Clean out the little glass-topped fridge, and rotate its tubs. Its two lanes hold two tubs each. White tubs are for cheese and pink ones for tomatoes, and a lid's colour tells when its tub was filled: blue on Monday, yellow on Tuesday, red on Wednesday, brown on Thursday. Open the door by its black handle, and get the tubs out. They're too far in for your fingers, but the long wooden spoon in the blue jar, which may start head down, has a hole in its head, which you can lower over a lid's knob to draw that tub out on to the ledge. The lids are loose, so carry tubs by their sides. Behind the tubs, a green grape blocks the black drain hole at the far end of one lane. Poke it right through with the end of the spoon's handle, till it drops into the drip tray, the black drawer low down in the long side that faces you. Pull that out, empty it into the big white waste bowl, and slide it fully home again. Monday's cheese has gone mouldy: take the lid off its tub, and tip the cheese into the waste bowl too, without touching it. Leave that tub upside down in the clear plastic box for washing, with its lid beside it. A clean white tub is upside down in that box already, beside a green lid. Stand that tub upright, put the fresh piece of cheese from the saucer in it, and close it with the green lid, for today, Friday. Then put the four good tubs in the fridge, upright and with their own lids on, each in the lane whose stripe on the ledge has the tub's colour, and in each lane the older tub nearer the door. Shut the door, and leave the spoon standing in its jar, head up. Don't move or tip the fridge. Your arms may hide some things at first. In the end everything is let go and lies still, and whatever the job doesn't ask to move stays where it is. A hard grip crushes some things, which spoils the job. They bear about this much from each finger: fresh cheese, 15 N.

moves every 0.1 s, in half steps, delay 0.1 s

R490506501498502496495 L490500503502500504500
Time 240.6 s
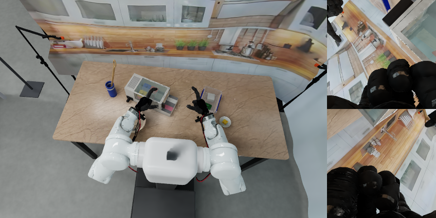C563 R545771407403497525475519405094e594768284 L497777408600504508493485599094e427766297

R480514501493504492495 L478502506505502510500
R458526501487508485486 L455502513511504519500
R442536502482512479488 L437504519516504527500
R454520497489508489495 L453502515511502519500
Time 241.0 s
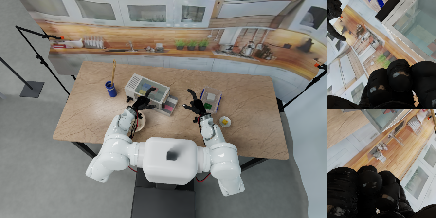C563 R539777408406511531470513405076e592768283 L490778409599515506497478598094e423764298

R454518497489508489488 L453502515511502519494
R448532504483512481487 L445504516514504525494
R448522500487508487494 L445502520514502521500
R448520500487508487487 L447502518514504521500
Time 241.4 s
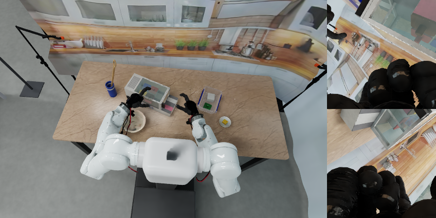C563 R530782408410524536465508407064e586770282 L480778412596528506503470595088e417761301

R444532504482512479486 L439504518514504525500
R446520502487508485495 L445500520512502521500
R446518502489508487489 L447500518514504523495
R442532504485512481488 L439504518518506529495
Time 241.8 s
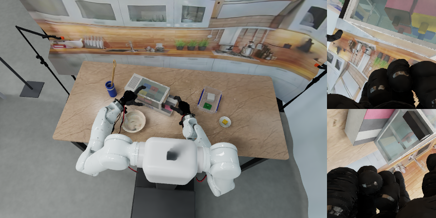C563 R522789409417540540458504409044e580772285 L471779414591542505512463592086e413757305

R450522502487506489495 L451500518513502519500
R466508502494502494496 L459500519513502519500
R480512503493506490495 L459504517516504529500
R480508501496504494500 L454500523520504533495e472470522
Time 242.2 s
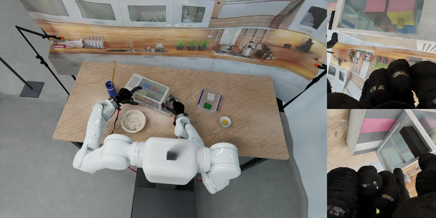C563 R515793409423550540453500411034e575773288 L462781418582557508522456587083e409754308

R488500501 L460498523520506533495e470468522
L461504521518506533495
L463502521518506533500
L463502519518506533500
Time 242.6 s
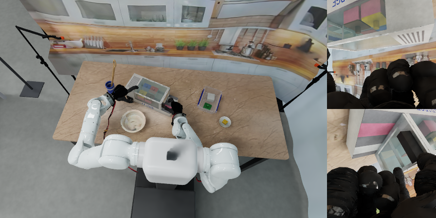C563 R513793409424550540453500412034e573773289 L454781422567573515536451579076e405749311

L463502519520506533500
L463502519520506533495e475464516
L463504521518506531495e473462516
L461504519518508533495
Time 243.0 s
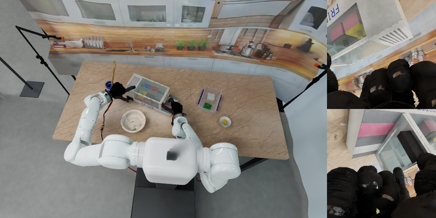C563 R513793409424550540453500412034e573773289 L447782426550584523551450570071e401745314

L461504519518506533500
L461502519520506533500
L463504519520506533500
L463504519518506533495
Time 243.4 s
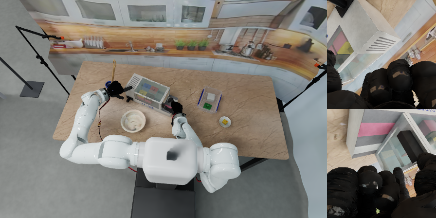C563 R513793409424550541453500412034e573773289 L439783429530589534566455560068e398740316

L463504519518506533495
L463502519518506533495
L463504519518506533500
L463504519520506533500
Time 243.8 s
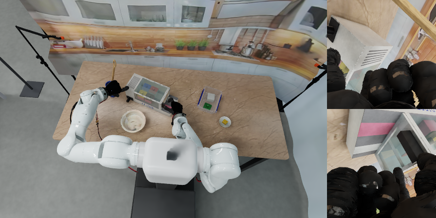C563 R513793409424550541453500412034e573773289 L432784433510589545578464552060e397737317

L463504519520506531500
L463504517518506531495
L463504517518506533495
L463504519518506533495
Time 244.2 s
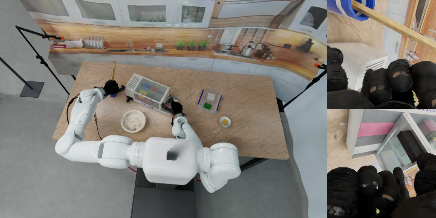C563 R513793409424550541453500412034e573773289 L425785437493581558587477544055e396734318

L463506519518506533500
L467504518518506533500
L471506516518506533500
L483506515518506533495
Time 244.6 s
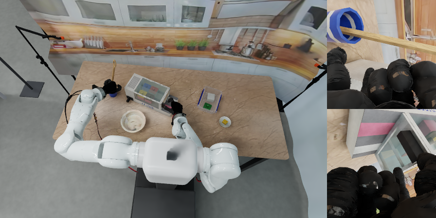C563 R513793409424550541453500412034e573773289 L418786441478569569593493537052e395733318

L491506515518506531495
L503504516520506531500
L507504516520506531500
L513506513518508529495
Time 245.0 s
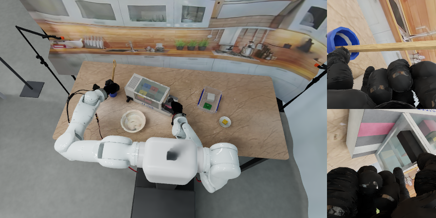C563 R513793409424550541453500412034e573773289 L417787444466552579593510534047e395734319

L511506513516508529495
L509504509511504519500
L511504509511504517500
L509504511516506523500
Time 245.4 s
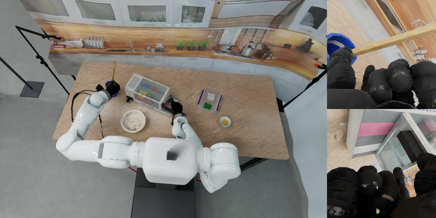C563 R513793409424550541453500412034e573773289 L417787446461537584592523532042e396735319

L509504507509504515500
L504504504505502510500
L500500506507502510500
L504502502504502506500
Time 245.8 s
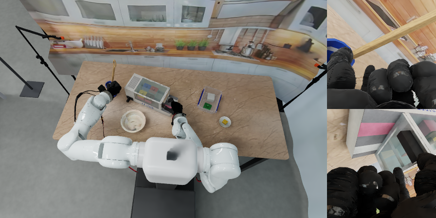C563 R513793409424550541453500412034e573773289 L418788448460527587590530532042e397736320

L502504500
hold
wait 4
R490504503
R482510505
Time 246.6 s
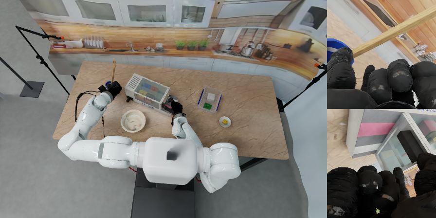C563 R513794409424550541453500412034e573773289 L419788448460527588590530532042e397736320

R486508503
R490506503498498502500
R488506505
R486508507
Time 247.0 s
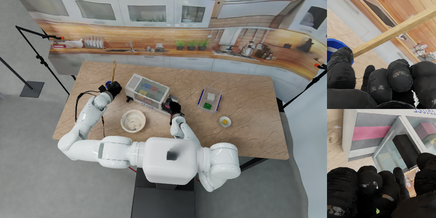C563 R510795410423550540454500411034e571774290 L419788448460527588590530532042e397736320

R490506505
R490504505500500500495
R488504505500500500495
R488504505500500500495
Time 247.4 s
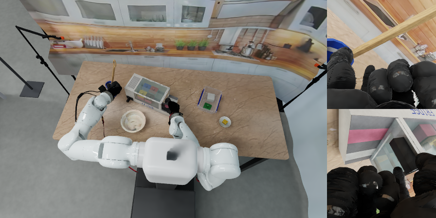C563 R507796411423550539454499411029e570774291 L419788448460527588590530532042e397736320

R494504502
hold
R500500500500502500495
R502500500500502500495
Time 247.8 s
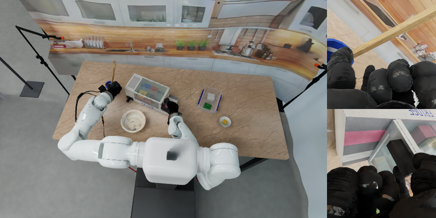C563 R507796412423550540454500411023e569774292 L419788448460527588590530532042e397736320

R500502500500500500495
R502502500500500500495
R502502500500500500495
R502500500500500500495
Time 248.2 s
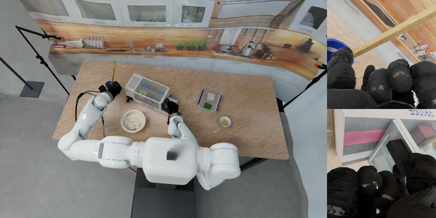C563 R506796411423550540454500411015e568774292 L419788448460527588590530532042e397736320

R502500500500500500495
R500500500500500500495
R498500498500500500495
R498500500500500500495
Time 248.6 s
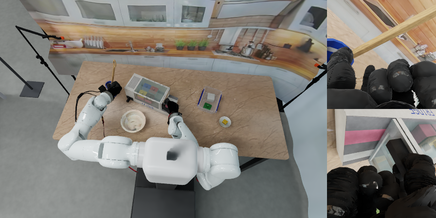C563 R507796412423550540454500411012e569774292 L419788448460527588590530532042e397736320

R500500500500500500495
R500500500500500500508
R498500500
hold
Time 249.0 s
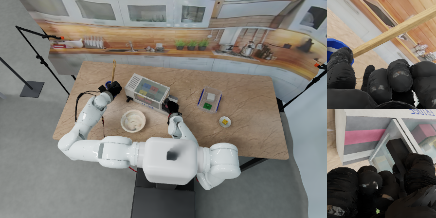C563 R507796412423550540454500411012e569774292 L419788448460527588590530532042e397736320

hold
R502500498500498500500
R506500498500496500500
R514500495500490500500
R520500495498486500500
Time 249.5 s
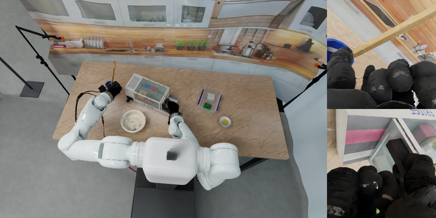C563 R508796411422550538456500410012e572774292 L419788448460527588590530532042e397736320

R532500494498478500500
R540500493500474500500
R550502496502468498500
R554502498500466498500
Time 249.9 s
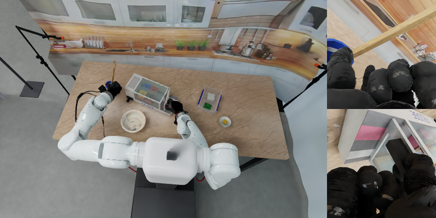C563 R515796410416549523473499404012e582772294 L419788448460527588590530532042e397736320

R556502504500466498500
R553502506500470498500
R543502507500478496500
R535502510500484496500
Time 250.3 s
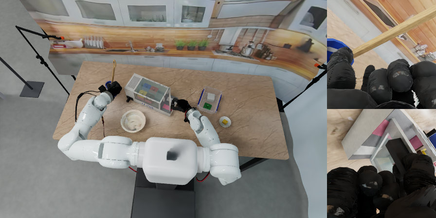C563 R523796410413549504495499400012e592769298 L419788448460527588590530532042e397736320

R529502510500486498500
R529502510500488498500
R527502508500490498500
R525502508500492498500
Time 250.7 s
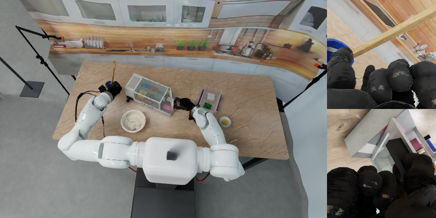C563 R526796411413549496505499400012e596768302 L419788448460527588590530532042e397736320

R521502509
R521502509500496498500
R523502508500494498500
R523502508500494498500
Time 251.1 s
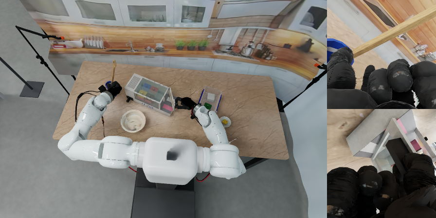C563 R528796412413549491510500400012e598767304 L419788448460527588590530532042e397736320

R517502507
R512502505
R510502505
R510502505
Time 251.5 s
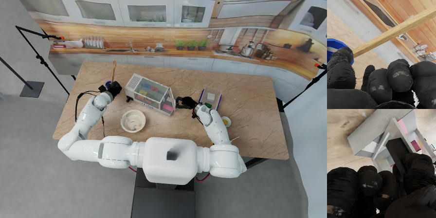C563 R529796412414549490512500401012e599766306 L419788448460527588590530532042e397736320

R510502503
R508502503
R504502502
hold
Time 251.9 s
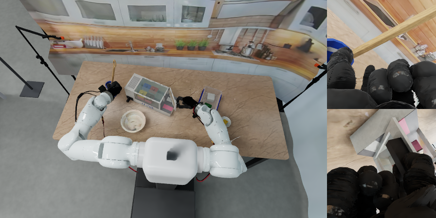C563 R530796413414550490511500401012e599766306 L419788448460527588590530532042e397736320

hold
R502502500500500500517
R502502500500500500517
R498500500500500500509
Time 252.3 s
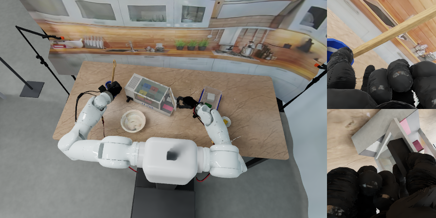C563 R532797413414550491510499401022e599766306 L419788448460527588590530532042e397736320

R492496499
R492496499
R494496498
R496498498
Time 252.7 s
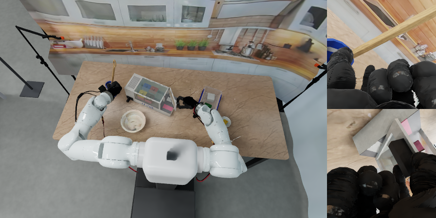C563 R531797413414550491510499401023e599766306 L419788448460527588590530532042e397736320

R498492500504500496500
R500484500503502492500
R504470502507504481500
R506460502510506473500
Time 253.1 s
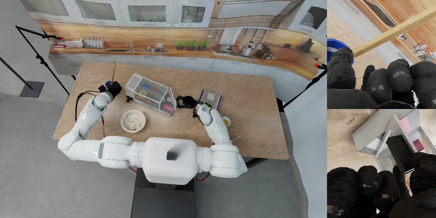C563 R531794413418556493509501400023e600766305 L419788448460527588590530532042e397736320

R496460502514506469500
R486468503514506465500
R478474504514506465495
R474476506516506467495
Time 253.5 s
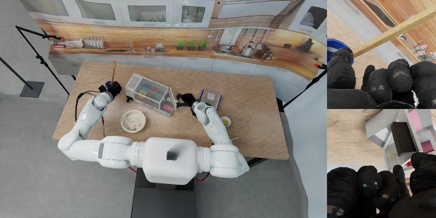C563 R530788414434575504504508400023e601765307 L419788448460527588590530532042e397736320

R470480506514506467495
R468482506514506467495
R466482506514504467495
R468490504514504467500
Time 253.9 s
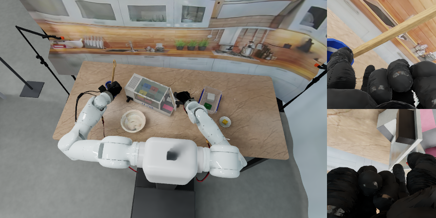C563 R526786416456588514502517401015e598765312 L419788448460527588590530532041e397736320

R468496506514506467495
R468506506512506467500
R466510506512506467500
R470514506514506465500
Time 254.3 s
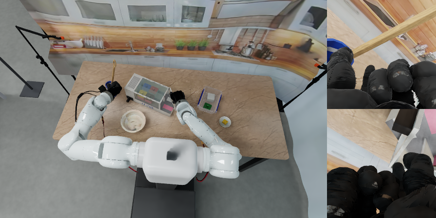C563 R521786418480595525502526404009e592766318 L419788448460527588590530532041e397736320

R470516506512506467500
R470520506510506469500
R476530506508504477495
R484544501505502484495
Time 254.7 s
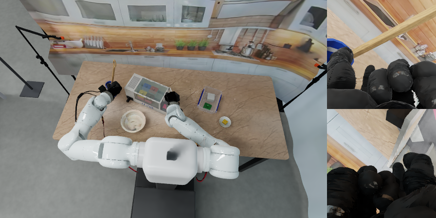C563 R516790419501594533505533406002e585767323 L419788448460527588590530532041e397736320

R502546502501502492500
R510542503
R525526508502500502500
R539512511504500502500
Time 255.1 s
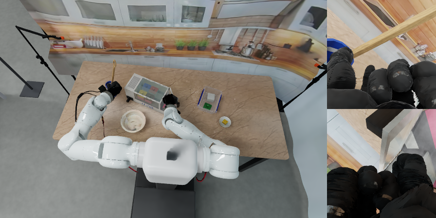C563 R517797419503594535506535406000e584767322 L419788448460527588590530532041e397736320

R549504518508498505500
R552500524511496509500
R558500532511496511500
R557500536513496511500
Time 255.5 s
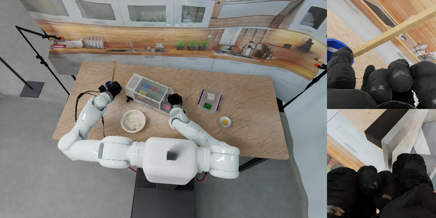C563 R525797424496591541507541409000e590766319 L419788448460527588590530532041e397736320

R553502544515496511500
R549504547513496511500
R544502551513496511500
R536502554513494511500
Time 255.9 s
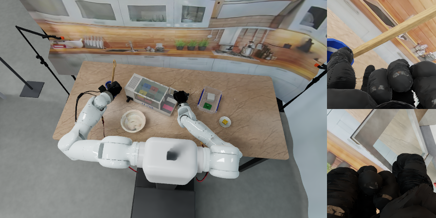C563 R532797432485586549507551414000e595765318 L419788448460527588590530532041e397736320

R528500556513494509500
R522500553513496509500
R513498535509498507500
R508500529506498506500
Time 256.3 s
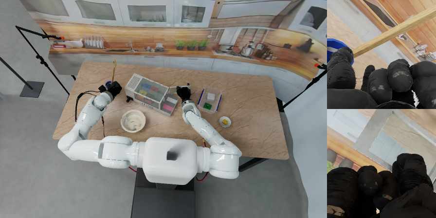C563 R535797441477580555507558419000e593764321 L419788448460527588590530532041e397736320

R502498530506496506500
R502498528506498506500
R504498524506498504500
R501500520504498504500
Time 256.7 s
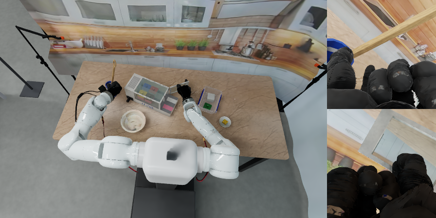C563 R535797446472577558507562422000e591764323 L419788448460527588590530532041e397736320

R501498520504500504500
R501498518504500504500
R501498516504498504500
R501498514
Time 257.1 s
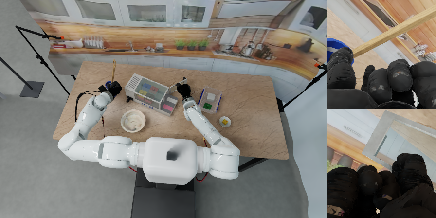C563 R534797448470574559507564423000e589764325 L419788448460527588590530532041e397736320

R503498510
R502496506
R502496504
R502496504
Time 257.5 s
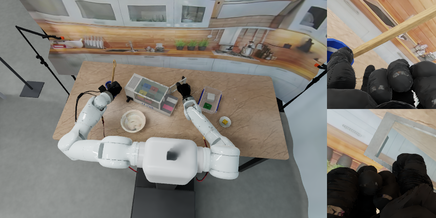C563 R534797449469574560507564424000e588764326 L419788448460527588590530532041e397736320

R502498504
R504498502
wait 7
R505494492 L501502510498500498500
R511488485 L503504516496500498500
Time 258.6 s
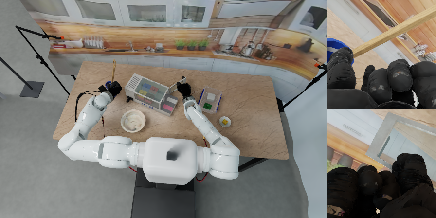C563 R534796449469574560507565424000e589764326 L419788448460527588590530531041e398737321

R511492489 L503502514
R509494489 L501500512498500500492
R509494489 L497502510498500500492
R509494489 L495500510
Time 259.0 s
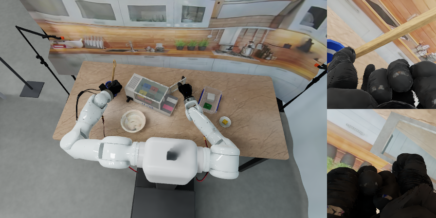C563 R536795447469574560507565424000e592764323 L419789451460529587590530531033e399738323

R509494491 L497500510
R506498494 L497500512
L497502514
L497502510e499492512
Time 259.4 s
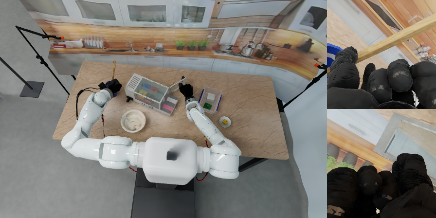C563 R537794445469574560507565424000e593764322 L418789453460529587590530531033e400738324

L500500504e497490508
hold
L498498500500500500492
L498500500500500500492
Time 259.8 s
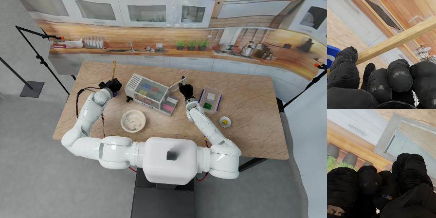C563 R538794445469574560507564424000e593764322 L418789454460529587590530531029e400738326

L498500500500500500484
L498500500500500500485
L500500500500500500489
L500500500500500500493
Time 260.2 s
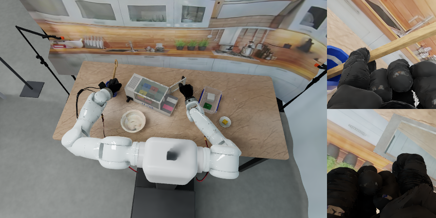C563 R538794445469574560507564424000e593764322 L418789454460529587590530531010e400738326

L500498500500500500495
L500498500500500500495
hold
hold
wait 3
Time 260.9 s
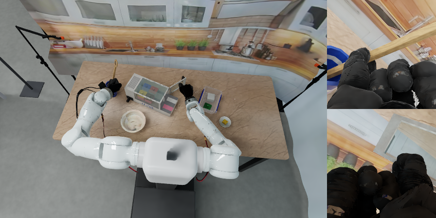C563 R538794445469574560507564424000e593764322 L418789454460529587590530531010e400737326

hold
hold
hold
hold
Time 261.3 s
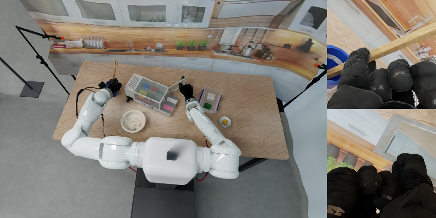C563 R538794445469574560507564424000e594764322 L418789454460529587590530531010e399737325

R504490496496500504506 L500492500
R507482491495500508506 L500486502
R517462481489500515508 L502466502
R524448470481500521507 L504450502
R530432466480500526508 L506428506
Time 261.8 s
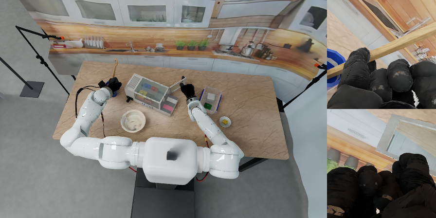C563 R540788442462576552500557418003e598763318 L418783454460530587590530531010e398735325

R532428466478500526507 L508420505
R533428463478500526509 L513408507
R534426465478502526507 L513404507
R533428463478502526509 L515408507504502498492
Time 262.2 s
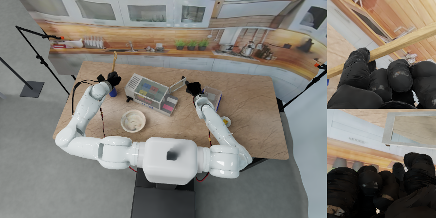C563 R546775434447575539490540409013e607760313 L421767454460530587590530531010e395730325

R531426464480500528507 L517414507504502494492
R532430466480500526509 L524440502503502486492
R534434469480502524506 L528456498504504478492
R523454480489502515500 L520480497501504484493
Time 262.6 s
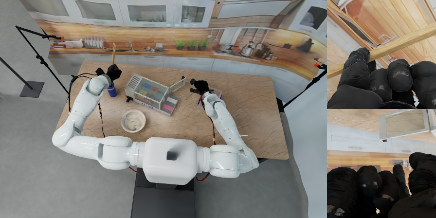C563 R552762427433569526484521404023e612757309 L426754455465532588594520529010e394727325

R525454480489502515507 L520490495501504480493
R524448470479500522507 L529488492502506472493
R525452482487502515500 L524494492503504480493
R525454484489502515506 L527496492502506478493
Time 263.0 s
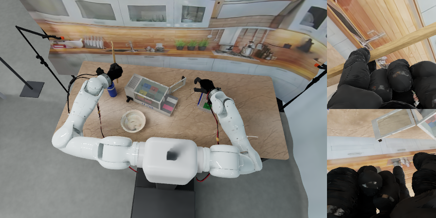C563 R556754422426564520481509402029e615755308 L430751454473536590596506526010e394728323

R524450474483502521506 L539492489502508468493
R525452482489502515505 L555496486502506466493
R515470489493502509500 L565502481502506470493
R508482493496500506500 L557504484500506478493
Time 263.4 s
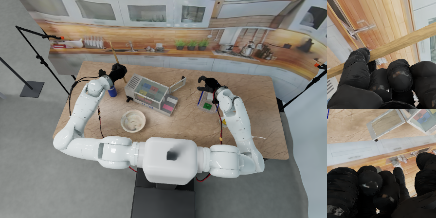C563 R559747418419557515480497402034e616753307 L441749451486539591596484521010e395731322

R506488498 L555506484501504480493
R504496500 L563502481502504478493
L575506477502506476493
L545506487501502484493
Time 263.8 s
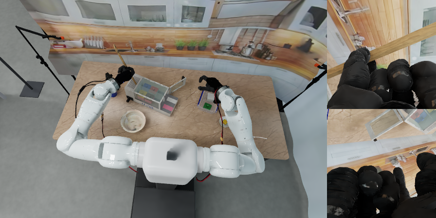C563 R560745417418556514481497402035e617753307 L453750447495539592594470518010e397736321

L545504487501502484493
L559504484501504480493e512520501
L577506478500506476493e518528501
L547506487499504486493
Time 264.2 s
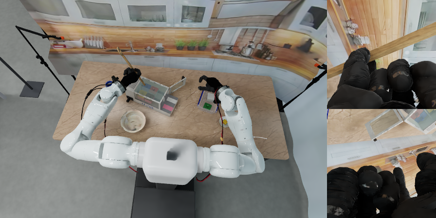C563 R560745417418556514481497402035e617753307 L463750445502538592589458515010e400740321

L547504485501504484493
L559504482503504480493
L577508476500506474493
L547506485499504484493
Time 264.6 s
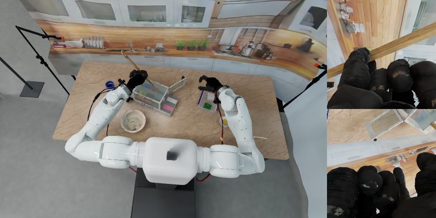C563 R560745417418556514481497402035e617753307 L474750441510536593583446512010e404745321

L547506487499504484493
L559504484501504480493
L577506476500506476493
L547504485501504486493
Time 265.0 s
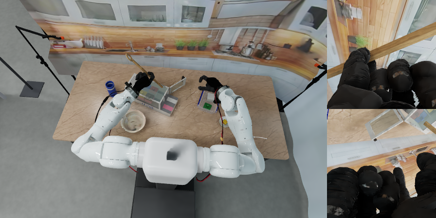C563 R560745418418556514481497402035e617753307 L485750438517534593576436509010e409751321

L547504485501504484493
L559502484501504480493
L577510476500506476493
L575508479500504476493
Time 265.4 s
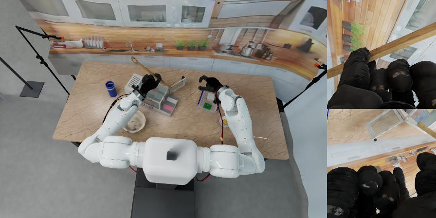C563 R560745418418556514481497402035e617753307 L496749435524529593567426506010e416757321

L575508479500504476493
L575506479500506474493
L575508477500506474493
L575506479498506476493
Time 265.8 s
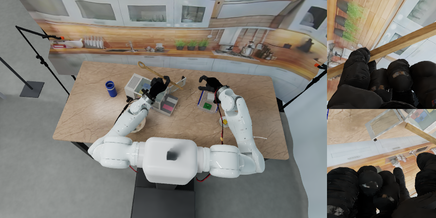C563 R560745418418556514481497402035e617753307 L510749431532523592553416503010e427764322

L575506479498506476493
L575504479500506476493
L577504476500506476493
L575504479500506476493
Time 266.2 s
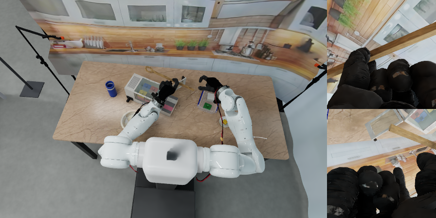C563 R560745418418556514481497402035e617753307 L524749426539516591539408500010e438768322

L547504487499502484493
L539504489499502488493
L539504489501502488493
L545506487501504486493
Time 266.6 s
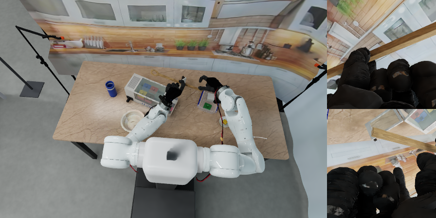C563 R560745418418556514481497402035e617753307 L533749423542511590529404498010e447770322

L535504491499504488493
L529502492499502492493
L522502494500500494493
L522502494500502494493
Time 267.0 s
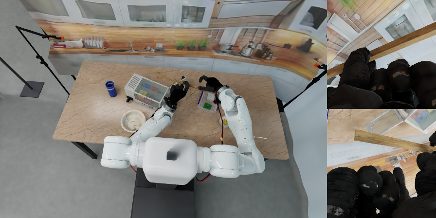C563 R560745418418556514481497402035e617753307 L539749422544508589522403498010e453771322

L518502495
L518502495500502496493
L518502495500500494493
L518504495
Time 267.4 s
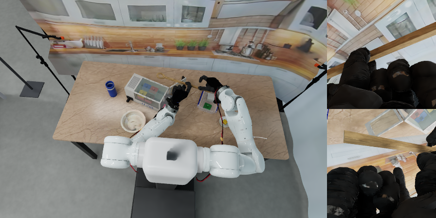C563 R560745418418556514481497402035e617753307 L541749421545506589519402498010e456771322

L512502495
L506502498
L504502500
L504502500
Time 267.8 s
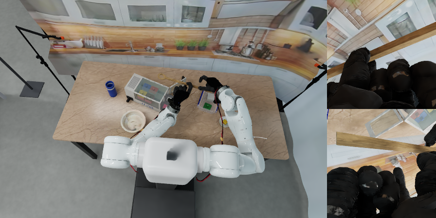C563 R560745418418556514481497402035e617753307 L543750421545506589518402498010e457771322

L504502500
L502504498
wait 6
R498504502498500500500
R498508504496500500500
R496516504492496499500
R494522504490496501500
R496514504494498500500
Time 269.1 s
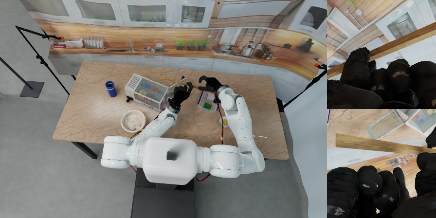C563 R560748418418556511482493402035e617753308 L543750421545506589518402498010e457771322

R496514500496498500500
R494514500
R494518500496498500500
R494518498496498500493
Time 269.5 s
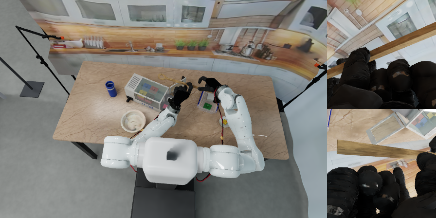C563 R560750419418556509483491402035e617753309 L543750421545506589518402498010e457771322

R494516498498498500493
R494512498
R496510498
R496510498
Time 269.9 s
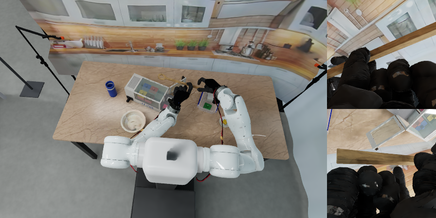C563 R559752419418556508483490402030e616753309 L543750421545506589518402498010e457771322

R496508500
R496504500
R496502500500500500492
R496500500500500500492
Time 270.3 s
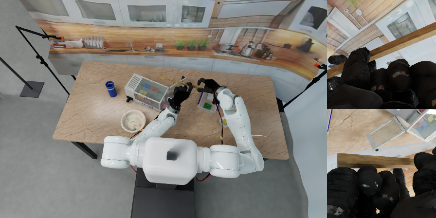C563 R559753419418557508483490402026e616753308 L543750421545506589518402498010e457771322

R496500498500500500485
R498500498500500500486
R498500500500500500490
R500500500500500500494
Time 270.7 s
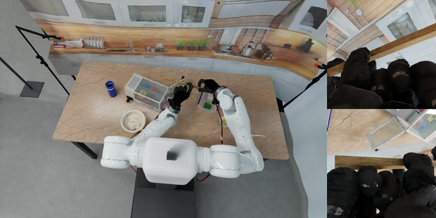C563 R559753419418557508483490402009e616753309 L543750421545506589518402498010e457771322

R500500500500500500495
R500500500500500500495
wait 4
L500498500500502500527
L500498500500502500527
L500498500502500500519
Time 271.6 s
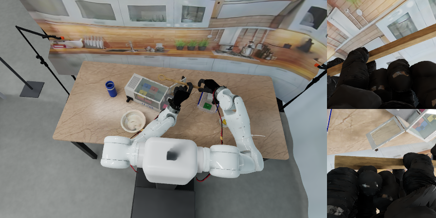C563 R559753419418557508483490402009e616754309 L543750420546506589518402498029e457771322

hold
hold
hold
hold
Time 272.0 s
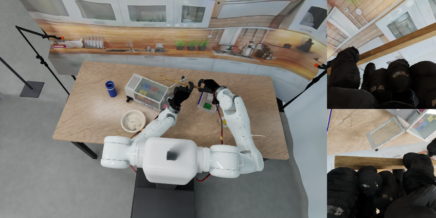C563 R559753419418557508483490402009e616754308 L543749420546506589518402497031e457771321

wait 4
L498500494
L497500486
R502502498 L492502471
R502504496 L487504457496500500500
R507522483500506496493 L477510458488500507507
R514538469501510492493 L471516464483500511507
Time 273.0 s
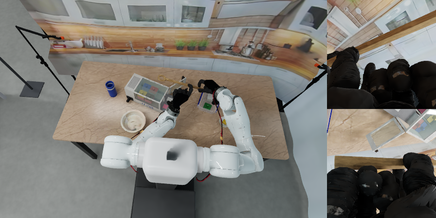C563 R559755418418557510482490402009e616754305 L541750414545510589519402501034e453772316

R515554457499512490493 L466518476481498511506e459502455
R517558453499512490493 L467520484479496514500e463498461
R514558451499512490493 L463518491479496514500
R515562453497512490493 L465516490479498512505
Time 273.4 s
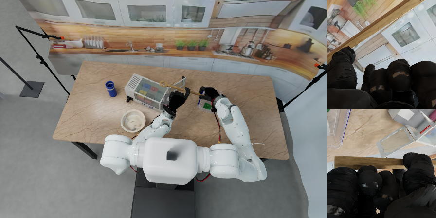C563 R562765409424562517473493404009e617754294 L535754411542527587528405516039e445772309

R513564455497510492493 L465516492479498514500
R513564457499510492493 L465516492479496514500
R513566459499510492493 L463514493479496514500
R509570459497510492493 L465514490479498514500
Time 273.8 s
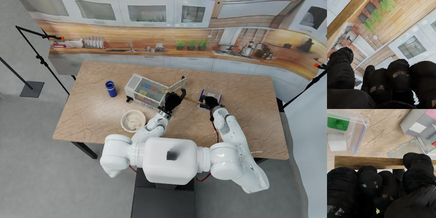C563 R565777402429567523465495406009e616753283 L528758410537544582536412531042e438771306

R507570461497510492493 L465514490479498512500
R505570462498508494493 L465516492479496514506
R507570461498508494493 L463518493477496516506
R508562465498508494494 L467514492481498513500
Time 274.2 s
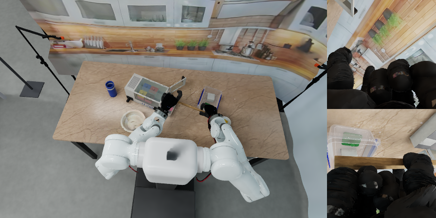C563 R567790395434570527459497409009e614752275 L522762408530561574544423546047e433769304

R504548474498506496494 L463514491477496514500
R505538480498504498494 L455522491471496518500
R503522488 L451520491469496518507
R500510494 L449520492471496520507
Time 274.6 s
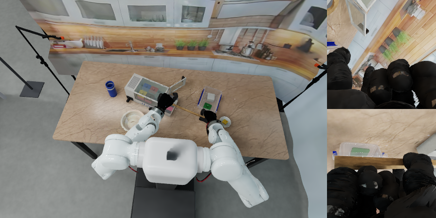C563 R568797391436572528456496410009e612752271 L514767406520577560551439561050e430768304

L449518488471496520506
L445520484471494520500
L444522474475494518505
L445524466477496516500
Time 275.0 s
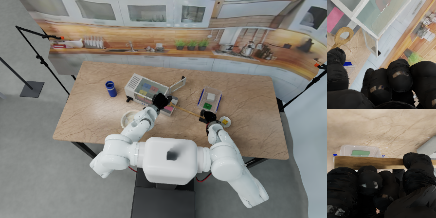C563 R568798391436572528456496410009e612752271 L503773403507590543555461574056e427766304

L454526467479498514500
L452524467481498513500
L449528462481496513500
L447528460481496513500
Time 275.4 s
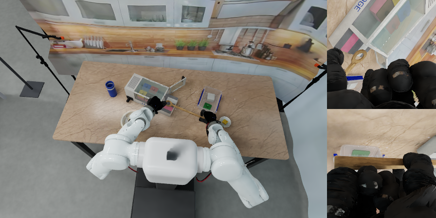C563 R568798391436572528456496410009e612752271 L494778396498596529557478579057e424765302

L455526463483498511506
L462520473487498509506
L468518476489498509500
L475514482490498507500
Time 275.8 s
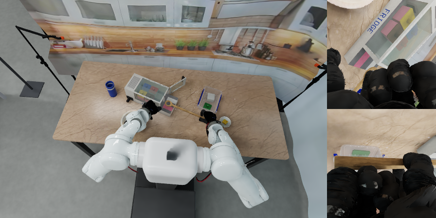C563 R568798391436572528456496410009e612752271 L486783389491598518556490582062e420763299

L481510485492500507500
L483508489494500504500
L487506489494500504500
L487506489494500504500
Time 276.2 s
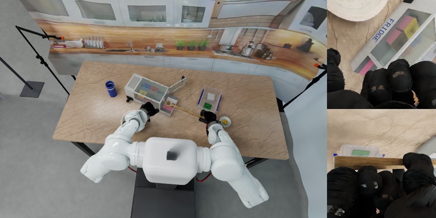C563 R568798391436572528456496410009e612752271 L483785387488598513556496583062e419762298

L487504491
L487504491496500502500
L489506491496500504500
L492502497
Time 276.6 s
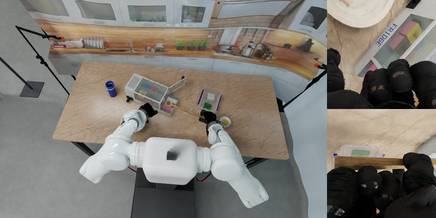C563 R568798391436572528456496410009e612752271 L481786385487599510556499583062e418761297

L496500498
hold
hold
R498500502502500498494
R496498502
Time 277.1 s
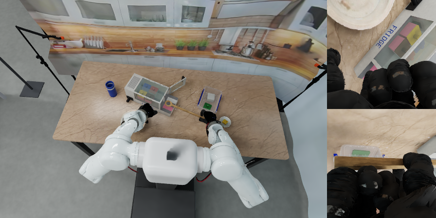C563 R568798391437572529456497410009e611753271 L481786385486598510556500583062e418761297

R482498507504500500494
R473498514506500500494
R454498523
R440498530
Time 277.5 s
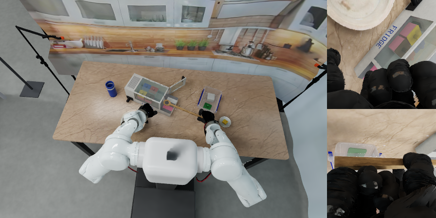C563 R563798393438572531455499411009e609756274 L481786385486598510556500583062e418761297

R428496533
R426496533
R452496524
R454496523
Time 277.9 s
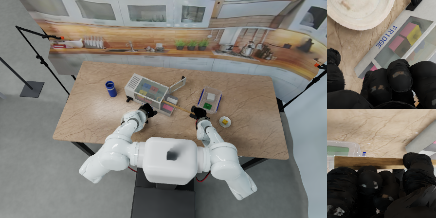C563 R550797399437571531456499410009e603762281 L481786385486598510556500583062e418761297

R452500526
R449498522
R459496519
R467498516
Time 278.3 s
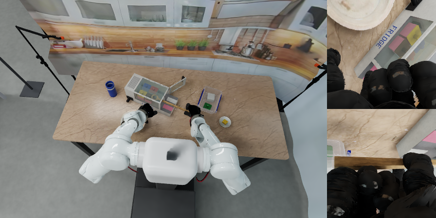C563 R542798403437572531456500410009e598766287 L481786385486598510556500583062e418761297

R471498514
R477500512
R481500509
R484500507
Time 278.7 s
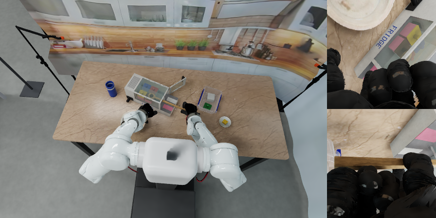C563 R537797405437571531456500410009e595768290 L481786385486598510556500583062e418761297

R486500505
R486500505
R486500507
R488500507
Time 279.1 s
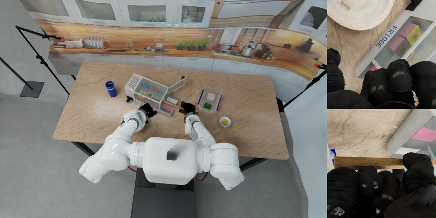C563 R535798406437571531456500410009e594769292 L481786385486598510556500583062e418761297

R494500502
hold
hold
hold
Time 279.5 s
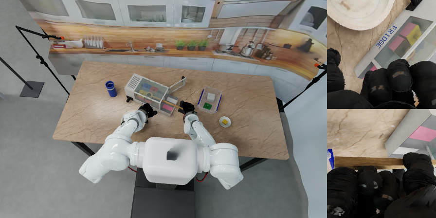C563 R534798407437571531456500410009e593769293 L481786385486598510556500583062e418761297

R500502500
R498506498
R498512498498500500494
R498518498496500498494
R502516498
R506510498498500498494
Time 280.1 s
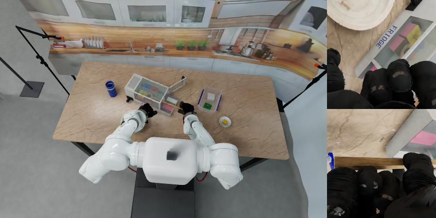C563 R534800406438573529456498410009e593769293 L481786385486598510556500583062e418761297

R516504495
R525502490
R537500485
R543500483
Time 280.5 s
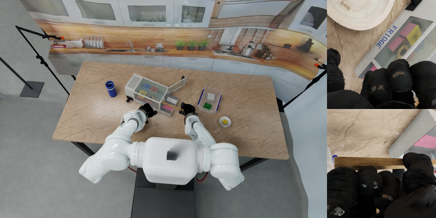C563 R537801404438573529456498410009e595768290 L481786385486598510556500583062e418761297

R549500480
R551500478
R553500478
R552500476
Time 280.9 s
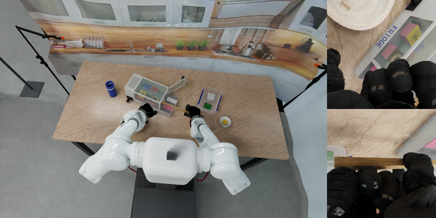C563 R546801400438573529456498410009e600764284 L481786385486598510556500583062e418761297

R553500478
R553500478
R553500478
R550500476
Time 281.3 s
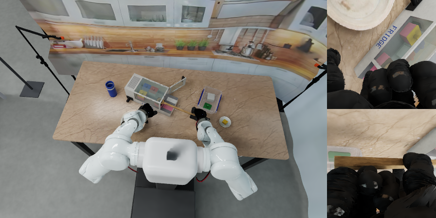C563 R556801396438573529456498410009e606760278 L481786385486598510556500583062e418761297

R547500479
R545500481
R537498485
R533498486
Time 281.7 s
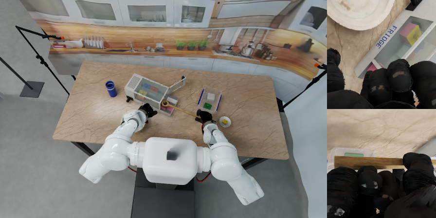C563 R564801392438573529456498410009e609755273 L481786385486598510556500583062e418761297

R527498488
R527498490
R520498493
R514498495
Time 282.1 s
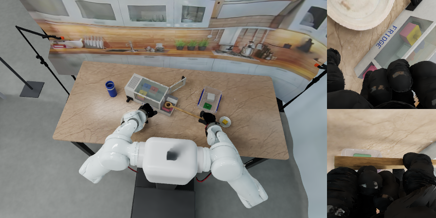C563 R568801390438573529456498410009e611752270 L481786385486598510556500583062e418761297

R506496498
R502492502
R500480506502500502494 L511502509500498502500
R503472508 L521506519502496504500
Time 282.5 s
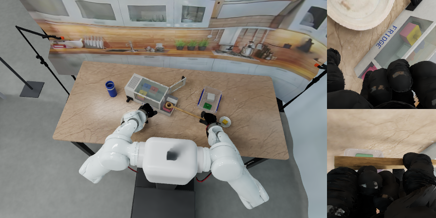C563 R569800390438573529456497410009e612751270 L481786386484598510556500583062e420762299

R515466513502500504494 L544508533504496504500
R525466518 L557512544504496506500
R530470520 L557508542502496506500
R536470525 L559508542504496506505
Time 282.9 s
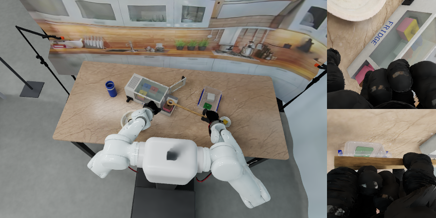C563 R572795392436571529456497410009e614750271 L489789393479597512552501585063e429767307

R544468531 L562508548507496508505
R555468536 L566512547505496508500
R553472534 L566512547505496508500
R548474533 L564512548505496508500
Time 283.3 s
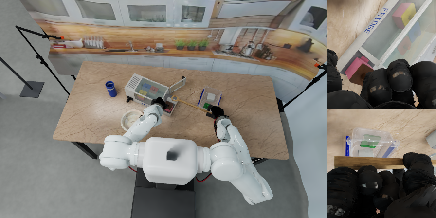C563 R581789398436571529456497410009e616749274 L499791402472595515549501587067e440770317

R544476529 L559512546505496508500
R530482520 L540506529502498506500
R519488513 L534512520502498506500
R513492509 L530518522504496506500
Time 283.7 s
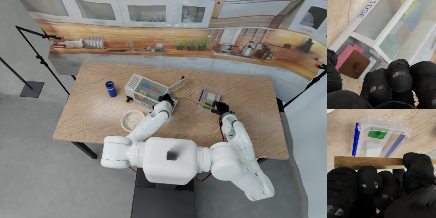C563 R586786402436571529456497410009e618749277 L507793409466593517546501589067e450770324

R513492509 L534520520502498506500
R511492507 L527514516502498506500
R508494505 L523510512502498504500
R508494505 L519510509
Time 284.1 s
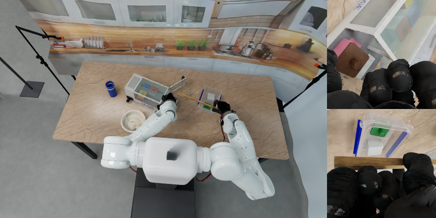C563 R588786403436571529456497410009e619748278 L511796413462591518544501590067e454770327

R506496504 L515510507502498502500
R504496504 L513510507502498504500
R502496502 L514512505
L513512507502500504500
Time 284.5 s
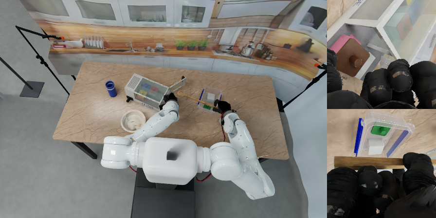C563 R588785403436571530456497410009e619748278 L513798414460590518543501590067e457769328

L510510505e518502497
L510506501e516502495
L506504498
hold
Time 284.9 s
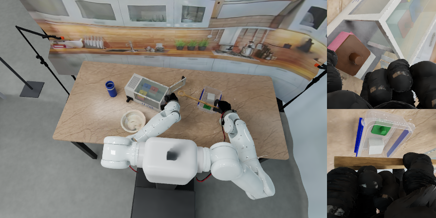C563 R589785403436571530456498410009e619748278 L514799415459589519543500590067e459769328

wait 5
L502510500
L502522498
L502528498
L502526498
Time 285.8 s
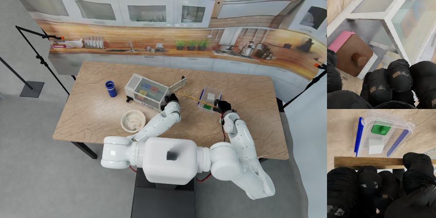C563 R589785403436571530456498410009e619748278 L515802415459589519543500590067e459770327

L500520498
L498516498
L498516498
L498516498
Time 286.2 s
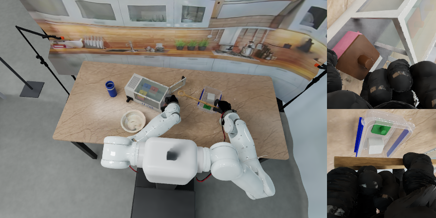C563 R589785403436571530456498410009e619748278 L515806415459589519543500590067e459770327

L500516498
L498514498
L498508498
L498504500
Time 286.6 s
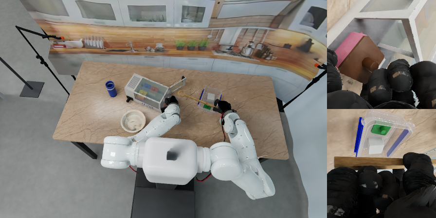C563 R589785403436571530456498410009e619748278 L515808415459589519543500590067e458770327

L500502500500502500492
L500500500500502500492
L498500500500500500484
L500500500500500500484
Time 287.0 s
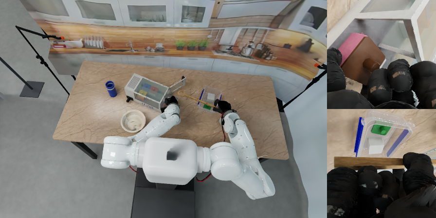C563 R589785403436571530456498410009e619748278 L515808415459589519543500590053e458770327

L500500500500500500484
L500500500500500500484
L500500500500500500492
L500500500500500500492
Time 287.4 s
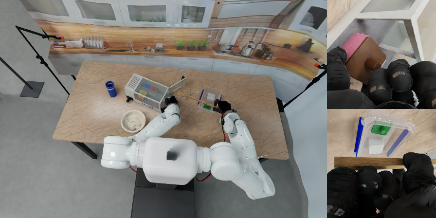C563 R589785403436571530456498410009e619748278 L515808415459589519543500590053e458770327

L500500500500500500492
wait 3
L500492498
L500486498
L507480487500512500490
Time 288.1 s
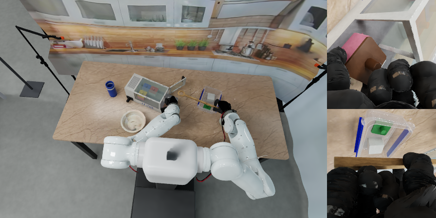C563 R589785403436571530456498410009e619748278 L515807414459589519543501590053e457770326

L510478477500520500490
L513486461502528498490
L516496451500534498490
R487508493502500502494 L518504445500538500490
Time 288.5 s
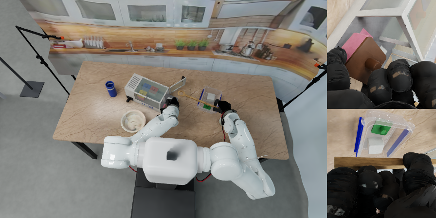C563 R589785403436571530456498410009e619748278 L518804408464590526559500580053e451770324

R475516486 L518502447500538500490
R454528473 L514504451500534500490
R443534466 L511502459500530500490
R439536464502498502494 L509502463500526500490
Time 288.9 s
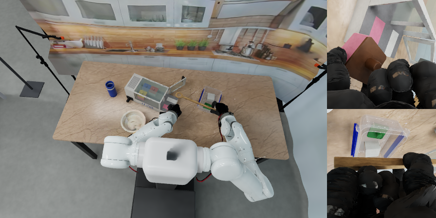C563 R582789399436571531455499410009e616750275 L521805398472590534577500564053e441769322

R437534466 L511504463500526500490
R436534469 L513506461500526500490
R436532471 L511508463500526500490
R431522489 L513512461500530500490
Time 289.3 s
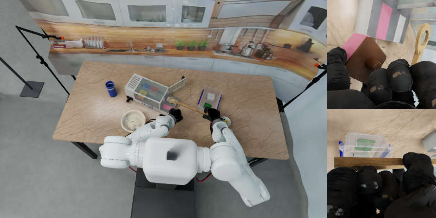C563 R570795394436571531456500410009e612752272 L524806391479590539587499549053e434767321

R424516505 L513518457500532500490
R445504510 L508512469500522500490
R447500518 L508514469500524500490
R442500528 L515516463500530500490
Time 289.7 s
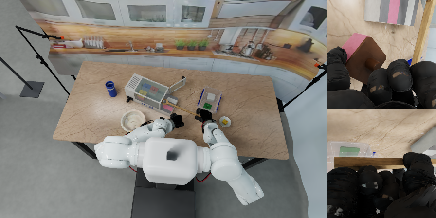C563 R559797395436571531456499410009e607757275 L527809384488590542595499531053e428765322

R446498524 L510516469500524502490
R446498526 L510516469502524500490
R440500530 L513518463502530500490
R448496524 L508518469500522502490
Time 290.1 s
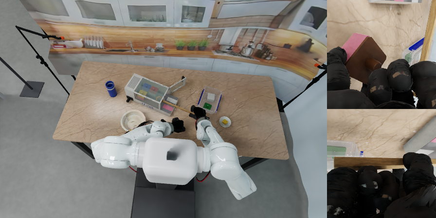C563 R548798400436571531456499410009e602763282 L530812376497590544599498512053e425762324

R448496524 L508518473500520500490
R440500528 L512522469500526500490
R446498524 L506520475500520502490
R446496526 L501522488500510502490
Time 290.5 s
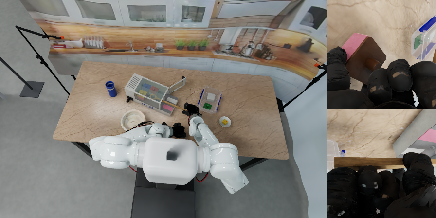C563 R538797405436570531456499410009e596767289 L532816370503590543600498497053e423760326

R444498526 L503526492500508500490
R445498522 L502526494500506500490
R455498519 L500516498
R463498519 L502508500
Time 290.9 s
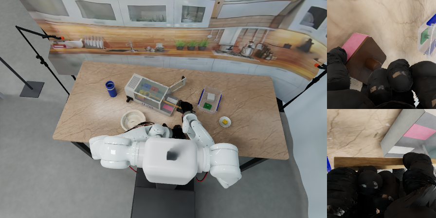C563 R530797409436570531456499410009e590770295 L532820369504590543600498493053e423760326

R465498515 L502506500
R473498512 L502506500
R477500510 L502504500
R482500507 L504502500
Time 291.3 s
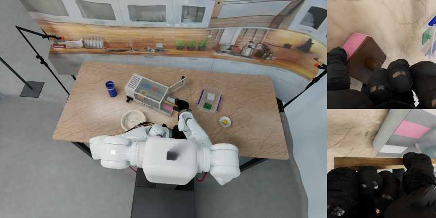C563 R524797411436570531456499410009e586771299 L532821369504590543600499493053e423760326

R484500507 L504500500
R484500507
R482498507
R482500505
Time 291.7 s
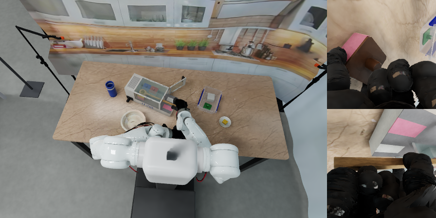C563 R522797413436570531456499410009e584772300 L532821369504590543600499493052e423760326

R488500505
R494500502
Re492502495
Re492502495
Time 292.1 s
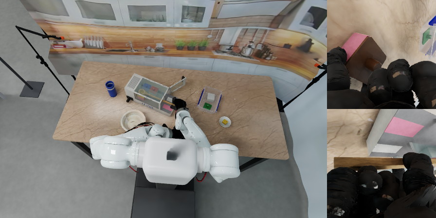C563 R521797413436570531456500410009e583772301 L532821369504590543600498493052e423760326

hold
hold
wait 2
R498502500502500500494
R498506500
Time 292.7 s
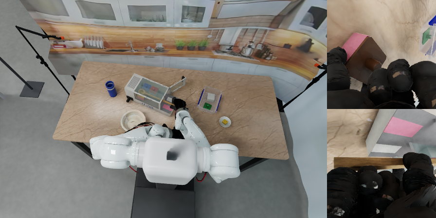C563 R520797413436570531456500410009e582772301 L532821369504590543600498493052e423760326

R500514500502500498494
R500518500502500496494
R502518498
R502514496498500496494
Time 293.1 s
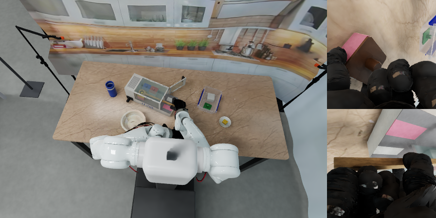C563 R521800413437571532456501410009e582772300 L532821369504590543600498493052e423760326

R510508493
R515502491
R527500486
R537500483
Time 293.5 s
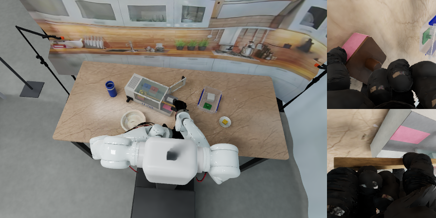C563 R523801411438572531456501410009e584772298 L532821369504590543600498493052e423760326

R545500481
R549500478
R550500476
R552500476
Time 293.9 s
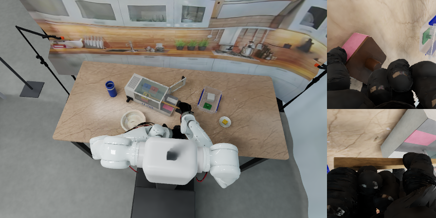C563 R532801407438572531456501410009e590770293 L532821369504590543600498493052e423760326

R550500476
R550500476
R550500476 L500500500500500500515
R550500476 L500500500500500500515
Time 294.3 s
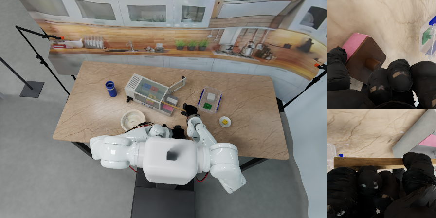C563 R542801403438572531456501410009e597767286 L532821369504590543600498493053e423760326

R550500476 L500500500500500500509
R550500476
R551500478
R550500476
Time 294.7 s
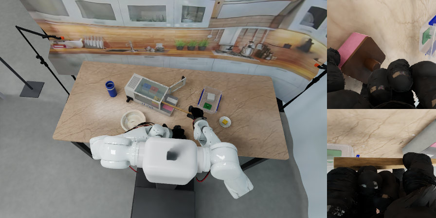C563 R551801399438572531456500410009e602762280 L532821369504590543600498493062e423760326

R550500476 L500490500
R550500476 L500478500
R547500479 L500454502
R543500481 L496438504500498500500
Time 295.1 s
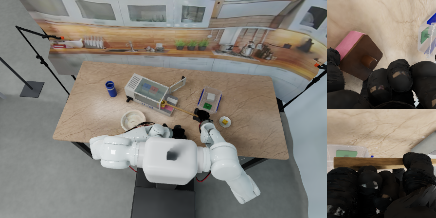C563 R560801394438572531456501410009e607758274 L532817368504590543600499493062e423760326

R535500483 L497440518502488500500
R531500486 L496452526502478500500
R525500486 L496468530500470500500
R525498488 L498478534500466498500
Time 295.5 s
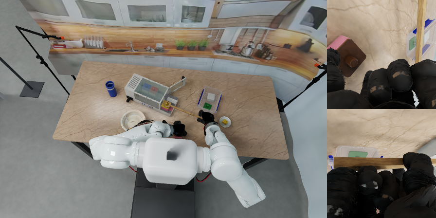C563 R567801391438572531456501410009e610754271 L531808374497590544600500507062e425762325

R517498491 L499486536500464498500
R512498495 L497488536498462500500
R504496498 L497488538498462500500
R500492500 L499486540500464498500
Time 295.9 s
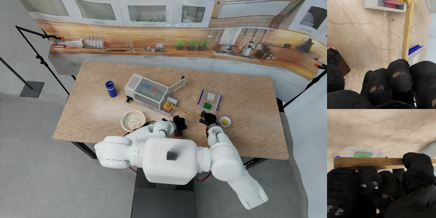C563 R569801390438572531456501410009e611752269 L529805382485590542594500534062e432766321

R498482504502498504494 L497488538500464500505
R500474504 L495488538500462500505
R517464515502500504494 L497486540500462500500
R532460524 L497488540498462500500
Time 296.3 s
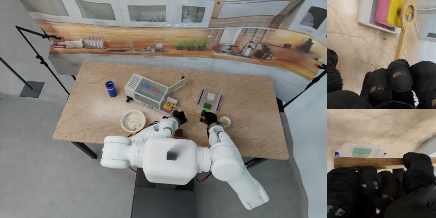C563 R570797391436570531456499410009e612751270 L528802390474589537582500557066e442770320

R549458535 L491490543500466500500
R555460538 L485490545500470500500
R551470534 L483492539500476500500
R551474534 L477492548500474500500
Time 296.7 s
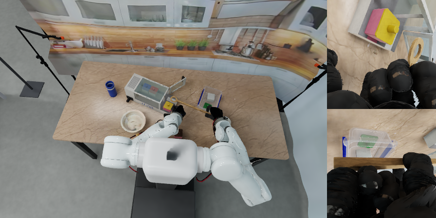C563 R579790398435570531456500410009e615750273 L525801398467589530568500574066e451771321

R548474533 L470494552500472500500
R542476529 L471494548502476500500
R527484518 L477496538502482500500
R517490511 L478496532500484500500
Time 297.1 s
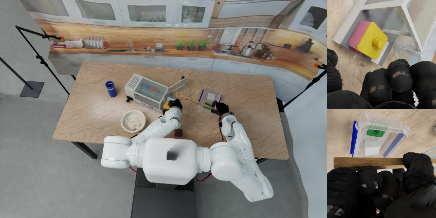C563 R586786402436570532456500410009e617749276 L520800407462589525555500584066e456771323

R511492507 L480496530500486500500
R509494507 L486496525500488500500
R506496506 L487498519500490502500
R506496504 L491496515500494500500
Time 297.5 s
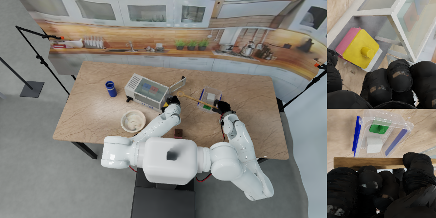C563 R588785404436570532456500410009e618749277 L517800412460589521548500588066e458770325

R504496502 L491498515500494500500
L491498515500494500500
L491498515500494500500
L491496513500494500500
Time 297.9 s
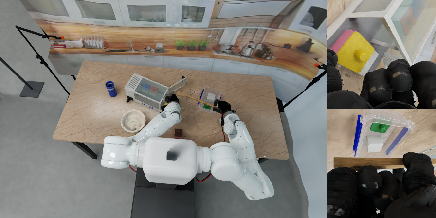C563 R588785404436570532456500410009e618749277 L515799414460589520544500590066e459770326

L495498508
L498498504
hold
hold
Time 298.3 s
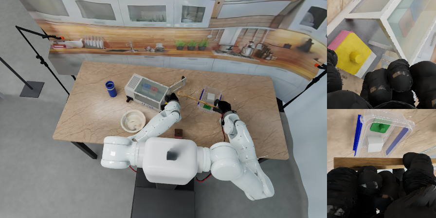C563 R589785404436570532456500410009e618749277 L515799415459589519543500590066e460770327

L498510500500498500500
L496520498502496502500
L498528496
L502528496
L500522498
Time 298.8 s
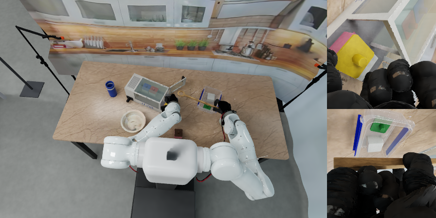C563 R589785404436570532456500410009e618749277 L515803415459589519541499591066e460770326

L498516498
L498516498
L498518498
L498518498
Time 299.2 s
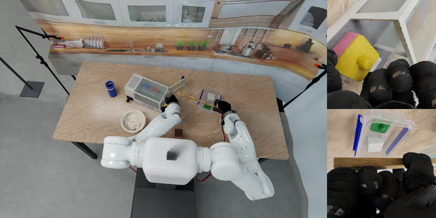C563 R589785404436570532456500410009e618749277 L515806415459589519541499591066e460770326

L498516498
L498510498
L498506498
L498502498500500500492
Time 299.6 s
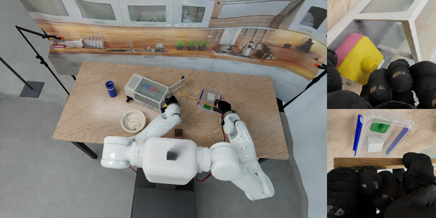C563 R589785404436570532456500410009e618749277 L515808415459589519541500591066e459770326

L498502498500500500492
L498500498500500500484
L500500500500500500484
L500500500500500500484
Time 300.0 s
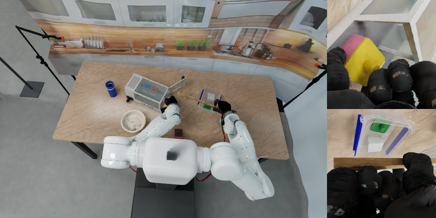C563 R589785404436570532456500410009e618749277 L514808415458589519541500591053e459770326

L500500500500500500484
L500500500500500500492
L500500500500500500492
L500500500500500500492
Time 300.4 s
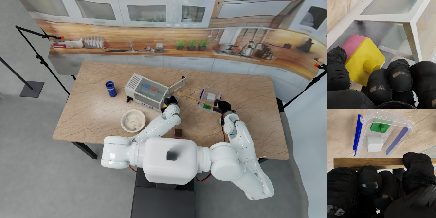C563 R589785404436570532456500410009e618749277 L514808415458589519541500591053e459770326

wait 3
R488510503 L500492498
R478520504 L500484494500502500490
R458536505500500502494 L494482476500510498490
R444546506498500504494 L487484459500516498490
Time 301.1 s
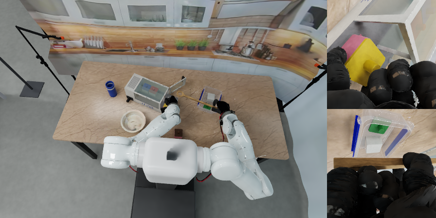C563 R585788405436570533456501410009e617751279 L514806413459589520544499590052e457770324

R446540506 L485490459500514500490
R449530510 L486498449500518500490
R447526514 L485504435500524500490
R443524514498500502494 L481508427498524500490
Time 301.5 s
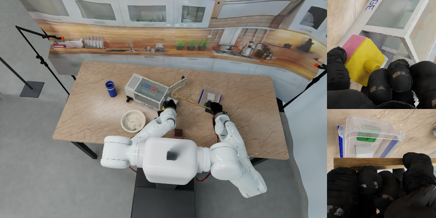C563 R575795407435569532456500410009e612756282 L511804403463589526555499583052e447771318

R437514521 L489522431498528500490
R432506527 L497532432500534498490
R447500520 L497528454500524500490
R447498522 L502534466500520502490
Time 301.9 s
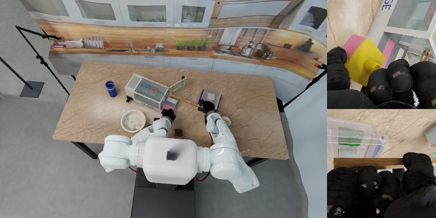C563 R564797411435569532456499410009e607761288 L510809391469590532570499571052e434769312

R440502526 L516542469500526500490
R447500520 L510538471498520502490
R449498520 L499532486500510502490
R449500522 L503530492500506500490
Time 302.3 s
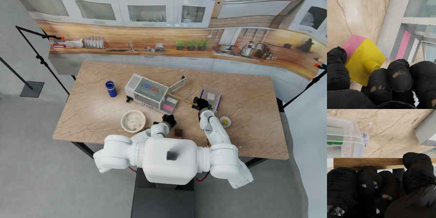C563 R556797415436570532455499411009e602765294 L513815387474590536579498561052e429767311

R445500520 L499532490498506500490
R457500517 L500520494
R463500515 L498512500
R467500510 L500508500
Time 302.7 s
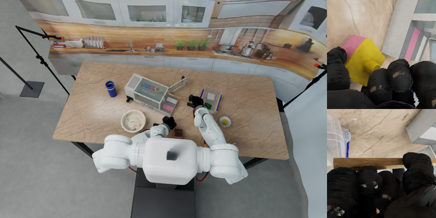C563 R548797419435569532455499410009e598767299 L513820385475590536581499559052e428767311

R473500508 L500506500
R478502506 L502504500
R482502505 L500504500
R482502505
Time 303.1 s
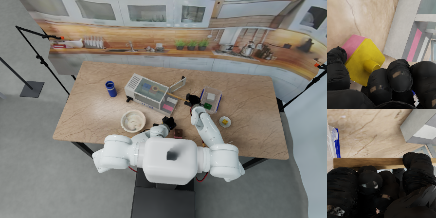C563 R544797421435569532456499410009e596768302 L513821385475590536581499559052e428767311

R482500505
R480500503
R484502503
R488502501
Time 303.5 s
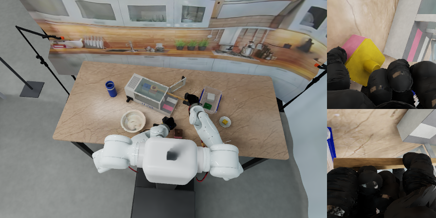C563 R542797422435569532456499410009e594768303 L513821385475590536581499559052e428767311

R494502498
R496502498
R496502498
R496502498
R496500498
hold
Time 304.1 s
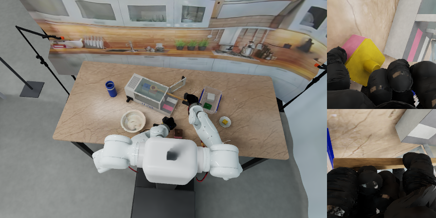C563 R541797422435569531456499410009e594769303 L513821385475590536581499559052e428767311

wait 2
R498502498
R496504498500502500494
R496512498498502498494
R496520498
R502518498498502496494
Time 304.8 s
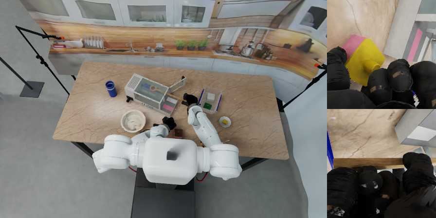C563 R540799422436570531455498411009e593769303 L513821385475590536581499559052e428767311

R506514498
R514508493
R519506489
R535502485
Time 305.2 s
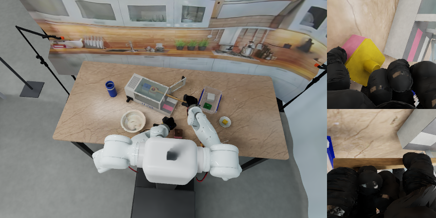C563 R542801420437571531454498411009e594769302 L513821385475590536581499559052e428767311

R541500483
R551500480
R553500478
R555502478
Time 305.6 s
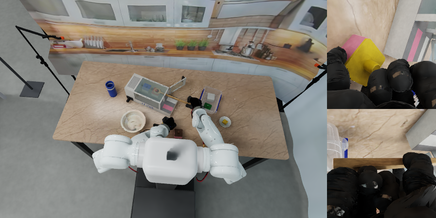C563 R550800417436571531455498411009e598767297 L513821385475590536581499559052e428767311

R554502476
R554502476
R554502476
R554502476
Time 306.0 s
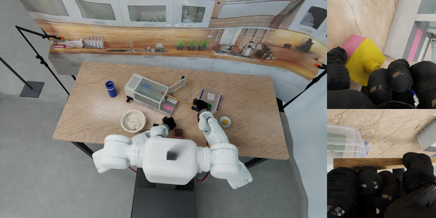C563 R559801412436571531455498411009e604764291 L513821385475590536581499559052e428767311

R556502476
R551500478 L500500500500500500515
R547500481 L500500500500500500515
R539500483 L500500500500500500510
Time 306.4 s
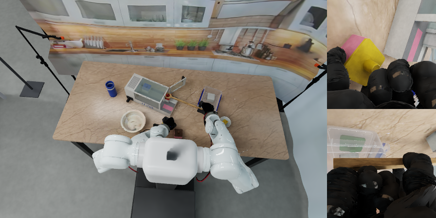C563 R568801408436571531455498411009e608760285 L513821385475590536581499559062e428767311

R535500485
R531500488
R529500488
R521500490 L500488500
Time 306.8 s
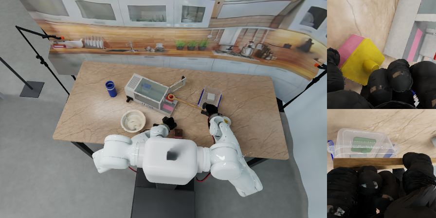C563 R574801405437571531454498411009e611758282 L513821385475590536581499559063e428767311

R516500495 L502478500
R508496499 L502454504500498500500
R504492502 L501436508
R502484500500500502494 L506430530502492500500
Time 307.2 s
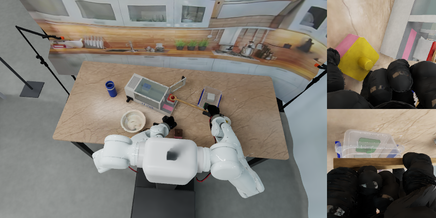C563 R575800405437571531454498411009e611756281 L513814386474590535580500560063e430767312

R504478500 L507436546502486500500
R506482502502500502494 L507452542502488498500
R520486497 L507460548502488498500
R533488492 L506464558500484500500
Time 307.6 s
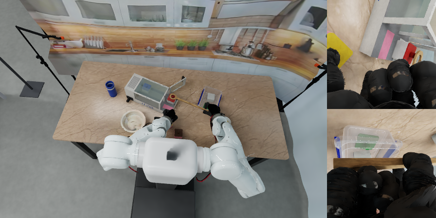C563 R576797404435569531455498411009e613755280 L513804393471590533574500567063e436769316

R541486489502500502494 L507460568502480500500
R551490486 L509460570502480500505
R565496481 L509462568500480500505
R573502481 L507460568500480500500
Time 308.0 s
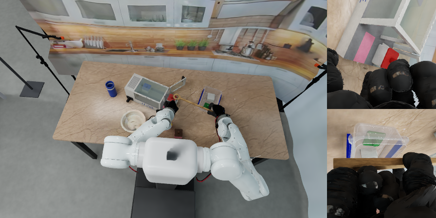C563 R585795402434568532455498411009e615752276 L514797407466589529564500577067e446770323

R571504481 L511470571502480500500
R571502481 L517480573502478500500
R559502484 L514486559500482500500
R541502489 L517500547500486500500
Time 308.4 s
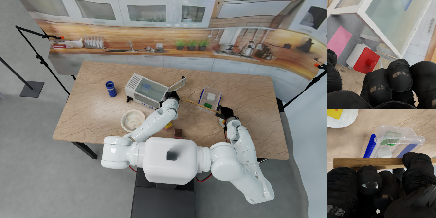C563 R597795398434568532455498411009e617748273 L517793419462589524553500585067e457768331

R524500494 L517512539500488502500
R518498497 L516518531500490502500
R514498497 L516512525500494500500
R512500497 L513510519500496500500
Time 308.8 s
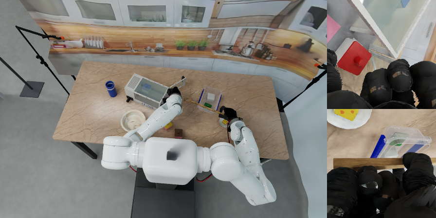C563 R600796397434568532455498411009e618746272 L519796426460589521546500589067e464766335

R510500499 L509506513
R508498499 L507506512500496500500
R506498500 L507508510
R504498500 L507508512500496502500
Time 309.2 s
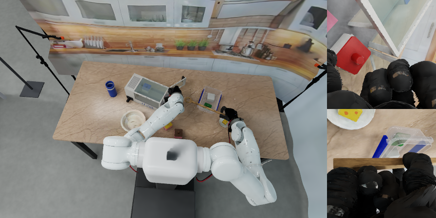C563 R601796397434569532455498411009e618746271 L521798428460589520544500590067e467765337

L505508512
R502498502 L507506510500498500500
L504502506
hold
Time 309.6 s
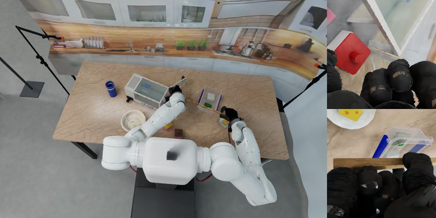C563 R602796397435569532455498411009e618746271 L522799430459589519542500591067e468764338

hold
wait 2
L500512498
L498522496
L496530494
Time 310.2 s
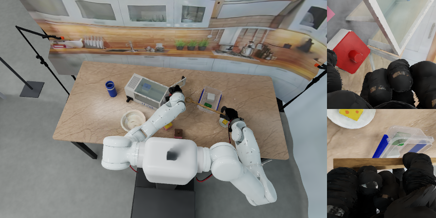C563 R602796397435569532455498411009e618746271 L522800430459589520542499591067e469764338

L494530496
L496524498
L496518498
L498516498
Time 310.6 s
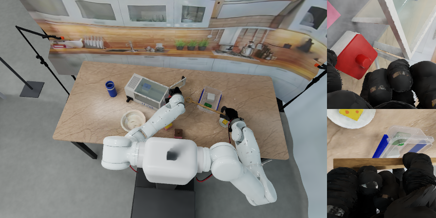C563 R602796397435569532455498411009e618746271 L522804430459589520542499591067e468764338

L498518498
L498520496
L498518496
L498512498
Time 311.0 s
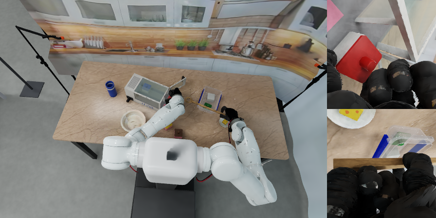C563 R602796397435569532455498411009e618746271 L522807430459589520542499591067e468765337

L498506498
L498502498500502502492
L498500498500502500492
L498500500500500500484
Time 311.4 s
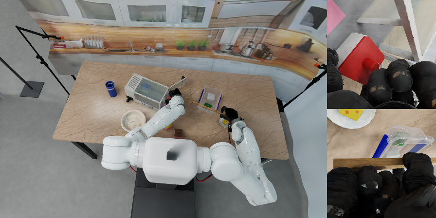C563 R602796397435569532455498411009e618746271 L521808430459589520543500590061e468765337

L498502500498500500484
L498502500498500500484
L498502500500500500484
L498502498500500500492
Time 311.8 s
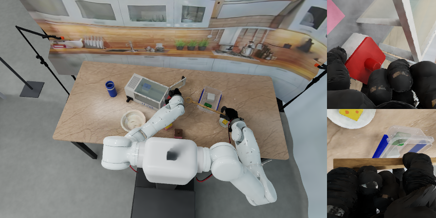C563 R602796397435569532455498411009e618746271 L521808430459589520543500590052e468765337

L498502498500500500492
L500502498500500500492
L500502500
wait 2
L500492498
L500486494
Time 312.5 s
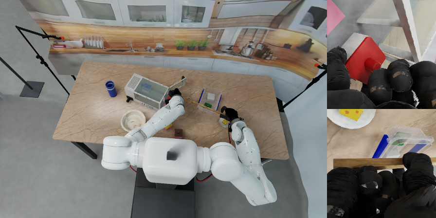C563 R602796397435569532455498411009e618746271 L521808430459589519543500590052e467765336

L496470472
L495458452500498500490
R492500503 L496462438502498498490
R482500505 L497470432502498498490
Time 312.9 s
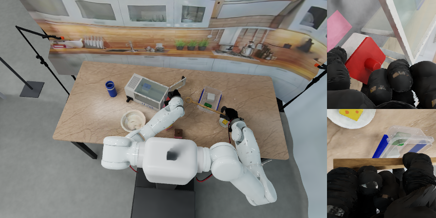C563 R602796397435569532454498411009e618746272 L519802422458589518541500591052e465767332

R474500508 L493478430
R457500513 L493478430502498498490
R439502518498500502494 L489478429502496498490
R435500519 L489482435
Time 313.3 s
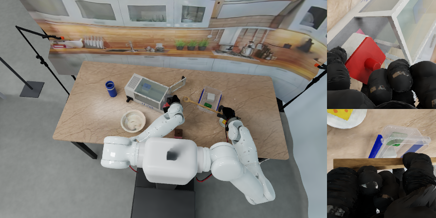C563 R594796400435569532454498411009e617749274 L517798407458589518539500592052e461770324

R431498521 L478498451502496498490
R427500523 L465512462502494498490e480510451
R425500523498498502494 L460520467500492500490e480510447
R431498523 L456532477500492498490
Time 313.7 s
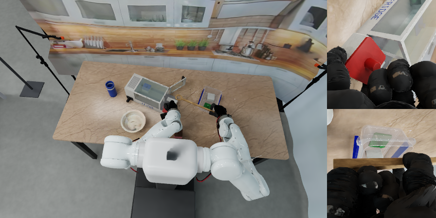C563 R582797404435569531454496411009e614754279 L511800399457589517535500594052e456772316

R436496525 L447540488502490498490
R438496525 L437544492502490498490
R459496515 L462524497500494500490
R461498517 L464526499500494500490
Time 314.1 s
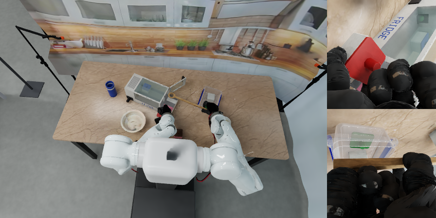C563 R571797408434569531455496411009e610758285 L501808397457589514530499595052e450773309

R455500521 L458536499502492498490
R449498522 L447544494500490500490
R444498526 L462542495500492500490
R434498531 L474542498
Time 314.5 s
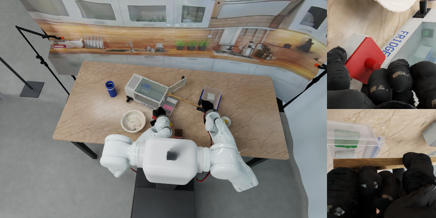C563 R563797412435569531454496411009e606762290 L494816396458590513525498597052e446772306

R451498520 L484528501
R451496522 L492514503
R444500528 L500508504
R451496520 L500506504
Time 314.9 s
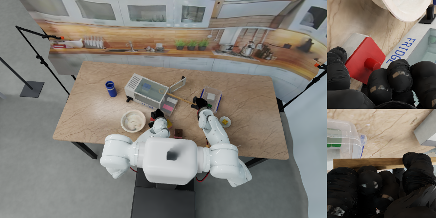C563 R552797417435569531454496411009e601765296 L492821396457590512524498597052e444772305

R451496522
R444500528
R449498520
R455498519
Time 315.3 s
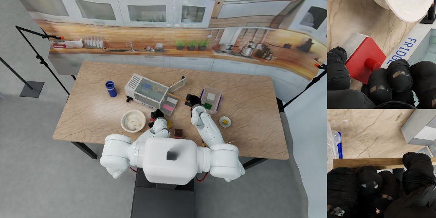C563 R543797421434569531455496411009e595768303 L492821396458590512524498597052e444772305

R455500521
R451498520
R459498517
R467498514
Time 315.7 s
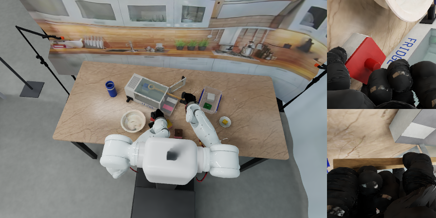C563 R536797425434569531454496411009e590769308 L492821396458590512524498597052e444772305

R469498512
R477498512
R480500507
R484500505
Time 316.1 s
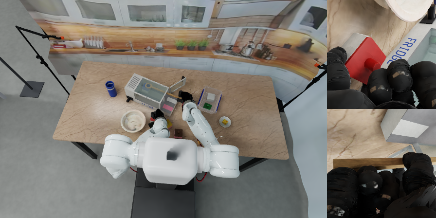C563 R531797427434569531454496411009e587770311 L492821396458590512524498597052e444772305

R484500505
R484498507
R482498507
R486498505
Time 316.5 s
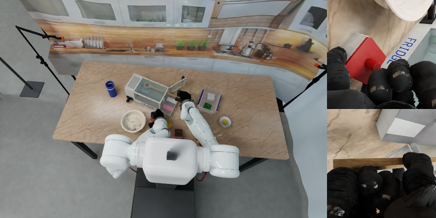C563 R529797428434569531454496411009e585770312 L492821396458590512524498597052e444772305

R492500503
hold
hold
hold
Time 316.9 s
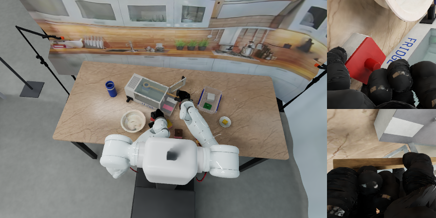C563 R528797428434569531455496411009e584770313 L492821396458590512524498597052e444772305

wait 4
R498502498
R498504498
R498512496502502498494
R496520496
R500520494498500498494
R506514496498500496494
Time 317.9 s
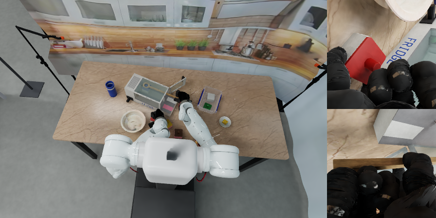C563 R527800428435569531454497411009e584770312 L492821396458590512524498597052e444772305

R516506493
R521504490
R531502486
R541502483
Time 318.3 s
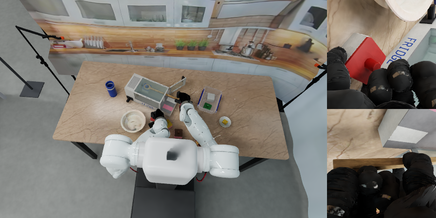C563 R530800426436570531454498411009e586770310 L492821396458590512524498597052e444772305

R549502480
R553500478
R553500478
R553500478
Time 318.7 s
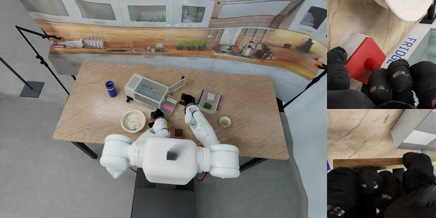C563 R539801422436570531454497411009e592769305 L492821396458590512524498597052e444772305

R553500478 L500500500500500500515
R555500478 L500500500500500500515
R555500478 L500500500500500500510
R554502476
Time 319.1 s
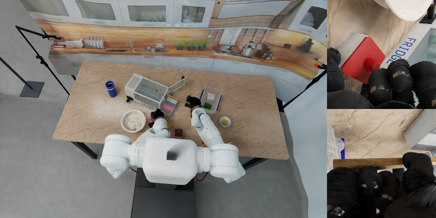C563 R548801418436570531454497411009e598767298 L492821396458590513524498597062e444772305

R552500476
R552500476
R553500478 L500488498
R555500478 L500476498
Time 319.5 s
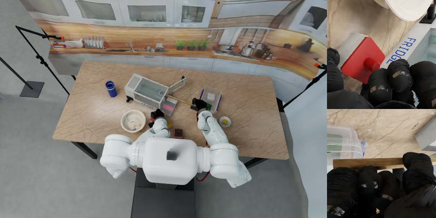C563 R558801413436570531454497411009e603764292 L492820396458590513524498597063e444772306

R553500478 L500452500
R549500480 L498436500
R533500486 L500446502
R527500488 L500446500
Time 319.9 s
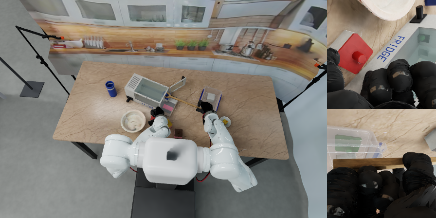C563 R566801410436570531454497411009e607761287 L492810396458590513524498597063e445772306

R525498488 L500436498
R529498488 L502424502
R525498490 L504424506502502498500
R524500492 L507424508e536506499
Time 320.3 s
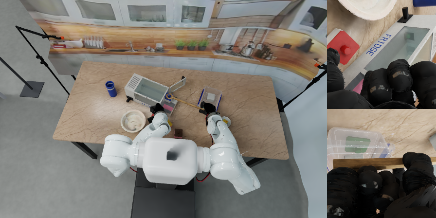C563 R571801408436570531454497411009e609759285 L492797396457590512525498597063e447772308

R522498492 L507424508500502500500e550506496
R522498492 L521440519500504498500
R521498490 L535450538500506498500
R518500493 L533462538e564498525
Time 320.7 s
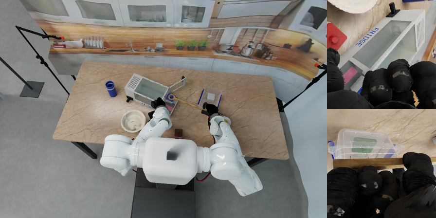C563 R574801406436570531454497411009e611758283 L495784400458590514528498596063e456773311

R514500495 L537474543500504500500e568496523
R510498497 L547486547498506500500
R510498497 L548486557498508502500
R506498500 L533488540
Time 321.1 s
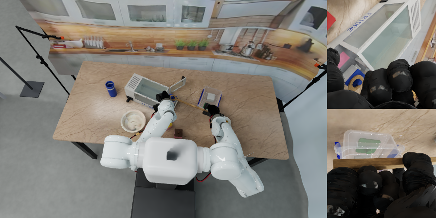C563 R576801405436570531454497411009e611757282 L504780409458589515532499595063e467772317

R502496500 L533488540500504500505e546488521
R500494502 L542490547500506500505e550484526
R500492502 L552488552498508500500
R500494502 L533490538
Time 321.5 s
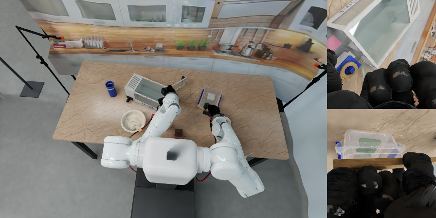C563 R576801405436570531454497411009e611757281 L511777418458589517535499594067e475768324

R502488502502500502494 L535492540500506500500
R504482500502500504494 L542498547498506500500
R506480500 L542498549498506500500
R524482494502500502494 L531524536500506500500
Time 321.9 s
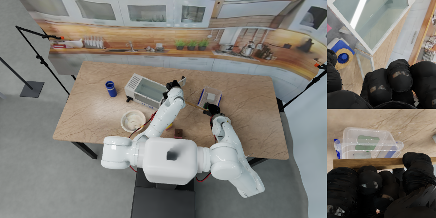C563 R576798405435569532454497411009e612756281 L519776426459589518539500592067e478765331

R541482489 L522554526
R539486491 L509554513498502504500e477498518
R545492489 L502558506e471502512
R557496484500500502494 L496564504500502504500
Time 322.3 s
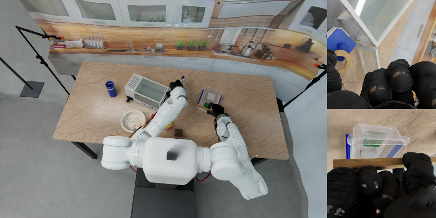C563 R582795403434568532455497411009e614753278 L522785430460590519540499591067e477764334

R567500483 L494574498
R545502489 L494550496
R537502489 L496532496
R535500489 L498524498
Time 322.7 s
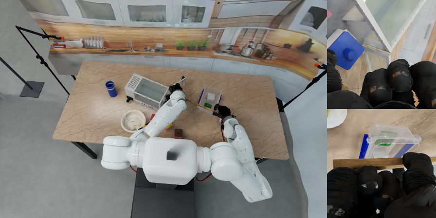C563 R592796401433567532454497411008e616749275 L522794430459589519541499591067e474765334

R539500491 L498524496
R531500492 L498520496500502502500
R528498494 L498516498
R522498494 L496516498
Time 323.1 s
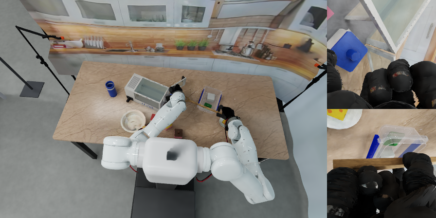C563 R598796399433567532454497411008e617748273 L522797430459589520542499591067e474765334

R520498497 L498512498
R518500497 L498508498
R518498497 L498506498
R518498495 L498506498
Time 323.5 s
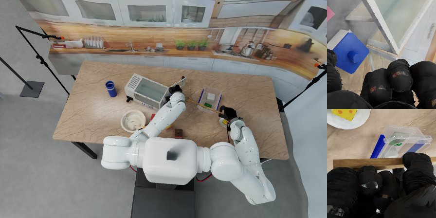C563 R600796398433568532454497411008e618747272 L522798430459589520542499591067e473765334

R514498497 L498506498e490498507
R508500499 L498506498e490498507
hold
hold
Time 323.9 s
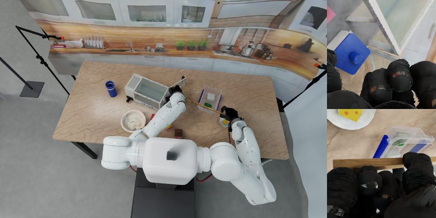C563 R602796398434568532454497411008e618746272 L522799430459589520542499591067e473765335

hold
hold
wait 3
L500510498
L500522496498502500500
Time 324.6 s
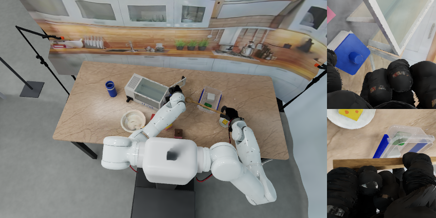C563 R602796398434568532454497411008e618746272 L522799430459589520542499591067e472765335

L500530496
L500528498
L500522498
L500516498
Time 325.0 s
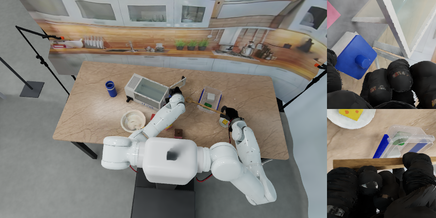C563 R602796398434568532454497411008e618746272 L522804430459589519543500590067e472765334

L500516498
L500516498
L498516498
L500514500
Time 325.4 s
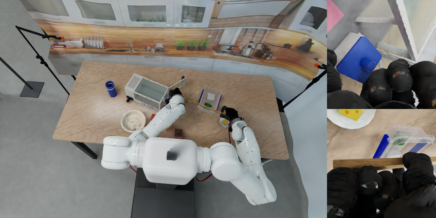C563 R602796398434568532454497411008e618746272 L522807430459589519543500590067e472766334

L500510500
hold
L502500500500500500492
L502500500500500500492
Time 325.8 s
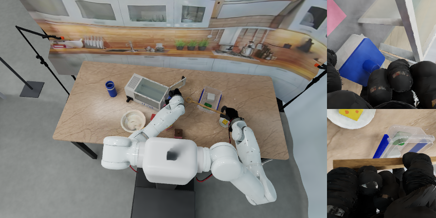C563 R602796398434568532454497411008e618746272 L521808430459589519543501591065e472766334

L502498500500500500484
L502498500500500500484
L502498500500500500484
L500498500500500500484
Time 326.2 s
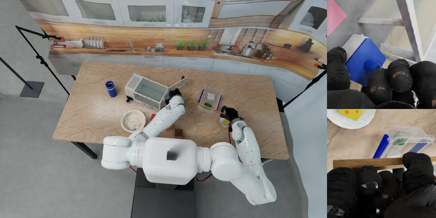C563 R602796398434568532454497411008e618746272 L522808430459589519543501591052e472766334

L500498500500500500492
L500498500500500500492
L500498500500500500492
hold
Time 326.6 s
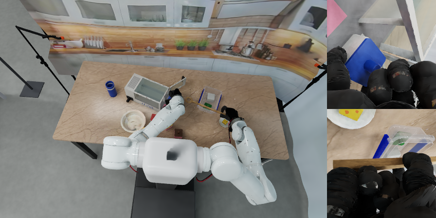C563 R602796398434568532454497411008e618746272 L522808429459589519543501590052e472766334

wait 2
L500492500
L500482498500502500490
L495460490500510498490
L491446483500518498490
L482436473502528498490
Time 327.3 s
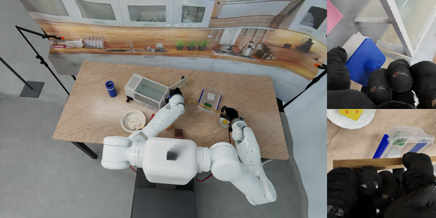C563 R602796398434568532454497411008e618746272 L521801428461589521549501587052e468767333

L479432463502534500490
L475428462502536500490
L477428462500536498490
L477428464502536498490
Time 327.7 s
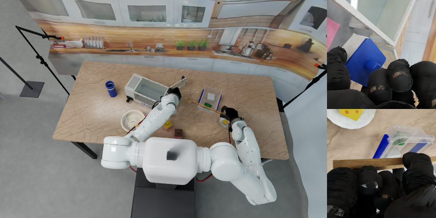C563 R602796398434568532454497411008e618746272 L519787420468590530570501571052e457768331

L477428464502536500490e427488515
L491450459502532500490e425484519
L499468460504528502490
L523506452500520502490
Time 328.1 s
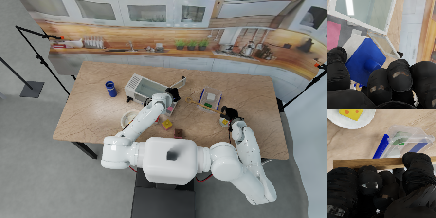C563 R602796398434568532454497411008e618746272 L517776411477590538585499553052e446767332

L533532452500512500490e466492500
L540544449498510500490e466490504
L535544453500510502490
L539544455500508502490
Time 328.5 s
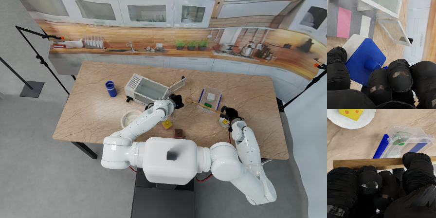C563 R602796398434568532454497411008e618746272 L525782403480589540588499547052e442766331

L541550451498508502490
L530536466498506500490
L529534464498506500490e498500496
L535540459498506500490e502502496
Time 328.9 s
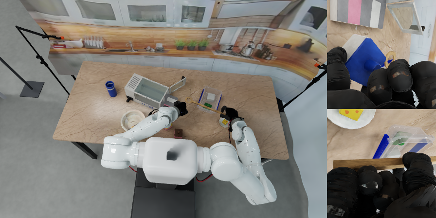C563 R602796398434568532454497411008e618746272 L531788396482589541590498544052e442767329

L541550451498508502490
L526536468498506500490
L530536466498506500490
L533540462500506500490
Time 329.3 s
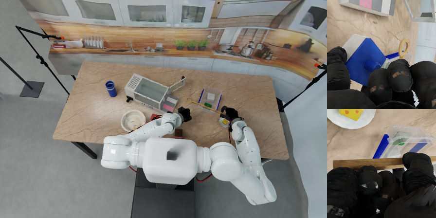C563 R602796398434568532454497411008e618746272 L537795389483589542592499540052e443768328

L544550447498508500490
L527536464498506500490
L530534466498506500490
L535540461498506500490
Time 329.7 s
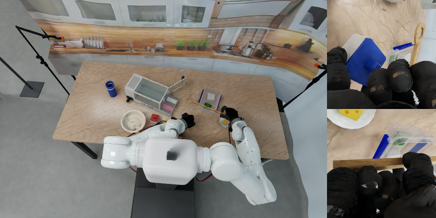C563 R602796398434568532454497411008e618746272 L544802382485589543593498536052e446769326

L544550447496508500490
L527534464
L526534468498506502490
L528536470
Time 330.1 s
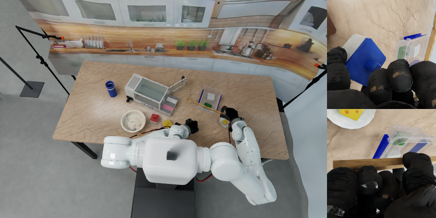C563 R602796398434568532454497411008e618746272 L551809375487589543595499532052e449770324

L529538464498506500490
L524532468
L513520481
L509520487500502500490
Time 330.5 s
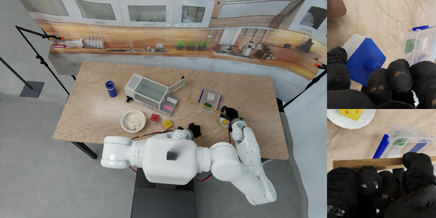C563 R602796398434568532454497411008e618746272 L555814370488590542595499530052e452771323

L507522491
L507526487
L505520490
L505518490498502500490
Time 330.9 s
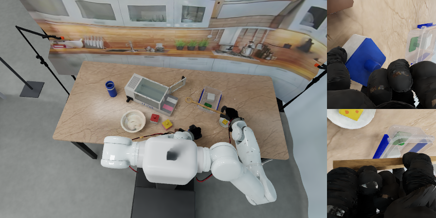C563 R602796398434568532454497411008e618746272 L556818369488589543596498530052e452771323

L503516492
L504516494
L502518496
L500514496
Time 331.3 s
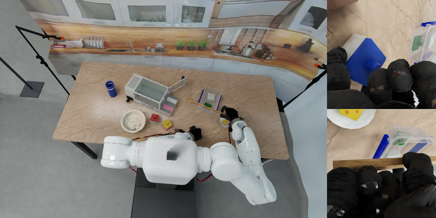C563 R602796398434568532454497411008e618746272 L557820368489590543596498529052e453771323

L500508496
L500504496
L500504496
L500504496
L500504496
hold
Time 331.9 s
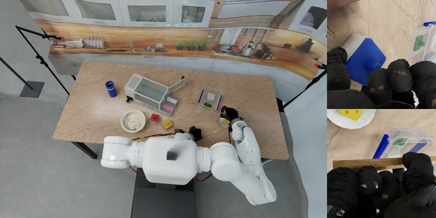C563 R602796398434568532454497411008e618746272 L557821368488590543596499529052e453771322

hold
hold
hold
R494490504500498496494 L500500500500500502515
R488480507499496490494 L500500500500500502515
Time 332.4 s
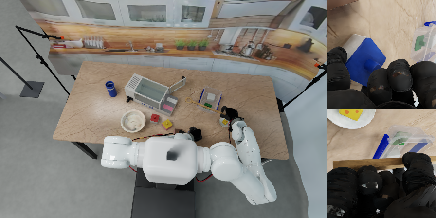C563 R602795398434568532454497411008e619745273 L557821368488590542596499529053e453771322

R475458516497490482494 L500500500500500500510
R466442523494486476494
R471452518497490482494
R469454518497490482494
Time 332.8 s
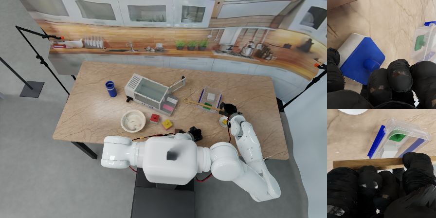C563 R598787401442577526459500409008e623742277 L557821368488590542596499529063e453771322

R465452519494488478494
R466446523499488480494
R465446521496488478494 L500490502
R462444523494486476494 L500480500
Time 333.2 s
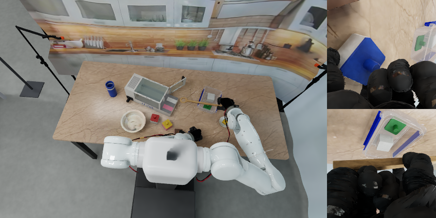C563 R592779404452586518466500406008e628738286 L557821367488590543596500529063e453771322

R464444525499488480494 L502478502
R460438527496486476494 L500456506502502500500
R450430528494484470494 L499434508
R442414536498482468494 L496412526508504503500
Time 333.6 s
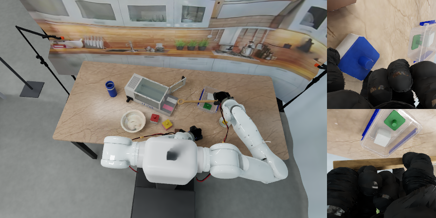C563 R585768408468594509475500403008e630736300 L556813368487589543596501528063e453770324

R437414539498482468494 L491408543515506509500
R433414539496482468494 L486402561521508513494
R431414539496482470494 L483400569525510512494
R429418539496482470494 L481400574527510514493
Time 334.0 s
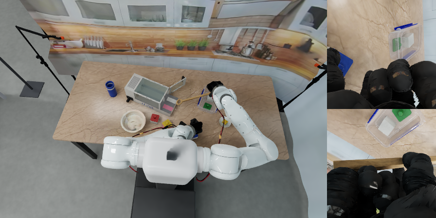C563 R574754414490600501486499401008e624736323 L553796378482582555597507522059e454768330

R428420537496482470494 L479404574525510516500
R428422535496482470494e446442614 L479404574525510516495
R428424533496482468494e445424604 L479400574527510514500e490448587
R432428533494482466494 L479400572527512516495e483436593
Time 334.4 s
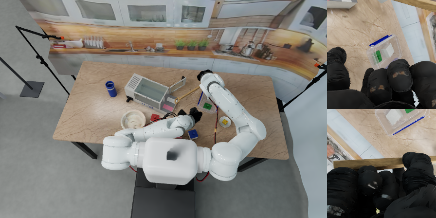C563 R561740420512599495498496400008e613727344 L549779391477569569597516517051e453762342

R428430531494482468494 L476398578529512518500
R446438528496486470494e462374555 L481414566525510514495
R460448523498490476494e463398539 L484428553519508511500e481434564
R465456521499492480494 L483436547517506511500e478426562
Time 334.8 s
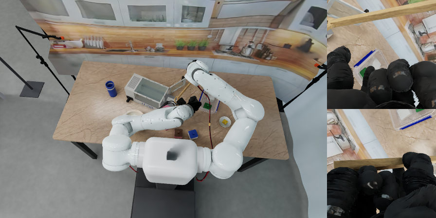C563 R549730425531595492507490401008e605708357 L545763403476555580596524512044e450751355

R475472512501494486494 L486452535515504509500
R482484505499498492494e486456507 L490460529513504507500
R490492503500498494494e494452500 L494466523509506507500
R492486507502498494494 L492462527511504507500e483436537
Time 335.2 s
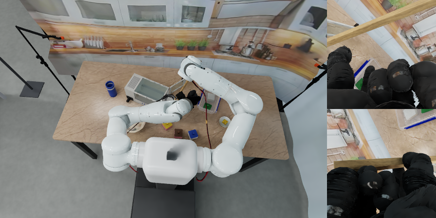C563 R545726427537592493509489401008e600699360 L542755410476546585595529511044e447741363

R494490504 L492468525508502505500e481430537
R492494503500498496494 L490470525510502505500
R494498500e496458496 L493480517506502504500
R496500500e499450492 L497486510504502504495e491456517
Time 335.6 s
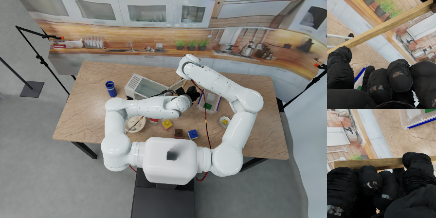C563 R543726427539592493511488401008e599695360 L541750413476541588594531511044e445732368

R508492503 L497488510504502504495e491448521
R506494502 L495482514506500504500
L495486512
Re499462492 L497488510502502502500e493454513
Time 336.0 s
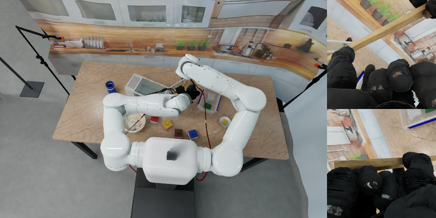C563 R544725427540592494511489401008e600689359 L540747415476539589594533511039e443724371

Re499454488 L498492506e491446515
R508492503 L497490508
L498496504
hold
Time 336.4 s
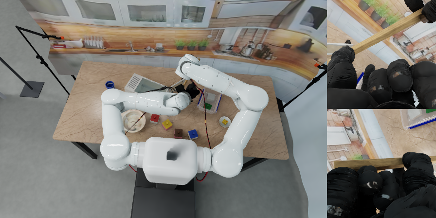C563 R544724427540591494510489401008e600685358 L540746416477538590594533511039e443719372

hold
hold
hold
hold
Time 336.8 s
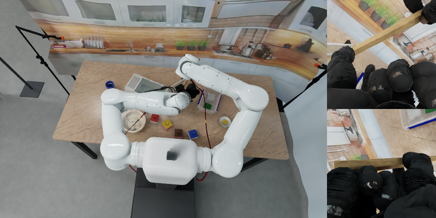C563 R544725427540591494510489401008e600684357 L540746416477538590594533511039e443719372

hold
hold
hold
L500502504502498500500
L499504508502496500500
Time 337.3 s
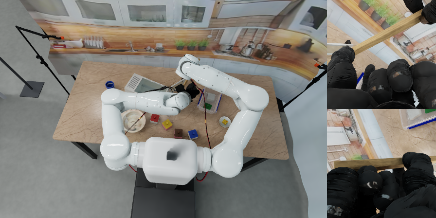C563 R544725427540591494510489401008e600684357 L540746416476538590594533511039e443718372

L499506514502494500500e506480506
L499506514e505472508
L499500516502496500500
L499500514502498500492
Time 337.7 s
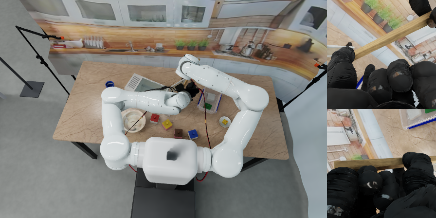C563 R544725427540591494510489401008e600684357 L539748419473537589593533515039e443716373

L499502512500500500492
L499502512e498478504
L497500514e498476504
L497498512
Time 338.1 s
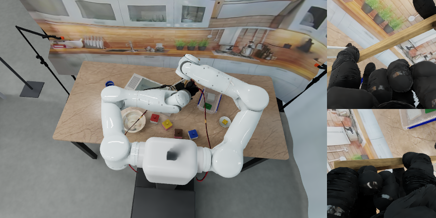C563 R544725427540591494510489401008e600684357 L539748422473538589593532514030e443714373

L498498506
hold
L500498500502500500492
L500498500502500500492
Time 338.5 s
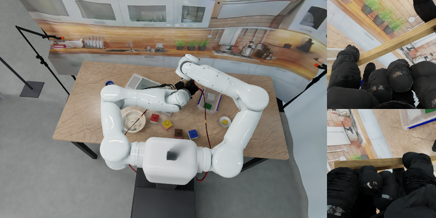C563 R544725427540591494510489401008e600684357 L539748422473537589593533515026e443713373

L500500500500500500485
L500500498500500500487
L500500498500500500490
L502500498500500500494
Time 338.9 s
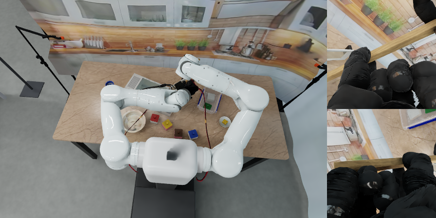C563 R544725427540591494510489401008e600684357 L539748423473537589593533515009e443713373

L502500500500500500495
L502500500500500500495
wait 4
R498500500500500500528
R498500500500500500528
R498500500500500500519
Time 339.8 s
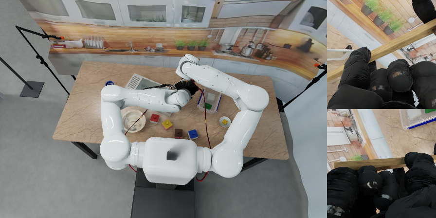C563 R544725427540591494510489401028e600684357 L539748422473537589593533515009e443713373

hold
hold
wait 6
R496498500
R492496499
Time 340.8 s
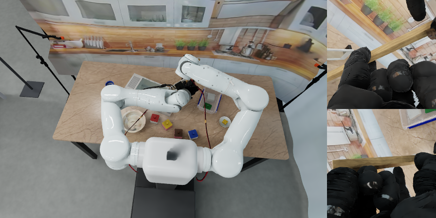C563 R544725427540591493510489401031e599684358 L539748422473537589593533515009e443713373

R480492497
R471486494e478462498 L500502502500500498494
R469484482501502510505e491458489 L509510509501502488494
R478480474503504516505 L515520517500502478494
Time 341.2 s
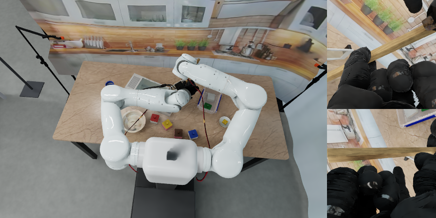C563 R539723426537593493510488401032e598681357 L540748423475537589595528514009e443714373

R485486457504506524500 L520536523500502472494
R486488447504508530500 L524542528502502466494
R494492446504508532500e550490464 L520544525499504464494
R501496452502506532500e553492460 L514542521499504464494
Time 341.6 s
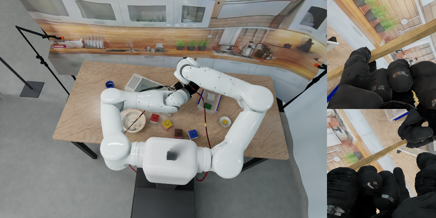C563 R535721416517598493506492401034e604680353 L546753428487541590599504512009e440720371

R516498469504508530500 L501530514499502462494
R520504476504508532500 L495524508499502462494
R525510482504508532500 L490518505499504462494
R527512484502508532500 L488514503499504464494
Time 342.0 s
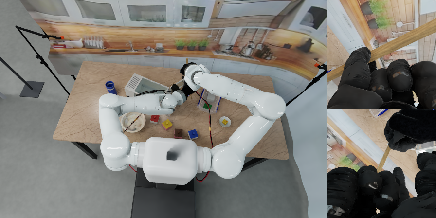C563 R538722411495600496502496400034e615683345 L546757431502542591597476509009e436727367

R531518492502508532500 L486510499501502464494
R536522497502510532500 L486506495501502462494
R542528501502510534500 L485504493499504462494
R542528505502510534500 L486502495499504462494
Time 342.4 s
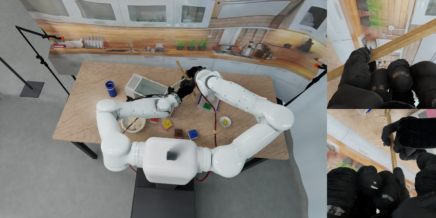C563 R544725411472596499497498400034e626693336 L544757430516538591586450506009e432734363

R545534507500510532500 L485500493501502462494
R545536507500508532500 L485500489501502462494
R545538507502510532500 L485498487501504462494
R545540509502510532500 L485496489499504462494
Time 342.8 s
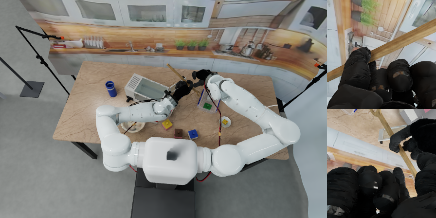C563 R552731413450587504491499400034e633701324 L541755428528531591569428503009e431741358

R539542507500510532500 L487494487499502462494
R537540509500510530500 L495492484501502464494e513554461
R525526506501506518500 L501498486500504478494e513550463
R517526507499506516500 L503498488498502476494
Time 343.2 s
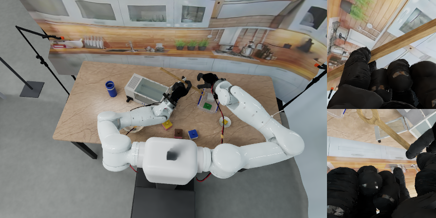C563 R558738414435575508486498401034e636706314 L540753426536522590551414501009e433748353

R509526509502506522500 L507490485500502472494
R513528507499506520500 L513490483500502476494e528542468
R510524505499506516500 L511492487501502480494e527544462
R508518505501506514500 L505494490499502480494
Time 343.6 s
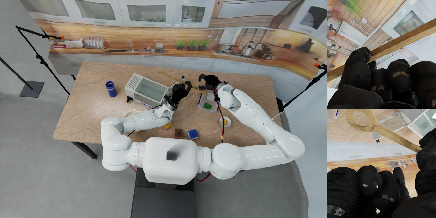C563 R559741416425565511483498401034e637707311 L541750423541515590536407499009e437755348

R506520504501504512500 L507494489499502482494
R506518504499504512500 L509492487501502482494e528532468
R504512504499502508500 L507494491499500488494e525534462
R504510504501502508500 L504500494497498490494
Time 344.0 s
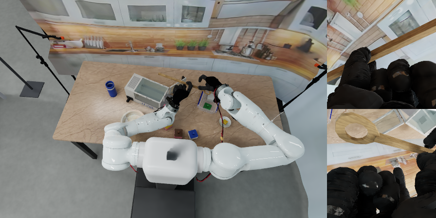C563 R559744417421560513481496402034e637708310 L542749421543511589526403499009e441760343

R504510504501504510500 L504494494499500488494
R504512502498502506500 L506496494499502492494e519516481
R504506500 L504498498e513514481
hold
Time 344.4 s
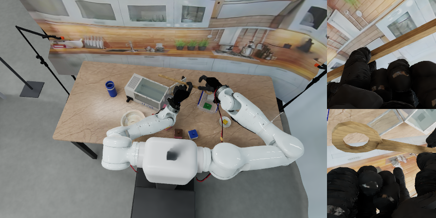C563 R560745418418556514480496402034e637709310 L542749421544509589521402500009e444763339

hold
L504498496
L504498496
hold
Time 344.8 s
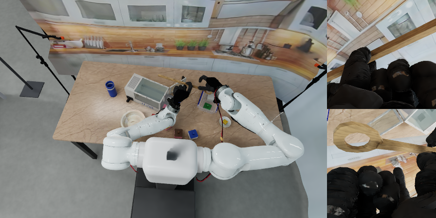C563 R560745418418556514480496402034e637709310 L542749421544509589521402500009e444763338

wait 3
R498504500
R496510498502502500500
R494516498
R492522499502500498500
R492518501
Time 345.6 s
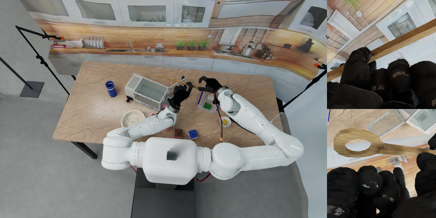C563 R559748418419556515479497402034e637709310 L543749421544509589521402500009e444763338

R494516500500500500494
R496516500500500500494
R496516500
R496512502
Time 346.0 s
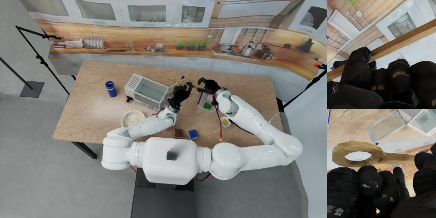C563 R558751417419556515480497402031e637710311 L543749421544509589521402500009e444763338

R496510502
R498506502
hold
R498500502502500500492
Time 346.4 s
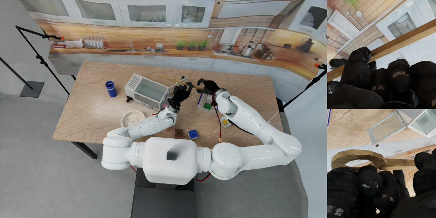C563 R558752417419556515480497402031e637710312 L543749421544509589521402500009e444763338

R498500502502500500492
R498500500500500500484
R498500500500500500486
R500500500500500500490
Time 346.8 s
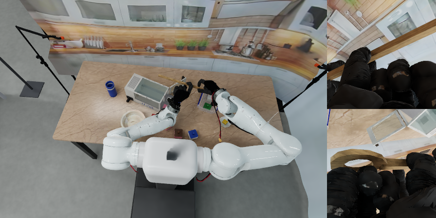C563 R558752418419556515480497402009e637710312 L543749421544509589521402500009e444763338

R500500500500500500494
R500500500500500500495
R500500500500500500495
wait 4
L500500500500500500528
L500500500500500500528
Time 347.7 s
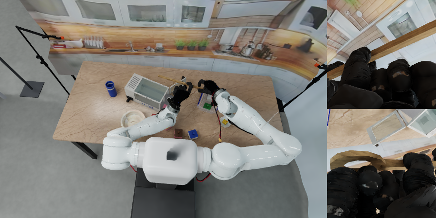C563 R558752418419556515480497402009e637710312 L543749421544509589521402500012e444763338

L500500500500500500519
hold
hold
hold
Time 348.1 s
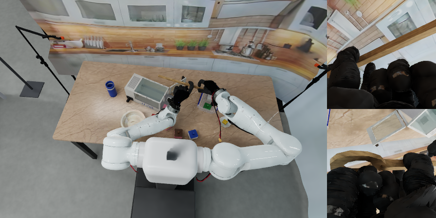C563 R558752418419556515480497402009e637710312 L543749420544509589521402500031e444764337

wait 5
L498500494
L497500486
L490502471500500500505e493520456
R502502498 L483504457500500502505e488526439
R509518489500500496493 L459512457496498504500
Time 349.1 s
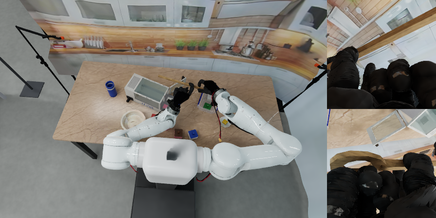C563 R558752417419556515480497402009e637710311 L542748415545508589522402498034e442765333

R517532483499500492493 L441518460497496510500
R515530483498500494493 L450516474499498510500
R517536479498500494493 L448516478499498510500e456500447
R522546472497500490493 L438516476499498514500e449496437
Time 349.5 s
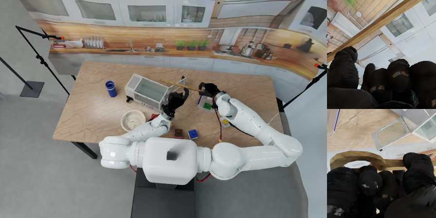C563 R561758415422560515480498402009e637710309 L533750408544511589528404498034e432765324

R526556468495500488493 L424524475497496516500
R517534479498500494493 L449516484499498510500
R515536481498498494493 L453514483499498510500
R519548479497498490493 L442516478499498514500e449478458
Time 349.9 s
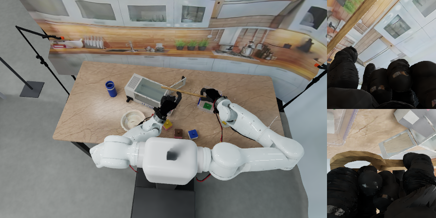C563 R564766410425565513481498402009e638710306 L522753404541515590535406499034e423763315

R526562474495500488493 L428520475499498518500e440468448
R519540483497500492493 L451516484499498510500
R511542489497500492493 L451516482499498510500
R510554493497500488493 L440516476499498514500
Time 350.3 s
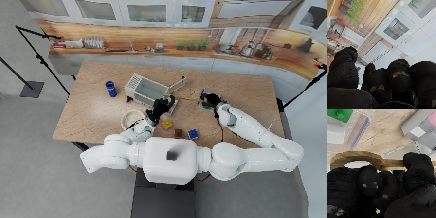C563 R568775407430570512481497402009e638711306 L511755399539519590543410500034e414758309

R509568491495500486493 L430520473497498518500
R504544494495498492493 L453514483499500512500e466468468
R502538498498498494493 L459512485499500510500e476474468
R502540502497500492493 L455512485499498508500
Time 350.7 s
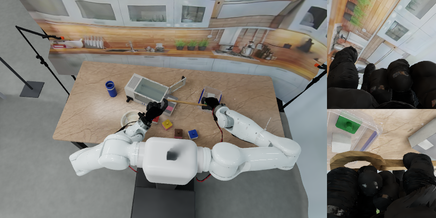C563 R569785406435575510482497402009e637713309 L501758395537522590551414500034e405750304

R502544500497500492493 L457514485499498510500
R500534500497498492493 L465512486499498508500
R500528500498500494493 L471508490498500506500
R500520500e496516502 L477506494498500506500e492488478
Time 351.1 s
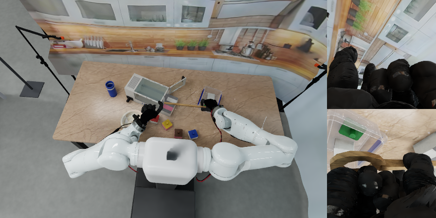C563 R569792406439579508481496402009e636715311 L494760392535525590555417501034e401745301

R500516500500500498493e498514500 L482504495e498496474
R500514500500500496493 L484506495500498502500
R500514500 L484506495500498504500
R500514500498498498493 L484506495
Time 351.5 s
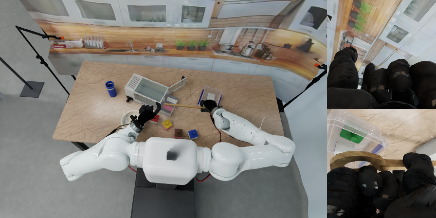C563 R569795406441580508481496402009e635717312 L491761391534525590557418501034e400743298

R502516500 L484504495498500504500
R500510500500500498493 L490502497e503498480
R500506500 L494500500e507506479
L496500502
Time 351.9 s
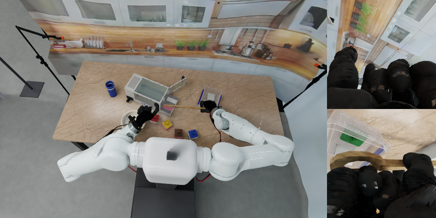C563 R569797406441581508482496402009e635718313 L490761390534526590559419501034e399742297

L498500502
hold
hold
R497500492500504500494
R497502484500508500494
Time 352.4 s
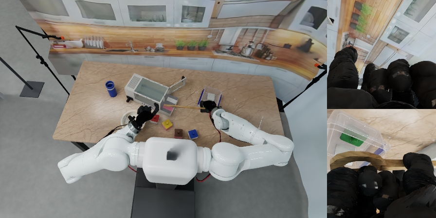C563 R569797406442581509481496402009e635718313 L489761390534527590559419502035e400742295

R489504465502518504494
R486506451504526504494
R472512442504526504494
R462514449504524506494
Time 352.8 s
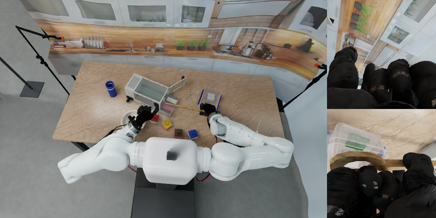C563 R568797399443579522464500407009e634721312 L489761391534527590559419502035e400742295

R444514472500516504494
R435512495498508502494
R427504519
R428506527
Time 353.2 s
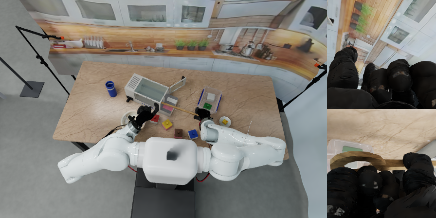C563 R557800397444579527457500410009e631728317 L489761391534527590559419502035e400742295

R453502521
R453502521
R448506530
R453500521
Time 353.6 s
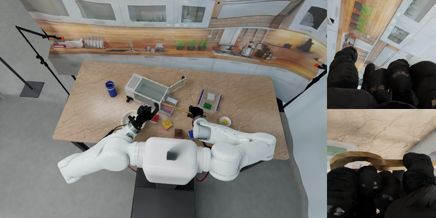C563 R546802401444579527457500410009e625735324 L489761391534527590559419502035e400742295

R456500523e470530524
R446506530
R453502521
R457502519
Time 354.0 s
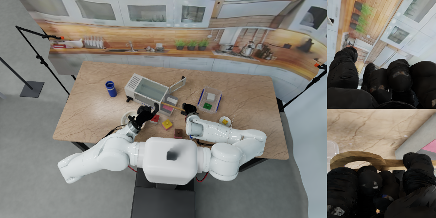C563 R537802405443578526458499409009e618738332 L489761391534527590559419502035e400742295

R458504523
R456500523
R464494525506500496494e461470565
R470496522
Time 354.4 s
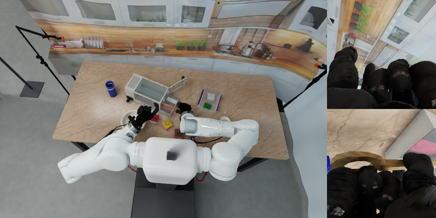C563 R529803409443578527456499410009e611736342 L489761391534527590559419502035e400742295

R473500514
R479500512
R483500509
R487500509
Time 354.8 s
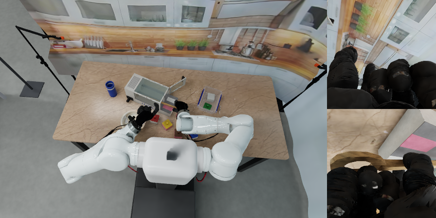C563 R525804411444578528456500410009e606735347 L489761391534527590559419502035e400742295

R488500507
R488500507
R486500507
R490500507e487484519
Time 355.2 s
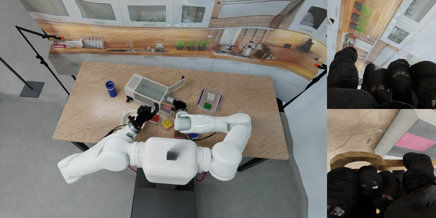C563 R522804412444578527456500410009e604734349 L489761391534527590559419502035e400742295

R496498504e493484515
R500496504
hold
hold
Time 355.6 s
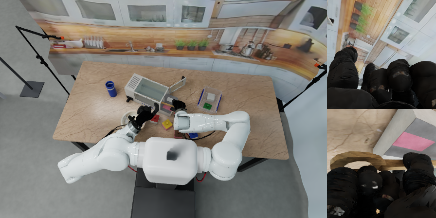C563 R522804413444578528456500410009e602733351 L489761391534527590559419502035e400742295

hold
R498498502
R496498502
R492498505498500502494
R490498505e487484517
R486498507e483482521
R485498509
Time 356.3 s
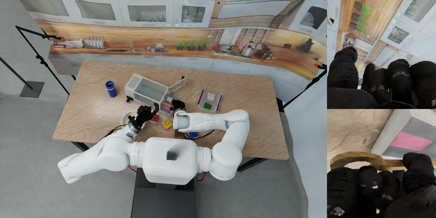C563 R520804413443578527456499410009e601732353 L489761391534527590559419502035e400742295

R488500507
R490502505
R488502505e481482517
R488502503e479478522
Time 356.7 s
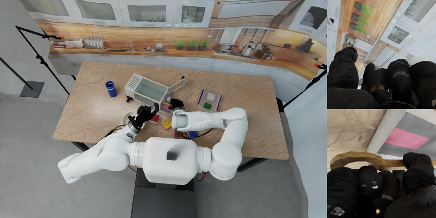C563 R518804414443577527456498410009e598730355 L489761391534527590559419502035e400742295

R486498507
R486500507
R488502505
R490502505e479480518
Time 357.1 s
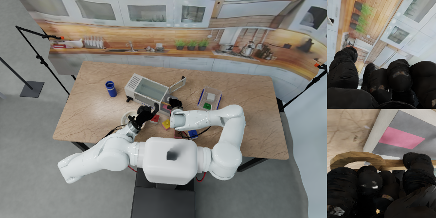C563 R515804416443578527456500410009e594728358 L489761391534527590559419502035e400742295

R488502505e473474520
R489496509
R488500507
R488502507
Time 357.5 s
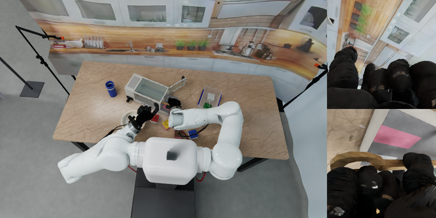C563 R513804417443578527456500410009e590725360 L489761391534527590559419502035e400742295

R488504503e475482514
R488502503e473476516
R487498509
R490498507
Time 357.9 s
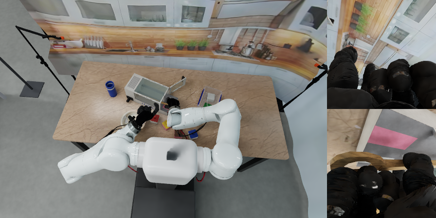C563 R511804418443577527456499410009e587723362 L489761391534527590559419502035e400742295

R494502502
R494502500e481482511
R496502500e483480509
R496498504
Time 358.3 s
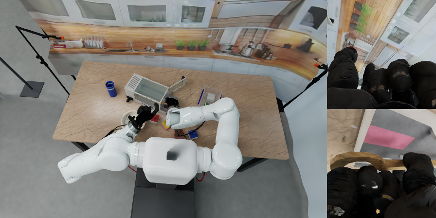C563 R510805418443578527456499410009e584722363 L489761391534527590559419502035e400742295

hold
hold
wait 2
R508500495
R513500491
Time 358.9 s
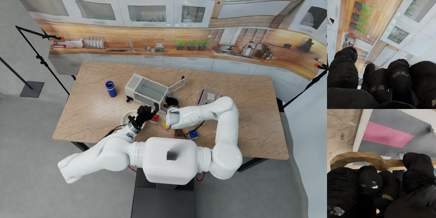C563 R510805418443578527456499410009e585720364 L489761391534527590559419502035e400742295

R531498486500500502494
R543496481 Le509510485
R558496474e538472495 Le511512481
R562494471e540470493
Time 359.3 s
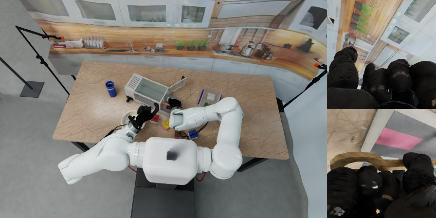C563 R517804414442577527456498410009e590718362 L489761391534527590559419502035e400743294

R568492471
R572492469
R562494471
R562494473 Le511510483
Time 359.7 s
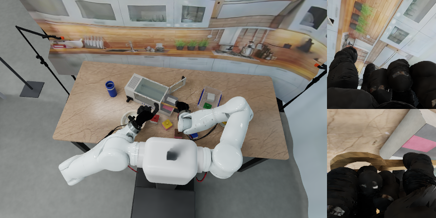C563 R530803408442577527457499410009e600713359 L489761391534527590559419502035e401744293

R564490471 Le513512481
R568492471
R568492471
R570492469
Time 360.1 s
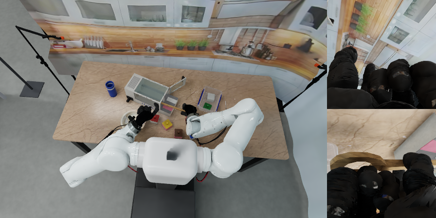C563 R542802403442577527457499410009e609709354 L489761391534527590559419502035e402745291

R568494469
R568494469
R570492469e553482450
R568492469e550484448 Le509508487
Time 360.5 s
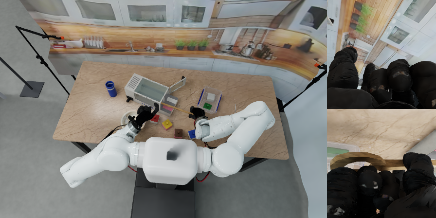C563 R555800397442577527458499409009e617704347 L489761391534527590559419502035e403745291

R566482475498502496494 L506498504500500506500e509508489
R563470481497498492494 L513496507501498510500
R538446505497492484494 L525490514499498518500
R516432523496488476494 L537486519500498526500
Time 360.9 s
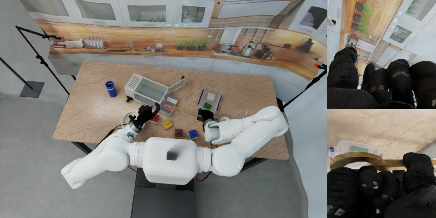C563 R566796392446581522459498409009e624695339 L492761392531530590566425503035e404746291

R500440526501490482494 L529484514501498518500
R494442527499490482494 L531482514501498518500
R490440527494488478494 L537488519500498526500
R486436531499486480494 L535482518500500522500
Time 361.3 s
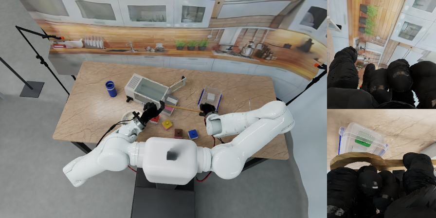C563 R566785397457589516467501406009e620681339 L499760395523535591578437504035e405749294

R488438531498486478494 L535480518499500520500
R488436531496486474494 L541482519500498526500
R486438531498488478494 L537480517502500522500
R482436533499486480494 L537478517501500520500
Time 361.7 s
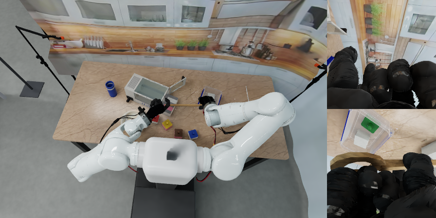C563 R564774403471595509475502403009e611666339 L506757399516539591587451505035e408753300

R482434533496486476494 L540482521502498526500
R482436535500488478494 L537480517502500522500
R481438535500486478494 L539478519502500522500
R480436534496484476494 L542480523500498526500
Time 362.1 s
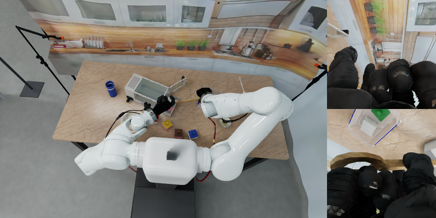C563 R561763408485599503484500401009e600654337 L512756403507542590595469507035e414758309

R482440531499486480494 L539476517501500520500
R480440534498488478494 L541476517503500520500
R478438534496486474494 L544482521500498526500
R476442532500486478494 L539482519500498522500
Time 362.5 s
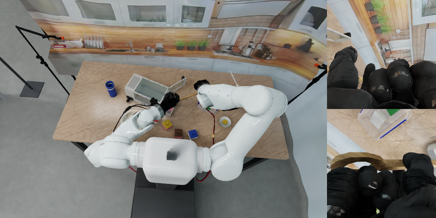C563 R557752413501600498494498400009e588646334 L519754406498543590599487509035e423762321

R478442532498488478494 L540478521502500522500
R476440532494486474494 L544484523500500528500e556492582
R476444532499488480494e463486491 L537482519502500522500e545486573
R476446530499488480494e466492494 L541480519502500522500
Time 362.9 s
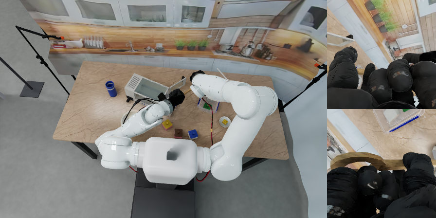C563 R554742419517598496502496400009e577641332 L527750410490542590600503509035e433761336

R474448528496486478494 L541488519500498526500
R474450528499488480494 L541484517502498522500
R478460524499490484494 L526480524506498524500
R481466519497490486494 L522484521503500520500e510422580
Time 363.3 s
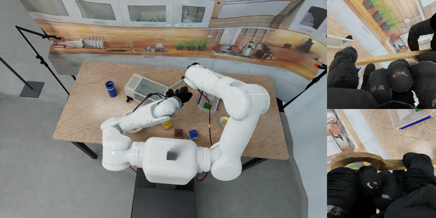C563 R550733423531595495509491401009e570640331 L534749412482542589598518511035e439751352

R483470515497492488494 L517484519503500516500
R487476513499494490494 L517486513503500512500
R489480511499496492494 L515492509501500510500e514458533
R491484509500496494494 L513494507501500508500e510462527
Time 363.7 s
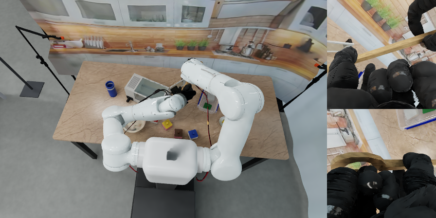C563 R548728426538592494512489401009e566640331 L537748414479540589596527511035e441741362

R491486509500496494494 L509492509503500508500
R490488507500496494494 L510494505501500508500
R490488507500496494494 L512498505501500508500
R492490505500498494494 L510496505500500506500e512464521
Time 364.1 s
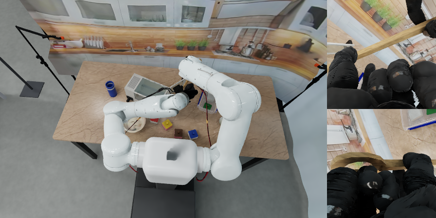C563 R546726427542591495514488402009e564640331 L538747416476538590594531511035e443736365

R494494502 L506500504e503472516
R494498500e506502504 L500494506
Re510502505
hold
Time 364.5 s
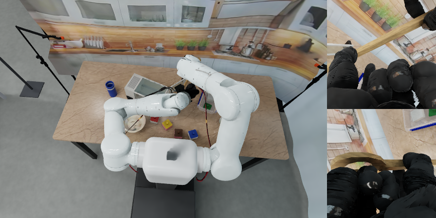C563 R546725427544590495514487402009e564641331 L539746416476538589594533511035e444733367

hold
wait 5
L502502504
L503506508
L503508514
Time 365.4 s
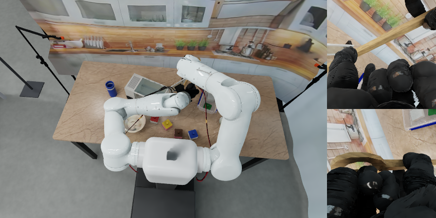C563 R545725427543590495515488402009e564641332 L539747417476538589594533511035e444731368

L503508516500498500500e497456518
L501504516e497448520
L495494520504498504494
L497498516502500502494
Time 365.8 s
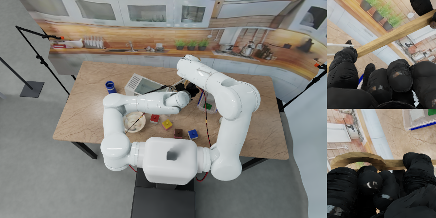C563 R545725427543590495515488402009e564641332 L540748420475538589594533512034e443725370

L497502514e495462510
L497502512e493456513
L495496514
L498498506
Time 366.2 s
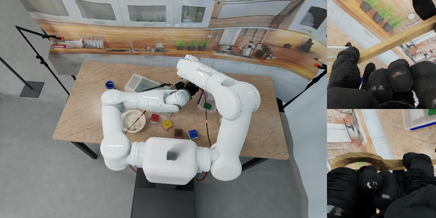C563 R545725427543590495515488402009e564641332 L539748422475538589594533512031e442720372

hold
L500500500502500500492
L500500500502500500492
L500500500500500500485
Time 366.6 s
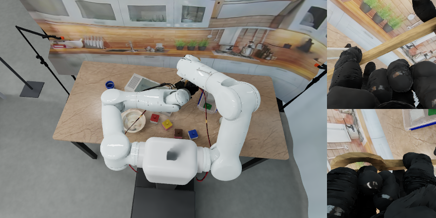C563 R545725427543590495515488402009e564641332 L539749423475538589593534512022e442719372

L502500500500500500486
L502500500500500500490
L502498500500500500494
L502498500500500500495
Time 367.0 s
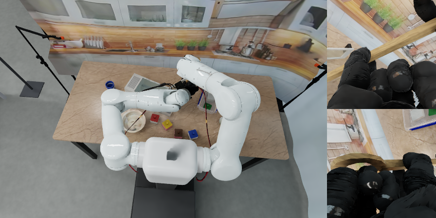C563 R546725428543590495514488402009e564641332 L539749423475538589593534512009e442719372

L502498500500500500495
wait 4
R500502500500498500528
R500502500500498500528
R502502500498500500519
hold
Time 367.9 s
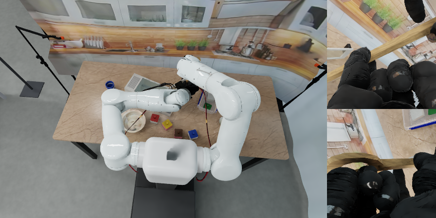C563 R545725427543590495515487402031e565641332 L540748423475538589593533512009e443719372

hold
hold
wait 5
R488494499
R474488498
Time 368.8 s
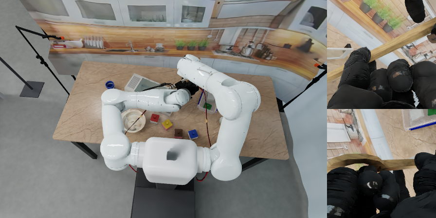C563 R546725428543590494514487402031e564641332 L540748423475538589593534512009e443719372

R460482499502498500505 L498502502
R456476499502498500505 L496502506e494470506
R465456511 L486500531500500498494e484460505
R474438524 L476494560504500498494
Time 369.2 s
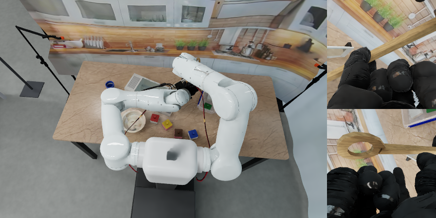C563 R539720428543590494515486402035e562641332 L539749424477539589594533511009e441717372

R485454521 L465494577504498496494
R490484507e506502506 L465500577
R494502498e506502506 L465498577502496496494
R496502498 L478498550
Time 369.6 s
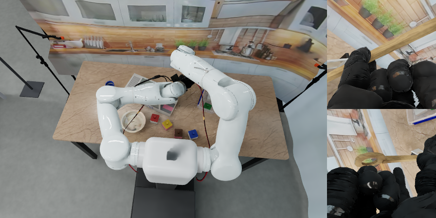C563 R538714430543590495515488402035e561641332 L534749438478538590595529511009e437712372

R496502498 L475498546502498498494
L472498556502502496494
L459498569
L444498552502496496494
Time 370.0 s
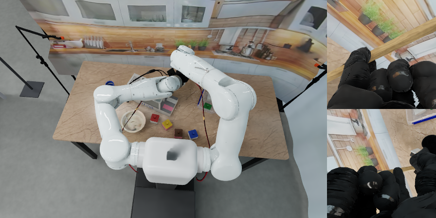C563 R537714430543590495515487402035e562641332 L529749448479538590596527511009e434711371

L432498537
L432500527500498496494
L433500517502500496494
L428500507
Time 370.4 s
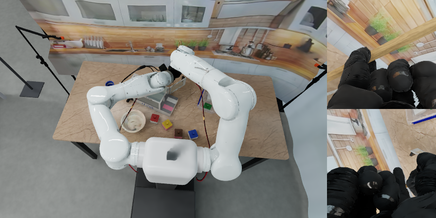C563 R537714430543590495515487402035e562641332 L517749453480538590596524512009e426710368

L420502504500500496494
L448498504
L446498504
L440498500502500498494
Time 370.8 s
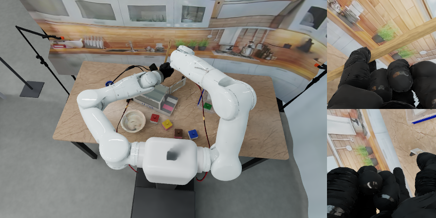C563 R537714430543590495515487402035e562641332 L505749454481538590597522511009e417709362

L418500506502498496494
L446500504
L446500504
L440500500502502496494
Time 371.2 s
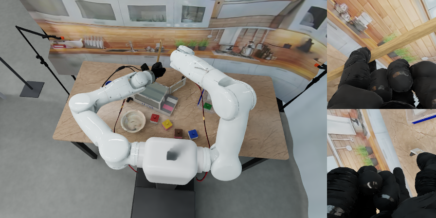C563 R537714430543590495515487402035e562641332 L494749454482538591597520511009e409708356

L420500504e459506457
L446504502
L448500504500498496494
L440498502
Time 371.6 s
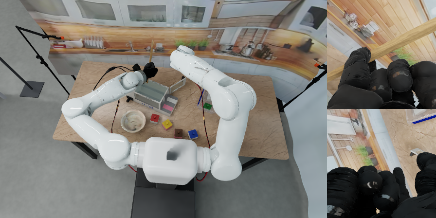C563 R537714430543590495515487402035e562641332 L483750454483538591598517510009e403709350

L418498506502498496494
L444500506
L442504506
L436502503500500498494
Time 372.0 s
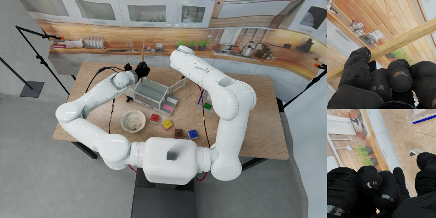C563 R537714430543590495515487402035e562641332 L471749455485538591598515510009e399708344

L416502506502498496494
L442502504
L442506504
L436502503500500496494
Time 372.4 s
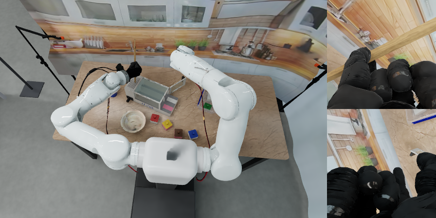C563 R537714430543590495515487402035e562641332 L460750455486537592599513510009e396708339

L416502506
L442502504
L444502504500498498494
L436502503502500496494
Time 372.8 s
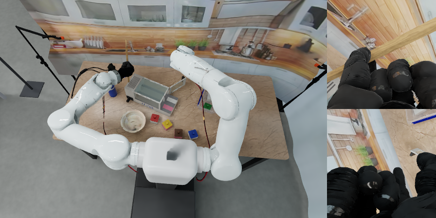C563 R537714430543590495515487402035e562641332 L448750456487538592599511510009e394707335

L414504506
L442504504
L446502504500498496494
L438502502
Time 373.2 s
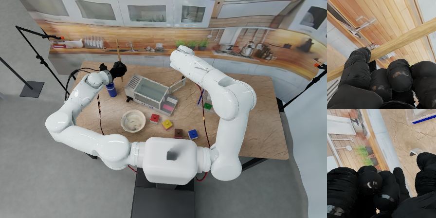C563 R537714430543590495515487402035e562641332 L437750456488537592599508510009e392707333

L416504504500498496494
L442502504
L450502504
L456500503502500498494
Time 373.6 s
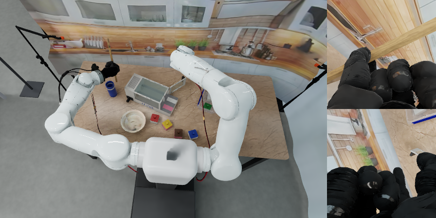C563 R537714430543590495515487402035e562641332 L425751456488538592599507510009e392708332

L452500503e500512498
L460500503e502512500
L468500502500498498494
L476500504
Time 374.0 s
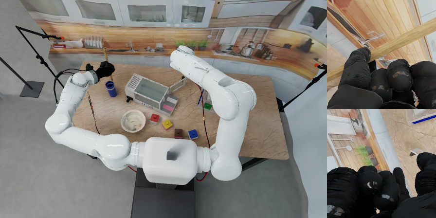C563 R537714430543590495515487402035e562641332 L416751457488537592599506510009e392709332

L482498503
L486498503502500498494
L484498503
L484498503
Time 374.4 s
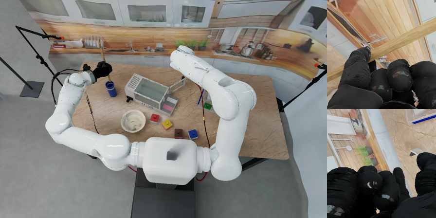C563 R537714430543590495515487402035e562641332 L413751457488537592599505511009e392709332

L486498503
L492496505
L496498504
L500496504
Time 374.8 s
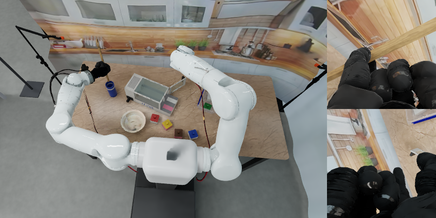C563 R537714430543590495515487402035e562641332 L411751457488537592599505511009e392709332

L500496502
L502496502
L502496502
hold
hold
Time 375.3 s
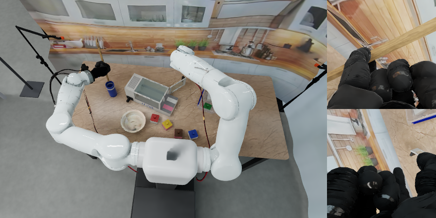C563 R537714430543590495515487402035e562641332 L411751457488537592599505511009e393709332

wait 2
L500504500500498498494
L500508500
L502522500500494500494
L502532500500492500494
L506550494498494502494
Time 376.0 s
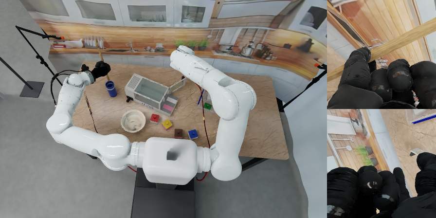C563 R537714430543590495515487402035e562641332 L411753458485536592599504515009e393710332

L501558492498494502494
L505570490
L503578488
L499584488
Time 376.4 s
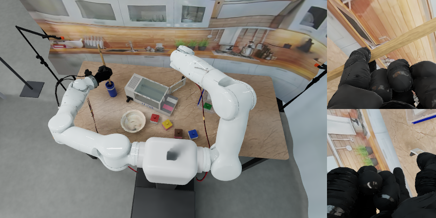C563 R537714430543590495515487402035e562641332 L412765457482536592598504517009e393713333

L497578488
L499554492
L499544492
L500538494
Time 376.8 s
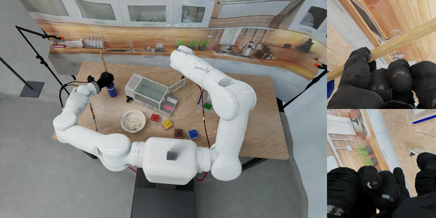C563 R537714430543590495515487402035e562641332 L412775455482536592598504518009e395716336

L499542492
L498534494
L498528496
L498524496
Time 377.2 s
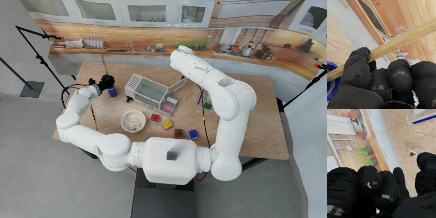C563 R537714430543590495515487402035e562641332 L412781455482536591598504518009e397719337

L498520496
L498520496
L500518496
L500518496
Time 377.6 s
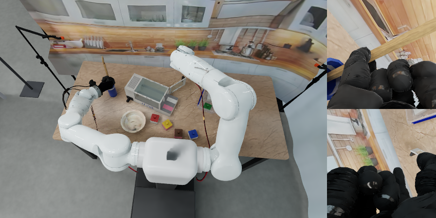C563 R537714430543590495515487402035e562641332 L412785454482536591598504518009e398720338

L498516496
L498512496
L498506496
L498504498
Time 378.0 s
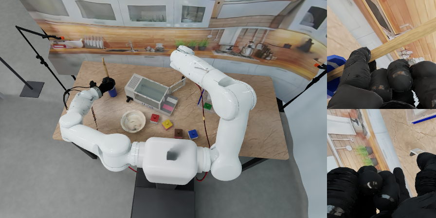C563 R537714430543590495515487402035e562641332 L412786454482537591598504518009e398721338

hold
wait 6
R510508501502504502500 L500500500500500500528
R520514501504508504500 L500500500500500500528
R542530501507518508500 L500500500500500500519
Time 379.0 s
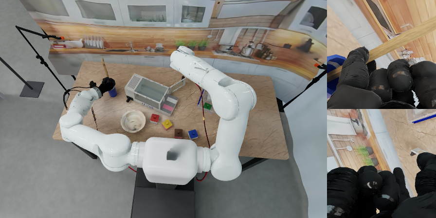C563 R538716430542591496513489401035e562641332 L411787454482537591598505518029e398721338

R556542502511524511500
R544536501507516508500
R544538499505516508500
R552540502511522509500
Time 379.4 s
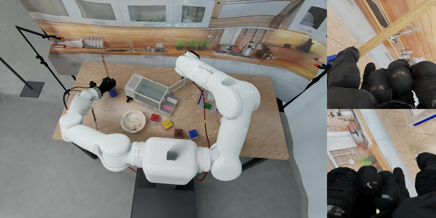C563 R547722431535594497500497400035e566642333 L411787454482537591598505518031e398721338

R552542498509522507500
R550544498507520510505e535512519 L502498494
R556546502509522511505e544516523 L503498490
R550544498507520510500 L501500488
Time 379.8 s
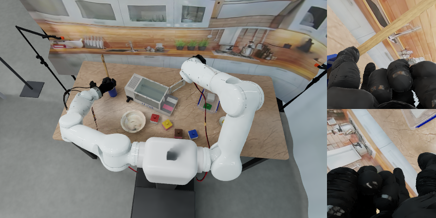C563 R557730432529596500484504401038e571644336 L412786453482536591598504518031e397720337

R548544499507520510500 L502500478
R554546502511524511500 L504498468
R552544498509520509500 L504498470
R550546496507520510505 L508504467494506500505
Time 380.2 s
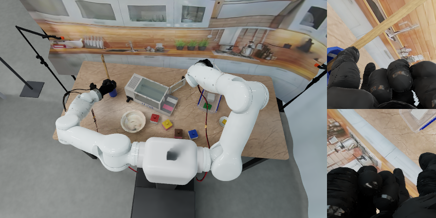C563 R567738432522597503470510405039e577647340 L413786448482536591598504518031e395719334

R554546500509524511505 L513510461492512501505
R550544498507520510500 L510508467492510501500
R550546498507520510500 L514512467490514501500
R556548500511524509500 L519518463486520499500
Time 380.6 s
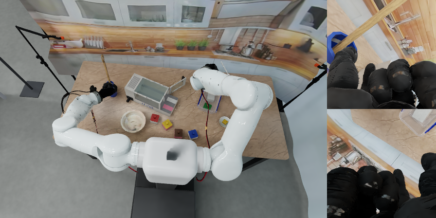C563 R576745433517598507456514411042e585653344 L416788441490542590599505508035e394717331

R550546498507520510500 L514516469488516499500
R546546499507520512500 L512518473488516501500
R552546502511524511500e529534518 L520522468486520501500
R548544499509520509500e515526515 L518520475488518501500
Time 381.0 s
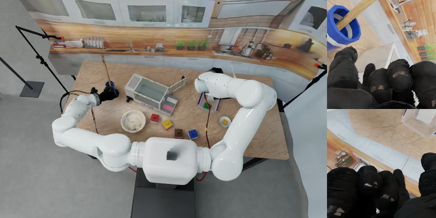C563 R586754433510599513441516421042e592659347 L420793434503551586600505494035e394717332

R552540500509520507505 L527526482488518501500
R558544502511524509505 L535534485486520501500
R550544500509522509500 L535532489488518501500
R548542501509520509500 L538536495488518501500
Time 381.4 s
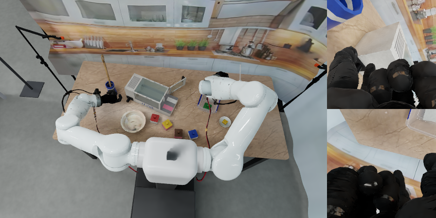C563 R596761434507598518430518431046e597666350 L426799431514559580598505480035e397720337

R556544502511522511500 L546544497484520501500
R554542500509522509500 L544542497486518501500
R552544500509522509500e513534511 L542540499488516499500
R552544504511524509500e513538511 L544544497488518499500
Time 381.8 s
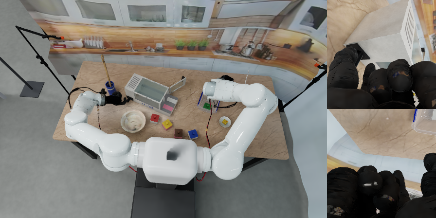C563 R605769434503597525419517444046e602674352 L434807429523566571594502467035e403725344

R552540500509520507500 L540540497490516501500
R552544498509520509506 L528528500492510501500
R554546502511524511506e509536509 L518518501494508500500
R550542498509522509500e495526512 L514514501496506500500
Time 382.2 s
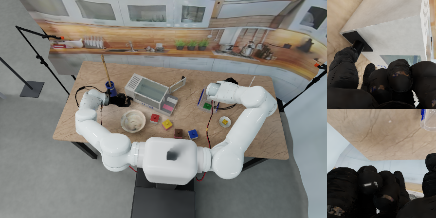C563 R615777435500595532410514459051e604681353 L440813428530571564591500458035e411730350

R546542503511522507500 L508506503
R546552505513526511500
R532542500509518507500
R500544500509520507500e476532522
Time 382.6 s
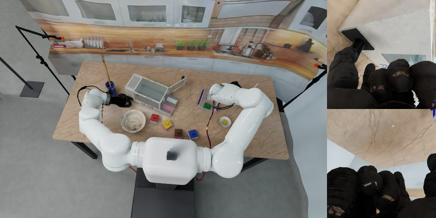C563 R623785435501592539404512473051e603689356 L441814429530571564590500457035e413732351

R472554506513526513500e458542533
R455560509513524511505
R446556508513522509505
R446548506511518509500
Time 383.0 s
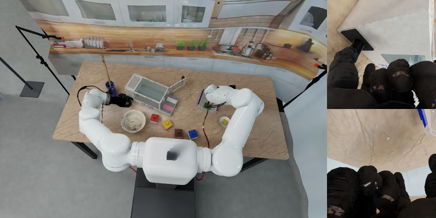C563 R616795436501588547400505492055e598697361 L441814429530571564590500457035e413732351

R444548506509518509500
R446550506511522509500
R446548506511520509500
R454542503509516507500
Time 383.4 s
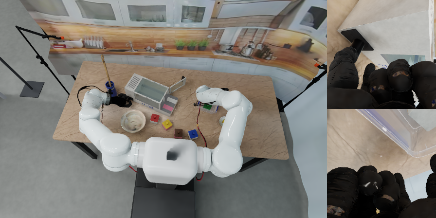C563 R606804437503585553400499507055e590707364 L441814429530571564590500457035e413732351

R464534505506512506500e459534509
R470528504504510506500e462526507
R478520504504508504500
R484516503504508504500
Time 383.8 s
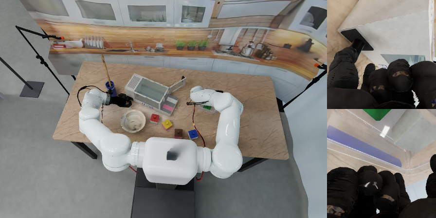C563 R599810438504583556401494515055e583713365 L441814429530571564590500457035e413732351

R484514501504506502500
R486512503504506502500
R488512501
R490510501502504502500
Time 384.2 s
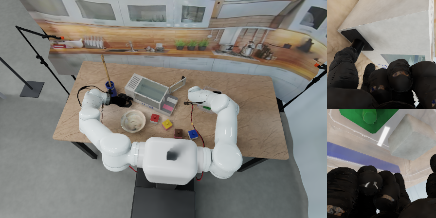C563 R597812438505581558402493518055e580717365 L441814429530571564590500457035e413732351

R490510501502506502500
R490510503e478506502
R494506500e484500503
hold
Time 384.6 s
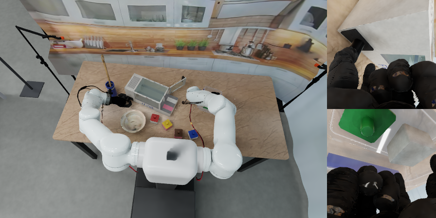C563 R595814438505581558403492521055e578718365 L441814429530571564590500457035e413732351

R502496502
R502500500
hold
L502504502502500506500
L502508504505500510500
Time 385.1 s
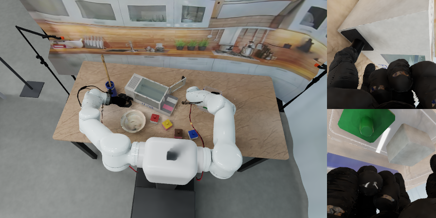C563 R595814439506581559403492521055e577718366 L441814429529571565591501458035e412731351

L502512506507500516500
L501516508507500520500
L504510506507500516500
L502510504505500510500
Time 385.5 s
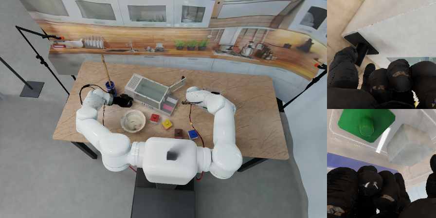C563 R595814439506581559403492521055e577718366 L442817431521570568590514458035e411729351

L500512502
L500516502500500504500
L500514502500500504500
L500514500
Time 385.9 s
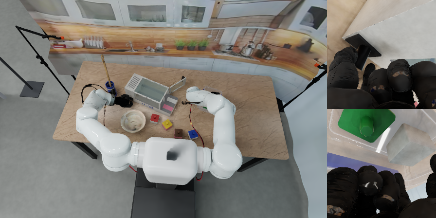C563 R595814439506581559403492521055e577718366 L442819432519570569590516459035e411729351

L498512500
L500510498
L500504498
L500502498500500502492
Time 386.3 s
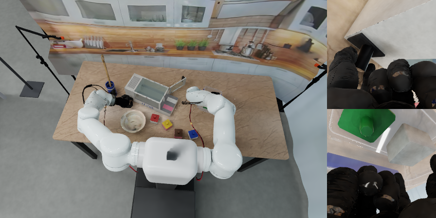C563 R595814439506581559403492521055e577718366 L442820432519570569589517459035e412730351

L498502498500500502492
L498500498500502500484
L496500500500500500484
L500500502500500500487
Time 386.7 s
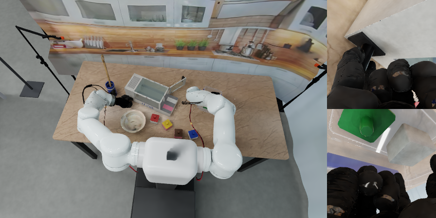C563 R595814439506581559403492521055e577718366 L442820432519570569589517458018e412730351

L502500500500500500489
L502500500500500500494
L502500500500500500494
L502500500500500500494
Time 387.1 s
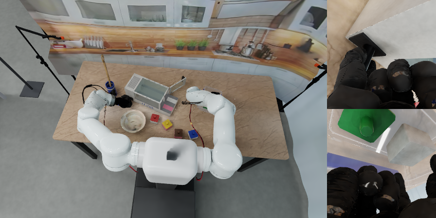C563 R595814439506581559403492521055e577718366 L442820432519570569589517458017e412730351

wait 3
L500500498
L500500496
L497502490
L495506486
L495510486
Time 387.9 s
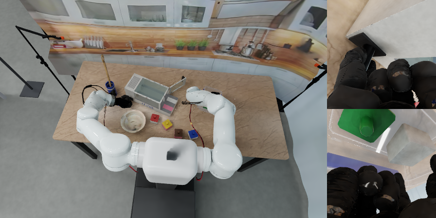C563 R595814439506581559403492521055e577718366 L442820431518569570590517459017e411729351

L497514484
L495516480
L492516476
L500500500500500500490
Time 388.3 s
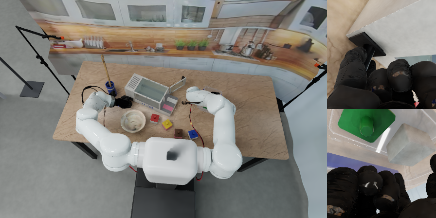C563 R595814439506581559403492521055e577718366 L442821431519568571590517460017e410729350

L500500500
hold
hold
L498502496
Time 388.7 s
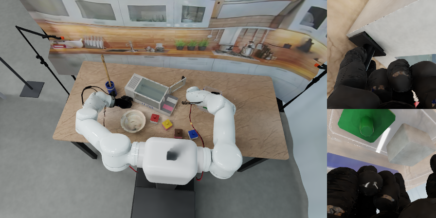C563 R595814439506581559403492521055e577718366 L442821431519568571590517460017e410729350

L498502494
L495502488
L493502484
L493502486
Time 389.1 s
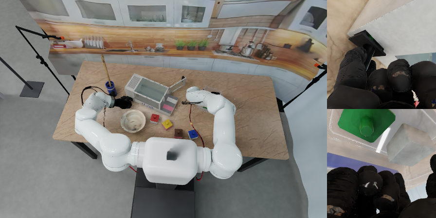C563 R595814439506581559403492521055e577718366 L441821429519568571590517460017e409729349

L493502484
L493502484
L493502484
L493504484
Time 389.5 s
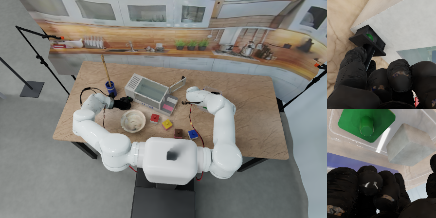C563 R595814439506581559403492521055e577718366 L440821427519568571590517460017e407728347

L491504483
L491506485
L491506483
L491506481
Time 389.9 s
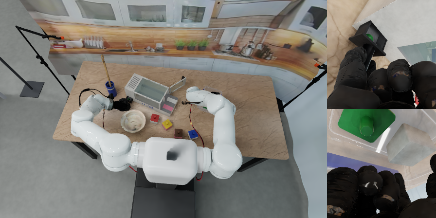C563 R595814439506581559403492521055e577718366 L439821425519568571590517460017e406727346

L491506481
L491506483496500502490
L489506481
L489506481
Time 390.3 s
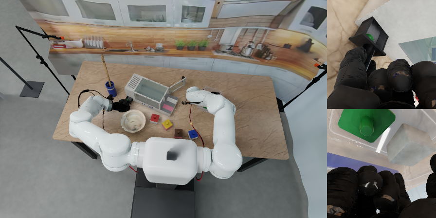C563 R595814439506581559403492521055e577718366 L438821423518568571590517460017e404727344

L489508481
L488508479
L488508479
L488508479
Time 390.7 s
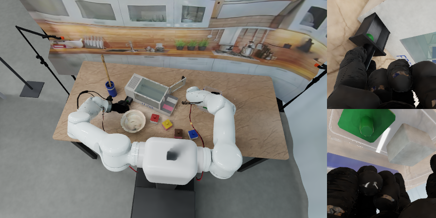C563 R595814439506581559403492521055e577718366 L437821421518568571590517460017e403726343

L488508479496502502490
L488508479
L488508479
L500500500500500500490
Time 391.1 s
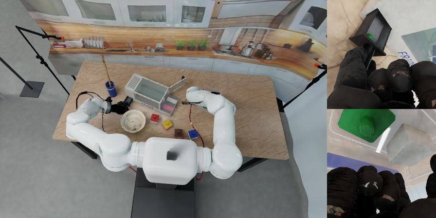C563 R595814439506581559403492521055e577718366 L436821419519569570590517459017e402725342

L500500500
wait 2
L500500498
L498500496
L495500490
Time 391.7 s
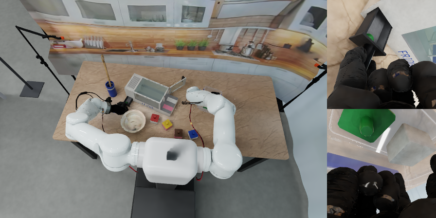C563 R595814439506581559403492521055e577718366 L436821418518569570590517460017e401725341

L493504486
L493508488
L493512488
L491514483
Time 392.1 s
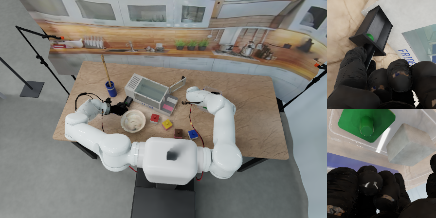C563 R595814439506581559403492521055e577718366 L436821417519568571590517460017e401725341

L500500500500500500490
hold
hold
hold
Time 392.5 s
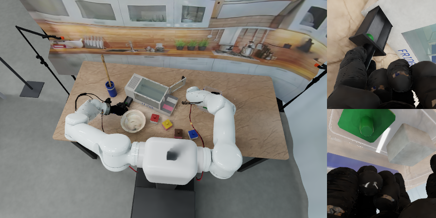C563 R595814439506581559403492521055e577718366 L436821417519568571590517460017e401725341

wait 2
L498500498
L496498496498502502490
L494496494496504502490
L493496490
L493496488
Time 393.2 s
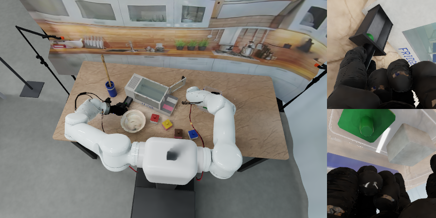C563 R595814439506581559403492521055e577718366 L435821416519569569589517458017e401725341

L493496492
L493498492
L493498490
L493498488
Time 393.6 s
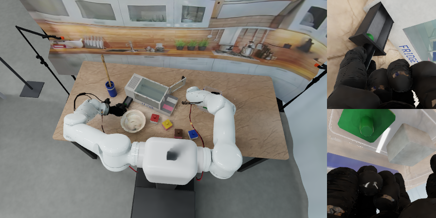C563 R595814439506581559403492521055e577718366 L434821414519569569589517458017e400724339

L493498488
L493498488
L493498488
L493498488
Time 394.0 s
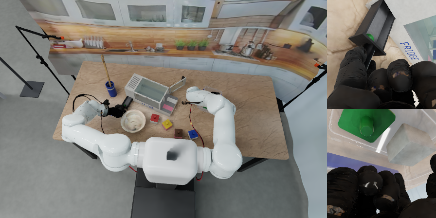C563 R595814439506581559403492521055e577718366 L433821412519570569589517458017e398723338

L493498488
L493498488
L493498488
L493498488
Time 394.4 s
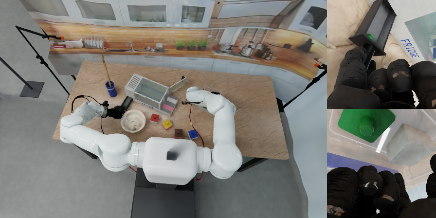C563 R595814439506581559403492521055e577718366 L432821410519569569589517458017e397722336

L493498490
L493498488
L493498488
L493498488
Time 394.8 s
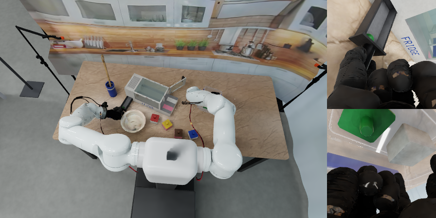C563 R595814439506581559403492521055e577718366 L430821408519569569589517458017e396721335

L493498488
L493498486
L493498488
L493498488
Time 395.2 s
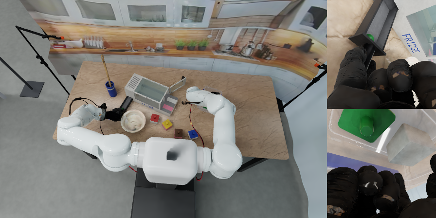C563 R595814439506581559403492521056e577718366 L429821405519570569589517458017e395721333

L493498488
L493498488
L495498490
L493498488
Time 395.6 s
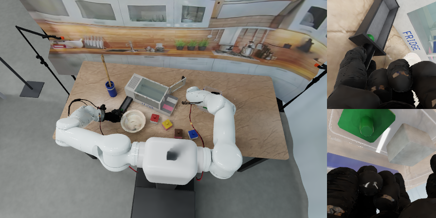C563 R595814439506581559403492521056e577718366 L428821403519569569589517458017e395720332

L495498490
L495498492
L498498496
L498498496
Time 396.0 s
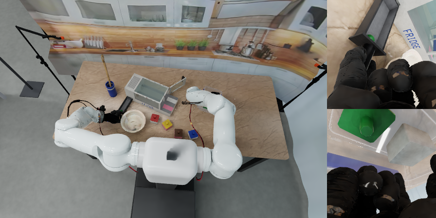C563 R595814439506581559403492521056e577718366 L428821401519570569589517458017e394719331

hold
hold
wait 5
L498486494494498498490
L497474488490496497490
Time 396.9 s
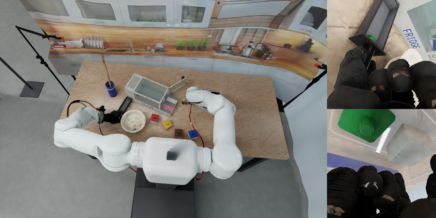C563 R595814439506581559403492521056e577718366 L427820400519571568589516458017e393718329

L493442480483490493490
L492416473479484489490
L494404466477482488490
L499406462475482486490
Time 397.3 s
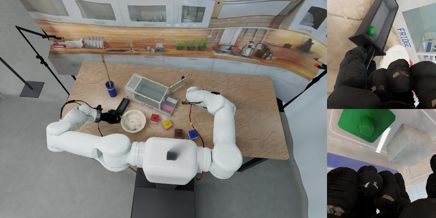C563 R595814439506581559403492521056e577718366 L426807393518580558594504466017e389711321

L517422461473482486490
L531438460473482488490
L545452457473482488490
L547460458475482486490
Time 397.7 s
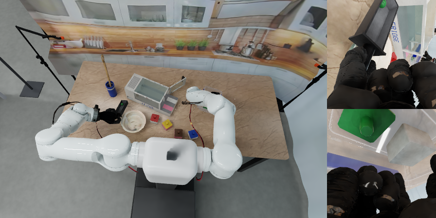C563 R595814439506581559403492521056e577718366 L431795385519589543597489480017e387705311

L530476474485490491490
L530476474483490493490
L540468465477484490490
L532474474485490491490
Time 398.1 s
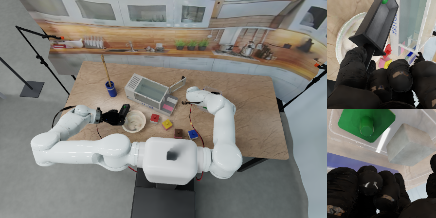C563 R595814439506581559403492521056e577718366 L439790378522593531598480492017e386702306

L530476474483490491490
L540470465475486490490
L530476474483492493490
L530476474485490491490
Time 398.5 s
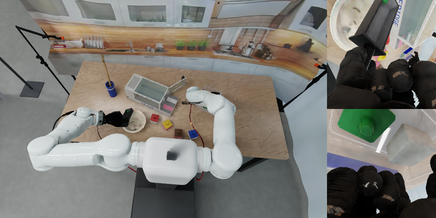C563 R595814439506581559403492521056e577718366 L445786371525595520597474502017e387699301

L540470465477484490490
L532478470483490493490
L532478470483490491490e503480488
L539472463475484488490e503476484
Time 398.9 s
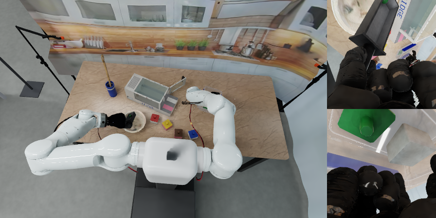C563 R595814439506581559403492521056e577718366 L452781366530595511594469516017e387697297

L537476461471484484490
L526480476475484482490
L508488497476482480490
L499494510478482478490
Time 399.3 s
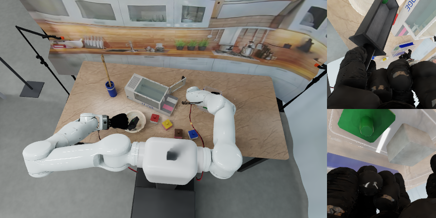C563 R595814439506581559403492521056e577718366 L458776361542591497586461533017e387695296

L489500521480480477490
L489502521480480477490
L487504519478482478490
L485506519478482476490
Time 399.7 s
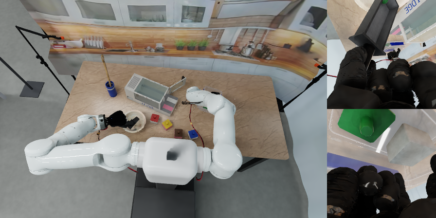C563 R595814439506581559403492521056e577718366 L456775366558581492572454551017e387697299

L483508519482482475490
L481512517484482475490
L479516514484482473490
L477518510484482473490
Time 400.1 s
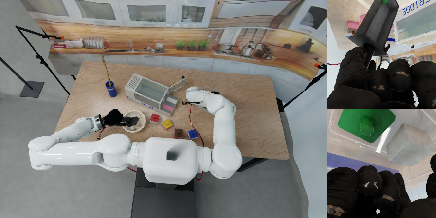C563 R595814439506581559403492521056e577718366 L452776370573568492555448566017e387700304

L476520508486482473490
L480518505488484475490
L486516503491488483490
L490514503493492486490
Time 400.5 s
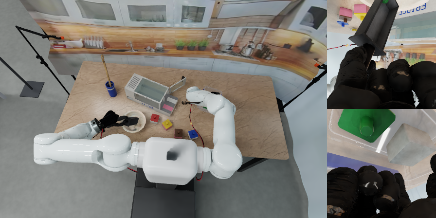C563 R595814439506581559403492521056e577718366 L448779371584554496538446575017e387704309

L490512505493492486490
L488512503493492486490
L490510503493492488490
L492510503495494490490
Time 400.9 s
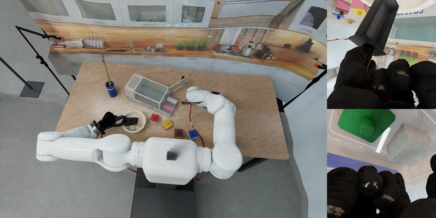C563 R595814439506581559403492521056e577718366 L446781372589546500528446580017e387707312

L494508500495494490490
L496506500498496494490
hold
hold
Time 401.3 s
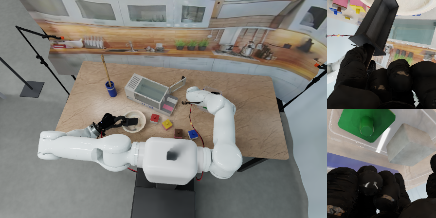C563 R595814439506581559403492521056e577718366 L445782372591542502524447581017e387708313

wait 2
L504498500500504504490
L508496497503506508490
L514486499509512515490
L520480497512516523490
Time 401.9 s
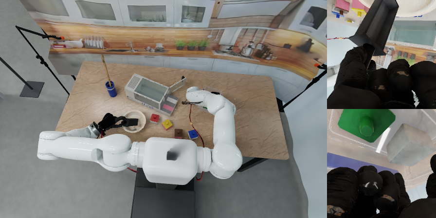C563 R595814439506581559403492521056e577718366 L447782371588548497531447579017e387707311

L522474498516518527490
L522474496516518527490
L524476496516518527490
L524478494516520527490
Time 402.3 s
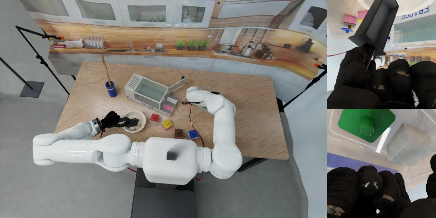C563 R595814439506581559403492521056e577718366 L451779369575565491552449569017e386702306

L523480490518520527490
L521482488518520527490
L517486485520520525490
L515488483522520522490
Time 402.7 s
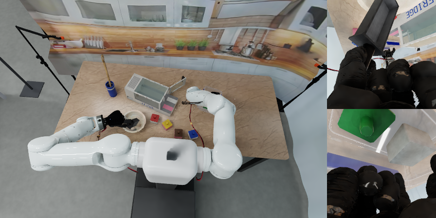C563 R595814439506581559403492521056e577718366 L455777366559580490571454553017e387698301

L513492483522518522490
L513494483522518522490
L509496485522520524490
L507498487522520524490
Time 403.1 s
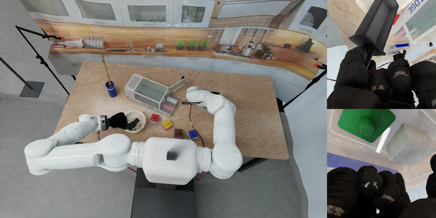C563 R595814439506581559403492521056e577718366 L457778361544590495585461536017e387696297

L497500510524522520490
L486506533525524516490
L476510556525522512490
L471510568523520510490
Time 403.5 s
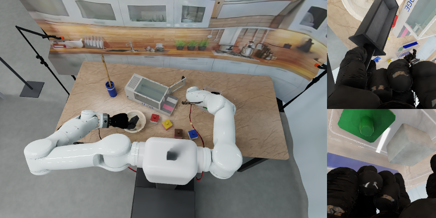C563 R595814439506581559403492521056e577718366 L455779366532595504593468516017e387697300

L474508560517516507490
L476508560517516507490
L473512564519520509490
L476508560519516507490
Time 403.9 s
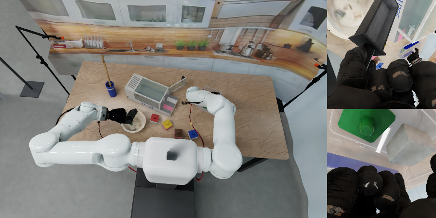C563 R595814439506581559403492521056e577718366 L449782377527596511596473499017e387702308

L474510560519516507490
L471514564521520509490
L476510558517516507490
L474518550519518509490
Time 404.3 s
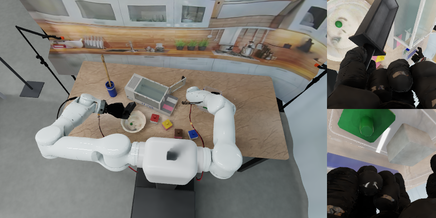C563 R595814439506581559403492521056e577718366 L444785388524595520596479484017e388707317

L465532549523522510490
L477524536515514507490
L476532524515514507490
L467548520519522509490
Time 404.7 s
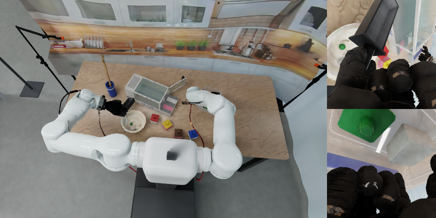C563 R595814439506581559403492521056e577718366 L438790395522593529594487469017e390710324

L473544514513516507490
L475544514515514507490
L467552516519520509490
L471544512513516507490e511526517
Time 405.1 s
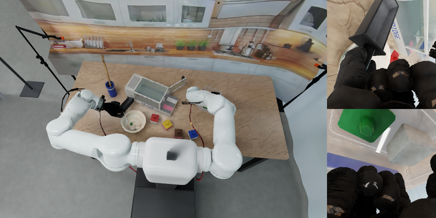C563 R595814439506581559403492521056e577718366 L432800398521590538589498455017e392714328

L477538512511512507490e511526513
L481534513514512505490
L481534511512512505490
L483526511510510505490
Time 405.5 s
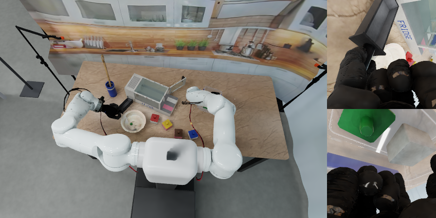C563 R595814439506581559403492521056e577718366 L427807400521587544585506447017e394718332

L490516507504506504490
L492514505504504502490
L493514509504504502490
L493516509504504504490
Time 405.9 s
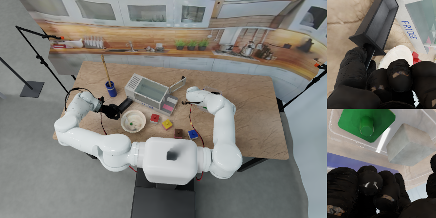C563 R595814439506581559403492521056e577718366 L425810401521586546583509444017e395720334

L495512508504506502490
L494512506504506502490
L494510504
L498506506
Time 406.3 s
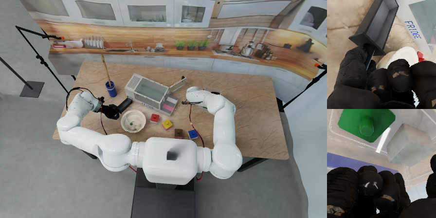C563 R595814439506581559403492521056e577718366 L424813402522585547580512442017e397721336

L501504508502500500490e505494512
L502502506e503492510
L498498506
L500496506
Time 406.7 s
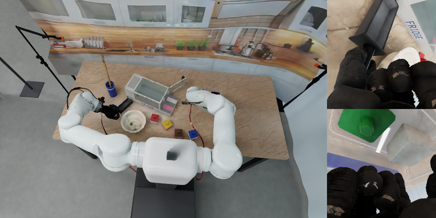C563 R595814439506581559403492521056e577718366 L424813403522585548580512442017e397721337

L500498504
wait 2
L500498504
L500498504
L503496508
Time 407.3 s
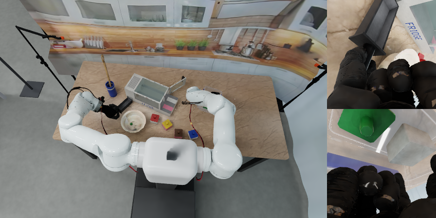C563 R595814439506581559403492521056e577718366 L424813404522585548580512442017e397721337

L503494510
L503492512
L501492512502498500490
L499492510
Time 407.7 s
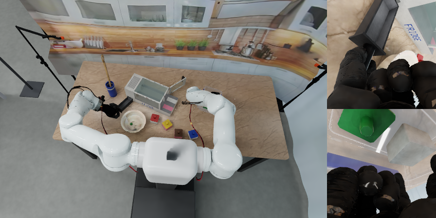C563 R595814439506581559403492521056e577718366 L425812405522585548581512442017e398721338

L496490506
L496492504502498500490
L494496504
L498502502506496498490
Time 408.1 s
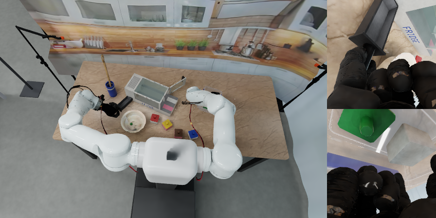C563 R595814439506581559403492521056e577718366 L424811406521584549581513443017e397720338

L500508500508494497490
L502512496510494497490e491490491
L502512494510494497490e493490490
L500508494506496498490
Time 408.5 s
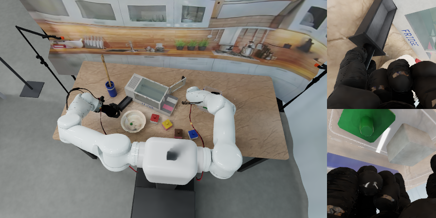C563 R595814439506581559403492521056e577718366 L425813406521580556583515447017e396720336

L502508496506496498490
L504512496508494497490
L504512494506494498490
L501512492506496498490
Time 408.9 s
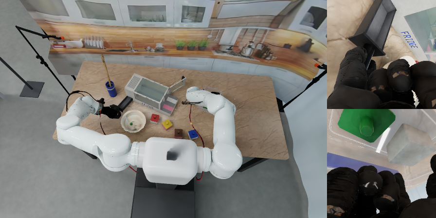C563 R595814439506581559403492521056e577718366 L426815406521577560585515450017e395719334

L504514494508494497490
L503514492506494498490
L504512494506496498490
L506514494508496497490
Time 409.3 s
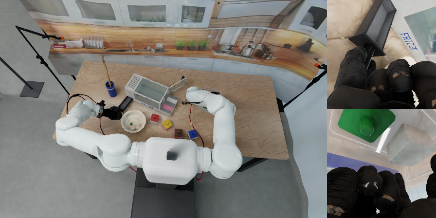C563 R595814439506581559403492521056e577718366 L427817405521573565587516454017e395720333

L504512496506496498490
L506510498
L506508504502498500490
L506506504
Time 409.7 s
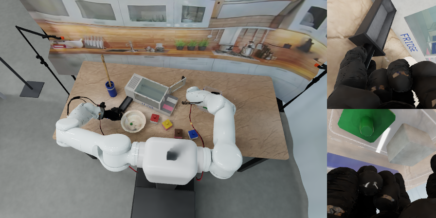C563 R595814439506581559403492521056e577718366 L428818406520571568589516457017e395721332

L506506504
L509504507
L509504509
L509502511
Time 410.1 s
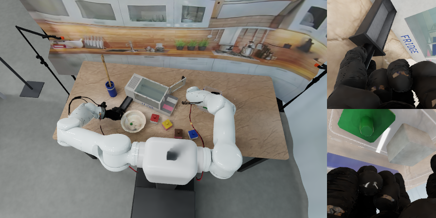C563 R595814439506581559403492521056e577718366 L430819407520571568589517457017e396722333

L509500513
L509500513
L509500513
L507500514
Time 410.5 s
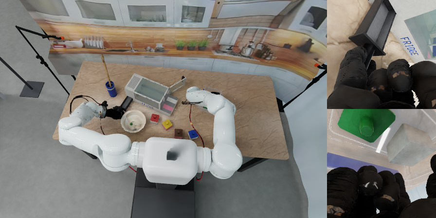C563 R595814439506581559403492521056e577718366 L431820409520571568589517457017e397722335

L507498514
L507498514
L507498516
L507498514
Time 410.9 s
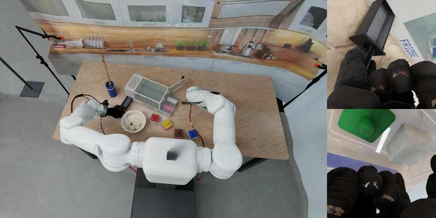C563 R595814439506581559403492521056e577718366 L432820411520571568589517457017e398723336

L507498516
L507498516
L507498516
L507498516
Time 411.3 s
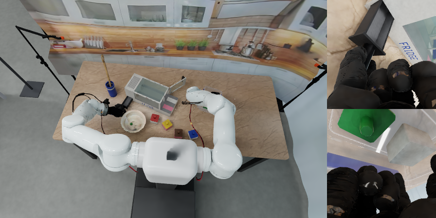C563 R595814439506581559403492521056e577718366 L433820413520571568589517457017e399724338

L507498518
L507498516
L507498516
L507498516
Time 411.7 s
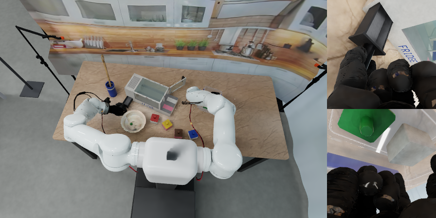C563 R595814439506581559403492521056e577718366 L434820416520571568589517457017e400725340

L507498516
L507498516
L507498516
L507498516
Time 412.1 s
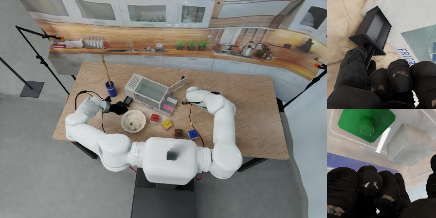C563 R595814439506581559403492521056e577718366 L436820418520571568589517457017e402726341

L507498516
L507498516
L505498514
L507498516
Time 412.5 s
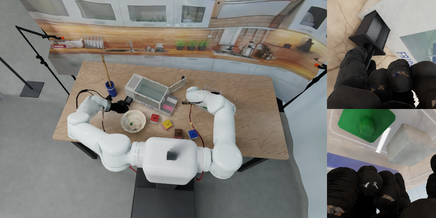C563 R595814439506581559403492521056e577718366 L437820421520571568589517457017e403727343

L507498516
L507498516
L507498516
L507498516
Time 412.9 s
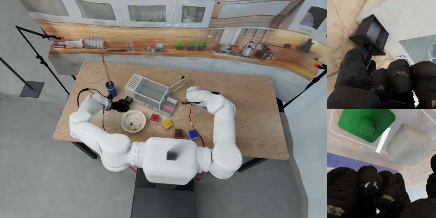C563 R595814439506581559403492521056e577718366 L438820423520571568589517457017e405728345

L505498514
L507498514
L507498516
L507498516
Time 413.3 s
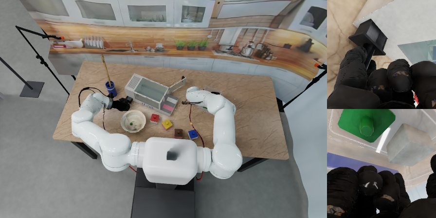C563 R595814439506581559403492521056e577718366 L439820425520571568589517457017e407729346

L507498516
L507498516
L507498514
L507498514
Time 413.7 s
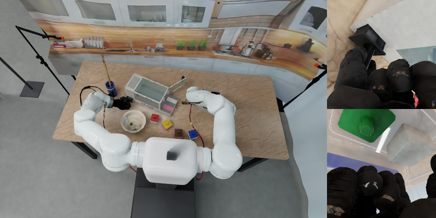C563 R595814439506581559403492521056e577718366 L440820428520571568589517457017e409730348

L507498516
L507498516
L507498516
L507498516
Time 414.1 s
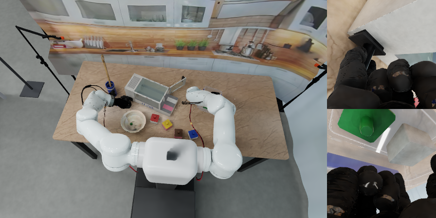C563 R595814439506581559403492521056e577718366 L441820430520571568589517457017e411731350

L505498512
L505498510
L505498510
L505498508
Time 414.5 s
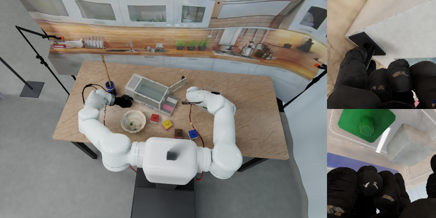C563 R595814439506581559403492521056e577718366 L442820431520571567588517456017e413731351

L500500500
L500500500500500500490
L500498498
hold
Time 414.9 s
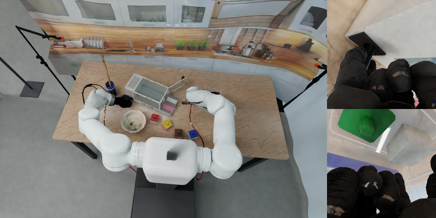C563 R595814439506581559403492521056e577718366 L442820431520571567588516456017e413731351

hold
hold
hold
R498510502502498502500 L500500500500500500520
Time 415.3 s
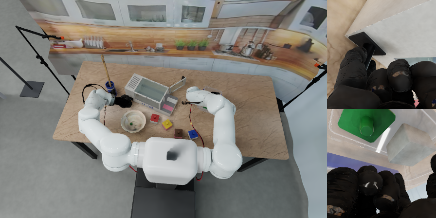C563 R595814439506581559403492521056e577719365 L442820431520571567588517456017e413731351

R498520502 L500500500500500500520
R500530498 L500500500500500500514
R498532498
R498532498
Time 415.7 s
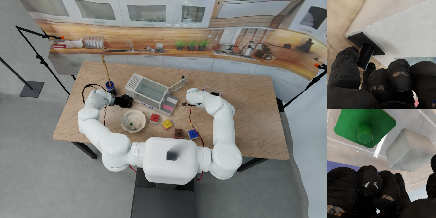C563 R595818439504580560402491520056e576722365 L442820431520571567588517456031e412731351

R498530500
R498518500 L500486500
R498508498 L500476500
L498472502
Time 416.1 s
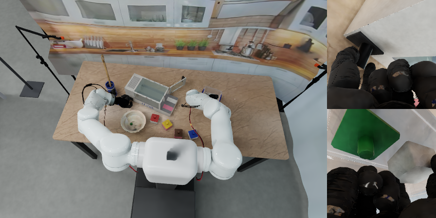C563 R595822439504580559402491520056e574726364 L442818431520571567588516456031e411730351

L498484502
R500500500500498500492 L498486500
R500500500500498500492 L498486500
R500500500500500500484 L498484500
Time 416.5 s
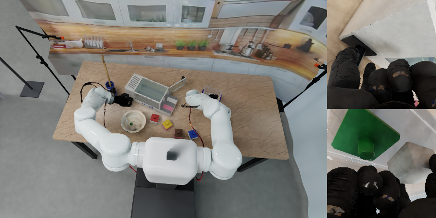C563 R594822439504580559402491519052e574726364 L442814431520571567588516456031e409727350

R502500500500500500484 L498486500
R500500500500500500492 L498486500
R500500500500500500492 L498488500
R500500500500500500492 L498492500
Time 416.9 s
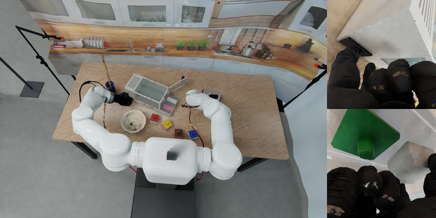C563 R595822439504580559402491519052e574726364 L442812431520571567588516456031e407726349

hold
hold
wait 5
R500490500 L508498495496498498500
R500480500 L513494491492494495500
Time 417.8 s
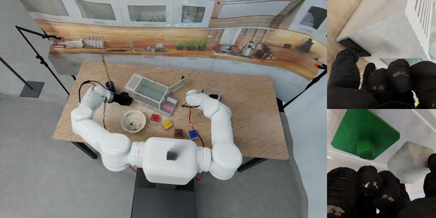C563 R594822439504580559402491519052e575724364 L442811431520572567589516457031e406725348

R500456502 L531482484483488489500
R500438502 L541474479477484486500
R498426504502500502490 L553468478475482484506
R496426502502500506490 L552468476475480484506
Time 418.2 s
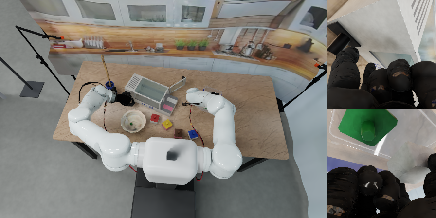C563 R595812438504581559402491519052e579716366 L449808427519580557594502466034e404723346

R484442497507500516490 L554466474473482482506
R475456494510500523490 L552466472473482482500
R467472484510498531490 L552466476473480482505
R465476482513498535490 L552468474473480482500
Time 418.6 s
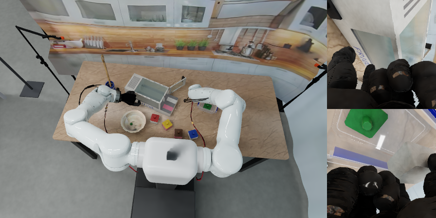C563 R590803437492577564405475518052e588704365 L460801422522588543597484481039e401721343

R463478481513498535490 L552470472473482484505
R463480483513498535490 L552470470473482484500
R461480483515498537490 L552468472473480482500
R463480481515498537490 L552470470473480482500
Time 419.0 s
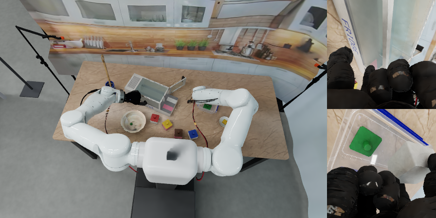C563 R582800433473566570414450513052e599697360 L470795417528592528596471500043e399720341

R462480479513498535490 L552472470471482484505
R465482481513498535490 L552472470471482484505
R463482481513498537490 L553472480473480482506
R465482481513500537490 L553476484473480482500
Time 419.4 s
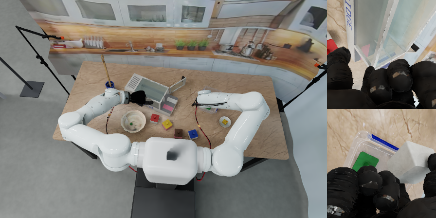C563 R575797429456550575429429506052e609696354 L480790412536592513590462521048e398720339

R463482481513500535490e551516460 L554480492473482484500
R463482481513498535490e549522458 L556482498473482484500
R462486479513498537490 L558482502473482482505e513526507
R464486479513500537490 L558484502471482482505e515528507
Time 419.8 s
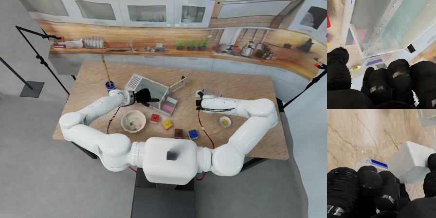C563 R567793425445530578449414497052e618698347 L490786411545589501581459542052e399722340

R462486479513500537490 L560484502471482482505
R462486479513498535490 L560484500473482482500
R464488479513498535490 L558482502473480482505
R464488479511498535490 L558484502471480482500
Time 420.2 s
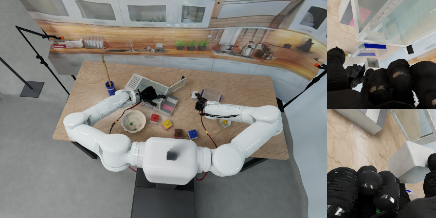C563 R559790422439507579473404488052e623703340 L501783412557582490568460562057e402726342

R464488479511498535490 L558482504473482482505
R464486479513500535490e516538473 L558482502473482482500
R464488479513500535490e512540477 L558482502473480482500
R462490477511498535490 L558482502471480482500
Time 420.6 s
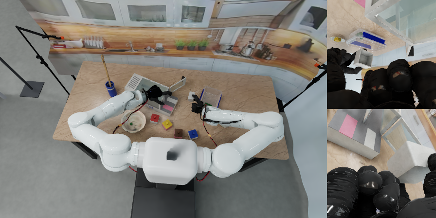C563 R551787418440484578498402479052e626708336 L512779413568571484553467578060e405730344

R462490479511498535490 L558484500473482484505
R465490481513500535490 L554484502475484484505
R465492481513500535490 L542486499481488487500
R460492479511498535490 L528490500487492491500
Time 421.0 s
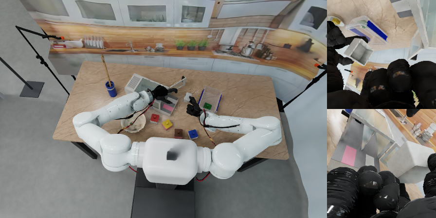C563 R543784414445462575523408470052e626716335 L521777414577561481540477589064e409733346

R463492481510498533490 L516496499494496496500
R469494484510498529490 L508498499
R475498488508498522490e490540495
R479498491505500516490e492534495
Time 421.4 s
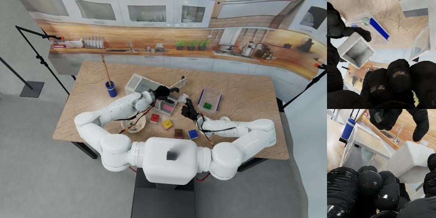C563 R537782410454446570542417464052e624723335 L523776414578559481538479590064e410734346

R483496493505500516490
R483496493505500514490
R486496495505500512490
R486496495503500512490
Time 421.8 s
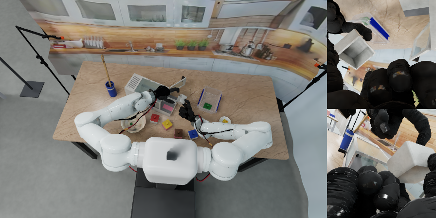C563 R534781409459439568550423461052e622728334 L523776414578559481538479590064e410734347

R488496497503500512490
R488496497505500512490
R492496499502500506490
hold
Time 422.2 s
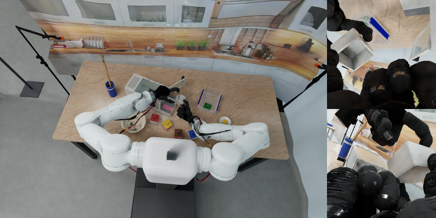C563 R532780408463435567555427460052e621730335 L523776414578559481538479590065e410734347

hold
hold
hold
L508508499500500498500
L516514499500502496500
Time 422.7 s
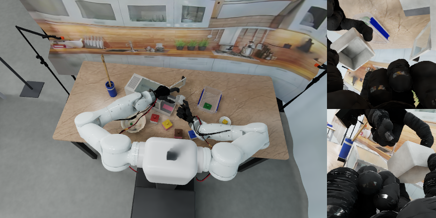C563 R532780408463435567555427460052e621731335 L524776414579559481538479590065e411735347

L520518497
L516518497
L514516495
L510514497
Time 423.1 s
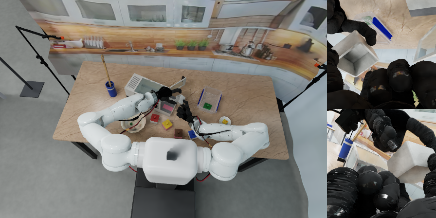C563 R532780408463435567555427460052e621731335 L527779413579557480538478590065e413737348

L510512497
L510512499
L510512497
L508510497
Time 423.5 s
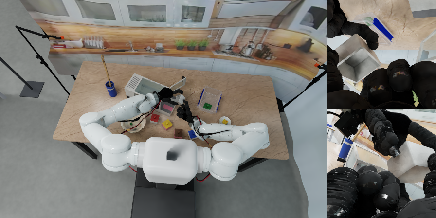C563 R532780408463435567555427460052e621731335 L530780413579557480538478590065e414738348

L502508498
L500506500
L498506500500500500492
L498504500500500500492
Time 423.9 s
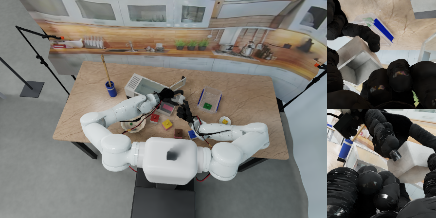C563 R532780408463435567555427460052e621731335 L530781412579557480538478590063e415738348

L498504500500500500484
L498504500500500500484
L498504500500500500484
L498502500500500502492
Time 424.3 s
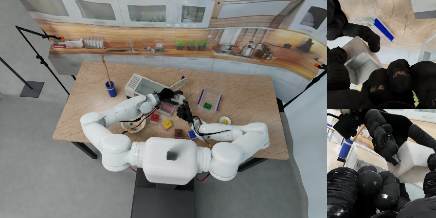C563 R532780408463436567555427460052e621731335 L530781412580557480538478590052e415738348

L498502500500500502492
L498502500500500500492
hold
hold
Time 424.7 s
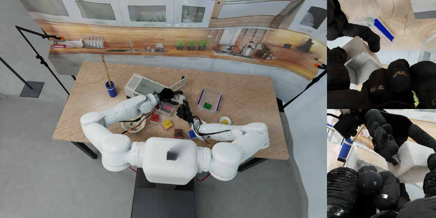C563 R532780408463436567555427460051e621731335 L530781412580557480538478590052e415738348

hold
hold
R500500500500500500516
R500500500500500500516
R500500500500500500510
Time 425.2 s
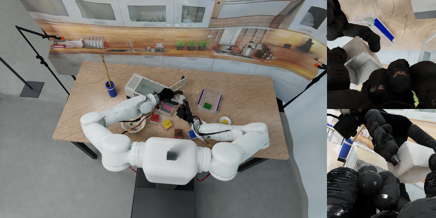C563 R532780408463435567555427460061e621731335 L530782412579557480538479590052e415738348

L502496502
L504496502
L504496500
L502496500
L502496500
L502496500
L502496500
hold
R504504498 L498496500
R510508497 L496496502
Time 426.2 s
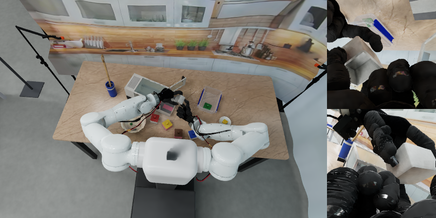C563 R532780408463435567555427460062e621731334 L530781412580557480539478590052e415738348

R522516494 L488494503
R532524494500500498500 L480494501500500502490
R535524491501498488500 L469506490503502510490
R537522491503496480500 L465516481507506518490
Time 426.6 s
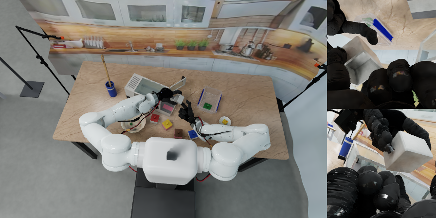C563 R536783407460436566554426460062e623729333 L527780412578559480540478589052e413737347

R538514495504496474500 L458534467510510523490
R534508498504496470500 L455542459512512527490
R522502500502496478500 L465534466507508520490
R522502500502496478500 L467532466507508520490
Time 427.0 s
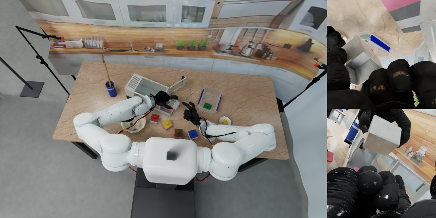C563 R543785406447443563540418460062e626724331 L520786405567572480549478584052e408733345

R526504496504494472500 L461540461512510525490
R524502498504496478500e517482481 L467534466509508519490
R524502498504496478496e517484479 L467534466507508520490
R528504498504496472500 L461540461510510525490
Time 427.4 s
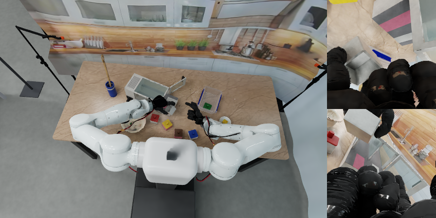C563 R546787405435452559527413459062e629720328 L514793399554582482558480579052e404731342

R524502500502498478500 L467534466507508520490
R522500498502496478500 L467532466509508519490
R526506496504494472500 L461540461512510525490
R524502500503496480500 L467534464507508520490
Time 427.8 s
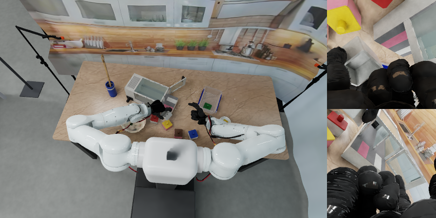C563 R552788405425464556511410457061e631716325 L507800392538591486566483573052e402728339

R522502498502496478500 L467534464507508520490
R526504496504494472500 L461542459510510525490
R524502498505496480500 L469536462505508520490
R522502498504498478495 L469534462507508520490
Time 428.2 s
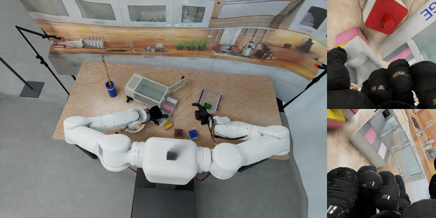C563 R556788404419475552499411455061e633712323 L501806385525596490572488568052e399727337

R526506496502496472495 L461540457512510525490
R520502499502496478500 L469536458505508520490e493504480
R524502500504496476500 L471538460505508518490e495508482
R528506496504494468500e508494475 L467544460510510523490
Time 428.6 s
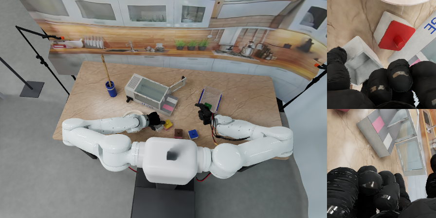C563 R560790404414490549483413453056e634710320 L495813379510599498578494562052e398727335

R534504496506494466500e510494471 L471550462505508520490
R534502498506494466500 L484546473503504510490
R534504496504494466495 L491536487
R532504498506494466495 L495528490
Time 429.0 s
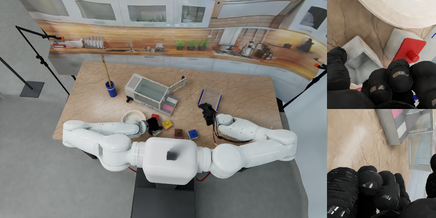C563 R567791403411512545464422449053e636708316 L491821374501600501581499559052e399729334

R532504496505492464500 L498514496
R532506496503492464500 L498508496
R532504498506494466500 L498504498
R532506496506494466500 L498504498
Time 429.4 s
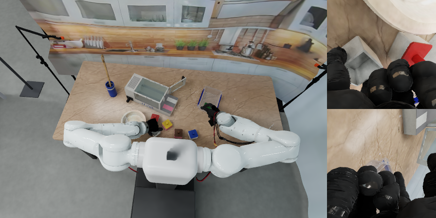C563 R574793402415533541448436444051e636706314 L491822374501600501581499559052e399730334

R535512491504492466500 L496504498
R539516491503492464500 L496504498
R551526490503494464494 L498504498
R557532486504494466494
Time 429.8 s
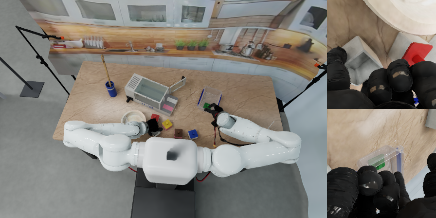C563 R582796401424553538436453439048e637706313 L491822374501600501581499559052e399730334

R541526489503498480500e503510486
R543526489503498480500e503512486
R555534486502494474500
R547532487500496478500
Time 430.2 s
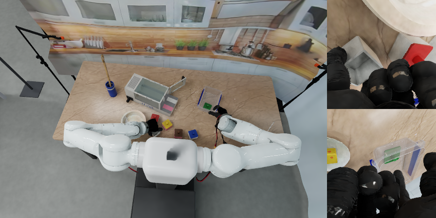C563 R592801399434565537432467435045e637707311 L491822374500600501581499559052e399730334

R547532485500498478500
R555536486502496472500
R545532487500496478500
R543532487500496478500
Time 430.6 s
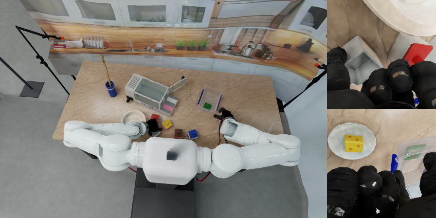C563 R601806397444575537429480433045e637708311 L491822374501600501581499559052e399730334

R549532486502494474500
R543532485500496478500
R535528487501498482495
R529524490501496484495
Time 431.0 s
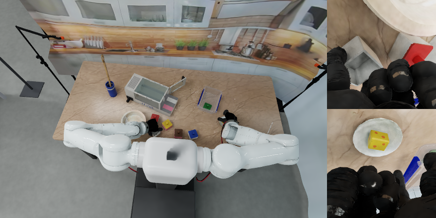C563 R610811395456581537428492431043e637709313 L491822374501600501581499559052e399730334

R527522490499496486500
R524518492499498488500
R518514493501498490500
R512512493500498494500e500510496
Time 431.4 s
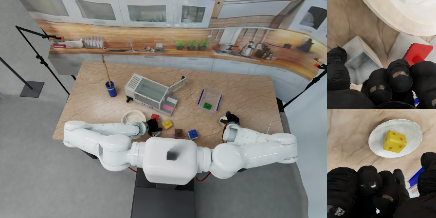C563 R614814394462585537429499429040e636710314 L491822374501600501581499559052e399730334

R512512493500498494500
R516510495500500494500
R516512495499500492500
R512508497500498494500
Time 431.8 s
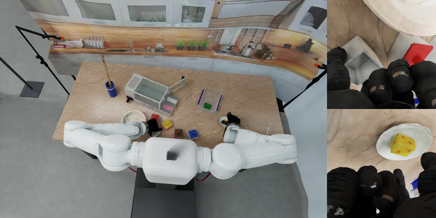C563 R617815393466586537430502429040e636711313 L491822374501600501581499559052e399730334

R504506498
R502506498
R502504498
hold
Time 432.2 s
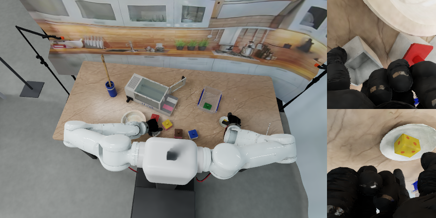C563 R618816393466587537430503428040e636712314 L491822374501600501581499559052e399730334

hold
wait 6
R498508500502496500500 L500500498500500500515
R496516500502490500500 L500500498500500500515
R498524498500490498500 L500500500500500500510
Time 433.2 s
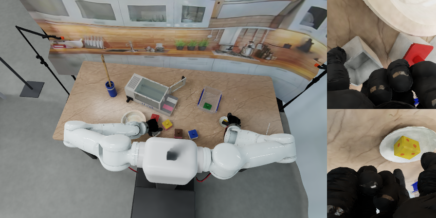C563 R617818393465586536433503426040e636712315 L491823373500600500581500559061e399730334

R500526498 L500496506
R500524500 L500494506
R500522500 L502494506
R500510502 L500486504
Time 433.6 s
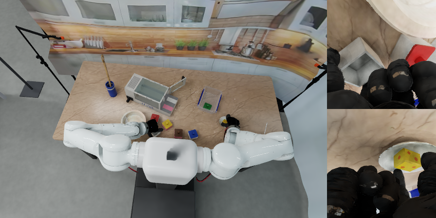C563 R617823393465587535434503425040e634714318 L491823374500600500581500559063e399730334

L500476502
R498498504502500500495 L493454509
R498498504502500500495 L485436517
R500498502500500500493 L489452517
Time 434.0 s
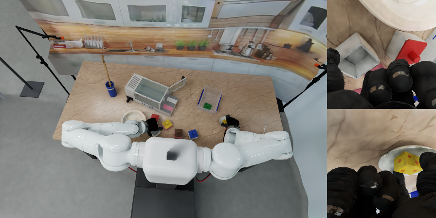C563 R617823393465587535434504425035e634715318 L489815375500600500581500559063e397726332

R500498502500500500493 L482456523
R500498502500500500493 L472452528
R500498500500500500493 L467444538
R500498500500500500493 L467444538
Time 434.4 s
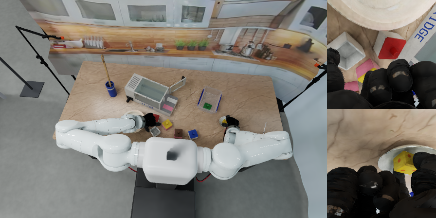C563 R617823393465587535434504425024e634715319 L485806380500600500581500559063e394720330

R500500500500500500493 L465442541
R500500500500500500495 L463442543
R500500500500500500495 L463442543
R500500500500500500507 L463442543
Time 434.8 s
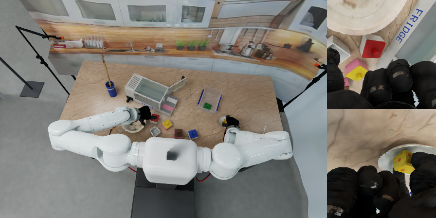C563 R617823393465587535434504425024e634715318 L478796386501600500581500559063e391714326

L463444545
L474466530
L478470526
L479470520
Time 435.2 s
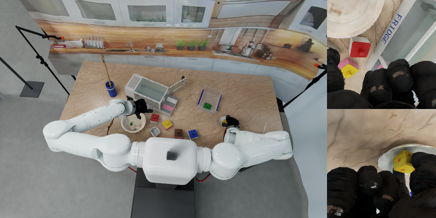C563 R617823393465587535434504425024e634715318 L473788392501600500581500559063e390711324

L476468528
L481474521
L485478517
L487484513
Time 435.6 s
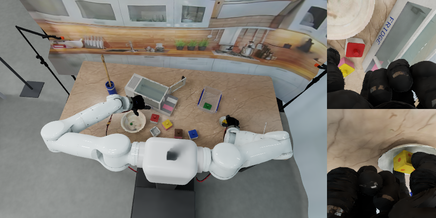C563 R617823393465587535434504425024e634715318 L470783396501600500581499559063e389709323

L489488511
L491488511
L491488511
L489488511
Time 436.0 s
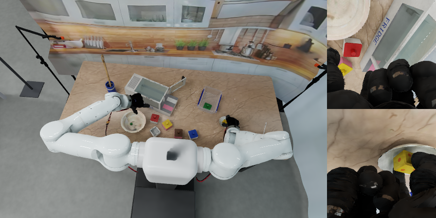C563 R617823393465587535434504425024e634715318 L468780397501600501581499559063e389709322

L491488509
L494492506
L496496504
hold
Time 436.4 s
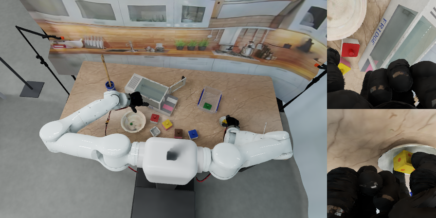C563 R617823393465587535434504425024e634715318 L467779398501600501581499559063e389708322

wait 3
R500492500
R498484500
R484472497500492500500
R467466492500484500500
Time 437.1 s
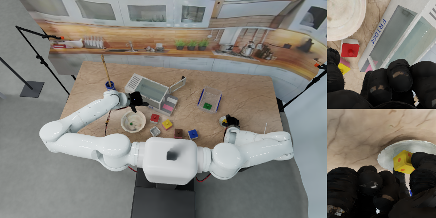C563 R616820393464587534436504423024e635713317 L467779398500600501581499559063e389708322

R451470489500476502500
R437478489500468502500
R457488493500478500500
R455488493500480500500
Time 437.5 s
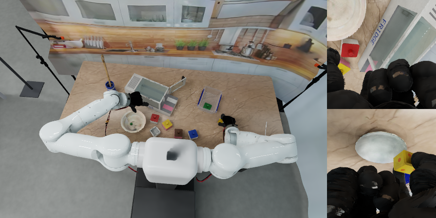C563 R606816391458587527451504413024e636710314 L467779398500600501581499559063e389708322

R441488488500472500500
R453490489500478502500
R455490491500478502500e503500490
R439488488500470500500e503500490
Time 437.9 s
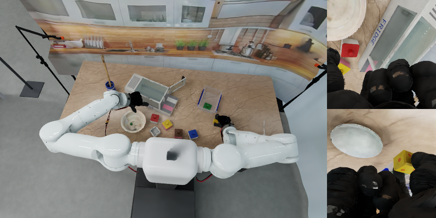C563 R596814389454587519468504405024e636709313 L467779398500600501581499559063e389708322

R453488491500478502500
R453488491498478502500
R441486490500472500500
R451488493500478500500
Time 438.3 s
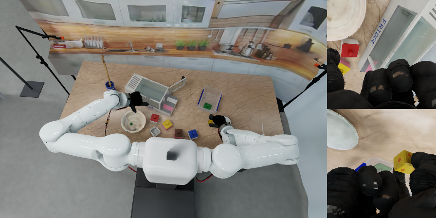C563 R584811387451587510486504401024e637709313 L467779399500600501581499559063e389708322

R449490492500476500500
R437488489500470500500
R447490492500476502500
R449488494500476502500
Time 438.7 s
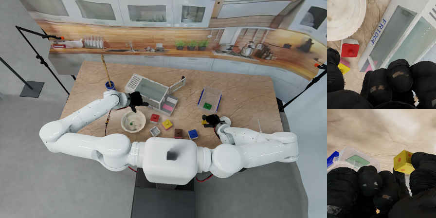C563 R574809386450587502503504400024e636708315 L467779399500600501581499559063e389708322

R439488488500470500500
R449488492500476500500
R449488492500476500500e495502514
R439488488498470500500e491502521
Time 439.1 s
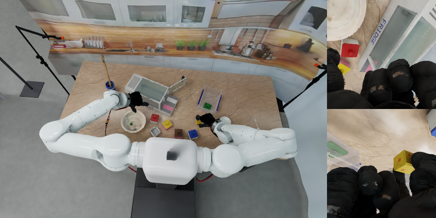C563 R564807384451587493521504402024e635707320 L467779399500600501581499559063e389708322

R447490494500478500500
R447494494500476500500
R435498489500468500500
R449498494500476500500
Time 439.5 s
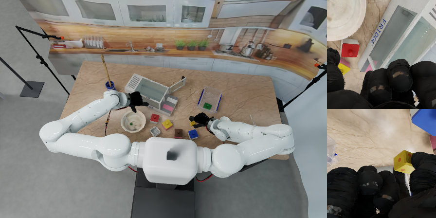C563 R553806382453587483539503408024e632707325 L467779399500600501581499559063e389708322

R449502494500476500500
R439506490500470500500
R449504494502476500500
R449504494500476500500e478514534
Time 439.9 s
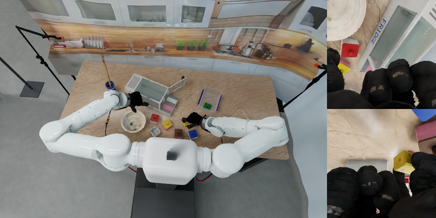C563 R542806380457587476554504416024e628708334 L467779399500600501581499559063e389708322

R439508488500470500500e469516542
R449504494500476502500
R449506492500476500500
R437508492500470500500
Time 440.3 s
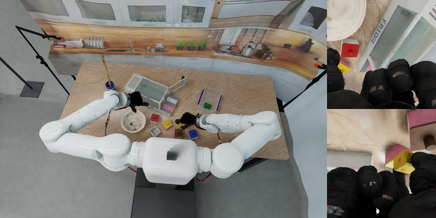C563 R533808378462587468568503427024e622710341 L467779399500600501581499559063e389708322

R447504492500476500500
R447506494500476500500
R439508488500468500500
R447504492502476502500e464518529
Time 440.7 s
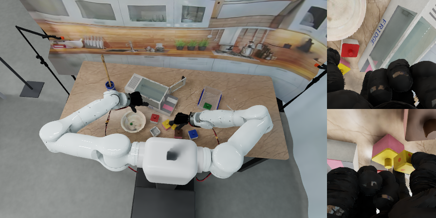C563 R521809376469587461582503442024e614712349 L467779399500600501581499559063e389708322

R447504494502476500500e462520527
R439510488498470500500
R447504494500476502500
R449506494500478500500
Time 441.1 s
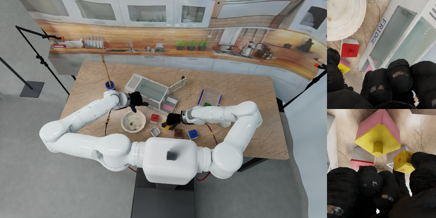C563 R511810375476587456590504457024e605715356 L467779399500600501581499559063e389708322

R445506492500474500500
R443502492500476502500
R458504495500480500500
R464504495500482500500
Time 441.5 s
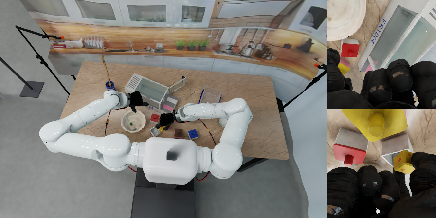C563 R502811373483586453596503472023e596717360 L467779399500600501581499559063e389708322

R466502494502486500500
R474504496500488500500
R480502495500490500500
R484502499500492500500
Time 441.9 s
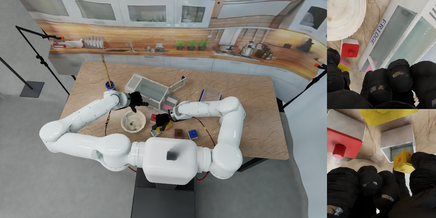C563 R497812372488587452598503480023e589718363 L467779399500600501581499559063e389708322

R484500497500492502500
R484500497500494502500e488512501
R482500495500494500500
R486502497500494500500
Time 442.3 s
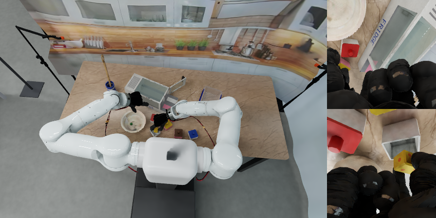C563 R494812372489587451599503485023e586720363 L467779399500600501581499559063e389708322

R490500499
hold
hold
hold
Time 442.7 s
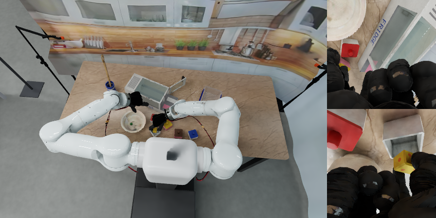C563 R493812372490587451599504486023e585721364 L467779399500600501581499559063e389708322

hold
R500506502
R500510506498498500500
R502516504
R502518502
R504516500
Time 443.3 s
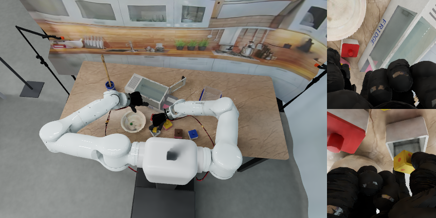C563 R493814373490586451599504487023e583722363 L467779399500600501581499559063e389708322

R502516500
R502516500
R502512498
R502506498
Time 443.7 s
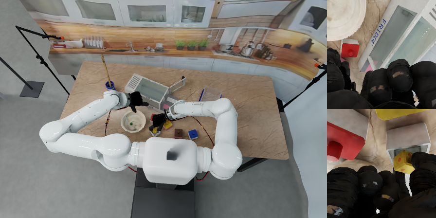C563 R493816373490586451599504487023e582723363 L467779399500600501581499559063e389708322

R502502498
R502502498
R502502498
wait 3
R500500498500500500514
R500500498500500500510
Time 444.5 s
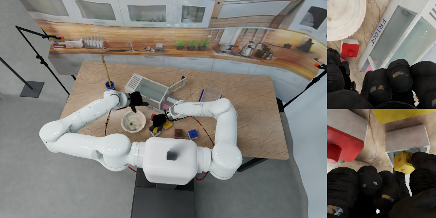C563 R493817373491586450599504487026e582724363 L467779399500600501581499559063e389708322

hold
hold
hold
hold
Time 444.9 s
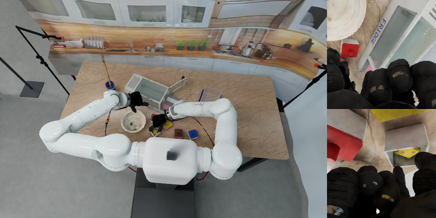C563 R493817372491586450599504487029e583723363 L467779399500600501581499559063e389708322

R502490502
R502480502
R515466511
R527454518502504500500
R548462531506508498500
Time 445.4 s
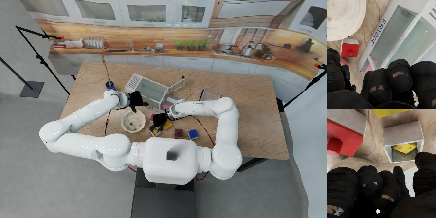C563 R496811374491587451599503487030e586720363 L467779399500600501581499559063e389708322

R559474536506510498500
R561486534506510498500
R561490534504510498500
R563488534504510500500
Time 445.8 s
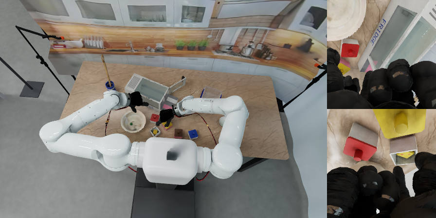C563 R507808380489588455598502480030e595715361 L467779399500600501581499559063e389708322

R567490537506510498500e549492478
R542494523504506498500e533500484
R538490523504506500500
R550490528504508500500
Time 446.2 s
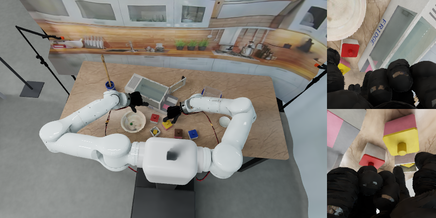C563 R517806385489590458597501476030e602713358 L467779399500600501581499559063e389708322

R567488539506512500500
R542494525504508498500
R542494525504506498500
R552492530504508498500
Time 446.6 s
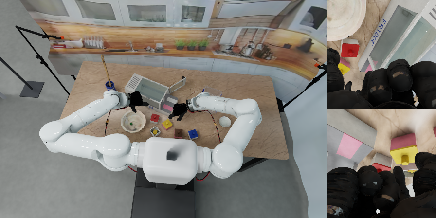C563 R526805390487591461596501471030e607711355 L467779399500600501581499559063e389708322

R569490539506512498500
R542494525504506500500
R542494525502506500500
R554492528504508498500
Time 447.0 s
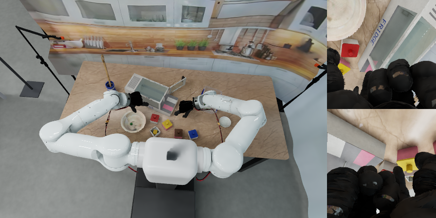C563 R536803396486592464594501466030e611709352 L467779399500600501581499559063e389708322

R571490539506512496500e528500476
R544492525504508498500e519504483
R540492527504508500500
R550492530504508500500
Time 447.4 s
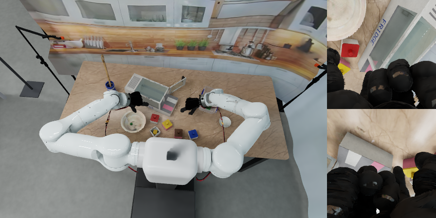C563 R547802401486594468592500461030e615709349 L467779399500600501581499559063e389708322

R567490539506510498500
R544494525504506498500
R544494523504508498500
R554492528504508500500
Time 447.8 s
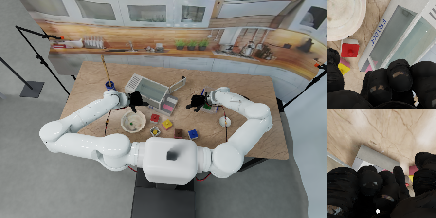C563 R556801407485595471590501456030e617708348 L467779399500600501581499559063e389708322

R571490537506510498500
R544496525504508498500
R542496525504508498500
R554496530504510498500
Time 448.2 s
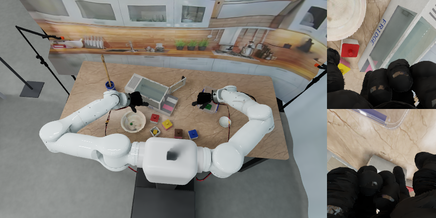C563 R566799412485596475587501452030e618709346 L467779399500600501581499559063e389708322

R567498535506510498500e507514491
R562518532506512498500e504524494
R556532532508516497500
R544536523506514498500
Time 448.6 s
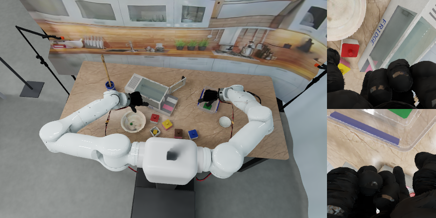C563 R579802419486597481583501444030e618712346 L467779399500600501581499559063e389708322

R529536516506512500500
R519538513506510500500
R517536509504508498500
R511528509502506498500
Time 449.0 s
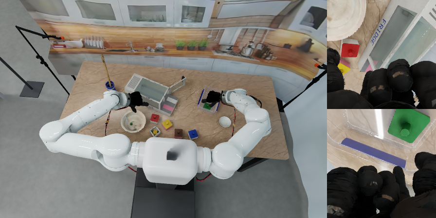C563 R585809422486598486579502438030e617716346 L467779399500600501581499559063e389708322

R509522507502506500500
R506518506
R504514504502502500500
R502512506502502500500
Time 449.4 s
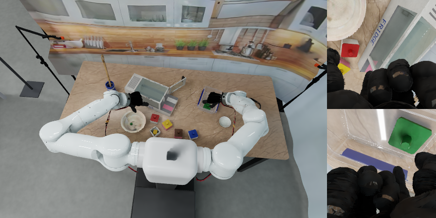C563 R586813423486598487577502436030e616719346 L467779399500600501581499559063e389708322

R504512506502504500500
R504512506
R504512506502504500500
R500506504
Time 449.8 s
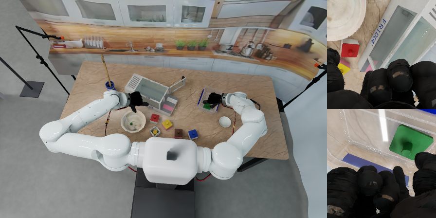C563 R588816423486598489576503435030e615721346 L467779399500600501581499559063e389708322

hold
hold
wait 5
R500510502
R500518502
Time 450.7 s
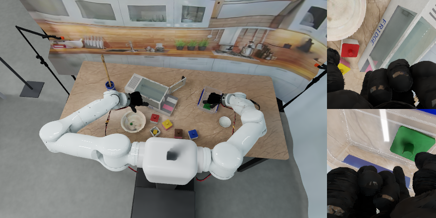C563 R588816424486598489575503434030e615722347 L467779399500600501581499559063e389708322

R498520502
R498512502
R498510502
R498512502
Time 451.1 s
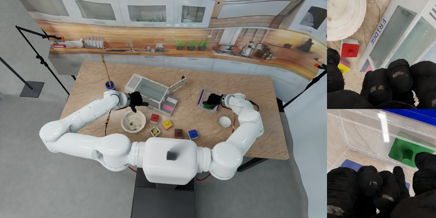C563 R588819424486598489575503434030e612724347 L467779399500600501581499559063e389708322

R498516500
R498514500
R496508500
R496502502
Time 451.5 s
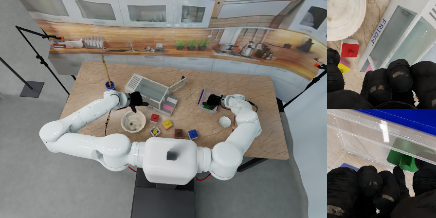C563 R588822424486598489575503434030e611726348 L467779399500600501581499559063e389708322

R498498502502500502492
R498498502502500502492
R498500500500500500484
R498500500500500500486
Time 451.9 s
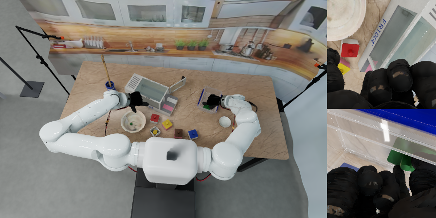C563 R588822424486598490575504434016e611727348 L467779399500600501581499559063e389708322

R498498500500500500490
R500498500500500500492
R502498502500500500495
R502500500500500500495
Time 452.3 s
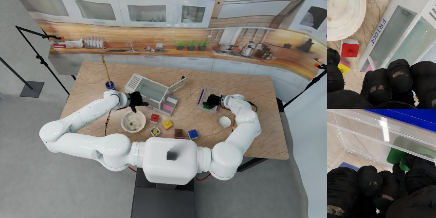C563 R588822424486598489575504434013e611727348 L467779399500600501581499559063e389708322

hold
hold
hold
hold
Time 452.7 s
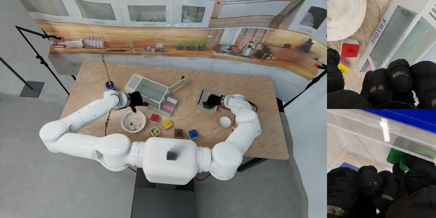C563 R588822424486598490575504434013e612726348 L467779399500600501581499559063e389708322

R500490500
R500478500
R502452502
R504434502
R494426498502496500490
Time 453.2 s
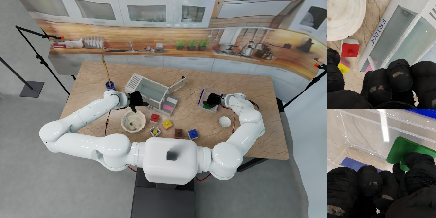C563 R587815424486598489575503434013e615721346 L467779399500600501581499559063e389708322

R483428493502494500490
R460450479502488502490
R446470470502482502490
R446486468500482502490
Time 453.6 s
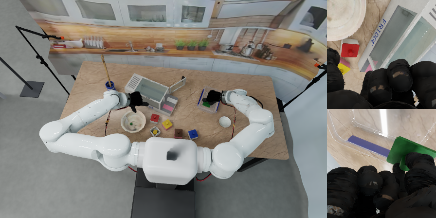C563 R580805420486598489580504440013e620713343 L467779399500600501581499559063e389708322

R446490470502482500490
R444494468502480500490
R435494463502478502490
R456494475500486502490e502504496
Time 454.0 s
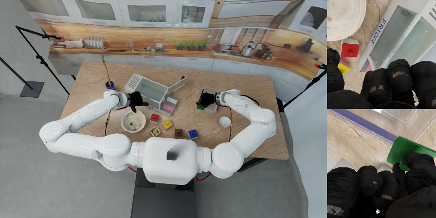C563 R569803414488599488587505452013e621711343 L467779399500600501581499559063e389708322

R454494475500484500490e502506498
R446494472502482502490
R431494465502480502490
R452496475502486502490
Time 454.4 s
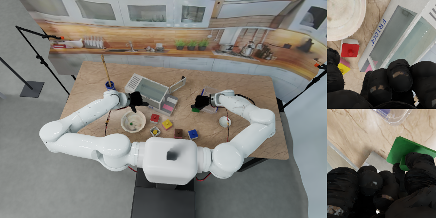C563 R559803408489599487593506463013e621711343 L467779399500600501581499559063e389708322

R454494477502484502490
R446494472502482500490
R429492463500478502490
R454494475500484500490
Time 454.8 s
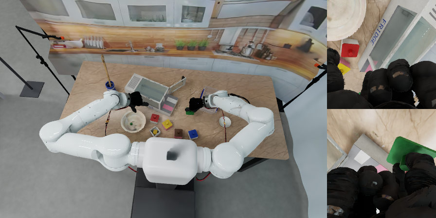C563 R548802402490599487596507474013e619711345 L467779399500600501581499559063e389708322

R456498477502484500490
R446500470502482500490
R431502461500478502490
R454502475500486502490
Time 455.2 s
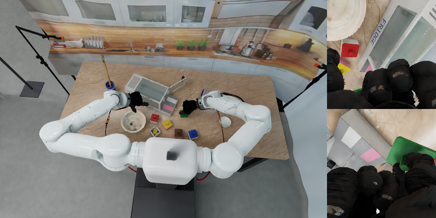C563 R538802396491599487599507486013e616711348 L467779399500600501581499559063e389708322

R454504475502486502490e487514511
R446506470502482500490
R429506461500478502490
R452504473500484500490
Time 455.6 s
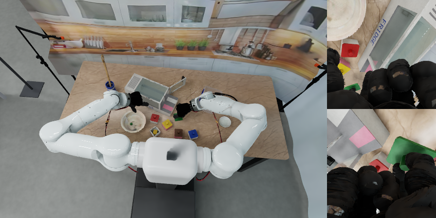C563 R528803391492599487600508498013e612713351 L467779399500600501581499559063e389708322

R454506475502484500490
R446508470502482500490
R431508463502478502490
R454506475500486502490
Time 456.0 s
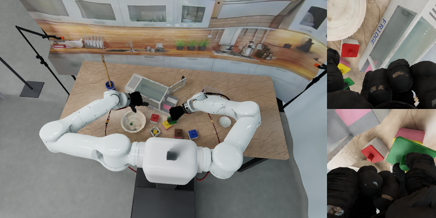C563 R518805385494599487599508510013e606715355 L467779399500600501581499559063e389708322

R454504475500486502490
R446508472502482500490
R431508463502478502490e453524519
R454504475500486502490e471520510
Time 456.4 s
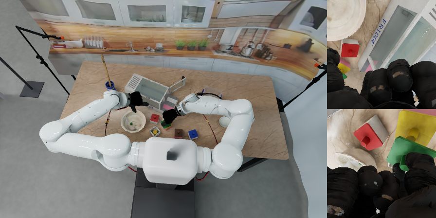C563 R508806379495599487597508522013e599717359 L467779399500600501581499559063e389708322

R456506477500486502490
R456510479502484500490
R452508475500484500490
R463508481500488500490
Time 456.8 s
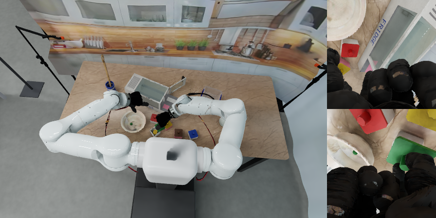C563 R499808375495599487595509531013e592720361 L467779399500600501581499559063e389708322

R475506488500494500490
R483508491500496500490
R487512493500496500490
R487514493
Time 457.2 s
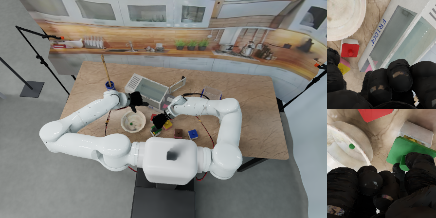C563 R495809372496599487593509535013e588722362 L467779399500600501581499559063e389708322

R489514493500496500490
R492512495
R494508496
R498510498
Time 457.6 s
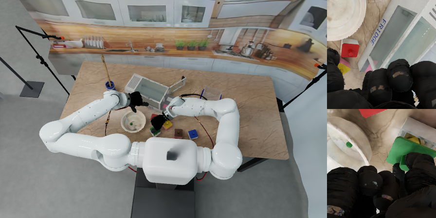C563 R493811371496599487593509537013e586723363 L467779399500600501581499559063e389708322

R500514500
R502512500
R500506500
hold
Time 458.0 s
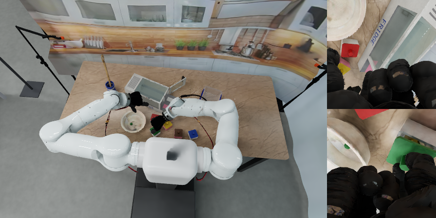C563 R493813371496599487593509537013e585724363 L467779399500600501581499559063e389708322

hold
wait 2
R500502500498498496490
R500502500495498492490
R498504502495500490490
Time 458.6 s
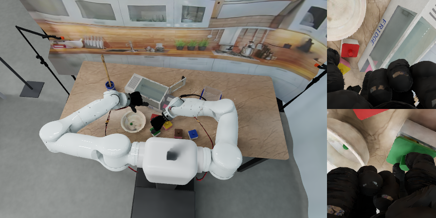C563 R493813371498599485592507537013e583724363 L467779399500600501581499559063e389708322

R498506504493500488490
R500508504495500490490
R500508502
R502510500
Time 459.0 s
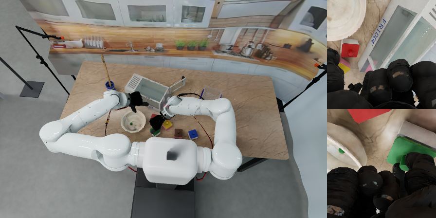C563 R493814372504598483593503537013e580724364 L467779399500600501581499559063e389708322

R500510500
R500508500
R500506500
R502506500
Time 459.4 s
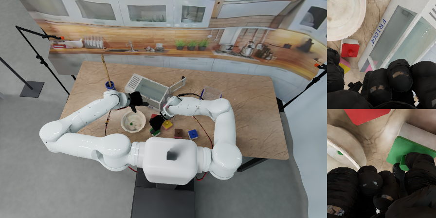C563 R493815372503598482593503537013e579725363 L467779399500600501581499559063e389708322

R502504500
R504504500
R504504500
R504504500
R502504500
R502504500
R504504500
R504504500500500498518
R504504500500500498518
R504504500500500498513
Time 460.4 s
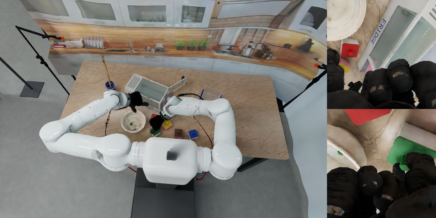C563 R493816372504598482593503537023e579725363 L467779399500600501581499559063e389708322

hold
hold
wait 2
R502492500
R502482500
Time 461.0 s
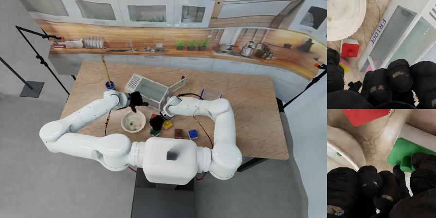C563 R493816371505598482593502537025e581724363 L467779399500600501581499559063e389708322

R512468499500508502500
R518458501500516502500
R536464501500524502500
R548474499502530504500
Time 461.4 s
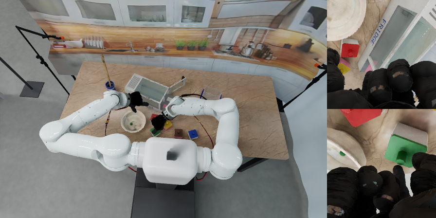C563 R498811371504598482596502528025e589722361 L467779399500600501581499559063e389708322

R558482498500536504500
R558482496500538504500
R558482496500536502500
R558482494500536502500
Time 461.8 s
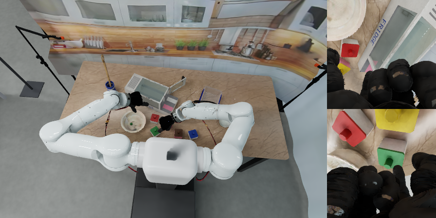C563 R510809371499598482600502502025e606720353 L467779399500600501581499559063e389708322

R558482496500536502500e577500434
R560484494500538502500e573500431
R556484496500538504505
R558484494500536504505
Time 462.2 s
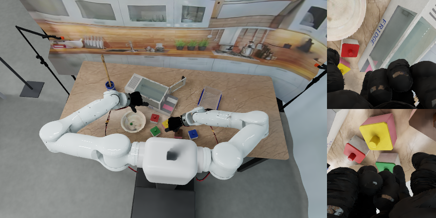C563 R522807370494599484597502477027e620719341 L467779399500600501581499559063e389708322

R566490493500536502500
R572496493500536502500
R548498495500524502500
R548502495500520500500
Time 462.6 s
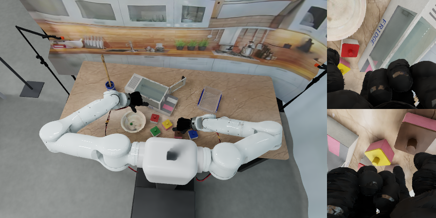C563 R534806369490599486590503456029e630717328 L467779399500600501581499559063e389708322

R558502498500522502500
R568506497500524500500
R558506498500522500500
R546504497500518502500e516496451
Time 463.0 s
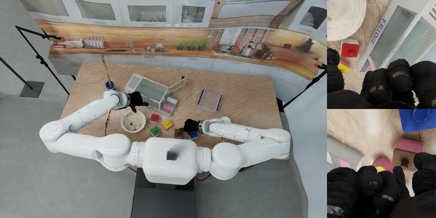C563 R546808368489599487582502443029e634715318 L467779399500600501581499559063e389708322

R538502497502514502500e513498457
R530498500502512502500
R522496502502510502500
R516496505502508502500
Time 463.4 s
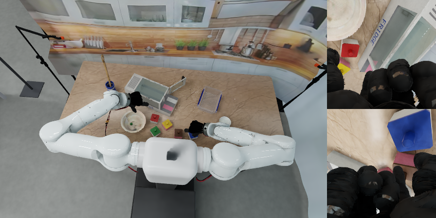C563 R553809367488599489577502436029e636714312 L467779399500600501581499559063e389708322

R512496503500506502500
R512498501500506502500
R514498501502506502500
R514498503502506502500
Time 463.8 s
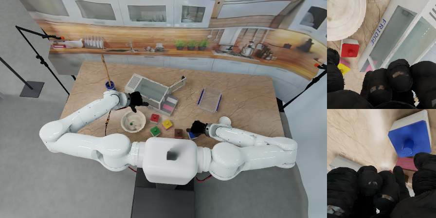C563 R556809367487599489574503433029e637713310 L467779399500600501581499559063e389708322

R512498503
R506498504
R502496504
R498496504
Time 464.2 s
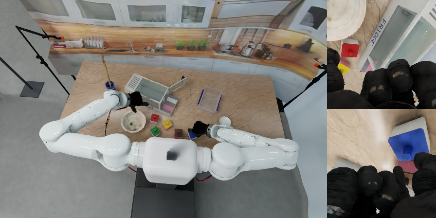C563 R557810367486598489573503432029e637713308 L467779399500600501581499559063e389708322

R498496504
R498496504
R498496504
R498496504
R498496502
R500496502
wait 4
R498510502500502500500
R498516502
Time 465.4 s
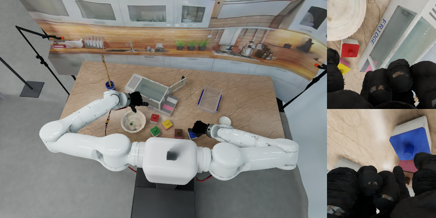C563 R557809368486599491573504432029e637713308 L467779399500600501581499559063e389708322

R498520500
R500516498498502500500
R500516496
R500518496
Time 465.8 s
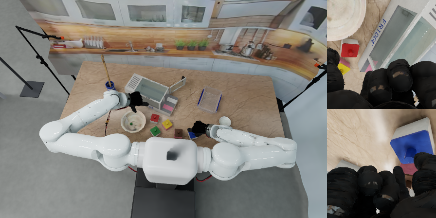C563 R557812368485599491572504431029e636714310 L467779399500600501581499559063e389708322

R500520496
R500518496
R500512496
R500506496
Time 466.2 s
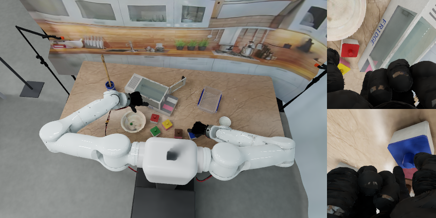C563 R557814368485598490572504431029e636715311 L467779399500600501581499559063e389708322

R500504496498500500492
R500504496498500500492
R500504498498500498484
R500502498500498498486
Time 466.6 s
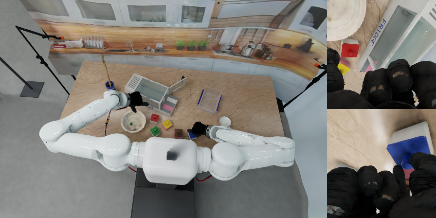C563 R557815368486598490572503431016e636715311 L467779399500600501581499559063e389708322

R500502498500500500489
R500500498500500500492
R500500498500500500495
R500500500500500500495
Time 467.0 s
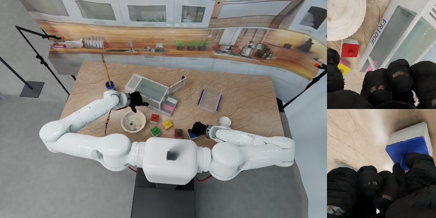C563 R557815368486598490572503431013e636715311 L467779399500600501581499559063e389709323

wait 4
R502492502 L514506495496502500500
R502482502 L529512490494504498500
R509474519500504500490 L551520484492506495500
R515470537500508500490 L563528479490506495500
R519472545502510500490 L565530477488506495500
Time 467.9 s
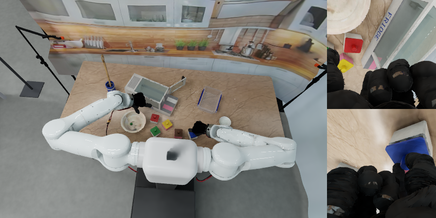C563 R558811370485598489570502429013e636714310 L475782396502600496582500557063e391711327

R526478554504512500490 L567528477487508493500
R533482564502516498490 L567528479487508493500
R535484572502516498490 L569530477488508495500
R520486551504510500490 L547522485492506497500
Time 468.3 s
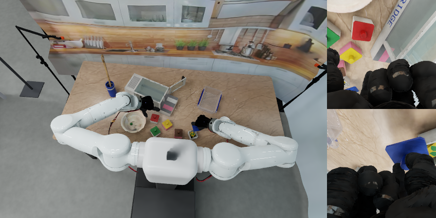C563 R564808381485598491563502422013e636713311 L488787392506599487585501553063e395716335

R522488551502510500490 L547520485492506497500
R526488558500514500490 L557524482490504495500
R533484574504516498490 L570530475488506495500
R522488551504510500490 L547522483492506497500
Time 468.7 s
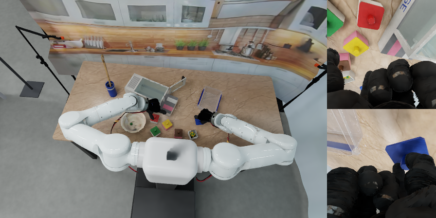C563 R569806391484598492556502417013e636713314 L499792389509598481587502550063e400721341

R522488551502512500490 L547520483492506497500e528534520
R526488560500514500490 L557524482490506495500e534540524
R531484574502516500490 L570528475487508493500
R522488551502510500490e495512510 L549520484490506495500
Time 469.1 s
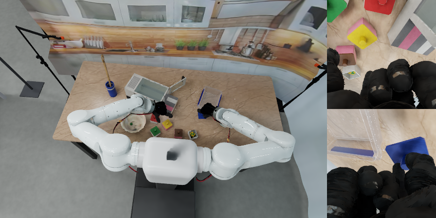C563 R574804402483598494548503412013e635714317 L509796385511596474589502546063e406727346

R522494549502510498490e493514513 L549520482490506495505
R526500556502514500490 L557524482490506495505
R531500570502518500490 L568528473488508495500
R522498549502512500490 L547520483492506497500
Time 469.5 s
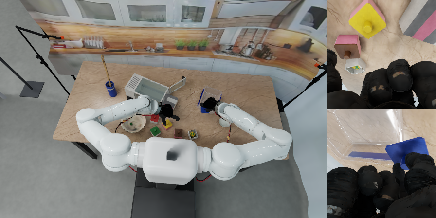C563 R580804412483599496539503408013e633716321 L520800382513594467591502542067e414732351

R520498549502510500490 L549520482492506497500
R526500560500514500490 L557524482490506495500
R531500572502516498490 L570528473487508493500
R520498551502510500490 L547522481492504497500
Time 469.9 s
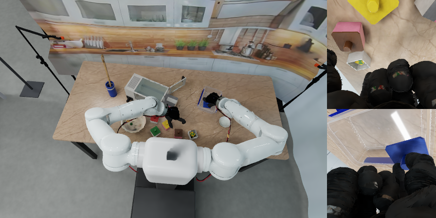C563 R585804423484599498531503405013e630718326 L530804379515591461592502538067e422737355

R520500549502512500490 L547520481492504497500e542530505
R526502560502514500490 L557524482490506495500
R531502570502516500490 L571528477487508493500
R522500549500512500490 L549518484492504497500
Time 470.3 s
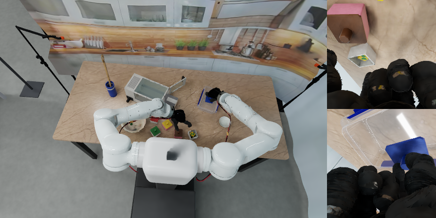C563 R590805434484599500522504402013e627720332 L541809375516588454594501534067e431743356

R517504539500510500490 L547520483490504497500
R517510543500510500490e478524522 L557524480490506495500
R519512547502510500490e474526526 L566528475488508495500
R512528531502508500490 L555524478490506497500
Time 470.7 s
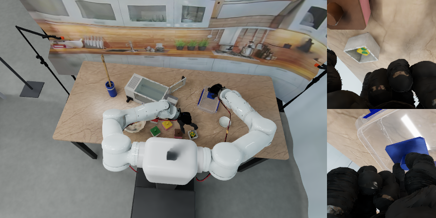C563 R594807442484599501515503401013e623723337 L551813372517584448595500530067e441746358

R505540518 L543518485492504497500
R498546506 L523510490
R498544500 L510504495
R500534498
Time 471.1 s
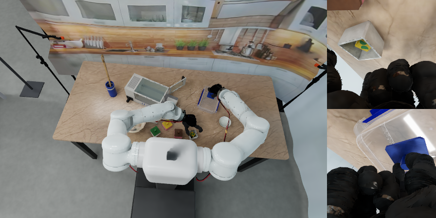C563 R595814444484599502513504401013e618727340 L556815370517582445596500529067e448748358

R500526500
R498522500
R498520500
R498518500
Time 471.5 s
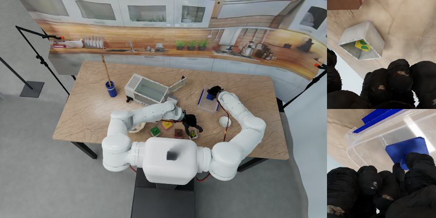C563 R595819444484599502513504401013e616730341 L557815370517582445596500529067e448748358

R498516500
R498516500
R498516500
R498512500
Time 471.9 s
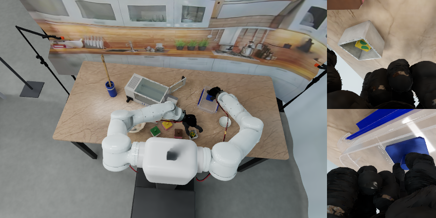C563 R595821444484599502513504401013e614731342 L557815370517581444596500529067e448748358

R498508498
R498508496
R498506496
R498506496
R498506496
R498506496
R498506496
R498506496
R498506496498500500518 L498512500
R498506496498500500518 L498524498502500502500
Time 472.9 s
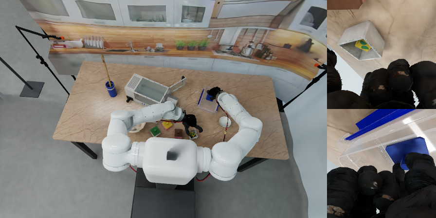C563 R595822444484599503513505401013e614732342 L557815370517581444596499529067e449749358

R498506496498500500513 L498534498
L500534500
L498532500
L498530500
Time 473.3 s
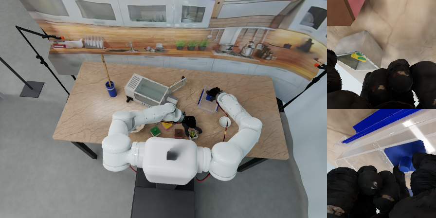C563 R595822444484599502513504401025e614732342 L556822370516582445596500529067e451750357

R500478500 L500518500
R500458500 L500508500
R504444504 L500500500500500500492
R504446506 L500500500500500500492
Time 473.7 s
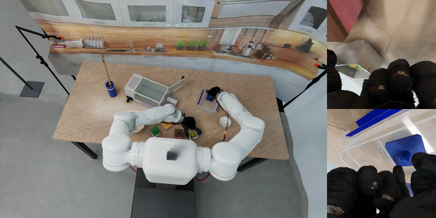C563 R595817443484599501513503401026e617729341 L556824370516582445596500529066e452751356

R502454506 L500500500500500500484
R502464504 L500500500500500500484
R504470504 L500500500500500500484
R504474504 L498500502500500500484
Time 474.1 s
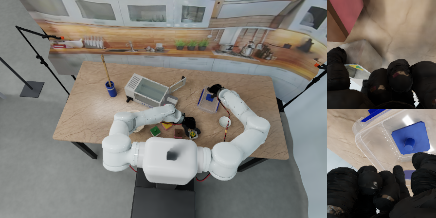C563 R594811443484599501513503401026e620726339 L556824370516582445596500529053e452751356

R504476504 L498500502500500500492
R502478502 L500500502502500500492
R502480502 L500500502502498500492
R502480504
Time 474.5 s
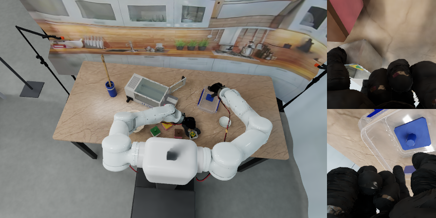C563 R594807443484599501513503401026e621724339 L557824370517582446596500529052e452751356

R504482504
R504488502
R504494502
R502496502
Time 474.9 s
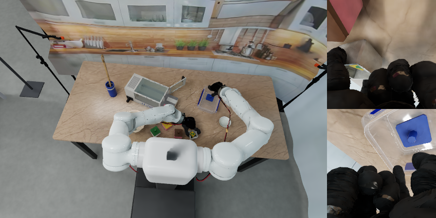C563 R594806444484599501513503401026e622723338 L556824370517582446596500529052e452751356

R502496502
R502496502
R502496502
R502496502
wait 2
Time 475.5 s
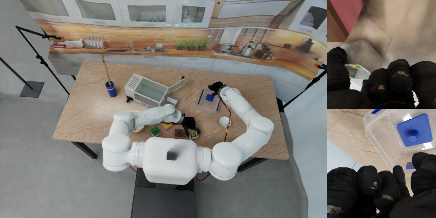C563 R595805444484599502513504401026e622723338 L556824370517582446596500529052e451751356

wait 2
L500490500
L500480500
L488456505504502502490
L477440512510502503490
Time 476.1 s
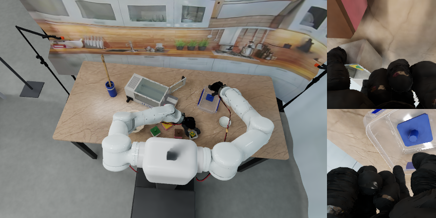C563 R595805444484599502513504401026e622723338 L555821369515583446596502529052e448749357

L452432524521502509490
L428432529527502514490
L428440529527502514490
L436450527525504512490
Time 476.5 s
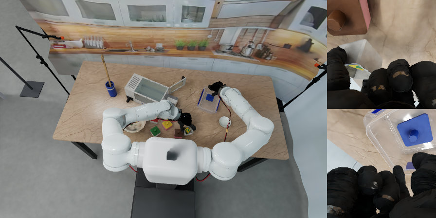C563 R595805444484599502513504401026e622723338 L543809374507591459596506529052e437743359

L441456522525504510490
L463472517515502507490
L463472515515502507490
L451466518519502511490e461482489
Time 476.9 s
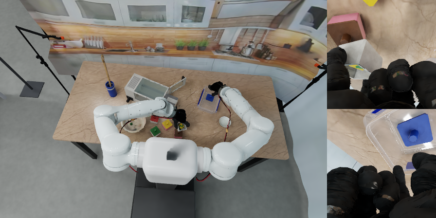C563 R595805444484599502513504401026e622723338 L533804377499596471595509528052e427737359

L439460522523502510490e453476485
L465472513512502505490
L461478511512502505490
L447476514515502507490
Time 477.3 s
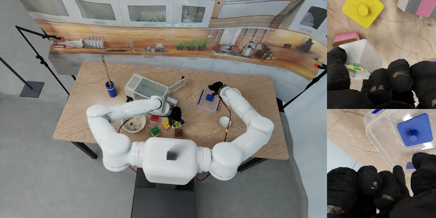C563 R595805444484599502513504401026e622723338 L524798380493598482595512528052e420733356

L431474519519502511490
L457482515513500507490
L457486511508500503490
L443486512510502505490
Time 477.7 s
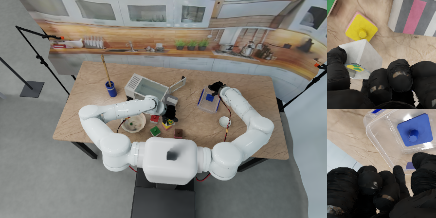C563 R595805444484599502513504401026e622723338 L513795383488599491595514529052e413729353

L427486517515502507490
L455488511510502503490
L453490509508500505490
L443488512511502507490
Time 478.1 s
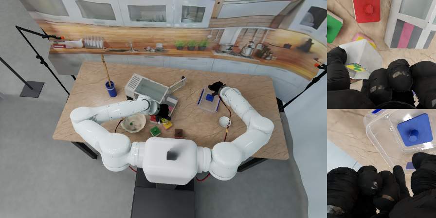C563 R595805444484599502513504401026e622723338 L502793385484599498594516530052e406725347

L429486517513502507490
L453490511508500503490e472490468
L451490510508500505490e473490466
L441488510510502505490
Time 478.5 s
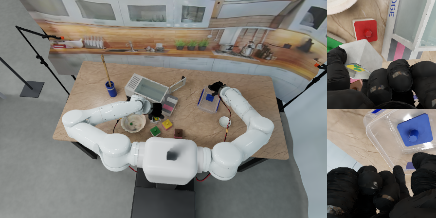C563 R595805444484599502513504401026e622723338 L491791388479598505594518530052e400721341

L429486513513500507490
L451492510508500505490
L453492509508502505490
L441488512512502505490
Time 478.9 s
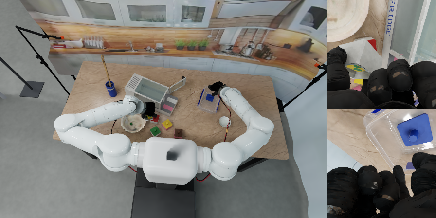C563 R595805444484599502513504401026e622723338 L479790390476596513593520531052e395717334

L427486515515500507490
L450490508508500505490
L452492507506500506490
L443488512511502507490
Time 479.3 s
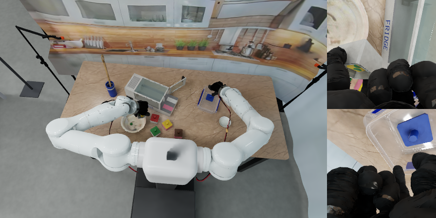C563 R595805444484599502513504401026e622723338 L468788393472594520592521532052e391712326

L427486515515500509490
L437488511521500511490
L446494506525502514490
L475502494527504516490
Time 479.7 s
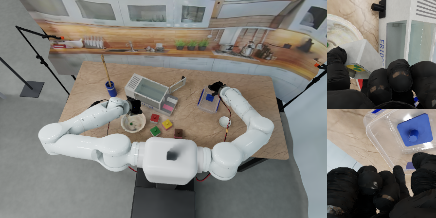C563 R595805444484599502513504401026e622723338 L455785396464587534591524535052e388708318

L495506488529502516490
L509510483529504516490
L509512481531504516490
L511514481531504516490
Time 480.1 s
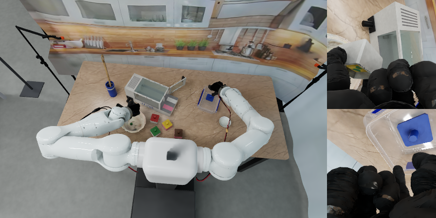C563 R595805444484599502513504401026e622723338 L453785396454570555588526540052e388708316

L515518479529504516490
L515518479529504516490
L515518479527506516490
L515520479527506516490
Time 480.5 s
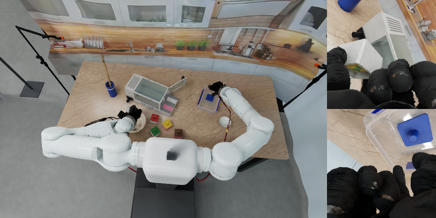C563 R595805444484599502513504401026e622723338 L455786394448548570585527545052e389713318

L511522483529504516490
L511526481531504514490
L511526481531504514490e519562511
L511526481529502516490e523564506
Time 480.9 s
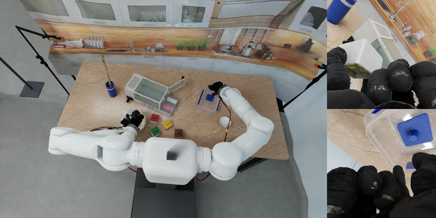C563 R595805444484599502513504401026e622723338 L456788392446523581584524549052e392722322

L509526481529502516490
L509526483531504516490
L507526485529504516490
L507520489519502511490
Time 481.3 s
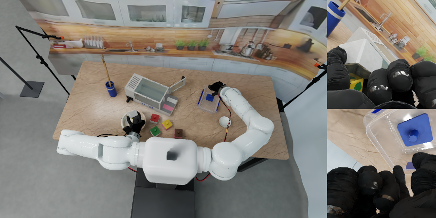C563 R595805444484599502513504401026e622723338 L457791389446498584582521554052e396733323

L507518491517502509490
L507514491523502510490
L507516491517502509490
L508514493511502507490
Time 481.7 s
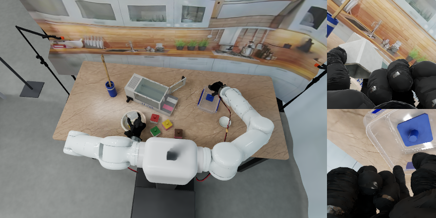C563 R595805444484599502513504401026e622723338 L457794388447483583581519556052e401739325

L506508496513502507490e517516519
L504508498508502505490e513510517
L506504502
L504500502
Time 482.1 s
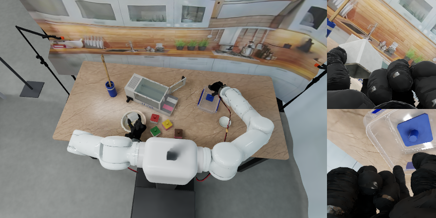C563 R595805444484599502513504401026e622723338 L457795387448477582580519556052e403742326

L504500502
L504500502
L504500502
hold
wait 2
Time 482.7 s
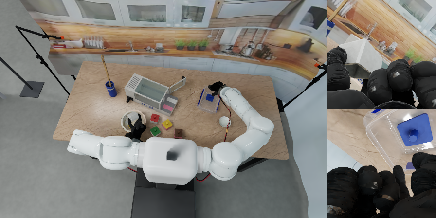C563 R595805444484599502513504401026e622723338 L458795387448477582581519556052e403741327

hold
R490494495 L500488500
R481486489498498498500 L500474500
R459466481494498496505 L516458505502504498490
R442450474491498493505 L533450508504508500490
R432446473492496495508 L551460512508512499490
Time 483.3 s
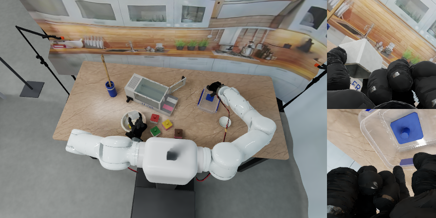C563 R588800440488599497513498401029e623720337 L462788388451476584582518554052e402740328

R434450475492494497506 L561476514510514499490
R444458476494496494500 L565486513508514499490e527512538
R442460476494496494506 L567490513508516499490e531510544
R438464474492496495506 L571488517510518501490
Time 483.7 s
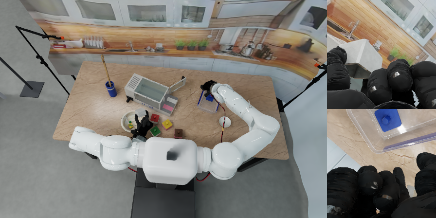C563 R577792434492599490515491402036e624716338 L474784390459471587588515546052e406742333

R434464475492496495500 L572490519512518501490
R430466475492496495507 L571490517512516499490
R432466473492496495506e485500519 L573490517510518499490
R432466473492496495500e483502521 L573490515510518499490
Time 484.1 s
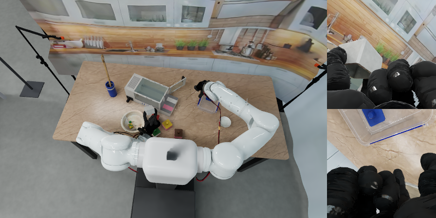C563 R565786428497598483516483403044e622714341 L488783393470464589592512536052e413744340

R432468473492496497506 L571490517510518501490
R430470471492494497506 L573490517510518501490e552498550
R432468475494494494500 L573490517512518499490e554496550
R432468473492496495507 L571488517512516499490
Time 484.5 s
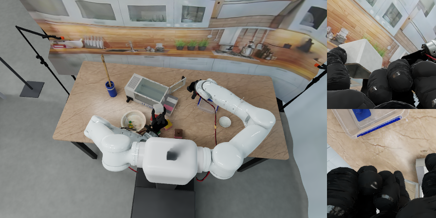C563 R553780422501597476517476404049e618713346 L502781397482458589596511525052e421745348

R430466473492496495506 L565490515510514501490
R432466473492496495500 L563490513508516499490
R432470473492496495506 L545494511506512500490e547484541
R430474471492496495506 L531496508506506500490e545480541
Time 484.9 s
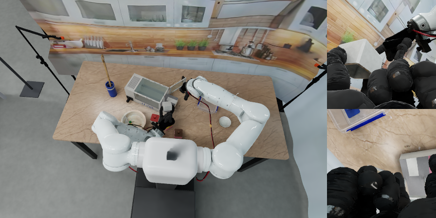C563 R541775416506595469517469407056e611711352 L513780399489454588598510517052e430744354

R432478473492494495500 L528492504506508502490
R457486485496496496500 L516496503
R465490488498498496506 L504498502
R465492484496500496506e471506516 Le517488515
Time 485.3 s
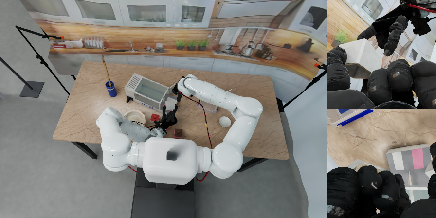C563 R532772412510593465518464408061e604710357 L517779400493451587598510514052e435742359

R461494483494498496500e467506518 Le519488517
R467496486 L504498498
R473498490496498498500
R479496491
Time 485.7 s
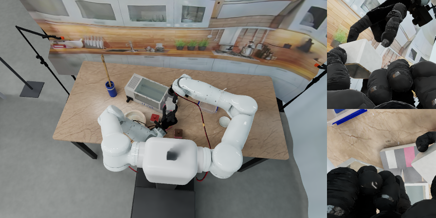C563 R525771409512592462518460410063e599710360 L517779400493451587599510514052e436741360

R484496495
R484496495498500498500
R483498493 Le513492509
R483498493 Le513492509
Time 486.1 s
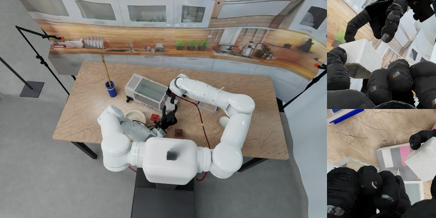C563 R522770408513591461518459411063e597709361 L516780400492451587598510515052e437741361

R488498495498498498500e488484507 L504498500
R492498497e490484505
R496498502
hold
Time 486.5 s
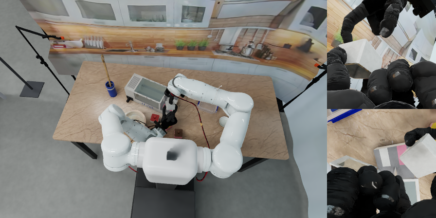C563 R521770407514591460519458411063e595708362 L517779400493451587599510514052e438740361

hold
hold
hold
R498512498
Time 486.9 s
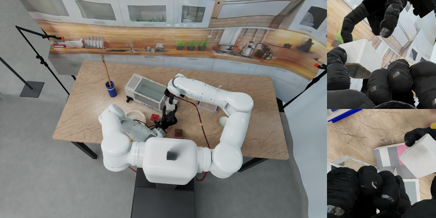C563 R521770407514591460519458411063e595708362 L517779400493451587599510514052e438740361

R500520496500502498500
R499526490
R499522490
R499520490
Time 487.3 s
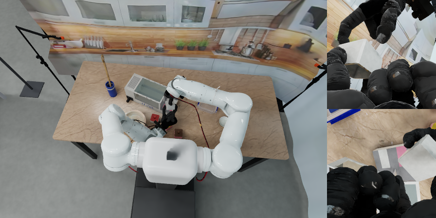C563 R521774406514590460517458411063e595709362 L517779400493451587599510514052e438740362

R499514492
R501514492
R502514494
R501516492
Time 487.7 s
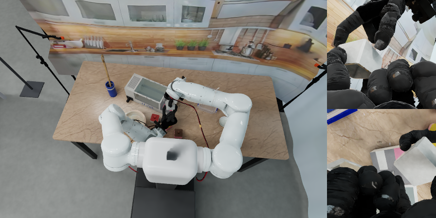C563 R520776405514590460518458411063e595710362 L517779400493451587599510514052e438740362

R502512494
R502506496
Re500492500
R502502500500500500492
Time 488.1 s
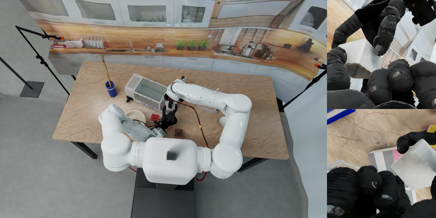C563 R520778404514590460518458411063e595711362 L517779400493451587599510514052e438740362

R502500502500500500492
R500500500500500500484
R500500500500500500484
R500500500500500500484
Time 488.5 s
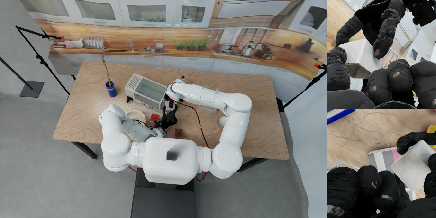C563 R520778404515590460518458411052e595710362 L517779400493451587599510514052e438740362

R500500500500500500492
R500500500500500500492
R500500500500500500492
hold
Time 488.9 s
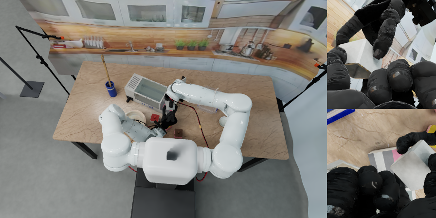C563 R520778404515590460518458411052e595710362 L517779400493451587599510514052e438740362

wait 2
L500500500500500500515
L500500500500500500515
L500500500500500500510
hold
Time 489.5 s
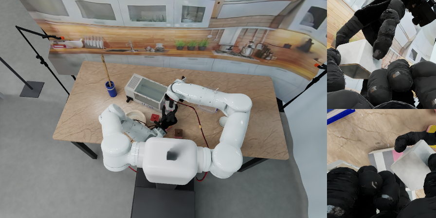C563 R520778404515590460518458411052e595710362 L517779400493451587599510514062e438740362

hold
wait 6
R500498502 L500506496
R500494504 L500510494
R505488508 L497522488
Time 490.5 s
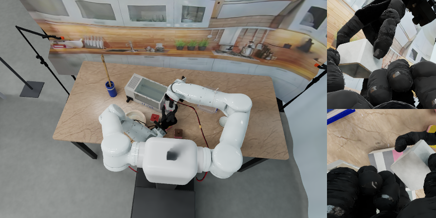C563 R521777404515590460518458411052e595710362 L517780400492451587598510514063e438741361

R507484510500502500490 L495532484498500498500
R531496516504510498490 L473536486490498495500
R554506520508516495490 L451534489483496491500
R569520517510520495490 L434528497479494489500
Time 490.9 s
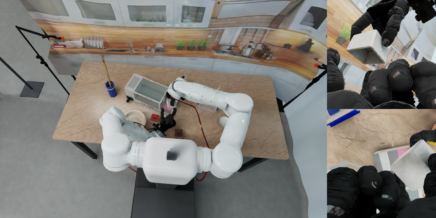C563 R526776408513591462512460409052e598709361 L512786397490457590599507515063e436743359

R569524515510520495490 L430524499477492490500
R571528513508520493490 L428518501479492487500
R543518507504512496490 L454508501487496493500
R543518507506512498490 L456502501488496495500e455488481
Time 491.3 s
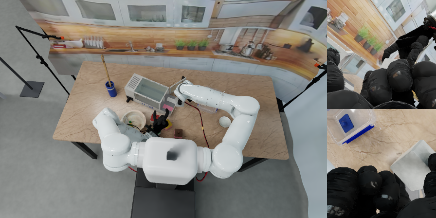C563 R538780411512593466499466406052e604710358 L500790397483470594598502518063e428741356

R555522512510516495490 L444498502483496489500e442480476
R571530513508520493490 L426496503479492487500
R542520505504512498490 L454496503487494493500
R545518507506512498490 L456484503487496493500
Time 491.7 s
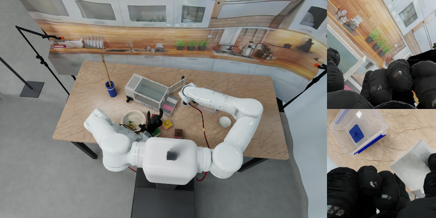C563 R548784414511595470488472405052e608711355 L489790398479482596598498521063e418736352

R557522514508516495490 L446474502483496491500
R571530513508520493490 L430466503479492489500e425446461
R545520507506512496490 L456476503487494493500e450468468
R543520507506512498490 L456474505489494493500
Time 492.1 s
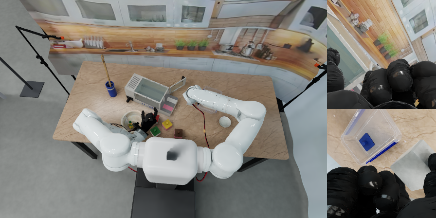C563 R559788416511596475478478405052e611712352 L480786398475495597597495524063e408728348

R555524514508516497490 L450470504485496491500
R571530515508522495490 L436462505483494489500
R547520507504514496490e511522487 L458474503492494495500
R545520507506512496490e509524485 L474482504496496496500
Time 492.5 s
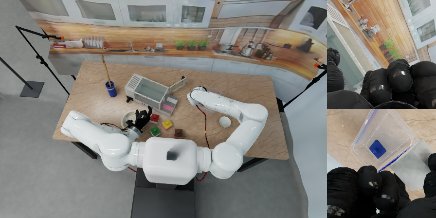C563 R569791419511597480467484407052e614714350 L471781398473505596596492528063e400721341

R553526510508518497490 L480488501494498496500
R569530515510522495490 L474484502494498496500
R543520507504512496490 L484488501
R545522507504512496490 L492494501
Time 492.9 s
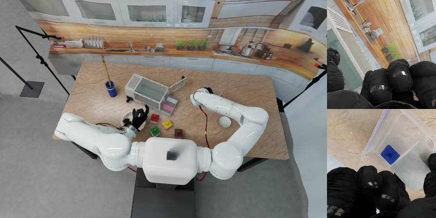C563 R579795422511598484457491410052e615718347 L467779398472509596596492528063e396717337

R555526512508516495490e505530486
R565530513508520495490e505536482
R550540504506518498490
R541544507506514498490
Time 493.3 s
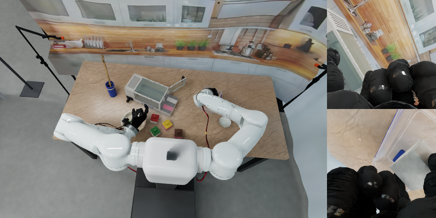C563 R589800425513599489447498415052e615723345 L467779398472509596595492529063e396717337

R522550502502506500490
R506550500 Le505496512
R498550496 Le505496512
R496544496e485542491 L504500502
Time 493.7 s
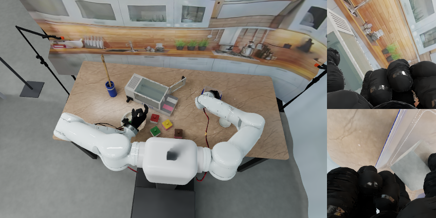C563 R592809426513599490445499417052e614728344 L467779398472509596595492529063e396716337

R498534496e487538489
R497532492
R498526496
R496520498
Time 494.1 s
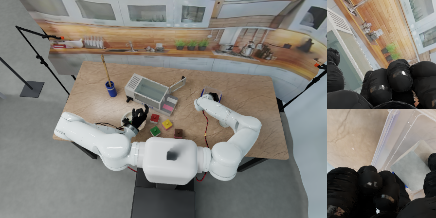C563 R592815426513599490445499417052e612733343 L467779398472510596595491528063e397716338

R496518498
R498516498
R498516498e491524491
R498516498e491528489
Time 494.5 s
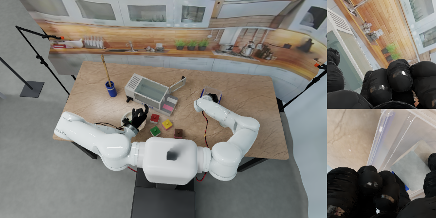C563 R593817426514599491445500416052e611735343 L467779398472509596595491529063e397716338

R496516494
R498508496 Le505496510
R498504498 Le505496510
R498504496
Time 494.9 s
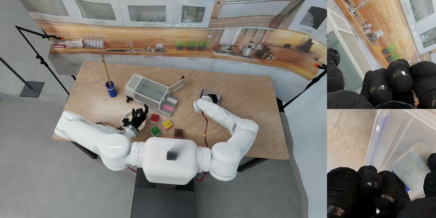C563 R592819426513599490445499417052e610738342 L467779398472509596595491529063e397716339

R498504496
R498504496
R498504496
R498504496
R498504498
R498502498
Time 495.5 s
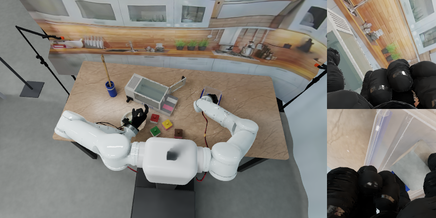C563 R592819426513599490445499417051e610738342 L467779398472509596595491529063e397716339

R498502496
R498502496498500500514
R498502496498500500509
R500502498
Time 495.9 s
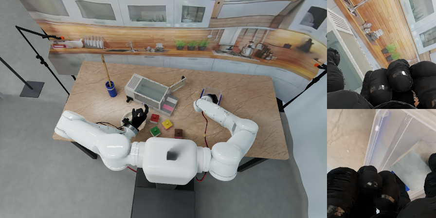C563 R592819425513599489444498417057e610738342 L467779398472509596595491529063e397716340

R502498504
R502498504
R500498502
R500486502
R500476502
R502452502
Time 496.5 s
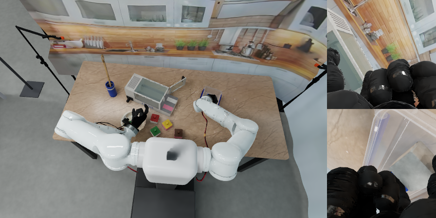C563 R591817425512599489445498417057e611737341 L467779398472509596595491529063e397716340

R504434500
R493434488504498506500e532484478
R484444473507494512500e539494461
R472474450505492520500
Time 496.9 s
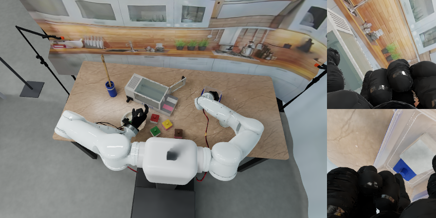C563 R590806423509599491446498416057e617733338 L467779398472509596595491529063e397716340

R468490440508490524500
R472500448507490520500
R474502446507490518500
R468502440508490522500
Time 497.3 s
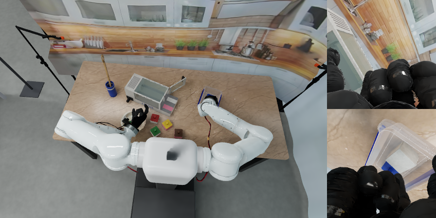C563 R583804413495600498453495412057e624733327 L467779398472509596595491529063e397716340

R472502442505492520500e523512434
R472502444505492520505e521512432
R465504438508490524505
R472506440505490520500
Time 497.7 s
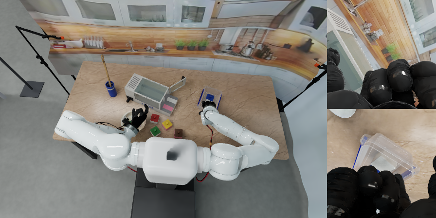C563 R575804402479598502461494408060e628734315 L467779398472509596595491529063e397716340

R472508442505490520500
R464508442508490524500
R470510446505492520500
R464514450505490518505
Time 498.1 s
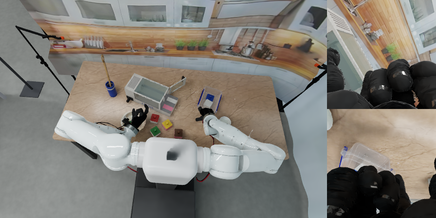C563 R568805392464593505468493405060e632732306 L467779398472509596595491529063e397716340

R455516455508488522505
R461518459503490520500
R461520461503492520500e496512468
R451518461508490522500e494518468
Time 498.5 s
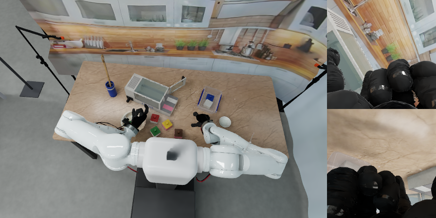C563 R559807385450586507477494403064e632732300 L467779398472509596595491529063e397716340

R457522461505492520500
R457524461505490520500
R453522461506490522500
R457524461503492520500
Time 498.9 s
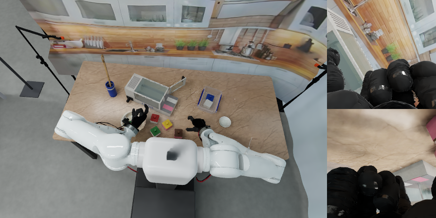C563 R549810378437577508485497401064e631736296 L467779398472509596595491529063e397716340

R464520469503492516505
R468518474503494514505
R474514478503494512500
R479512481503496508500
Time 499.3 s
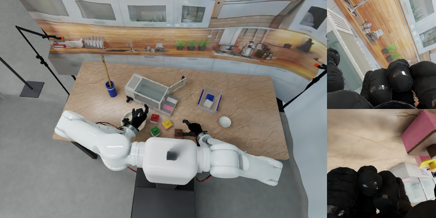C563 R542813373428570506490498401069e629739294 L467779398472509596595491529063e397716340

R485510485502496506500
R485508487502498506500
R489508491502498506500
R487506491500498506500
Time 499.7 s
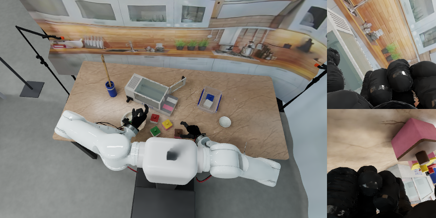C563 R539814370425566506492500400069e628741294 L467779398472509596595491529063e397716340

R489506491500498504500
R489506489502496504500
R493506492
R498504496
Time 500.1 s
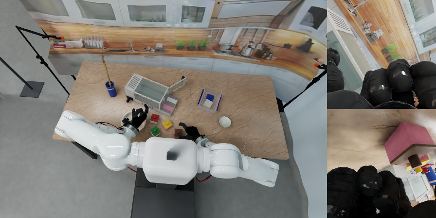C563 R538815369423564506493501400069e627742293 L467779398472509596595491529063e397716340

hold
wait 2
R502512498498502500500
R506522498
R506528498
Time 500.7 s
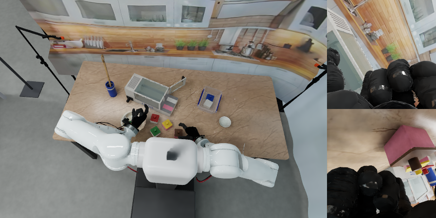C563 R538817369423564506493500400069e626743293 L467779398472509596595491529063e397716340

R504526498
R502520498
R502516498
R500514500
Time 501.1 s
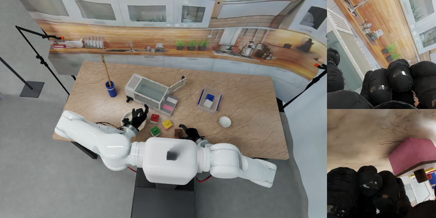C563 R539821368423564506493500400069e625745293 L467779398472509596595491529063e397716340

R500516500
R500516500
R500512500
R500506500
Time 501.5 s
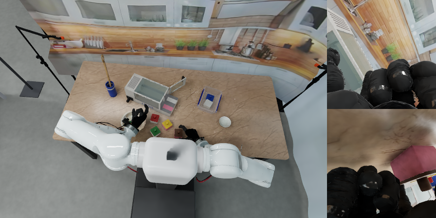C563 R538824368424564506493500400069e624746293 L467779398472509596595491529063e397716340

hold
R500500502500500500492
R500500502500500500492
R500500502500500500484
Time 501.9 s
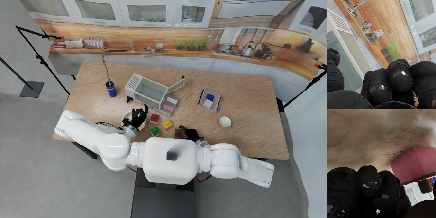C563 R538824368423564506493500400063e624746293 L467779398472509596595491529063e397716340

R500500500498500500484
R500500500498500500484
R502500500500500500484
R502500500500500500492
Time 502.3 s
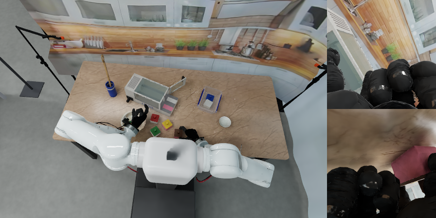C563 R538824368423564505493500400051e624746293 L467779398472509596595491529063e397716340

R502500500500500500492
R502500500500500500492
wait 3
R500490500
R500480500
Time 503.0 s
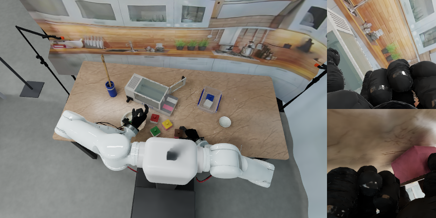C563 R539824368423564505493499400051e624746293 L467779398472509596595491529063e397716340

R495458514500504500490
R492442527500508500490
R482432555502516502490
R476434578504522502490
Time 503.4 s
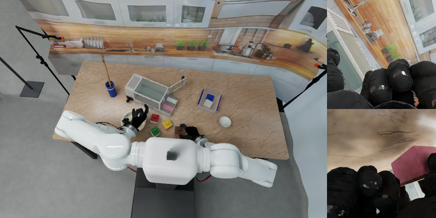C563 R538815373425565510486498401051e624745294 L467779398472509596595491529063e397716340

R466448583504520504490
R463462575504516504490
R467474571502514504490
R467482573502512502490
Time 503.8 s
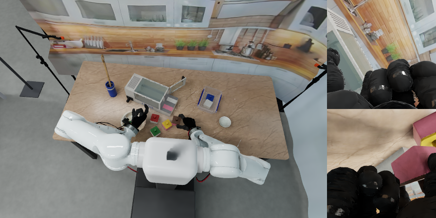C563 R533809388426564520473499404051e619752299 L467779398472509596595491529063e397716340

R465490575502512502490
R463492573504512502490
R473492546502506502490
R473496542502506502490
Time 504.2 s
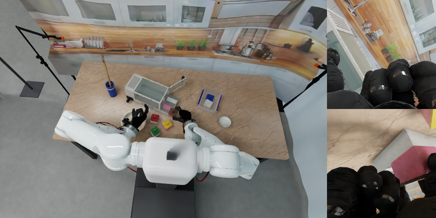C563 R527807400427564526466500406051e610759305 L467779398472509596595491529063e397716340

R475500546502508500490e455528521
R469498544502506500490
R477496540500506502490
R484496527
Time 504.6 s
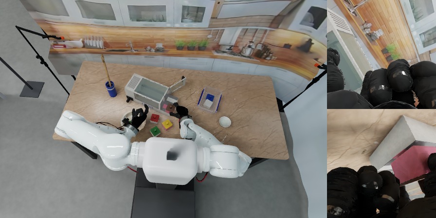C563 R523808408429564530462500408051e604763309 L467779398472509596595491529063e397716340

R485498521
R487502519500502500490
R485502517
R485502513502502500490e476512500
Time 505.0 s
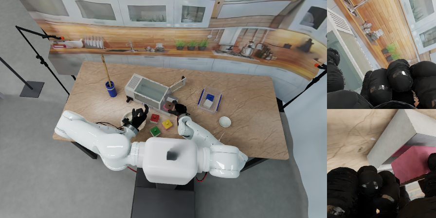C563 R521809412429564531460500408051e600764312 L467779398472509596595491529063e397716340

R485502511e476512498
R487502509
R490502507
R490504507
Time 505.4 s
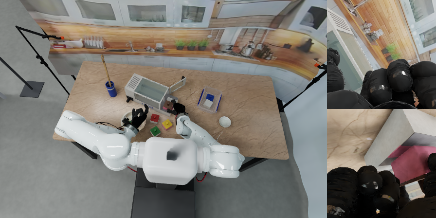C563 R520810413430564531459500409051e597766312 L467779398472509596595491529063e397716340

R490500505
R492496505
R494496502
R496496502
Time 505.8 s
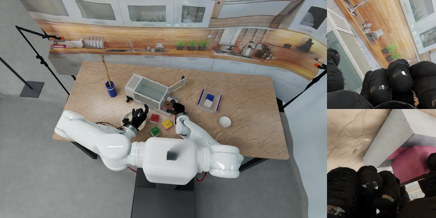C563 R519810414430564532459500409051e596766312 L467779398472509596595491529063e397716340

R496496500
R496496500
R496496500
R496496500
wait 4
R500502500
R498502502
R494504502500500502490
R492506505
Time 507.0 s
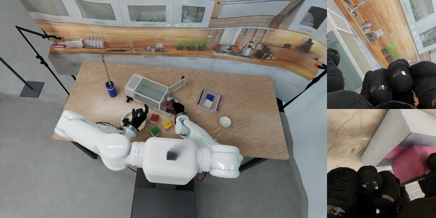C563 R518810414429563532460501408051e595766313 L467779398472509596595491529063e397716340

R490506505
R488506507
R492502505
R492502505
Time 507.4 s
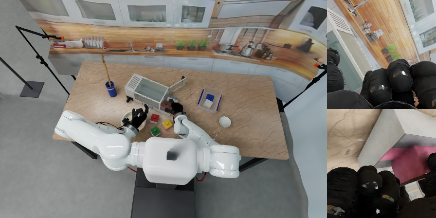C563 R516811415429563532460500408051e593767313 L467779398472509596595491529063e397716340

R490502507
R490502505e486506495
R492502505e486506495
R492504505
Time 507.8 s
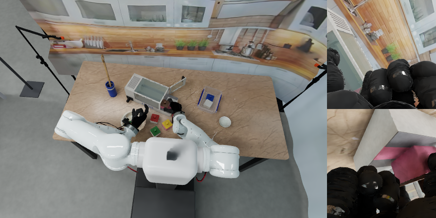C563 R514810416429563532460501408051e591768314 L467779398472509596595491529063e397716340

R492504505
R496502504
hold
hold
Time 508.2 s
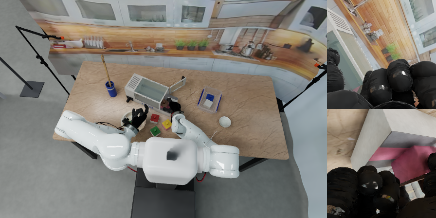C563 R512810416429563532460501409051e589768314 L467779398472509596595491529063e397716340

R502504500498500502514
R500502500500500502511
R502502500500500500506
hold
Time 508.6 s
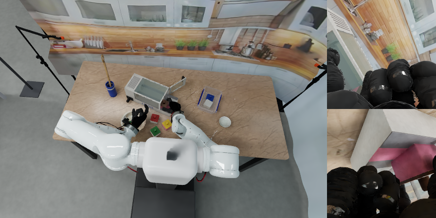C563 R512811416429562532460500408058e590768314 L467779398472509596595491529063e397716340

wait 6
R506498498
R512496495
R525486486
R537476481
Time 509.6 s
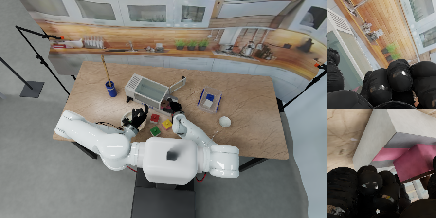C563 R515810415428562531460500408058e593767313 L467779398472509596595491529063e397716340

R534474469500492500500
R525476458500484500500
R512490443500474500500
R503502432500468498500
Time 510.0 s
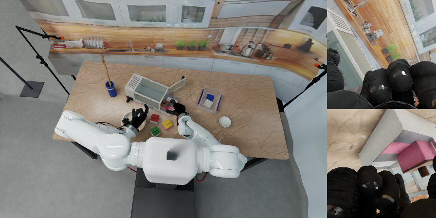C563 R519805407425562524470500404058e602763309 L467779398472509596595491529063e397716340

R499512432498466498505
R498512440498464498505
R502508468500478498500
R503510482500478498500e514488499
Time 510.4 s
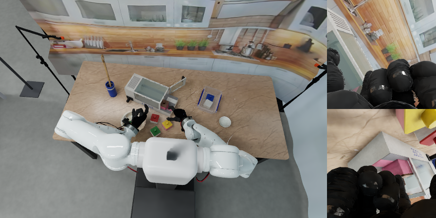C563 R519807396423563506492500400061e611758307 L467779398472509596595491529063e397716340

R497510482500468498500e515488507
R507516487500466496500
R508514493500466498500
R506516494500464498505
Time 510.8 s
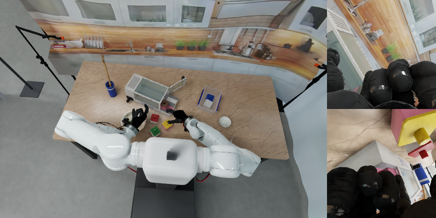C563 R518810392423563486517499401061e614756309 L467779398472509596595491529063e397716340

R506516494500464498505
R506516496502466496505
R504514496502470498500
R500510498500478498500
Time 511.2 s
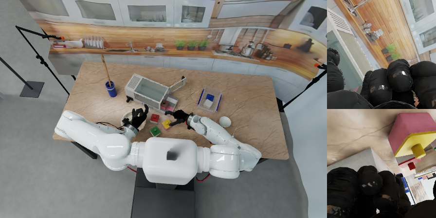C563 R518812389430563468541499409068e614754315 L467779398472509596595491529063e397716340

R498510498500480498500
R496510494500476500500
R498508498500480500500
R500506500500486498500
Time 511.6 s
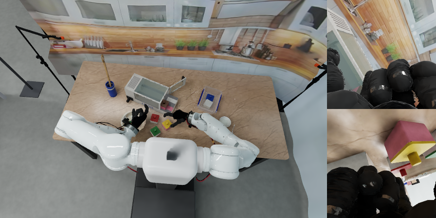C563 R518814388435563457554498416068e612753319 L467779398472509596595491529063e397716340

R498506498500488498500
R498504500502494500500
hold
hold
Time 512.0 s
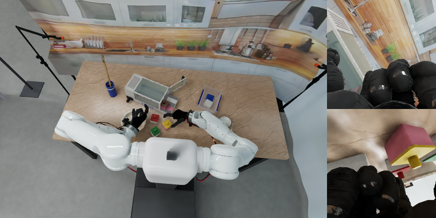C563 R518815388438564455558499419068e611753321 L467779398472509596595491529063e397716340

hold
hold
R500512498
R500524498
R500530498
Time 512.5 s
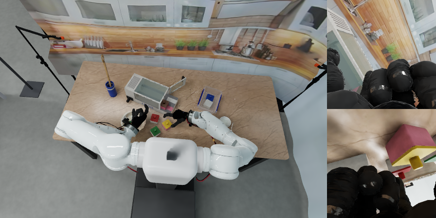C563 R518817388438564455558499418068e610754321 L467779398472509596595491529063e397716340

R500526500
R500520500
R500514498502498500500
R498514498
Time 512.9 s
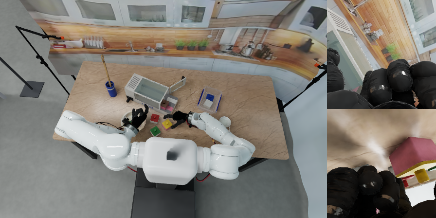C563 R519821388438565455558499419068e608755322 L467779398472509596595491529063e397716340

R498514498
R498514498
R500514500
R500508500
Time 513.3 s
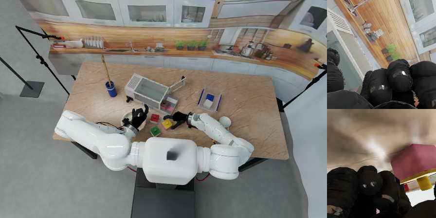C563 R518824388438565455559500419068e607756322 L467779398472509596595491529063e397716340

hold
R498498500500500500492
R498498500500500500492
R498498500500500500484
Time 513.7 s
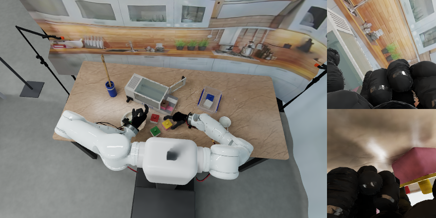C563 R519824388438565455558500419062e607756322 L467779398472509596595491529063e397716340

R498500500500500500484
R500500500500500500484
R500500500500500500484
R500500500500500500492
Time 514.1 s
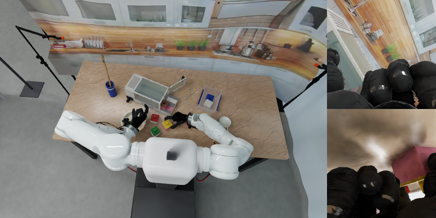C563 R518824388438565455558500419051e607756322 L467779398472509596595491529063e397716340

R500500500500500500492
R500500500500500500492
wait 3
R500490500
R500480500
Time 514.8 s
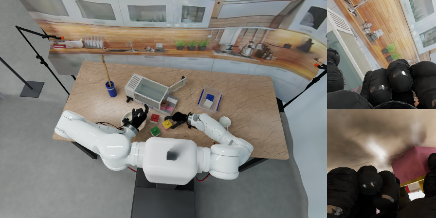C563 R518824388438565455559499419051e608756322 L467779398472509596595491529063e397716340

R506462504500506500490
R513450507500512500490
R521454507502522502490
R527462506502530502490
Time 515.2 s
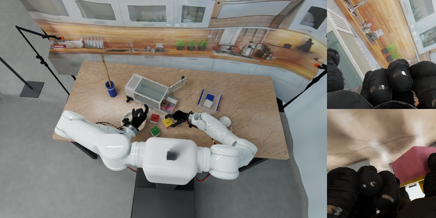C563 R520816389435565461551500414051e612753318 L467779398472509596595491529063e397716340

R530470504500536502490
R530470504500538502490
R528472504500538502490
R526472504500538502490
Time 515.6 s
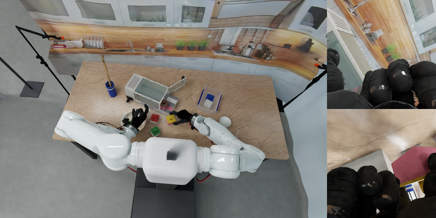C563 R526811391426565480526500403051e618751310 L467779398472509596595491529063e397716340

R521478513500538502490
R515484519500538502490
R506490530500538502490
R499492536500536504490
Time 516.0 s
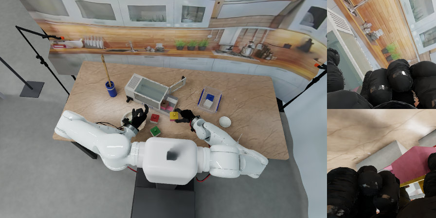C563 R530808396424565501498500400051e618752305 L467779398472509596595491529063e397716340

R495494540502536504490
R497496542502538502490
R494496527500522502490
R494498523500518502490
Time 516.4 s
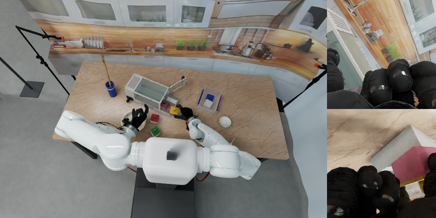C563 R530808403425564519476500403051e611758304 L467779398472509596595491529063e397716340

R500500528502522500490e464528497
R496498526502522502490e460528497
R497500514500512502490
R497502510500506502490
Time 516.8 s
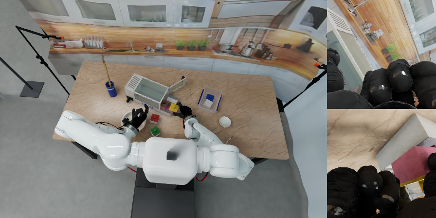C563 R529808407428563528464500407051e606762304 L467779398472509596595491529063e397716340

R495506512502506500490
R493506515502506500490
R491504513500506500490
R493504509
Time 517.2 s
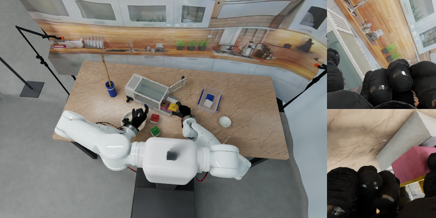C563 R528810409429564531460500408051e603764305 L467779398472509596595491529063e397716340

R490506507
R494504504
R496500502
hold
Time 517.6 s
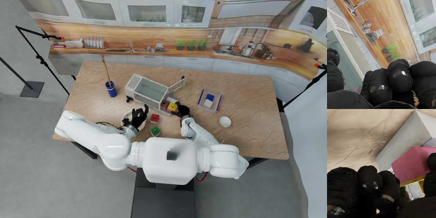C563 R527810409429564531459500409051e601765305 L467779398472509596595491529063e397716340

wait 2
R500498502
R498500504502498500490
R494502506
R490502507504500500490
R486500507
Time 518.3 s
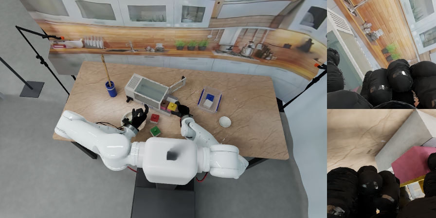C563 R526811410429563532460501408051e600765306 L467779398472509596595491529063e397716340

R484502505
R490500505
R490500505
R488500507
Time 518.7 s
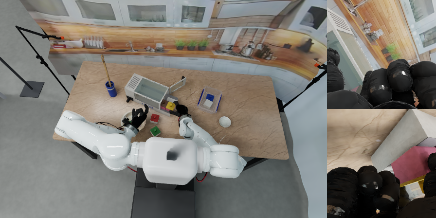C563 R524811411429563532460502408051e598766307 L467779398472509596595491529063e397716340

R488500505
R490500505
R488500507
R488500507
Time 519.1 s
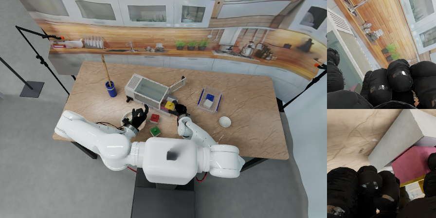C563 R522811412429563532460502408051e597767308 L467779398472509596595491529063e397716340

R488500505
R488502505
R488500505
R488500505
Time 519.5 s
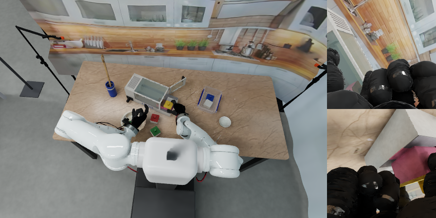C563 R519811413429563532460502408051e595767310 L467779398472509596595491529063e397716340

R488500507
R490500505
R488500505
R486500505
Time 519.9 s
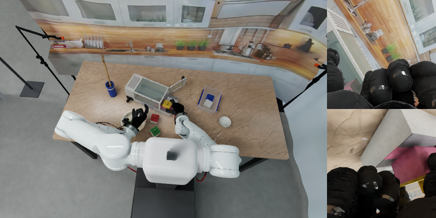C563 R518811414429563533460502408051e593768311 L467779398472509596595491529063e397716340

R488500505
R490500505
R488502507
R488500505
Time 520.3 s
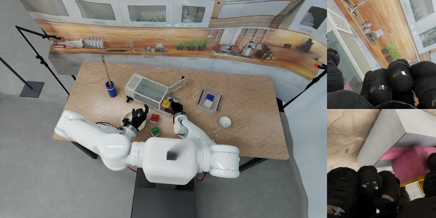C563 R515811416429563532460502408051e591768312 L467779398472509596595491529063e397716340

R488500505
R488500505
R490500505
R494500502e488506495
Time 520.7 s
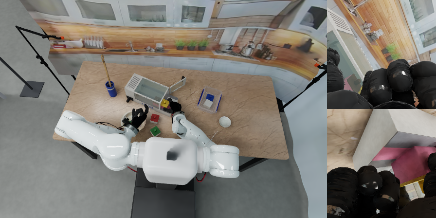C563 R513811416429563532460502408051e589769313 L467779398472509596595491529063e397716340

R496502502e489506493
hold
hold
R502500500500500500514
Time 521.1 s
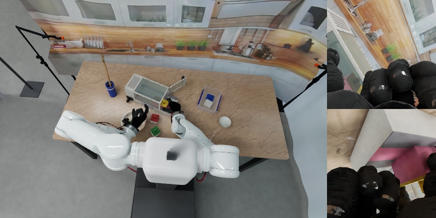C563 R512811417429563532460502408051e588769313 L467779398472509596595491529063e397716340

R500500500500500500511
R500500500500500500506
hold
hold
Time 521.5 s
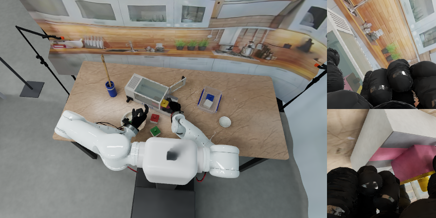C563 R512811417429563532460502408058e588769312 L467779398472509596595491529063e397716340

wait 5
R506500498
R512500495
R516500495
R518502493
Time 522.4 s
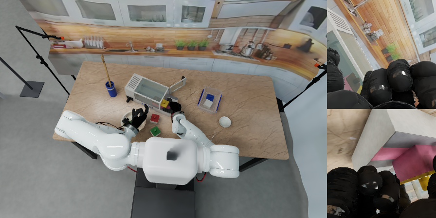C563 R514811416429563532460502408058e589769312 L467779398472509596595491529063e397716340

R516500493
R518502493
R516500495
R514500497
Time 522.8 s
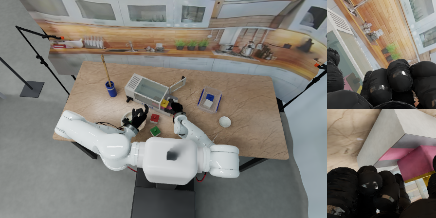C563 R516811415429563532460502408058e591769310 L467779398472509596595491529063e397716340

R512498497502500502495
R514498495504502504495
R518500493506502504500
R512500493
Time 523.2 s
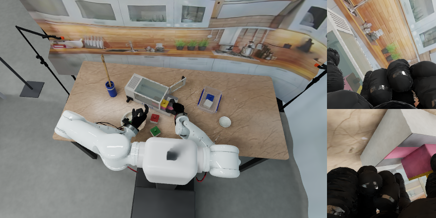C563 R518810414428560534460504409055e592769308 L467779398472509596595491529063e397716340

R504498498510504505492
R496490502521506513492
R492496501519506515484
R492500501517508513484
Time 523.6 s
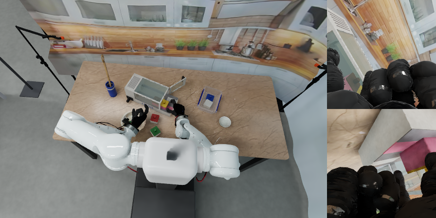C563 R518808414425551543457511411039e590770304 L467779398472509596595491529063e397716340

R492498503515506511484
R488502503511504507484
R490500505508504505487
R486498505508504505500
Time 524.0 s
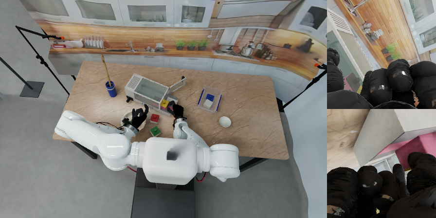C563 R516807415424542550453517413013e585771303 L467779398472509596595491529063e397716340

R492500505506502504500
R492502505
R492500507
R487498509
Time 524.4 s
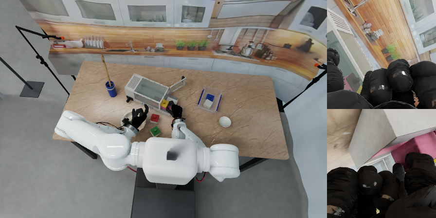C563 R514808416424540551452518414013e583772303 L467779398472509596595491529063e397716340

R488498507
R486498505
R486500505
R482500505
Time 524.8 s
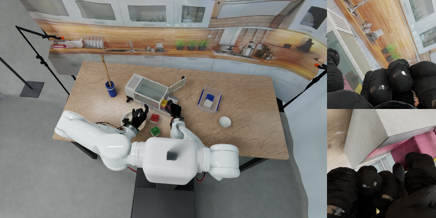C563 R512807417424539551452518414013e581772305 L467779398472509596595491529063e397716340

R486500505
R486498507
R486498507
R484498507
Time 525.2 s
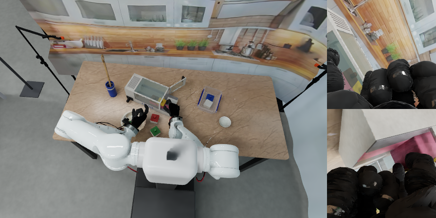C563 R510807418424539551452518414013e578773306 L467779398472509596595491529063e397716340

R484500505
R486500505500500500495
R484500505500500500495
R484500507
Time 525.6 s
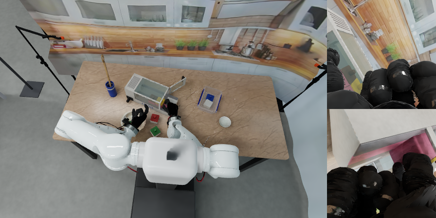C563 R507807419424540551451518414004e576773307 L467779398472509596595491529063e397716340

R488500505
R492498503
R492500503
R492500503
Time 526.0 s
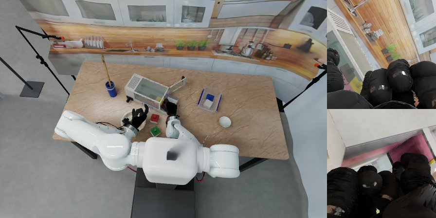C563 R505808420424540551451518414004e575773308 L467779398472509596595491529063e397716340

R496498500
hold
hold
hold
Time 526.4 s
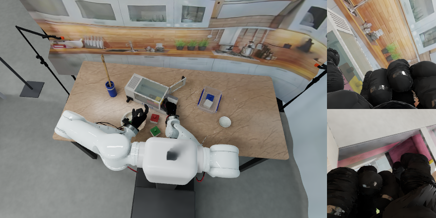C563 R505807420424539551451518414004e575773308 L467779398472509596595491529063e397716340

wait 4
R510498497
R518494493
R524494476500494498506
R527494462498486496506
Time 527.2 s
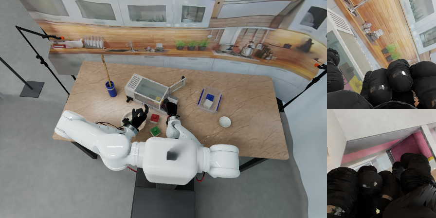C563 R507806418423539550453519414005e579772307 L467779398472509596595491529063e397716340

R518498447495476492510
R508500439495468490508
R499500436495464490512
R499502436493464490509
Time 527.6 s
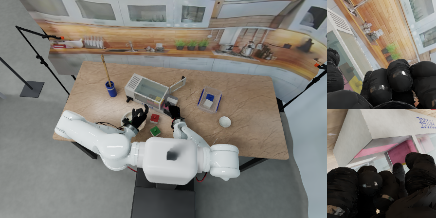C563 R509806407417545532473518405017e592769304 L467779398472509596595491529063e397716340

R497500436493464488513
R500500438495464488509
R498500442497464490513
R496506444495464490509
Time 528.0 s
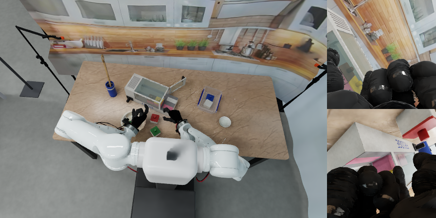C563 R508806394415552508499515401032e604764304 L467779398472509596595491529063e397716340

R489512453495464488513
R483516461495466488509
R478518468495466488513
R478524472495464488509
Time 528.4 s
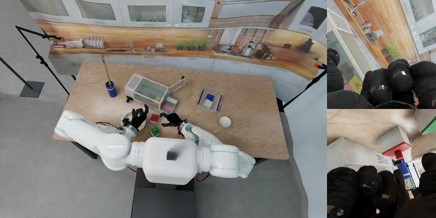C563 R504809384420558485525510404048e608760308 L467779398472509596595491529063e397716340

R480522475495466490513
R480520479495470490509
R483514485497478492505
R485510489498484494508
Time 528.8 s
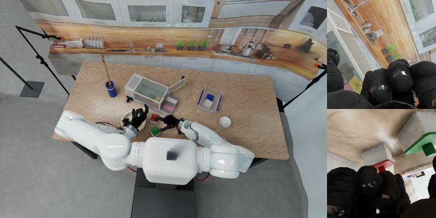C563 R501813380429563467546505411059e608759314 L467779398472509596595491529063e397716340

R487510487498484496508
R489508489498486498505
R491508493498488496500
R491508493498490496500
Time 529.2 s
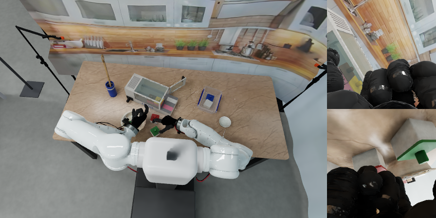C563 R499815377435564459554502416067e606759317 L467779398472509596595491529063e397716340

R489506493500490498500e488506505
R491508491498488496500
R494504494498494498500
hold
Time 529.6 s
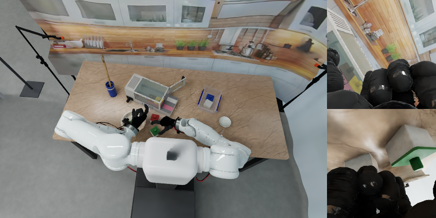C563 R497816375439565454560500420067e605760318 L467779398472509596595491529063e397716340

hold
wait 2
R502510500
R506520500
R506528498498502500500
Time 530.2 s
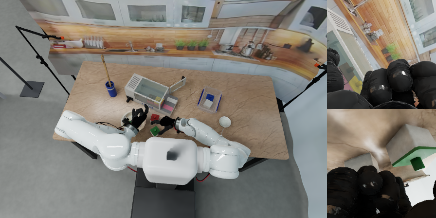C563 R498818375438565455560501420067e604760318 L467779398472509596595491529063e397716340

R502524496
R500520496
R500514498
R500514500
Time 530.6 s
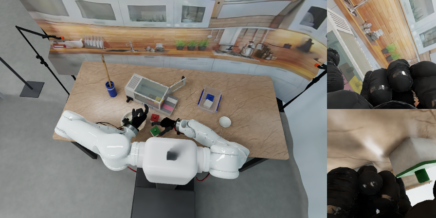C563 R498821375438564455559500419067e603761318 L467779398472509596595491529063e397716340

R500516500
R500516498
R500512498
R498506498
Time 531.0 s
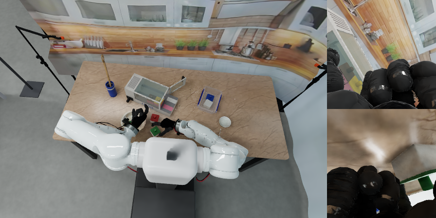C563 R498824375438564455559500419067e602761318 L467779398472509596595491529063e397716340

hold
R500500498500500500492
R500500500500500500492
R500500500500500500484
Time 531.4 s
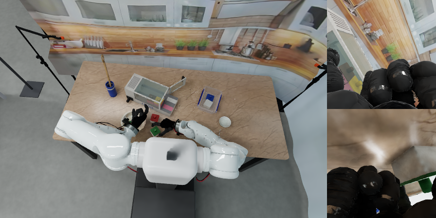C563 R498824375438564455559500419061e602761318 L467779398472509596595491529063e397716340

R500500500500500500484
R500500500500500500484
R500500500500500500484
R500500500500500500492
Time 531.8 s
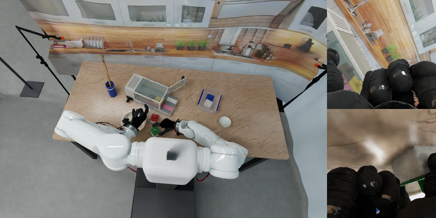C563 R498824375438564455559500419051e602761318 L467779398472509596595491529063e397716340

R500502500500500500492
R500500500500500500492
R500500500
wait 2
R500492500
R500482500
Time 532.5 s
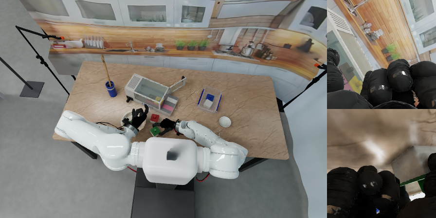C563 R498824375438564455559500419051e602761318 L467779398472509596595491529063e397716340

R506464506500504500490
R511452511500508500490
R520454521502518502490
R528460526502528502490
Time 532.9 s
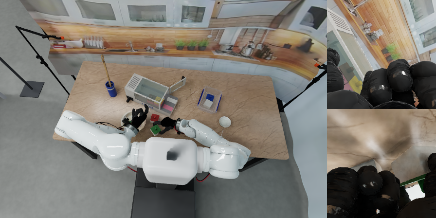C563 R500817377436565459554500416051e606760316 L467779398472509596595491529063e397716340

R534468530500534502490
R534470530500534502490
R536472529500536502490
R536472529500536502490
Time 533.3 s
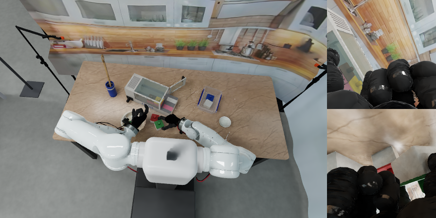C563 R507812384427565477531500405051e609759310 L467779398472509596595491529063e397716340

R535474536500536502490
R533476544500536504490
R532482556502534504490
R529488562502530502490
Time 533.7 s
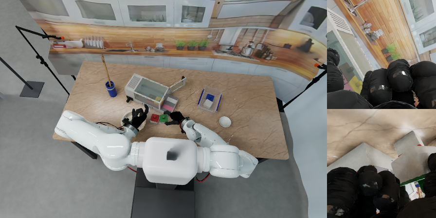C563 R514808392423564496506500400051e610759306 L467779398472509596595491529063e397716340

R522492553500522502490
R520494557500522502490
R525496566502526502490
R523494565502524502490
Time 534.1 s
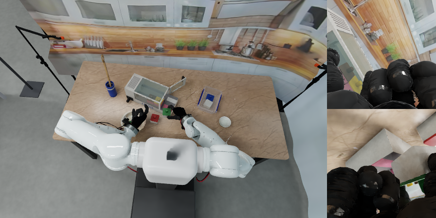C563 R519808404424564509489500401051e606762307 L467779398472509596595491529063e397716340

R523494565502524502490
R525494570502526502490e461520515
R523494567502524502490
R518496557500522502490
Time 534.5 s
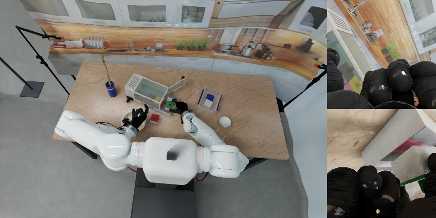C563 R524808416426564522472501404051e600765310 L467779398472509596595491529063e397716340

R514498549500518500490
R509496541502514500490
R509496535502512502490
R508496527502508502490
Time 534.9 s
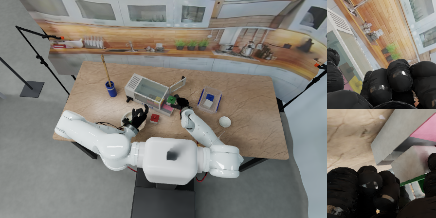C563 R526808424429564530462501407051e595766313 L467779398472509596595491529063e397716340

R504498522500506502490
R499500518
R497502516502504500490
R497502518502506500490
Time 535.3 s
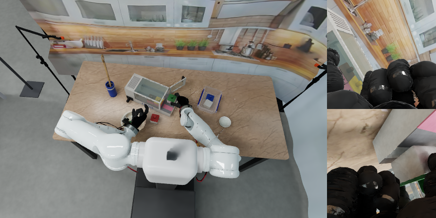C563 R526809427430564532459501409051e592767315 L467779398472509596595491529063e397716340

R497500512
R495500508
R494504506
R494502504
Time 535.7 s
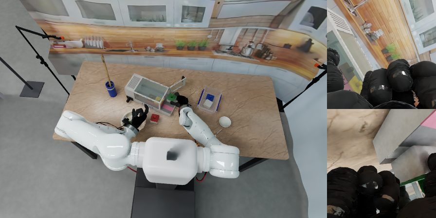C563 R526810428430564533457501410051e590767316 L467779398472509596595491529063e397716340

R496498502
R498496502
R498496502
R500496502
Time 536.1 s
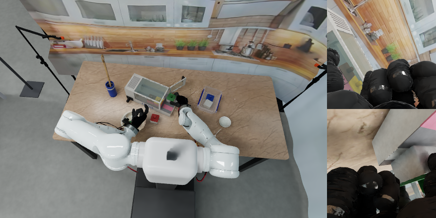C563 R525810429430564533458501409051e590768316 L467779398472509596595491529063e397716340

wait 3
R496500502
R494502504
R488502505502500502490
R486504505
R488504503
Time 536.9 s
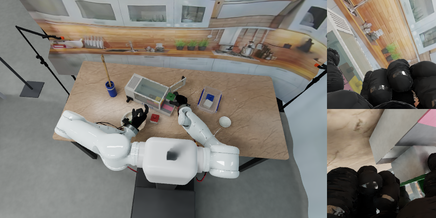C563 R523810430430562534457502410051e588768317 L467779398472509596595491529063e397716340

R488502505
R486502505
R490502503
R496502500
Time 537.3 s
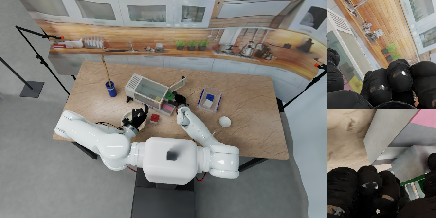C563 R521810431430562534458502409051e587768318 L467779398472509596595491529063e397716340

R500502500500500500514
R500502500500500500511
R500502500500500500506
hold
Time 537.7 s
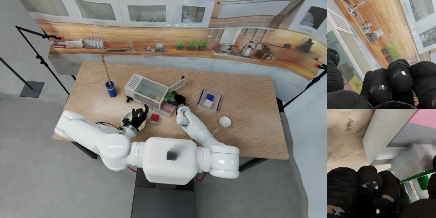C563 R521810431430562534458502409058e587768318 L467779398472509596595491529063e397716340

hold
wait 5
R506498496
R512496493
R527486486
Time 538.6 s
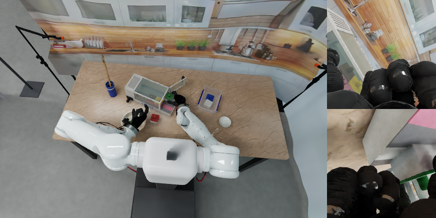C563 R522810430429562534458502409058e588768317 L467779398472509596595491529063e397716340

R539476481
R531472462498498500500
R518472443
R499482430498494500500
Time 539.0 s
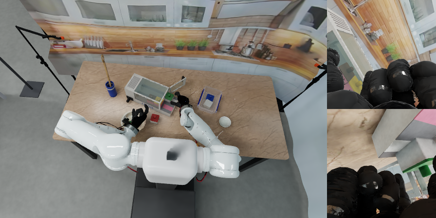C563 R527805423429562533459501409058e594767312 L467779398472509596595491529063e397716340

R487492427498492500500
R481498427498492500500
R479500427498492500507
R479498425498492500507
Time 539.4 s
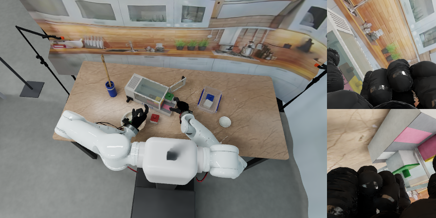C563 R524803410427562529463501407061e600766304 L467779398472509596595491529063e397716340

R479500425498492500500
R471504428498492500500
R465508430498490500500
R470506446498492500500
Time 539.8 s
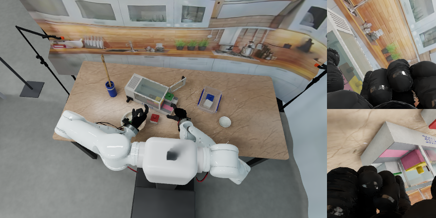C563 R518803396426562524469500405064e601765299 L467779398472509596595491529063e397716340

R462518473498494500500
R445530492498494500500
R446530496e456522505
R454524503500496500506e458518505
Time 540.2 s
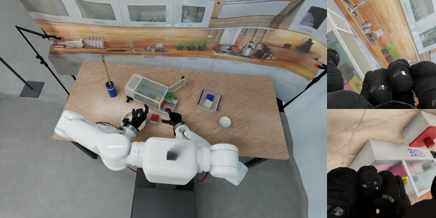C563 R509808393425563521473500404064e597767298 L467779398472509596595491529063e397716340

R460526507498496502506
R467524508
R473518508
R476514506500498500500
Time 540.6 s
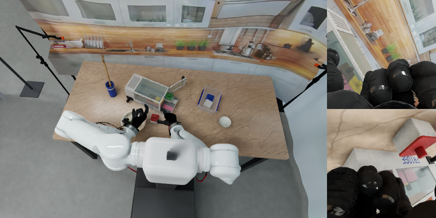C563 R502812394424562519474498403069e591770300 L467779398472509596595491529063e397716340

R482510505
R486508505
R486506503
R486506503500498500500
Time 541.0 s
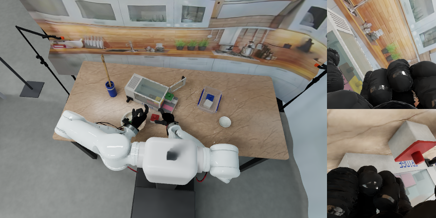C563 R499814395424562519475498403069e588771301 L467779398472509596595491529063e397716340

R488508503
R488508503
R492504501
hold
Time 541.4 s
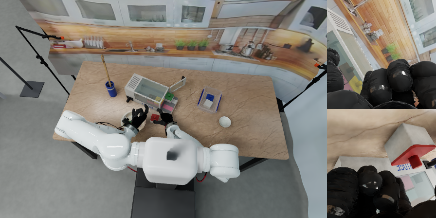C563 R497815395424562518476498403069e586771302 L467779398472509596595491529063e397716340

hold
hold
R502512500500500496500
R504524498500500494500
R502528498
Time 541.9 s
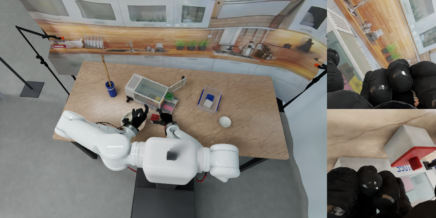C563 R497817395425564518476499403069e586771302 L467779398472509596595491529064e397716340

R500524500
R500520498500500498500
R502516498
R500516498
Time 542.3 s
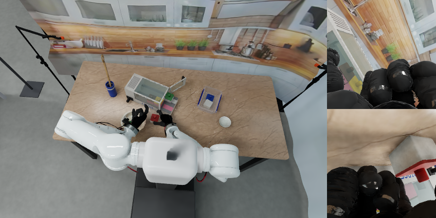C563 R497821395426565518476500403069e584772302 L467779398472509596595491529064e397716340

R500516498
R500518498
R500514500
R502508500
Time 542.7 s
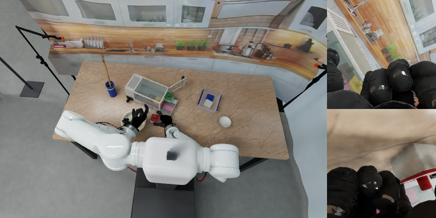C563 R497824395426565518476500403069e584772302 L467779398472509596595491529064e397716340

hold
R502500500500500500492
R502500500500500500492
R502500500500500500484
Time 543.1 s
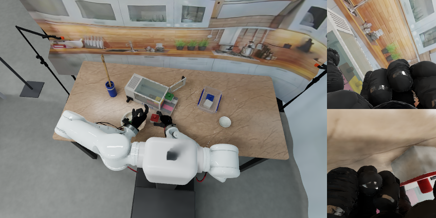C563 R497824395426565518476500403063e583772302 L467779398472509596595491529064e397716340

R502502500500500500484
R502500500500500500484
R502502500500500500484
R502502500500500500492
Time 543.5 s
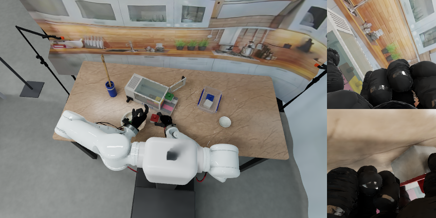C563 R497824395426565518476500403051e584772302 L467779398472509596595491529064e397716340

R502502500500500500492
R500500500500500500492
R500500500
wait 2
R500490500
R500480500
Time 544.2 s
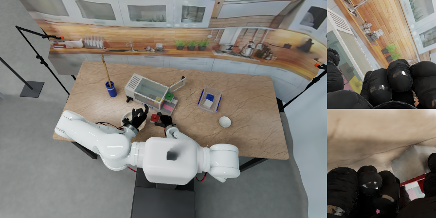C563 R498824395426565518476499403051e585772302 L467779398472509596595491529064e397716340

R510454499
R520434499502502500490
R546422501502504500490
R564420499502504502490
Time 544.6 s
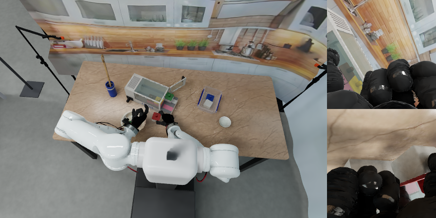C563 R502814394426565519475499403051e590770301 L467779398472509596595491529064e397716340

R573438513502506502490
R566456521502506502490
R560466526502506500490
R560474532502506500490
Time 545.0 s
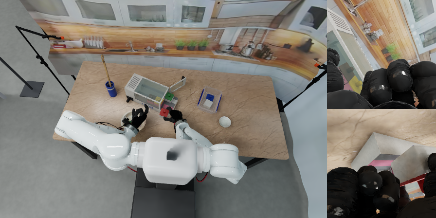C563 R516805398427565522470500405051e600766300 L467779398472509596595491529064e397716340

R561478538502508500490
R561480544502508500490
R538484529
R538490533502504500490
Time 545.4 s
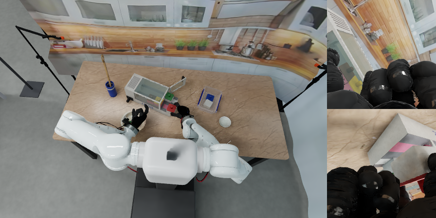C563 R527801404428564526466500406051e604764300 L467779398472509596595491529064e397716340

R545498543502506500490
R554496550502508500490e501500508
R538508551502506500490
R522518549
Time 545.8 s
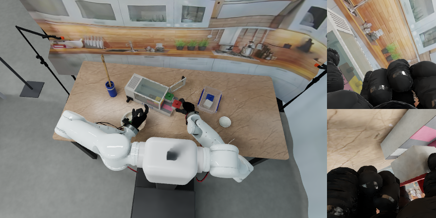C563 R536802413429564529462501407051e604763302 L467779398472509596595491529064e397716340

R513520541502504500490
R511512535
R504506522
R499504518
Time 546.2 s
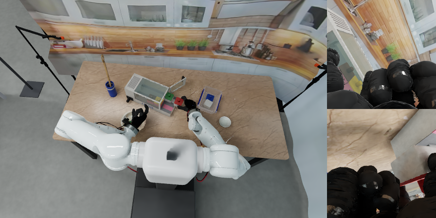C563 R538806419430565531460501408051e602765305 L467779398472509596595491529064e397716340

R495508516
R493508517500502502490
R491508513
R491506513
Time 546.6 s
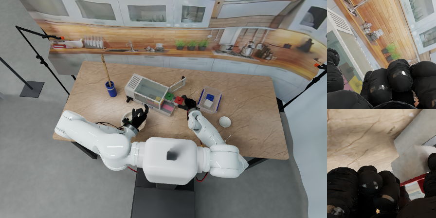C563 R538808422430564532459501409051e600765307 L467779398472509596595491529064e397716340

R491504509
R488502507
R484504505
R488502503
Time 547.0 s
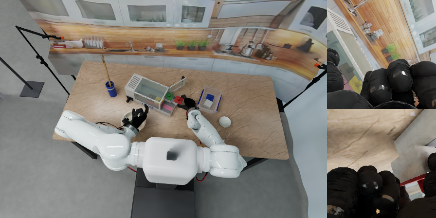C563 R538810423430564532459500409051e599766308 L467779398472509596595491529064e397716340

R492498501
R494496500
R494496500
R494496500
R494496500
R494496500
R496496502
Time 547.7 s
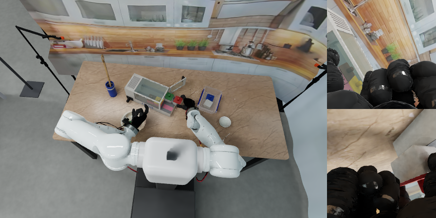C563 R537810423430564531459501409051e598766308 L467779398472509596595491529064e397716340

hold
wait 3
R498502500
R496502500
R494504502502500502490
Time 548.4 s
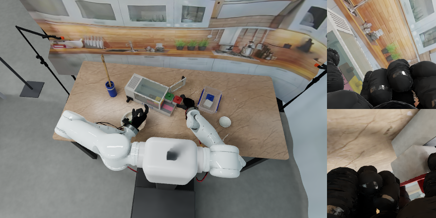C563 R536810423430564531460501408051e597766309 L467779398472509596595491529064e397716340

R492504505
R490506505
R488504507502500500490
R492502505
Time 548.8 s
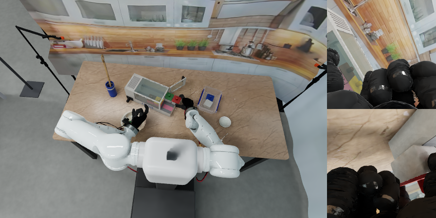C563 R534810424429563533460502408051e596767309 L467779398472509596595491529064e397716340

R490502505
R488502505
R490502505
R490502505
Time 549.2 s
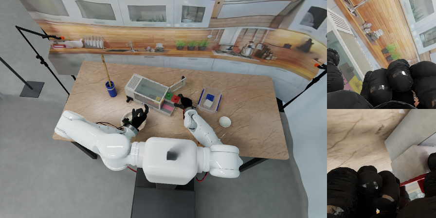C563 R532810425429563533460502408051e594767311 L467779398472509596595491529064e397716340

R490502507
R488502507
R490502507
R488502505
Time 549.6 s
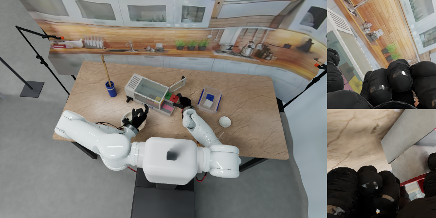C563 R530810426429563533460503408051e592768312 L467779398472509596595491529064e397716340

R490502505
R488504505
R488504507
R490502505
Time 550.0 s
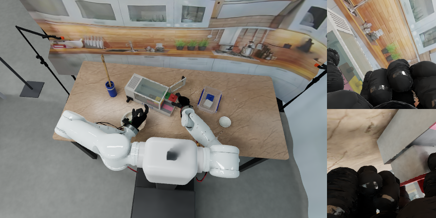C563 R527810428429563533460503408051e591768313 L467779398472509596595491529064e397716340

R490502505
R488502505
R488502505
R490502505
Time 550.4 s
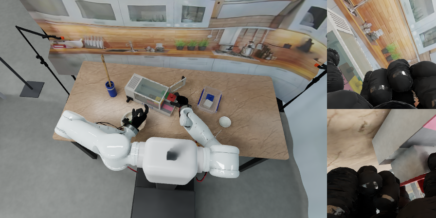C563 R525810429429563533460503408051e589768315 L467779398472509596595491529064e397716340

R490504505
R490504505
R488502505
R488502507
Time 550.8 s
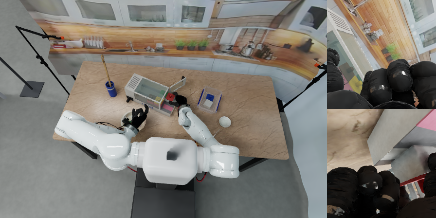C563 R523811429429563533460503408051e587768316 L467779398472509596595491529064e397716340

R490502505
R494502502
R496502502
hold
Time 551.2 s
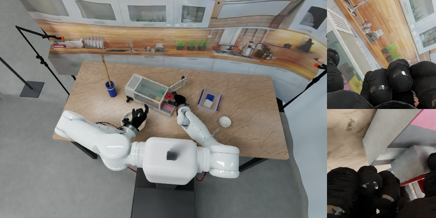C563 R521810430429563533460503408051e586769317 L467779398472509596595491529064e397716340

hold
R502502500498502500514
R502502500498502500511
R500502500500500500506
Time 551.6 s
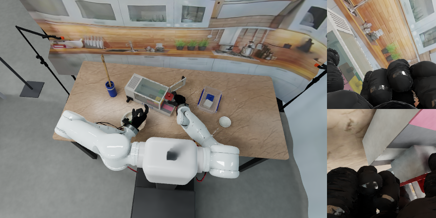C563 R521811430429563533459502409058e586769317 L467779398472509596595491529064e397716340

hold
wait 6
R506500498
R512500495
R516500493
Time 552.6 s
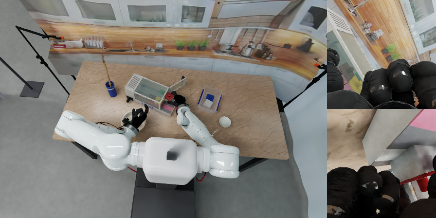C563 R522811430429563533459502409058e586769316 L467779398472509596595491529064e397716340

R516500493
R516500493
R516498493
R516500493
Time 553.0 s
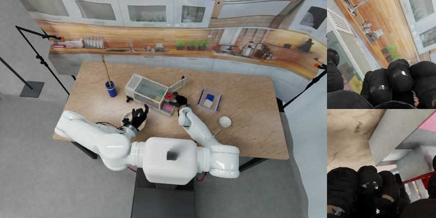C563 R525811429430563533459502409058e588768315 L467779398472509596595491529064e397716340

R512500495
R512500495500500502496
R514496495502502504500
R518498493504502504500
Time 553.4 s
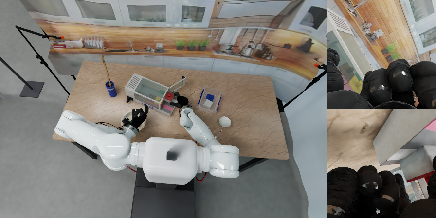C563 R527811428429562534459502409056e590768313 L467779398472509596595491529064e397716340

R514498493
R506496496507504510492
R498490500513506517492
R492494501513508519484
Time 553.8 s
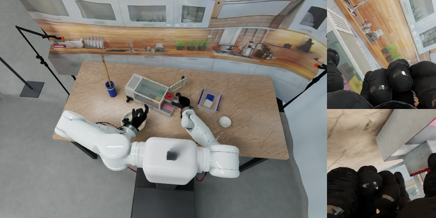C563 R528809427426554539457506410048e589769310 L467779398472509596595491529064e397716340

R490496501513508517484
R490496501511506515484
R490500503509504511484
R488498505507504510487
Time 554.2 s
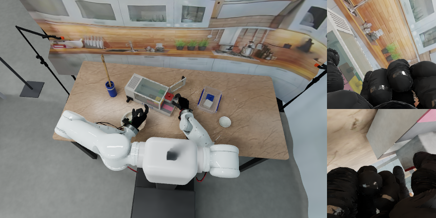C563 R526807428423543547452509413018e585771308 L467779398472509596595491529064e397716340

R486498505507504510495
R486498505504502506500
R488502505
R486498507
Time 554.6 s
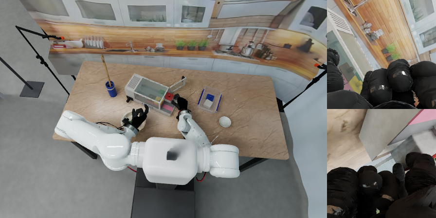C563 R524807429422538550450510414014e581772308 L467779398472509596595491529064e397716340

R486498507
R484498505
R484498505
R482498505
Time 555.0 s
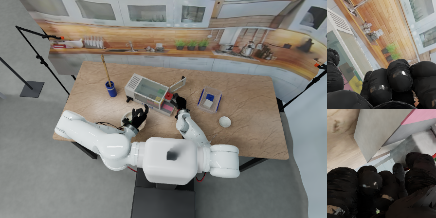C563 R521807430422538550450510414014e579772310 L467779398472509596595491529064e397716340

R486498505
R486500505
R484500507
R482500507
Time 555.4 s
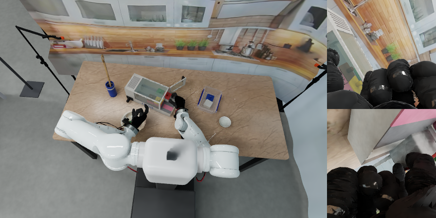C563 R519807431422538550450510414014e578772311 L467779398472509596595491529064e397716340

R484498505
R486498505
R484498505
R482498507
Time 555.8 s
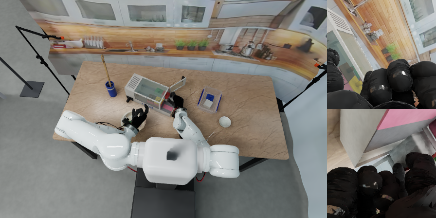C563 R517807433422538550450510414014e576772313 L467779398472509596595491529064e397716340

R484500505
R486498505500500500495
R484500505500500500495
R482498507
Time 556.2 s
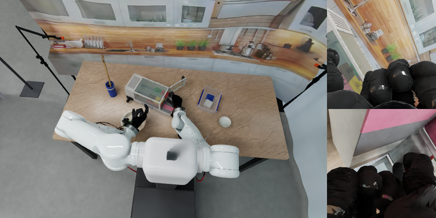C563 R514807434422538550450510414006e574772314 L467779398472509596595491529064e397716340

R486500505
R490498503
R490500503
R492498501
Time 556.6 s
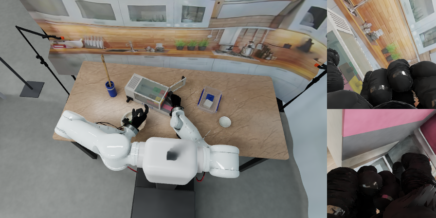C563 R512807435422538550450510414006e572771315 L467779398472509596595491529064e397716340

R496498500
hold
hold
R506496496
R515492491
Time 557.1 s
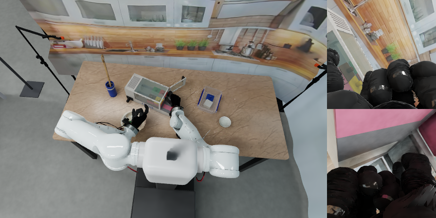C563 R512806435422538550450510414006e573771315 L467779398472509596595491529064e397716340

R529484490496498494500
R538474493489498491500
R534456506485494483500
R527448514480492477500
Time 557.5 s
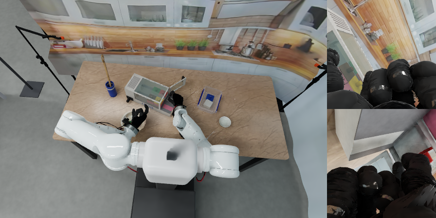C563 R518803433424548544452505412006e580770316 L467779398472509596595491529064e397716340

R522438524480492475500
R518438525480490475500
R518438527480490475500
R520438529480492473500
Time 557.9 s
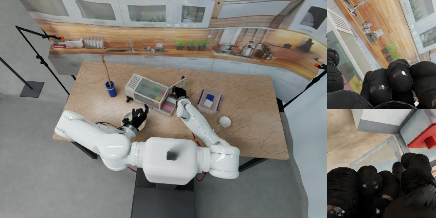C563 R522794436432567529458497409006e588764326 L467779398472509596595491529064e397716340

R515450537480492473500
R507460544480490473500
R504478554478492474500
R496486560478492476500
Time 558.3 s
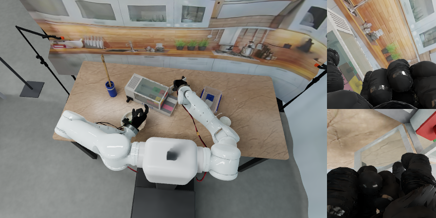C563 R524788443444582512463489408006e588752342 L467779398472509596595491529064e397716340

R494492559478492476500
R496492552480494477500
R497492540487496483500
R496494532489496487495
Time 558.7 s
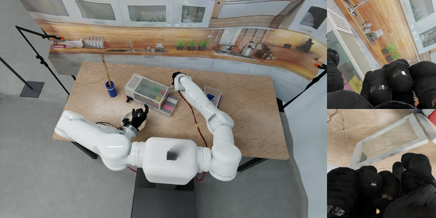C563 R523787453457590498465481408006e579741355 L467779398472509596595491529064e397716340

R498498526489496489495
R498498522491498491500
R497498518493498492500
R497500516493498492500
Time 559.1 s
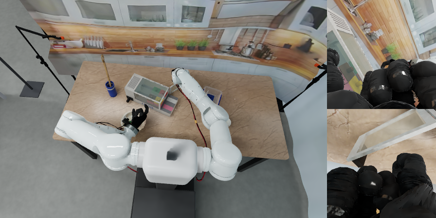C563 R522787457463593492466478408000e572735360 L467779398472509596595491529064e397716340

R499498510494500496500
R499498508494500496500
R499500512494498494500
R497500510496498494500
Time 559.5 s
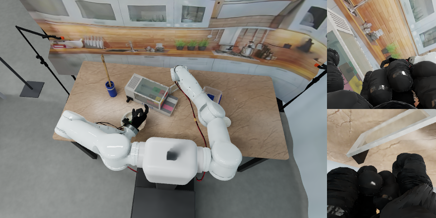C563 R522787460467593487466475409000e567731362 L467779398472509596595491529064e397716340

R498498506
hold
hold
hold
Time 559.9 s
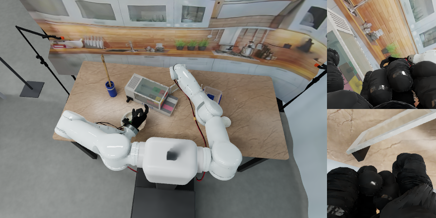C563 R522787460468594486466475409000e564729363 L467779398472509596595491529064e397716340

hold
R500508500
R500516500
R502534496
R504546494496500500500
R509546489494502502500
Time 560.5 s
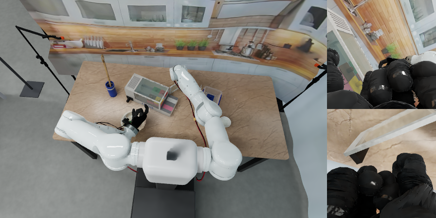C563 R523792460468594486467475409000e563730362 L467779398472509596595491529064e397716340

R513534487494502504500
R525520480493506509500
R536508473489508513500
R544502465483512519500
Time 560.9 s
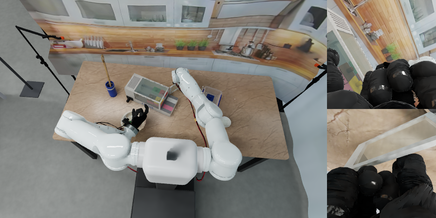C563 R526796457463591482466468412000e567733361 L467779398472509596595491529064e397716340

R547502460481514521500
R541502455481514521500
R532502448481514519500
R518502443483514519500
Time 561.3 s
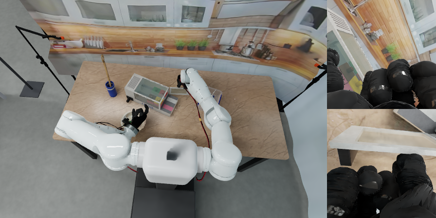C563 R533796448448581475463452420000e579738357 L467779398472509596595491529064e397716340

R510502441483514521500
R498502440483516521500
R492502440483516519500
R478502441483514521500
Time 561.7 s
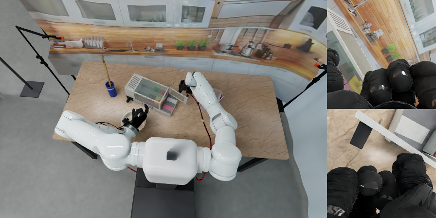C563 R532796436434570473463438431000e586744352 L467779398472509596595491529064e397716340

R472502446483514521500
R464502452483514519500
R461500457483514517500
R454500467485514517500
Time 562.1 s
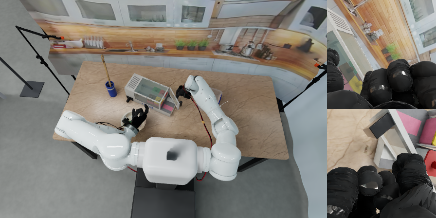C563 R526796427423558473465426442000e587748348 L467779398472509596595491529064e397716340

R452500475487512517500
R463500483491510513500
R471498488493508511500e475520490
R473498492493508509500e473518490
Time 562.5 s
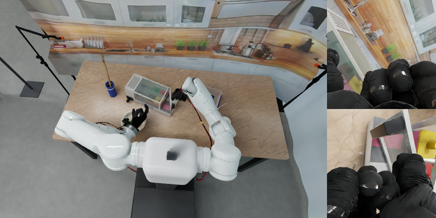C563 R519796423416549476467420450000e584752346 L467779398472509596595491529064e397716340

R473498492493506511500
R480500495495506508500
R486500495494506506500
R488500497496504504500
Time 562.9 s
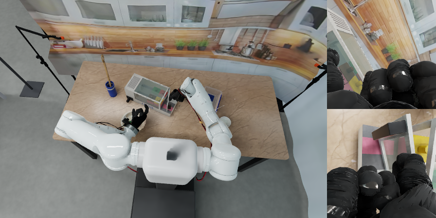C563 R514796422413544478470416454000e581754345 L467779398472509596595491529064e397716340

R488500497496504504500
R486500497494506506500
R488500497494504506500e479512493
R494500498e483510493
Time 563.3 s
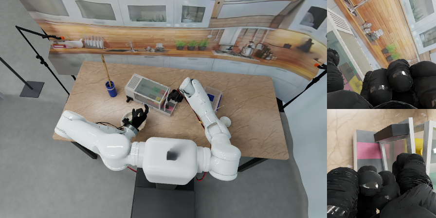C563 R512796422411541479471415457000e579755344 L467779398472509596595491529064e397716340

R494500496
hold
hold
hold
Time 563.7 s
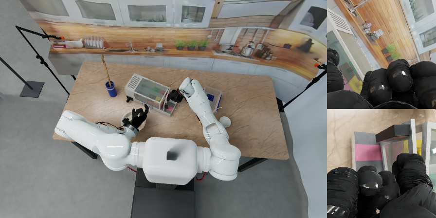C563 R512796422411540479472414458000e577755344 L467779398472509596595491529064e397716340

hold
R498500500500502500500
R494500500498504502500
R492500501
R490500501
R490500501498502502500
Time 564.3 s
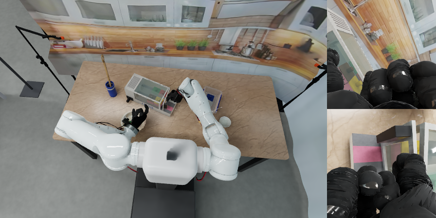C563 R510796422410539480472413459000e576756343 L467779398472509596595491529064e397716340

R490500501e482508495
R492500501e479508493
R490500499
R494500498
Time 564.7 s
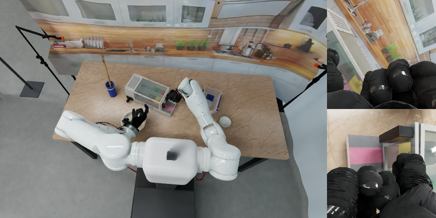C563 R509796422410538480472413460000e574757343 L467779398472509596595491529064e397716340

R500500500
hold
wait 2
R506496498
R514492495
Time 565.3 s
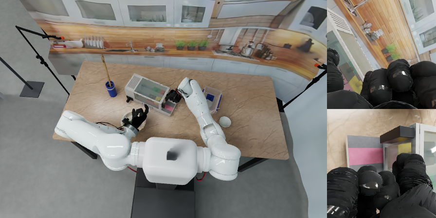C563 R509796422410538480472413460000e575757343 L467779398472509596595491529064e397716340

R529484490500500500514
R541478485500500500507
R543476487502502498516
R539476487502502498513
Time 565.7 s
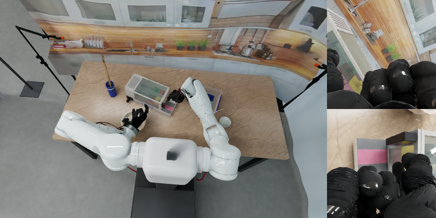C563 R515792419410538480473413460009e579757342 L467779398472509596595491529064e397716340

R535478487500500500525
R533480488500500500519
R531480490500502498525
R527480490502502498517
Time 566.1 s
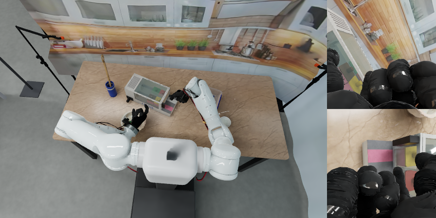C563 R521787416409537480473412460040e585757340 L467779398472509596595491529064e397716340

R522486492502500498514
R516492495500500500507
R510496497
R506498500
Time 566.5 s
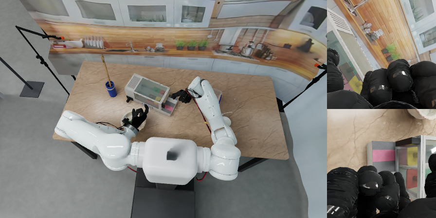C563 R524785415410538480472413460053e588756339 L467779398472509596595491529064e397716340

hold
hold
hold
hold
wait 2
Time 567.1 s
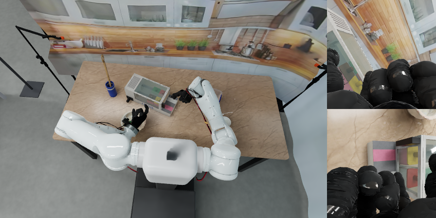C563 R524785415410538480472413460053e589756339 L467779398472509596595491529064e397716340

hold
hold
hold
hold
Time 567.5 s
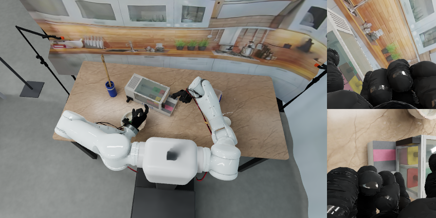C563 R524785415410538480472413460053e589756339 L467779398472509596595491529064e397716340

hold
hold
hold
hold
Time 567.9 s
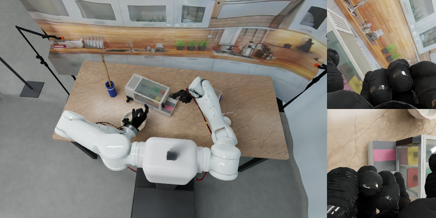C563 R524785415410538480472413460053e589756339 L467779398472509596595491529064e397716340

hold
hold
hold
hold
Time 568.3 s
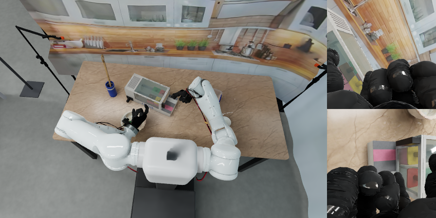C563 R524785415410538480472413460053e589756339 L467779398472509596595491529064e397716340

done
